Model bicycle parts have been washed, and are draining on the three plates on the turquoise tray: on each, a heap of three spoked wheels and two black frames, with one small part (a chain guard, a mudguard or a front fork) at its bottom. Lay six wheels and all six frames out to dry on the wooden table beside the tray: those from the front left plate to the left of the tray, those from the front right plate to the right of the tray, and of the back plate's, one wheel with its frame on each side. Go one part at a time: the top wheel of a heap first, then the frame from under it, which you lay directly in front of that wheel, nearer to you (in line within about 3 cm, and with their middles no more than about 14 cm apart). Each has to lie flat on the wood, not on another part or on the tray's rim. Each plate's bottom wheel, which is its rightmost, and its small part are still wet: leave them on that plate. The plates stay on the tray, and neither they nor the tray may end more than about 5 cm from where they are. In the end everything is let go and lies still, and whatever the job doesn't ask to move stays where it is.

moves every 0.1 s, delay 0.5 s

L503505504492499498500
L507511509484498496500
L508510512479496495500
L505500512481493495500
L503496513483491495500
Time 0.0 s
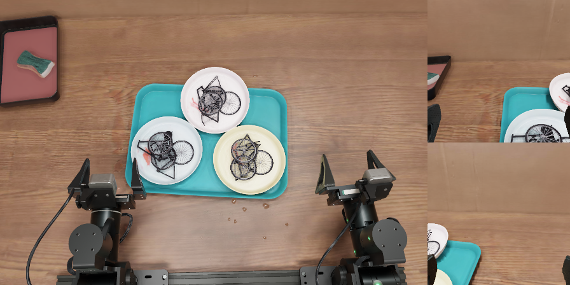C571 R566680306491503600600502509095 L445681304498508600600504502095

L503497514483491495500
L504497515482491494500
L505497516482491494500
L507496517483492493500
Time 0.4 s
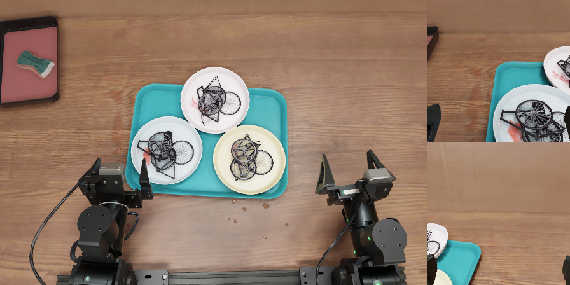C571 R566680306491503600600502509095 L449689306500530595600501499095

L509497518484493493500
L510497518484493493500
L512498519483494493500
L514498520483495492500
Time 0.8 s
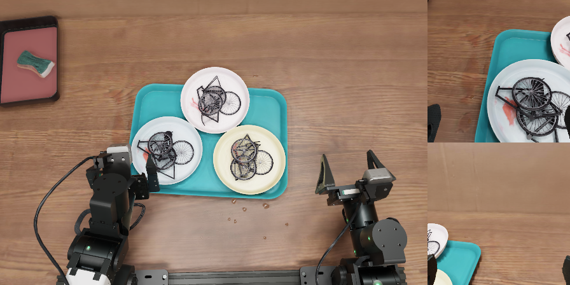C571 R566680306491503600600502509095 L451695309496556583600498506095

L516498521484495491500
L517500520483495491500
L516502520482495491500
L515502520484496491500
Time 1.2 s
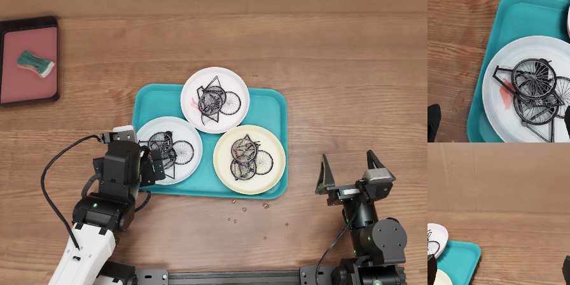C571 R566680306491503600600502509095 L453700312493577563599498515095

L515501519486496492500
L511499517489496493500
L508496514495497495500
L506496513496497495500
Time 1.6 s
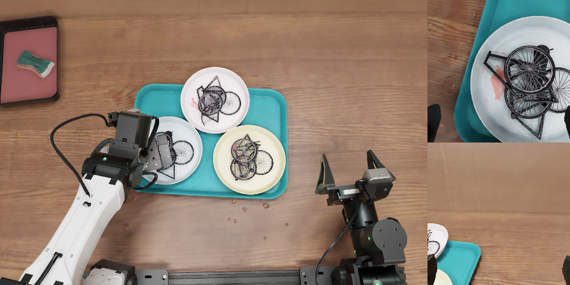C571 R566680306491503600600502509095 L456703316494591541598497521095

L506497511494497496500
L506499513493497496500
L506500513493497496500
L505499513494498496500
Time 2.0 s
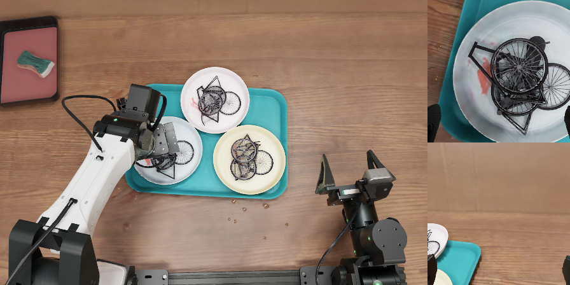C571 R566680306491503600600502509095 L460706319497597523597497525095

L504498511497498496500
L503496510499499497500
L502495508
L501494508
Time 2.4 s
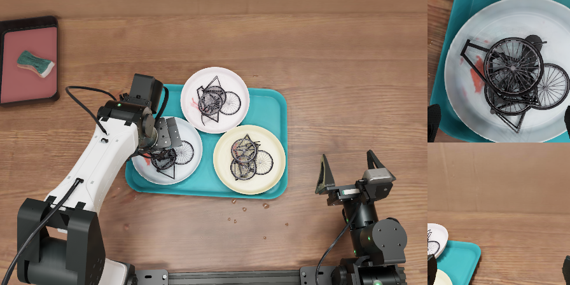C571 R566680306491503600600502509095 L462707321499599514596497527095

L500495507
L500495507
L500496506
L501498503
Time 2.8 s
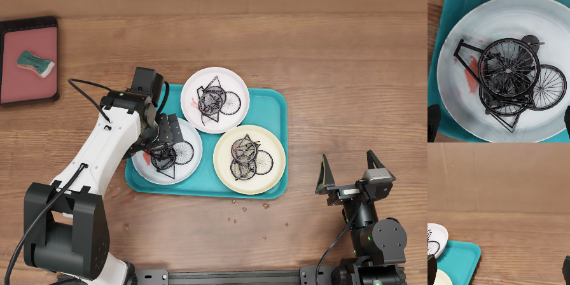C571 R566680306491503600600502509095 L463708322501600509596496528095

hold
hold
hold
L501505502497496497500
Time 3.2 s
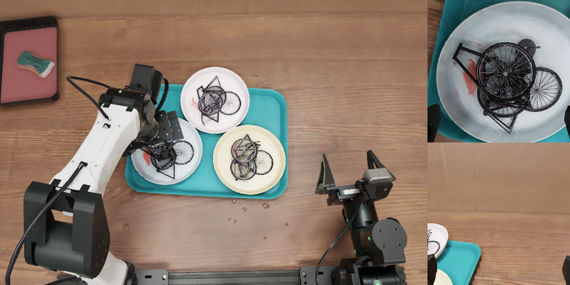C571 R566680306491503600600502509095 L463707323502600509596495529095

L501510504493492495500
L502514505490489493500
L503515505490487492500
L505514505490486491500
L505514505490486491500
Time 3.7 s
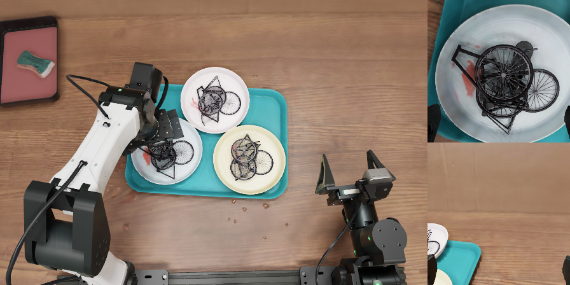C571 R566680306491503600600502509095 L463707324503600509595495529095

L505515504491488492500
L504515503492491494500
L504510501495494496500
L503508499496497498500
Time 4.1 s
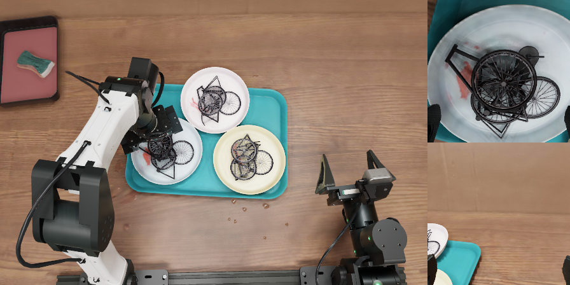C571 R566680306491503600600502509095 L463712325508600499591493540095

L502507498497498499500
L501508497497499499500
L501509497497499500500
L500509496497499500488
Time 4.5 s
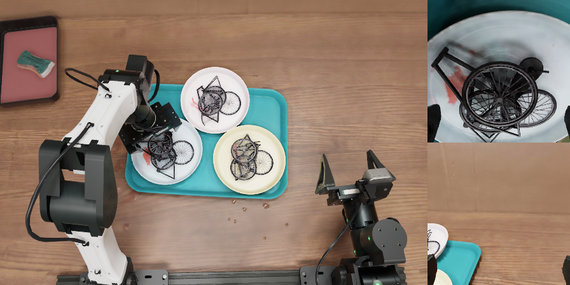C571 R566680306491503600600502509095 L463717327515598490586492551095

L500510496497500500488
L500507497497500500494
L500505498
L500503499
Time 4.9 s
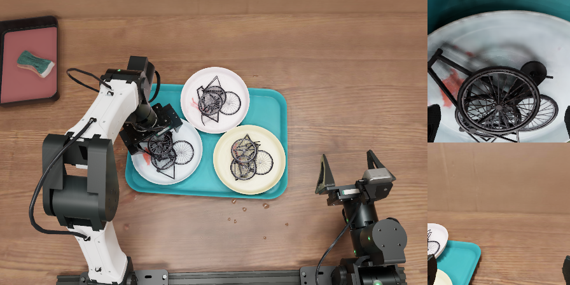C571 R566680306491503600600502509095 L464719327517598487585492553095

hold
hold
hold
hold
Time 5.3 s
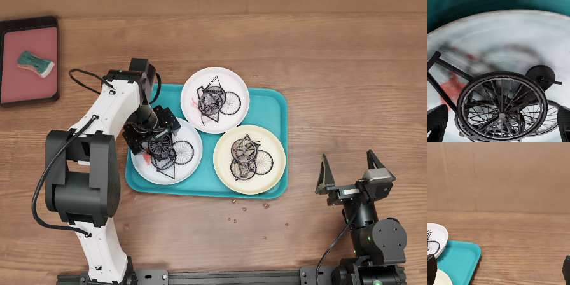C571 R566680306491503600600502509095 L464721326517597484585494553084

L501501499500500500495
L501501499500500500495
L500500499500500500495
L500500499500500500495
L500500499500500500495
L500500499500500500495
L500500499500500500495
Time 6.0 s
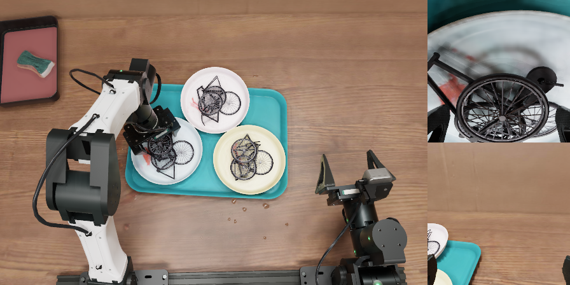C571 R566680306491503600600502509095 L464722326517597484585494553080

L500500499500500500495
L500500499500500500495
L500500499500500500495
L500500499500500500495
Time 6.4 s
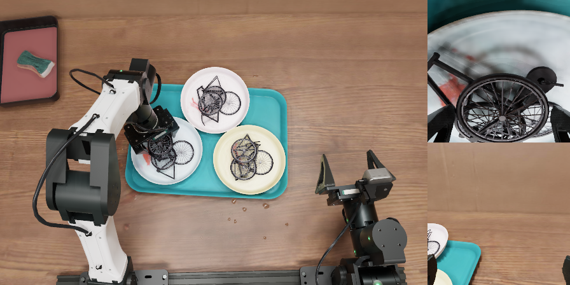C571 R566680306491503600600502509095 L464722326517597484585494553073

L500500499500500500495
L500500499500500500495
L500497500501500500508
L500494500502500500500
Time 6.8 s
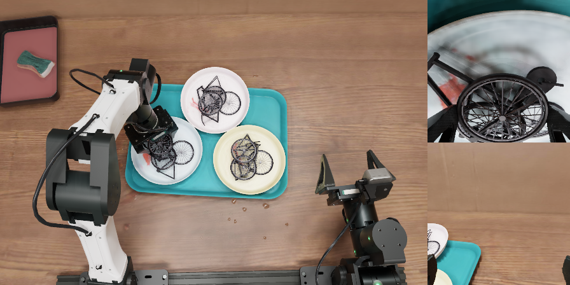C571 R566680306491503600600502509095 L464722326517597484585494553067

L501489502504500500500
L501485503505500499500
L501474502507500499500
L500465500509500499500
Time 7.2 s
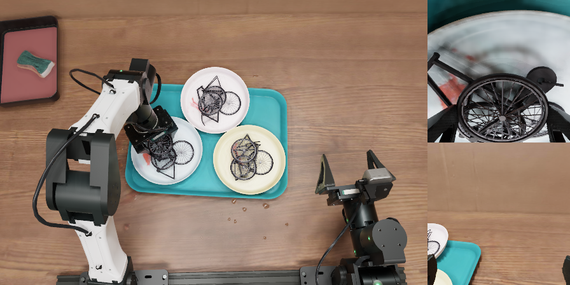C571 R566680306491503600600502509095 L464722326517597484585494553067

L500460499510500499500
L500459497509500499500
L500472497506500500500
L500484497503500500500
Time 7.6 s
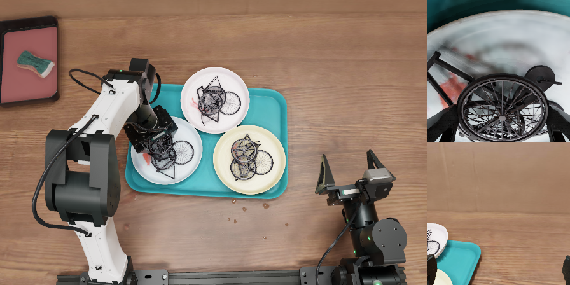C571 R566680306491503600600502509095 L464721326517597485585493553067

L500492498
L500494498
L500494499
L500494499
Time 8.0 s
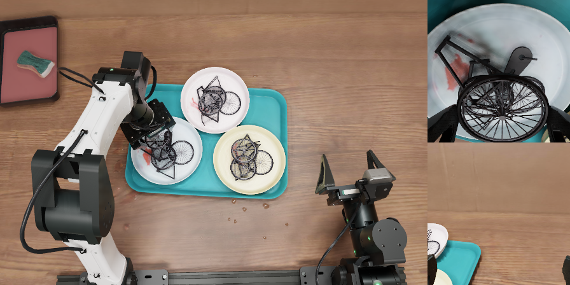C571 R566680306491503600600502509095 L464710327518598494584487552067

L500494499
L500494500
L500496500
hold
hold
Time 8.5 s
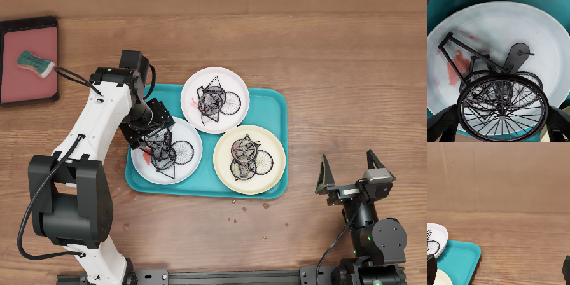C571 R566680306491503600600502509095 L464709326518598495584487552067

hold
L485501500500498502500
L470501501500497503500
L469501500500497503500
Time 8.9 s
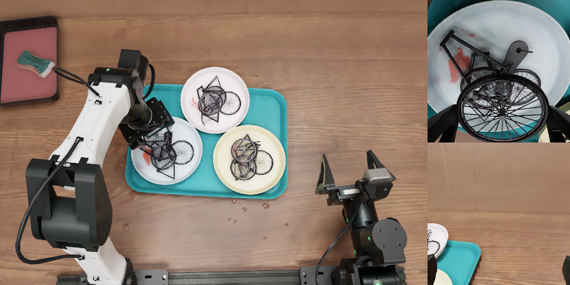C571 R566680306491503600600502509095 L464707326518598496584486552067

L464502500501498504500
L461502499501499505500
L459503498500499506500
L457505498500499507500
L456506498499499507500
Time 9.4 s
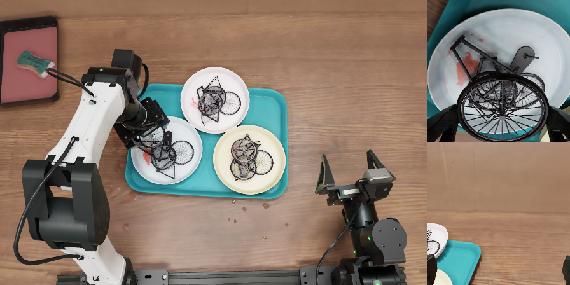C571 R566680306491503600600502509095 L459707326518598497582487555067

L458507498499499506500
L458514499499499507500
L459521500499499507500
L463525500498499506500
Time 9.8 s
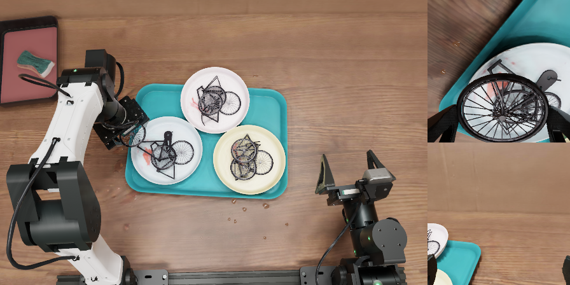C571 R566680306491503600600502509095 L448707327515599499579489560067

L471536496496499506500
L479542495495500505500
L484541494494500504500
L486536494494500504500
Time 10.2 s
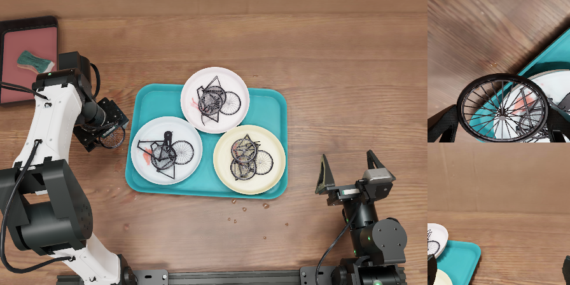C571 R566680306491503600600502509095 L435707327510599501577492564067

L489528494495500503500
L492526494496500502500
L493526495496500502500
L494526494495501501500
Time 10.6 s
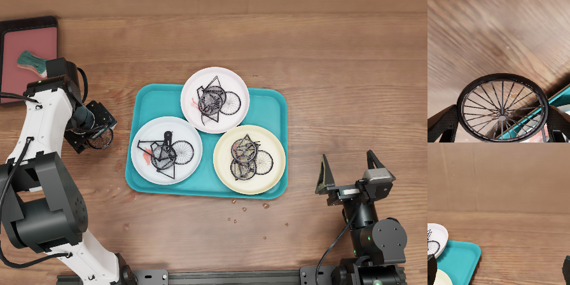C571 R566680306491503600600502509095 L427714328505600503575494566067

L495525493495501501500
L495524494496501501500
L495524494496501501500
L495525494495501501500
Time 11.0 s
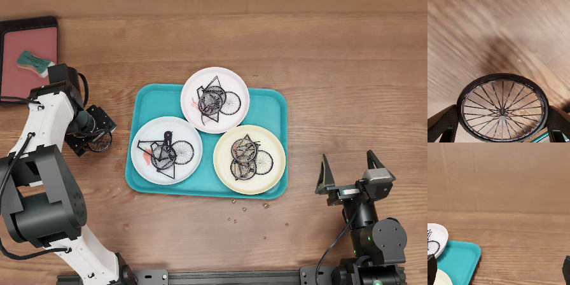C571 R566680306491503600600502509095 L425719328503600503574496567067

L496522493495501501500
L496519494496501501500
L496516494496501501500
L496515495496501501500
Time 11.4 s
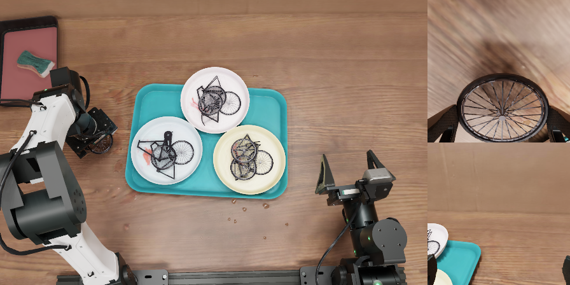C571 R566680306491503600600502509095 L425722328503600502574496567067

L496514494496501501500
L496514494496501501500
L496512495497501501500
L497507497
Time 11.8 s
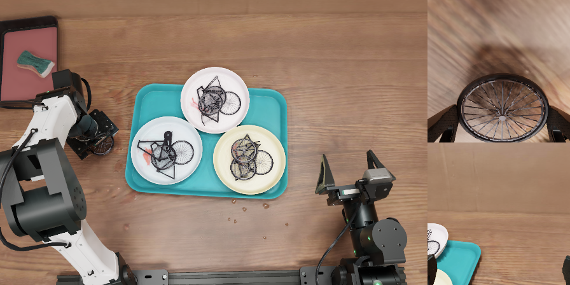C571 R566680306491503600600502509095 L425725328503600502574497567067

L498503499
hold
L500501500500500500514
L500501500500500500512
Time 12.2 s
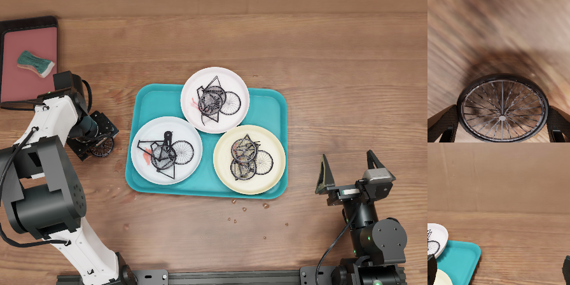C571 R566680306491503600600502509095 L424727327503600500574498567067

L500500500500500500506
hold
hold
hold
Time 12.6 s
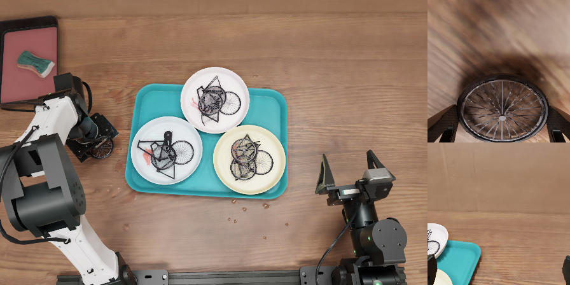C571 R566680306491503600600502509095 L423728326502600499575500566070

L500497501
L500494502502500500500
L499489504503500501500
L499483506505500501500
L504468504506497498500
L509452503507494495500
L526444501510491492495
L539444503513488490495
L548456500512488488495
L554472493508489487495
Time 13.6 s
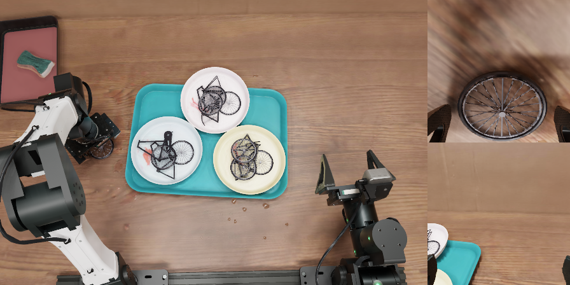C571 R566680306491503600600502509095 L423728326502600499575500566079

L550483490504490487495
L537487493503491490495
L531485497505492492495
L528486498505493493495
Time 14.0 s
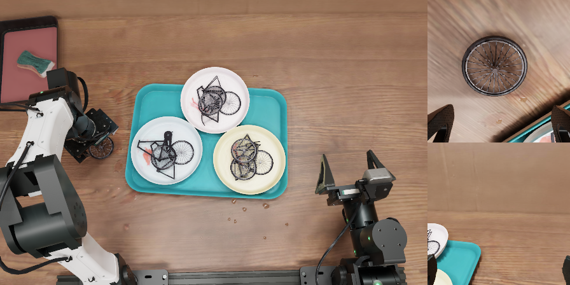C571 R566680306491503600600502509095 L429715325506600505569492571074

L528486498505495493495
L525486499505495493495
L522487500505496494495
L520487500505496494495
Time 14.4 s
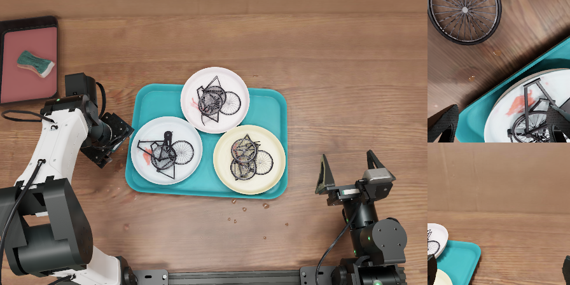C571 R566680306491503600600502509095 L441712321514599507563485576067

L519488500504497495495
L518488499504497495495
L518487500504498495495
L517487500504498495495
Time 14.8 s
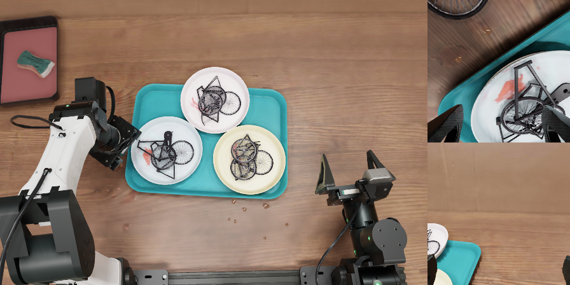C571 R566680306491503600600502509095 L447711319518598510558482579060

L514488501504499496495
L512489501504499496495
L510489502504499497495
L510488502504500497495
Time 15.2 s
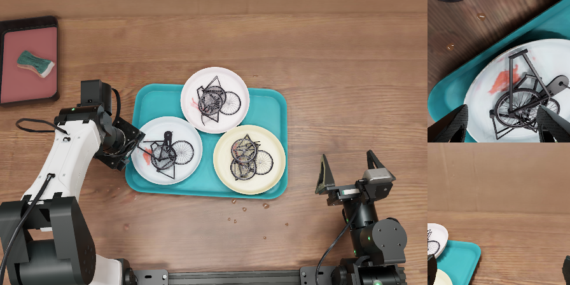C571 R566680306491503600600502509095 L450711318519597511556480580052

L509488502504500497495
L509488502504500497495
L507490502503500497495
L505495501501500498495
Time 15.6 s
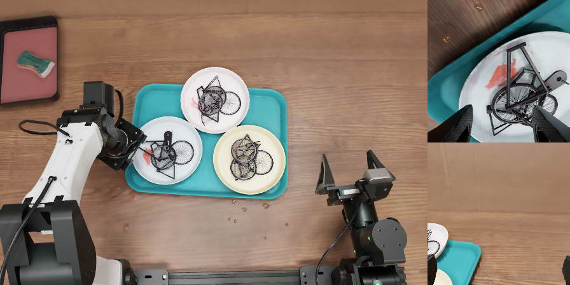C571 R566680306491503600600502509095 L451711318520597512555479581045

L503498500500500499495
L501499501500500500495
L500499501500500500495
hold
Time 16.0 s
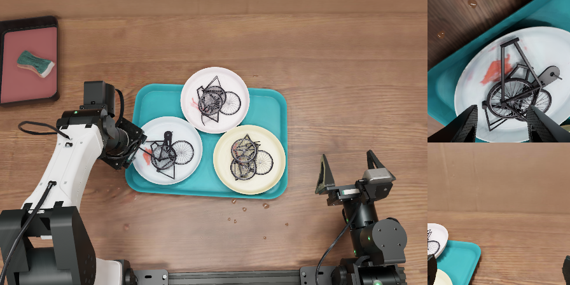C571 R566680306491503600600502509095 L453709318522597514554476581038

hold
hold
hold
L501511506499501499500
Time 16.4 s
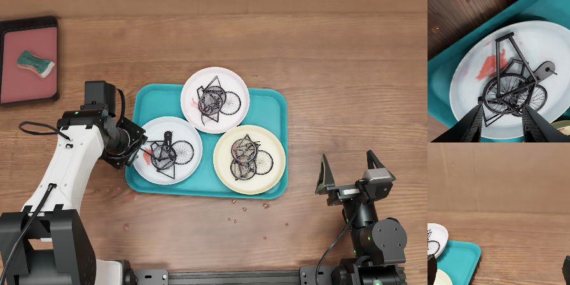C571 R566680306491503600600502509095 L454708318523596515554475581031

L502521510498501498500
L502522510498501498500
L502525506496501498500
L501523506497501498500
L501525505496501498500
L501523503496501499500
L500520500496501499500
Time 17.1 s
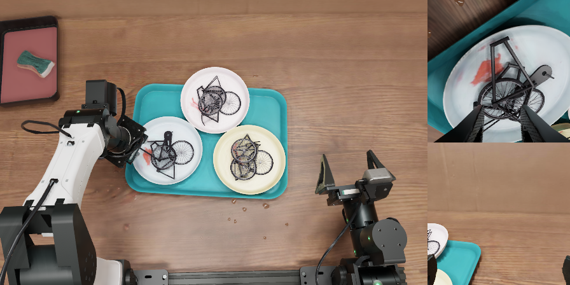C571 R566680306491503600600502509095 L454711320524596515554474580029

L499517498496501499500
L499516497495501499500
L499517496495501500500
L499514497496501500500
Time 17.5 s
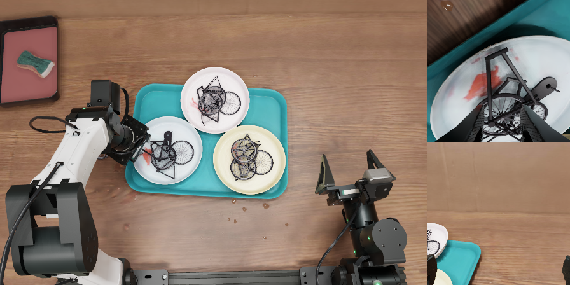C571 R566680306491503600600502509095 L455716322526596513553475581029

L499513498496501500495
L499514497496501500495
L499512498497501500495
L499510499498501500495
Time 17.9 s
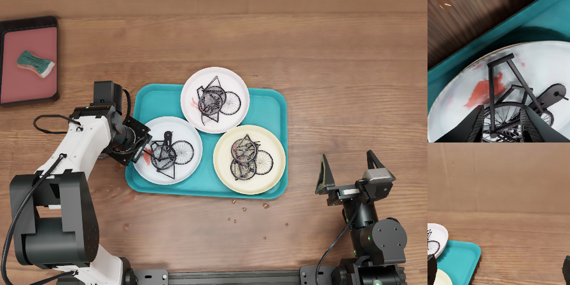C571 R566680306491503600600502509095 L455720322527596510553477582029

L498508499
L498508499
L499508499
L499508499
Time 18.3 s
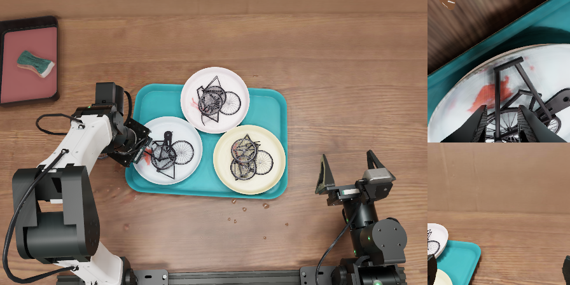C571 R566680306491503600600502509095 L455722321527596507553479582024

L499507499
L499504499
L499502499
hold
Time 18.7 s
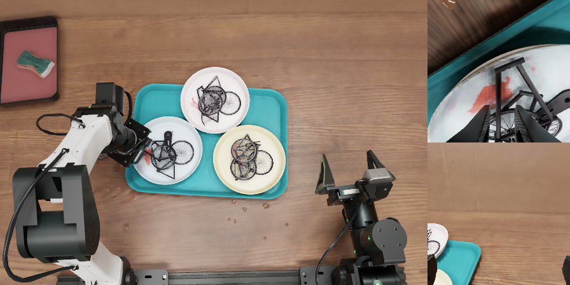C571 R566680306491503600600502509095 L455722321527596507553479582020

hold
L500501499499500500495
L500501499499500500495
L500501500499500500495
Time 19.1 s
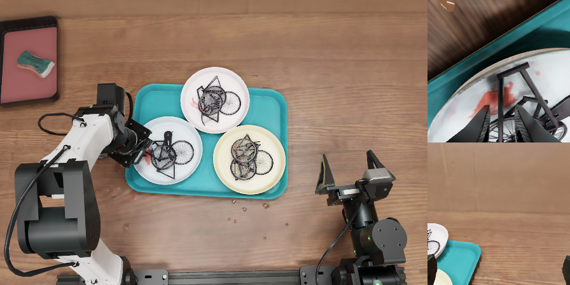C571 R566680306491503600600502509095 L455724321527596505554480582020

L500500500500500500495
L500499501500500500495
L500499500500500500495
L500499501500500500495
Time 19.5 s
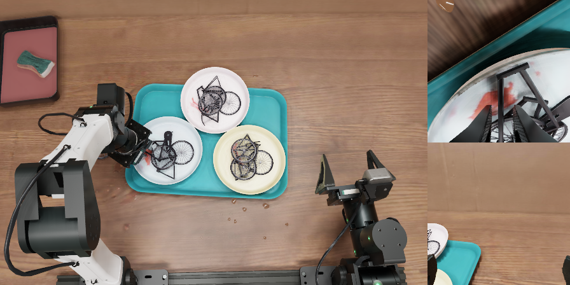C571 R566680306491503600600502509095 L455724321527596505554481582016

L500499501500500500495
hold
hold
hold
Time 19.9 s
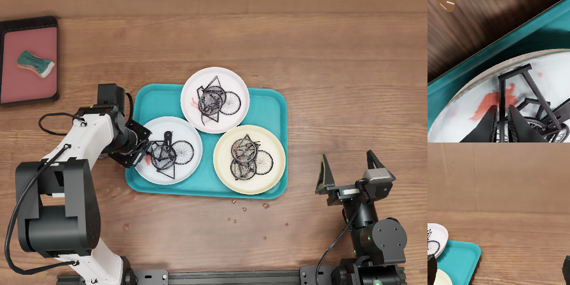C571 R566680306491503600600502509095 L455724321527596505554481582008

L500499501501500500508
L500496503
L500493503502500500500
L500488506505500500500
L499483507507500500500
L500473503508500500500
L500463498508500500500
L500458495508500500500
L501459493508500500500
L500471497507500500500
L500482501506500500500
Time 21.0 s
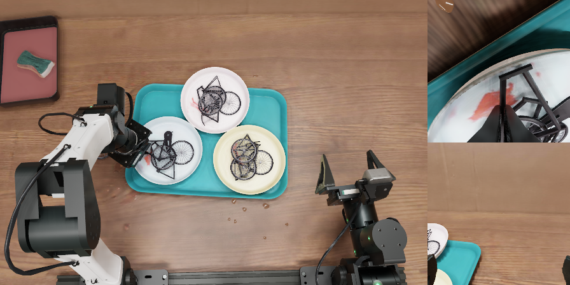C571 R566680306491503600600502509095 L455723321527596506554480581004

L500490501504500500500
L500492500
L500492500
L500492500
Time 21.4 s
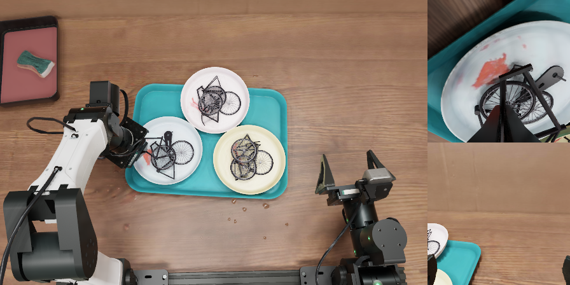C571 R566680306491503600600502509095 L455713319527596511554476580004

L501494500
L501497499
hold
L500501498
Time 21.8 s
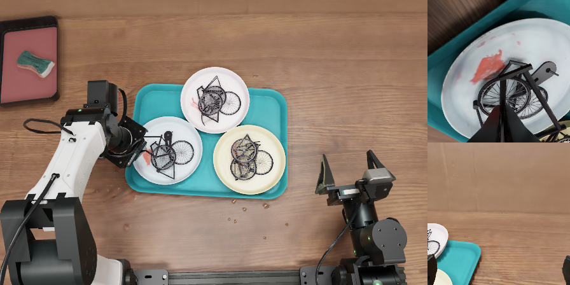C571 R566680306491503600600502509095 L455711319526596513555474580004

L500501498
L501501498
L500501499
hold
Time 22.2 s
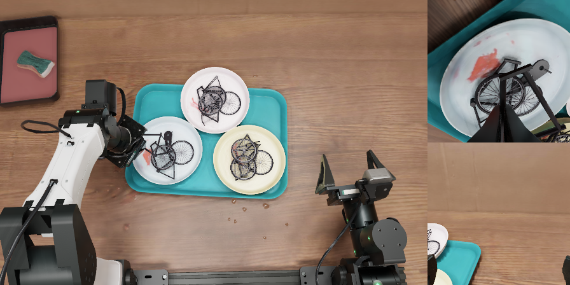C571 R566680306491503600600502509095 L455709320526595516555472579004

L500501499
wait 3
L486501492499506502500
L473501486499513503500
L462501483501519504500
L460500484503524505500
L472499489503521504500
L472499489503522505500
L467499488503523505500
L470498491503519505500
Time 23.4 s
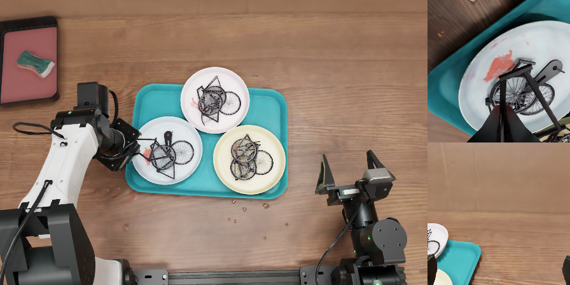C571 R566680306491503600600502509095 L450709316526596511558475577004

L466500492504521506500
L463502491503523507500
L467502493503519506500
L467509493502521507500
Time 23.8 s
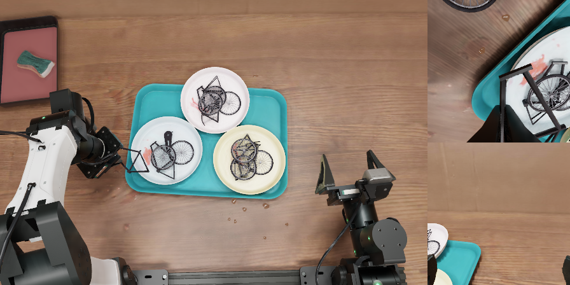C571 R566680306491503600600502509095 L440710311526596507572476565004

L465516492501523506500
L470516493500519506500
L476522494499519505500
L482525497500518505500
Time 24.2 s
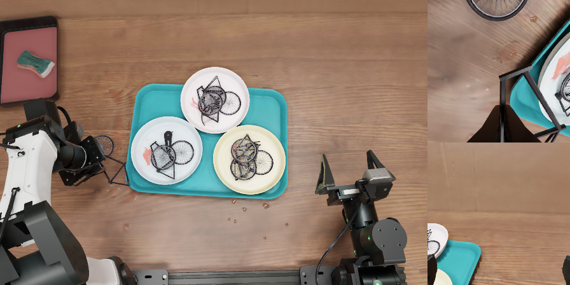C571 R566680306491503600600502509095 L431710306524597505583477551004

L485529494498516504500
L488527491497513503500
L490523493497509503500
L493521495497506502500
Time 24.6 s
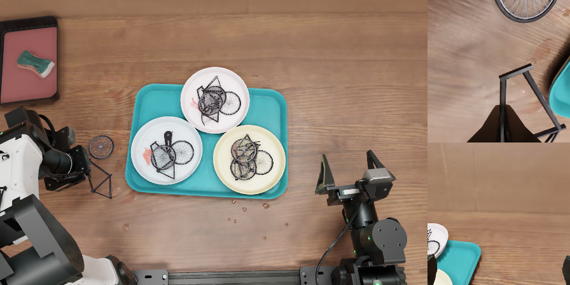C571 R566680306491503600600502509095 L423713303521598503591479535004

L495519496497504502500
L495518496497502501500
L495517496497501501500
L495517497497501501500
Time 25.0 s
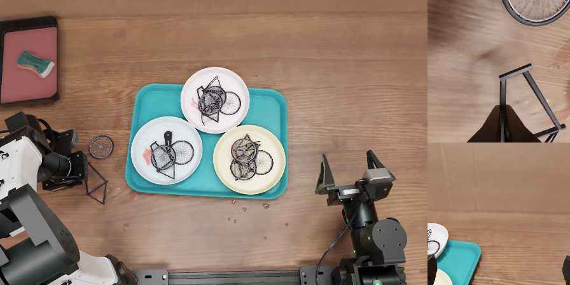C571 R566680306491503600600502509095 L419719302518598502596482521004

L496517496497501501500
L496514496
L496511496
L496510497
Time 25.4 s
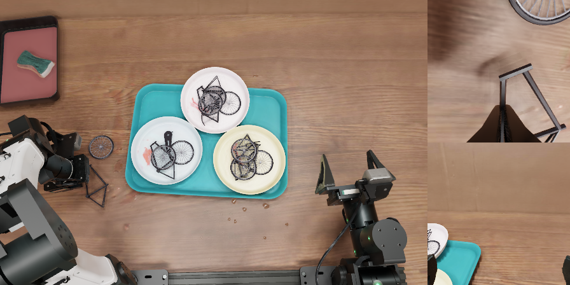C571 R566680306491503600600502509095 L419723302517599501597483518004

L496509497
L497507497
L497504498
L498502499
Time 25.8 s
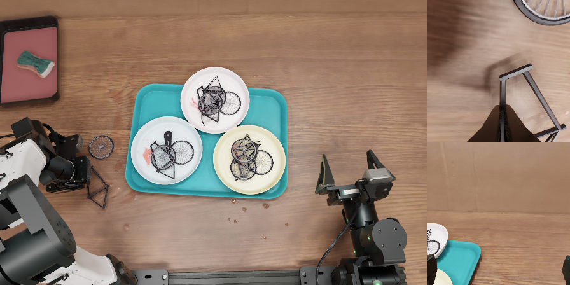C571 R566680306491503600600502509095 L419725302517599501597483517004

hold
hold
L500500500500500500514
L500500500500500500512
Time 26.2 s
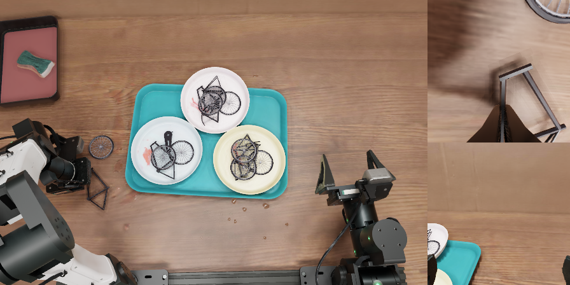C571 R566680306491503600600502509095 L418727301516599499597484517004

L500500500500500500506
hold
hold
hold
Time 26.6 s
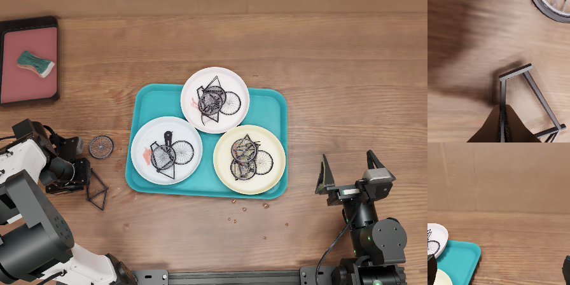C571 R566680306491503600600502509095 L417727301516599498597485517007

L500497502501500500500
L499494503503500501500
L497488505505500503500
L496483507507500504500
L501468509507497503500
L506456509506494502500
L523453513505490500540
L534454523507488501540
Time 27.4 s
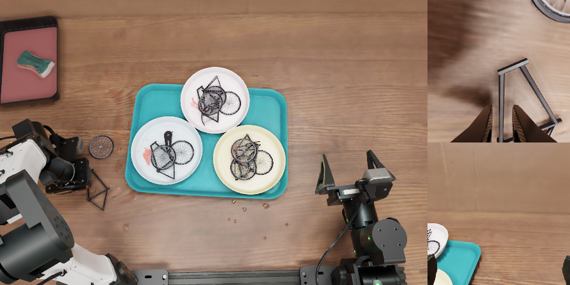C571 R566680306491503600600502509095 L417727301516599499597485517016

L542463526507487500540
L544473524506485498536
L539479520505485497524
L541482518504485497506
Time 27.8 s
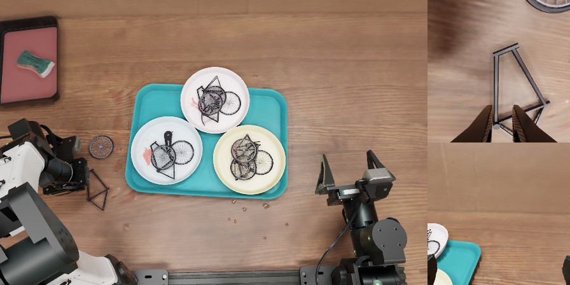C571 R566680306491503600600502509095 L419721300515599500597485519027

L543483517504485497500
L541485515504486497500
L541485516504486497500
L541486516504486497500
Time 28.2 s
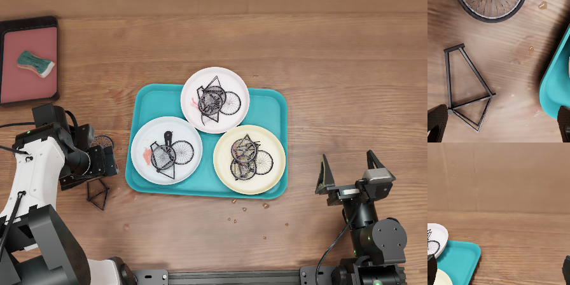C571 R566680306491503600600502509095 L431713305514599504596486526088

L540486515504487497500
L527486514505488497500
L522486514505489498500
L521486514505491498500
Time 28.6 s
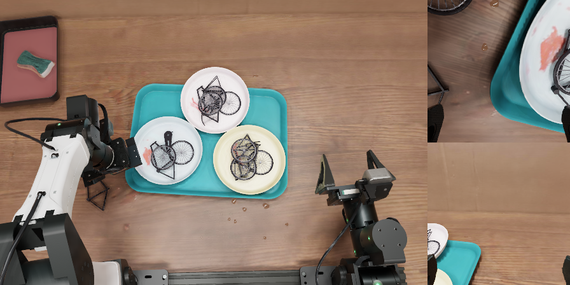C571 R566680306491503600600502509095 L444712308514599504593485535091

L522486513505493498500
L520486514505493498500
L517486514505494498500
L515486514505495498500
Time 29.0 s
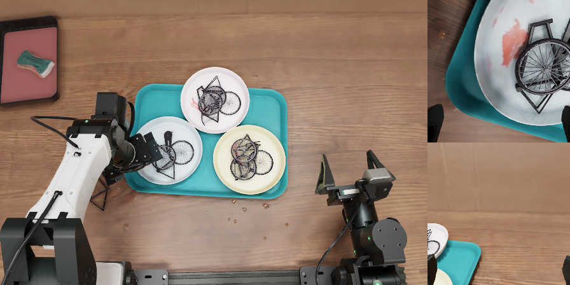C571 R566680306491503600600502509095 L455712309515599506589484543091

L514486514504496499500
L514487513504496499500
L514488513504496499500
L512490511503497499500
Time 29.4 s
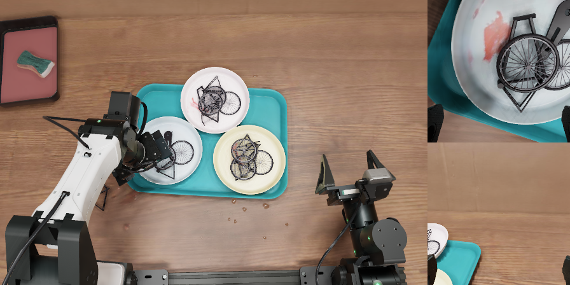C571 R566680306491503600600502509095 L460711310516599507586483548091

L509490512504497499500
L506490512504498500500
L505490511504499500500
L505490510504499500500
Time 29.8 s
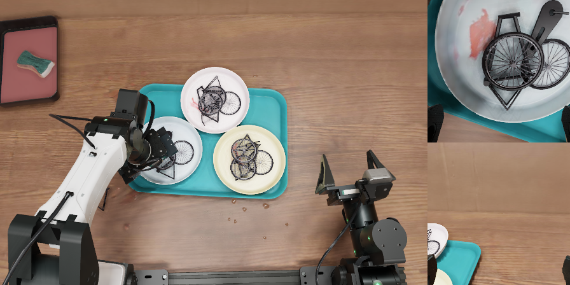C571 R566680306491503600600502509095 L463710311516598508585482550091

L506490510504499500500
L504491508
L502494505
L500497502
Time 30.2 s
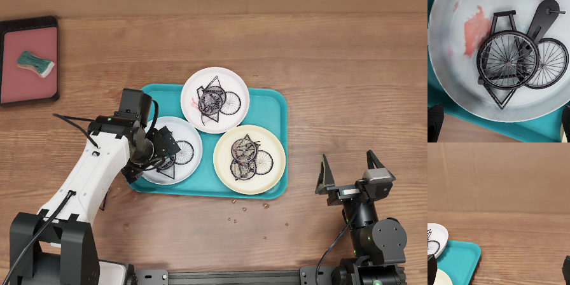C571 R566680306491503600600502509095 L464710312517598508584481552091

hold
hold
L501510506499500501500
L501521510498500501500
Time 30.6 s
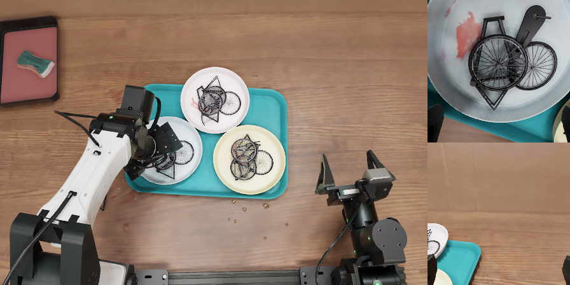C571 R566680306491503600600502509095 L466709314517598511583480552091

L500521508497500501500
L499523503496500502500
L500520504497500502500
L500522503496500502500
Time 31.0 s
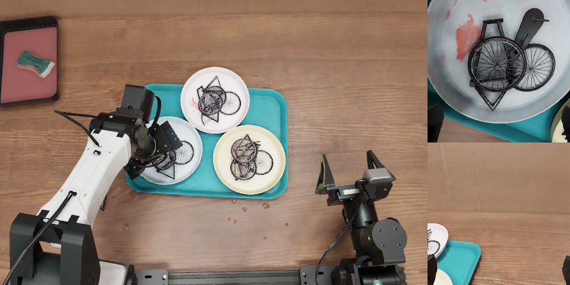C571 R566680306491503600600502509095 L466708314516598512583480552091

L499520501496500501500
L499516500496500501500
L499513497496500501500
L498512496496500501500
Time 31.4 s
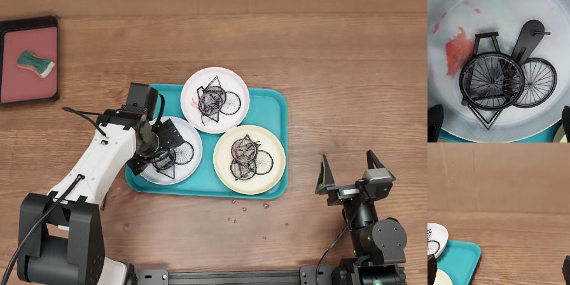C571 R566680306491503600600502509095 L466714318515598511583481552091

L499512496496500501500
L499510497497500500500
L499510496496500500495
L499510496496500500495
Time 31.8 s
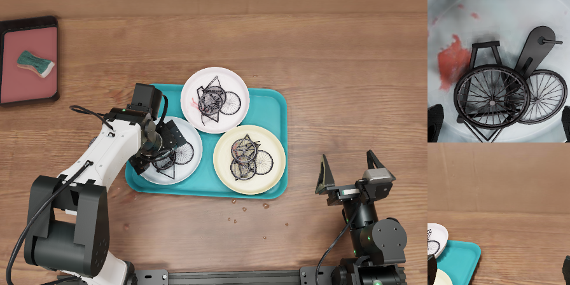C571 R566680306491503600600502509095 L466719319514599508583484553091

L499508496497500500495
L499506497
L499504498
L499504497
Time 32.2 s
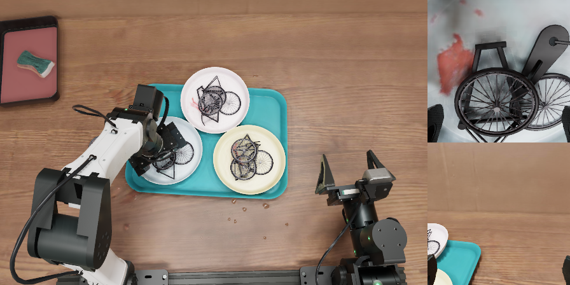C571 R566680306491503600600502509095 L466722318513599505584486553090

L499504497
L499504497
L499504497
L499504497
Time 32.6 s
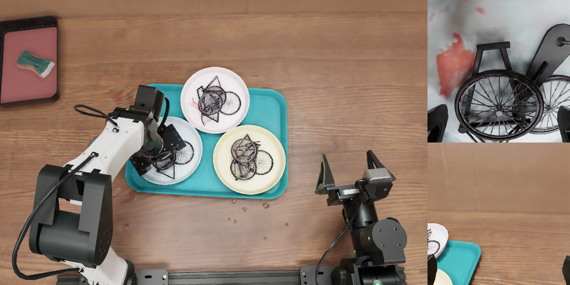C571 R566680306491503600600502509095 L466723318513599503584487553084

L499503497
L499502497
L500502498
L500502497
L500502497
L500501497
L500501497
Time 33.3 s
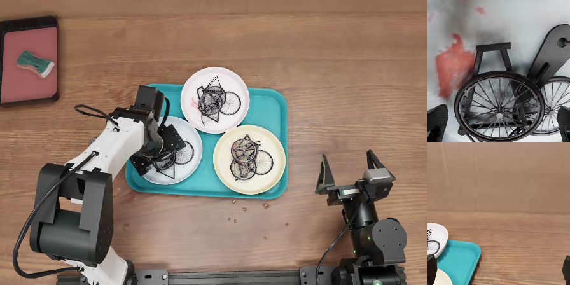C571 R566680306491503600600502509095 L466724318513599503584488553084

L500501497
L499501498
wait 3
L500500500500500500495
L500500500500500500495
L500500500500500500495
L500500500500500500495
L500500500500500500495
L500500500500500500495
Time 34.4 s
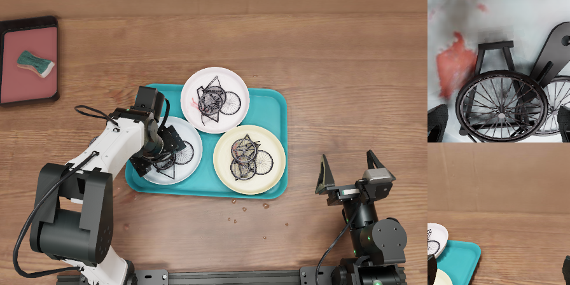C571 R566680306491503600600502509095 L466724317513599502584488553083

L500500500500500500495
L500500500500500500495
L500500500500500500495
L500500500500500500495
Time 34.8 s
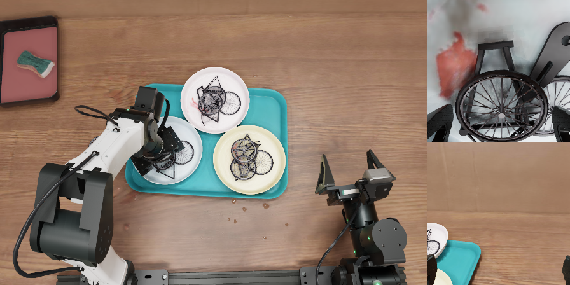C571 R566680306491503600600502509095 L466724317513599502584488553075

L500500500500500500495
L500500500500500500495
L500500500500500500495
L500497501501500500508
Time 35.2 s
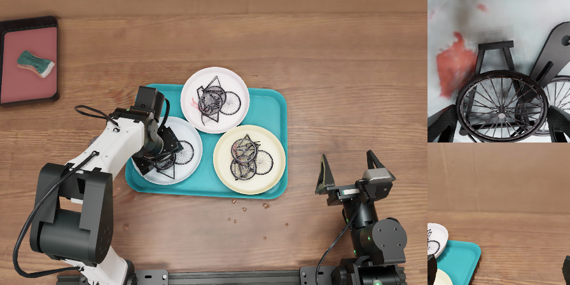C571 R566680306491503600600502509095 L466724317513599502584488553068

L501494502
L501489504504500500500
L501484506506500499500
L500474502507500499500
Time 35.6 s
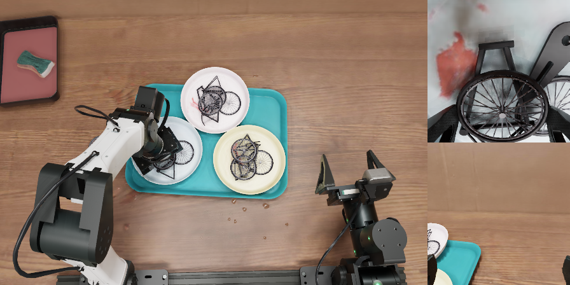C571 R566680306491503600600502509095 L466724317513599502584488553067

L499464498508500498500
L499459495508500498500
L499459492507500499500
L499472495505500499500
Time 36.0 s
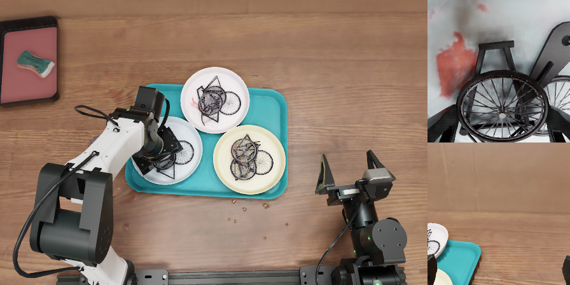C571 R566680306491503600600502509095 L466724317513599503584488553067

L500483500504500499500
L500490502
L500492501
L500491501
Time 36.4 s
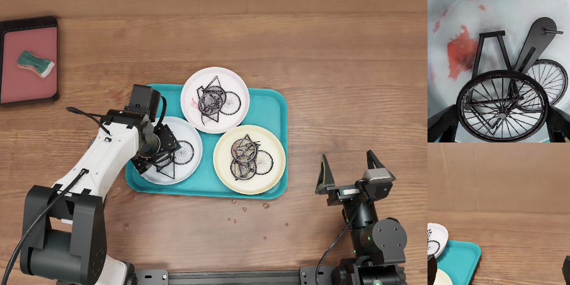C571 R566680306491503600600502509095 L466715316514599509584484552067

L501492501
L501492502
L501493502
L500495502
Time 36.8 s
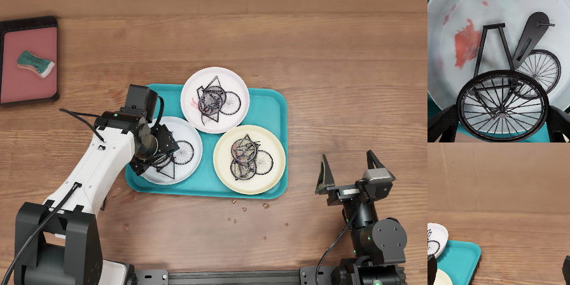C571 R566680306491503600600502509095 L466711315514598510584482552067

L500497503
L501498503
L501498503
L501498502
L501498502
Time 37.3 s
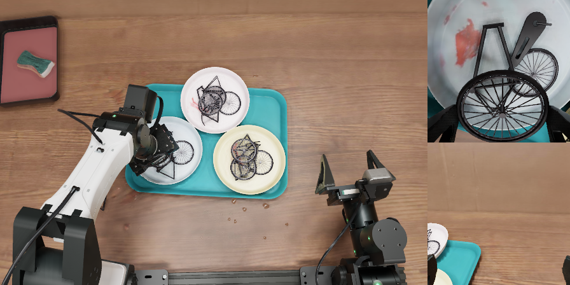C571 R566680306491503600600502509095 L466710315514598512584482551067

L501498502
L501498502
L500499502
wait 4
L485500502499501501500
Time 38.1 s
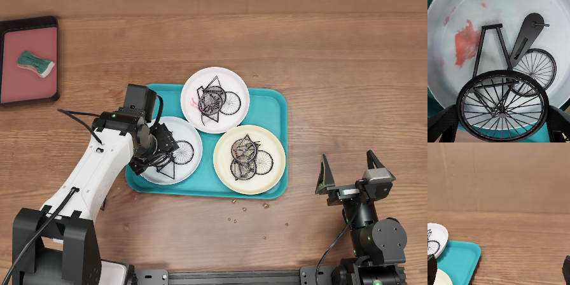C571 R566680306491503600600502509095 L466710315515598512584481551067

L470500504499502502500
L467501505499502503500
L465503505498504503500
L462505504497505503500
L459507505497505503500
L458508504496506504500
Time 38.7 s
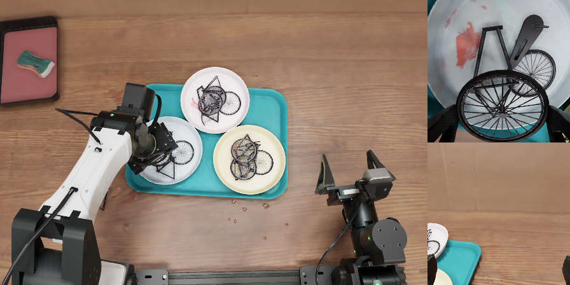C571 R566680306491503600600502509095 L464709316515598512584481551067

L458507504496507504500
L458508505496507504500
L457508504496507504500
L456508504496507504500
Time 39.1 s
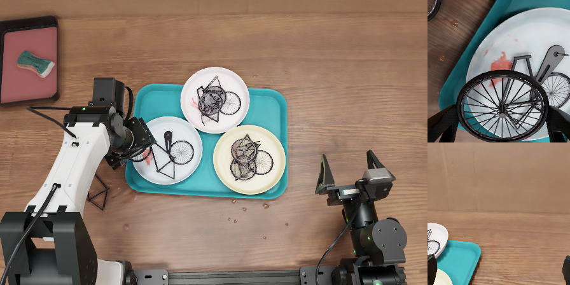C571 R566680306491503600600502509095 L451707318512598512584483552067

L457508503496506504500
L455509503495506504500
L455509503495506504500
L455510503495506505500
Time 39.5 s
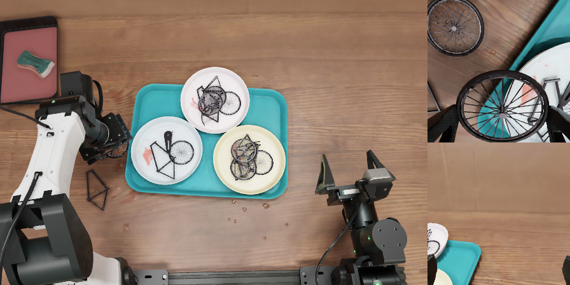C571 R566680306491503600600502509095 L438707320511599510586486549067

L456514502495506505500
L456519501494506504500
L458522500494506504500
L465530498494506504500
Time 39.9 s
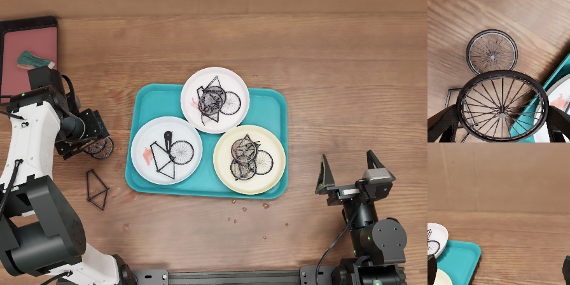C571 R566680306491503600600502509095 L424707323509599508588488546067

L473534498494505504500
L479535498495505503500
L481532498495503503500
L486524497496502502500
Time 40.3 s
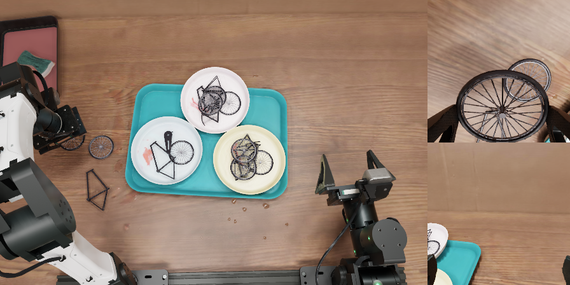C571 R566680306491503600600502509095 L410709326505600507590492543067

L490523496496501502500
L492522497497501502500
L494523496497500501500
L496524492495500500500
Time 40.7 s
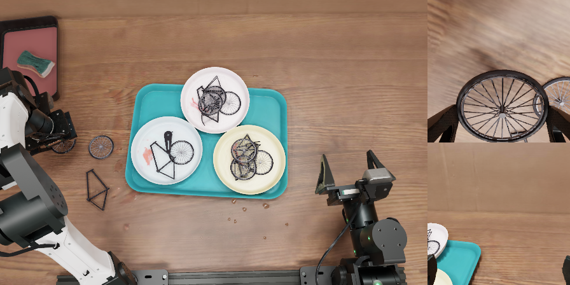C571 R566680306491503600600502509095 L403717326504600503592495539067

L497526490495500500500
L498526490495500500500
L499527488494500500500
L500527485493499499500
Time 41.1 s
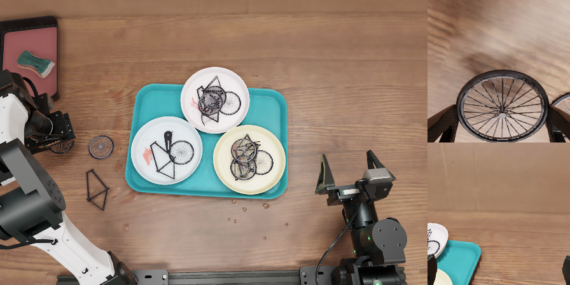C571 R566680306491503600600502509095 L400720327502600504593497537067

L501526485493499499500
L501523485493499499500
L501521486494499499500
L501520486494499499500
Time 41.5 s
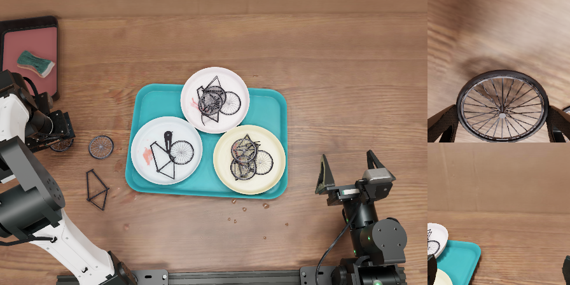C571 R566680306491503600600502509095 L399722329501600506593497537067

L501520486494499499500
L501520486494499499500
L501516488495499499500
L500509493497500500500
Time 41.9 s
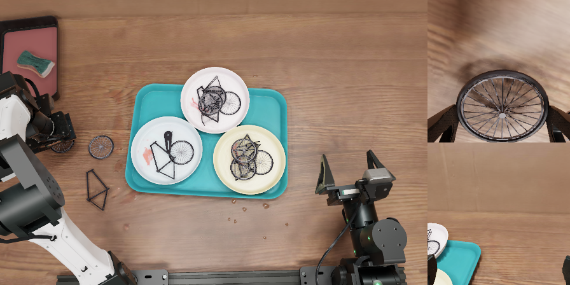C571 R566680306491503600600502509095 L399723329501600505593498537067

L499503498
hold
L500500499500500500514
L500500500500500500512
L500500499500500500506
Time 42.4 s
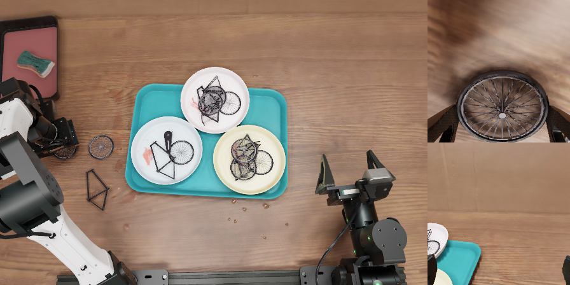C571 R566680306491503600600502509095 L400728325502600500593498537067

hold
hold
hold
L500497501
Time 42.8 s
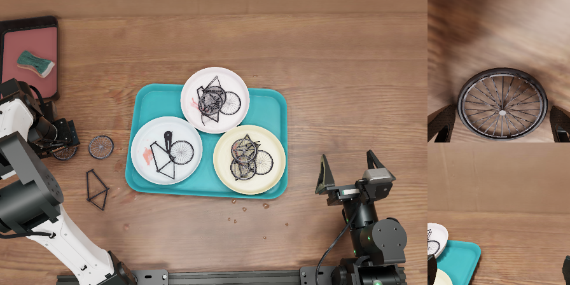C571 R566680306491503600600502509095 L399728325501600500593499537076

L499494502501500501500
L498488504503500502500
L497483505504500502500
L503469503505501502500
L509454502506501501500
L522450501507502500495
L532456501508502500495
L538467499506502498495
L546477496504501496495
L547482496505500496495
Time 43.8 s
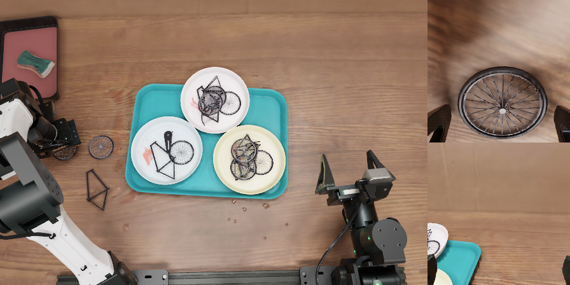C571 R566680306491503600600502509095 L400726325501600500593499537079

L546484495505500496495
L547484496505500496495
L547485497506499496495
L546487498506499496495
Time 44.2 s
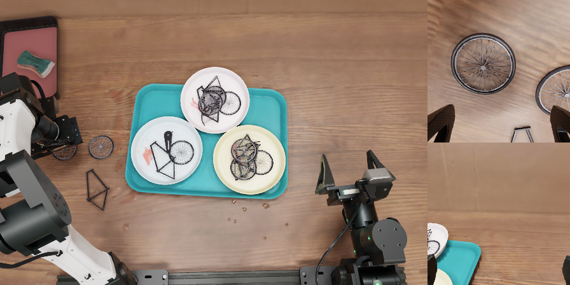C571 R566680306491503600600502509095 L407716323500600504594499535073

L546487498507499496495
L547487497507498496495
L545487496506498496495
L545488496505498495495
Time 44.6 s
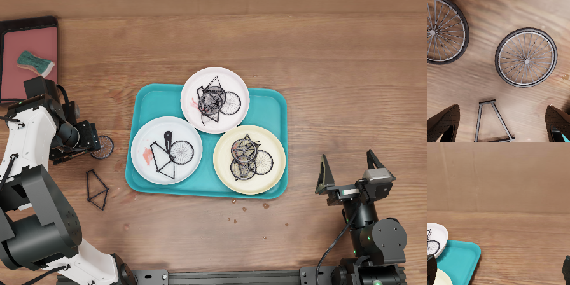C571 R566680306491503600600502509095 L420714318503600503595496532065

L545489496505498495495
L544489496505498495495
L532489498505498496495
L527489499505497496495
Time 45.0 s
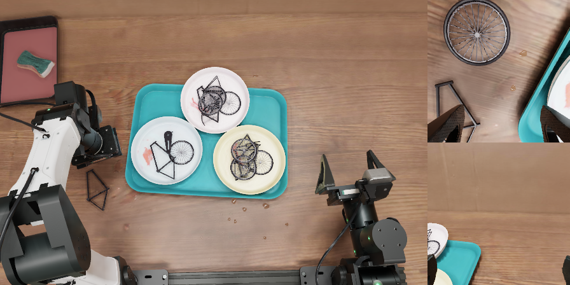C571 R566680306491503600600502509095 L434713316505600506595494529058

L525490498504497496495
L526490498504498496495
L523490499504499496495
L520490500504499496495
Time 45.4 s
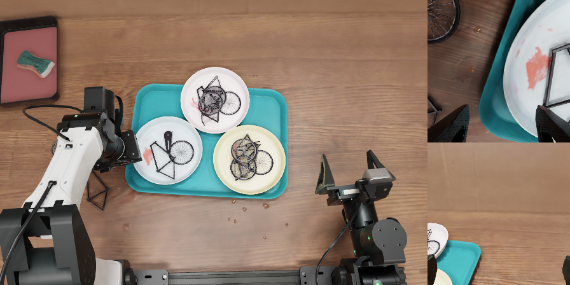C571 R566680306491503600600502509095 L446713313507599508596491528051

L518491500504499496495
L517491500504499496495
L517491499503499497495
L517490499503499497495
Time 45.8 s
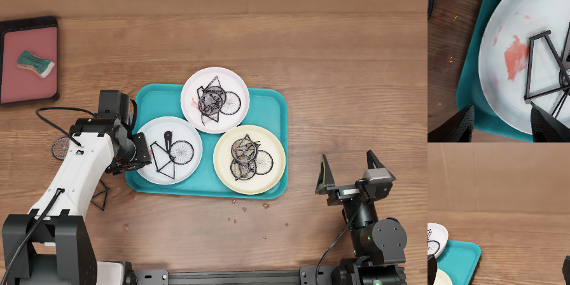C571 R566680306491503600600502509095 L452712312508599509595490528043

L515490500503499497495
L511490500503499497495
L509491501503499497500
L508491501503499497500
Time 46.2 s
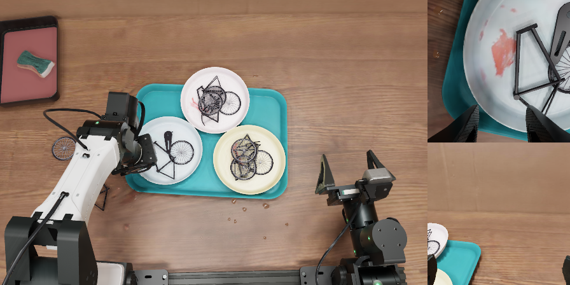C571 R566680306491503600600502509095 L456712311509599510595489528036

L508491501503500497500
L508491501503500497500
L507493501503500498500
L505496500
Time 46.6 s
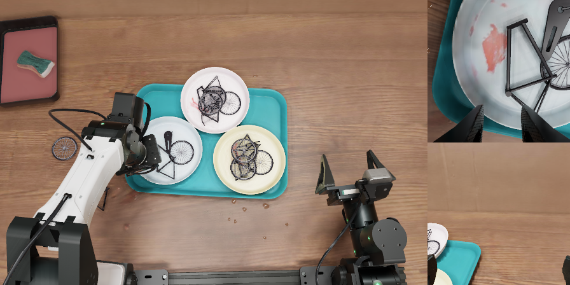C571 R566680306491503600600502509095 L458712311509599510595488528029

L502498500
hold
hold
hold
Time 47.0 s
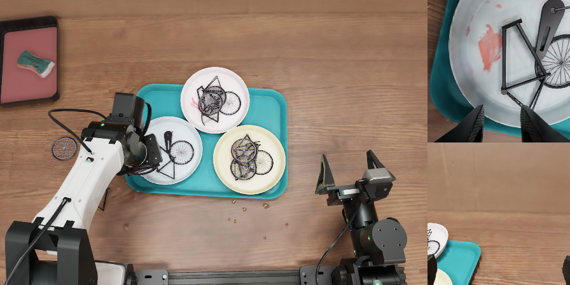C571 R566680306491503600600502509095 L459711311510599512595487528029

L501511505499500500500
L502522510498500500500
L502523506496500500500
L501527501493500500500
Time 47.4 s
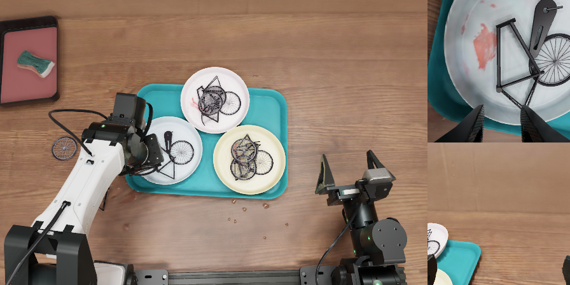C571 R566680306491503600600502509095 L460710311511599513595486528029

L501525502494500500500
L501525503495501500500
L500523501495501501500
L499520498494500501500
L499518495494500501500
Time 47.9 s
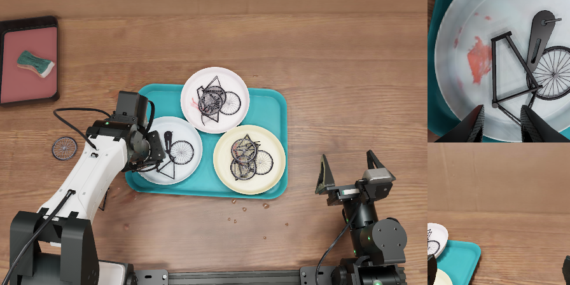C571 R566680306491503600600502509095 L461714314512598514595485528029

L499517494494500501500
L499516494494500501500
L499514494494500501500
L498514494494500501495
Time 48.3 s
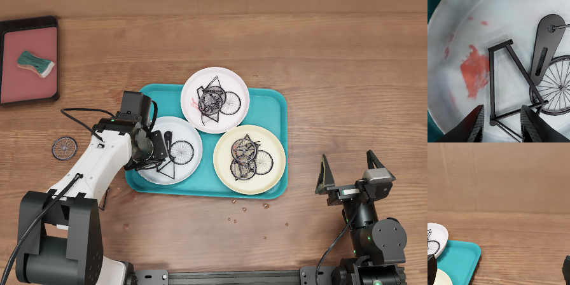C571 R566680306491503600600502509095 L461719316512599512595485528029

L499514494494501501495
L499512495495501501495
L499510496496501501495
L499507497497500501500
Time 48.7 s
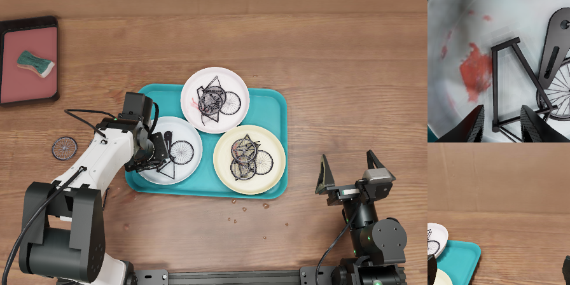C571 R566680306491503600600502509095 L461722315511599508595487529029

L499507497497501501500
L499507497497501501500
L499507497497501501500
L499506498
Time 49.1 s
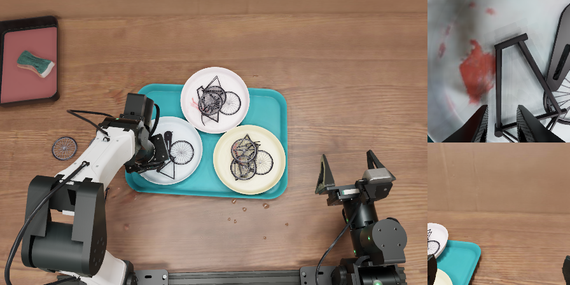C571 R566680306491503600600502509095 L461724314511599505595488529022

L499503499
hold
hold
hold
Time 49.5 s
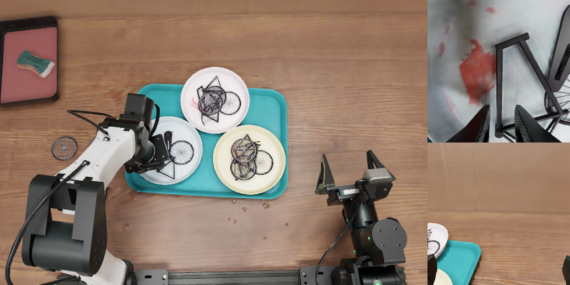C571 R566680306491503600600502509095 L461725314511599505595488529020

L499500500500500500495
L500500500500500500495
L500500500500500500495
L500500500500500500495
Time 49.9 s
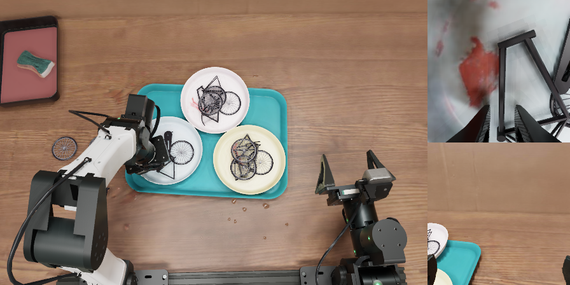C571 R566680306491503600600502509095 L461726314511599503595489530020

L500500500500500500495
L500500500500500500495
L500500500500500500495
L500500500500500500495
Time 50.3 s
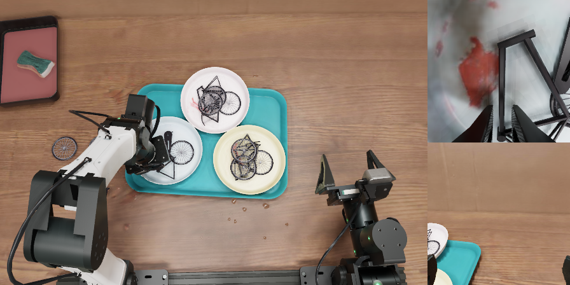C571 R566680306491503600600502509095 L461726314511599503595489529015

hold
hold
hold
L500500500500500500508
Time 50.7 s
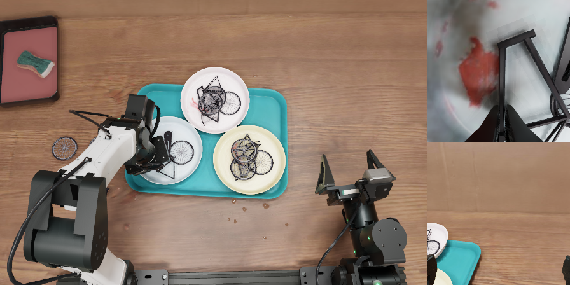C571 R566680306491503600600502509095 L461726314511599503595489529005

L500497502501500500500
L500494503502500499500
L500489505505500499500
L501484508507500499500
L500473503508500499500
L499464498508499499500
L499460494508499499500
L499461494508500499500
L499473497507499499500
L500483501505499499500
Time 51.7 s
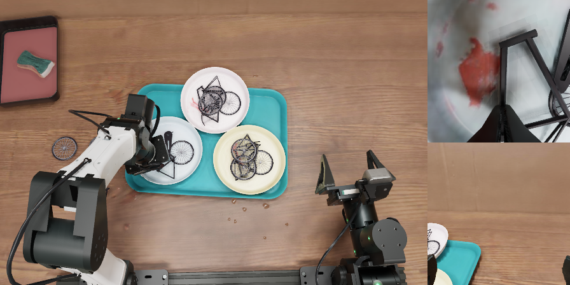C571 R566680306491503600600502509095 L461725314511599504595488529004

L500491501503499499500
L500493501
L500493502
L500493501
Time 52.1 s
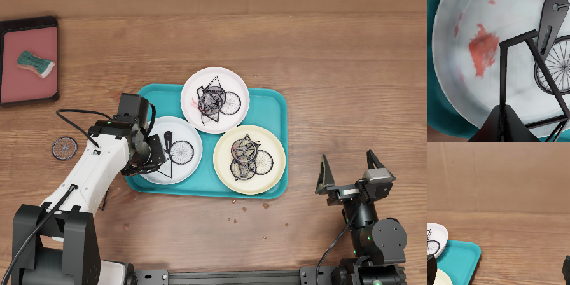C571 R566680306491503600600502509095 L461715312512599510595486528004

L500493501
L500494501
L500497501
hold
hold
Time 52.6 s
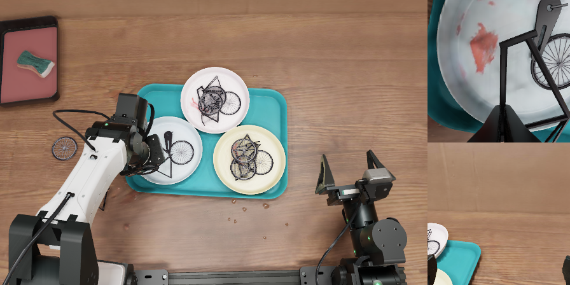C571 R566680306491503600600502509095 L461713312512599511595485528004

hold
L486499497500502501500
L471499494499503501500
L468500493499504502500
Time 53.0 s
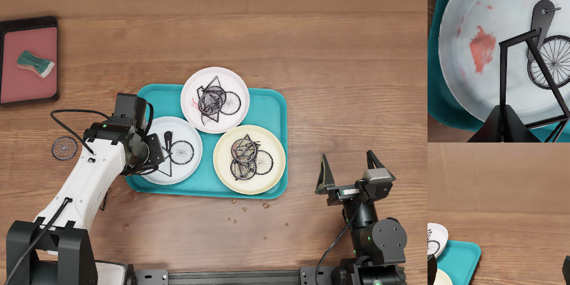C571 R566680306491503600600502509095 L461711312512598513595485528004

L466502491499507502500
L464503489498509502500
L461504487497509502500
L461504487497511502500
L461503488498511502500
L461503490498511502500
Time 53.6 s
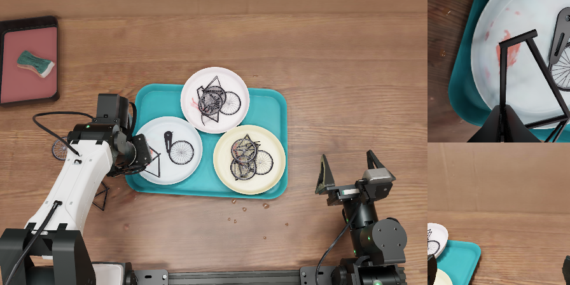C571 R566680306491503600600502509095 L453710311511599513595485529004

L460502491498512502500
L459502493498512502500
L459502495498512503500
L458503494498512503500
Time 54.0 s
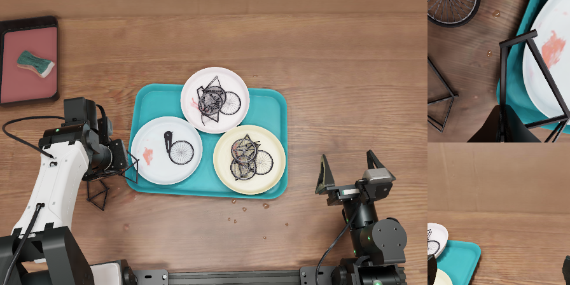C571 R566680306491503600600502509095 L439711307510599510596488527004

L456503493497511503500
L456503492497511503500
L455507492496511504500
L455510491496511504500
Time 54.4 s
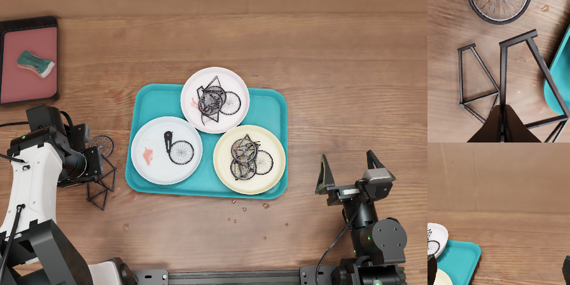C571 R566680306491503600600502509095 L426710303509599507597490522004

L456511491496510503500
L461519492496510503500
L468524494496510503500
L474527495496509503500
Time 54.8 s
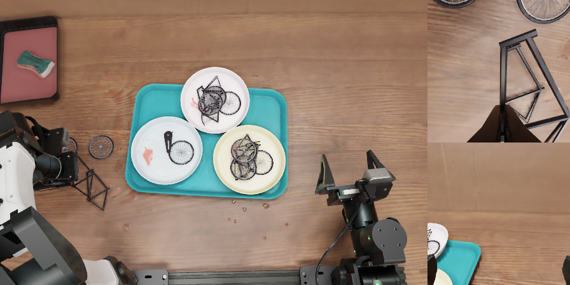C571 R566680306491503600600502509095 L413710301508600505598491517004

L478524495497508503500
L484518496497506502500
L490518495497505501500
L494519496497504501500
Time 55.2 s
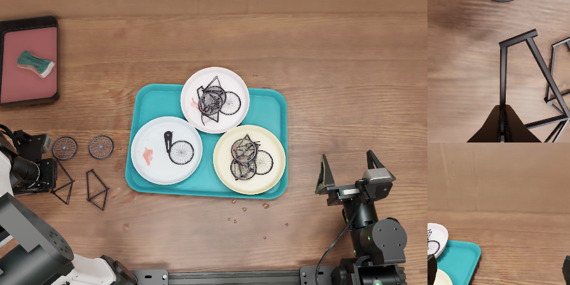C571 R566680306491503600600502509095 L401714298506600502599493511004

L495520496497503500500
L498521493496502499500
L500522491495502499500
L501522491495502499500
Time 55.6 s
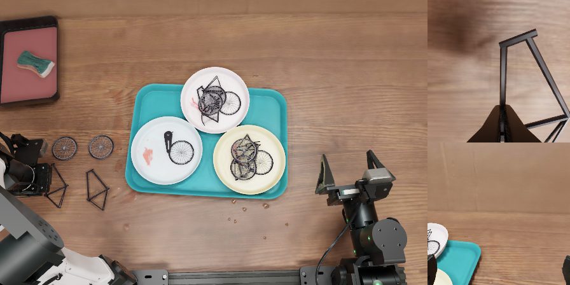C571 R566680306491503600600502509095 L396719297504600501600496506004

L501522491496501499500
L501521491496501498500
L502518490496501498500
L502515491496501498500
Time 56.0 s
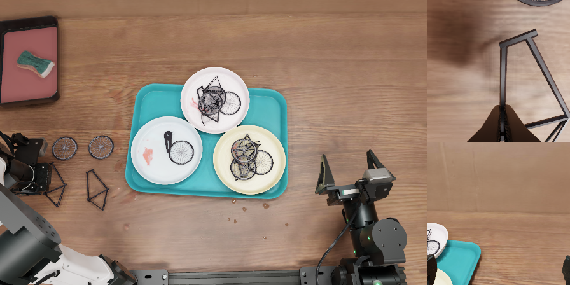C571 R566680306491503600600502509095 L394722299502600502600498504004

L502513491496502498500
L501513492496502498500
L502513492496502499500
L501510493497501499500
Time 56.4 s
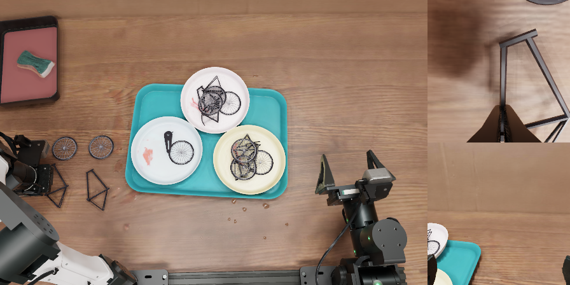C571 R566680306491503600600502509095 L393724299502600502600498504004

L501505495
L499502498
hold
hold
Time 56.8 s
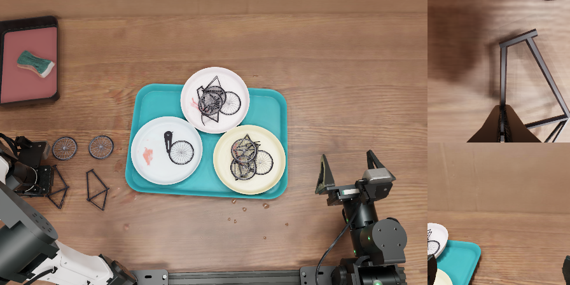C571 R566680306491503600600502509095 L394726298503600501600497504004

L500501500500500500514
L500501500500500500512
L500500500500500500506
hold
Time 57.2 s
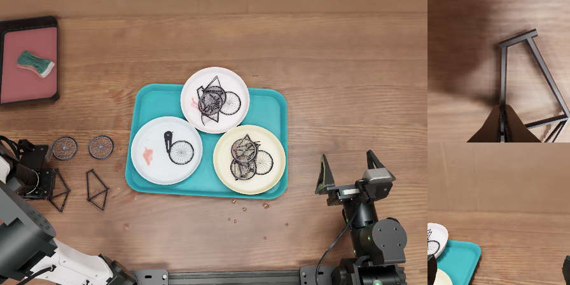C571 R566680306491503600600502509095 L394728296504600499600497503004

hold
hold
L499497501
L499494502501500502500
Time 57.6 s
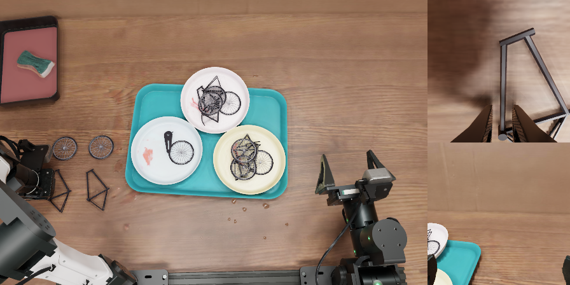C571 R566680306491503600600502509095 L394728296503600499600497503016

L497489503503500503500
L495483505504500505500
L499467507505502504500
L503452509506503504500
L515445518507505504540
L523443531509506506540
L532455537509506505540
L535468535508504504536
L532476530507502502524
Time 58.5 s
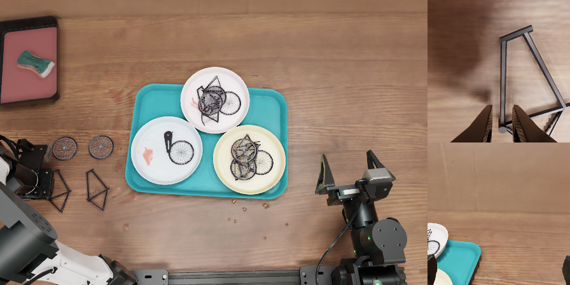C571 R566680306491503600600502509095 L394725295503600498600497503016

L534480528506501502506
L536481528507500502500
L536482528507500502500
L536483526507500501500
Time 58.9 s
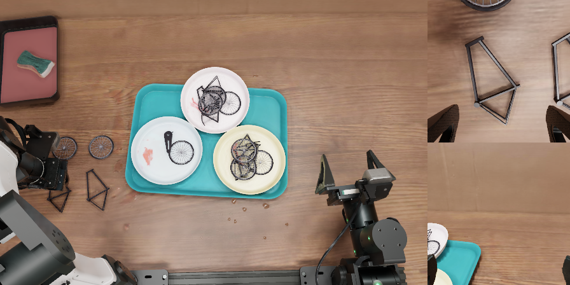C571 R566680306491503600600502509095 L403713301500600501600500494076

L537484526506500501500
L536483527507500501500
L536483529507500501500
L536482531508500501500
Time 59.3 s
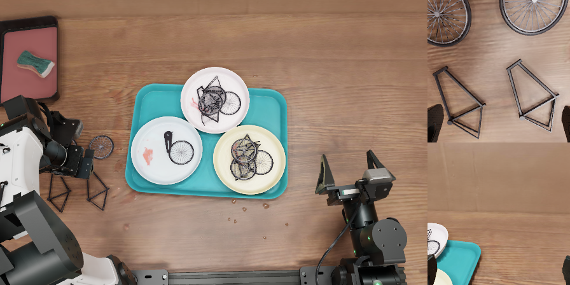C571 R566680306491503600600502509095 L415711308500600503599500488091

L535484532508500501500
L537487531507500501500
L537489531506501501500
L536489530505501501500
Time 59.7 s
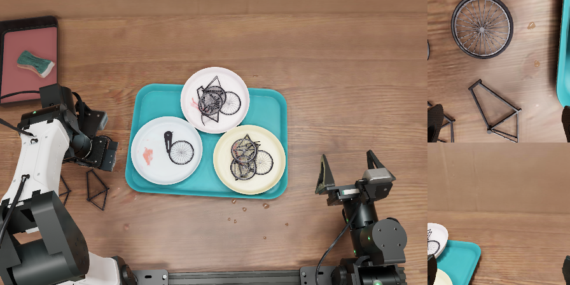C571 R566680306491503600600502509095 L428711313501600503599500483091

L537488531506501500500
L538488531506500500500
L538488529506500500500
L539488529505501500500
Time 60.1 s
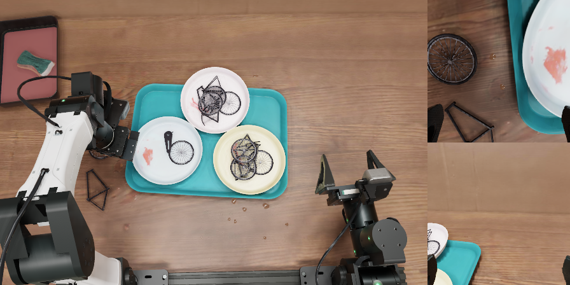C571 R566680306491503600600502509095 L440709320501600507598501479091

L540488529505501500500
L539488527505501500500
L540489525505501500500
L540489525504501500500
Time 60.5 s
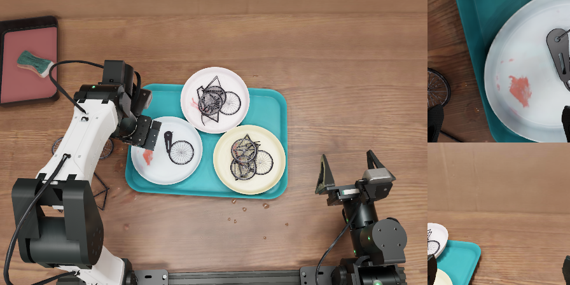C571 R566680306491503600600502509095 L452709327501600509597502474091

L540489525504502500500
L540489525504502500500
L540489524504502500500
L539489523504502500500
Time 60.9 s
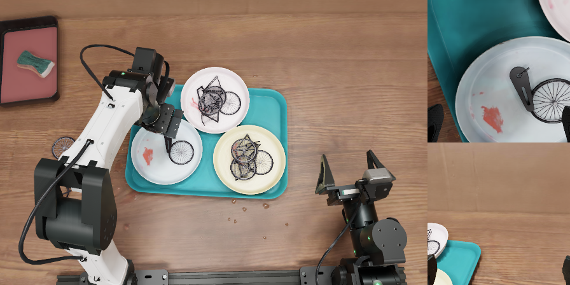C571 R566680306491503600600502509095 L464708335501599512595503470091

L529490517504500500500
L524490515504500500500
L521489513504500500500
L522490514504500500500
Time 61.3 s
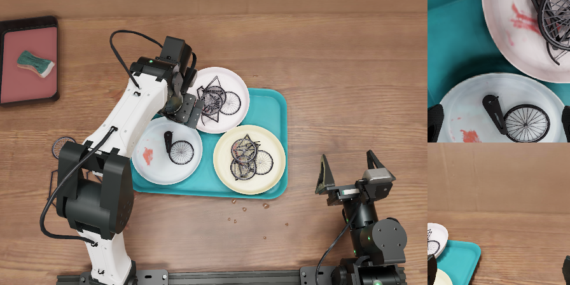C571 R566680306491503600600502509095 L476708341501599514594504466091

L522490511503500499500
L519491510
L517491509503500499500
L516491508
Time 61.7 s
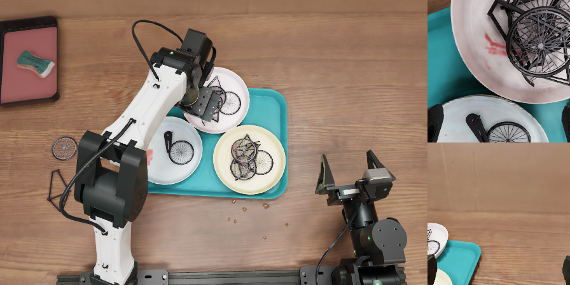C571 R566680306491503600600502509095 L484708346501599515593504464091

L516491507
L516491507503501500500
L515491507
L512491505
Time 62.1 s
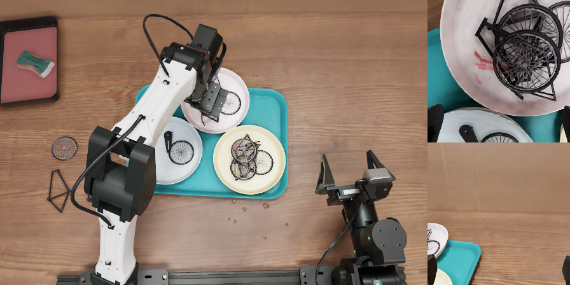C571 R566680306491503600600502509095 L489707348501599516593505463091

L509491504
L508491504
L508491503
L508491503
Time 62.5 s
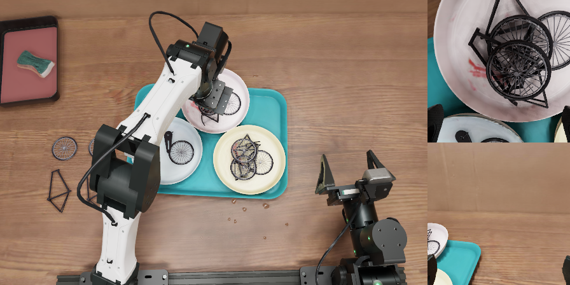C571 R566680306491503600600502509095 L492707350501599516592505462091

L506493502
L504496502
L501498501
hold
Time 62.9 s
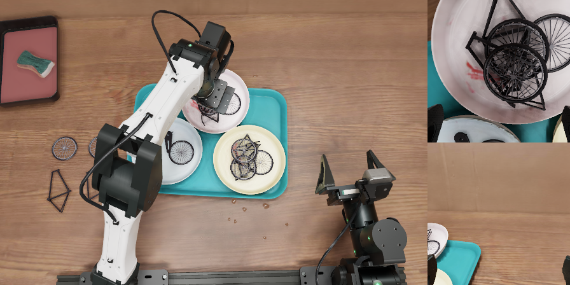C571 R566680306491503600600502509095 L492707350501599517592505461091

hold
hold
L501506501497495496500
L503511502495489492500
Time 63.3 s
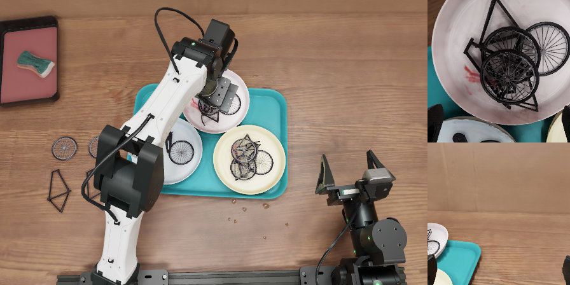C571 R566680306491503600600502509095 L494705351502598518592506462091

L503515502493484489500
L505515502492482486500
L503513504492480485500
L503511506492480484500
L504512506493483486500
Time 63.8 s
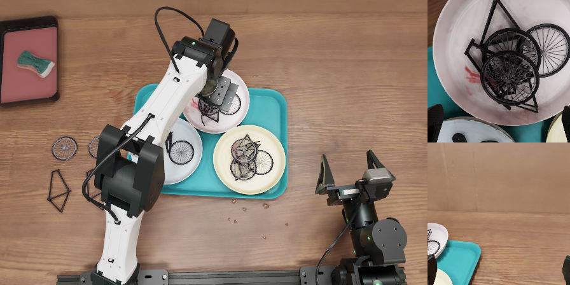C571 R566680306491503600600502509095 L494706351502598518593505464091

L504512506494487488500
L504508505496491491500
L502507505498495494500
L501505504499497496500
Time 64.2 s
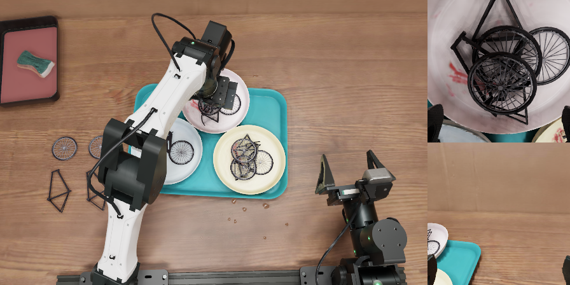C571 R566680306491503600600502509095 L495711351508599511598494480091

L500506504499498497500
L499507503498498497500
L499508503498498497495
L499507502498499497495
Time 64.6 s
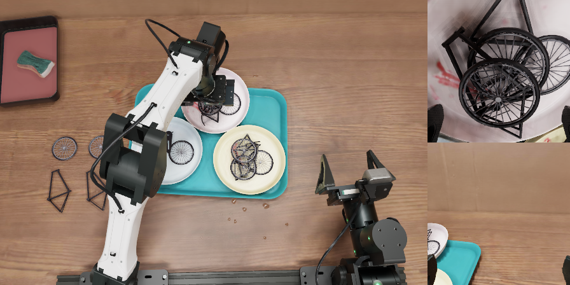C571 R566680306491503600600502509095 L496716351514599505599486492091

L499504503499499497495
L499501503500499497500
L499500504500499497500
L499499504500499497500
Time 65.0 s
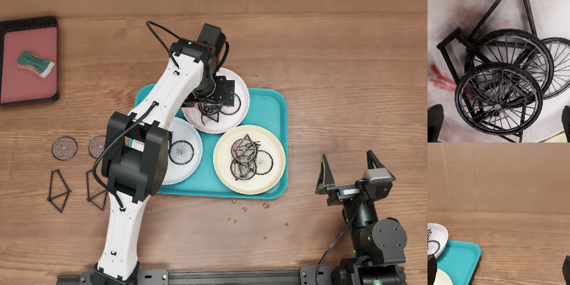C571 R566680306491503600600502509095 L497718351514599504599486494090

L499499504500499497500
L498500503500499497500
L498500502
L499500501
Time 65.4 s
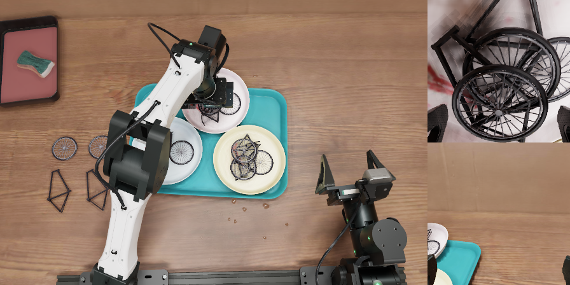C571 R566680306491503600600502509095 L497720351514599503599486494084

L500501500
hold
hold
hold
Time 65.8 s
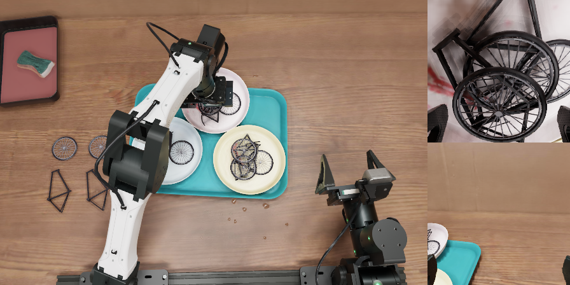C571 R566680306491503600600502509095 L497719352516599503599485495084

L499501499
L499501499500500500495
L499501499500500500495
L499501498499500500495
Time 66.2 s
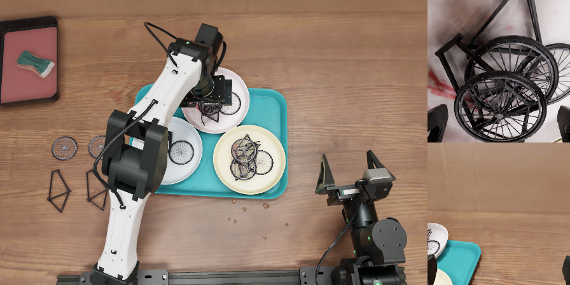C571 R566680306491503600600502509095 L497719352517599503598483496084

L498501497499500501495
L499501497499500501495
L498501497499500501495
L499501498499500500495
L499500498500500500495
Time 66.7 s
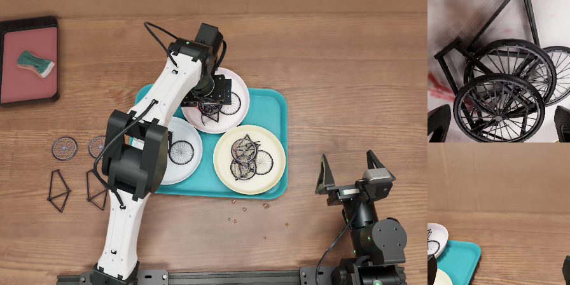C571 R566680306491503600600502509095 L497719353517598504598483495079

L499500499500500500495
L500499500500500500495
L501497501501500500495
L501497501501500500495
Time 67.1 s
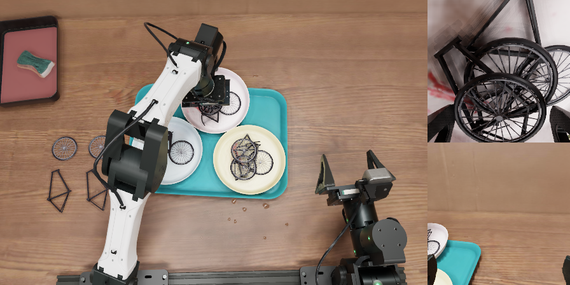C571 R566680306491503600600502509095 L497719352517598503598483496072

L500497501501500500495
L501494502502500500508
L501491502
L501486503503500499500
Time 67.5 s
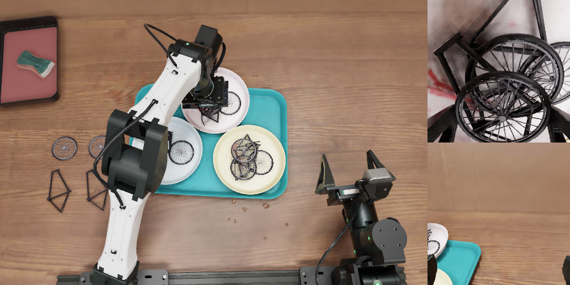C571 R566680306491503600600502509095 L496720352517599502599483496067

L501481504504500499500
L500471501505500498500
L499461498506500498500
L499451496507500498500
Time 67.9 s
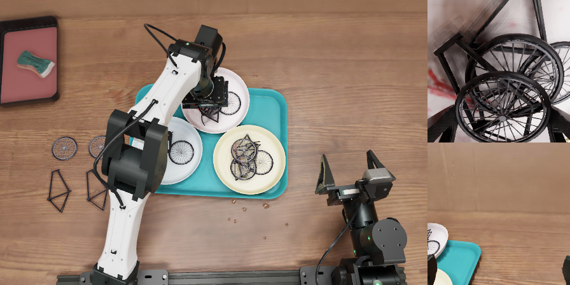C571 R566680306491503600600502509095 L496720352517599502599483496067

L498450494506500498500
L499464496505500498500
L500478499504500499500
L500487500
L500489500
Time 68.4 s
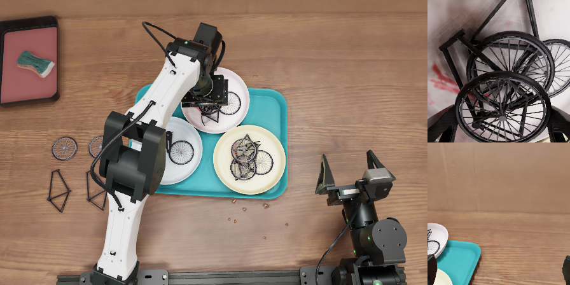C571 R566680306491503600600502509095 L496716351518598504598483495067

L500489500
L500489500
L500490500
L500491500
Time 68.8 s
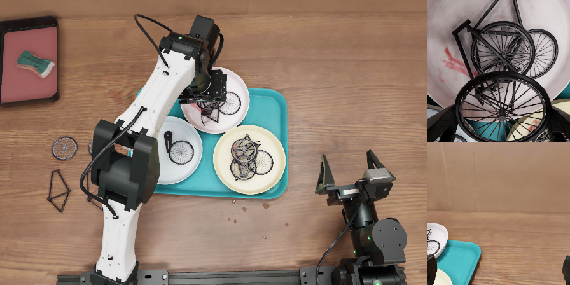C571 R566680306491503600600502509095 L495707350519598507598482495067

L500495500
hold
hold
hold
hold
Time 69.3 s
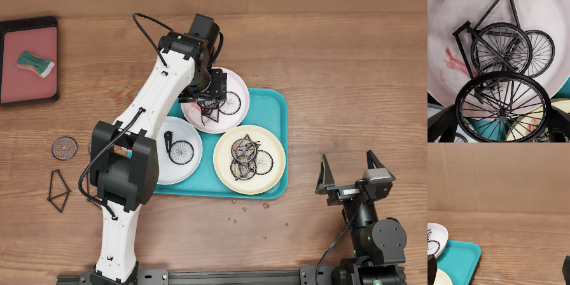C571 R566680306491503600600502509095 L495705350519598508598481495067

hold
hold
L486502497
L471502493499500501500
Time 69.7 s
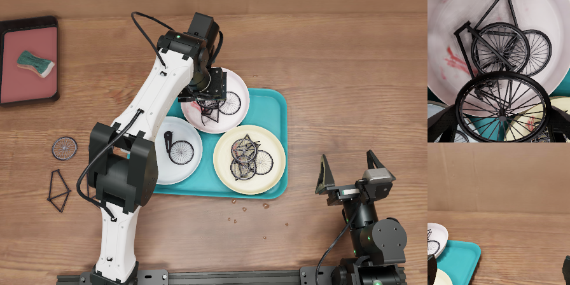C571 R566680306491503600600502509095 L495704350519598509598481495067

L466501493
L462498497501500501500
L461497496
L460499494502501502500
L458500493
L458500493501502502500
L458500493
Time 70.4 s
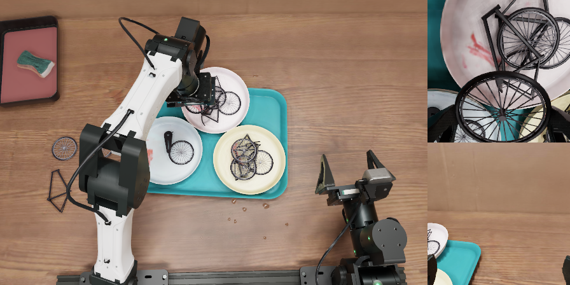C571 R566680306491503600600502509095 L487706347517598506598483497067

L457501493501502502500
L457501491501502502500
L458501492501502502500
L458501493501503502500
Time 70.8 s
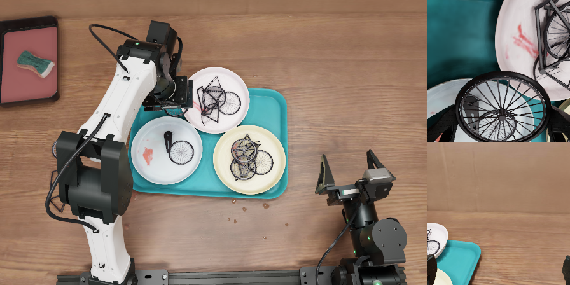C571 R566680306491503600600502509095 L474706345516598506599484499067

L457502493501503502500
L457502491501503503500
L457502490500503503500
L457501491500503503500
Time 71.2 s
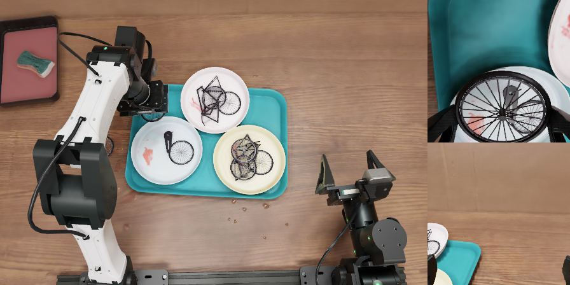C571 R566680306491503600600502509095 L460706342515599505599485501067

L457501491500503503500
L457502489500503503500
L457502488499503503500
L457503487499503502500
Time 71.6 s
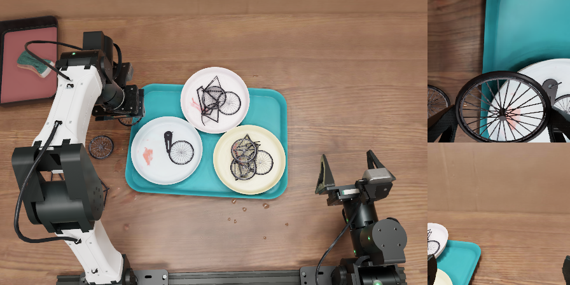C571 R566680306491503600600502509095 L445706339513599505599486502067

L457503488499503502500
L456503490499503503500
L457503491499503503500
L456504494499503503500
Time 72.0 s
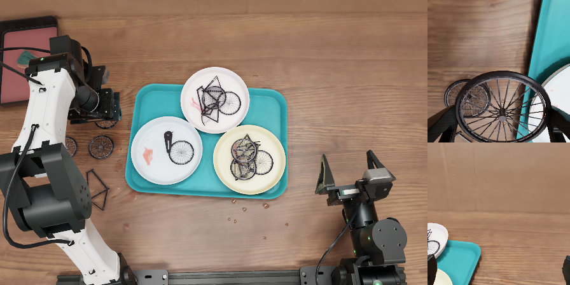C571 R566680306491503600600502509095 L431706337511599506599489502067

L454505496499503502500
L455508495498503502500
L455510494498502502500
L455510494498502502500
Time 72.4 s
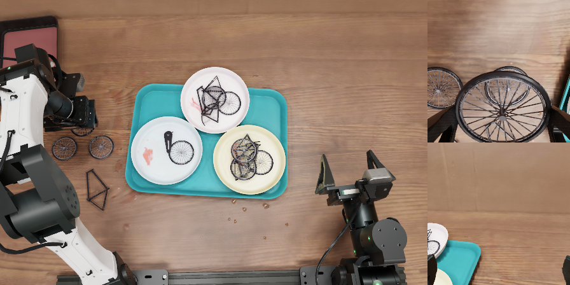C571 R566680306491503600600502509095 L417707333509599505600491504067

L454510495498503502500
L455515494498503502500
L456520494498503502500
L458523494498502501500
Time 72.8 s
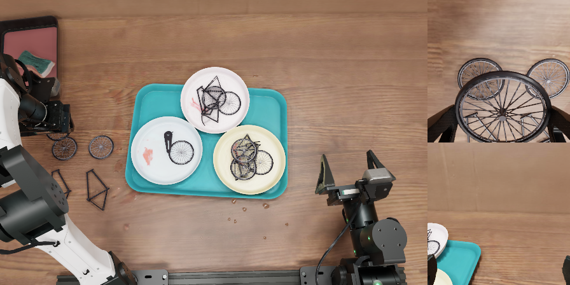C571 R566680306491503600600502509095 L403706330506600505600493504067

L465531495498502501500
L472535497498502502500
L479536499498502501500
L486536497497502500500
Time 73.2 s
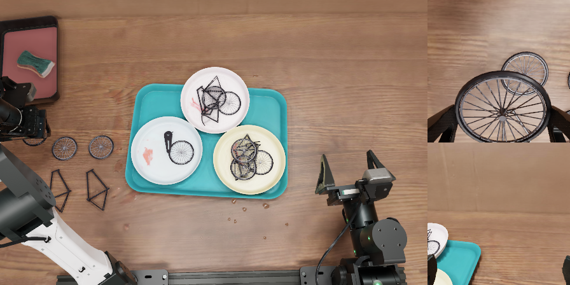C571 R566680306491503600600502509095 L389707327504600504600496505067

L490530496497501499500
L495529495497501498500
L498529495497501498500
L499531494496501498500
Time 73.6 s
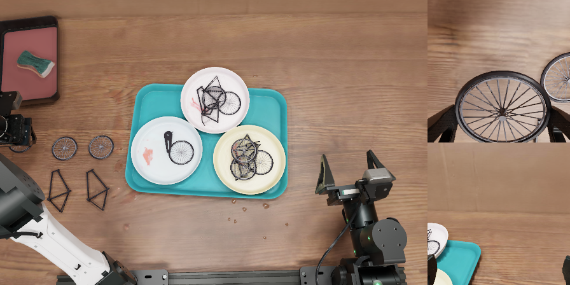C571 R566680306491503600600502509095 L378714325501600504600499505067

L500531493496501497500
L500530494496501497500
L500528494496500498500
L500528494497500498500
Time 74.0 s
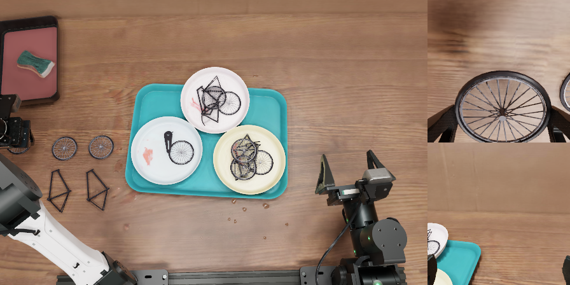C571 R566680306491503600600502509095 L375718326499600505600500505067

L500527494497500498500
L501524494496500497500
L500521494496500497500
L500520495497500497500
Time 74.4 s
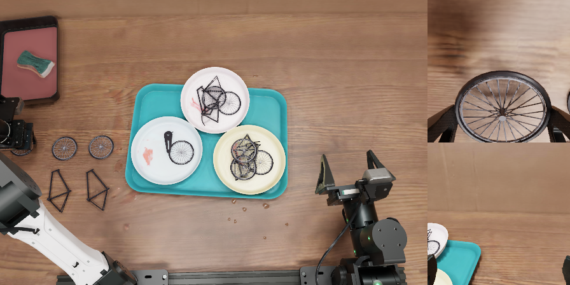C571 R566680306491503600600502509095 L375722326500600504600500504067

L500518495497500498500
L500517495497500498500
L500517495497500498500
L500515496498500498500
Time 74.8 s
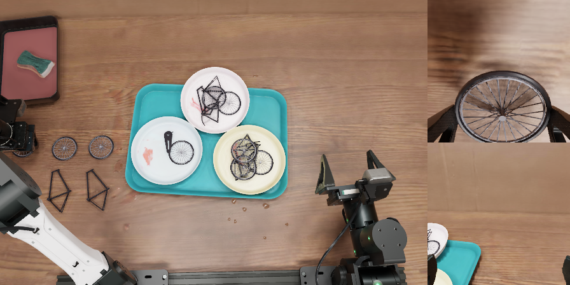C571 R566680306491503600600502509095 L375724326499600504600500504067

L500509497
L500504498
L500503499
L500502498
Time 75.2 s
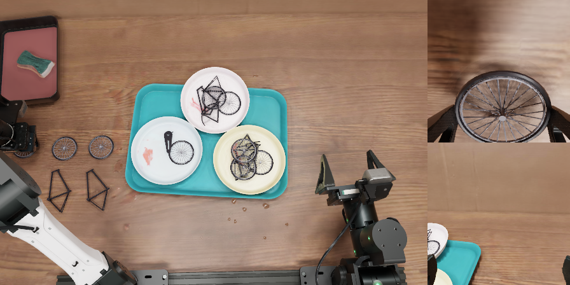C571 R566680306491503600600502509095 L375726325500600503600500504067

L500502499
L500502498
L500502498
L500502498
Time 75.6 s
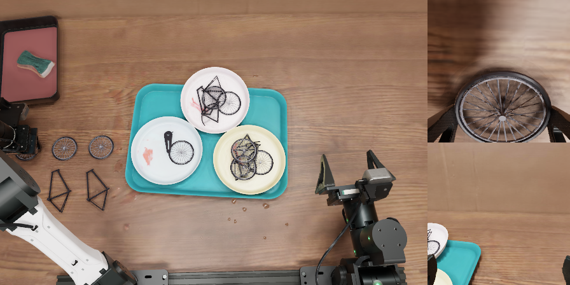C571 R566680306491503600600502509095 L375728325501600502600499504067

L500502498
L500502499
L500502499
L500502498
L500502498499500500514
L500502499499500500511
L501502498499500499505
L501502499
L501502499
L501502499
L500499500500500500500
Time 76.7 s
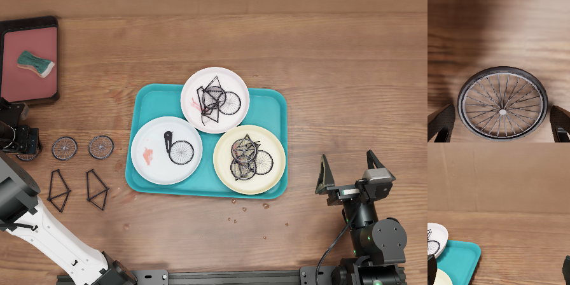C571 R566680306491503600600502509095 L375728325501600502600499504076

L499496501
L498490502502500502500
L497485504503500503500
L501469504503499501500
L506453504503499498500
L519441511505498498495
L526433525510497500495
L536439529512497500495
L542446534513498501495
L544456530512497500495
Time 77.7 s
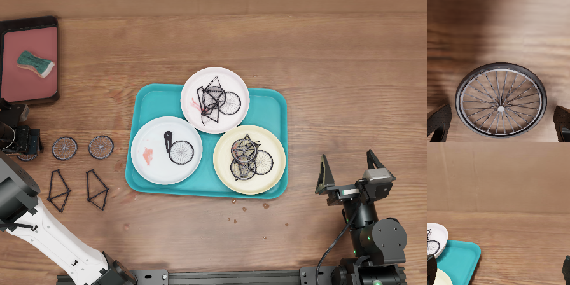C571 R566680306491503600600502509095 L376728322504600499600496504079

L547467522509496497495
L549473519508496496495
L548474518508496496495
L550472519508496496495
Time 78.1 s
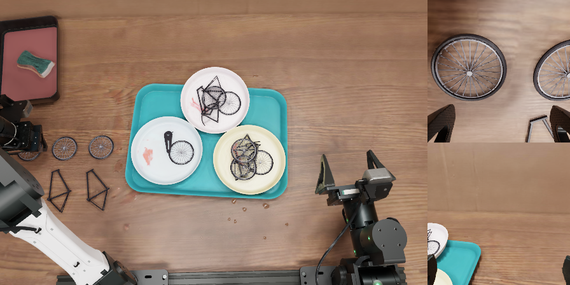C571 R566680306491503600600502509095 L384718323509600497599491506072

L549471521509496496495
L547472521510496496495
L549473520510496496495
L550473519509496496495
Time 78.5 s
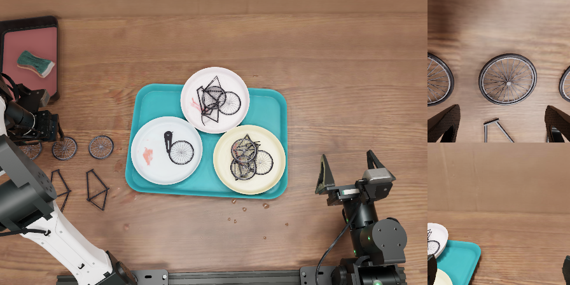C571 R566680306491503600600502509095 L398715327513599499599487507065

L549473519509496496495
L550473519509496495495
L550473518509496494495
L549473517509496494495
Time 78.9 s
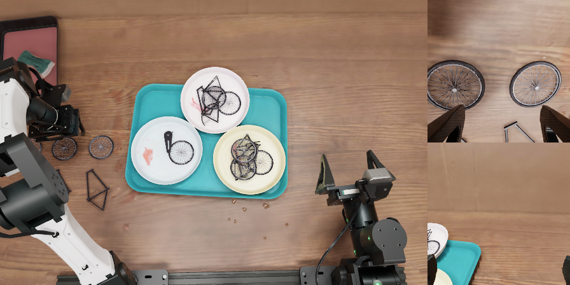C571 R566680306491503600600502509095 L411714330517598499598483509057

L551473517509496494495
L552473517508496494495
L551473516508496494495
L552473516508496493495
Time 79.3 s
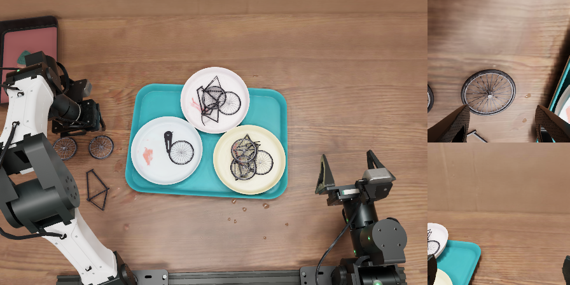C571 R566680306491503600600502509095 L425714333521598501597479511050

L552473515508496493495
L551472514508496493495
L552473513507496492495
L552472513507496492495
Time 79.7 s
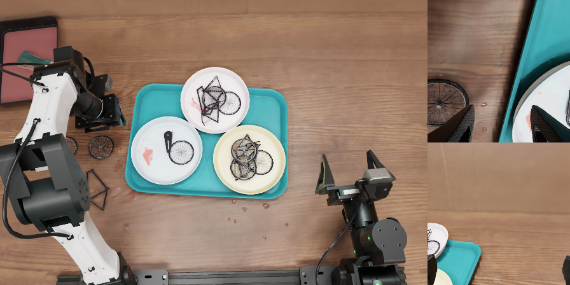C571 R566680306491503600600502509095 L439713336525597502596475512043

L551473513507497492495
L553473514507497492495
L553473515507497491500
L550473515507496491500
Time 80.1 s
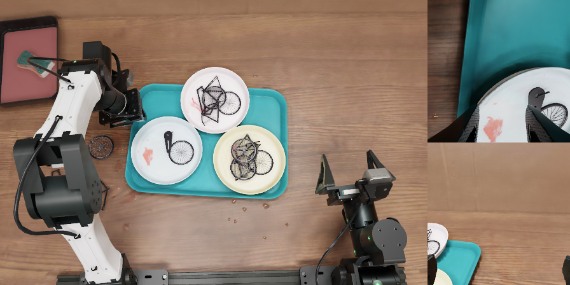C571 R566680306491503600600502509095 L453713339529596504595471514035

L539474514506497493500
L534475513506497493500
L532476515506498494500
L532477514506499494500
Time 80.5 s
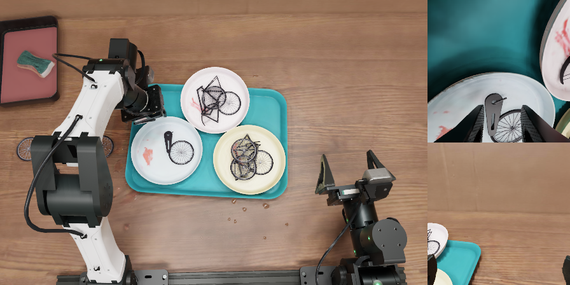C571 R566680306491503600600502509095 L466712341533594506593466515029

L531478514506499494500
L528478513506499494500
L525478512506499494500
L524478512506500494500
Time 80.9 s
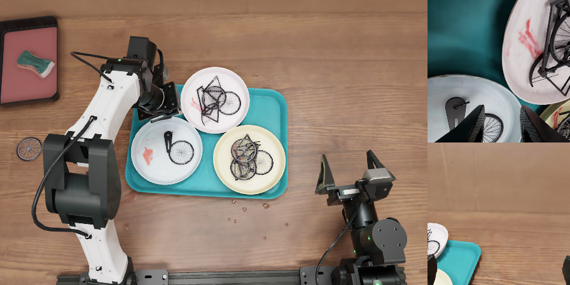C571 R566680306491503600600502509095 L475711343536593507591463517028

L524477512506500495500
L524478512506501495500
L523477511506501495500
L520478511506501495500
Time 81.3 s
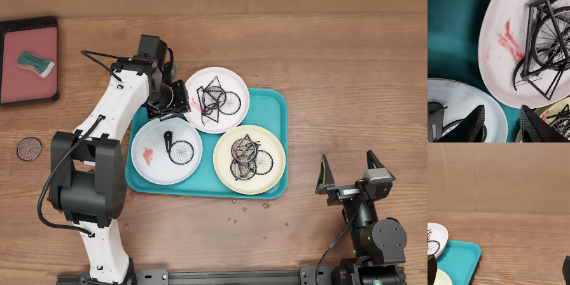C571 R566680306491503600600502509095 L480711344538592508590461518028

L517477510506501495500
L516478510506501495500
L516478510507501495500
L516478510507501496500
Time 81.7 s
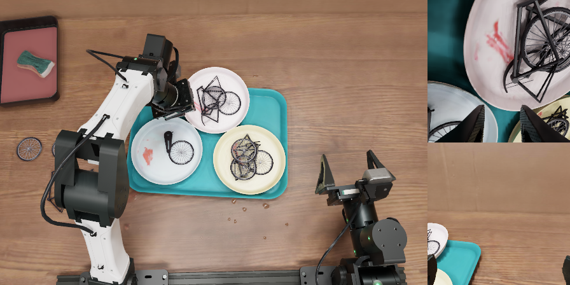C571 R566680306491503600600502509095 L483711344539592508590460519028

L515478508506501496500
L513479507505501496500
L508483505504500497500
L503488503503500498500
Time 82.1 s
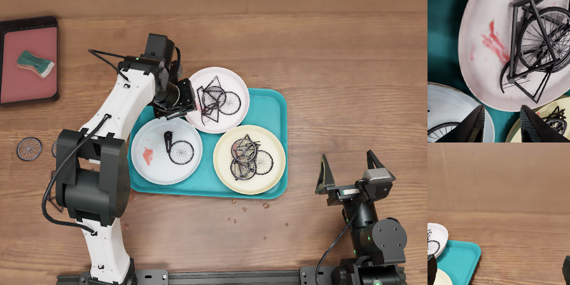C571 R566680306491503600600502509095 L484711345539592508590460519028

L501490501
L501491501
L501492501
L500495501
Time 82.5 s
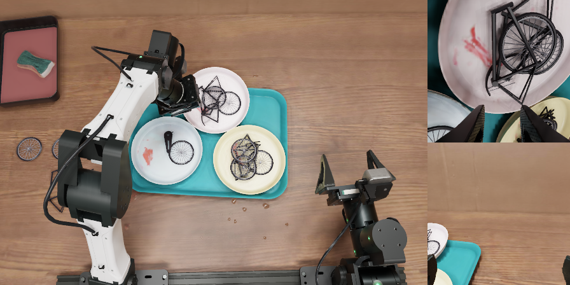C571 R566680306491503600600502509095 L487709346542590511589457517028

hold
hold
hold
L502512506
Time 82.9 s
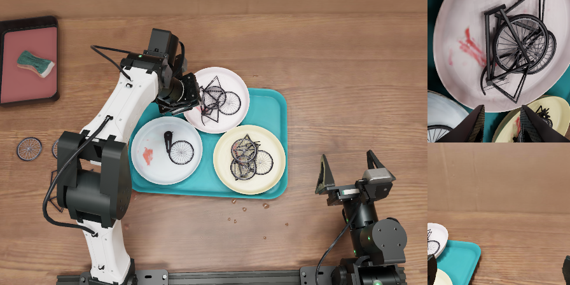C571 R566680306491503600600502509095 L488707347543590512588456517028

L504521512501501500500
L503523509
L503532505497501501500
L502537503496501502500
L502539502495501502500
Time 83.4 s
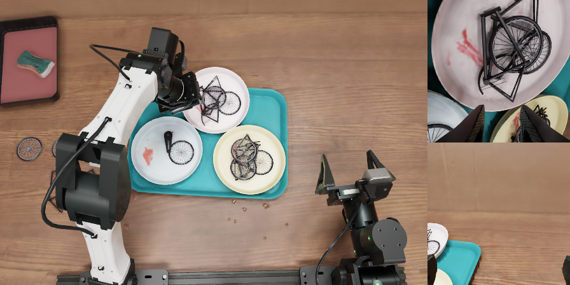C571 R566680306491503600600502509095 L488706347543589513588455516028

L501539499494501502500
L500533497494501502500
L499531494493501502500
L498530493493501503500
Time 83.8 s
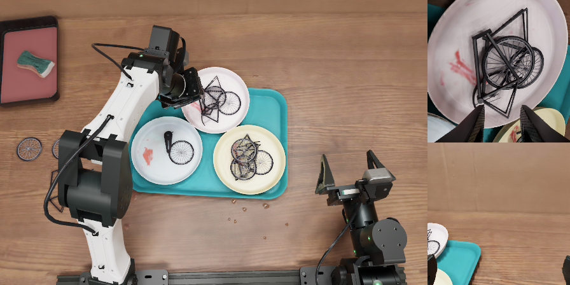C571 R566680306491503600600502509095 L489707352545588519587453513028

L498532493492501503500
L498532492492501503500
L498530493493501502495
L498529493493500502495
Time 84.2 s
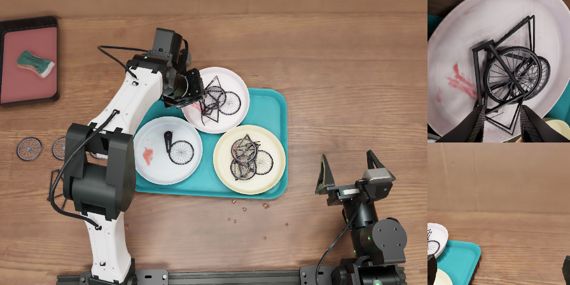C571 R566680306491503600600502509095 L490711354545588519587453513028

L498526493494500502495
L498525493494501502495
L498524493494501502500
L498524492494501502500
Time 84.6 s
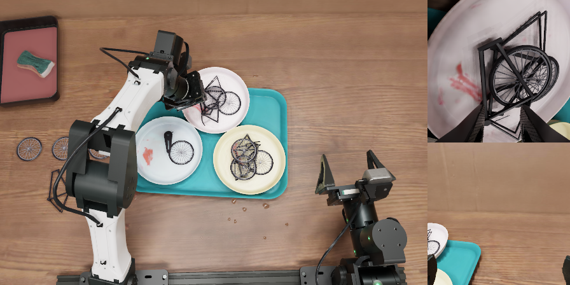C571 R566680306491503600600502509095 L490715353544588516587454514027

L498524493494501502500
L498524493494501502500
L498520493495501502500
L499511495497500502500
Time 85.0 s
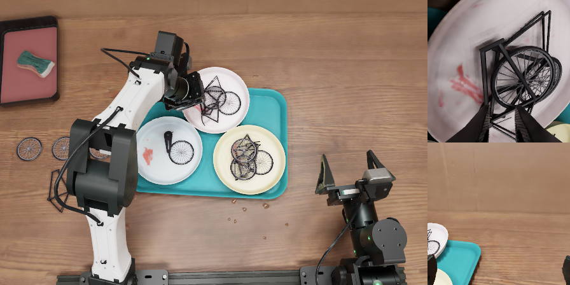C571 R566680306491503600600502509095 L490715353544588516587454514020

L499504497
L499503497
L498503497
L498503498
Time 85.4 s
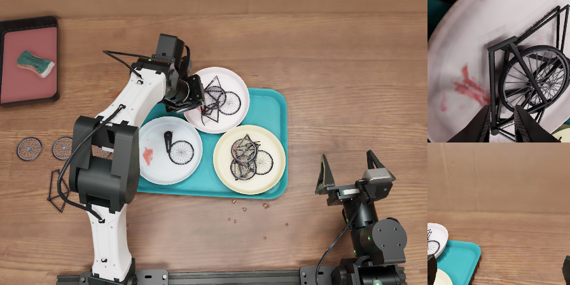C571 R566680306491503600600502509095 L490719353543589513588455516019

L498503498
L499503498
L499502498
L499502498
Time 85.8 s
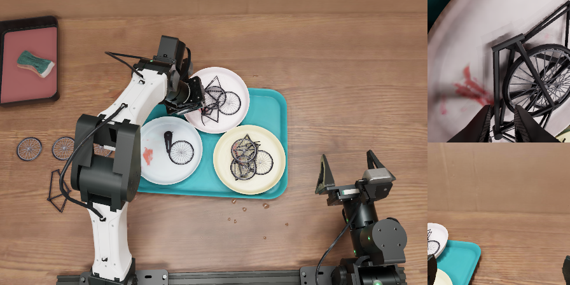C571 R566680306491503600600502509095 L490721352543589512588455516019

L499502498
L500502498
L500502499
hold
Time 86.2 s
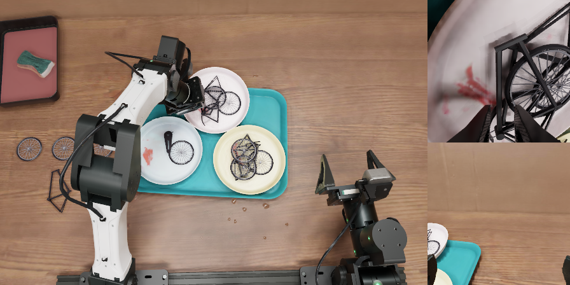C571 R566680306491503600600502509095 L490721352542590512588456516019

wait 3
L500500500500500499495
L500500500500500499495
L500500500500500499495
L500499500500500499495
L500499500500500499495
L500499501500500499495
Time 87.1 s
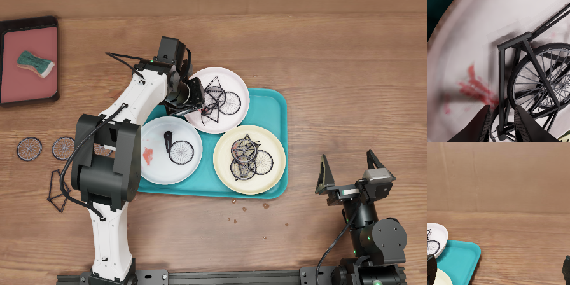C571 R566680306491503600600502509095 L490721352542590511589457516018

L500499501500500499495
hold
hold
hold
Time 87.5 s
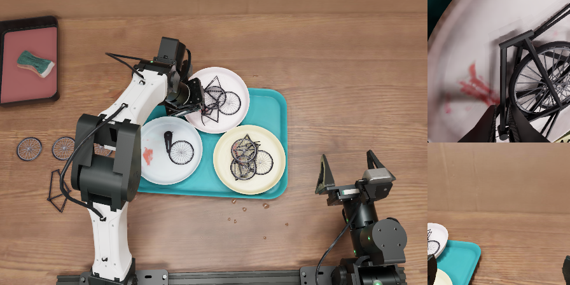C571 R566680306491503600600502509095 L490722351542590511589457517010

L501499501500500500508
L501496501501500500500
L500493502502500500500
L500488503503500500500
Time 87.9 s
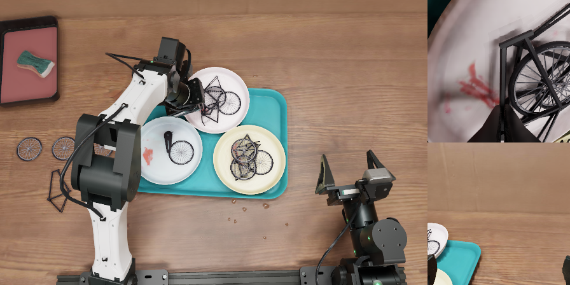C571 R566680306491503600600502509095 L490722351542590511589457517004

L500483504504500499500
L499473499504500499500
L498463494504500499500
L498453492505500499500
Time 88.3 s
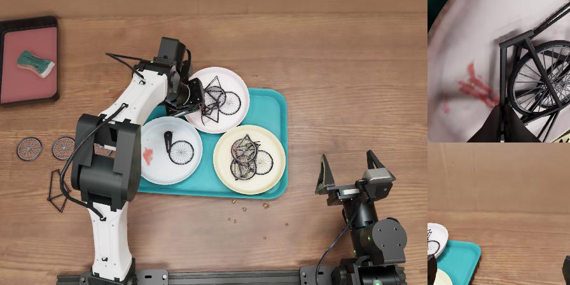C571 R566680306491503600600502509095 L490722351542590511588456517004

L498446492506500499500
L499456496506500499500
L500469501506500499500
L500478503506500499500
L500480503505500499500
L500481503505500499500
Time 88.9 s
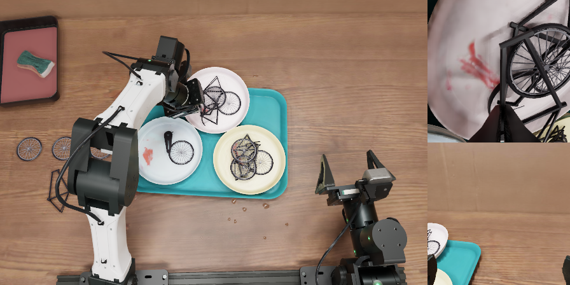C571 R566680306491503600600502509095 L489717348542590509589457517004

L500480503505500499500
L500482502504500499500
L500487502503500500500
L501494501
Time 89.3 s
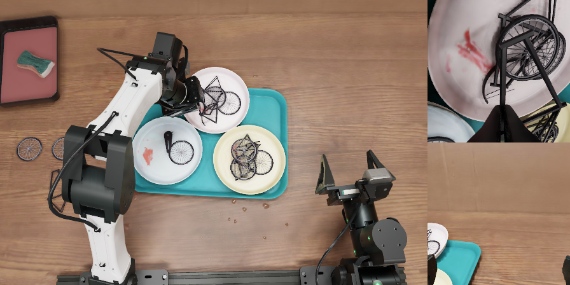C571 R566680306491503600600502509095 L489712347542590510589457517004

hold
hold
hold
hold
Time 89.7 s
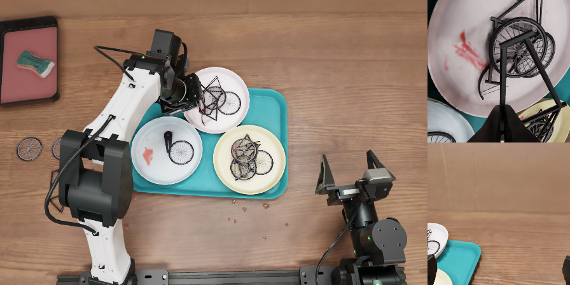C571 R566680306491503600600502509095 L489708347543589513588455516004

hold
hold
hold
hold
L500499502
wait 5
L486501494
L473502488499501501500
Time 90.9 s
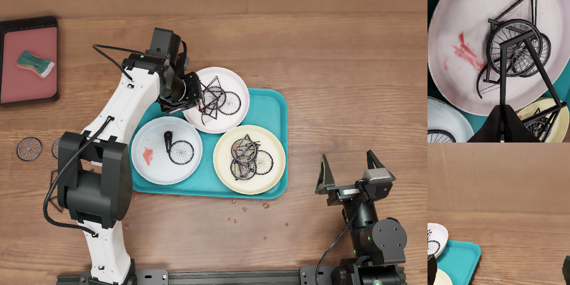C571 R566680306491503600600502509095 L489707348543589514588455515004

L470502484
L462504480
L460506477498502502500
L460507475497503502500
L459507476498503501500
L458507475498504501500
L460507474498504501500
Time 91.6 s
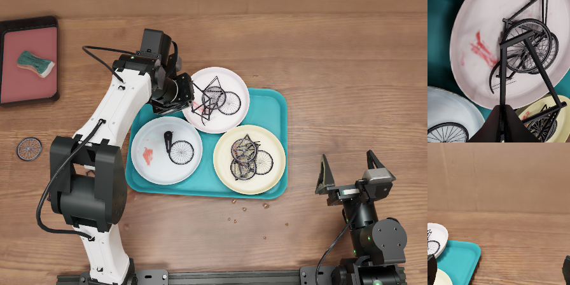C571 R566680306491503600600502509095 L483706346542590514589456515004

R494503502495499499500 L461507475498504501500
R487507504490499498500 L461507474498504501500
R484507505487499497500 L462507474498504501500
R487501505487501497500 L461507474498504501500
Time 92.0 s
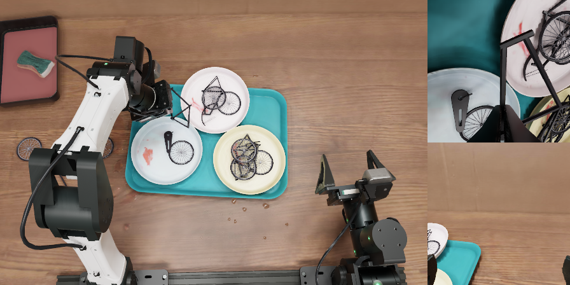C571 R566680306491503600600502509095 L470706341539591513590459516004

R490499506487502497500 L461507474498505501500
R490500506488502498500 L462508474498504501500
R489500507488502498500 L461508474498504501500
R487501507488502498500 L461508473498505501500
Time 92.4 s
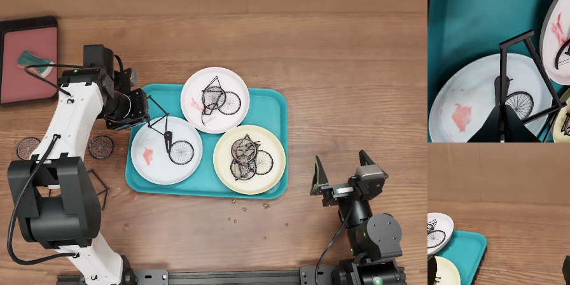C571 R562684306487512598599502513095 L456706336537592512591461516004

R487500507488502498500 L462508473498505502500
R487499507488502499500 L462507474499505502500
R486499508488501499500 L462507474498505502500
R485498508489501499500 L463507474498504501500
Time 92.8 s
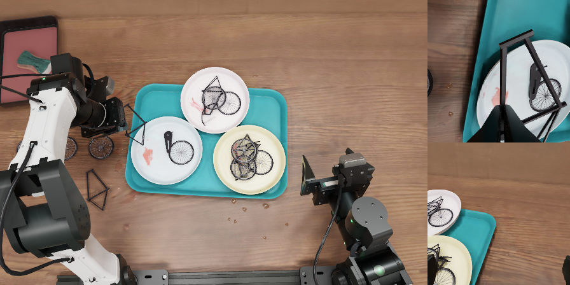C571 R556687308485529594599499516095 L443706331536593511591463516004

R483499507488500499500 L462507476499504502500
R482499507488500499500 L460506478499505502500
R482498508489500500500 L461506479499505501500
R482499508489500500500 L460507481499505501500
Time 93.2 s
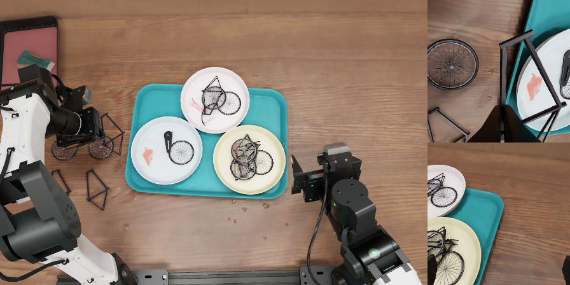C571 R551691309486546588598497517095 L430706324534594509592465515004

R481500507488500500500 L460511480498504501500
R479499508488499500500 L461513480497504500500
R477500508488499501500 L461512479497504500500
R476501507487498501500 L460511479497505500500
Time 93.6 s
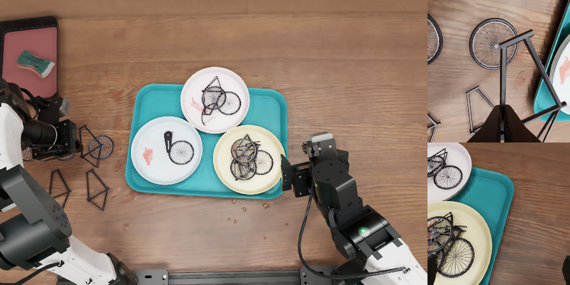C571 R546694311487562578598496519095 L417706317532595508593468515004

R477502506487498501500 L461511479497504500500
R476502506487498501500 L460512480498504500500
R475502506486498500500 L460513479497504500500
R475502506487498501500 L462513479497504500500
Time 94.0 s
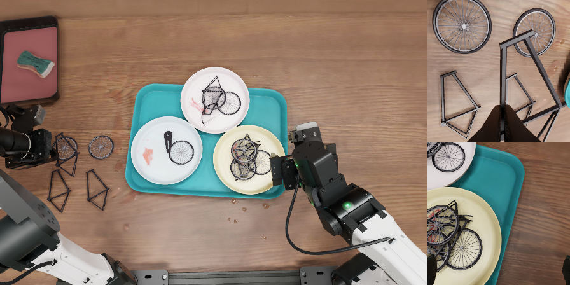C571 R542697313490574566598495520095 L404705312529595508594470514004

R474503507487498501500 L463518478497504500500
R475504506486497501500 L463523478497504499500
R475504505486497500500 L465525478497504499500
R475504505486497500500 L472533481497504498500
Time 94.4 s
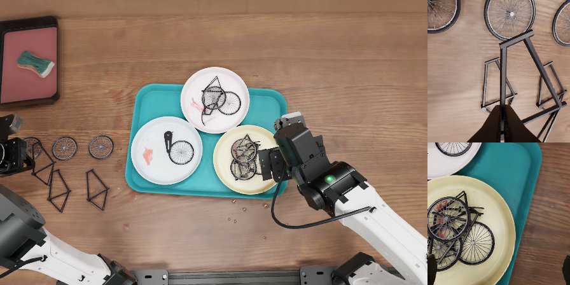C571 R536700314491585553597496522095 L391705307526596506595473514004

R476503505488498501500 L480537484497503498500
R478504504489498501500 L486539488498503498500
R481503502491498501500 L489536489498502498500
R484501502494499502500 L495529489497502497500
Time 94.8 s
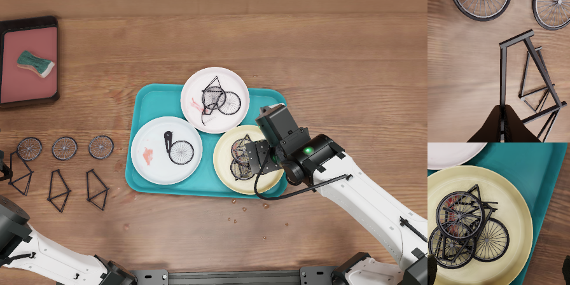C571 R531702316493592537597497525095 L378707302523597505596476513004

R485501502493499501500 L500529489497501496500
R485502501492499501500 L502529491498501496500
R485503502493499501500 L504530490497500495500
R486503501494499501500 L508531488497500493500
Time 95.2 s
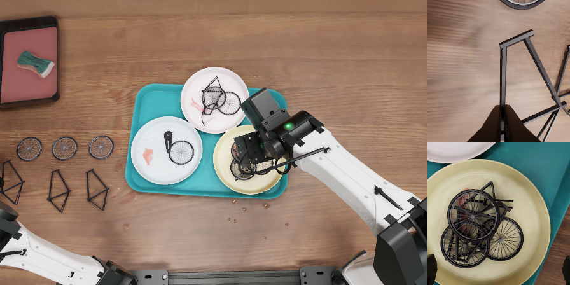C571 R526704318495597524596499527095 L370715299521598503597478511004

R487502501494499500500 L508532488497500493500
R487502501494499500500 L508531488497500494500
R487502501494499500500 L508530488497500494500
R488502500495499501500 L509528488497500494500
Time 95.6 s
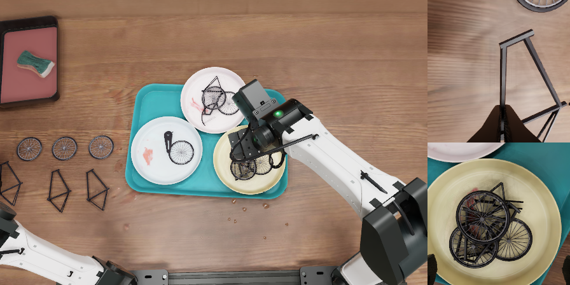C571 R523705319495598517596500528095 L368718299519598504598481509004

R490501499497499501500 L509525488497500494500
R492500499 L509523488497500494500
R493500498 L508522489497500494500
R494500499 L508521489497499494500
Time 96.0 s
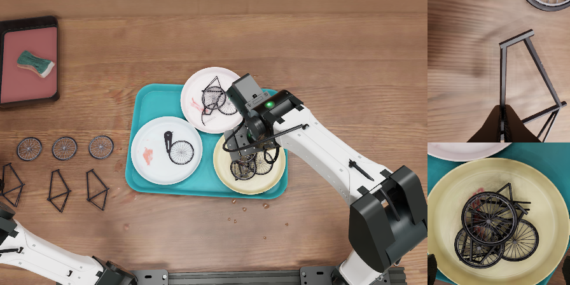C571 R521706319496599510596501528095 L367721299519598504598481509004

R494501498 L508521489497499494500
R495501499 L507517490497500494500
R497500499 L504510495499500497500
L502503499
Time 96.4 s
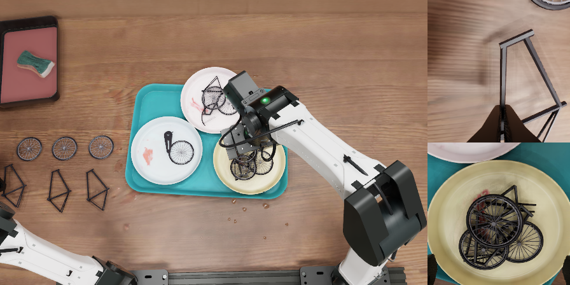C571 R519706320496600509596502528095 L367722299519598503598481509004

hold
hold
hold
hold
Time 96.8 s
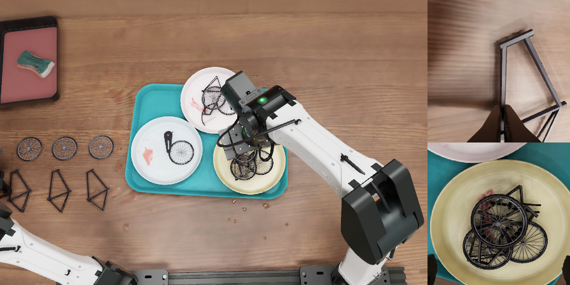C571 R518706319495600507596502529095 L369727296523597501597477510004

hold
L501500500500500499514
L501500500500500499512
L499500500500500500506
L496501500
L496501499
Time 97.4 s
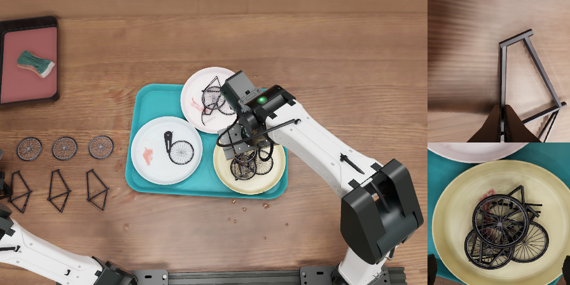C571 R518706319495600507596503529095 L369728296524597501597476510004

L496501499
L495498500500500503500
L494495501500500503500
R500505501500508499500 L493489501501500505500
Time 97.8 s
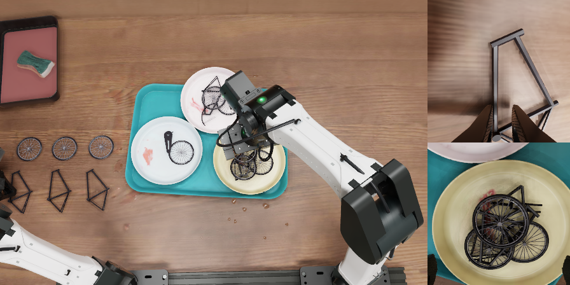C571 R518706319495600507596503529095 L370727296526597502596474510016

R499510502500516498500 L491484502502500506500
R499514503500522497500 L493469503503501508500
R500515505502526497500 L495455505503501509500
R501509506503520498500 L494457506503501509500
R501508506504519498500 L499453509504501509540
R502510506504519497500 L505453511504501509540
R502512505503518497500 L507452513504501509540
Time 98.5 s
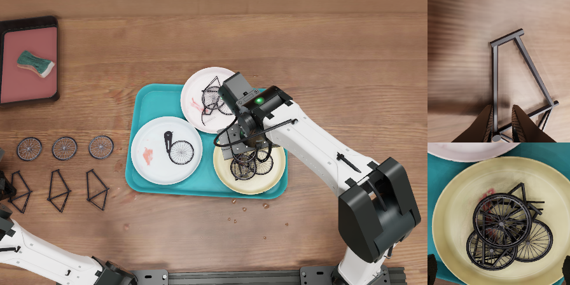C571 R517708319496600506598502521095 L371727296525597502596475510016

R503513504503520497500 L515451516504501509539
R503513505504521497500 L521454517504500508528
R504512504504519497500 L522460516503499506509
R505513503503516496500 L524461517503499506500
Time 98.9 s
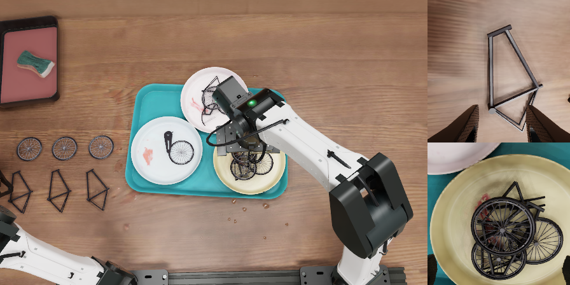C571 R516711319499600507600501501095 L370718296520598504597479509046

R505514503502513496500 L527462518503498507500
R505514503502510496500 L527465517503498506500
R506515502501507496500 L528464517504498507500
R506514501500504496500 L527466516503498507500
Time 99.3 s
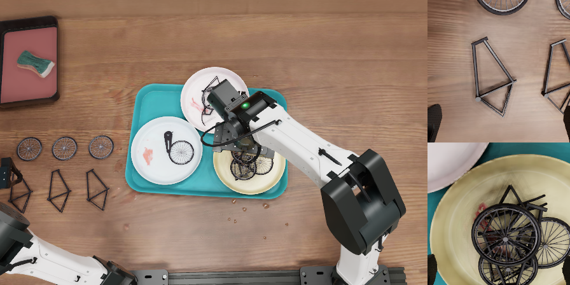C571 R515714320502600508599499483095 L375707300514599508599485505094

R506514500500502496500 L526467514503498506500
R506511500500501496500 L517474510502497505500
R506508501501501497489 L514476507502496505500
R505507501501501497489 L513478507502497505500
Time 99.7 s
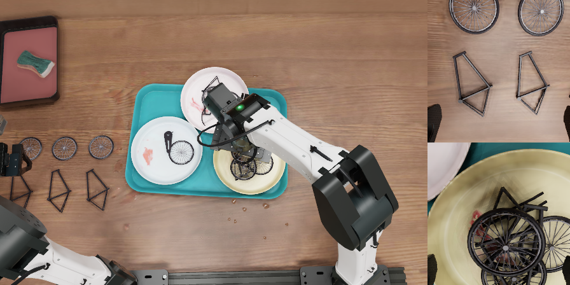C571 R515717321506600508596497471095 L384699306510599510599490503094

R505507501501500497494 L514477507502498505500
R505507501501500497500 L513477506502498504500
R505506501501500497500 L510479505502498504500
R505505501 L508480505503498505500
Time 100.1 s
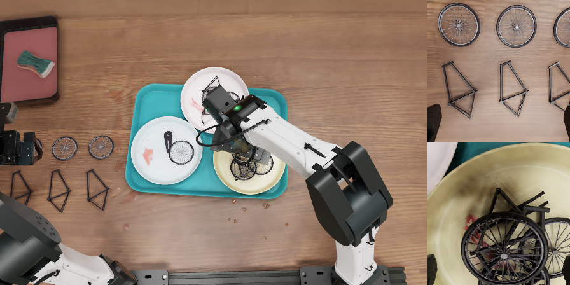C571 R516720320508600506595495469092 L391693310507599513600493503094

R505505501 L507478506503498505500
R505505502 L507478505503498505500
R505505501 L507479505503498505500
R505505501 L505480504503498504500
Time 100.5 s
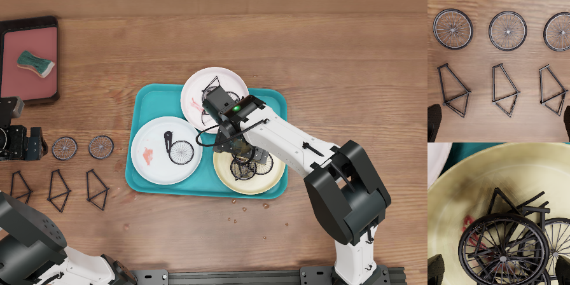C571 R516721320508600505595494469084 L395690312505599513600494503094

R505505499 L503481503503499504500
R504505497 L502482503503499504500
R503504497 L501482503503499504500
R502502499 L501482503503499504500
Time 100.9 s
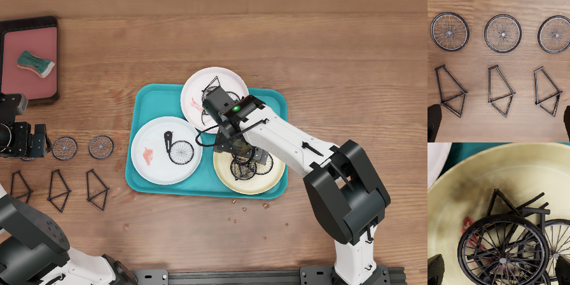C571 R516721320509599506595493469084 L397689313504599513600495503094

L501482503503499504500
L500484504503499504500
L498487504503499503500
L498493503
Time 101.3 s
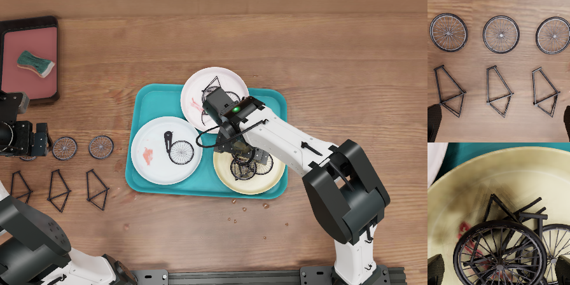C571 R517722321510599507595492469084 L398688313504599513600496503094

L499498501
hold
hold
R500500500500500500495
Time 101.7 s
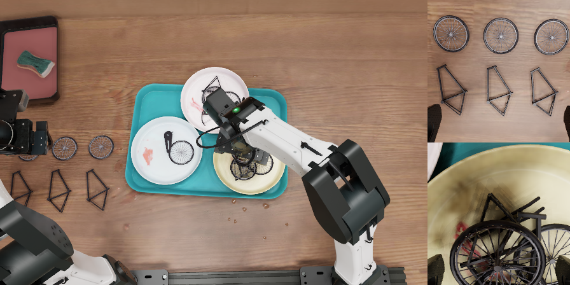C571 R517723320511599507595492469084 L399685313501599515600498504094

R500500500500500500495
R500500500500500500495
R500500500500500500495
R500500500500500500495
R500500500500500500495
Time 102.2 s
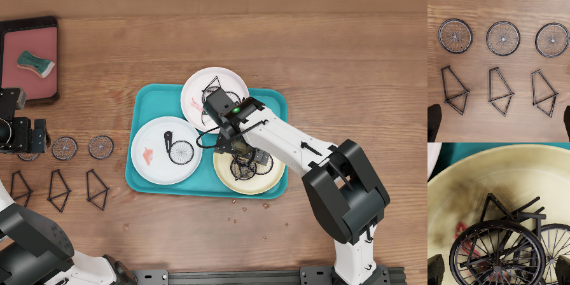C571 R517723320511599506595492469083 L399684314500599516600499504094

R500500500500500500495
R500500500500500500495
R500500500500500500495
R500500500500500500495
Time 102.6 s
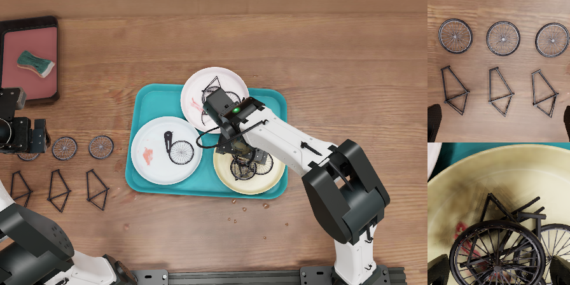C571 R517723320511599506595492469075 L399684314500599516600499504094

R500500500500500500495
R500500500500500500495
R500500500500500500508
R499497500
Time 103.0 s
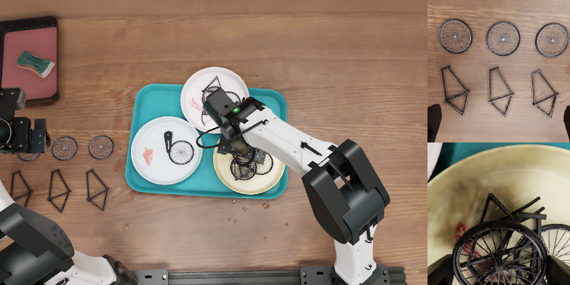C571 R517723320511599507595492469068 L399684314500599516600499504094

R499494501501500501500
R498489502503500502500
R497484503504500503500
R499473501505500504500
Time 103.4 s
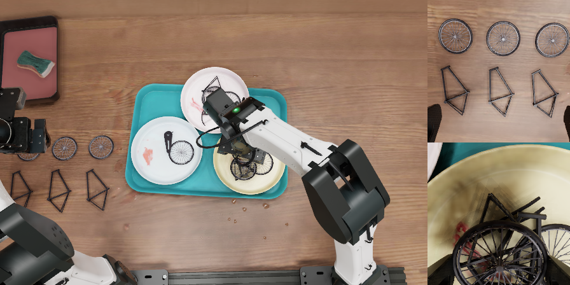C571 R517723320511599507595492469067 L399684314500599516600499504094

R500463499506500505500
R501453498507500506500
R502450497507500506500
R502463498505500504500
R500476499503500503500
R500484500502500502500
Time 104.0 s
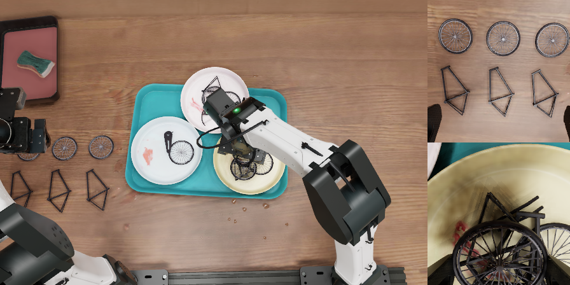C571 R517721320510599507595493469067 L399684314500599516600499504094

R499485501503500502500
R499485501503500503500
R499485501503500503500
R499486501502500502500
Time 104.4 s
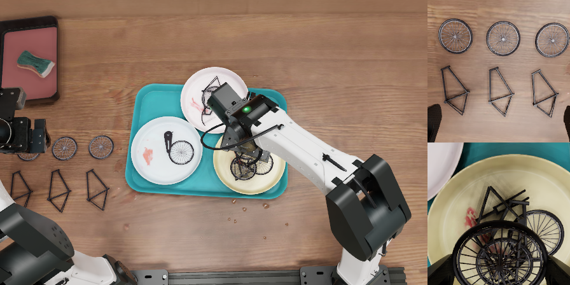C571 R518712320507599512595498469067 L399684314500599516600499504094

R499490500
R498495502
R497496503
R497496503
R497496503
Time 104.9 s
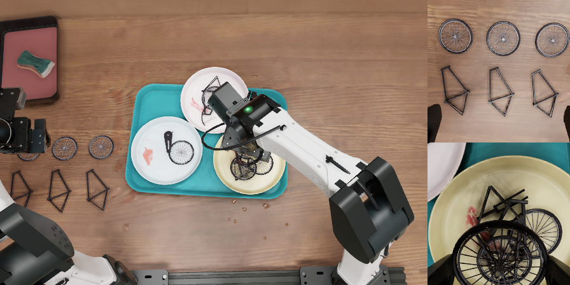C571 R518710319506599513595499469067 L399684314500599516600499504094

R498497502
R499498501
hold
hold
R514500504499497501500
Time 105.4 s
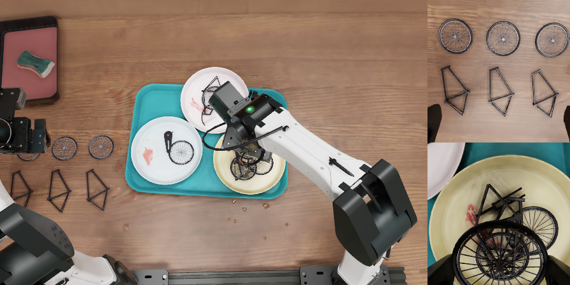C571 R518709319506599513595499469067 L399684314500599516600499504094

R529501507499495501500
R534503506498493500500
R540508505497491499500
R540512504495489498500
R543513504495488498500
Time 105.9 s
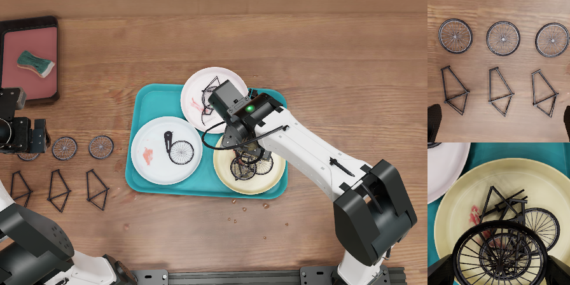C571 R518708320505599514595500469067 L399684314500599516600499504094

R544512505495487499500
R543511504495486499500
R542511504495486500500
R540517503495486500500
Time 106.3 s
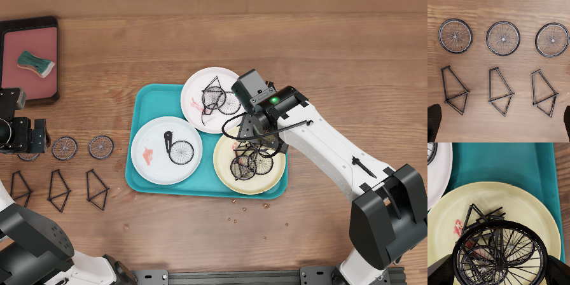C571 R528705323503599515596502472067 L399684314500599516600499504094

R540522502495486500500
R538525502495486500500
R531534499494486500500
R522542496493486500500
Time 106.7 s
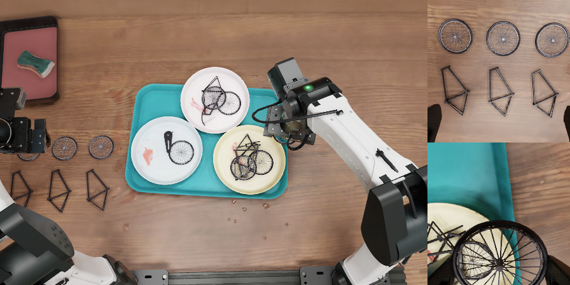C571 R542706327502599512598500480067 L399684314500599516600499504094

R515548492491488500500
R512547490490490500500
R509538489492493500500
R506534489493495500500
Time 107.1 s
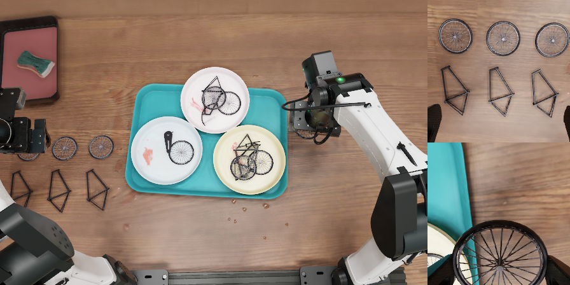C571 R556708331501599513599501489067 L399684314500599516600499504094

R503533488493496501500
R503534488493497501500
R503534487492498501500
R503532487492499500500
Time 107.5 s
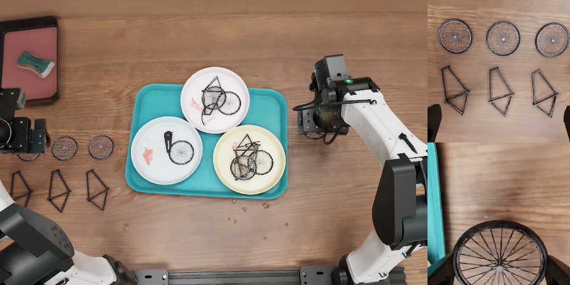C571 R561715333500599511600500499067 L399684314500599516600499504094

R503532487493499500500
R503532486493499500500
R503530486493499501500
R503527486492499501500
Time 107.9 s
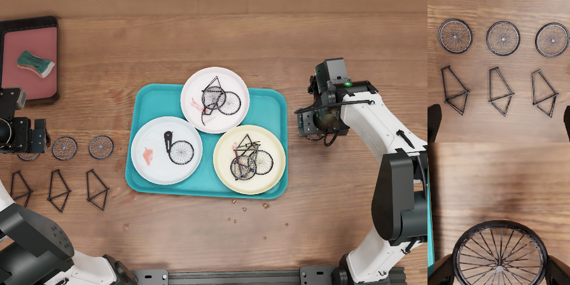C571 R561719333499599512600500502068 L399684314500599516600499504094

R503524486493499501500
R502523487493500500500
R502522487493500500500
R502522487493500500500
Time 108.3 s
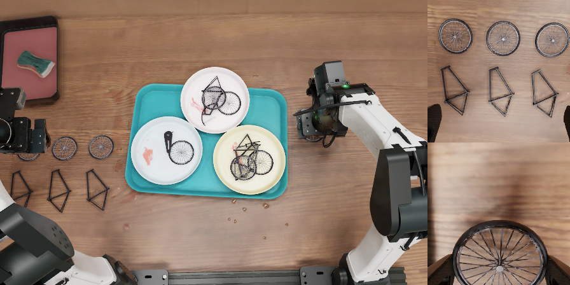C571 R562722334499599511600500503068 L399684314500599516600499504094

R502519488494500501500
R501510493
R500503498
hold
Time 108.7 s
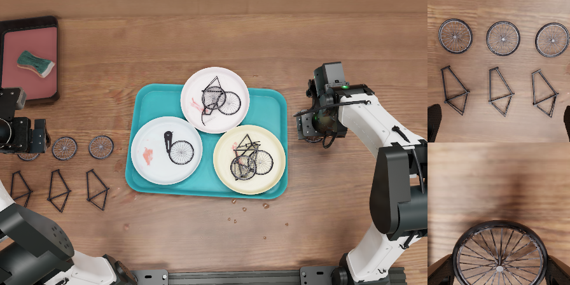C571 R562723333499599510600500503068 L399684314500599516600499504094

R500501500500500500514
R500501500500500500512
R500501500500500500505
hold
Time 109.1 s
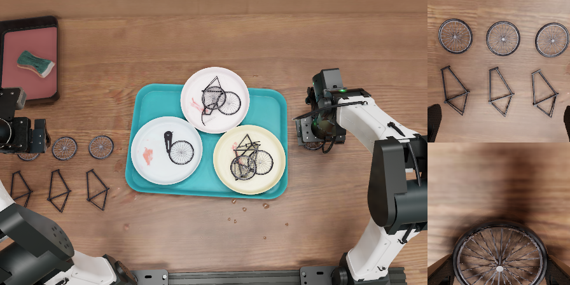C571 R563728330499600505600501503068 L399684314500599516600499504094

hold
hold
R500497501501500500500
R500494502502500500500
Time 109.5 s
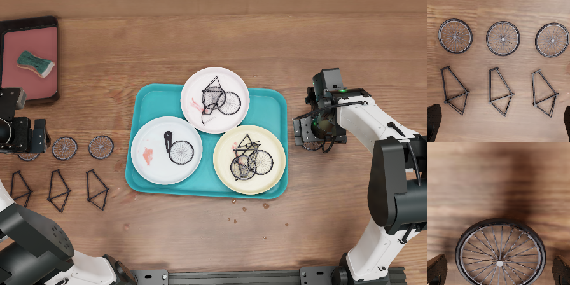C571 R562728330499600505600501503080 L399684314500599516600499504094

R500488504504500500500
R500483506506500500500
R495467505505498500500
R491451503504497500500
R475441502505496500495
R459438507508495500495
R450451503508495500495
R452464499507497500495
R458473497505500500495
R459475496505501500495
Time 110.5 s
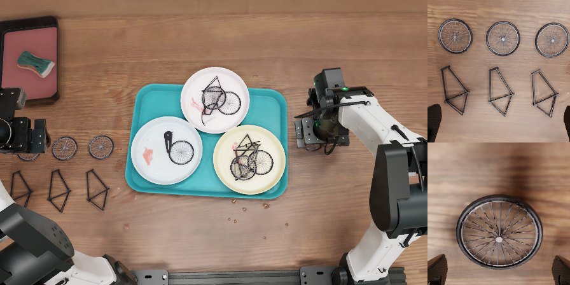C571 R562724327499600501600501504078 L399684314500599516600499504094

R457476498505501500495
R458479497505501499495
R458482496504500499495
R459486495503501498495
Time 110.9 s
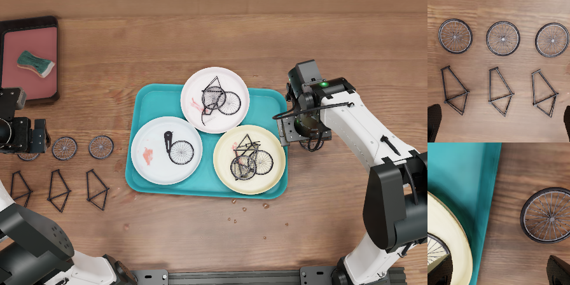C571 R548714325499600502599501513071 L399684314500599516600499504094

R462489495502501498495
R473490498503502498495
R477489499503502499495
R479489500503502499495
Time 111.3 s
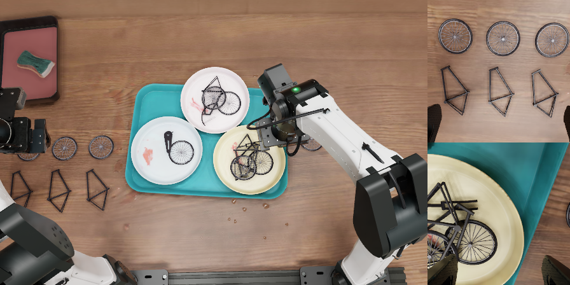C571 R534710322499600503599501517063 L399684314500599516600499504094

R478490500503501499495
R480490500503501499495
R483490501503501499495
R485490501503501499495
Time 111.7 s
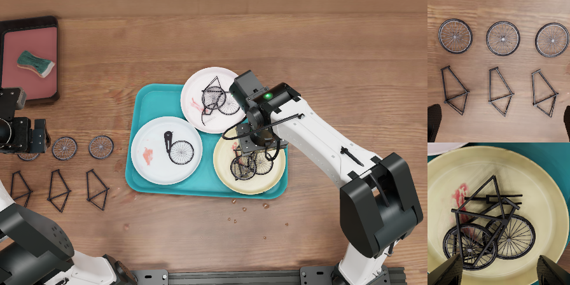C571 R523710319500600502598500519056 L399684314500599516600499504094

R487490501503500499495
R487490501503500499495
R487490501503500499495
R487491502503501499495
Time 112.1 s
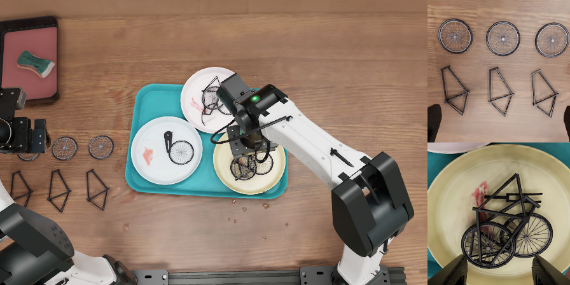C571 R518709318500600501598500519049 L399684314500599516600499504094

R490491502503501499495
R493491503503501499495
R495490503503501499495
R495490504504501499495
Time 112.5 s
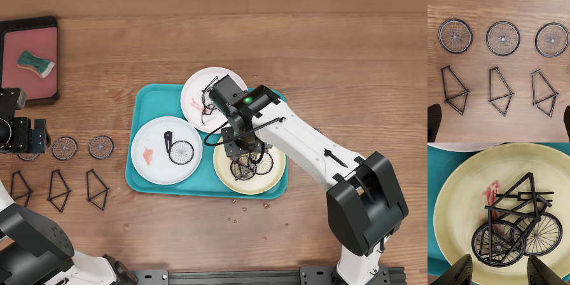C571 R515709317500600501598500520042 L399684314500599516600499504094

R495491504504501499495
R495491504504501499500
R496493503
R498495502
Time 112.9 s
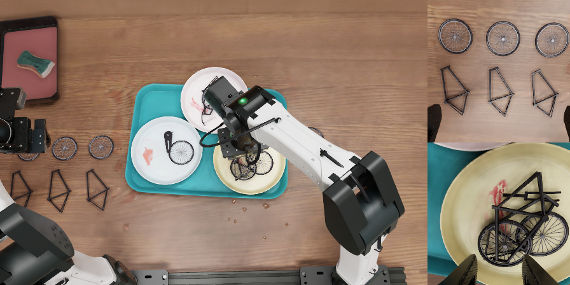C571 R513709316500600501598500520034 L399684314500599516600499504094

R499497501
hold
hold
hold
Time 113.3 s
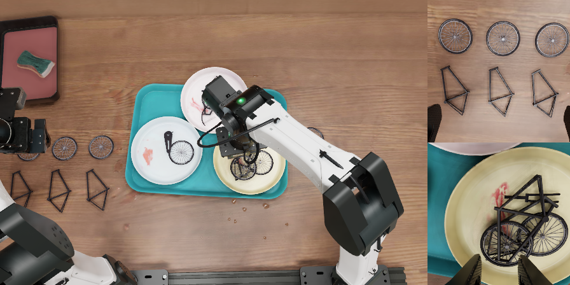C571 R512708317501600503598499520029 L399684314500599516600499504094

hold
R499511502498499500500
R498522503497499499500
R498522502497499499500
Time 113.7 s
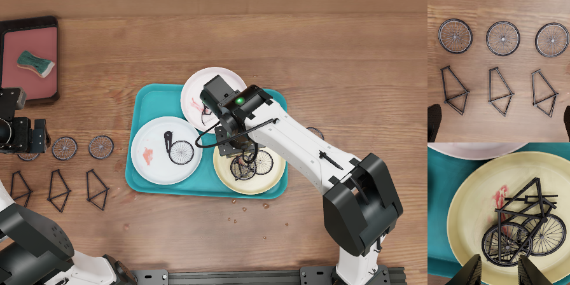C571 R512707317502600504598498519029 L399684314500599516600499504094

R498523503497499499500
R499521502497499499500
R499523502497499499500
R499521502
R500517500497499500500
R502515498497499499500
R503515497496499499500
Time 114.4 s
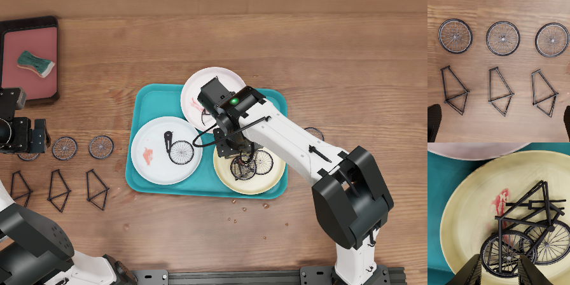C571 R512713318504600501598496519029 L399684314500599516600499504094

R503515497496499499500
R503514497497499499495
R503514497497499499495
R502511498497499499495
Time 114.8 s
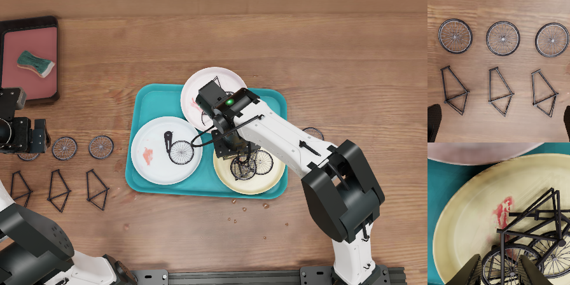C571 R511718318505600500598495519029 L399684314500599516600499504094

R502510498498499500495
R502507499
R501505499
R501505499
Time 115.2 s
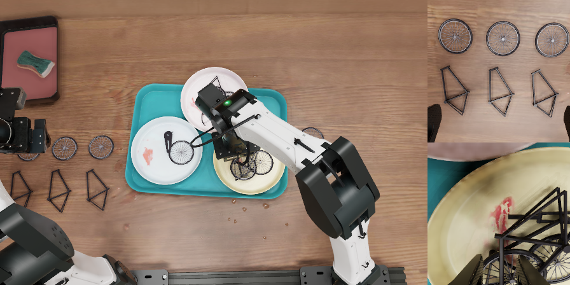C571 R512720318507600497598493519026 L399684314500599516600499504094

R502505499
R502505498
R503505497
R503504496
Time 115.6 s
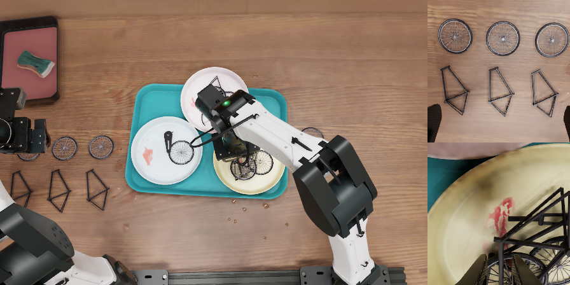C571 R512722318508600496598493519020 L399684314500599516600499504094

R502503497
R501502498
hold
hold
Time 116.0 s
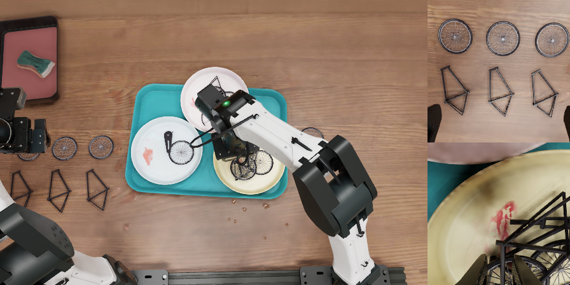C571 R511722318507600497598493520020 L399684314500599516600499504094

hold
hold
R500500500500501500495
R500500501500501500495
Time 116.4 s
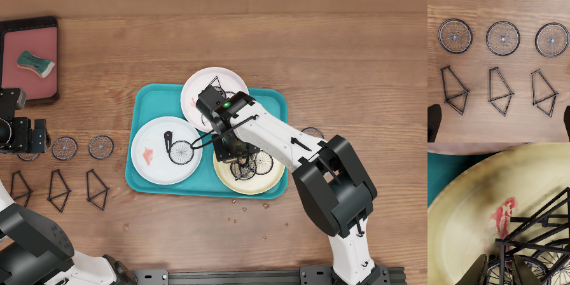C571 R512723317507600496598494521020 L399684314500599516600499504094

R500500501500501499495
R501500501500501499495
R501500501500500499495
R501500501500500499495
R500500501500500499495
R501500501500500499495
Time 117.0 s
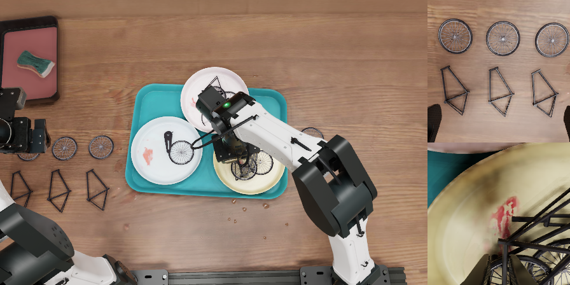C571 R512723317507600495598494521015 L399684314500599516600499504094

R500500502
R500500502
R500500502
R500500502501500500508
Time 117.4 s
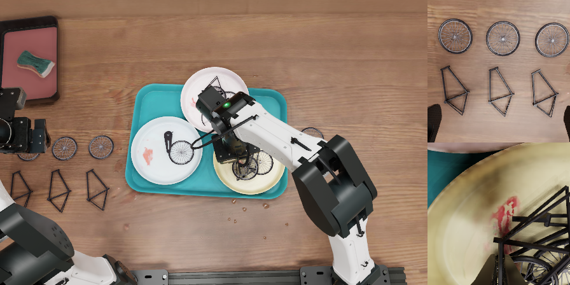C571 R512723317507600495598494521005 L399684314500599516600499504094

R500496502
R499493502502500501500
R498489504503500502500
R497484505504500503500
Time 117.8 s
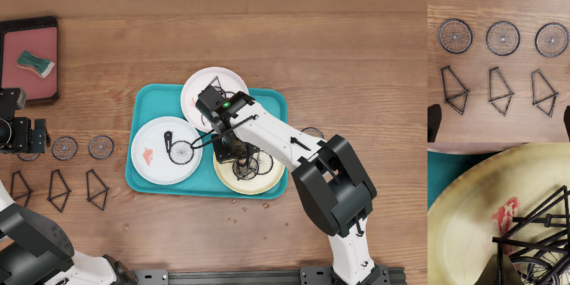C571 R512723317507600495598494521004 L399684314500599516600499504094

R498473504506500504500
R499462503507500505500
R500452502508500507500
R499446502510500508500
R498456502508500507500
R498470502506500506500
R498480502504500504500
R498482502504500504500
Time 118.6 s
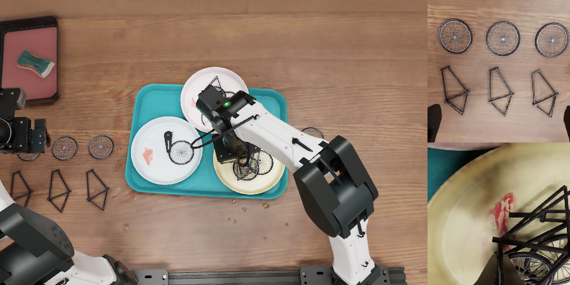C571 R512721317507600496598494521004 L399684314500599516600499504094

R498482502504500504500
R498482502504500504500
R498484502503500504500
R499489501502500503500
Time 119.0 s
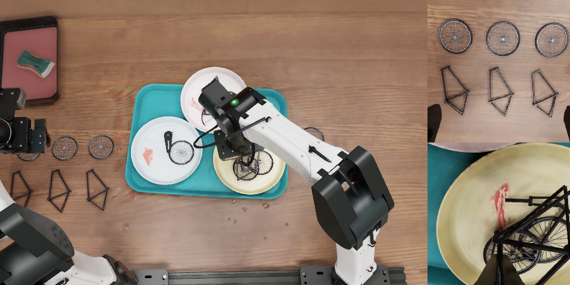C571 R512713317504600500598496520004 L399684314500599516600499504094

R499495500
hold
hold
hold
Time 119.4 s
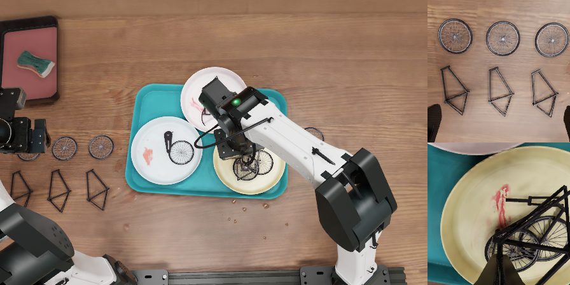C571 R512710317502600502598497520004 L399684314500599516600499504094

R513500495
R528500490499500499500
R529502488
R531505488
R535509485498498497500
R536509485498498497500
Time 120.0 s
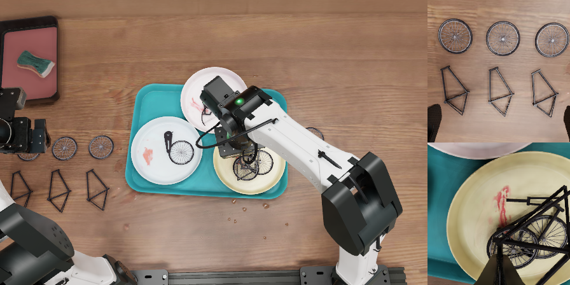C571 R512708317501600504598499520004 L399684314500599516600499504094

R537507487499498497500
R538507486499497497500
R537508486499497497500
R538509487499497497500
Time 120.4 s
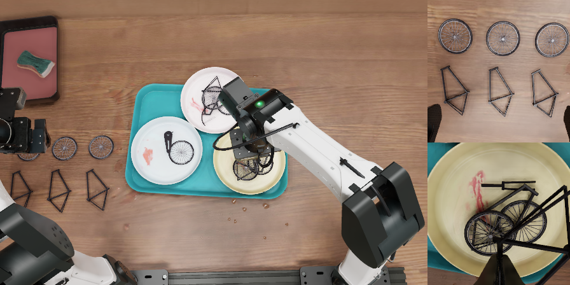C571 R522706314501600503598498518004 L399684314500599516600499504094

R540510486499497496500
R537511487499497496500
R536516487499496496500
R537522487499496496500
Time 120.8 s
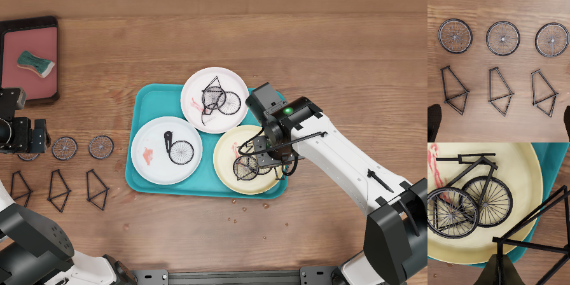C571 R534706310502600502599498517004 L399684314500599516600499504094

R535524486498496496500
R527529488497496495500
R519532490497496496500
R516533490497496496500
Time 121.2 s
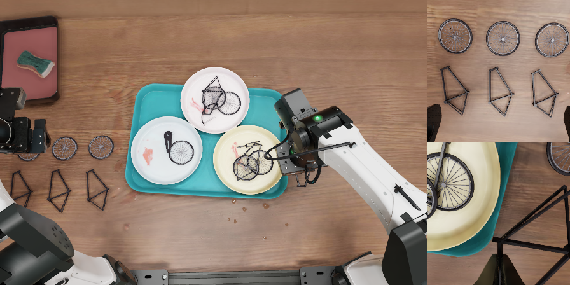C571 R546707306503600502599497516004 L399684314500599516600499504094

R515531489496497496500
R511525490496498496500
R508523491495498496500
R506524491495498496500
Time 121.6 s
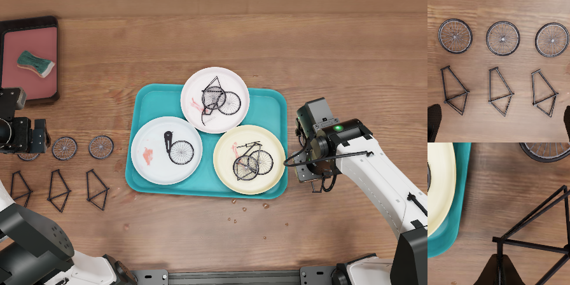C571 R555713304504600503598496517004 L399684314500599516600499504094

R506525491495499496500
R506524490495499496500
R506523490495499497500
R506523490495499497500
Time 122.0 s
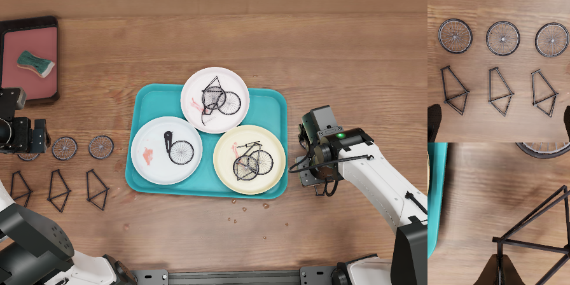C571 R558718303504600504598495518004 L399684314500599516600499504094

R506522490495499497500
R506519490495499497500
R505516490495499497500
R505515490495499497500
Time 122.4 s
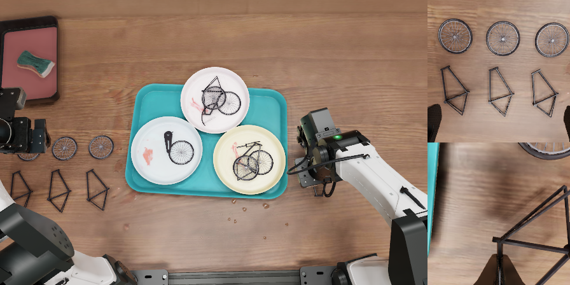C571 R558721303505600504598495519004 L399684314500599516600499504094

R505515490495499497500
R505514490495499497500
R505514491496499497500
R504511492496499497500
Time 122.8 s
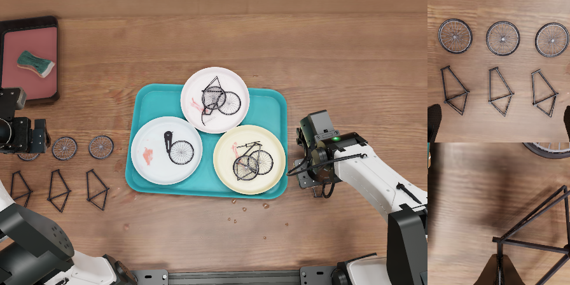C571 R558724303505600504598495519004 L399684314500599516600499504094

R503506496
R501503499
hold
R500501499500500500514
R499500499500500500512
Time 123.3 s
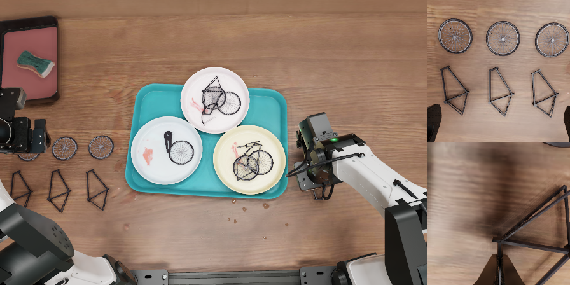C571 R559726301506600501598494519004 L399684314500599516600499504094

R499500499500500500506
hold
hold
hold
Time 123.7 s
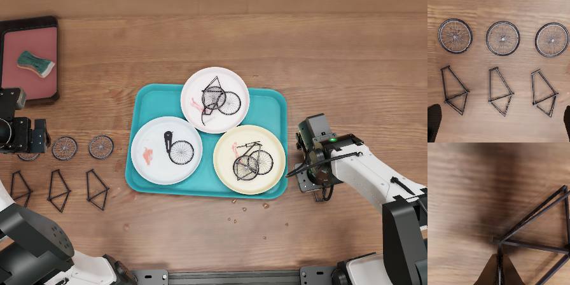C571 R559727301508600500598493520007 L399684314500599516600499504094

R499497502502500501500
R499494504503500501500
R498488506506500502500
R497482509509500503500
R495472509508508504500
R493467507506515504500
R485464507504521505540
R477461514506524507540
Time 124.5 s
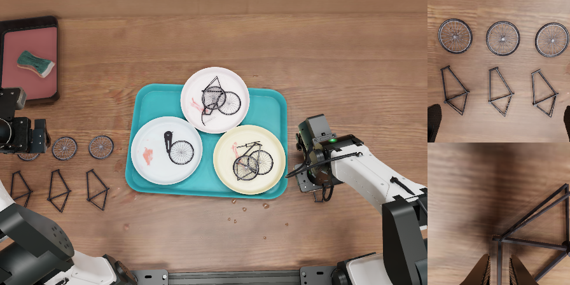C571 R559727301508600500598493520016 L399684314500599516600499504094

R468465515507526508540
R464470514506527508536
R460475512505528508524
R459479511504529508507
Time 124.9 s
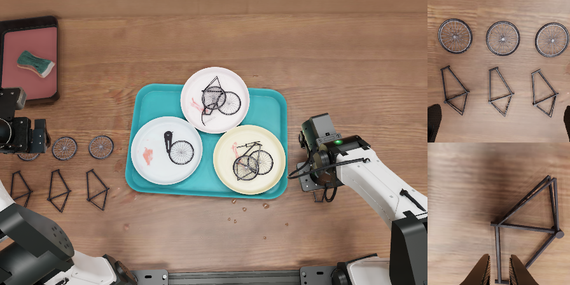C571 R559722300507600502599493513027 L399684314500599516600499504094

R459485508502530508500
R460489507501530508500
R459490507501530508500
R459490507501530508500
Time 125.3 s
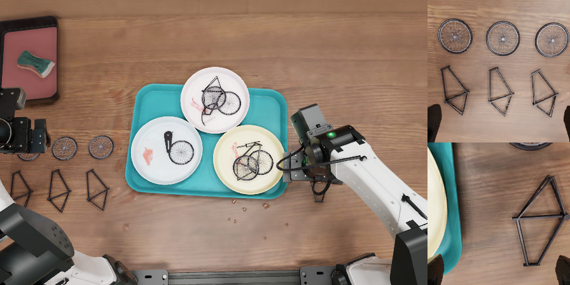C571 R552714303505600505599496490088 L399684314500599516600499504094

R461490506501528508500
R465490506501526507500
R470491505501522506500
R478492504500516505500
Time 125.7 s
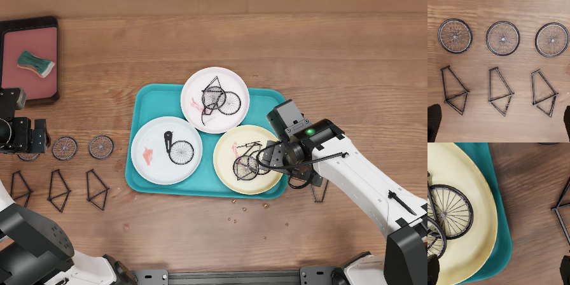C571 R540711306502600507594501466091 L399684314500599516600499504094

R481492504500513504500
R482492504501511504500
R481492504501510504500
R482492503501509504500
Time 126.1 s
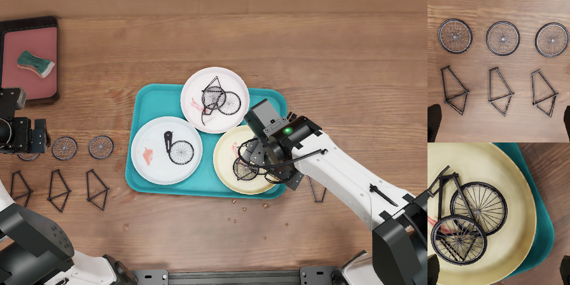C571 R530710307499600508583505444091 L399684314500599516600499504094

R482492504501508504500
R482492504501508504500
R482491504501508504500
R485492504501506503500
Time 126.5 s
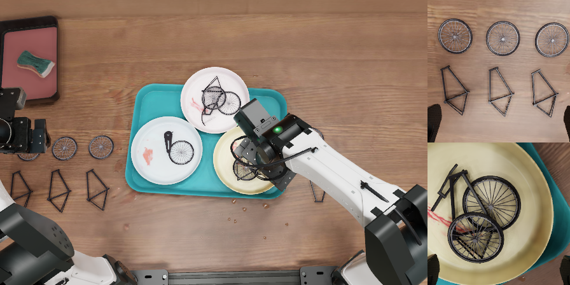C571 R526710308498600508575506434091 L399684314500599516600499504094

R488492503501504503500
R491493503501502502500
R491493503
R491493503
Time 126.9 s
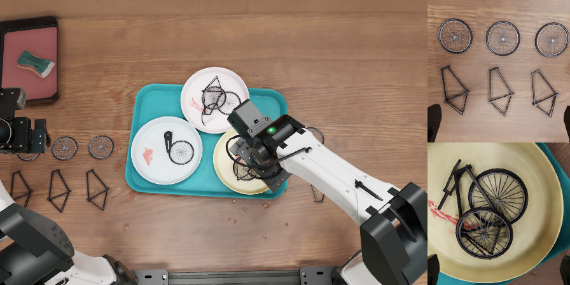C571 R523710308498600508570507429091 L399684314500599516600499504094

R492493503
R494494502
R497496500
R498498499
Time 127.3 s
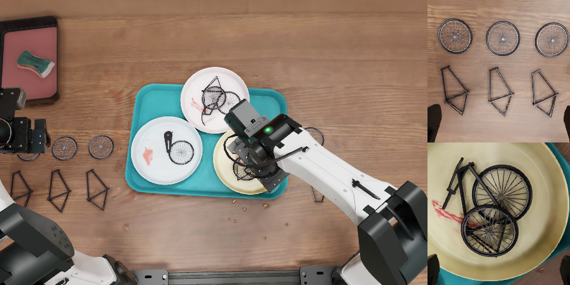C571 R522710308497600509567508426091 L399684314500599516600499504094

hold
hold
hold
hold
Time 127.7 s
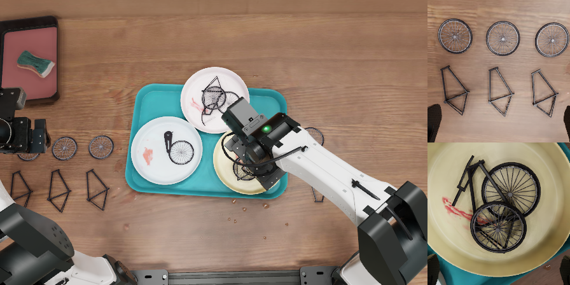C571 R520708309496599510566510426091 L399684314500599516600499504094

R495512503498500501500
R491522504496499502500
R492522503496499502500
R494521504496500502500
R495519504
R496521505498500500500
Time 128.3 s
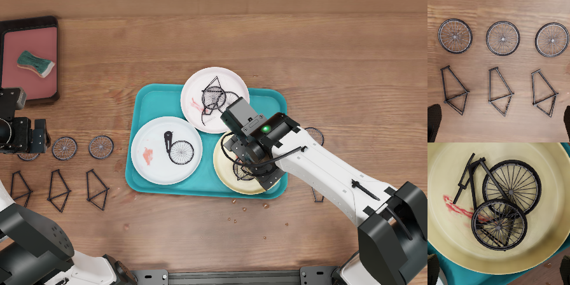C571 R519708309496599510566510426091 L399684314500599516600499504094

R498518504498500500500
R501515502498500499500
R501512501498500499500
R502511501
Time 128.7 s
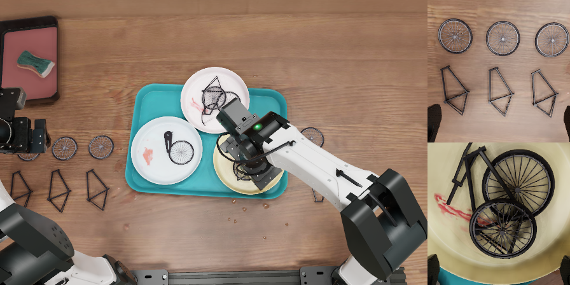C571 R517715310495600505566507426091 L399684314500599516600499504094

R503511501498500499500
R502508502
R503508501499500499495
R503508501499500499495
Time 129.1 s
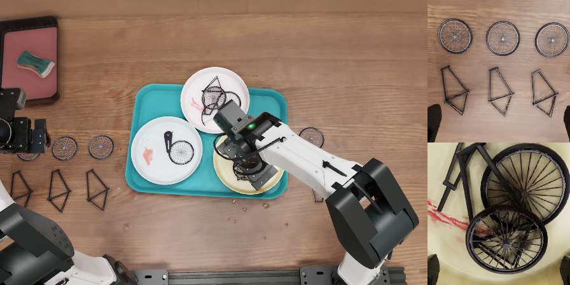C571 R516720310496600502567504426091 L399684314500599516600499504094

R503507502499500500495
R502505502
R502503502
R502503503
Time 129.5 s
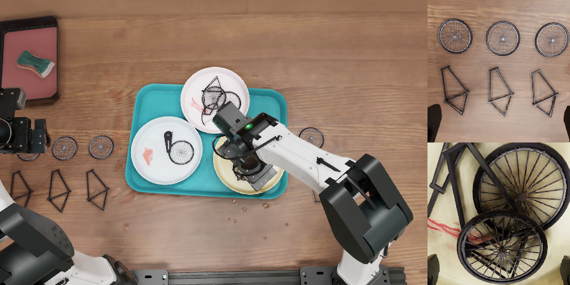C571 R516723309497600499567501425090 L399684314500599516600499504094

R502503503
R502503503
R502503502
R502502501
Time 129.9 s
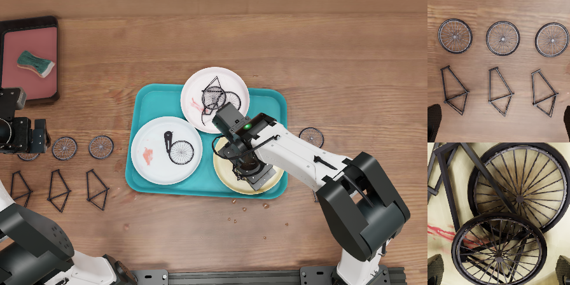C571 R516724309498600498567500425085 L399684314500599516600499504094

R503502500
R503502500
R502502500
R502502499
R502501498
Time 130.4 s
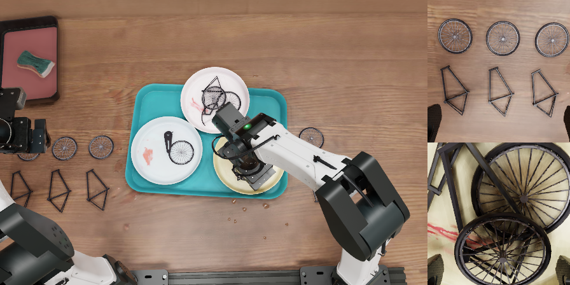C571 R516724309497600499567501425085 L399684314500599516600499504094

R501501499
R501501498
R501501498
R501501498
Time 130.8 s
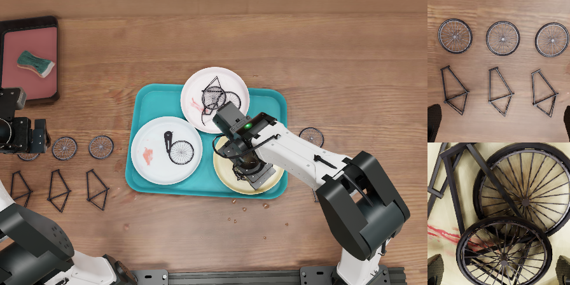C571 R516724310497600499567501426085 L399684314500599516600499504094

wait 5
R500499500501500500495
R500499500501500500495
R500499500500500500495
R499498501501500500495
R499498501501500500495
R499498501501500500495
R500498501501500500495
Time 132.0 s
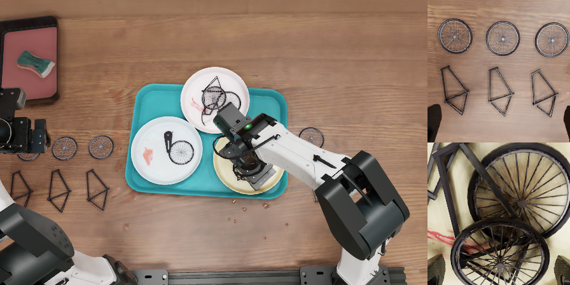C571 R517725309497600498567500426081 L399684314500599516600499504094

R500498502501500500495
R500498501501500500495
R500498501501500500495
R500498501501500500495
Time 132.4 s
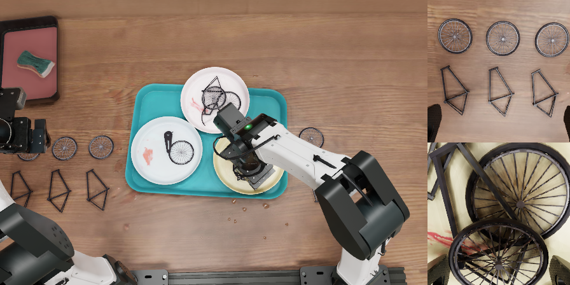C571 R517725309498600498567500426074 L399684314500599516600499504094

R500498502500500500495
R500498502500500500495
R499495502501500500508
R498492503502500501500
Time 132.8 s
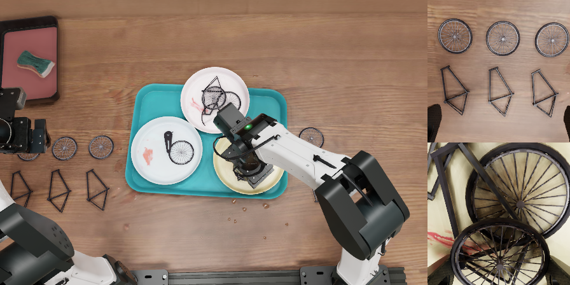C571 R517725309497600498567500426068 L399684314500599516600499504094

R497487504504500502500
R496482506505500503500
R499474503505500504500
R502468499504500504500
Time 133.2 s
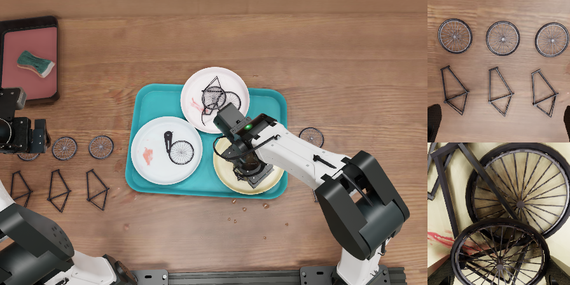C571 R517725309498600498567500426067 L399684314500599516600499504094

R504465496504500504500
R504464494504500503500
R503477495502500502500
R501488498
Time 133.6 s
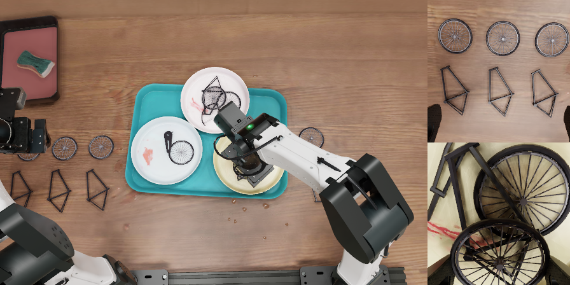C571 R516722310496600501567504426067 L399684314500599516600499504094

R500496499
R500497499
R500498499
R500497499
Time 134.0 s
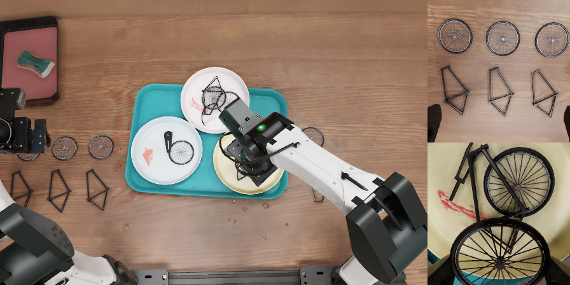C571 R517712309492599506567510426067 L399684314500599516600499504094

R499497500
R499497501
R498497502
R498497502
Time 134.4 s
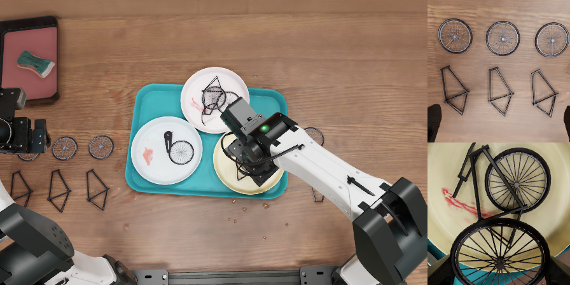C571 R517710309492599507566511426067 L399684314500599516600499504094

R498497502
R499498501
hold
hold
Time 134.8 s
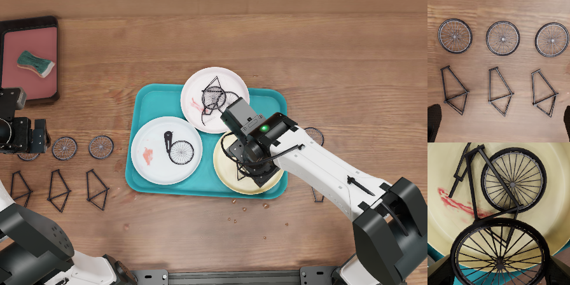C571 R518710308492600506567510426067 L399684314500599516600499504094

hold
R513500505
R528500510499500499500
R529501509
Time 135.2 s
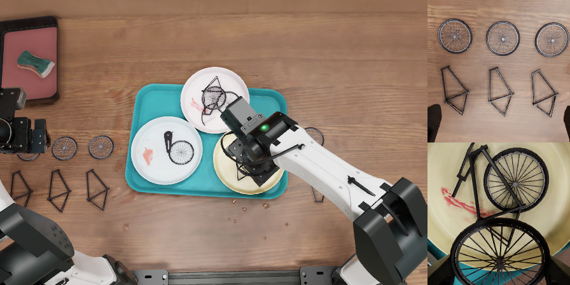C571 R518710309492599506567510426067 L399684314500599516600499504094

R533504507498498498500
R536506506498497497500
R540507505497497497500
R542509503496497497500
R543510503496496496500
R540510502495496497500
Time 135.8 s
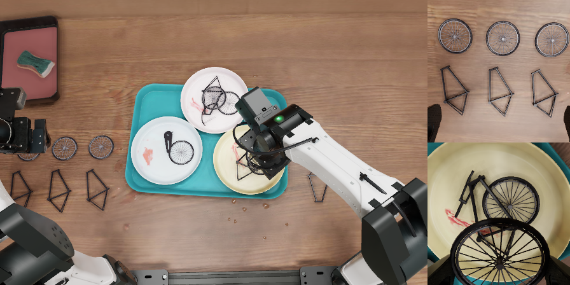C571 R524708313492599508564511424067 L399684314500599516600499504094

R540510502495495497500
R541509504496495497500
R538509505496496497500
R538509506496496497500
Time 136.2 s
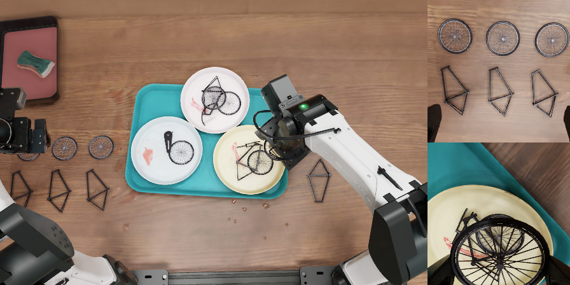C571 R536707318493599508564511424067 L399684314500599516600499504094

R539509509496496497500
R537509511496496497500
R538511511496495497500
R540513511496495497500
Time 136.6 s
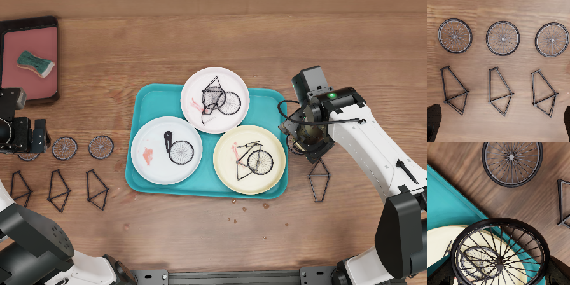C571 R550707321495600506564508423067 L399684314500599516600499504094

R538513510496496496500
R538518510495496496500
R538523510495496496500
R536525508495497497500
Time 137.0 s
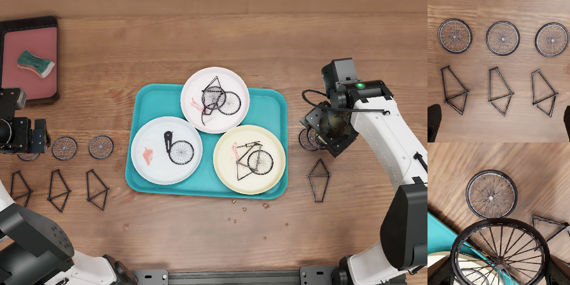C571 R562707324496600505564506423067 L399684314500599516600499504094

R529532505495497497500
R522534506497497497500
R517536504496497497500
R514534499495497498500
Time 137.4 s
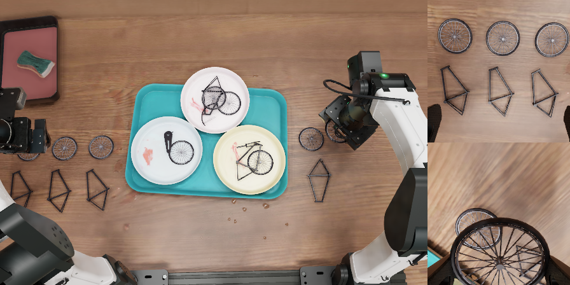C571 R574708328498600505565505424067 L399684314500599516600499504094

R510530496495498498500
R507528494495499498500
R505529491495499499500
R504531489494499499500
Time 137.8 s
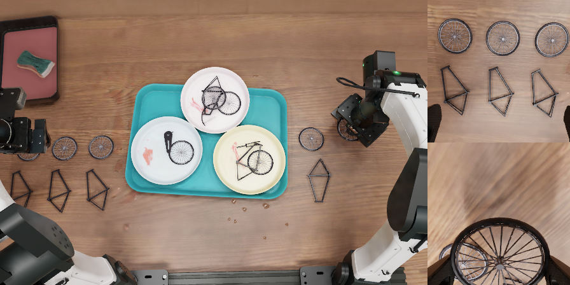C571 R582714332500600504565503424067 L399684314500599516600499504094

R503531486493499499500
R503530487493500499500
R503530487493500499500
R503530487493500500500
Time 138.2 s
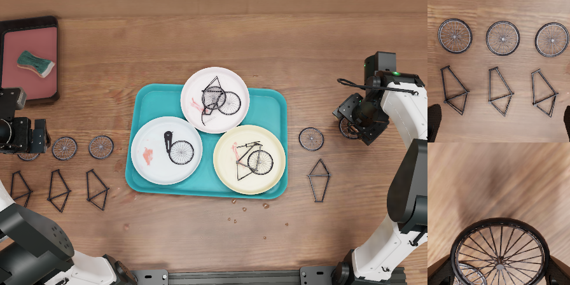C571 R585718334502600505566503425067 L399684314500599516600499504094

R503528486493500500500
R503524486494500500500
R503522487494500500500
R502521487494500500500
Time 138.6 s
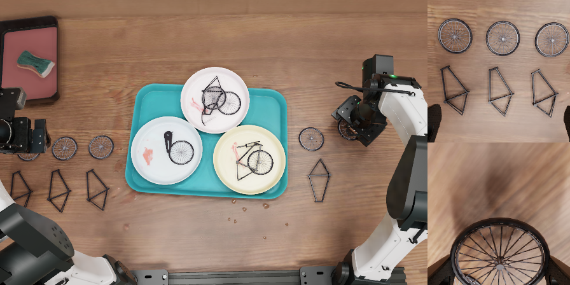C571 R585721334502600505567502426067 L399684314500599516600499504094

R502520487494499500500
R502520487494499500500
R502517489495500500500
R502510494497500499500
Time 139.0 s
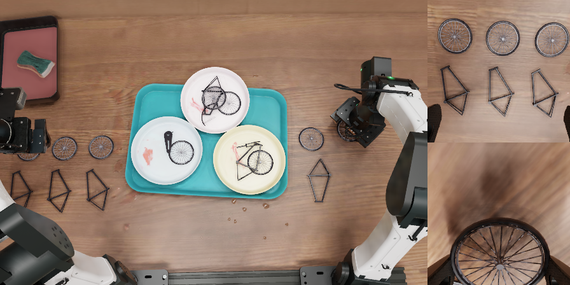C571 R585724334502600504567502425067 L399684314500599516600499504094

R501503498
hold
R501501500500500499514
R500500500500500499512
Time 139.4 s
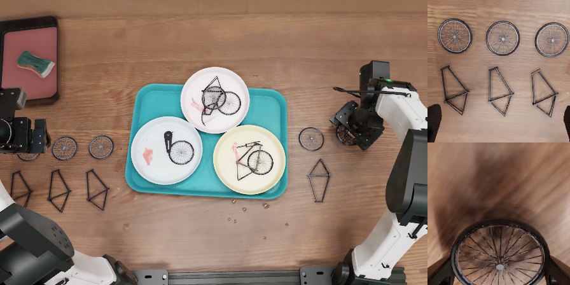C571 R585727332502600501567500426067 L399684314500599516600499504094

R500501499500500500506
R499501499
hold
hold
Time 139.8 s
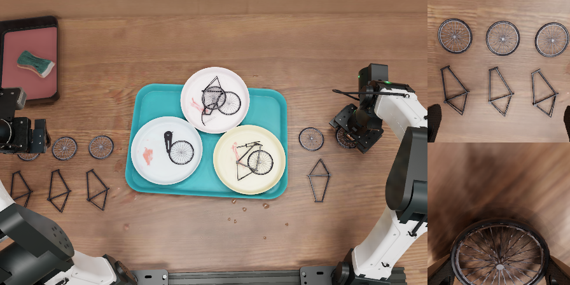C571 R586728331502600499567498426070 L399684314500599516600499504094

R499498500
R499495502502500500500
R500489504504500500500
R500484505505500500500
R495469504505500500500
R490454503505499500500
R479449503506499501495
R468450509509499501495
R465457510509500501495
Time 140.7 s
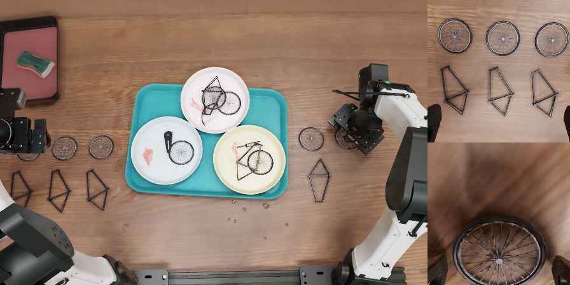C571 R586728331503600500567498426079 L399684314500599516600499504094

R461466506508501502495
R458471504508502502495
R458474501507502503495
R457478497505503503495
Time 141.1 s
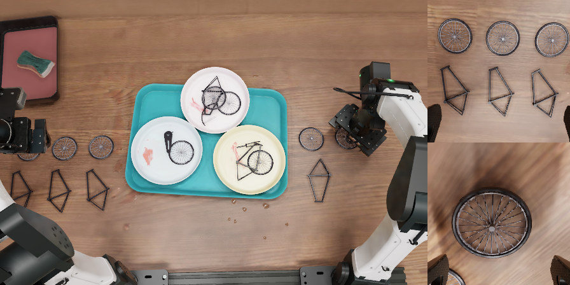C571 R583722328503600498568497427076 L399684314500599516600499504094

R456483492503503503495
R458485491503503503495
R457485489503503504495
R456484489503503504495
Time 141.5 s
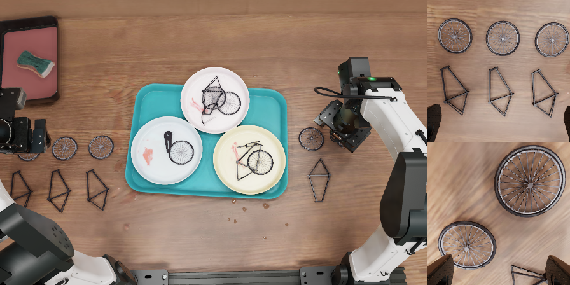C571 R571715328503600502570500429069 L399684314500599516600499504094

R458485490503503504495
R457485490503503504495
R456485490503504504495
R457485491503503504495
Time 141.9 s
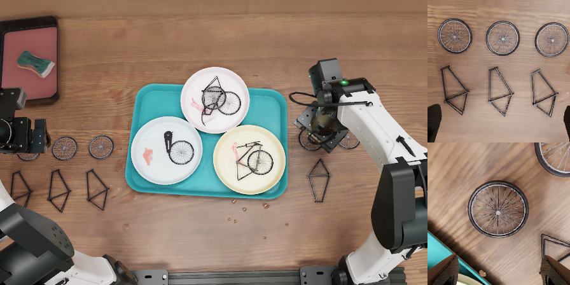C571 R558714327502600504571501430062 L399684314500599516600499504094

R456484492503503504495
R456483494503503504495
R457483496503503504495
R468485500503504504495
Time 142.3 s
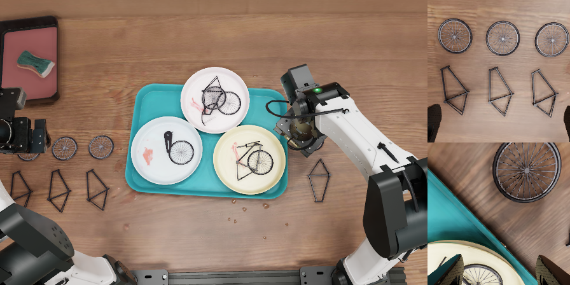C571 R546713324502600504572502430054 L399684314500599516600499504094

R474489500502504503495
R476490500501503503495
R474489499502502503495
R476489500502502503495
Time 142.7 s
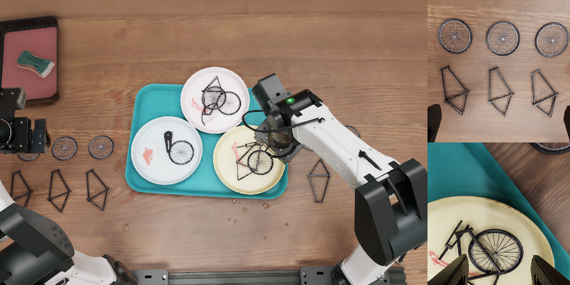C571 R533712320501600505572503431047 L399684314500599516600499504094

R479489501502502503495
R481489502502502503495
R482489501501501503495
R482489501501501503495
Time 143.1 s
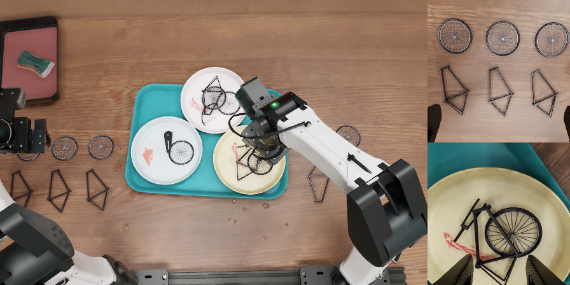C571 R526712318500600506571505430040 L399684314500599516600499504094

R482489501501501503500
R483489501
R486489501
R489490502
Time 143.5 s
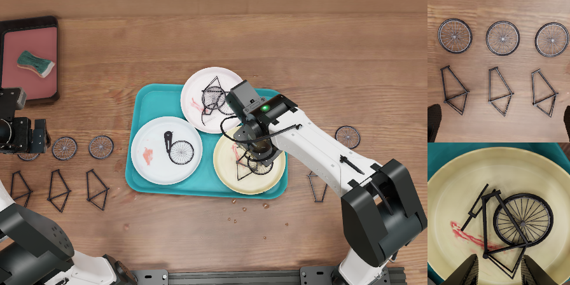C571 R522712317499600507571505430033 L399684314500599516600499504094

R490490502
R490490502
R490490502
R491492501
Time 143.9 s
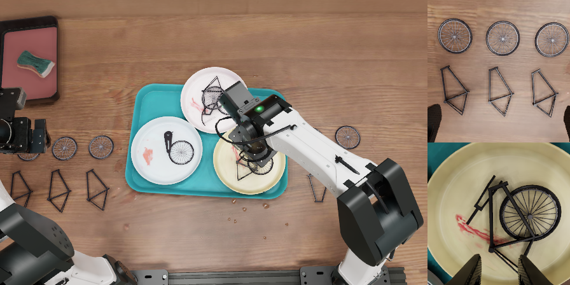C571 R519711317499600507571506430029 L399684314500599516600499504094

R495495500
R497497499
R498498500
R499499500
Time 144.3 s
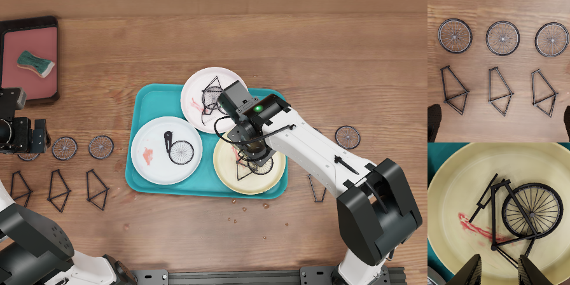C571 R519710318498600507570506429029 L399684314500599516600499504094

hold
hold
hold
R497512501499500499500
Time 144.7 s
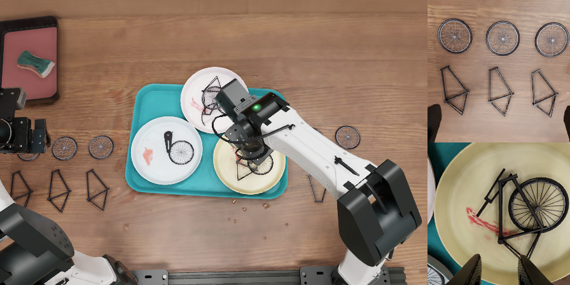C571 R517709318497600507570507429029 L399684314500599516600499504094

R494523503498500498500
R495523502498500497500
R495523504
R495518505500500499500
R497519504
R499519503
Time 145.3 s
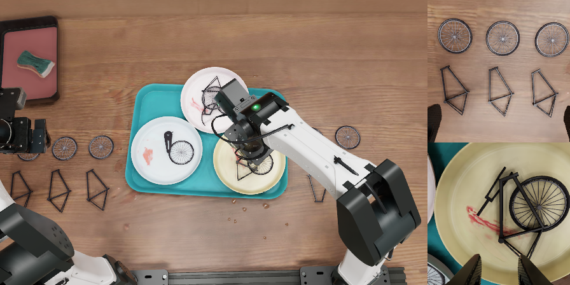C571 R516710318497600506570507429029 L399684314500599516600499504094

R500515502499500498500
R502514500498500497500
R503514499498500497500
R502511499
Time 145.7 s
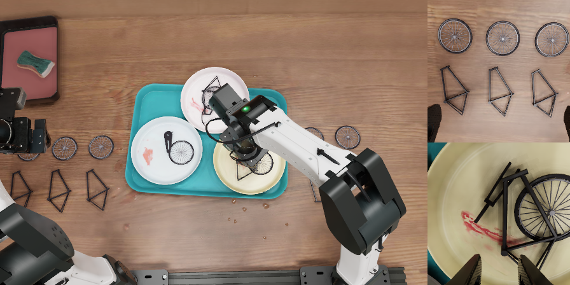C571 R515717318499600504571503429029 L399684314500599516600499504094

R502507500
R502508500499500498495
R503510499499500497495
R503509499499500498495
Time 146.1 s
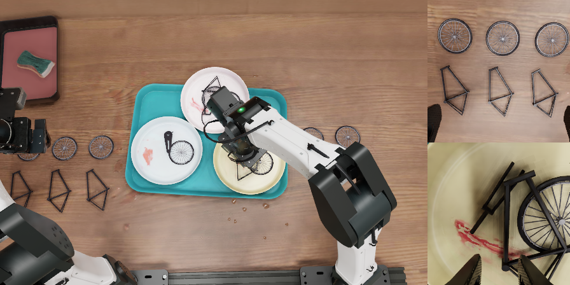C571 R514722318501600501571501429029 L399684314500599516600499504094

R502505500500500498495
R502504501
R502503501
R502503501
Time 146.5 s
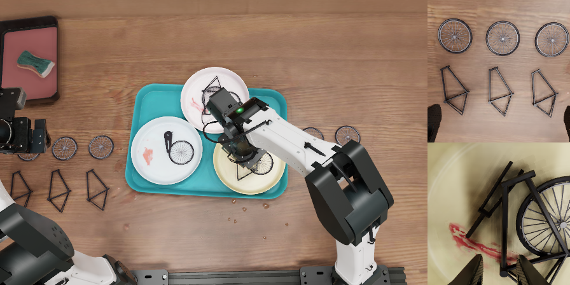C571 R515724318502600500571499429026 L399684314500599516600499504094

R502503502
R502503501
R502502501
R501501502
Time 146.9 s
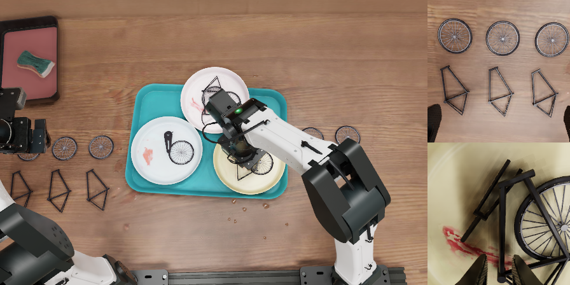C571 R515725317503600499571498429020 L399684314500599516600499504094

hold
hold
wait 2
R500500500500500501495
R500500500500501501495
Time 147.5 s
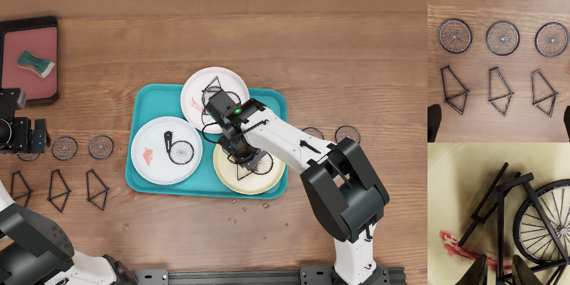C571 R515725317504600499571497429020 L399684314500599516600499504094

R500500499500500500495
R501500499500500500495
R501500499500500500495
R501500499500500500495
R501500499499500500495
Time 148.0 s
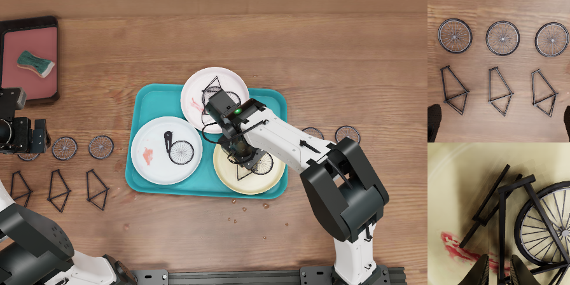C571 R515726318504600500571497429017 L399684314500599516600499504094

R501500499499500500495
hold
hold
hold
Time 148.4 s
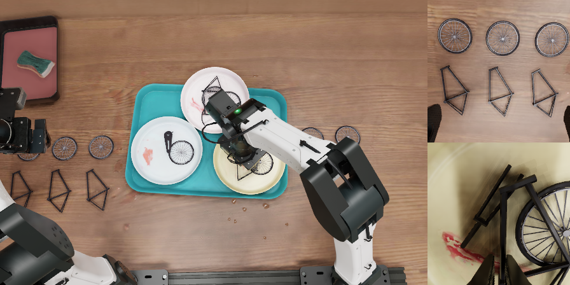C571 R515726318504600500571497429008 L399684314500599516600499504094

R501500499500500500508
R500497500
R499494500501500501500
R498489502503500503500
R497484503504500504500
R499473501504500504500
R501463499505500505500
R502457497506500505500
R503456496506500505500
R503469497504500504500
R501481498503500503500
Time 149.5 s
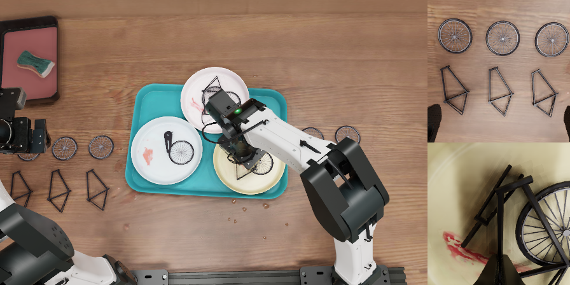C571 R515725318503600501571498429004 L399684314500599516600499504094

R501490498
R501492498
R501492498
R501492498
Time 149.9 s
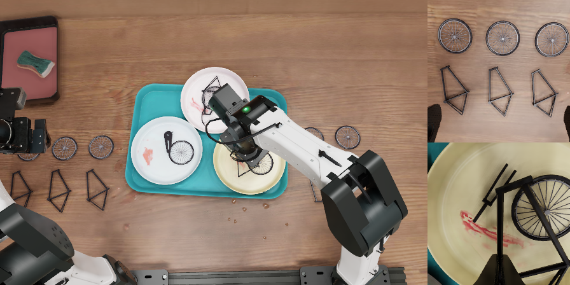C571 R515714318500600506571504429004 L399684314500599516600499504094

R501493498
R501495498
R501499498
hold
hold
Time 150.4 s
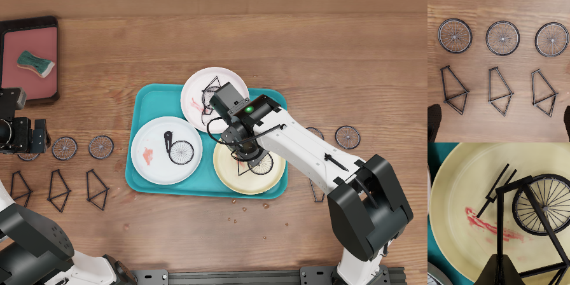C571 R515712318498600507570506429004 L399684314500599516600499504094

hold
hold
R515500497499496499500
R530500494499492499500
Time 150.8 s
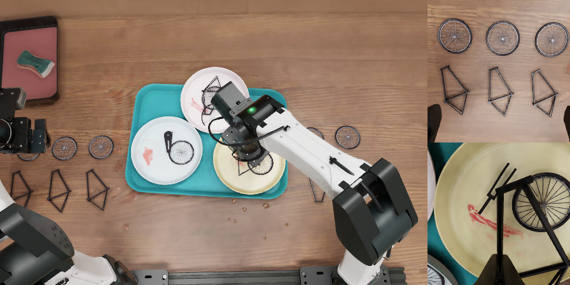C571 R515710317497600508570507429004 L399684314500599516600499504094

R531499495499491499500
R534498497500488499500
R535499496499486499500
R538500495499485499500
R539500496499484499500
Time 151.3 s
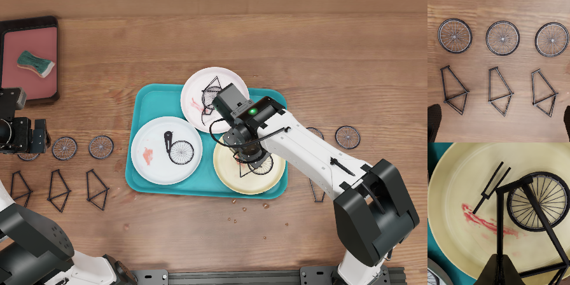C571 R518711316498600506571506430004 L399684314500599516600499504094

R540500494499482499500
R538501494499483499500
R539501494499482499500
R539501494499482499500
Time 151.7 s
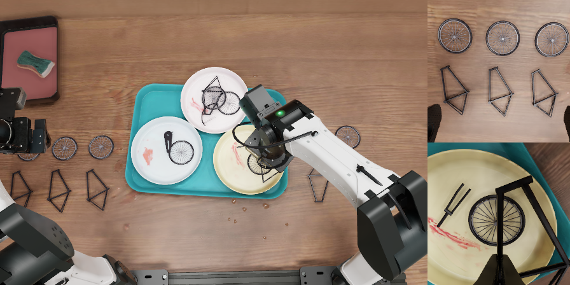C571 R530710313499600504577504436004 L399684314500599516600499504094

R539501494499482499500
R539501493499481498500
R540501492498481498500
R539501492498481498500
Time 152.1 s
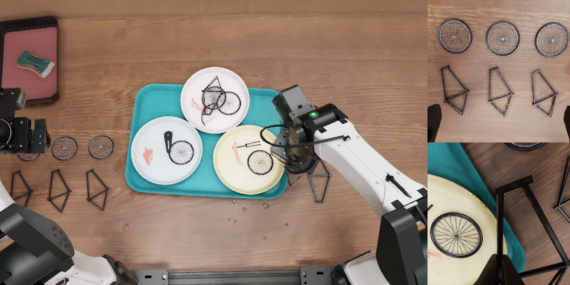C571 R544710311499600503584503446004 L399684314500599516600499504094

R539505493498481498500
R540509493498481498500
R539511493498481498500
R532519495499481498500
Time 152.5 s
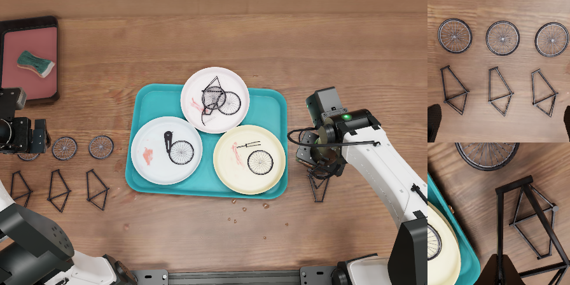C571 R557710308499600502590502457004 L399684314500599516600499504094

R525524499500482498500
R520525498499484498500
R518524497498486498500
R513519498497490498500
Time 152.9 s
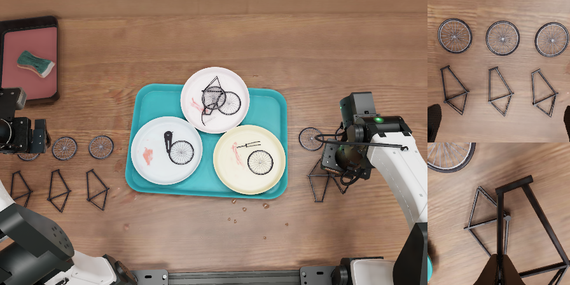C571 R570711304500600499595500469004 L399684314500599516600499504094

R508519498497493498500
R506518501498495498500
R505519499497497498500
R505518499497497499500
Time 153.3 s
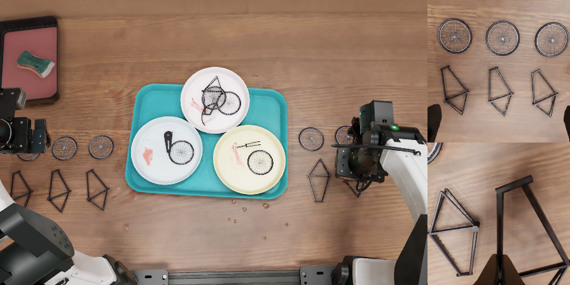C571 R578717303500600501598500482004 L399684314500599516600499504094

R505516499497498499500
R505516500497498499500
R504516500498499499500
R504515499
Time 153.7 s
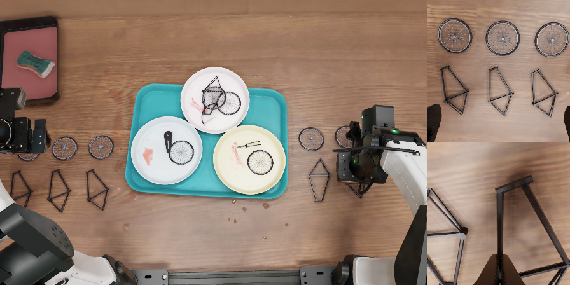C571 R580721303501600501599499489004 L399684314500599516600499504094

R504512498
R504509499497499499500
R504508500
R504507501
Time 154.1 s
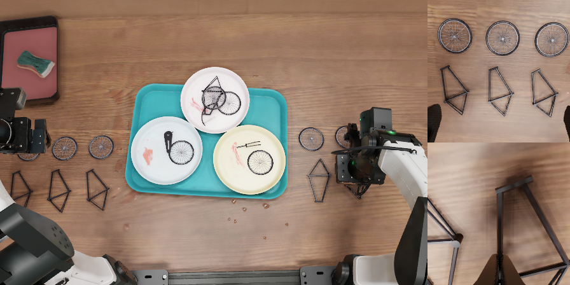C571 R580724303501600500600499490004 L399684314500599516600499504094

R504504502
R503502503
R502500503
R501499503
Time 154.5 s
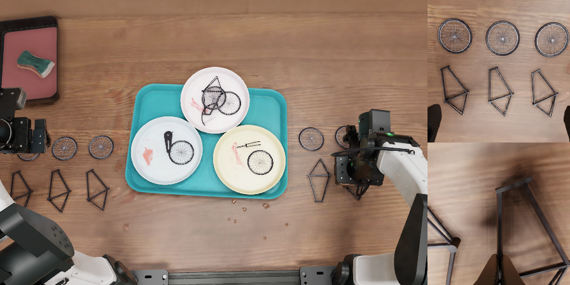C571 R580726302501600499600499490004 L399684314500599516600499504094

R501499503
R500499503
R500498503
R500498503
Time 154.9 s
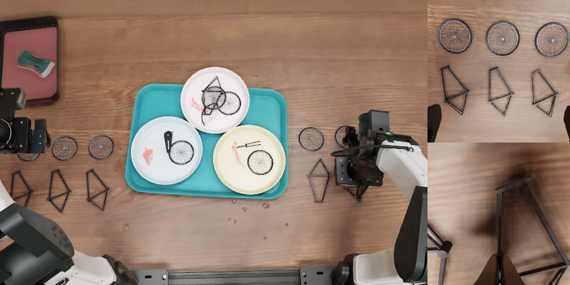C571 R581728302501600497600498491004 L399684314500599516600499504094

R500498503
R500498503
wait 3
R500500499500500500514
R500500499500500500512
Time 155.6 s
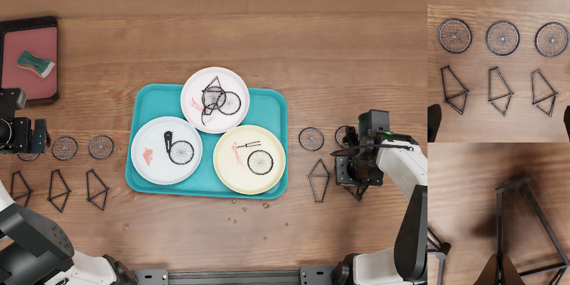C571 R581728302502600497600498491004 L399684314500599516600499504094

R500500499500500500506
hold
hold
hold
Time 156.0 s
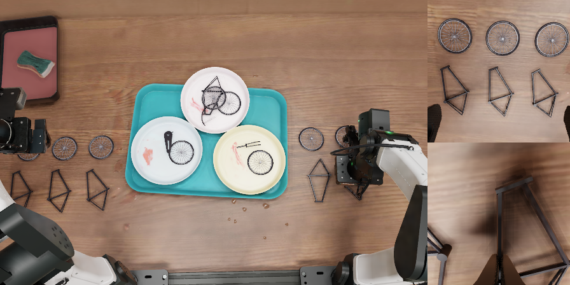C571 R581727303502600498600498491007 L399684314500599516600499504094

R500497501502500500500
R500494503503500500500
R500489506506500499500
R501483508509500499500
R497469509509500498500
R493459508507499498500
R479455516506498498540
R466456526508498498540
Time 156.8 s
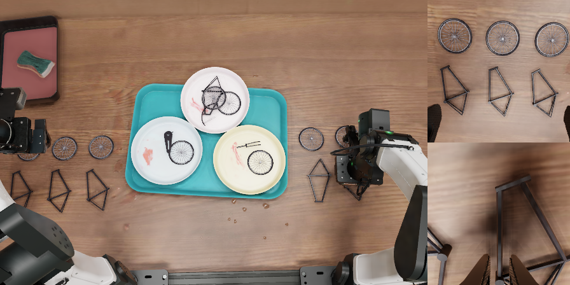C571 R581727303502600498600498491016 L399684314500599516600499504094

R459470527507499498540
R461481524506501498536
R465490519504502498524
R465497517502503498507
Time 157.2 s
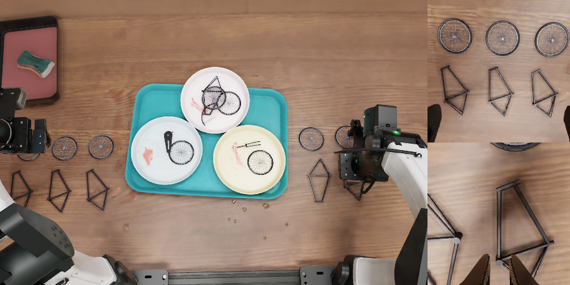C571 R581718305503600505600497492027 L399684314500599516600499504094

R464499518502503498500
R465499519502502498500
R465498520502502498500
R464498521503502498500
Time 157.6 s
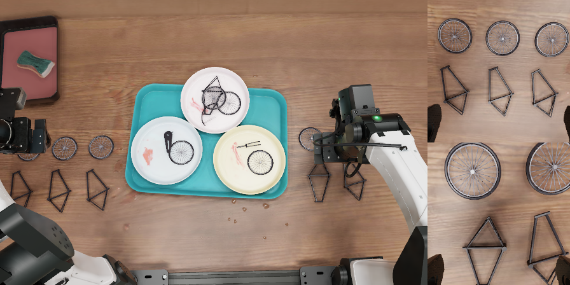C571 R568708315505599514600495498088 L399684314500599516600499504094

R464498520503502498500
R464499519503502497500
R464499520503501497500
R465500518503501497500
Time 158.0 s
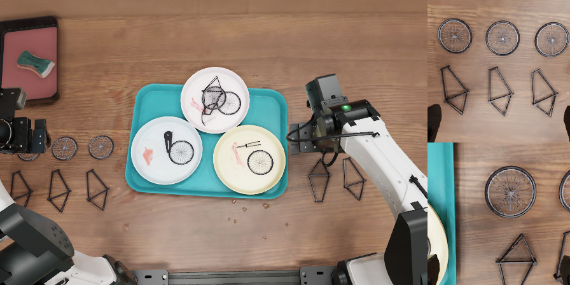C571 R556707321506598517600494499091 L399684314500599516600499504094

R465500518502501497500
R464500518502501497500
R464500519503501497500
R463500518503501497500
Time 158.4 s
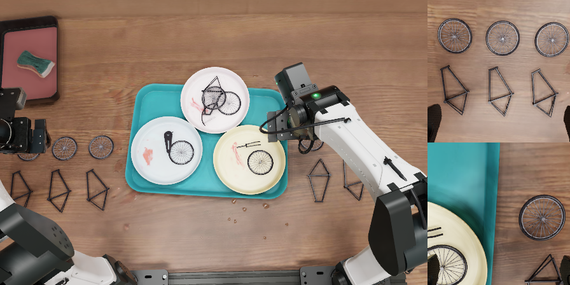C571 R544706329508598521600492500091 L399684314500599516600499504094

R463500519503501497500
R464501519503500497500
R464501518503500497500
R464502518503500497500
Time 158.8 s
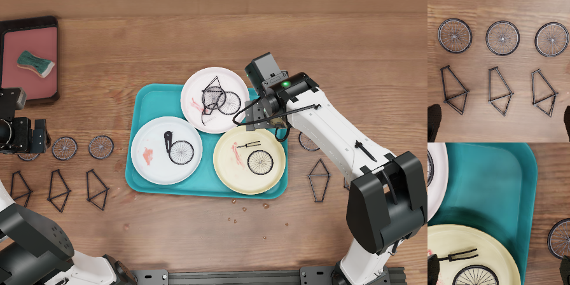C571 R532706337509597524600490501091 L399684314500599516600499504094

R465502517503500497500
R476503510502500497500
R480503508502501498500
R482502507502501498500
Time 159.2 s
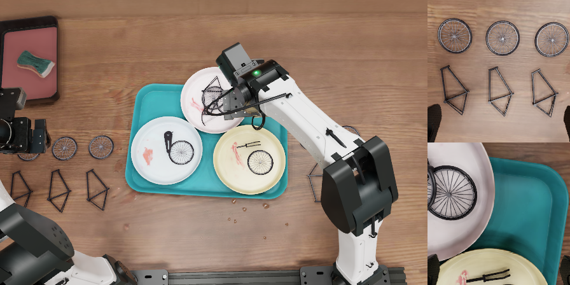C571 R520705344510596528599489502091 L399684314500599516600499504094

R481503507502500498500
R482505504
R485506502
R487506502501500497500
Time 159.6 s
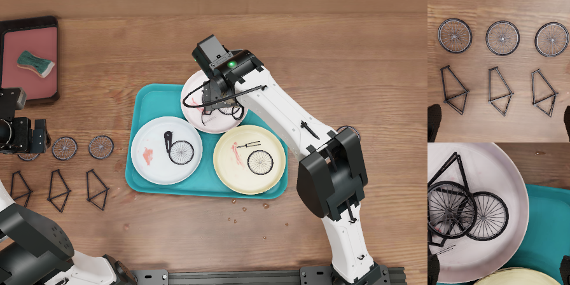C571 R511705350511595531599487503091 L399684314500599516600499504094

R488505501
R488505500
R488506500
R490507500
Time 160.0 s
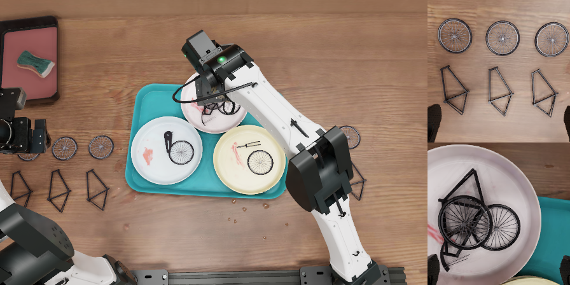C571 R506704354511594533599487503091 L399684314500599516600499504094

R492507499
R494507497
R495506496
R496506495
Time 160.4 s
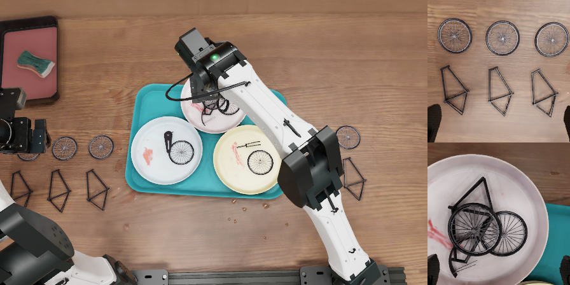C571 R503703355512593534599486503091 L399684314500599516600499504094

R496507495
R496507495
R496506496
R498504497
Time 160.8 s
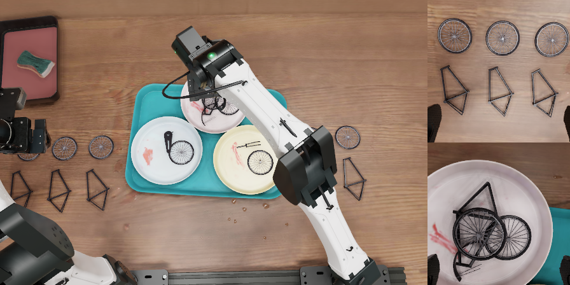C571 R502704356512593534599486503091 L399684314500599516600499504094

hold
hold
hold
R496511505501496499500
R492520509501493499500
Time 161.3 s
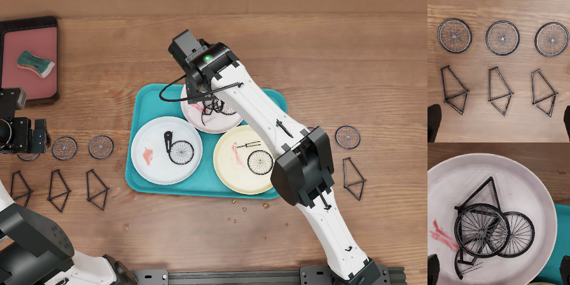C571 R501705355514593533599484504091 L399684314500599516600499504094

R492523508500492498500
R496530503497493496500
R496530502497494496500
R496527503498494497500
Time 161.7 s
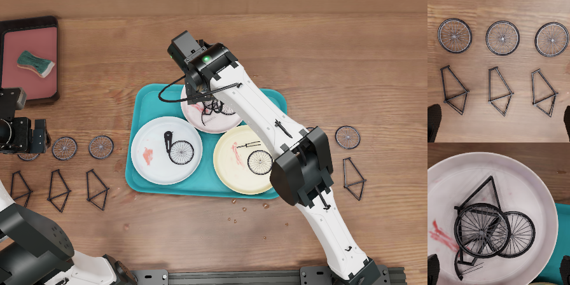C571 R501705355514593534599484503091 L399684314500599516600499504094

R496523502498495497500
R498517500498495498500
R499516499498496498500
R500514498498497498500
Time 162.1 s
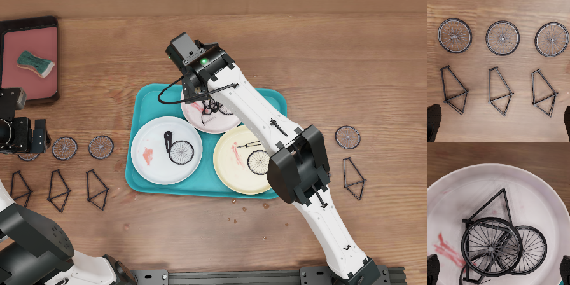C571 R498710359512592536599485507091 L399684314500599516600499504094

R501517496497497497500
R502519496496497497500
R502521495496497496495
R502520495496498497495
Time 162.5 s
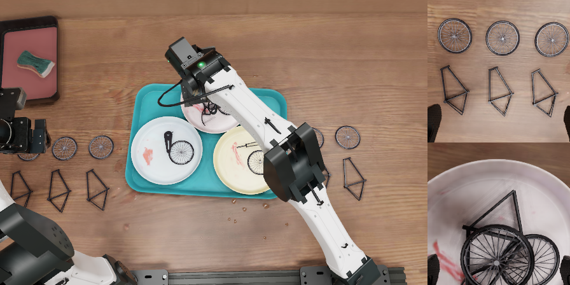C571 R497715360512592536598483509091 L399684314500599516600499504094

R502515496497498497495
R501511497498498498500
R501510497498498498500
R501509497498498498500
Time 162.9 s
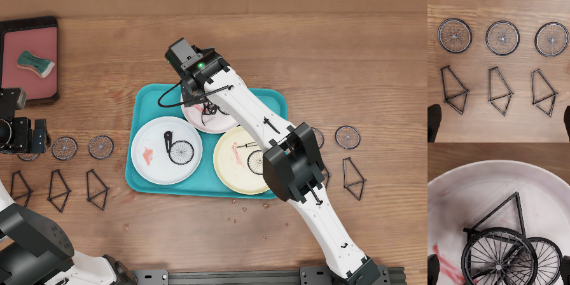C571 R497717360513593536598483510090 L399684314500599516600499504094

R501509497498498498500
R501509497498498498500
R501508497498498498500
R501506497
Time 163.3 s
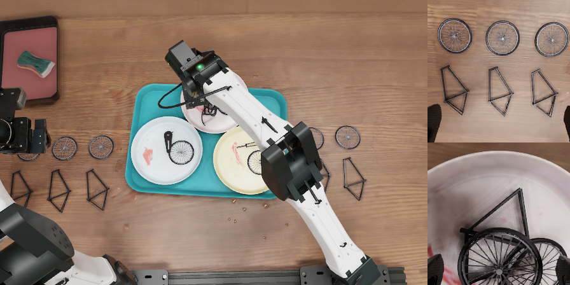C571 R498719360514593534598482510085 L399684314500599516600499504094

R501504498
R501502499
hold
hold
hold
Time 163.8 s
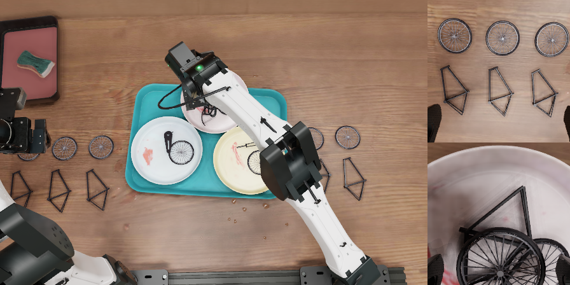C571 R498720359514593534598481511085 L399684314500599516600499504094

R500501500500500500495
R500501500500500500495
R500500500500500500495
R500500500500500501495
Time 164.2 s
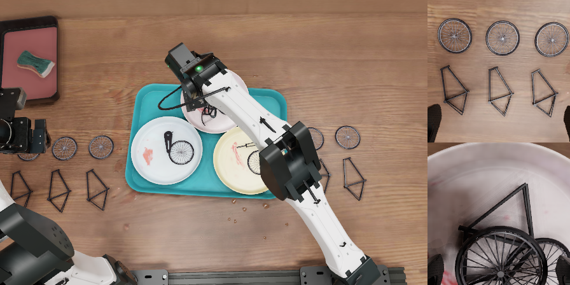C571 R498721359515593533597480512085 L399684314500599516600499504094

R500499500500500501495
R499498501500500501495
R498496502501500501495
R499496502501500501495
R498496502501500501495
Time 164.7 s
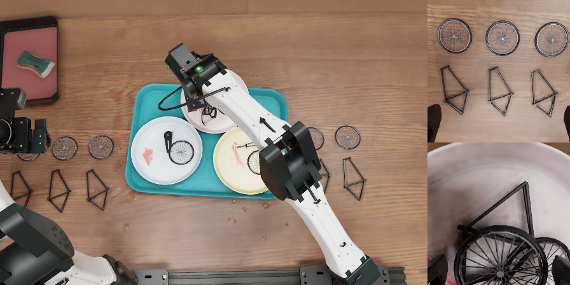C571 R498721359515593533597480512078 L399684314500599516600499504094

R499496502501500501495
R498496502501500501495
R499496501501500501495
R499496502501500501495
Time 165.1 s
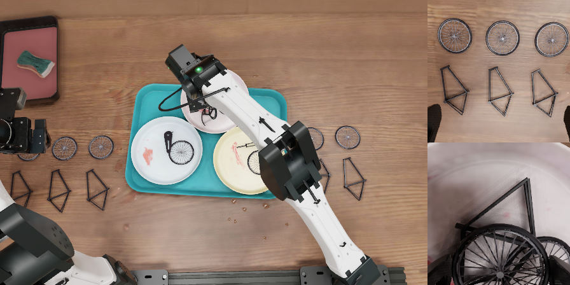C571 R498722358515593532597480512070 L399684314500599516600499504094

R498493502501500501508
R498490502502500502500
R498486503502500502500
R498482502503500503500
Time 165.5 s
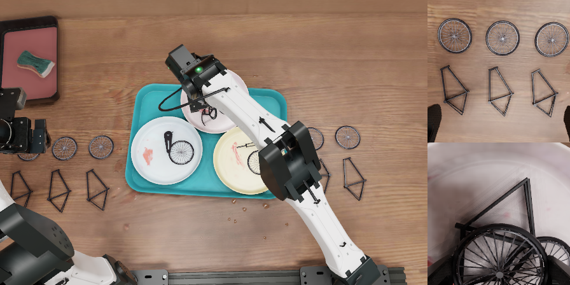C571 R498722358515593532597480513068 L399684314500599516600499504094

R501472499503500503500
R504462495502500502500
R506452492502500502500
R507447491503500503500
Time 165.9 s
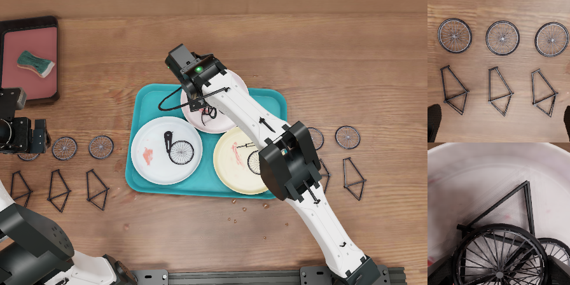C571 R498722359515593533597480512068 L399684314500599516600499504094

R503456496504500504500
R502467497503500503500
R503481496
R503488496
R502488498
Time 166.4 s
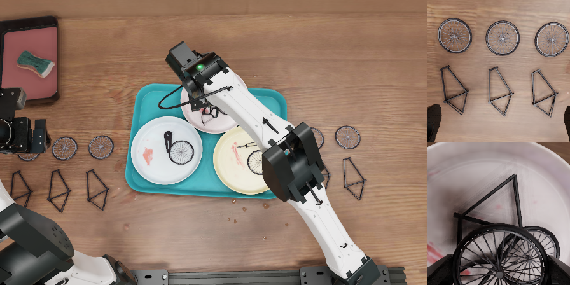C571 R499716357515593532597480513068 L399684314500599516600499504094

R502488498
R502488498
R501489499
R501491499
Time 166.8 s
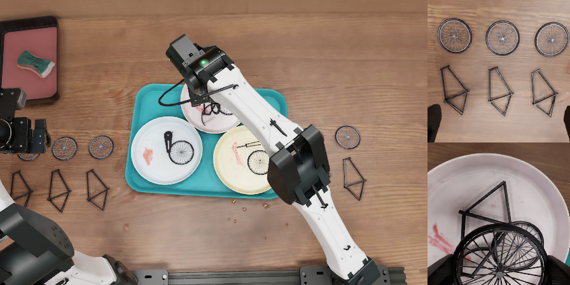C571 R499710357513593535597481512068 L399684314500599516600499504094

R501497499
R501502499
R501505499
R501505499
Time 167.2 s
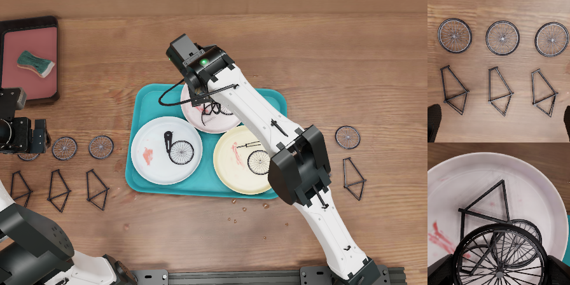C571 R499708357513593535598482512068 L399684314500599516600499504094

R501504500
R501504500
R500503501
R500503501
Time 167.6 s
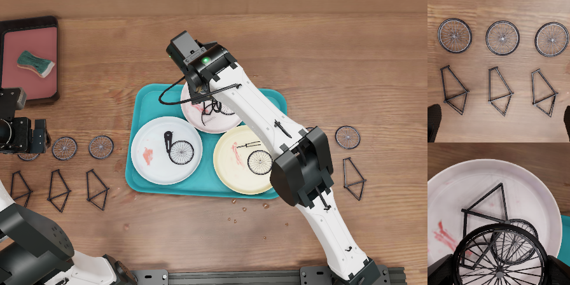C571 R499705356512593536598483512068 L399684314500599516600499504094

R500502501
R500503500
R500502500
R514503497
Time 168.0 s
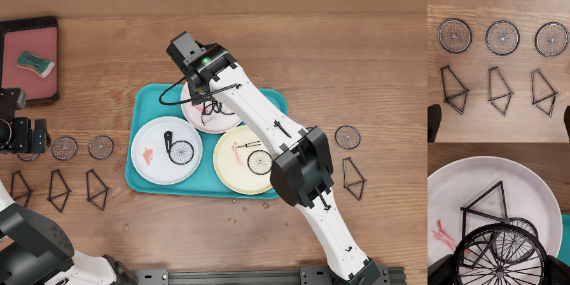C571 R500706356512593535598482512068 L399684314500599516600499504094

R529503495499501501500
R531498494
R536487498501501503500
R537485498502501504500
R537488495501500503500
R539491494500500503500
R540494494500500503500
R538494494500499503500
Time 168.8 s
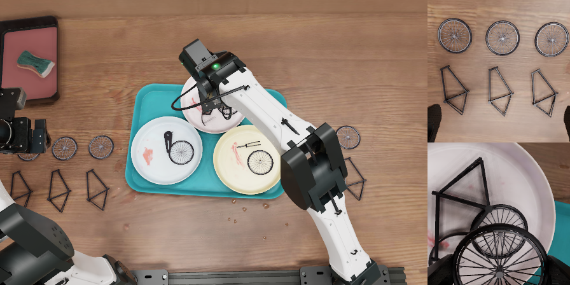C571 R507710353514594532598482512068 L399684314500599516600499504094

R538494494500499503500
R538494494500499503500
R536494494500499503500
R538494494500499503500
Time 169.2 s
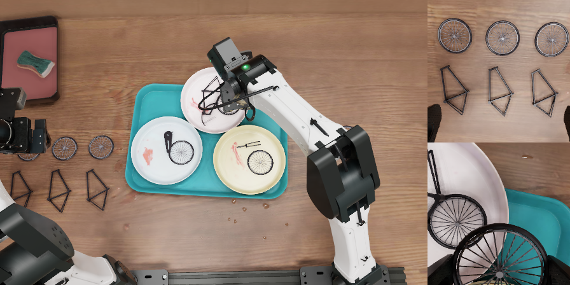C571 R520709351512594532598484510068 L399684314500599516600499504094

R538495494500499503500
R536495494500499503500
R537496494501498503500
R537496494501498504500
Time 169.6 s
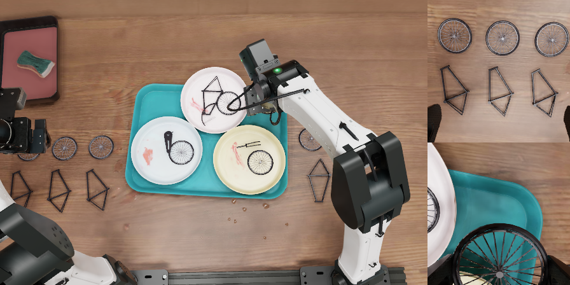C571 R534709349510595530599486509068 L399684314500599516600499504094

R536496494500498503500
R536496494500498503500
R536497494501498503500
R535497494501498503500
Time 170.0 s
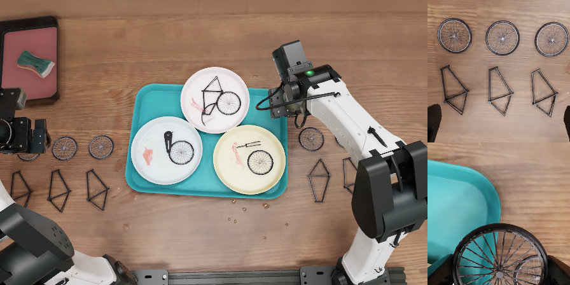C571 R547709346509595529599489507068 L399684314500599516600499504094

R536497494501498503500
R537497494501497504500
R535497494501497503500
R535497495501497503500
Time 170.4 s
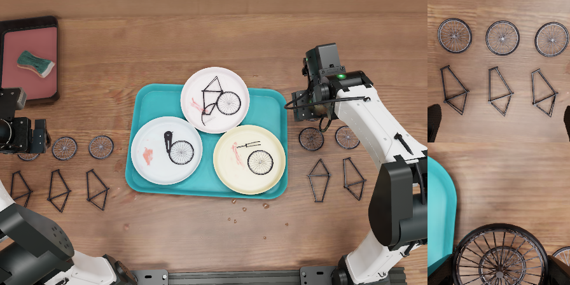C571 R561709343507596527599491506068 L399684314500599516600499504094

R535497495501497503500
R534497495501497503500
R535498493501497503500
R535499493500497504500
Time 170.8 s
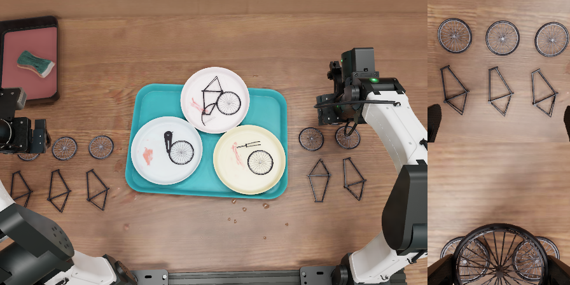C571 R574709340505596526600494505068 L399684314500599516600499504094

R534500493500497503500
R533506494500497503500
R533512496500497503500
R531516497499497504500
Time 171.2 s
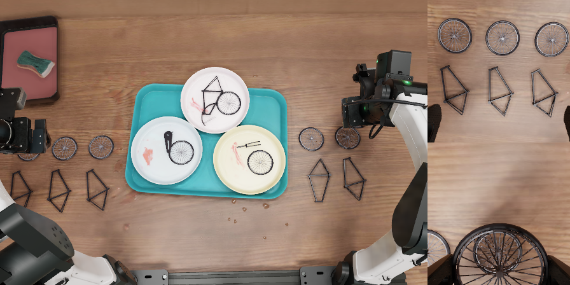C571 R588709338504596526600495504068 L399684314500599516600499504094

R525526500499497504500
R518528504500497503500
R512528504500498503500
R508527500499498504500
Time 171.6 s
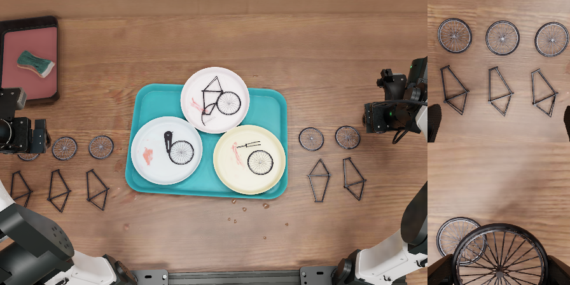C571 R600710335502597526600497503068 L399684314500599516600499504094

R504523498499499504500
R501522497499499503500
R499521498499499503500
R498521498498499503500
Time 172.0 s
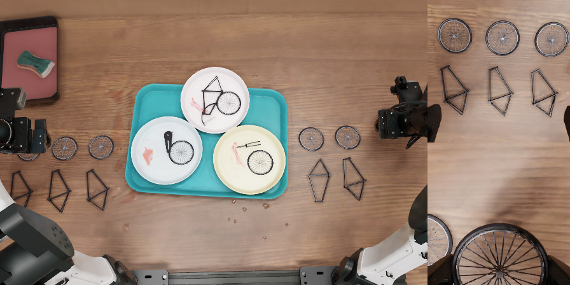C571 R609716334500597525600499503068 L399684314500599516600499504094

R498521497498500504500
R498520497498500503500
R499520497498500503500
R499520498498500503500
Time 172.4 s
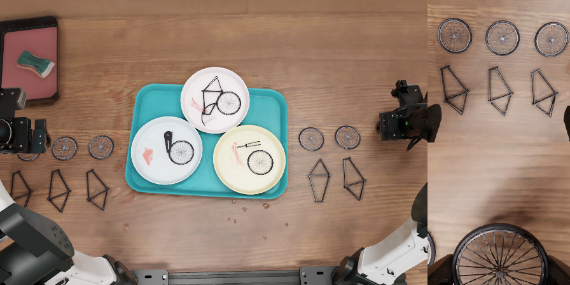C571 R611720334500597526600499504068 L399684314500599516600499504094

R499518497498500503500
R498515497498500503500
R499512497499500503500
R499511498
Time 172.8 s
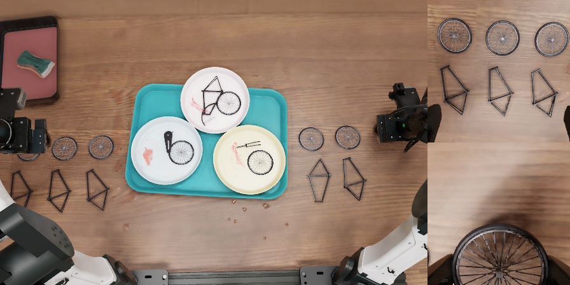C571 R611724334499597526600500504068 L399684314500599516600499504094

R499511497499500503500
R498510497499500503500
R498509497
R499505499
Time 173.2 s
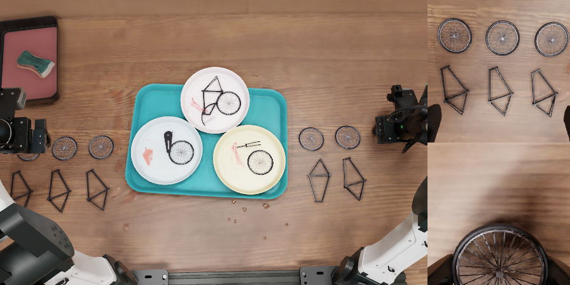C571 R611726334499597525600500505068 L399684314500599516600499504094

hold
hold
hold
hold
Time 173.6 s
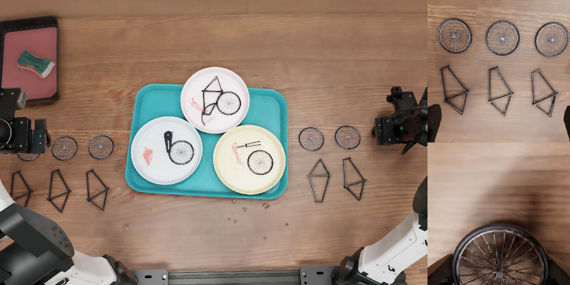C571 R611728333498597525600501504068 L399684314500599516600499504094

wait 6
R499502500499500500514
R499502500499500500512
R500502499499500500505
R500502498
R500502498
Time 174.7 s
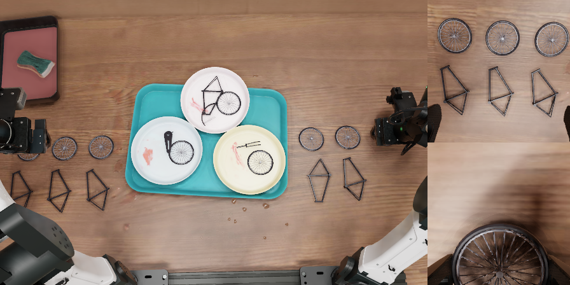C571 R611728333497597525600502505068 L399684314500599516600499504094

R500502498
R501499499
R501495500500501499500
R502490502502501498500
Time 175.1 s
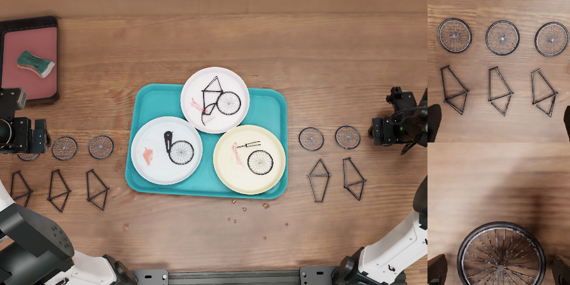C571 R611728334496597526600503505079 L399684314500599516600499504094

R503485504503500497500
R498468504503500497500
R493451505504500497500
R477441511506501496495
R464433523510501494495
R457440527511501494495
R459453524511503495495
R464463518509504496495
R463468515508505496495
R461470514508504497495
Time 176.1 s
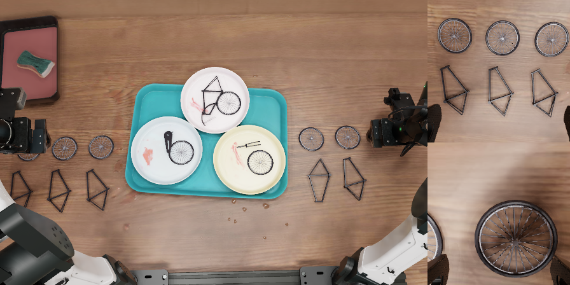C571 R606723331495598520600504506076 L399684314500599516600499504094

R461471514508504497495
R461473513508505497495
R460472514509505497495
R460472515509505498495
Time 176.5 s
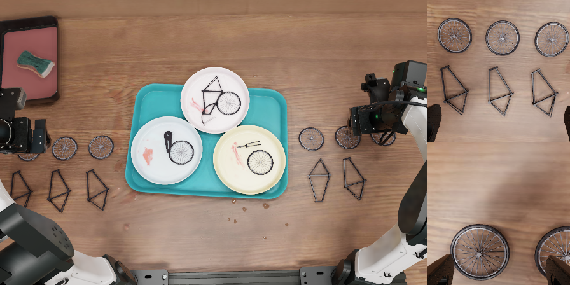C571 R591717337496597523600502508069 L399684314500599516600499504094

R460472516510505498495
R460471519510505498495
R460471521510505498495
R459473521510505499495
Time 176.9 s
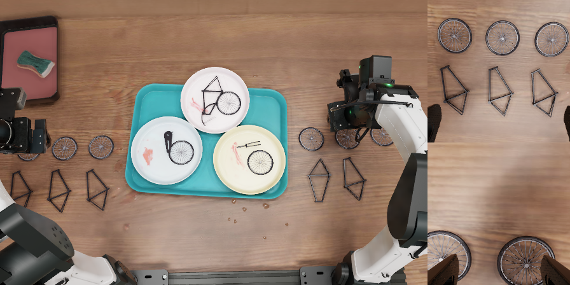C571 R577716339498597523600500509061 L399684314500599516600499504094

R459478517508505499495
R459480516507504499495
R458479516507504499495
R458478516507504499495
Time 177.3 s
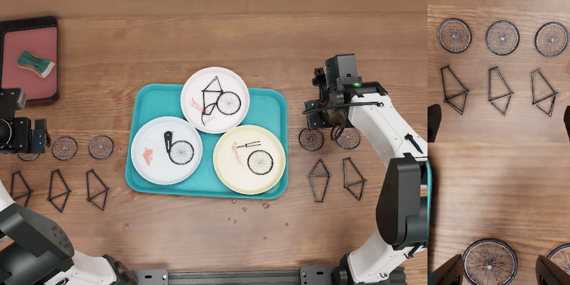C571 R563715340499597525600498509054 L399684314500599516600499504094

R458477516507505499495
R457477516508505500495
R457477516508504500495
R457478515507504500495
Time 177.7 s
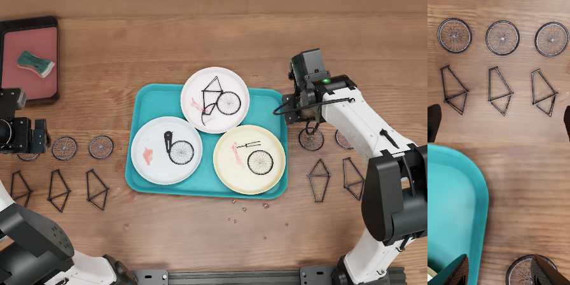C571 R549714344501596527600497509047 L399684314500599516600499504094

R456478515507504500495
R455478515508504501495
R455477515508504501495
R455476514508504501495
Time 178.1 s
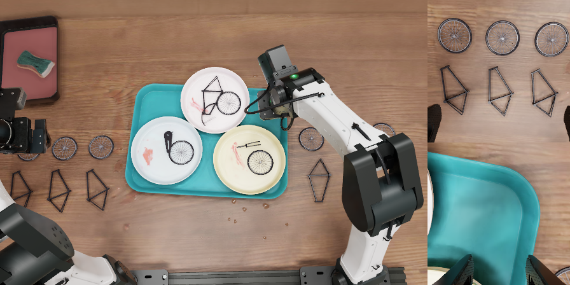C571 R535714347502596527599495509040 L399684314500599516600499504094

R455476514508504501500
R458476513508503501500
R469477511508503501500
R474477511507503501500
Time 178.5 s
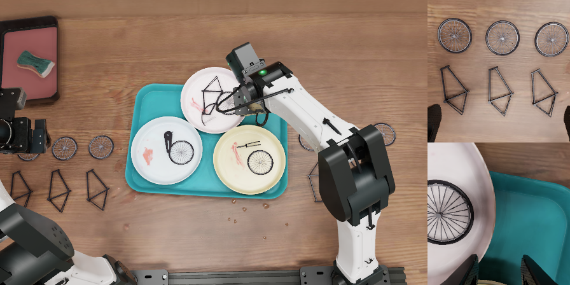C571 R521714350504596528599494509032 L399684314500599516600499504094

R477476510507503501500
R476476510507503502500
R478477507507502502500
R480477506507502502500
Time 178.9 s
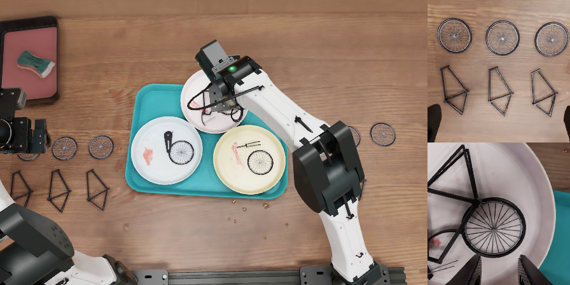C571 R508714352505596529599493508029 L399684314500599516600499504094

R483477506507502501500
R485478505506502501500
R485478505506502501500
R485478505506501502500
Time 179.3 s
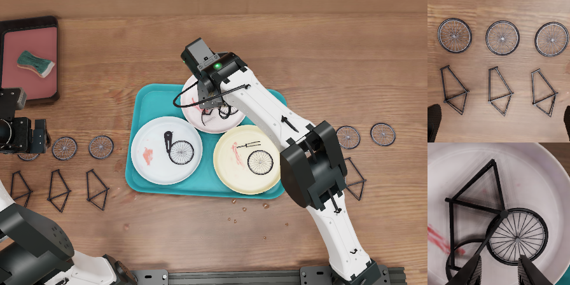C571 R502714354505595529599492507029 L399684314500599516600499504094

R485478505507501502500
R489477504507501502500
R492477503506501501500
R493477503506502501500
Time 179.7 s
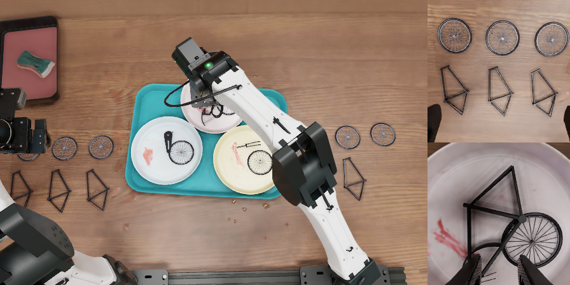C571 R498714355506595530599492507029 L399684314500599516600499504094

R494478503506502502500
R494479503506501502500
R494479502506501502500
R494479502505501502500
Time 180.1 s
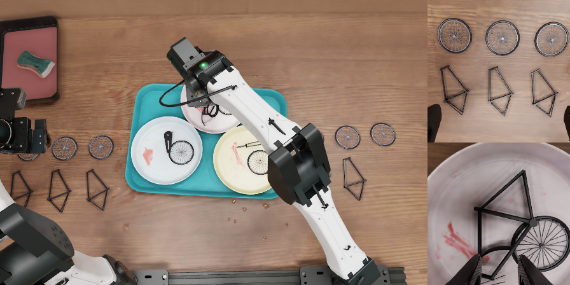C571 R496714355506595530599492507029 L399684314500599516600499504094

R495480503505501502500
R497482504504501502500
R500487502
R501489501
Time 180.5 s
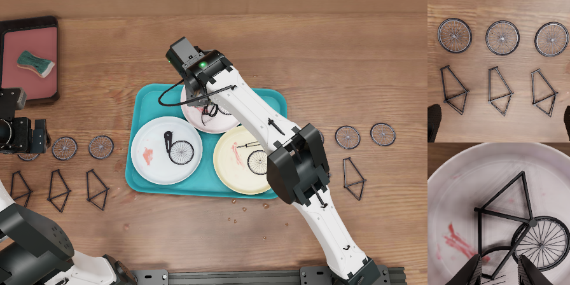C571 R496713356506595531599491506029 L399684314500599516600499504094

R501491500
R500492500
R501495500
hold
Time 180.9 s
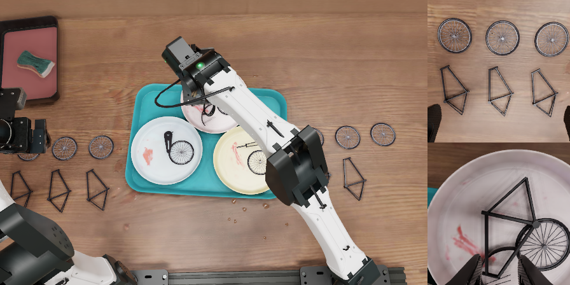C571 R494711356506594534600492505029 L399684314500599516600499504094

hold
hold
R496511504501499501500
R492520508502498501500
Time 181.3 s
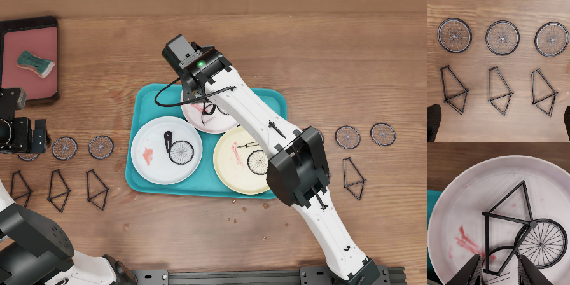C571 R494709356506594535600492505029 L399684314500599516600499504094

R494522506
R497531502498498498500
R497537502497498497500
R498542501497498496500
R499546500496498496500
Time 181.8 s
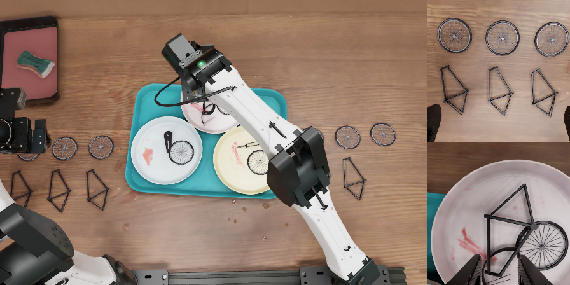C571 R493708358504593537600494505029 L399684314500599516600499504094

R502550496494498494500
R504551494492498493500
R504551493492498492500
R504549493492498493500
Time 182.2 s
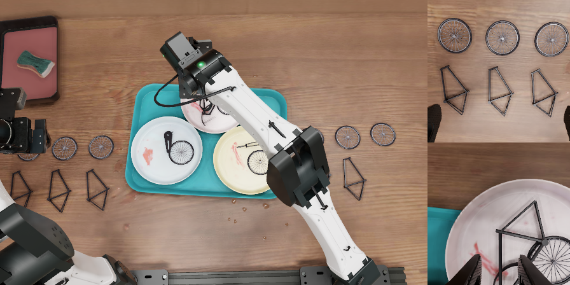C571 R490708361500591542600498504029 L399684314500599516600499504094

R504546494493498493495
R504542494493498494495
R504540494494498494495
R504538494494498494495
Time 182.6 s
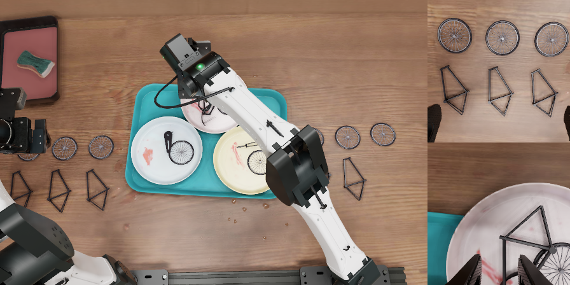C571 R490711362500591542600498504029 L399684314500599516600499504094

R504536494494498494500
R503536494494498494500
R503536494494498494500
R503535495495498495500
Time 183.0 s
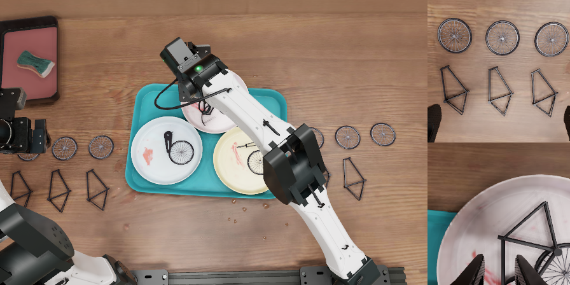C571 R490714361501591541600497504024 L399684314500599516600499504094

R502528495496499496500
R502516496497499497500
R501509498
R500506498
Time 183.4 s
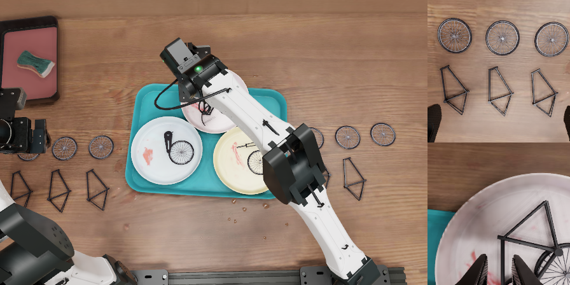C571 R490715361502592540600496505020 L399684314500599516600499504094

R500502499
hold
hold
hold
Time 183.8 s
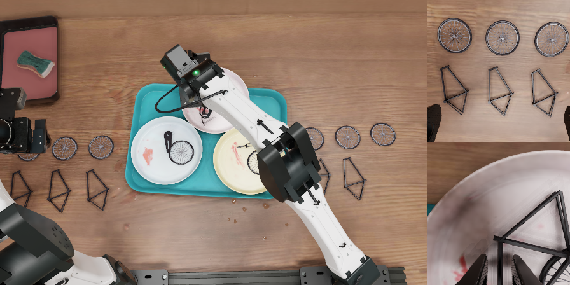C571 R491722360505593536600493506020 L399684314500599516600499504094

R500500500500500501495
R500500499500500501495
R500500499500500500495
R500501499500500500495
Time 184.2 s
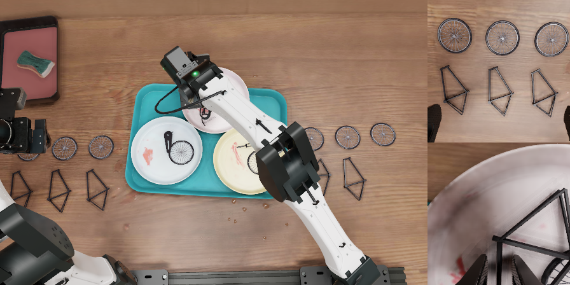C571 R491723360505593536599492506020 L399684314500599516600499504094

R501500500500500500495
R501500500500500500495
R501500500500500500495
R501500500500500500495
hold
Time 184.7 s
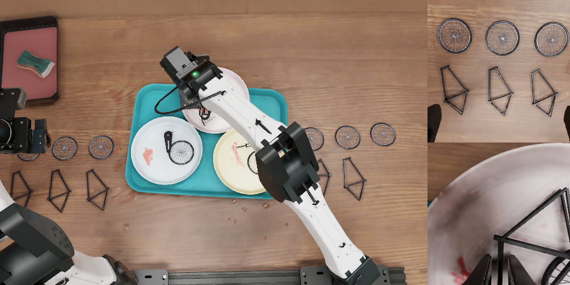C571 R491723360505593536599492506013 L399684314500599516600499504094

R502500500
R502500500
R502500500499500500508
R502497501500500500500
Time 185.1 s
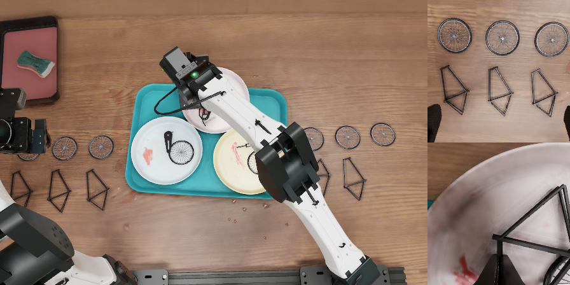C571 R490723360505593536599492507004 L399684314500599516600499504094

R500494501501500501500
R499489501
R498484501502500502500
R502474498
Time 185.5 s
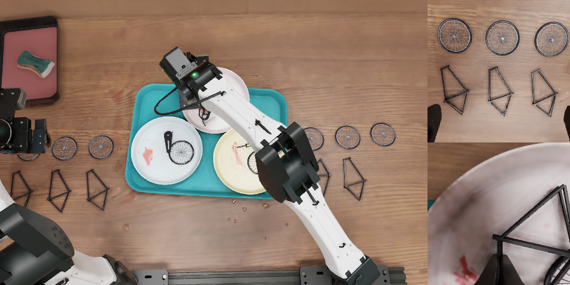C571 R490723360505593536599492507004 L399684314501599516600499504094

R505464494501500502500
R507453493501501502500
R504444495503501503500
R499449501505500505500
R494456506507500506500
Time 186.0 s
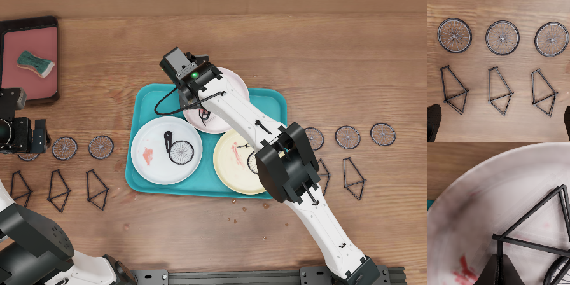C571 R491723359505593536599492507004 L399684314501599516600499504094

R493464508507500506500
R494469508506501506500
R494469508506501506500
R494469507506500506500
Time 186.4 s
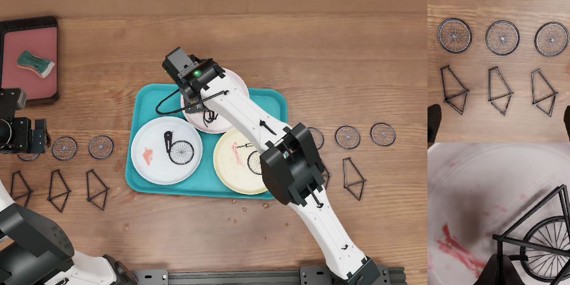C571 R495719354510595531599488507004 L399684314501599516600499504094

R493471507506500505500
R494477506505500504500
R497489504502500502500
hold
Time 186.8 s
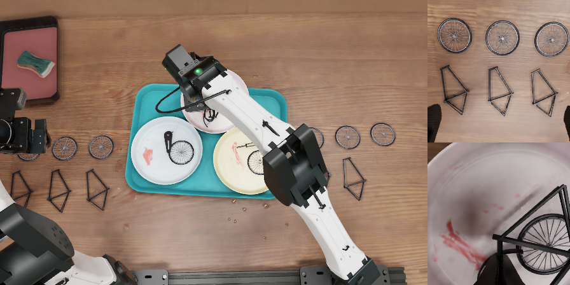C571 R495717354509594532599488507004 L399684314501599516600499504094

R501505499
R501506499
R501506499
R500505499
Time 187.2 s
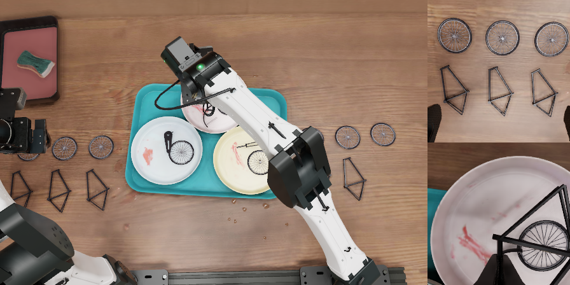C571 R493709356504593537599493507004 L399684314501599516600499504094

R500505500
R500505500
R500507500
R501508499
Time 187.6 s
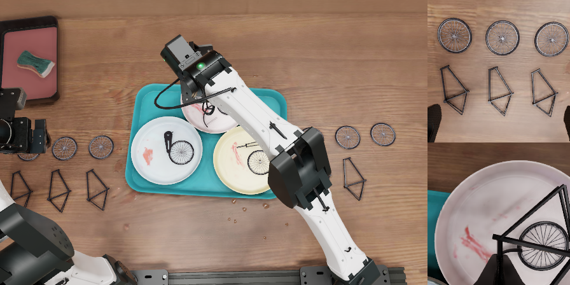C571 R493708356504593537600493507004 L399684314501599516600499504094

R501508499
R514508493
R528508487499498500500
R532503484
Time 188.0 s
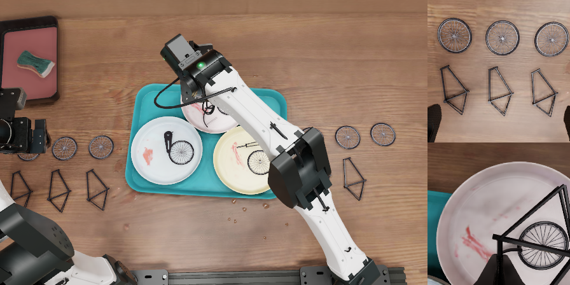C571 R493707357504593537600493507004 L399684314501599516600499504094

R537484486501497502500
R536475487503497504500
R537479484502496503500
R539485483501496502500
R540490481501495502500
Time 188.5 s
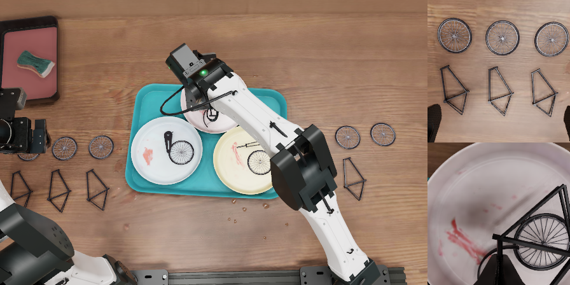C571 R497715353505594534599491508004 L399684314501599516600499504094

R538492481501495502500
R538490481501495502500
R538490481501495502500
R537491481501495502500
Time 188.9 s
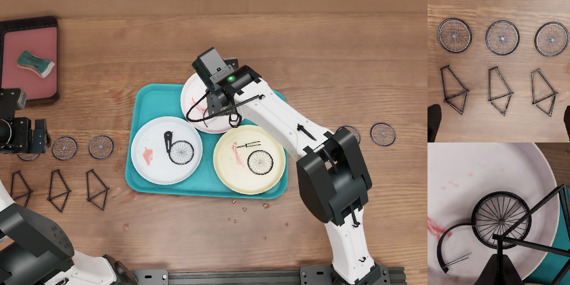C571 R509711349503594534599493510004 L399684314501599516600499504094

R538492481501494502500
R538493480501494502500
R536494481501494502500
R536494481501494502500
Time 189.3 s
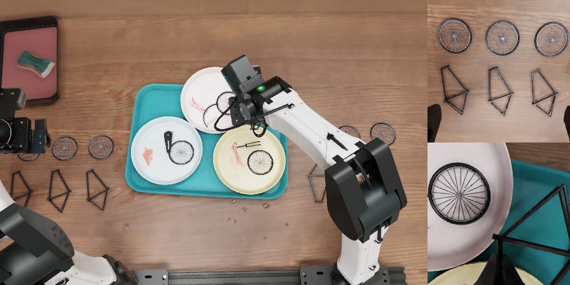C571 R522711343501594533599495513004 L399684314501599516600499504094

R537495480501493502500
R536496479501493502500
R535496480502493502500
R534497479502493502500
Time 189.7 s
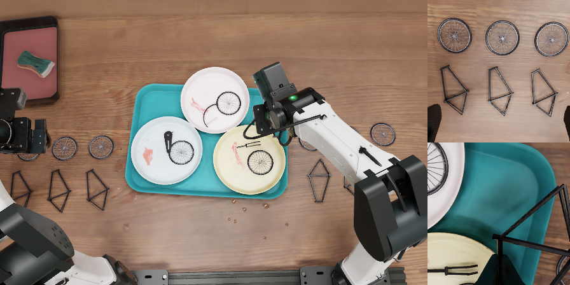C571 R535710337499595533599496515004 L399684314501599516600499504094

R533497479501493502500
R534498479501493502500
R534498479501492502500
R532500478500492502500
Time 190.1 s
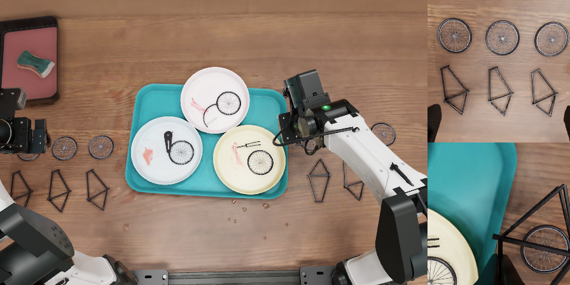C571 R548710332497595532598497518004 L399684314501599516600499504094

R532500477500492502500
R532501475500491502500
R531501475500492502500
R530501475500491502500
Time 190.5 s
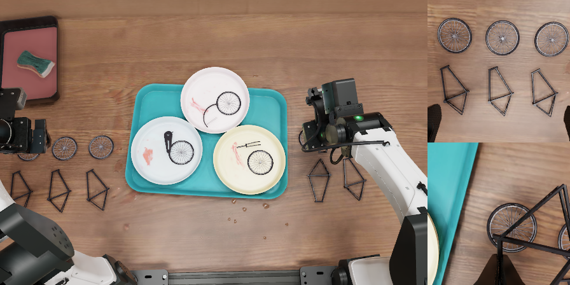C571 R561709326495595532598498521004 L399684314501599516600499504094

R530501475500491503500
R529501476501491503500
R528502477501490502500
R528502477501490502500
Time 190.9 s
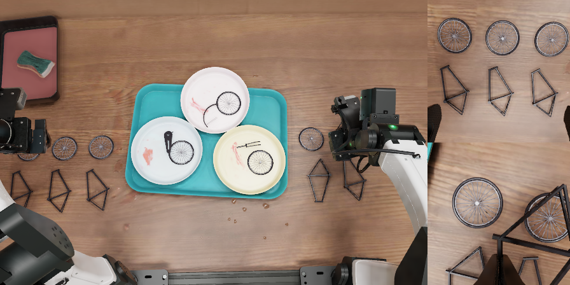C571 R574709321493595532597499523004 L399684314501599516600499504094

R527502478501490502500
R527507480502490502500
R527512483502490503500
R525515485501490503500
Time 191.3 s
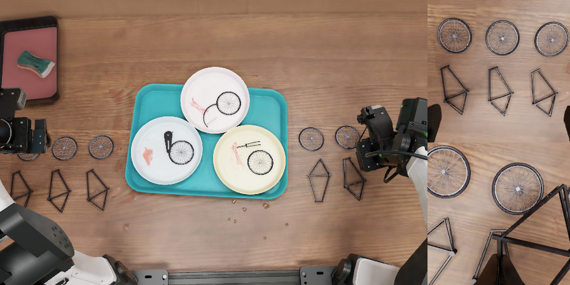C571 R587709315491595530597501526004 L399684314501599516600499504094

R518522488501491503500
R512523493503491502500
R509524496503492501500
R503524493502494502500
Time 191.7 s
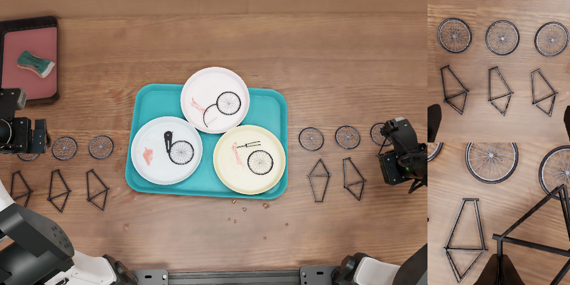C571 R599710307489595529595502530004 L399684314501599516600499504094

R497520492500495503500
R494517493500497504500
R494516495501498503500
R493517495501499503500
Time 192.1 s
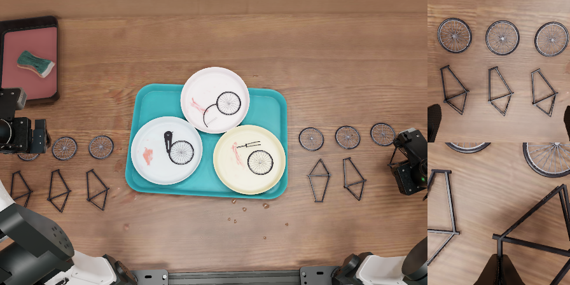C571 R607716304486595528594503535004 L399684314501599516600499504094

R492516494500499504500
R492515494500499504500
R492514494500499503500
R492514494500500503500
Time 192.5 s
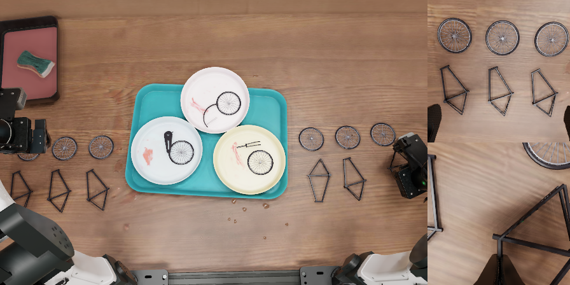C571 R609721304485595528592503539004 L399684314501599516600499504094

R492512494500500503500
R492510494500500504500
R492507494500500504500
R493506495501500503500
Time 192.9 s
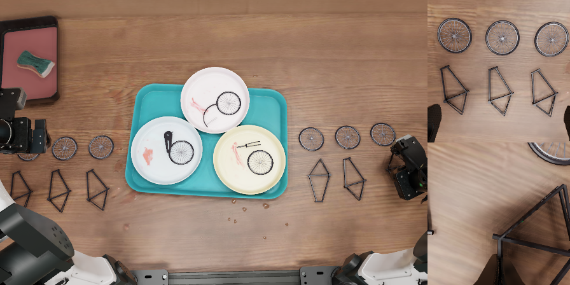C571 R610725304485595528592503540004 L399684314501599516600499504094

R493505495501500503500
R492505495501500503500
R493504496
R497501499
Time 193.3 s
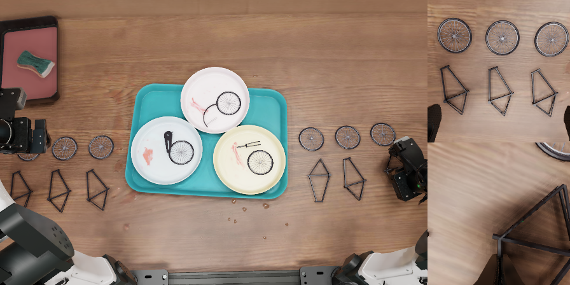C571 R610727303485595528592503540004 L399684314501599516600499504094

R497501498
R497502498
R497502497
R498501498
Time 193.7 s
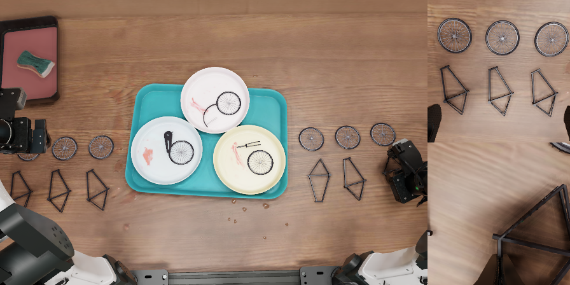C571 R609728302483594528592505539004 L399684314501599516600499504094

R498501498
R498501498
R499501498
R499501497
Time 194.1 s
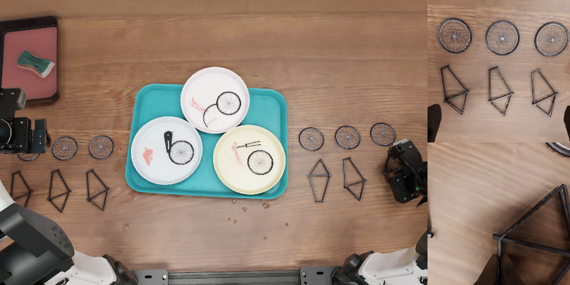C571 R608728303483594530592504540004 L399684314501599516600499504094

R499501498
R499501498
hold
hold
hold
R501501499499500500514
R501501499499500500512
R501501500499500500506
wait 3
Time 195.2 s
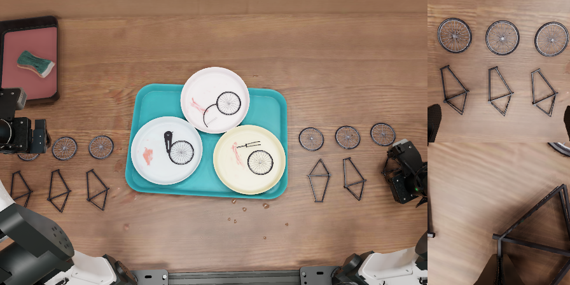C571 R608728302482594530592505540007 L399684314501599516600499504094

R503498502500500498500
R504495503501500498500
R506489504503500496500
R508484506505500494500
R506467508503504494500
R504452512501507495500
R501438521500511494540
R501429532501514492540
R493430536501517492540
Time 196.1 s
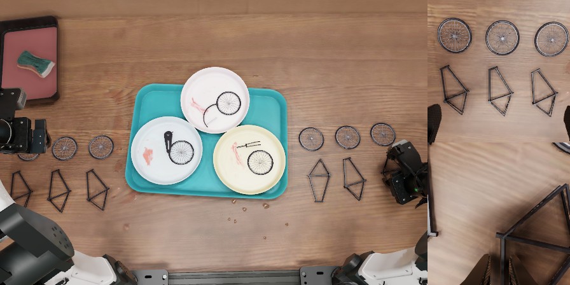C571 R608728302483594530592505540016 L399684314501599516600499504094

R488433538500519493540
R482437539500521493528
R479439540500522493509
R476441540500522494500
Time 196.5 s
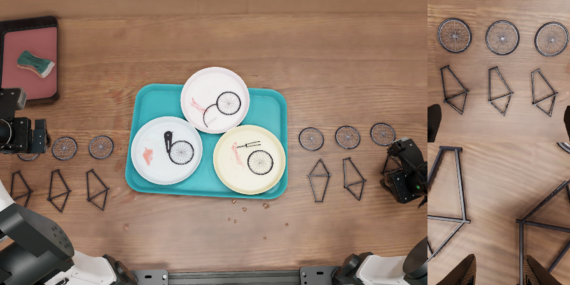C571 R604718300484596523593507536046 L399684314501599516600499504094

R474444540500523495500
R486462531501519496500
R497477522504514497500
R504486513504510498500
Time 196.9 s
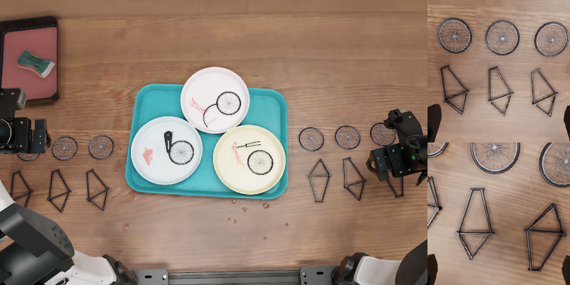C571 R595700308490598517597505525094 L399684314501599516600499504094

R503487512505506498500
R502486512505503498500
R501486512505502498500
R500488510504501499500
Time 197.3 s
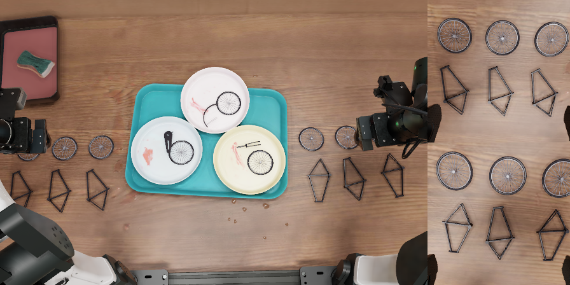C571 R587688317496599512599503510094 L399684314501599516600499504094

R500493506
R500497503
hold
hold
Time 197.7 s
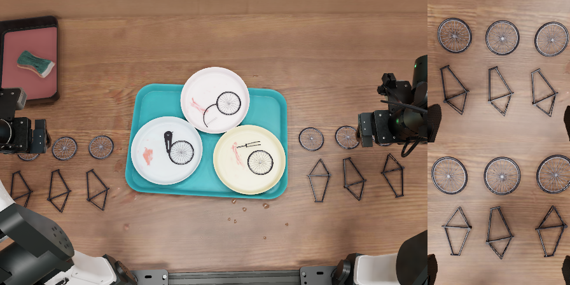C571 R588687317498599513600502504094 L399684314501599516600499504094

hold
hold
hold
hold
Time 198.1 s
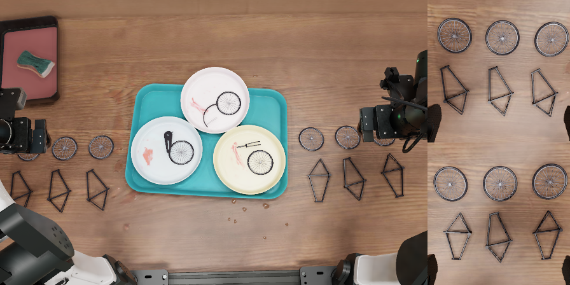C571 R588685319499599515600501503094 L399684314501599516600499504094

hold
hold
hold
hold
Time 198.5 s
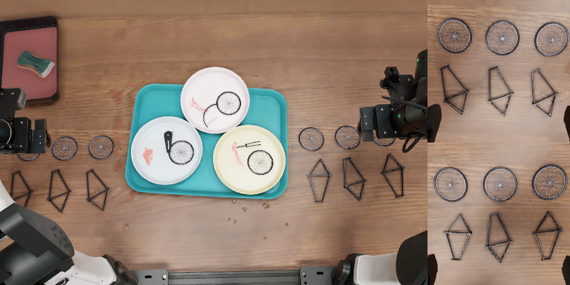C571 R588684319499599515600501503094 L399684314501599516600499504094

hold
hold
hold
hold
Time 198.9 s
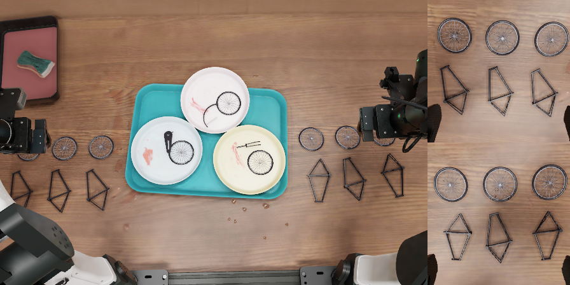C571 R588684319499599515600501503094 L399684314501599516600499504094

hold
hold
hold
hold
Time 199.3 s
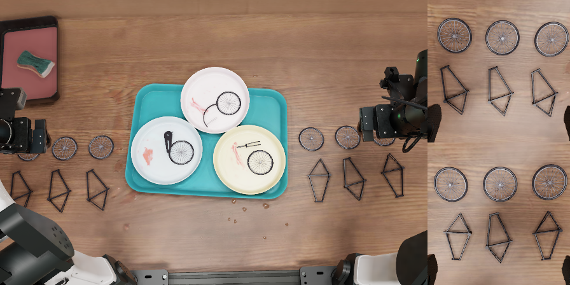C571 R588684319499599515600501503094 L399684314501599516600499504094

done
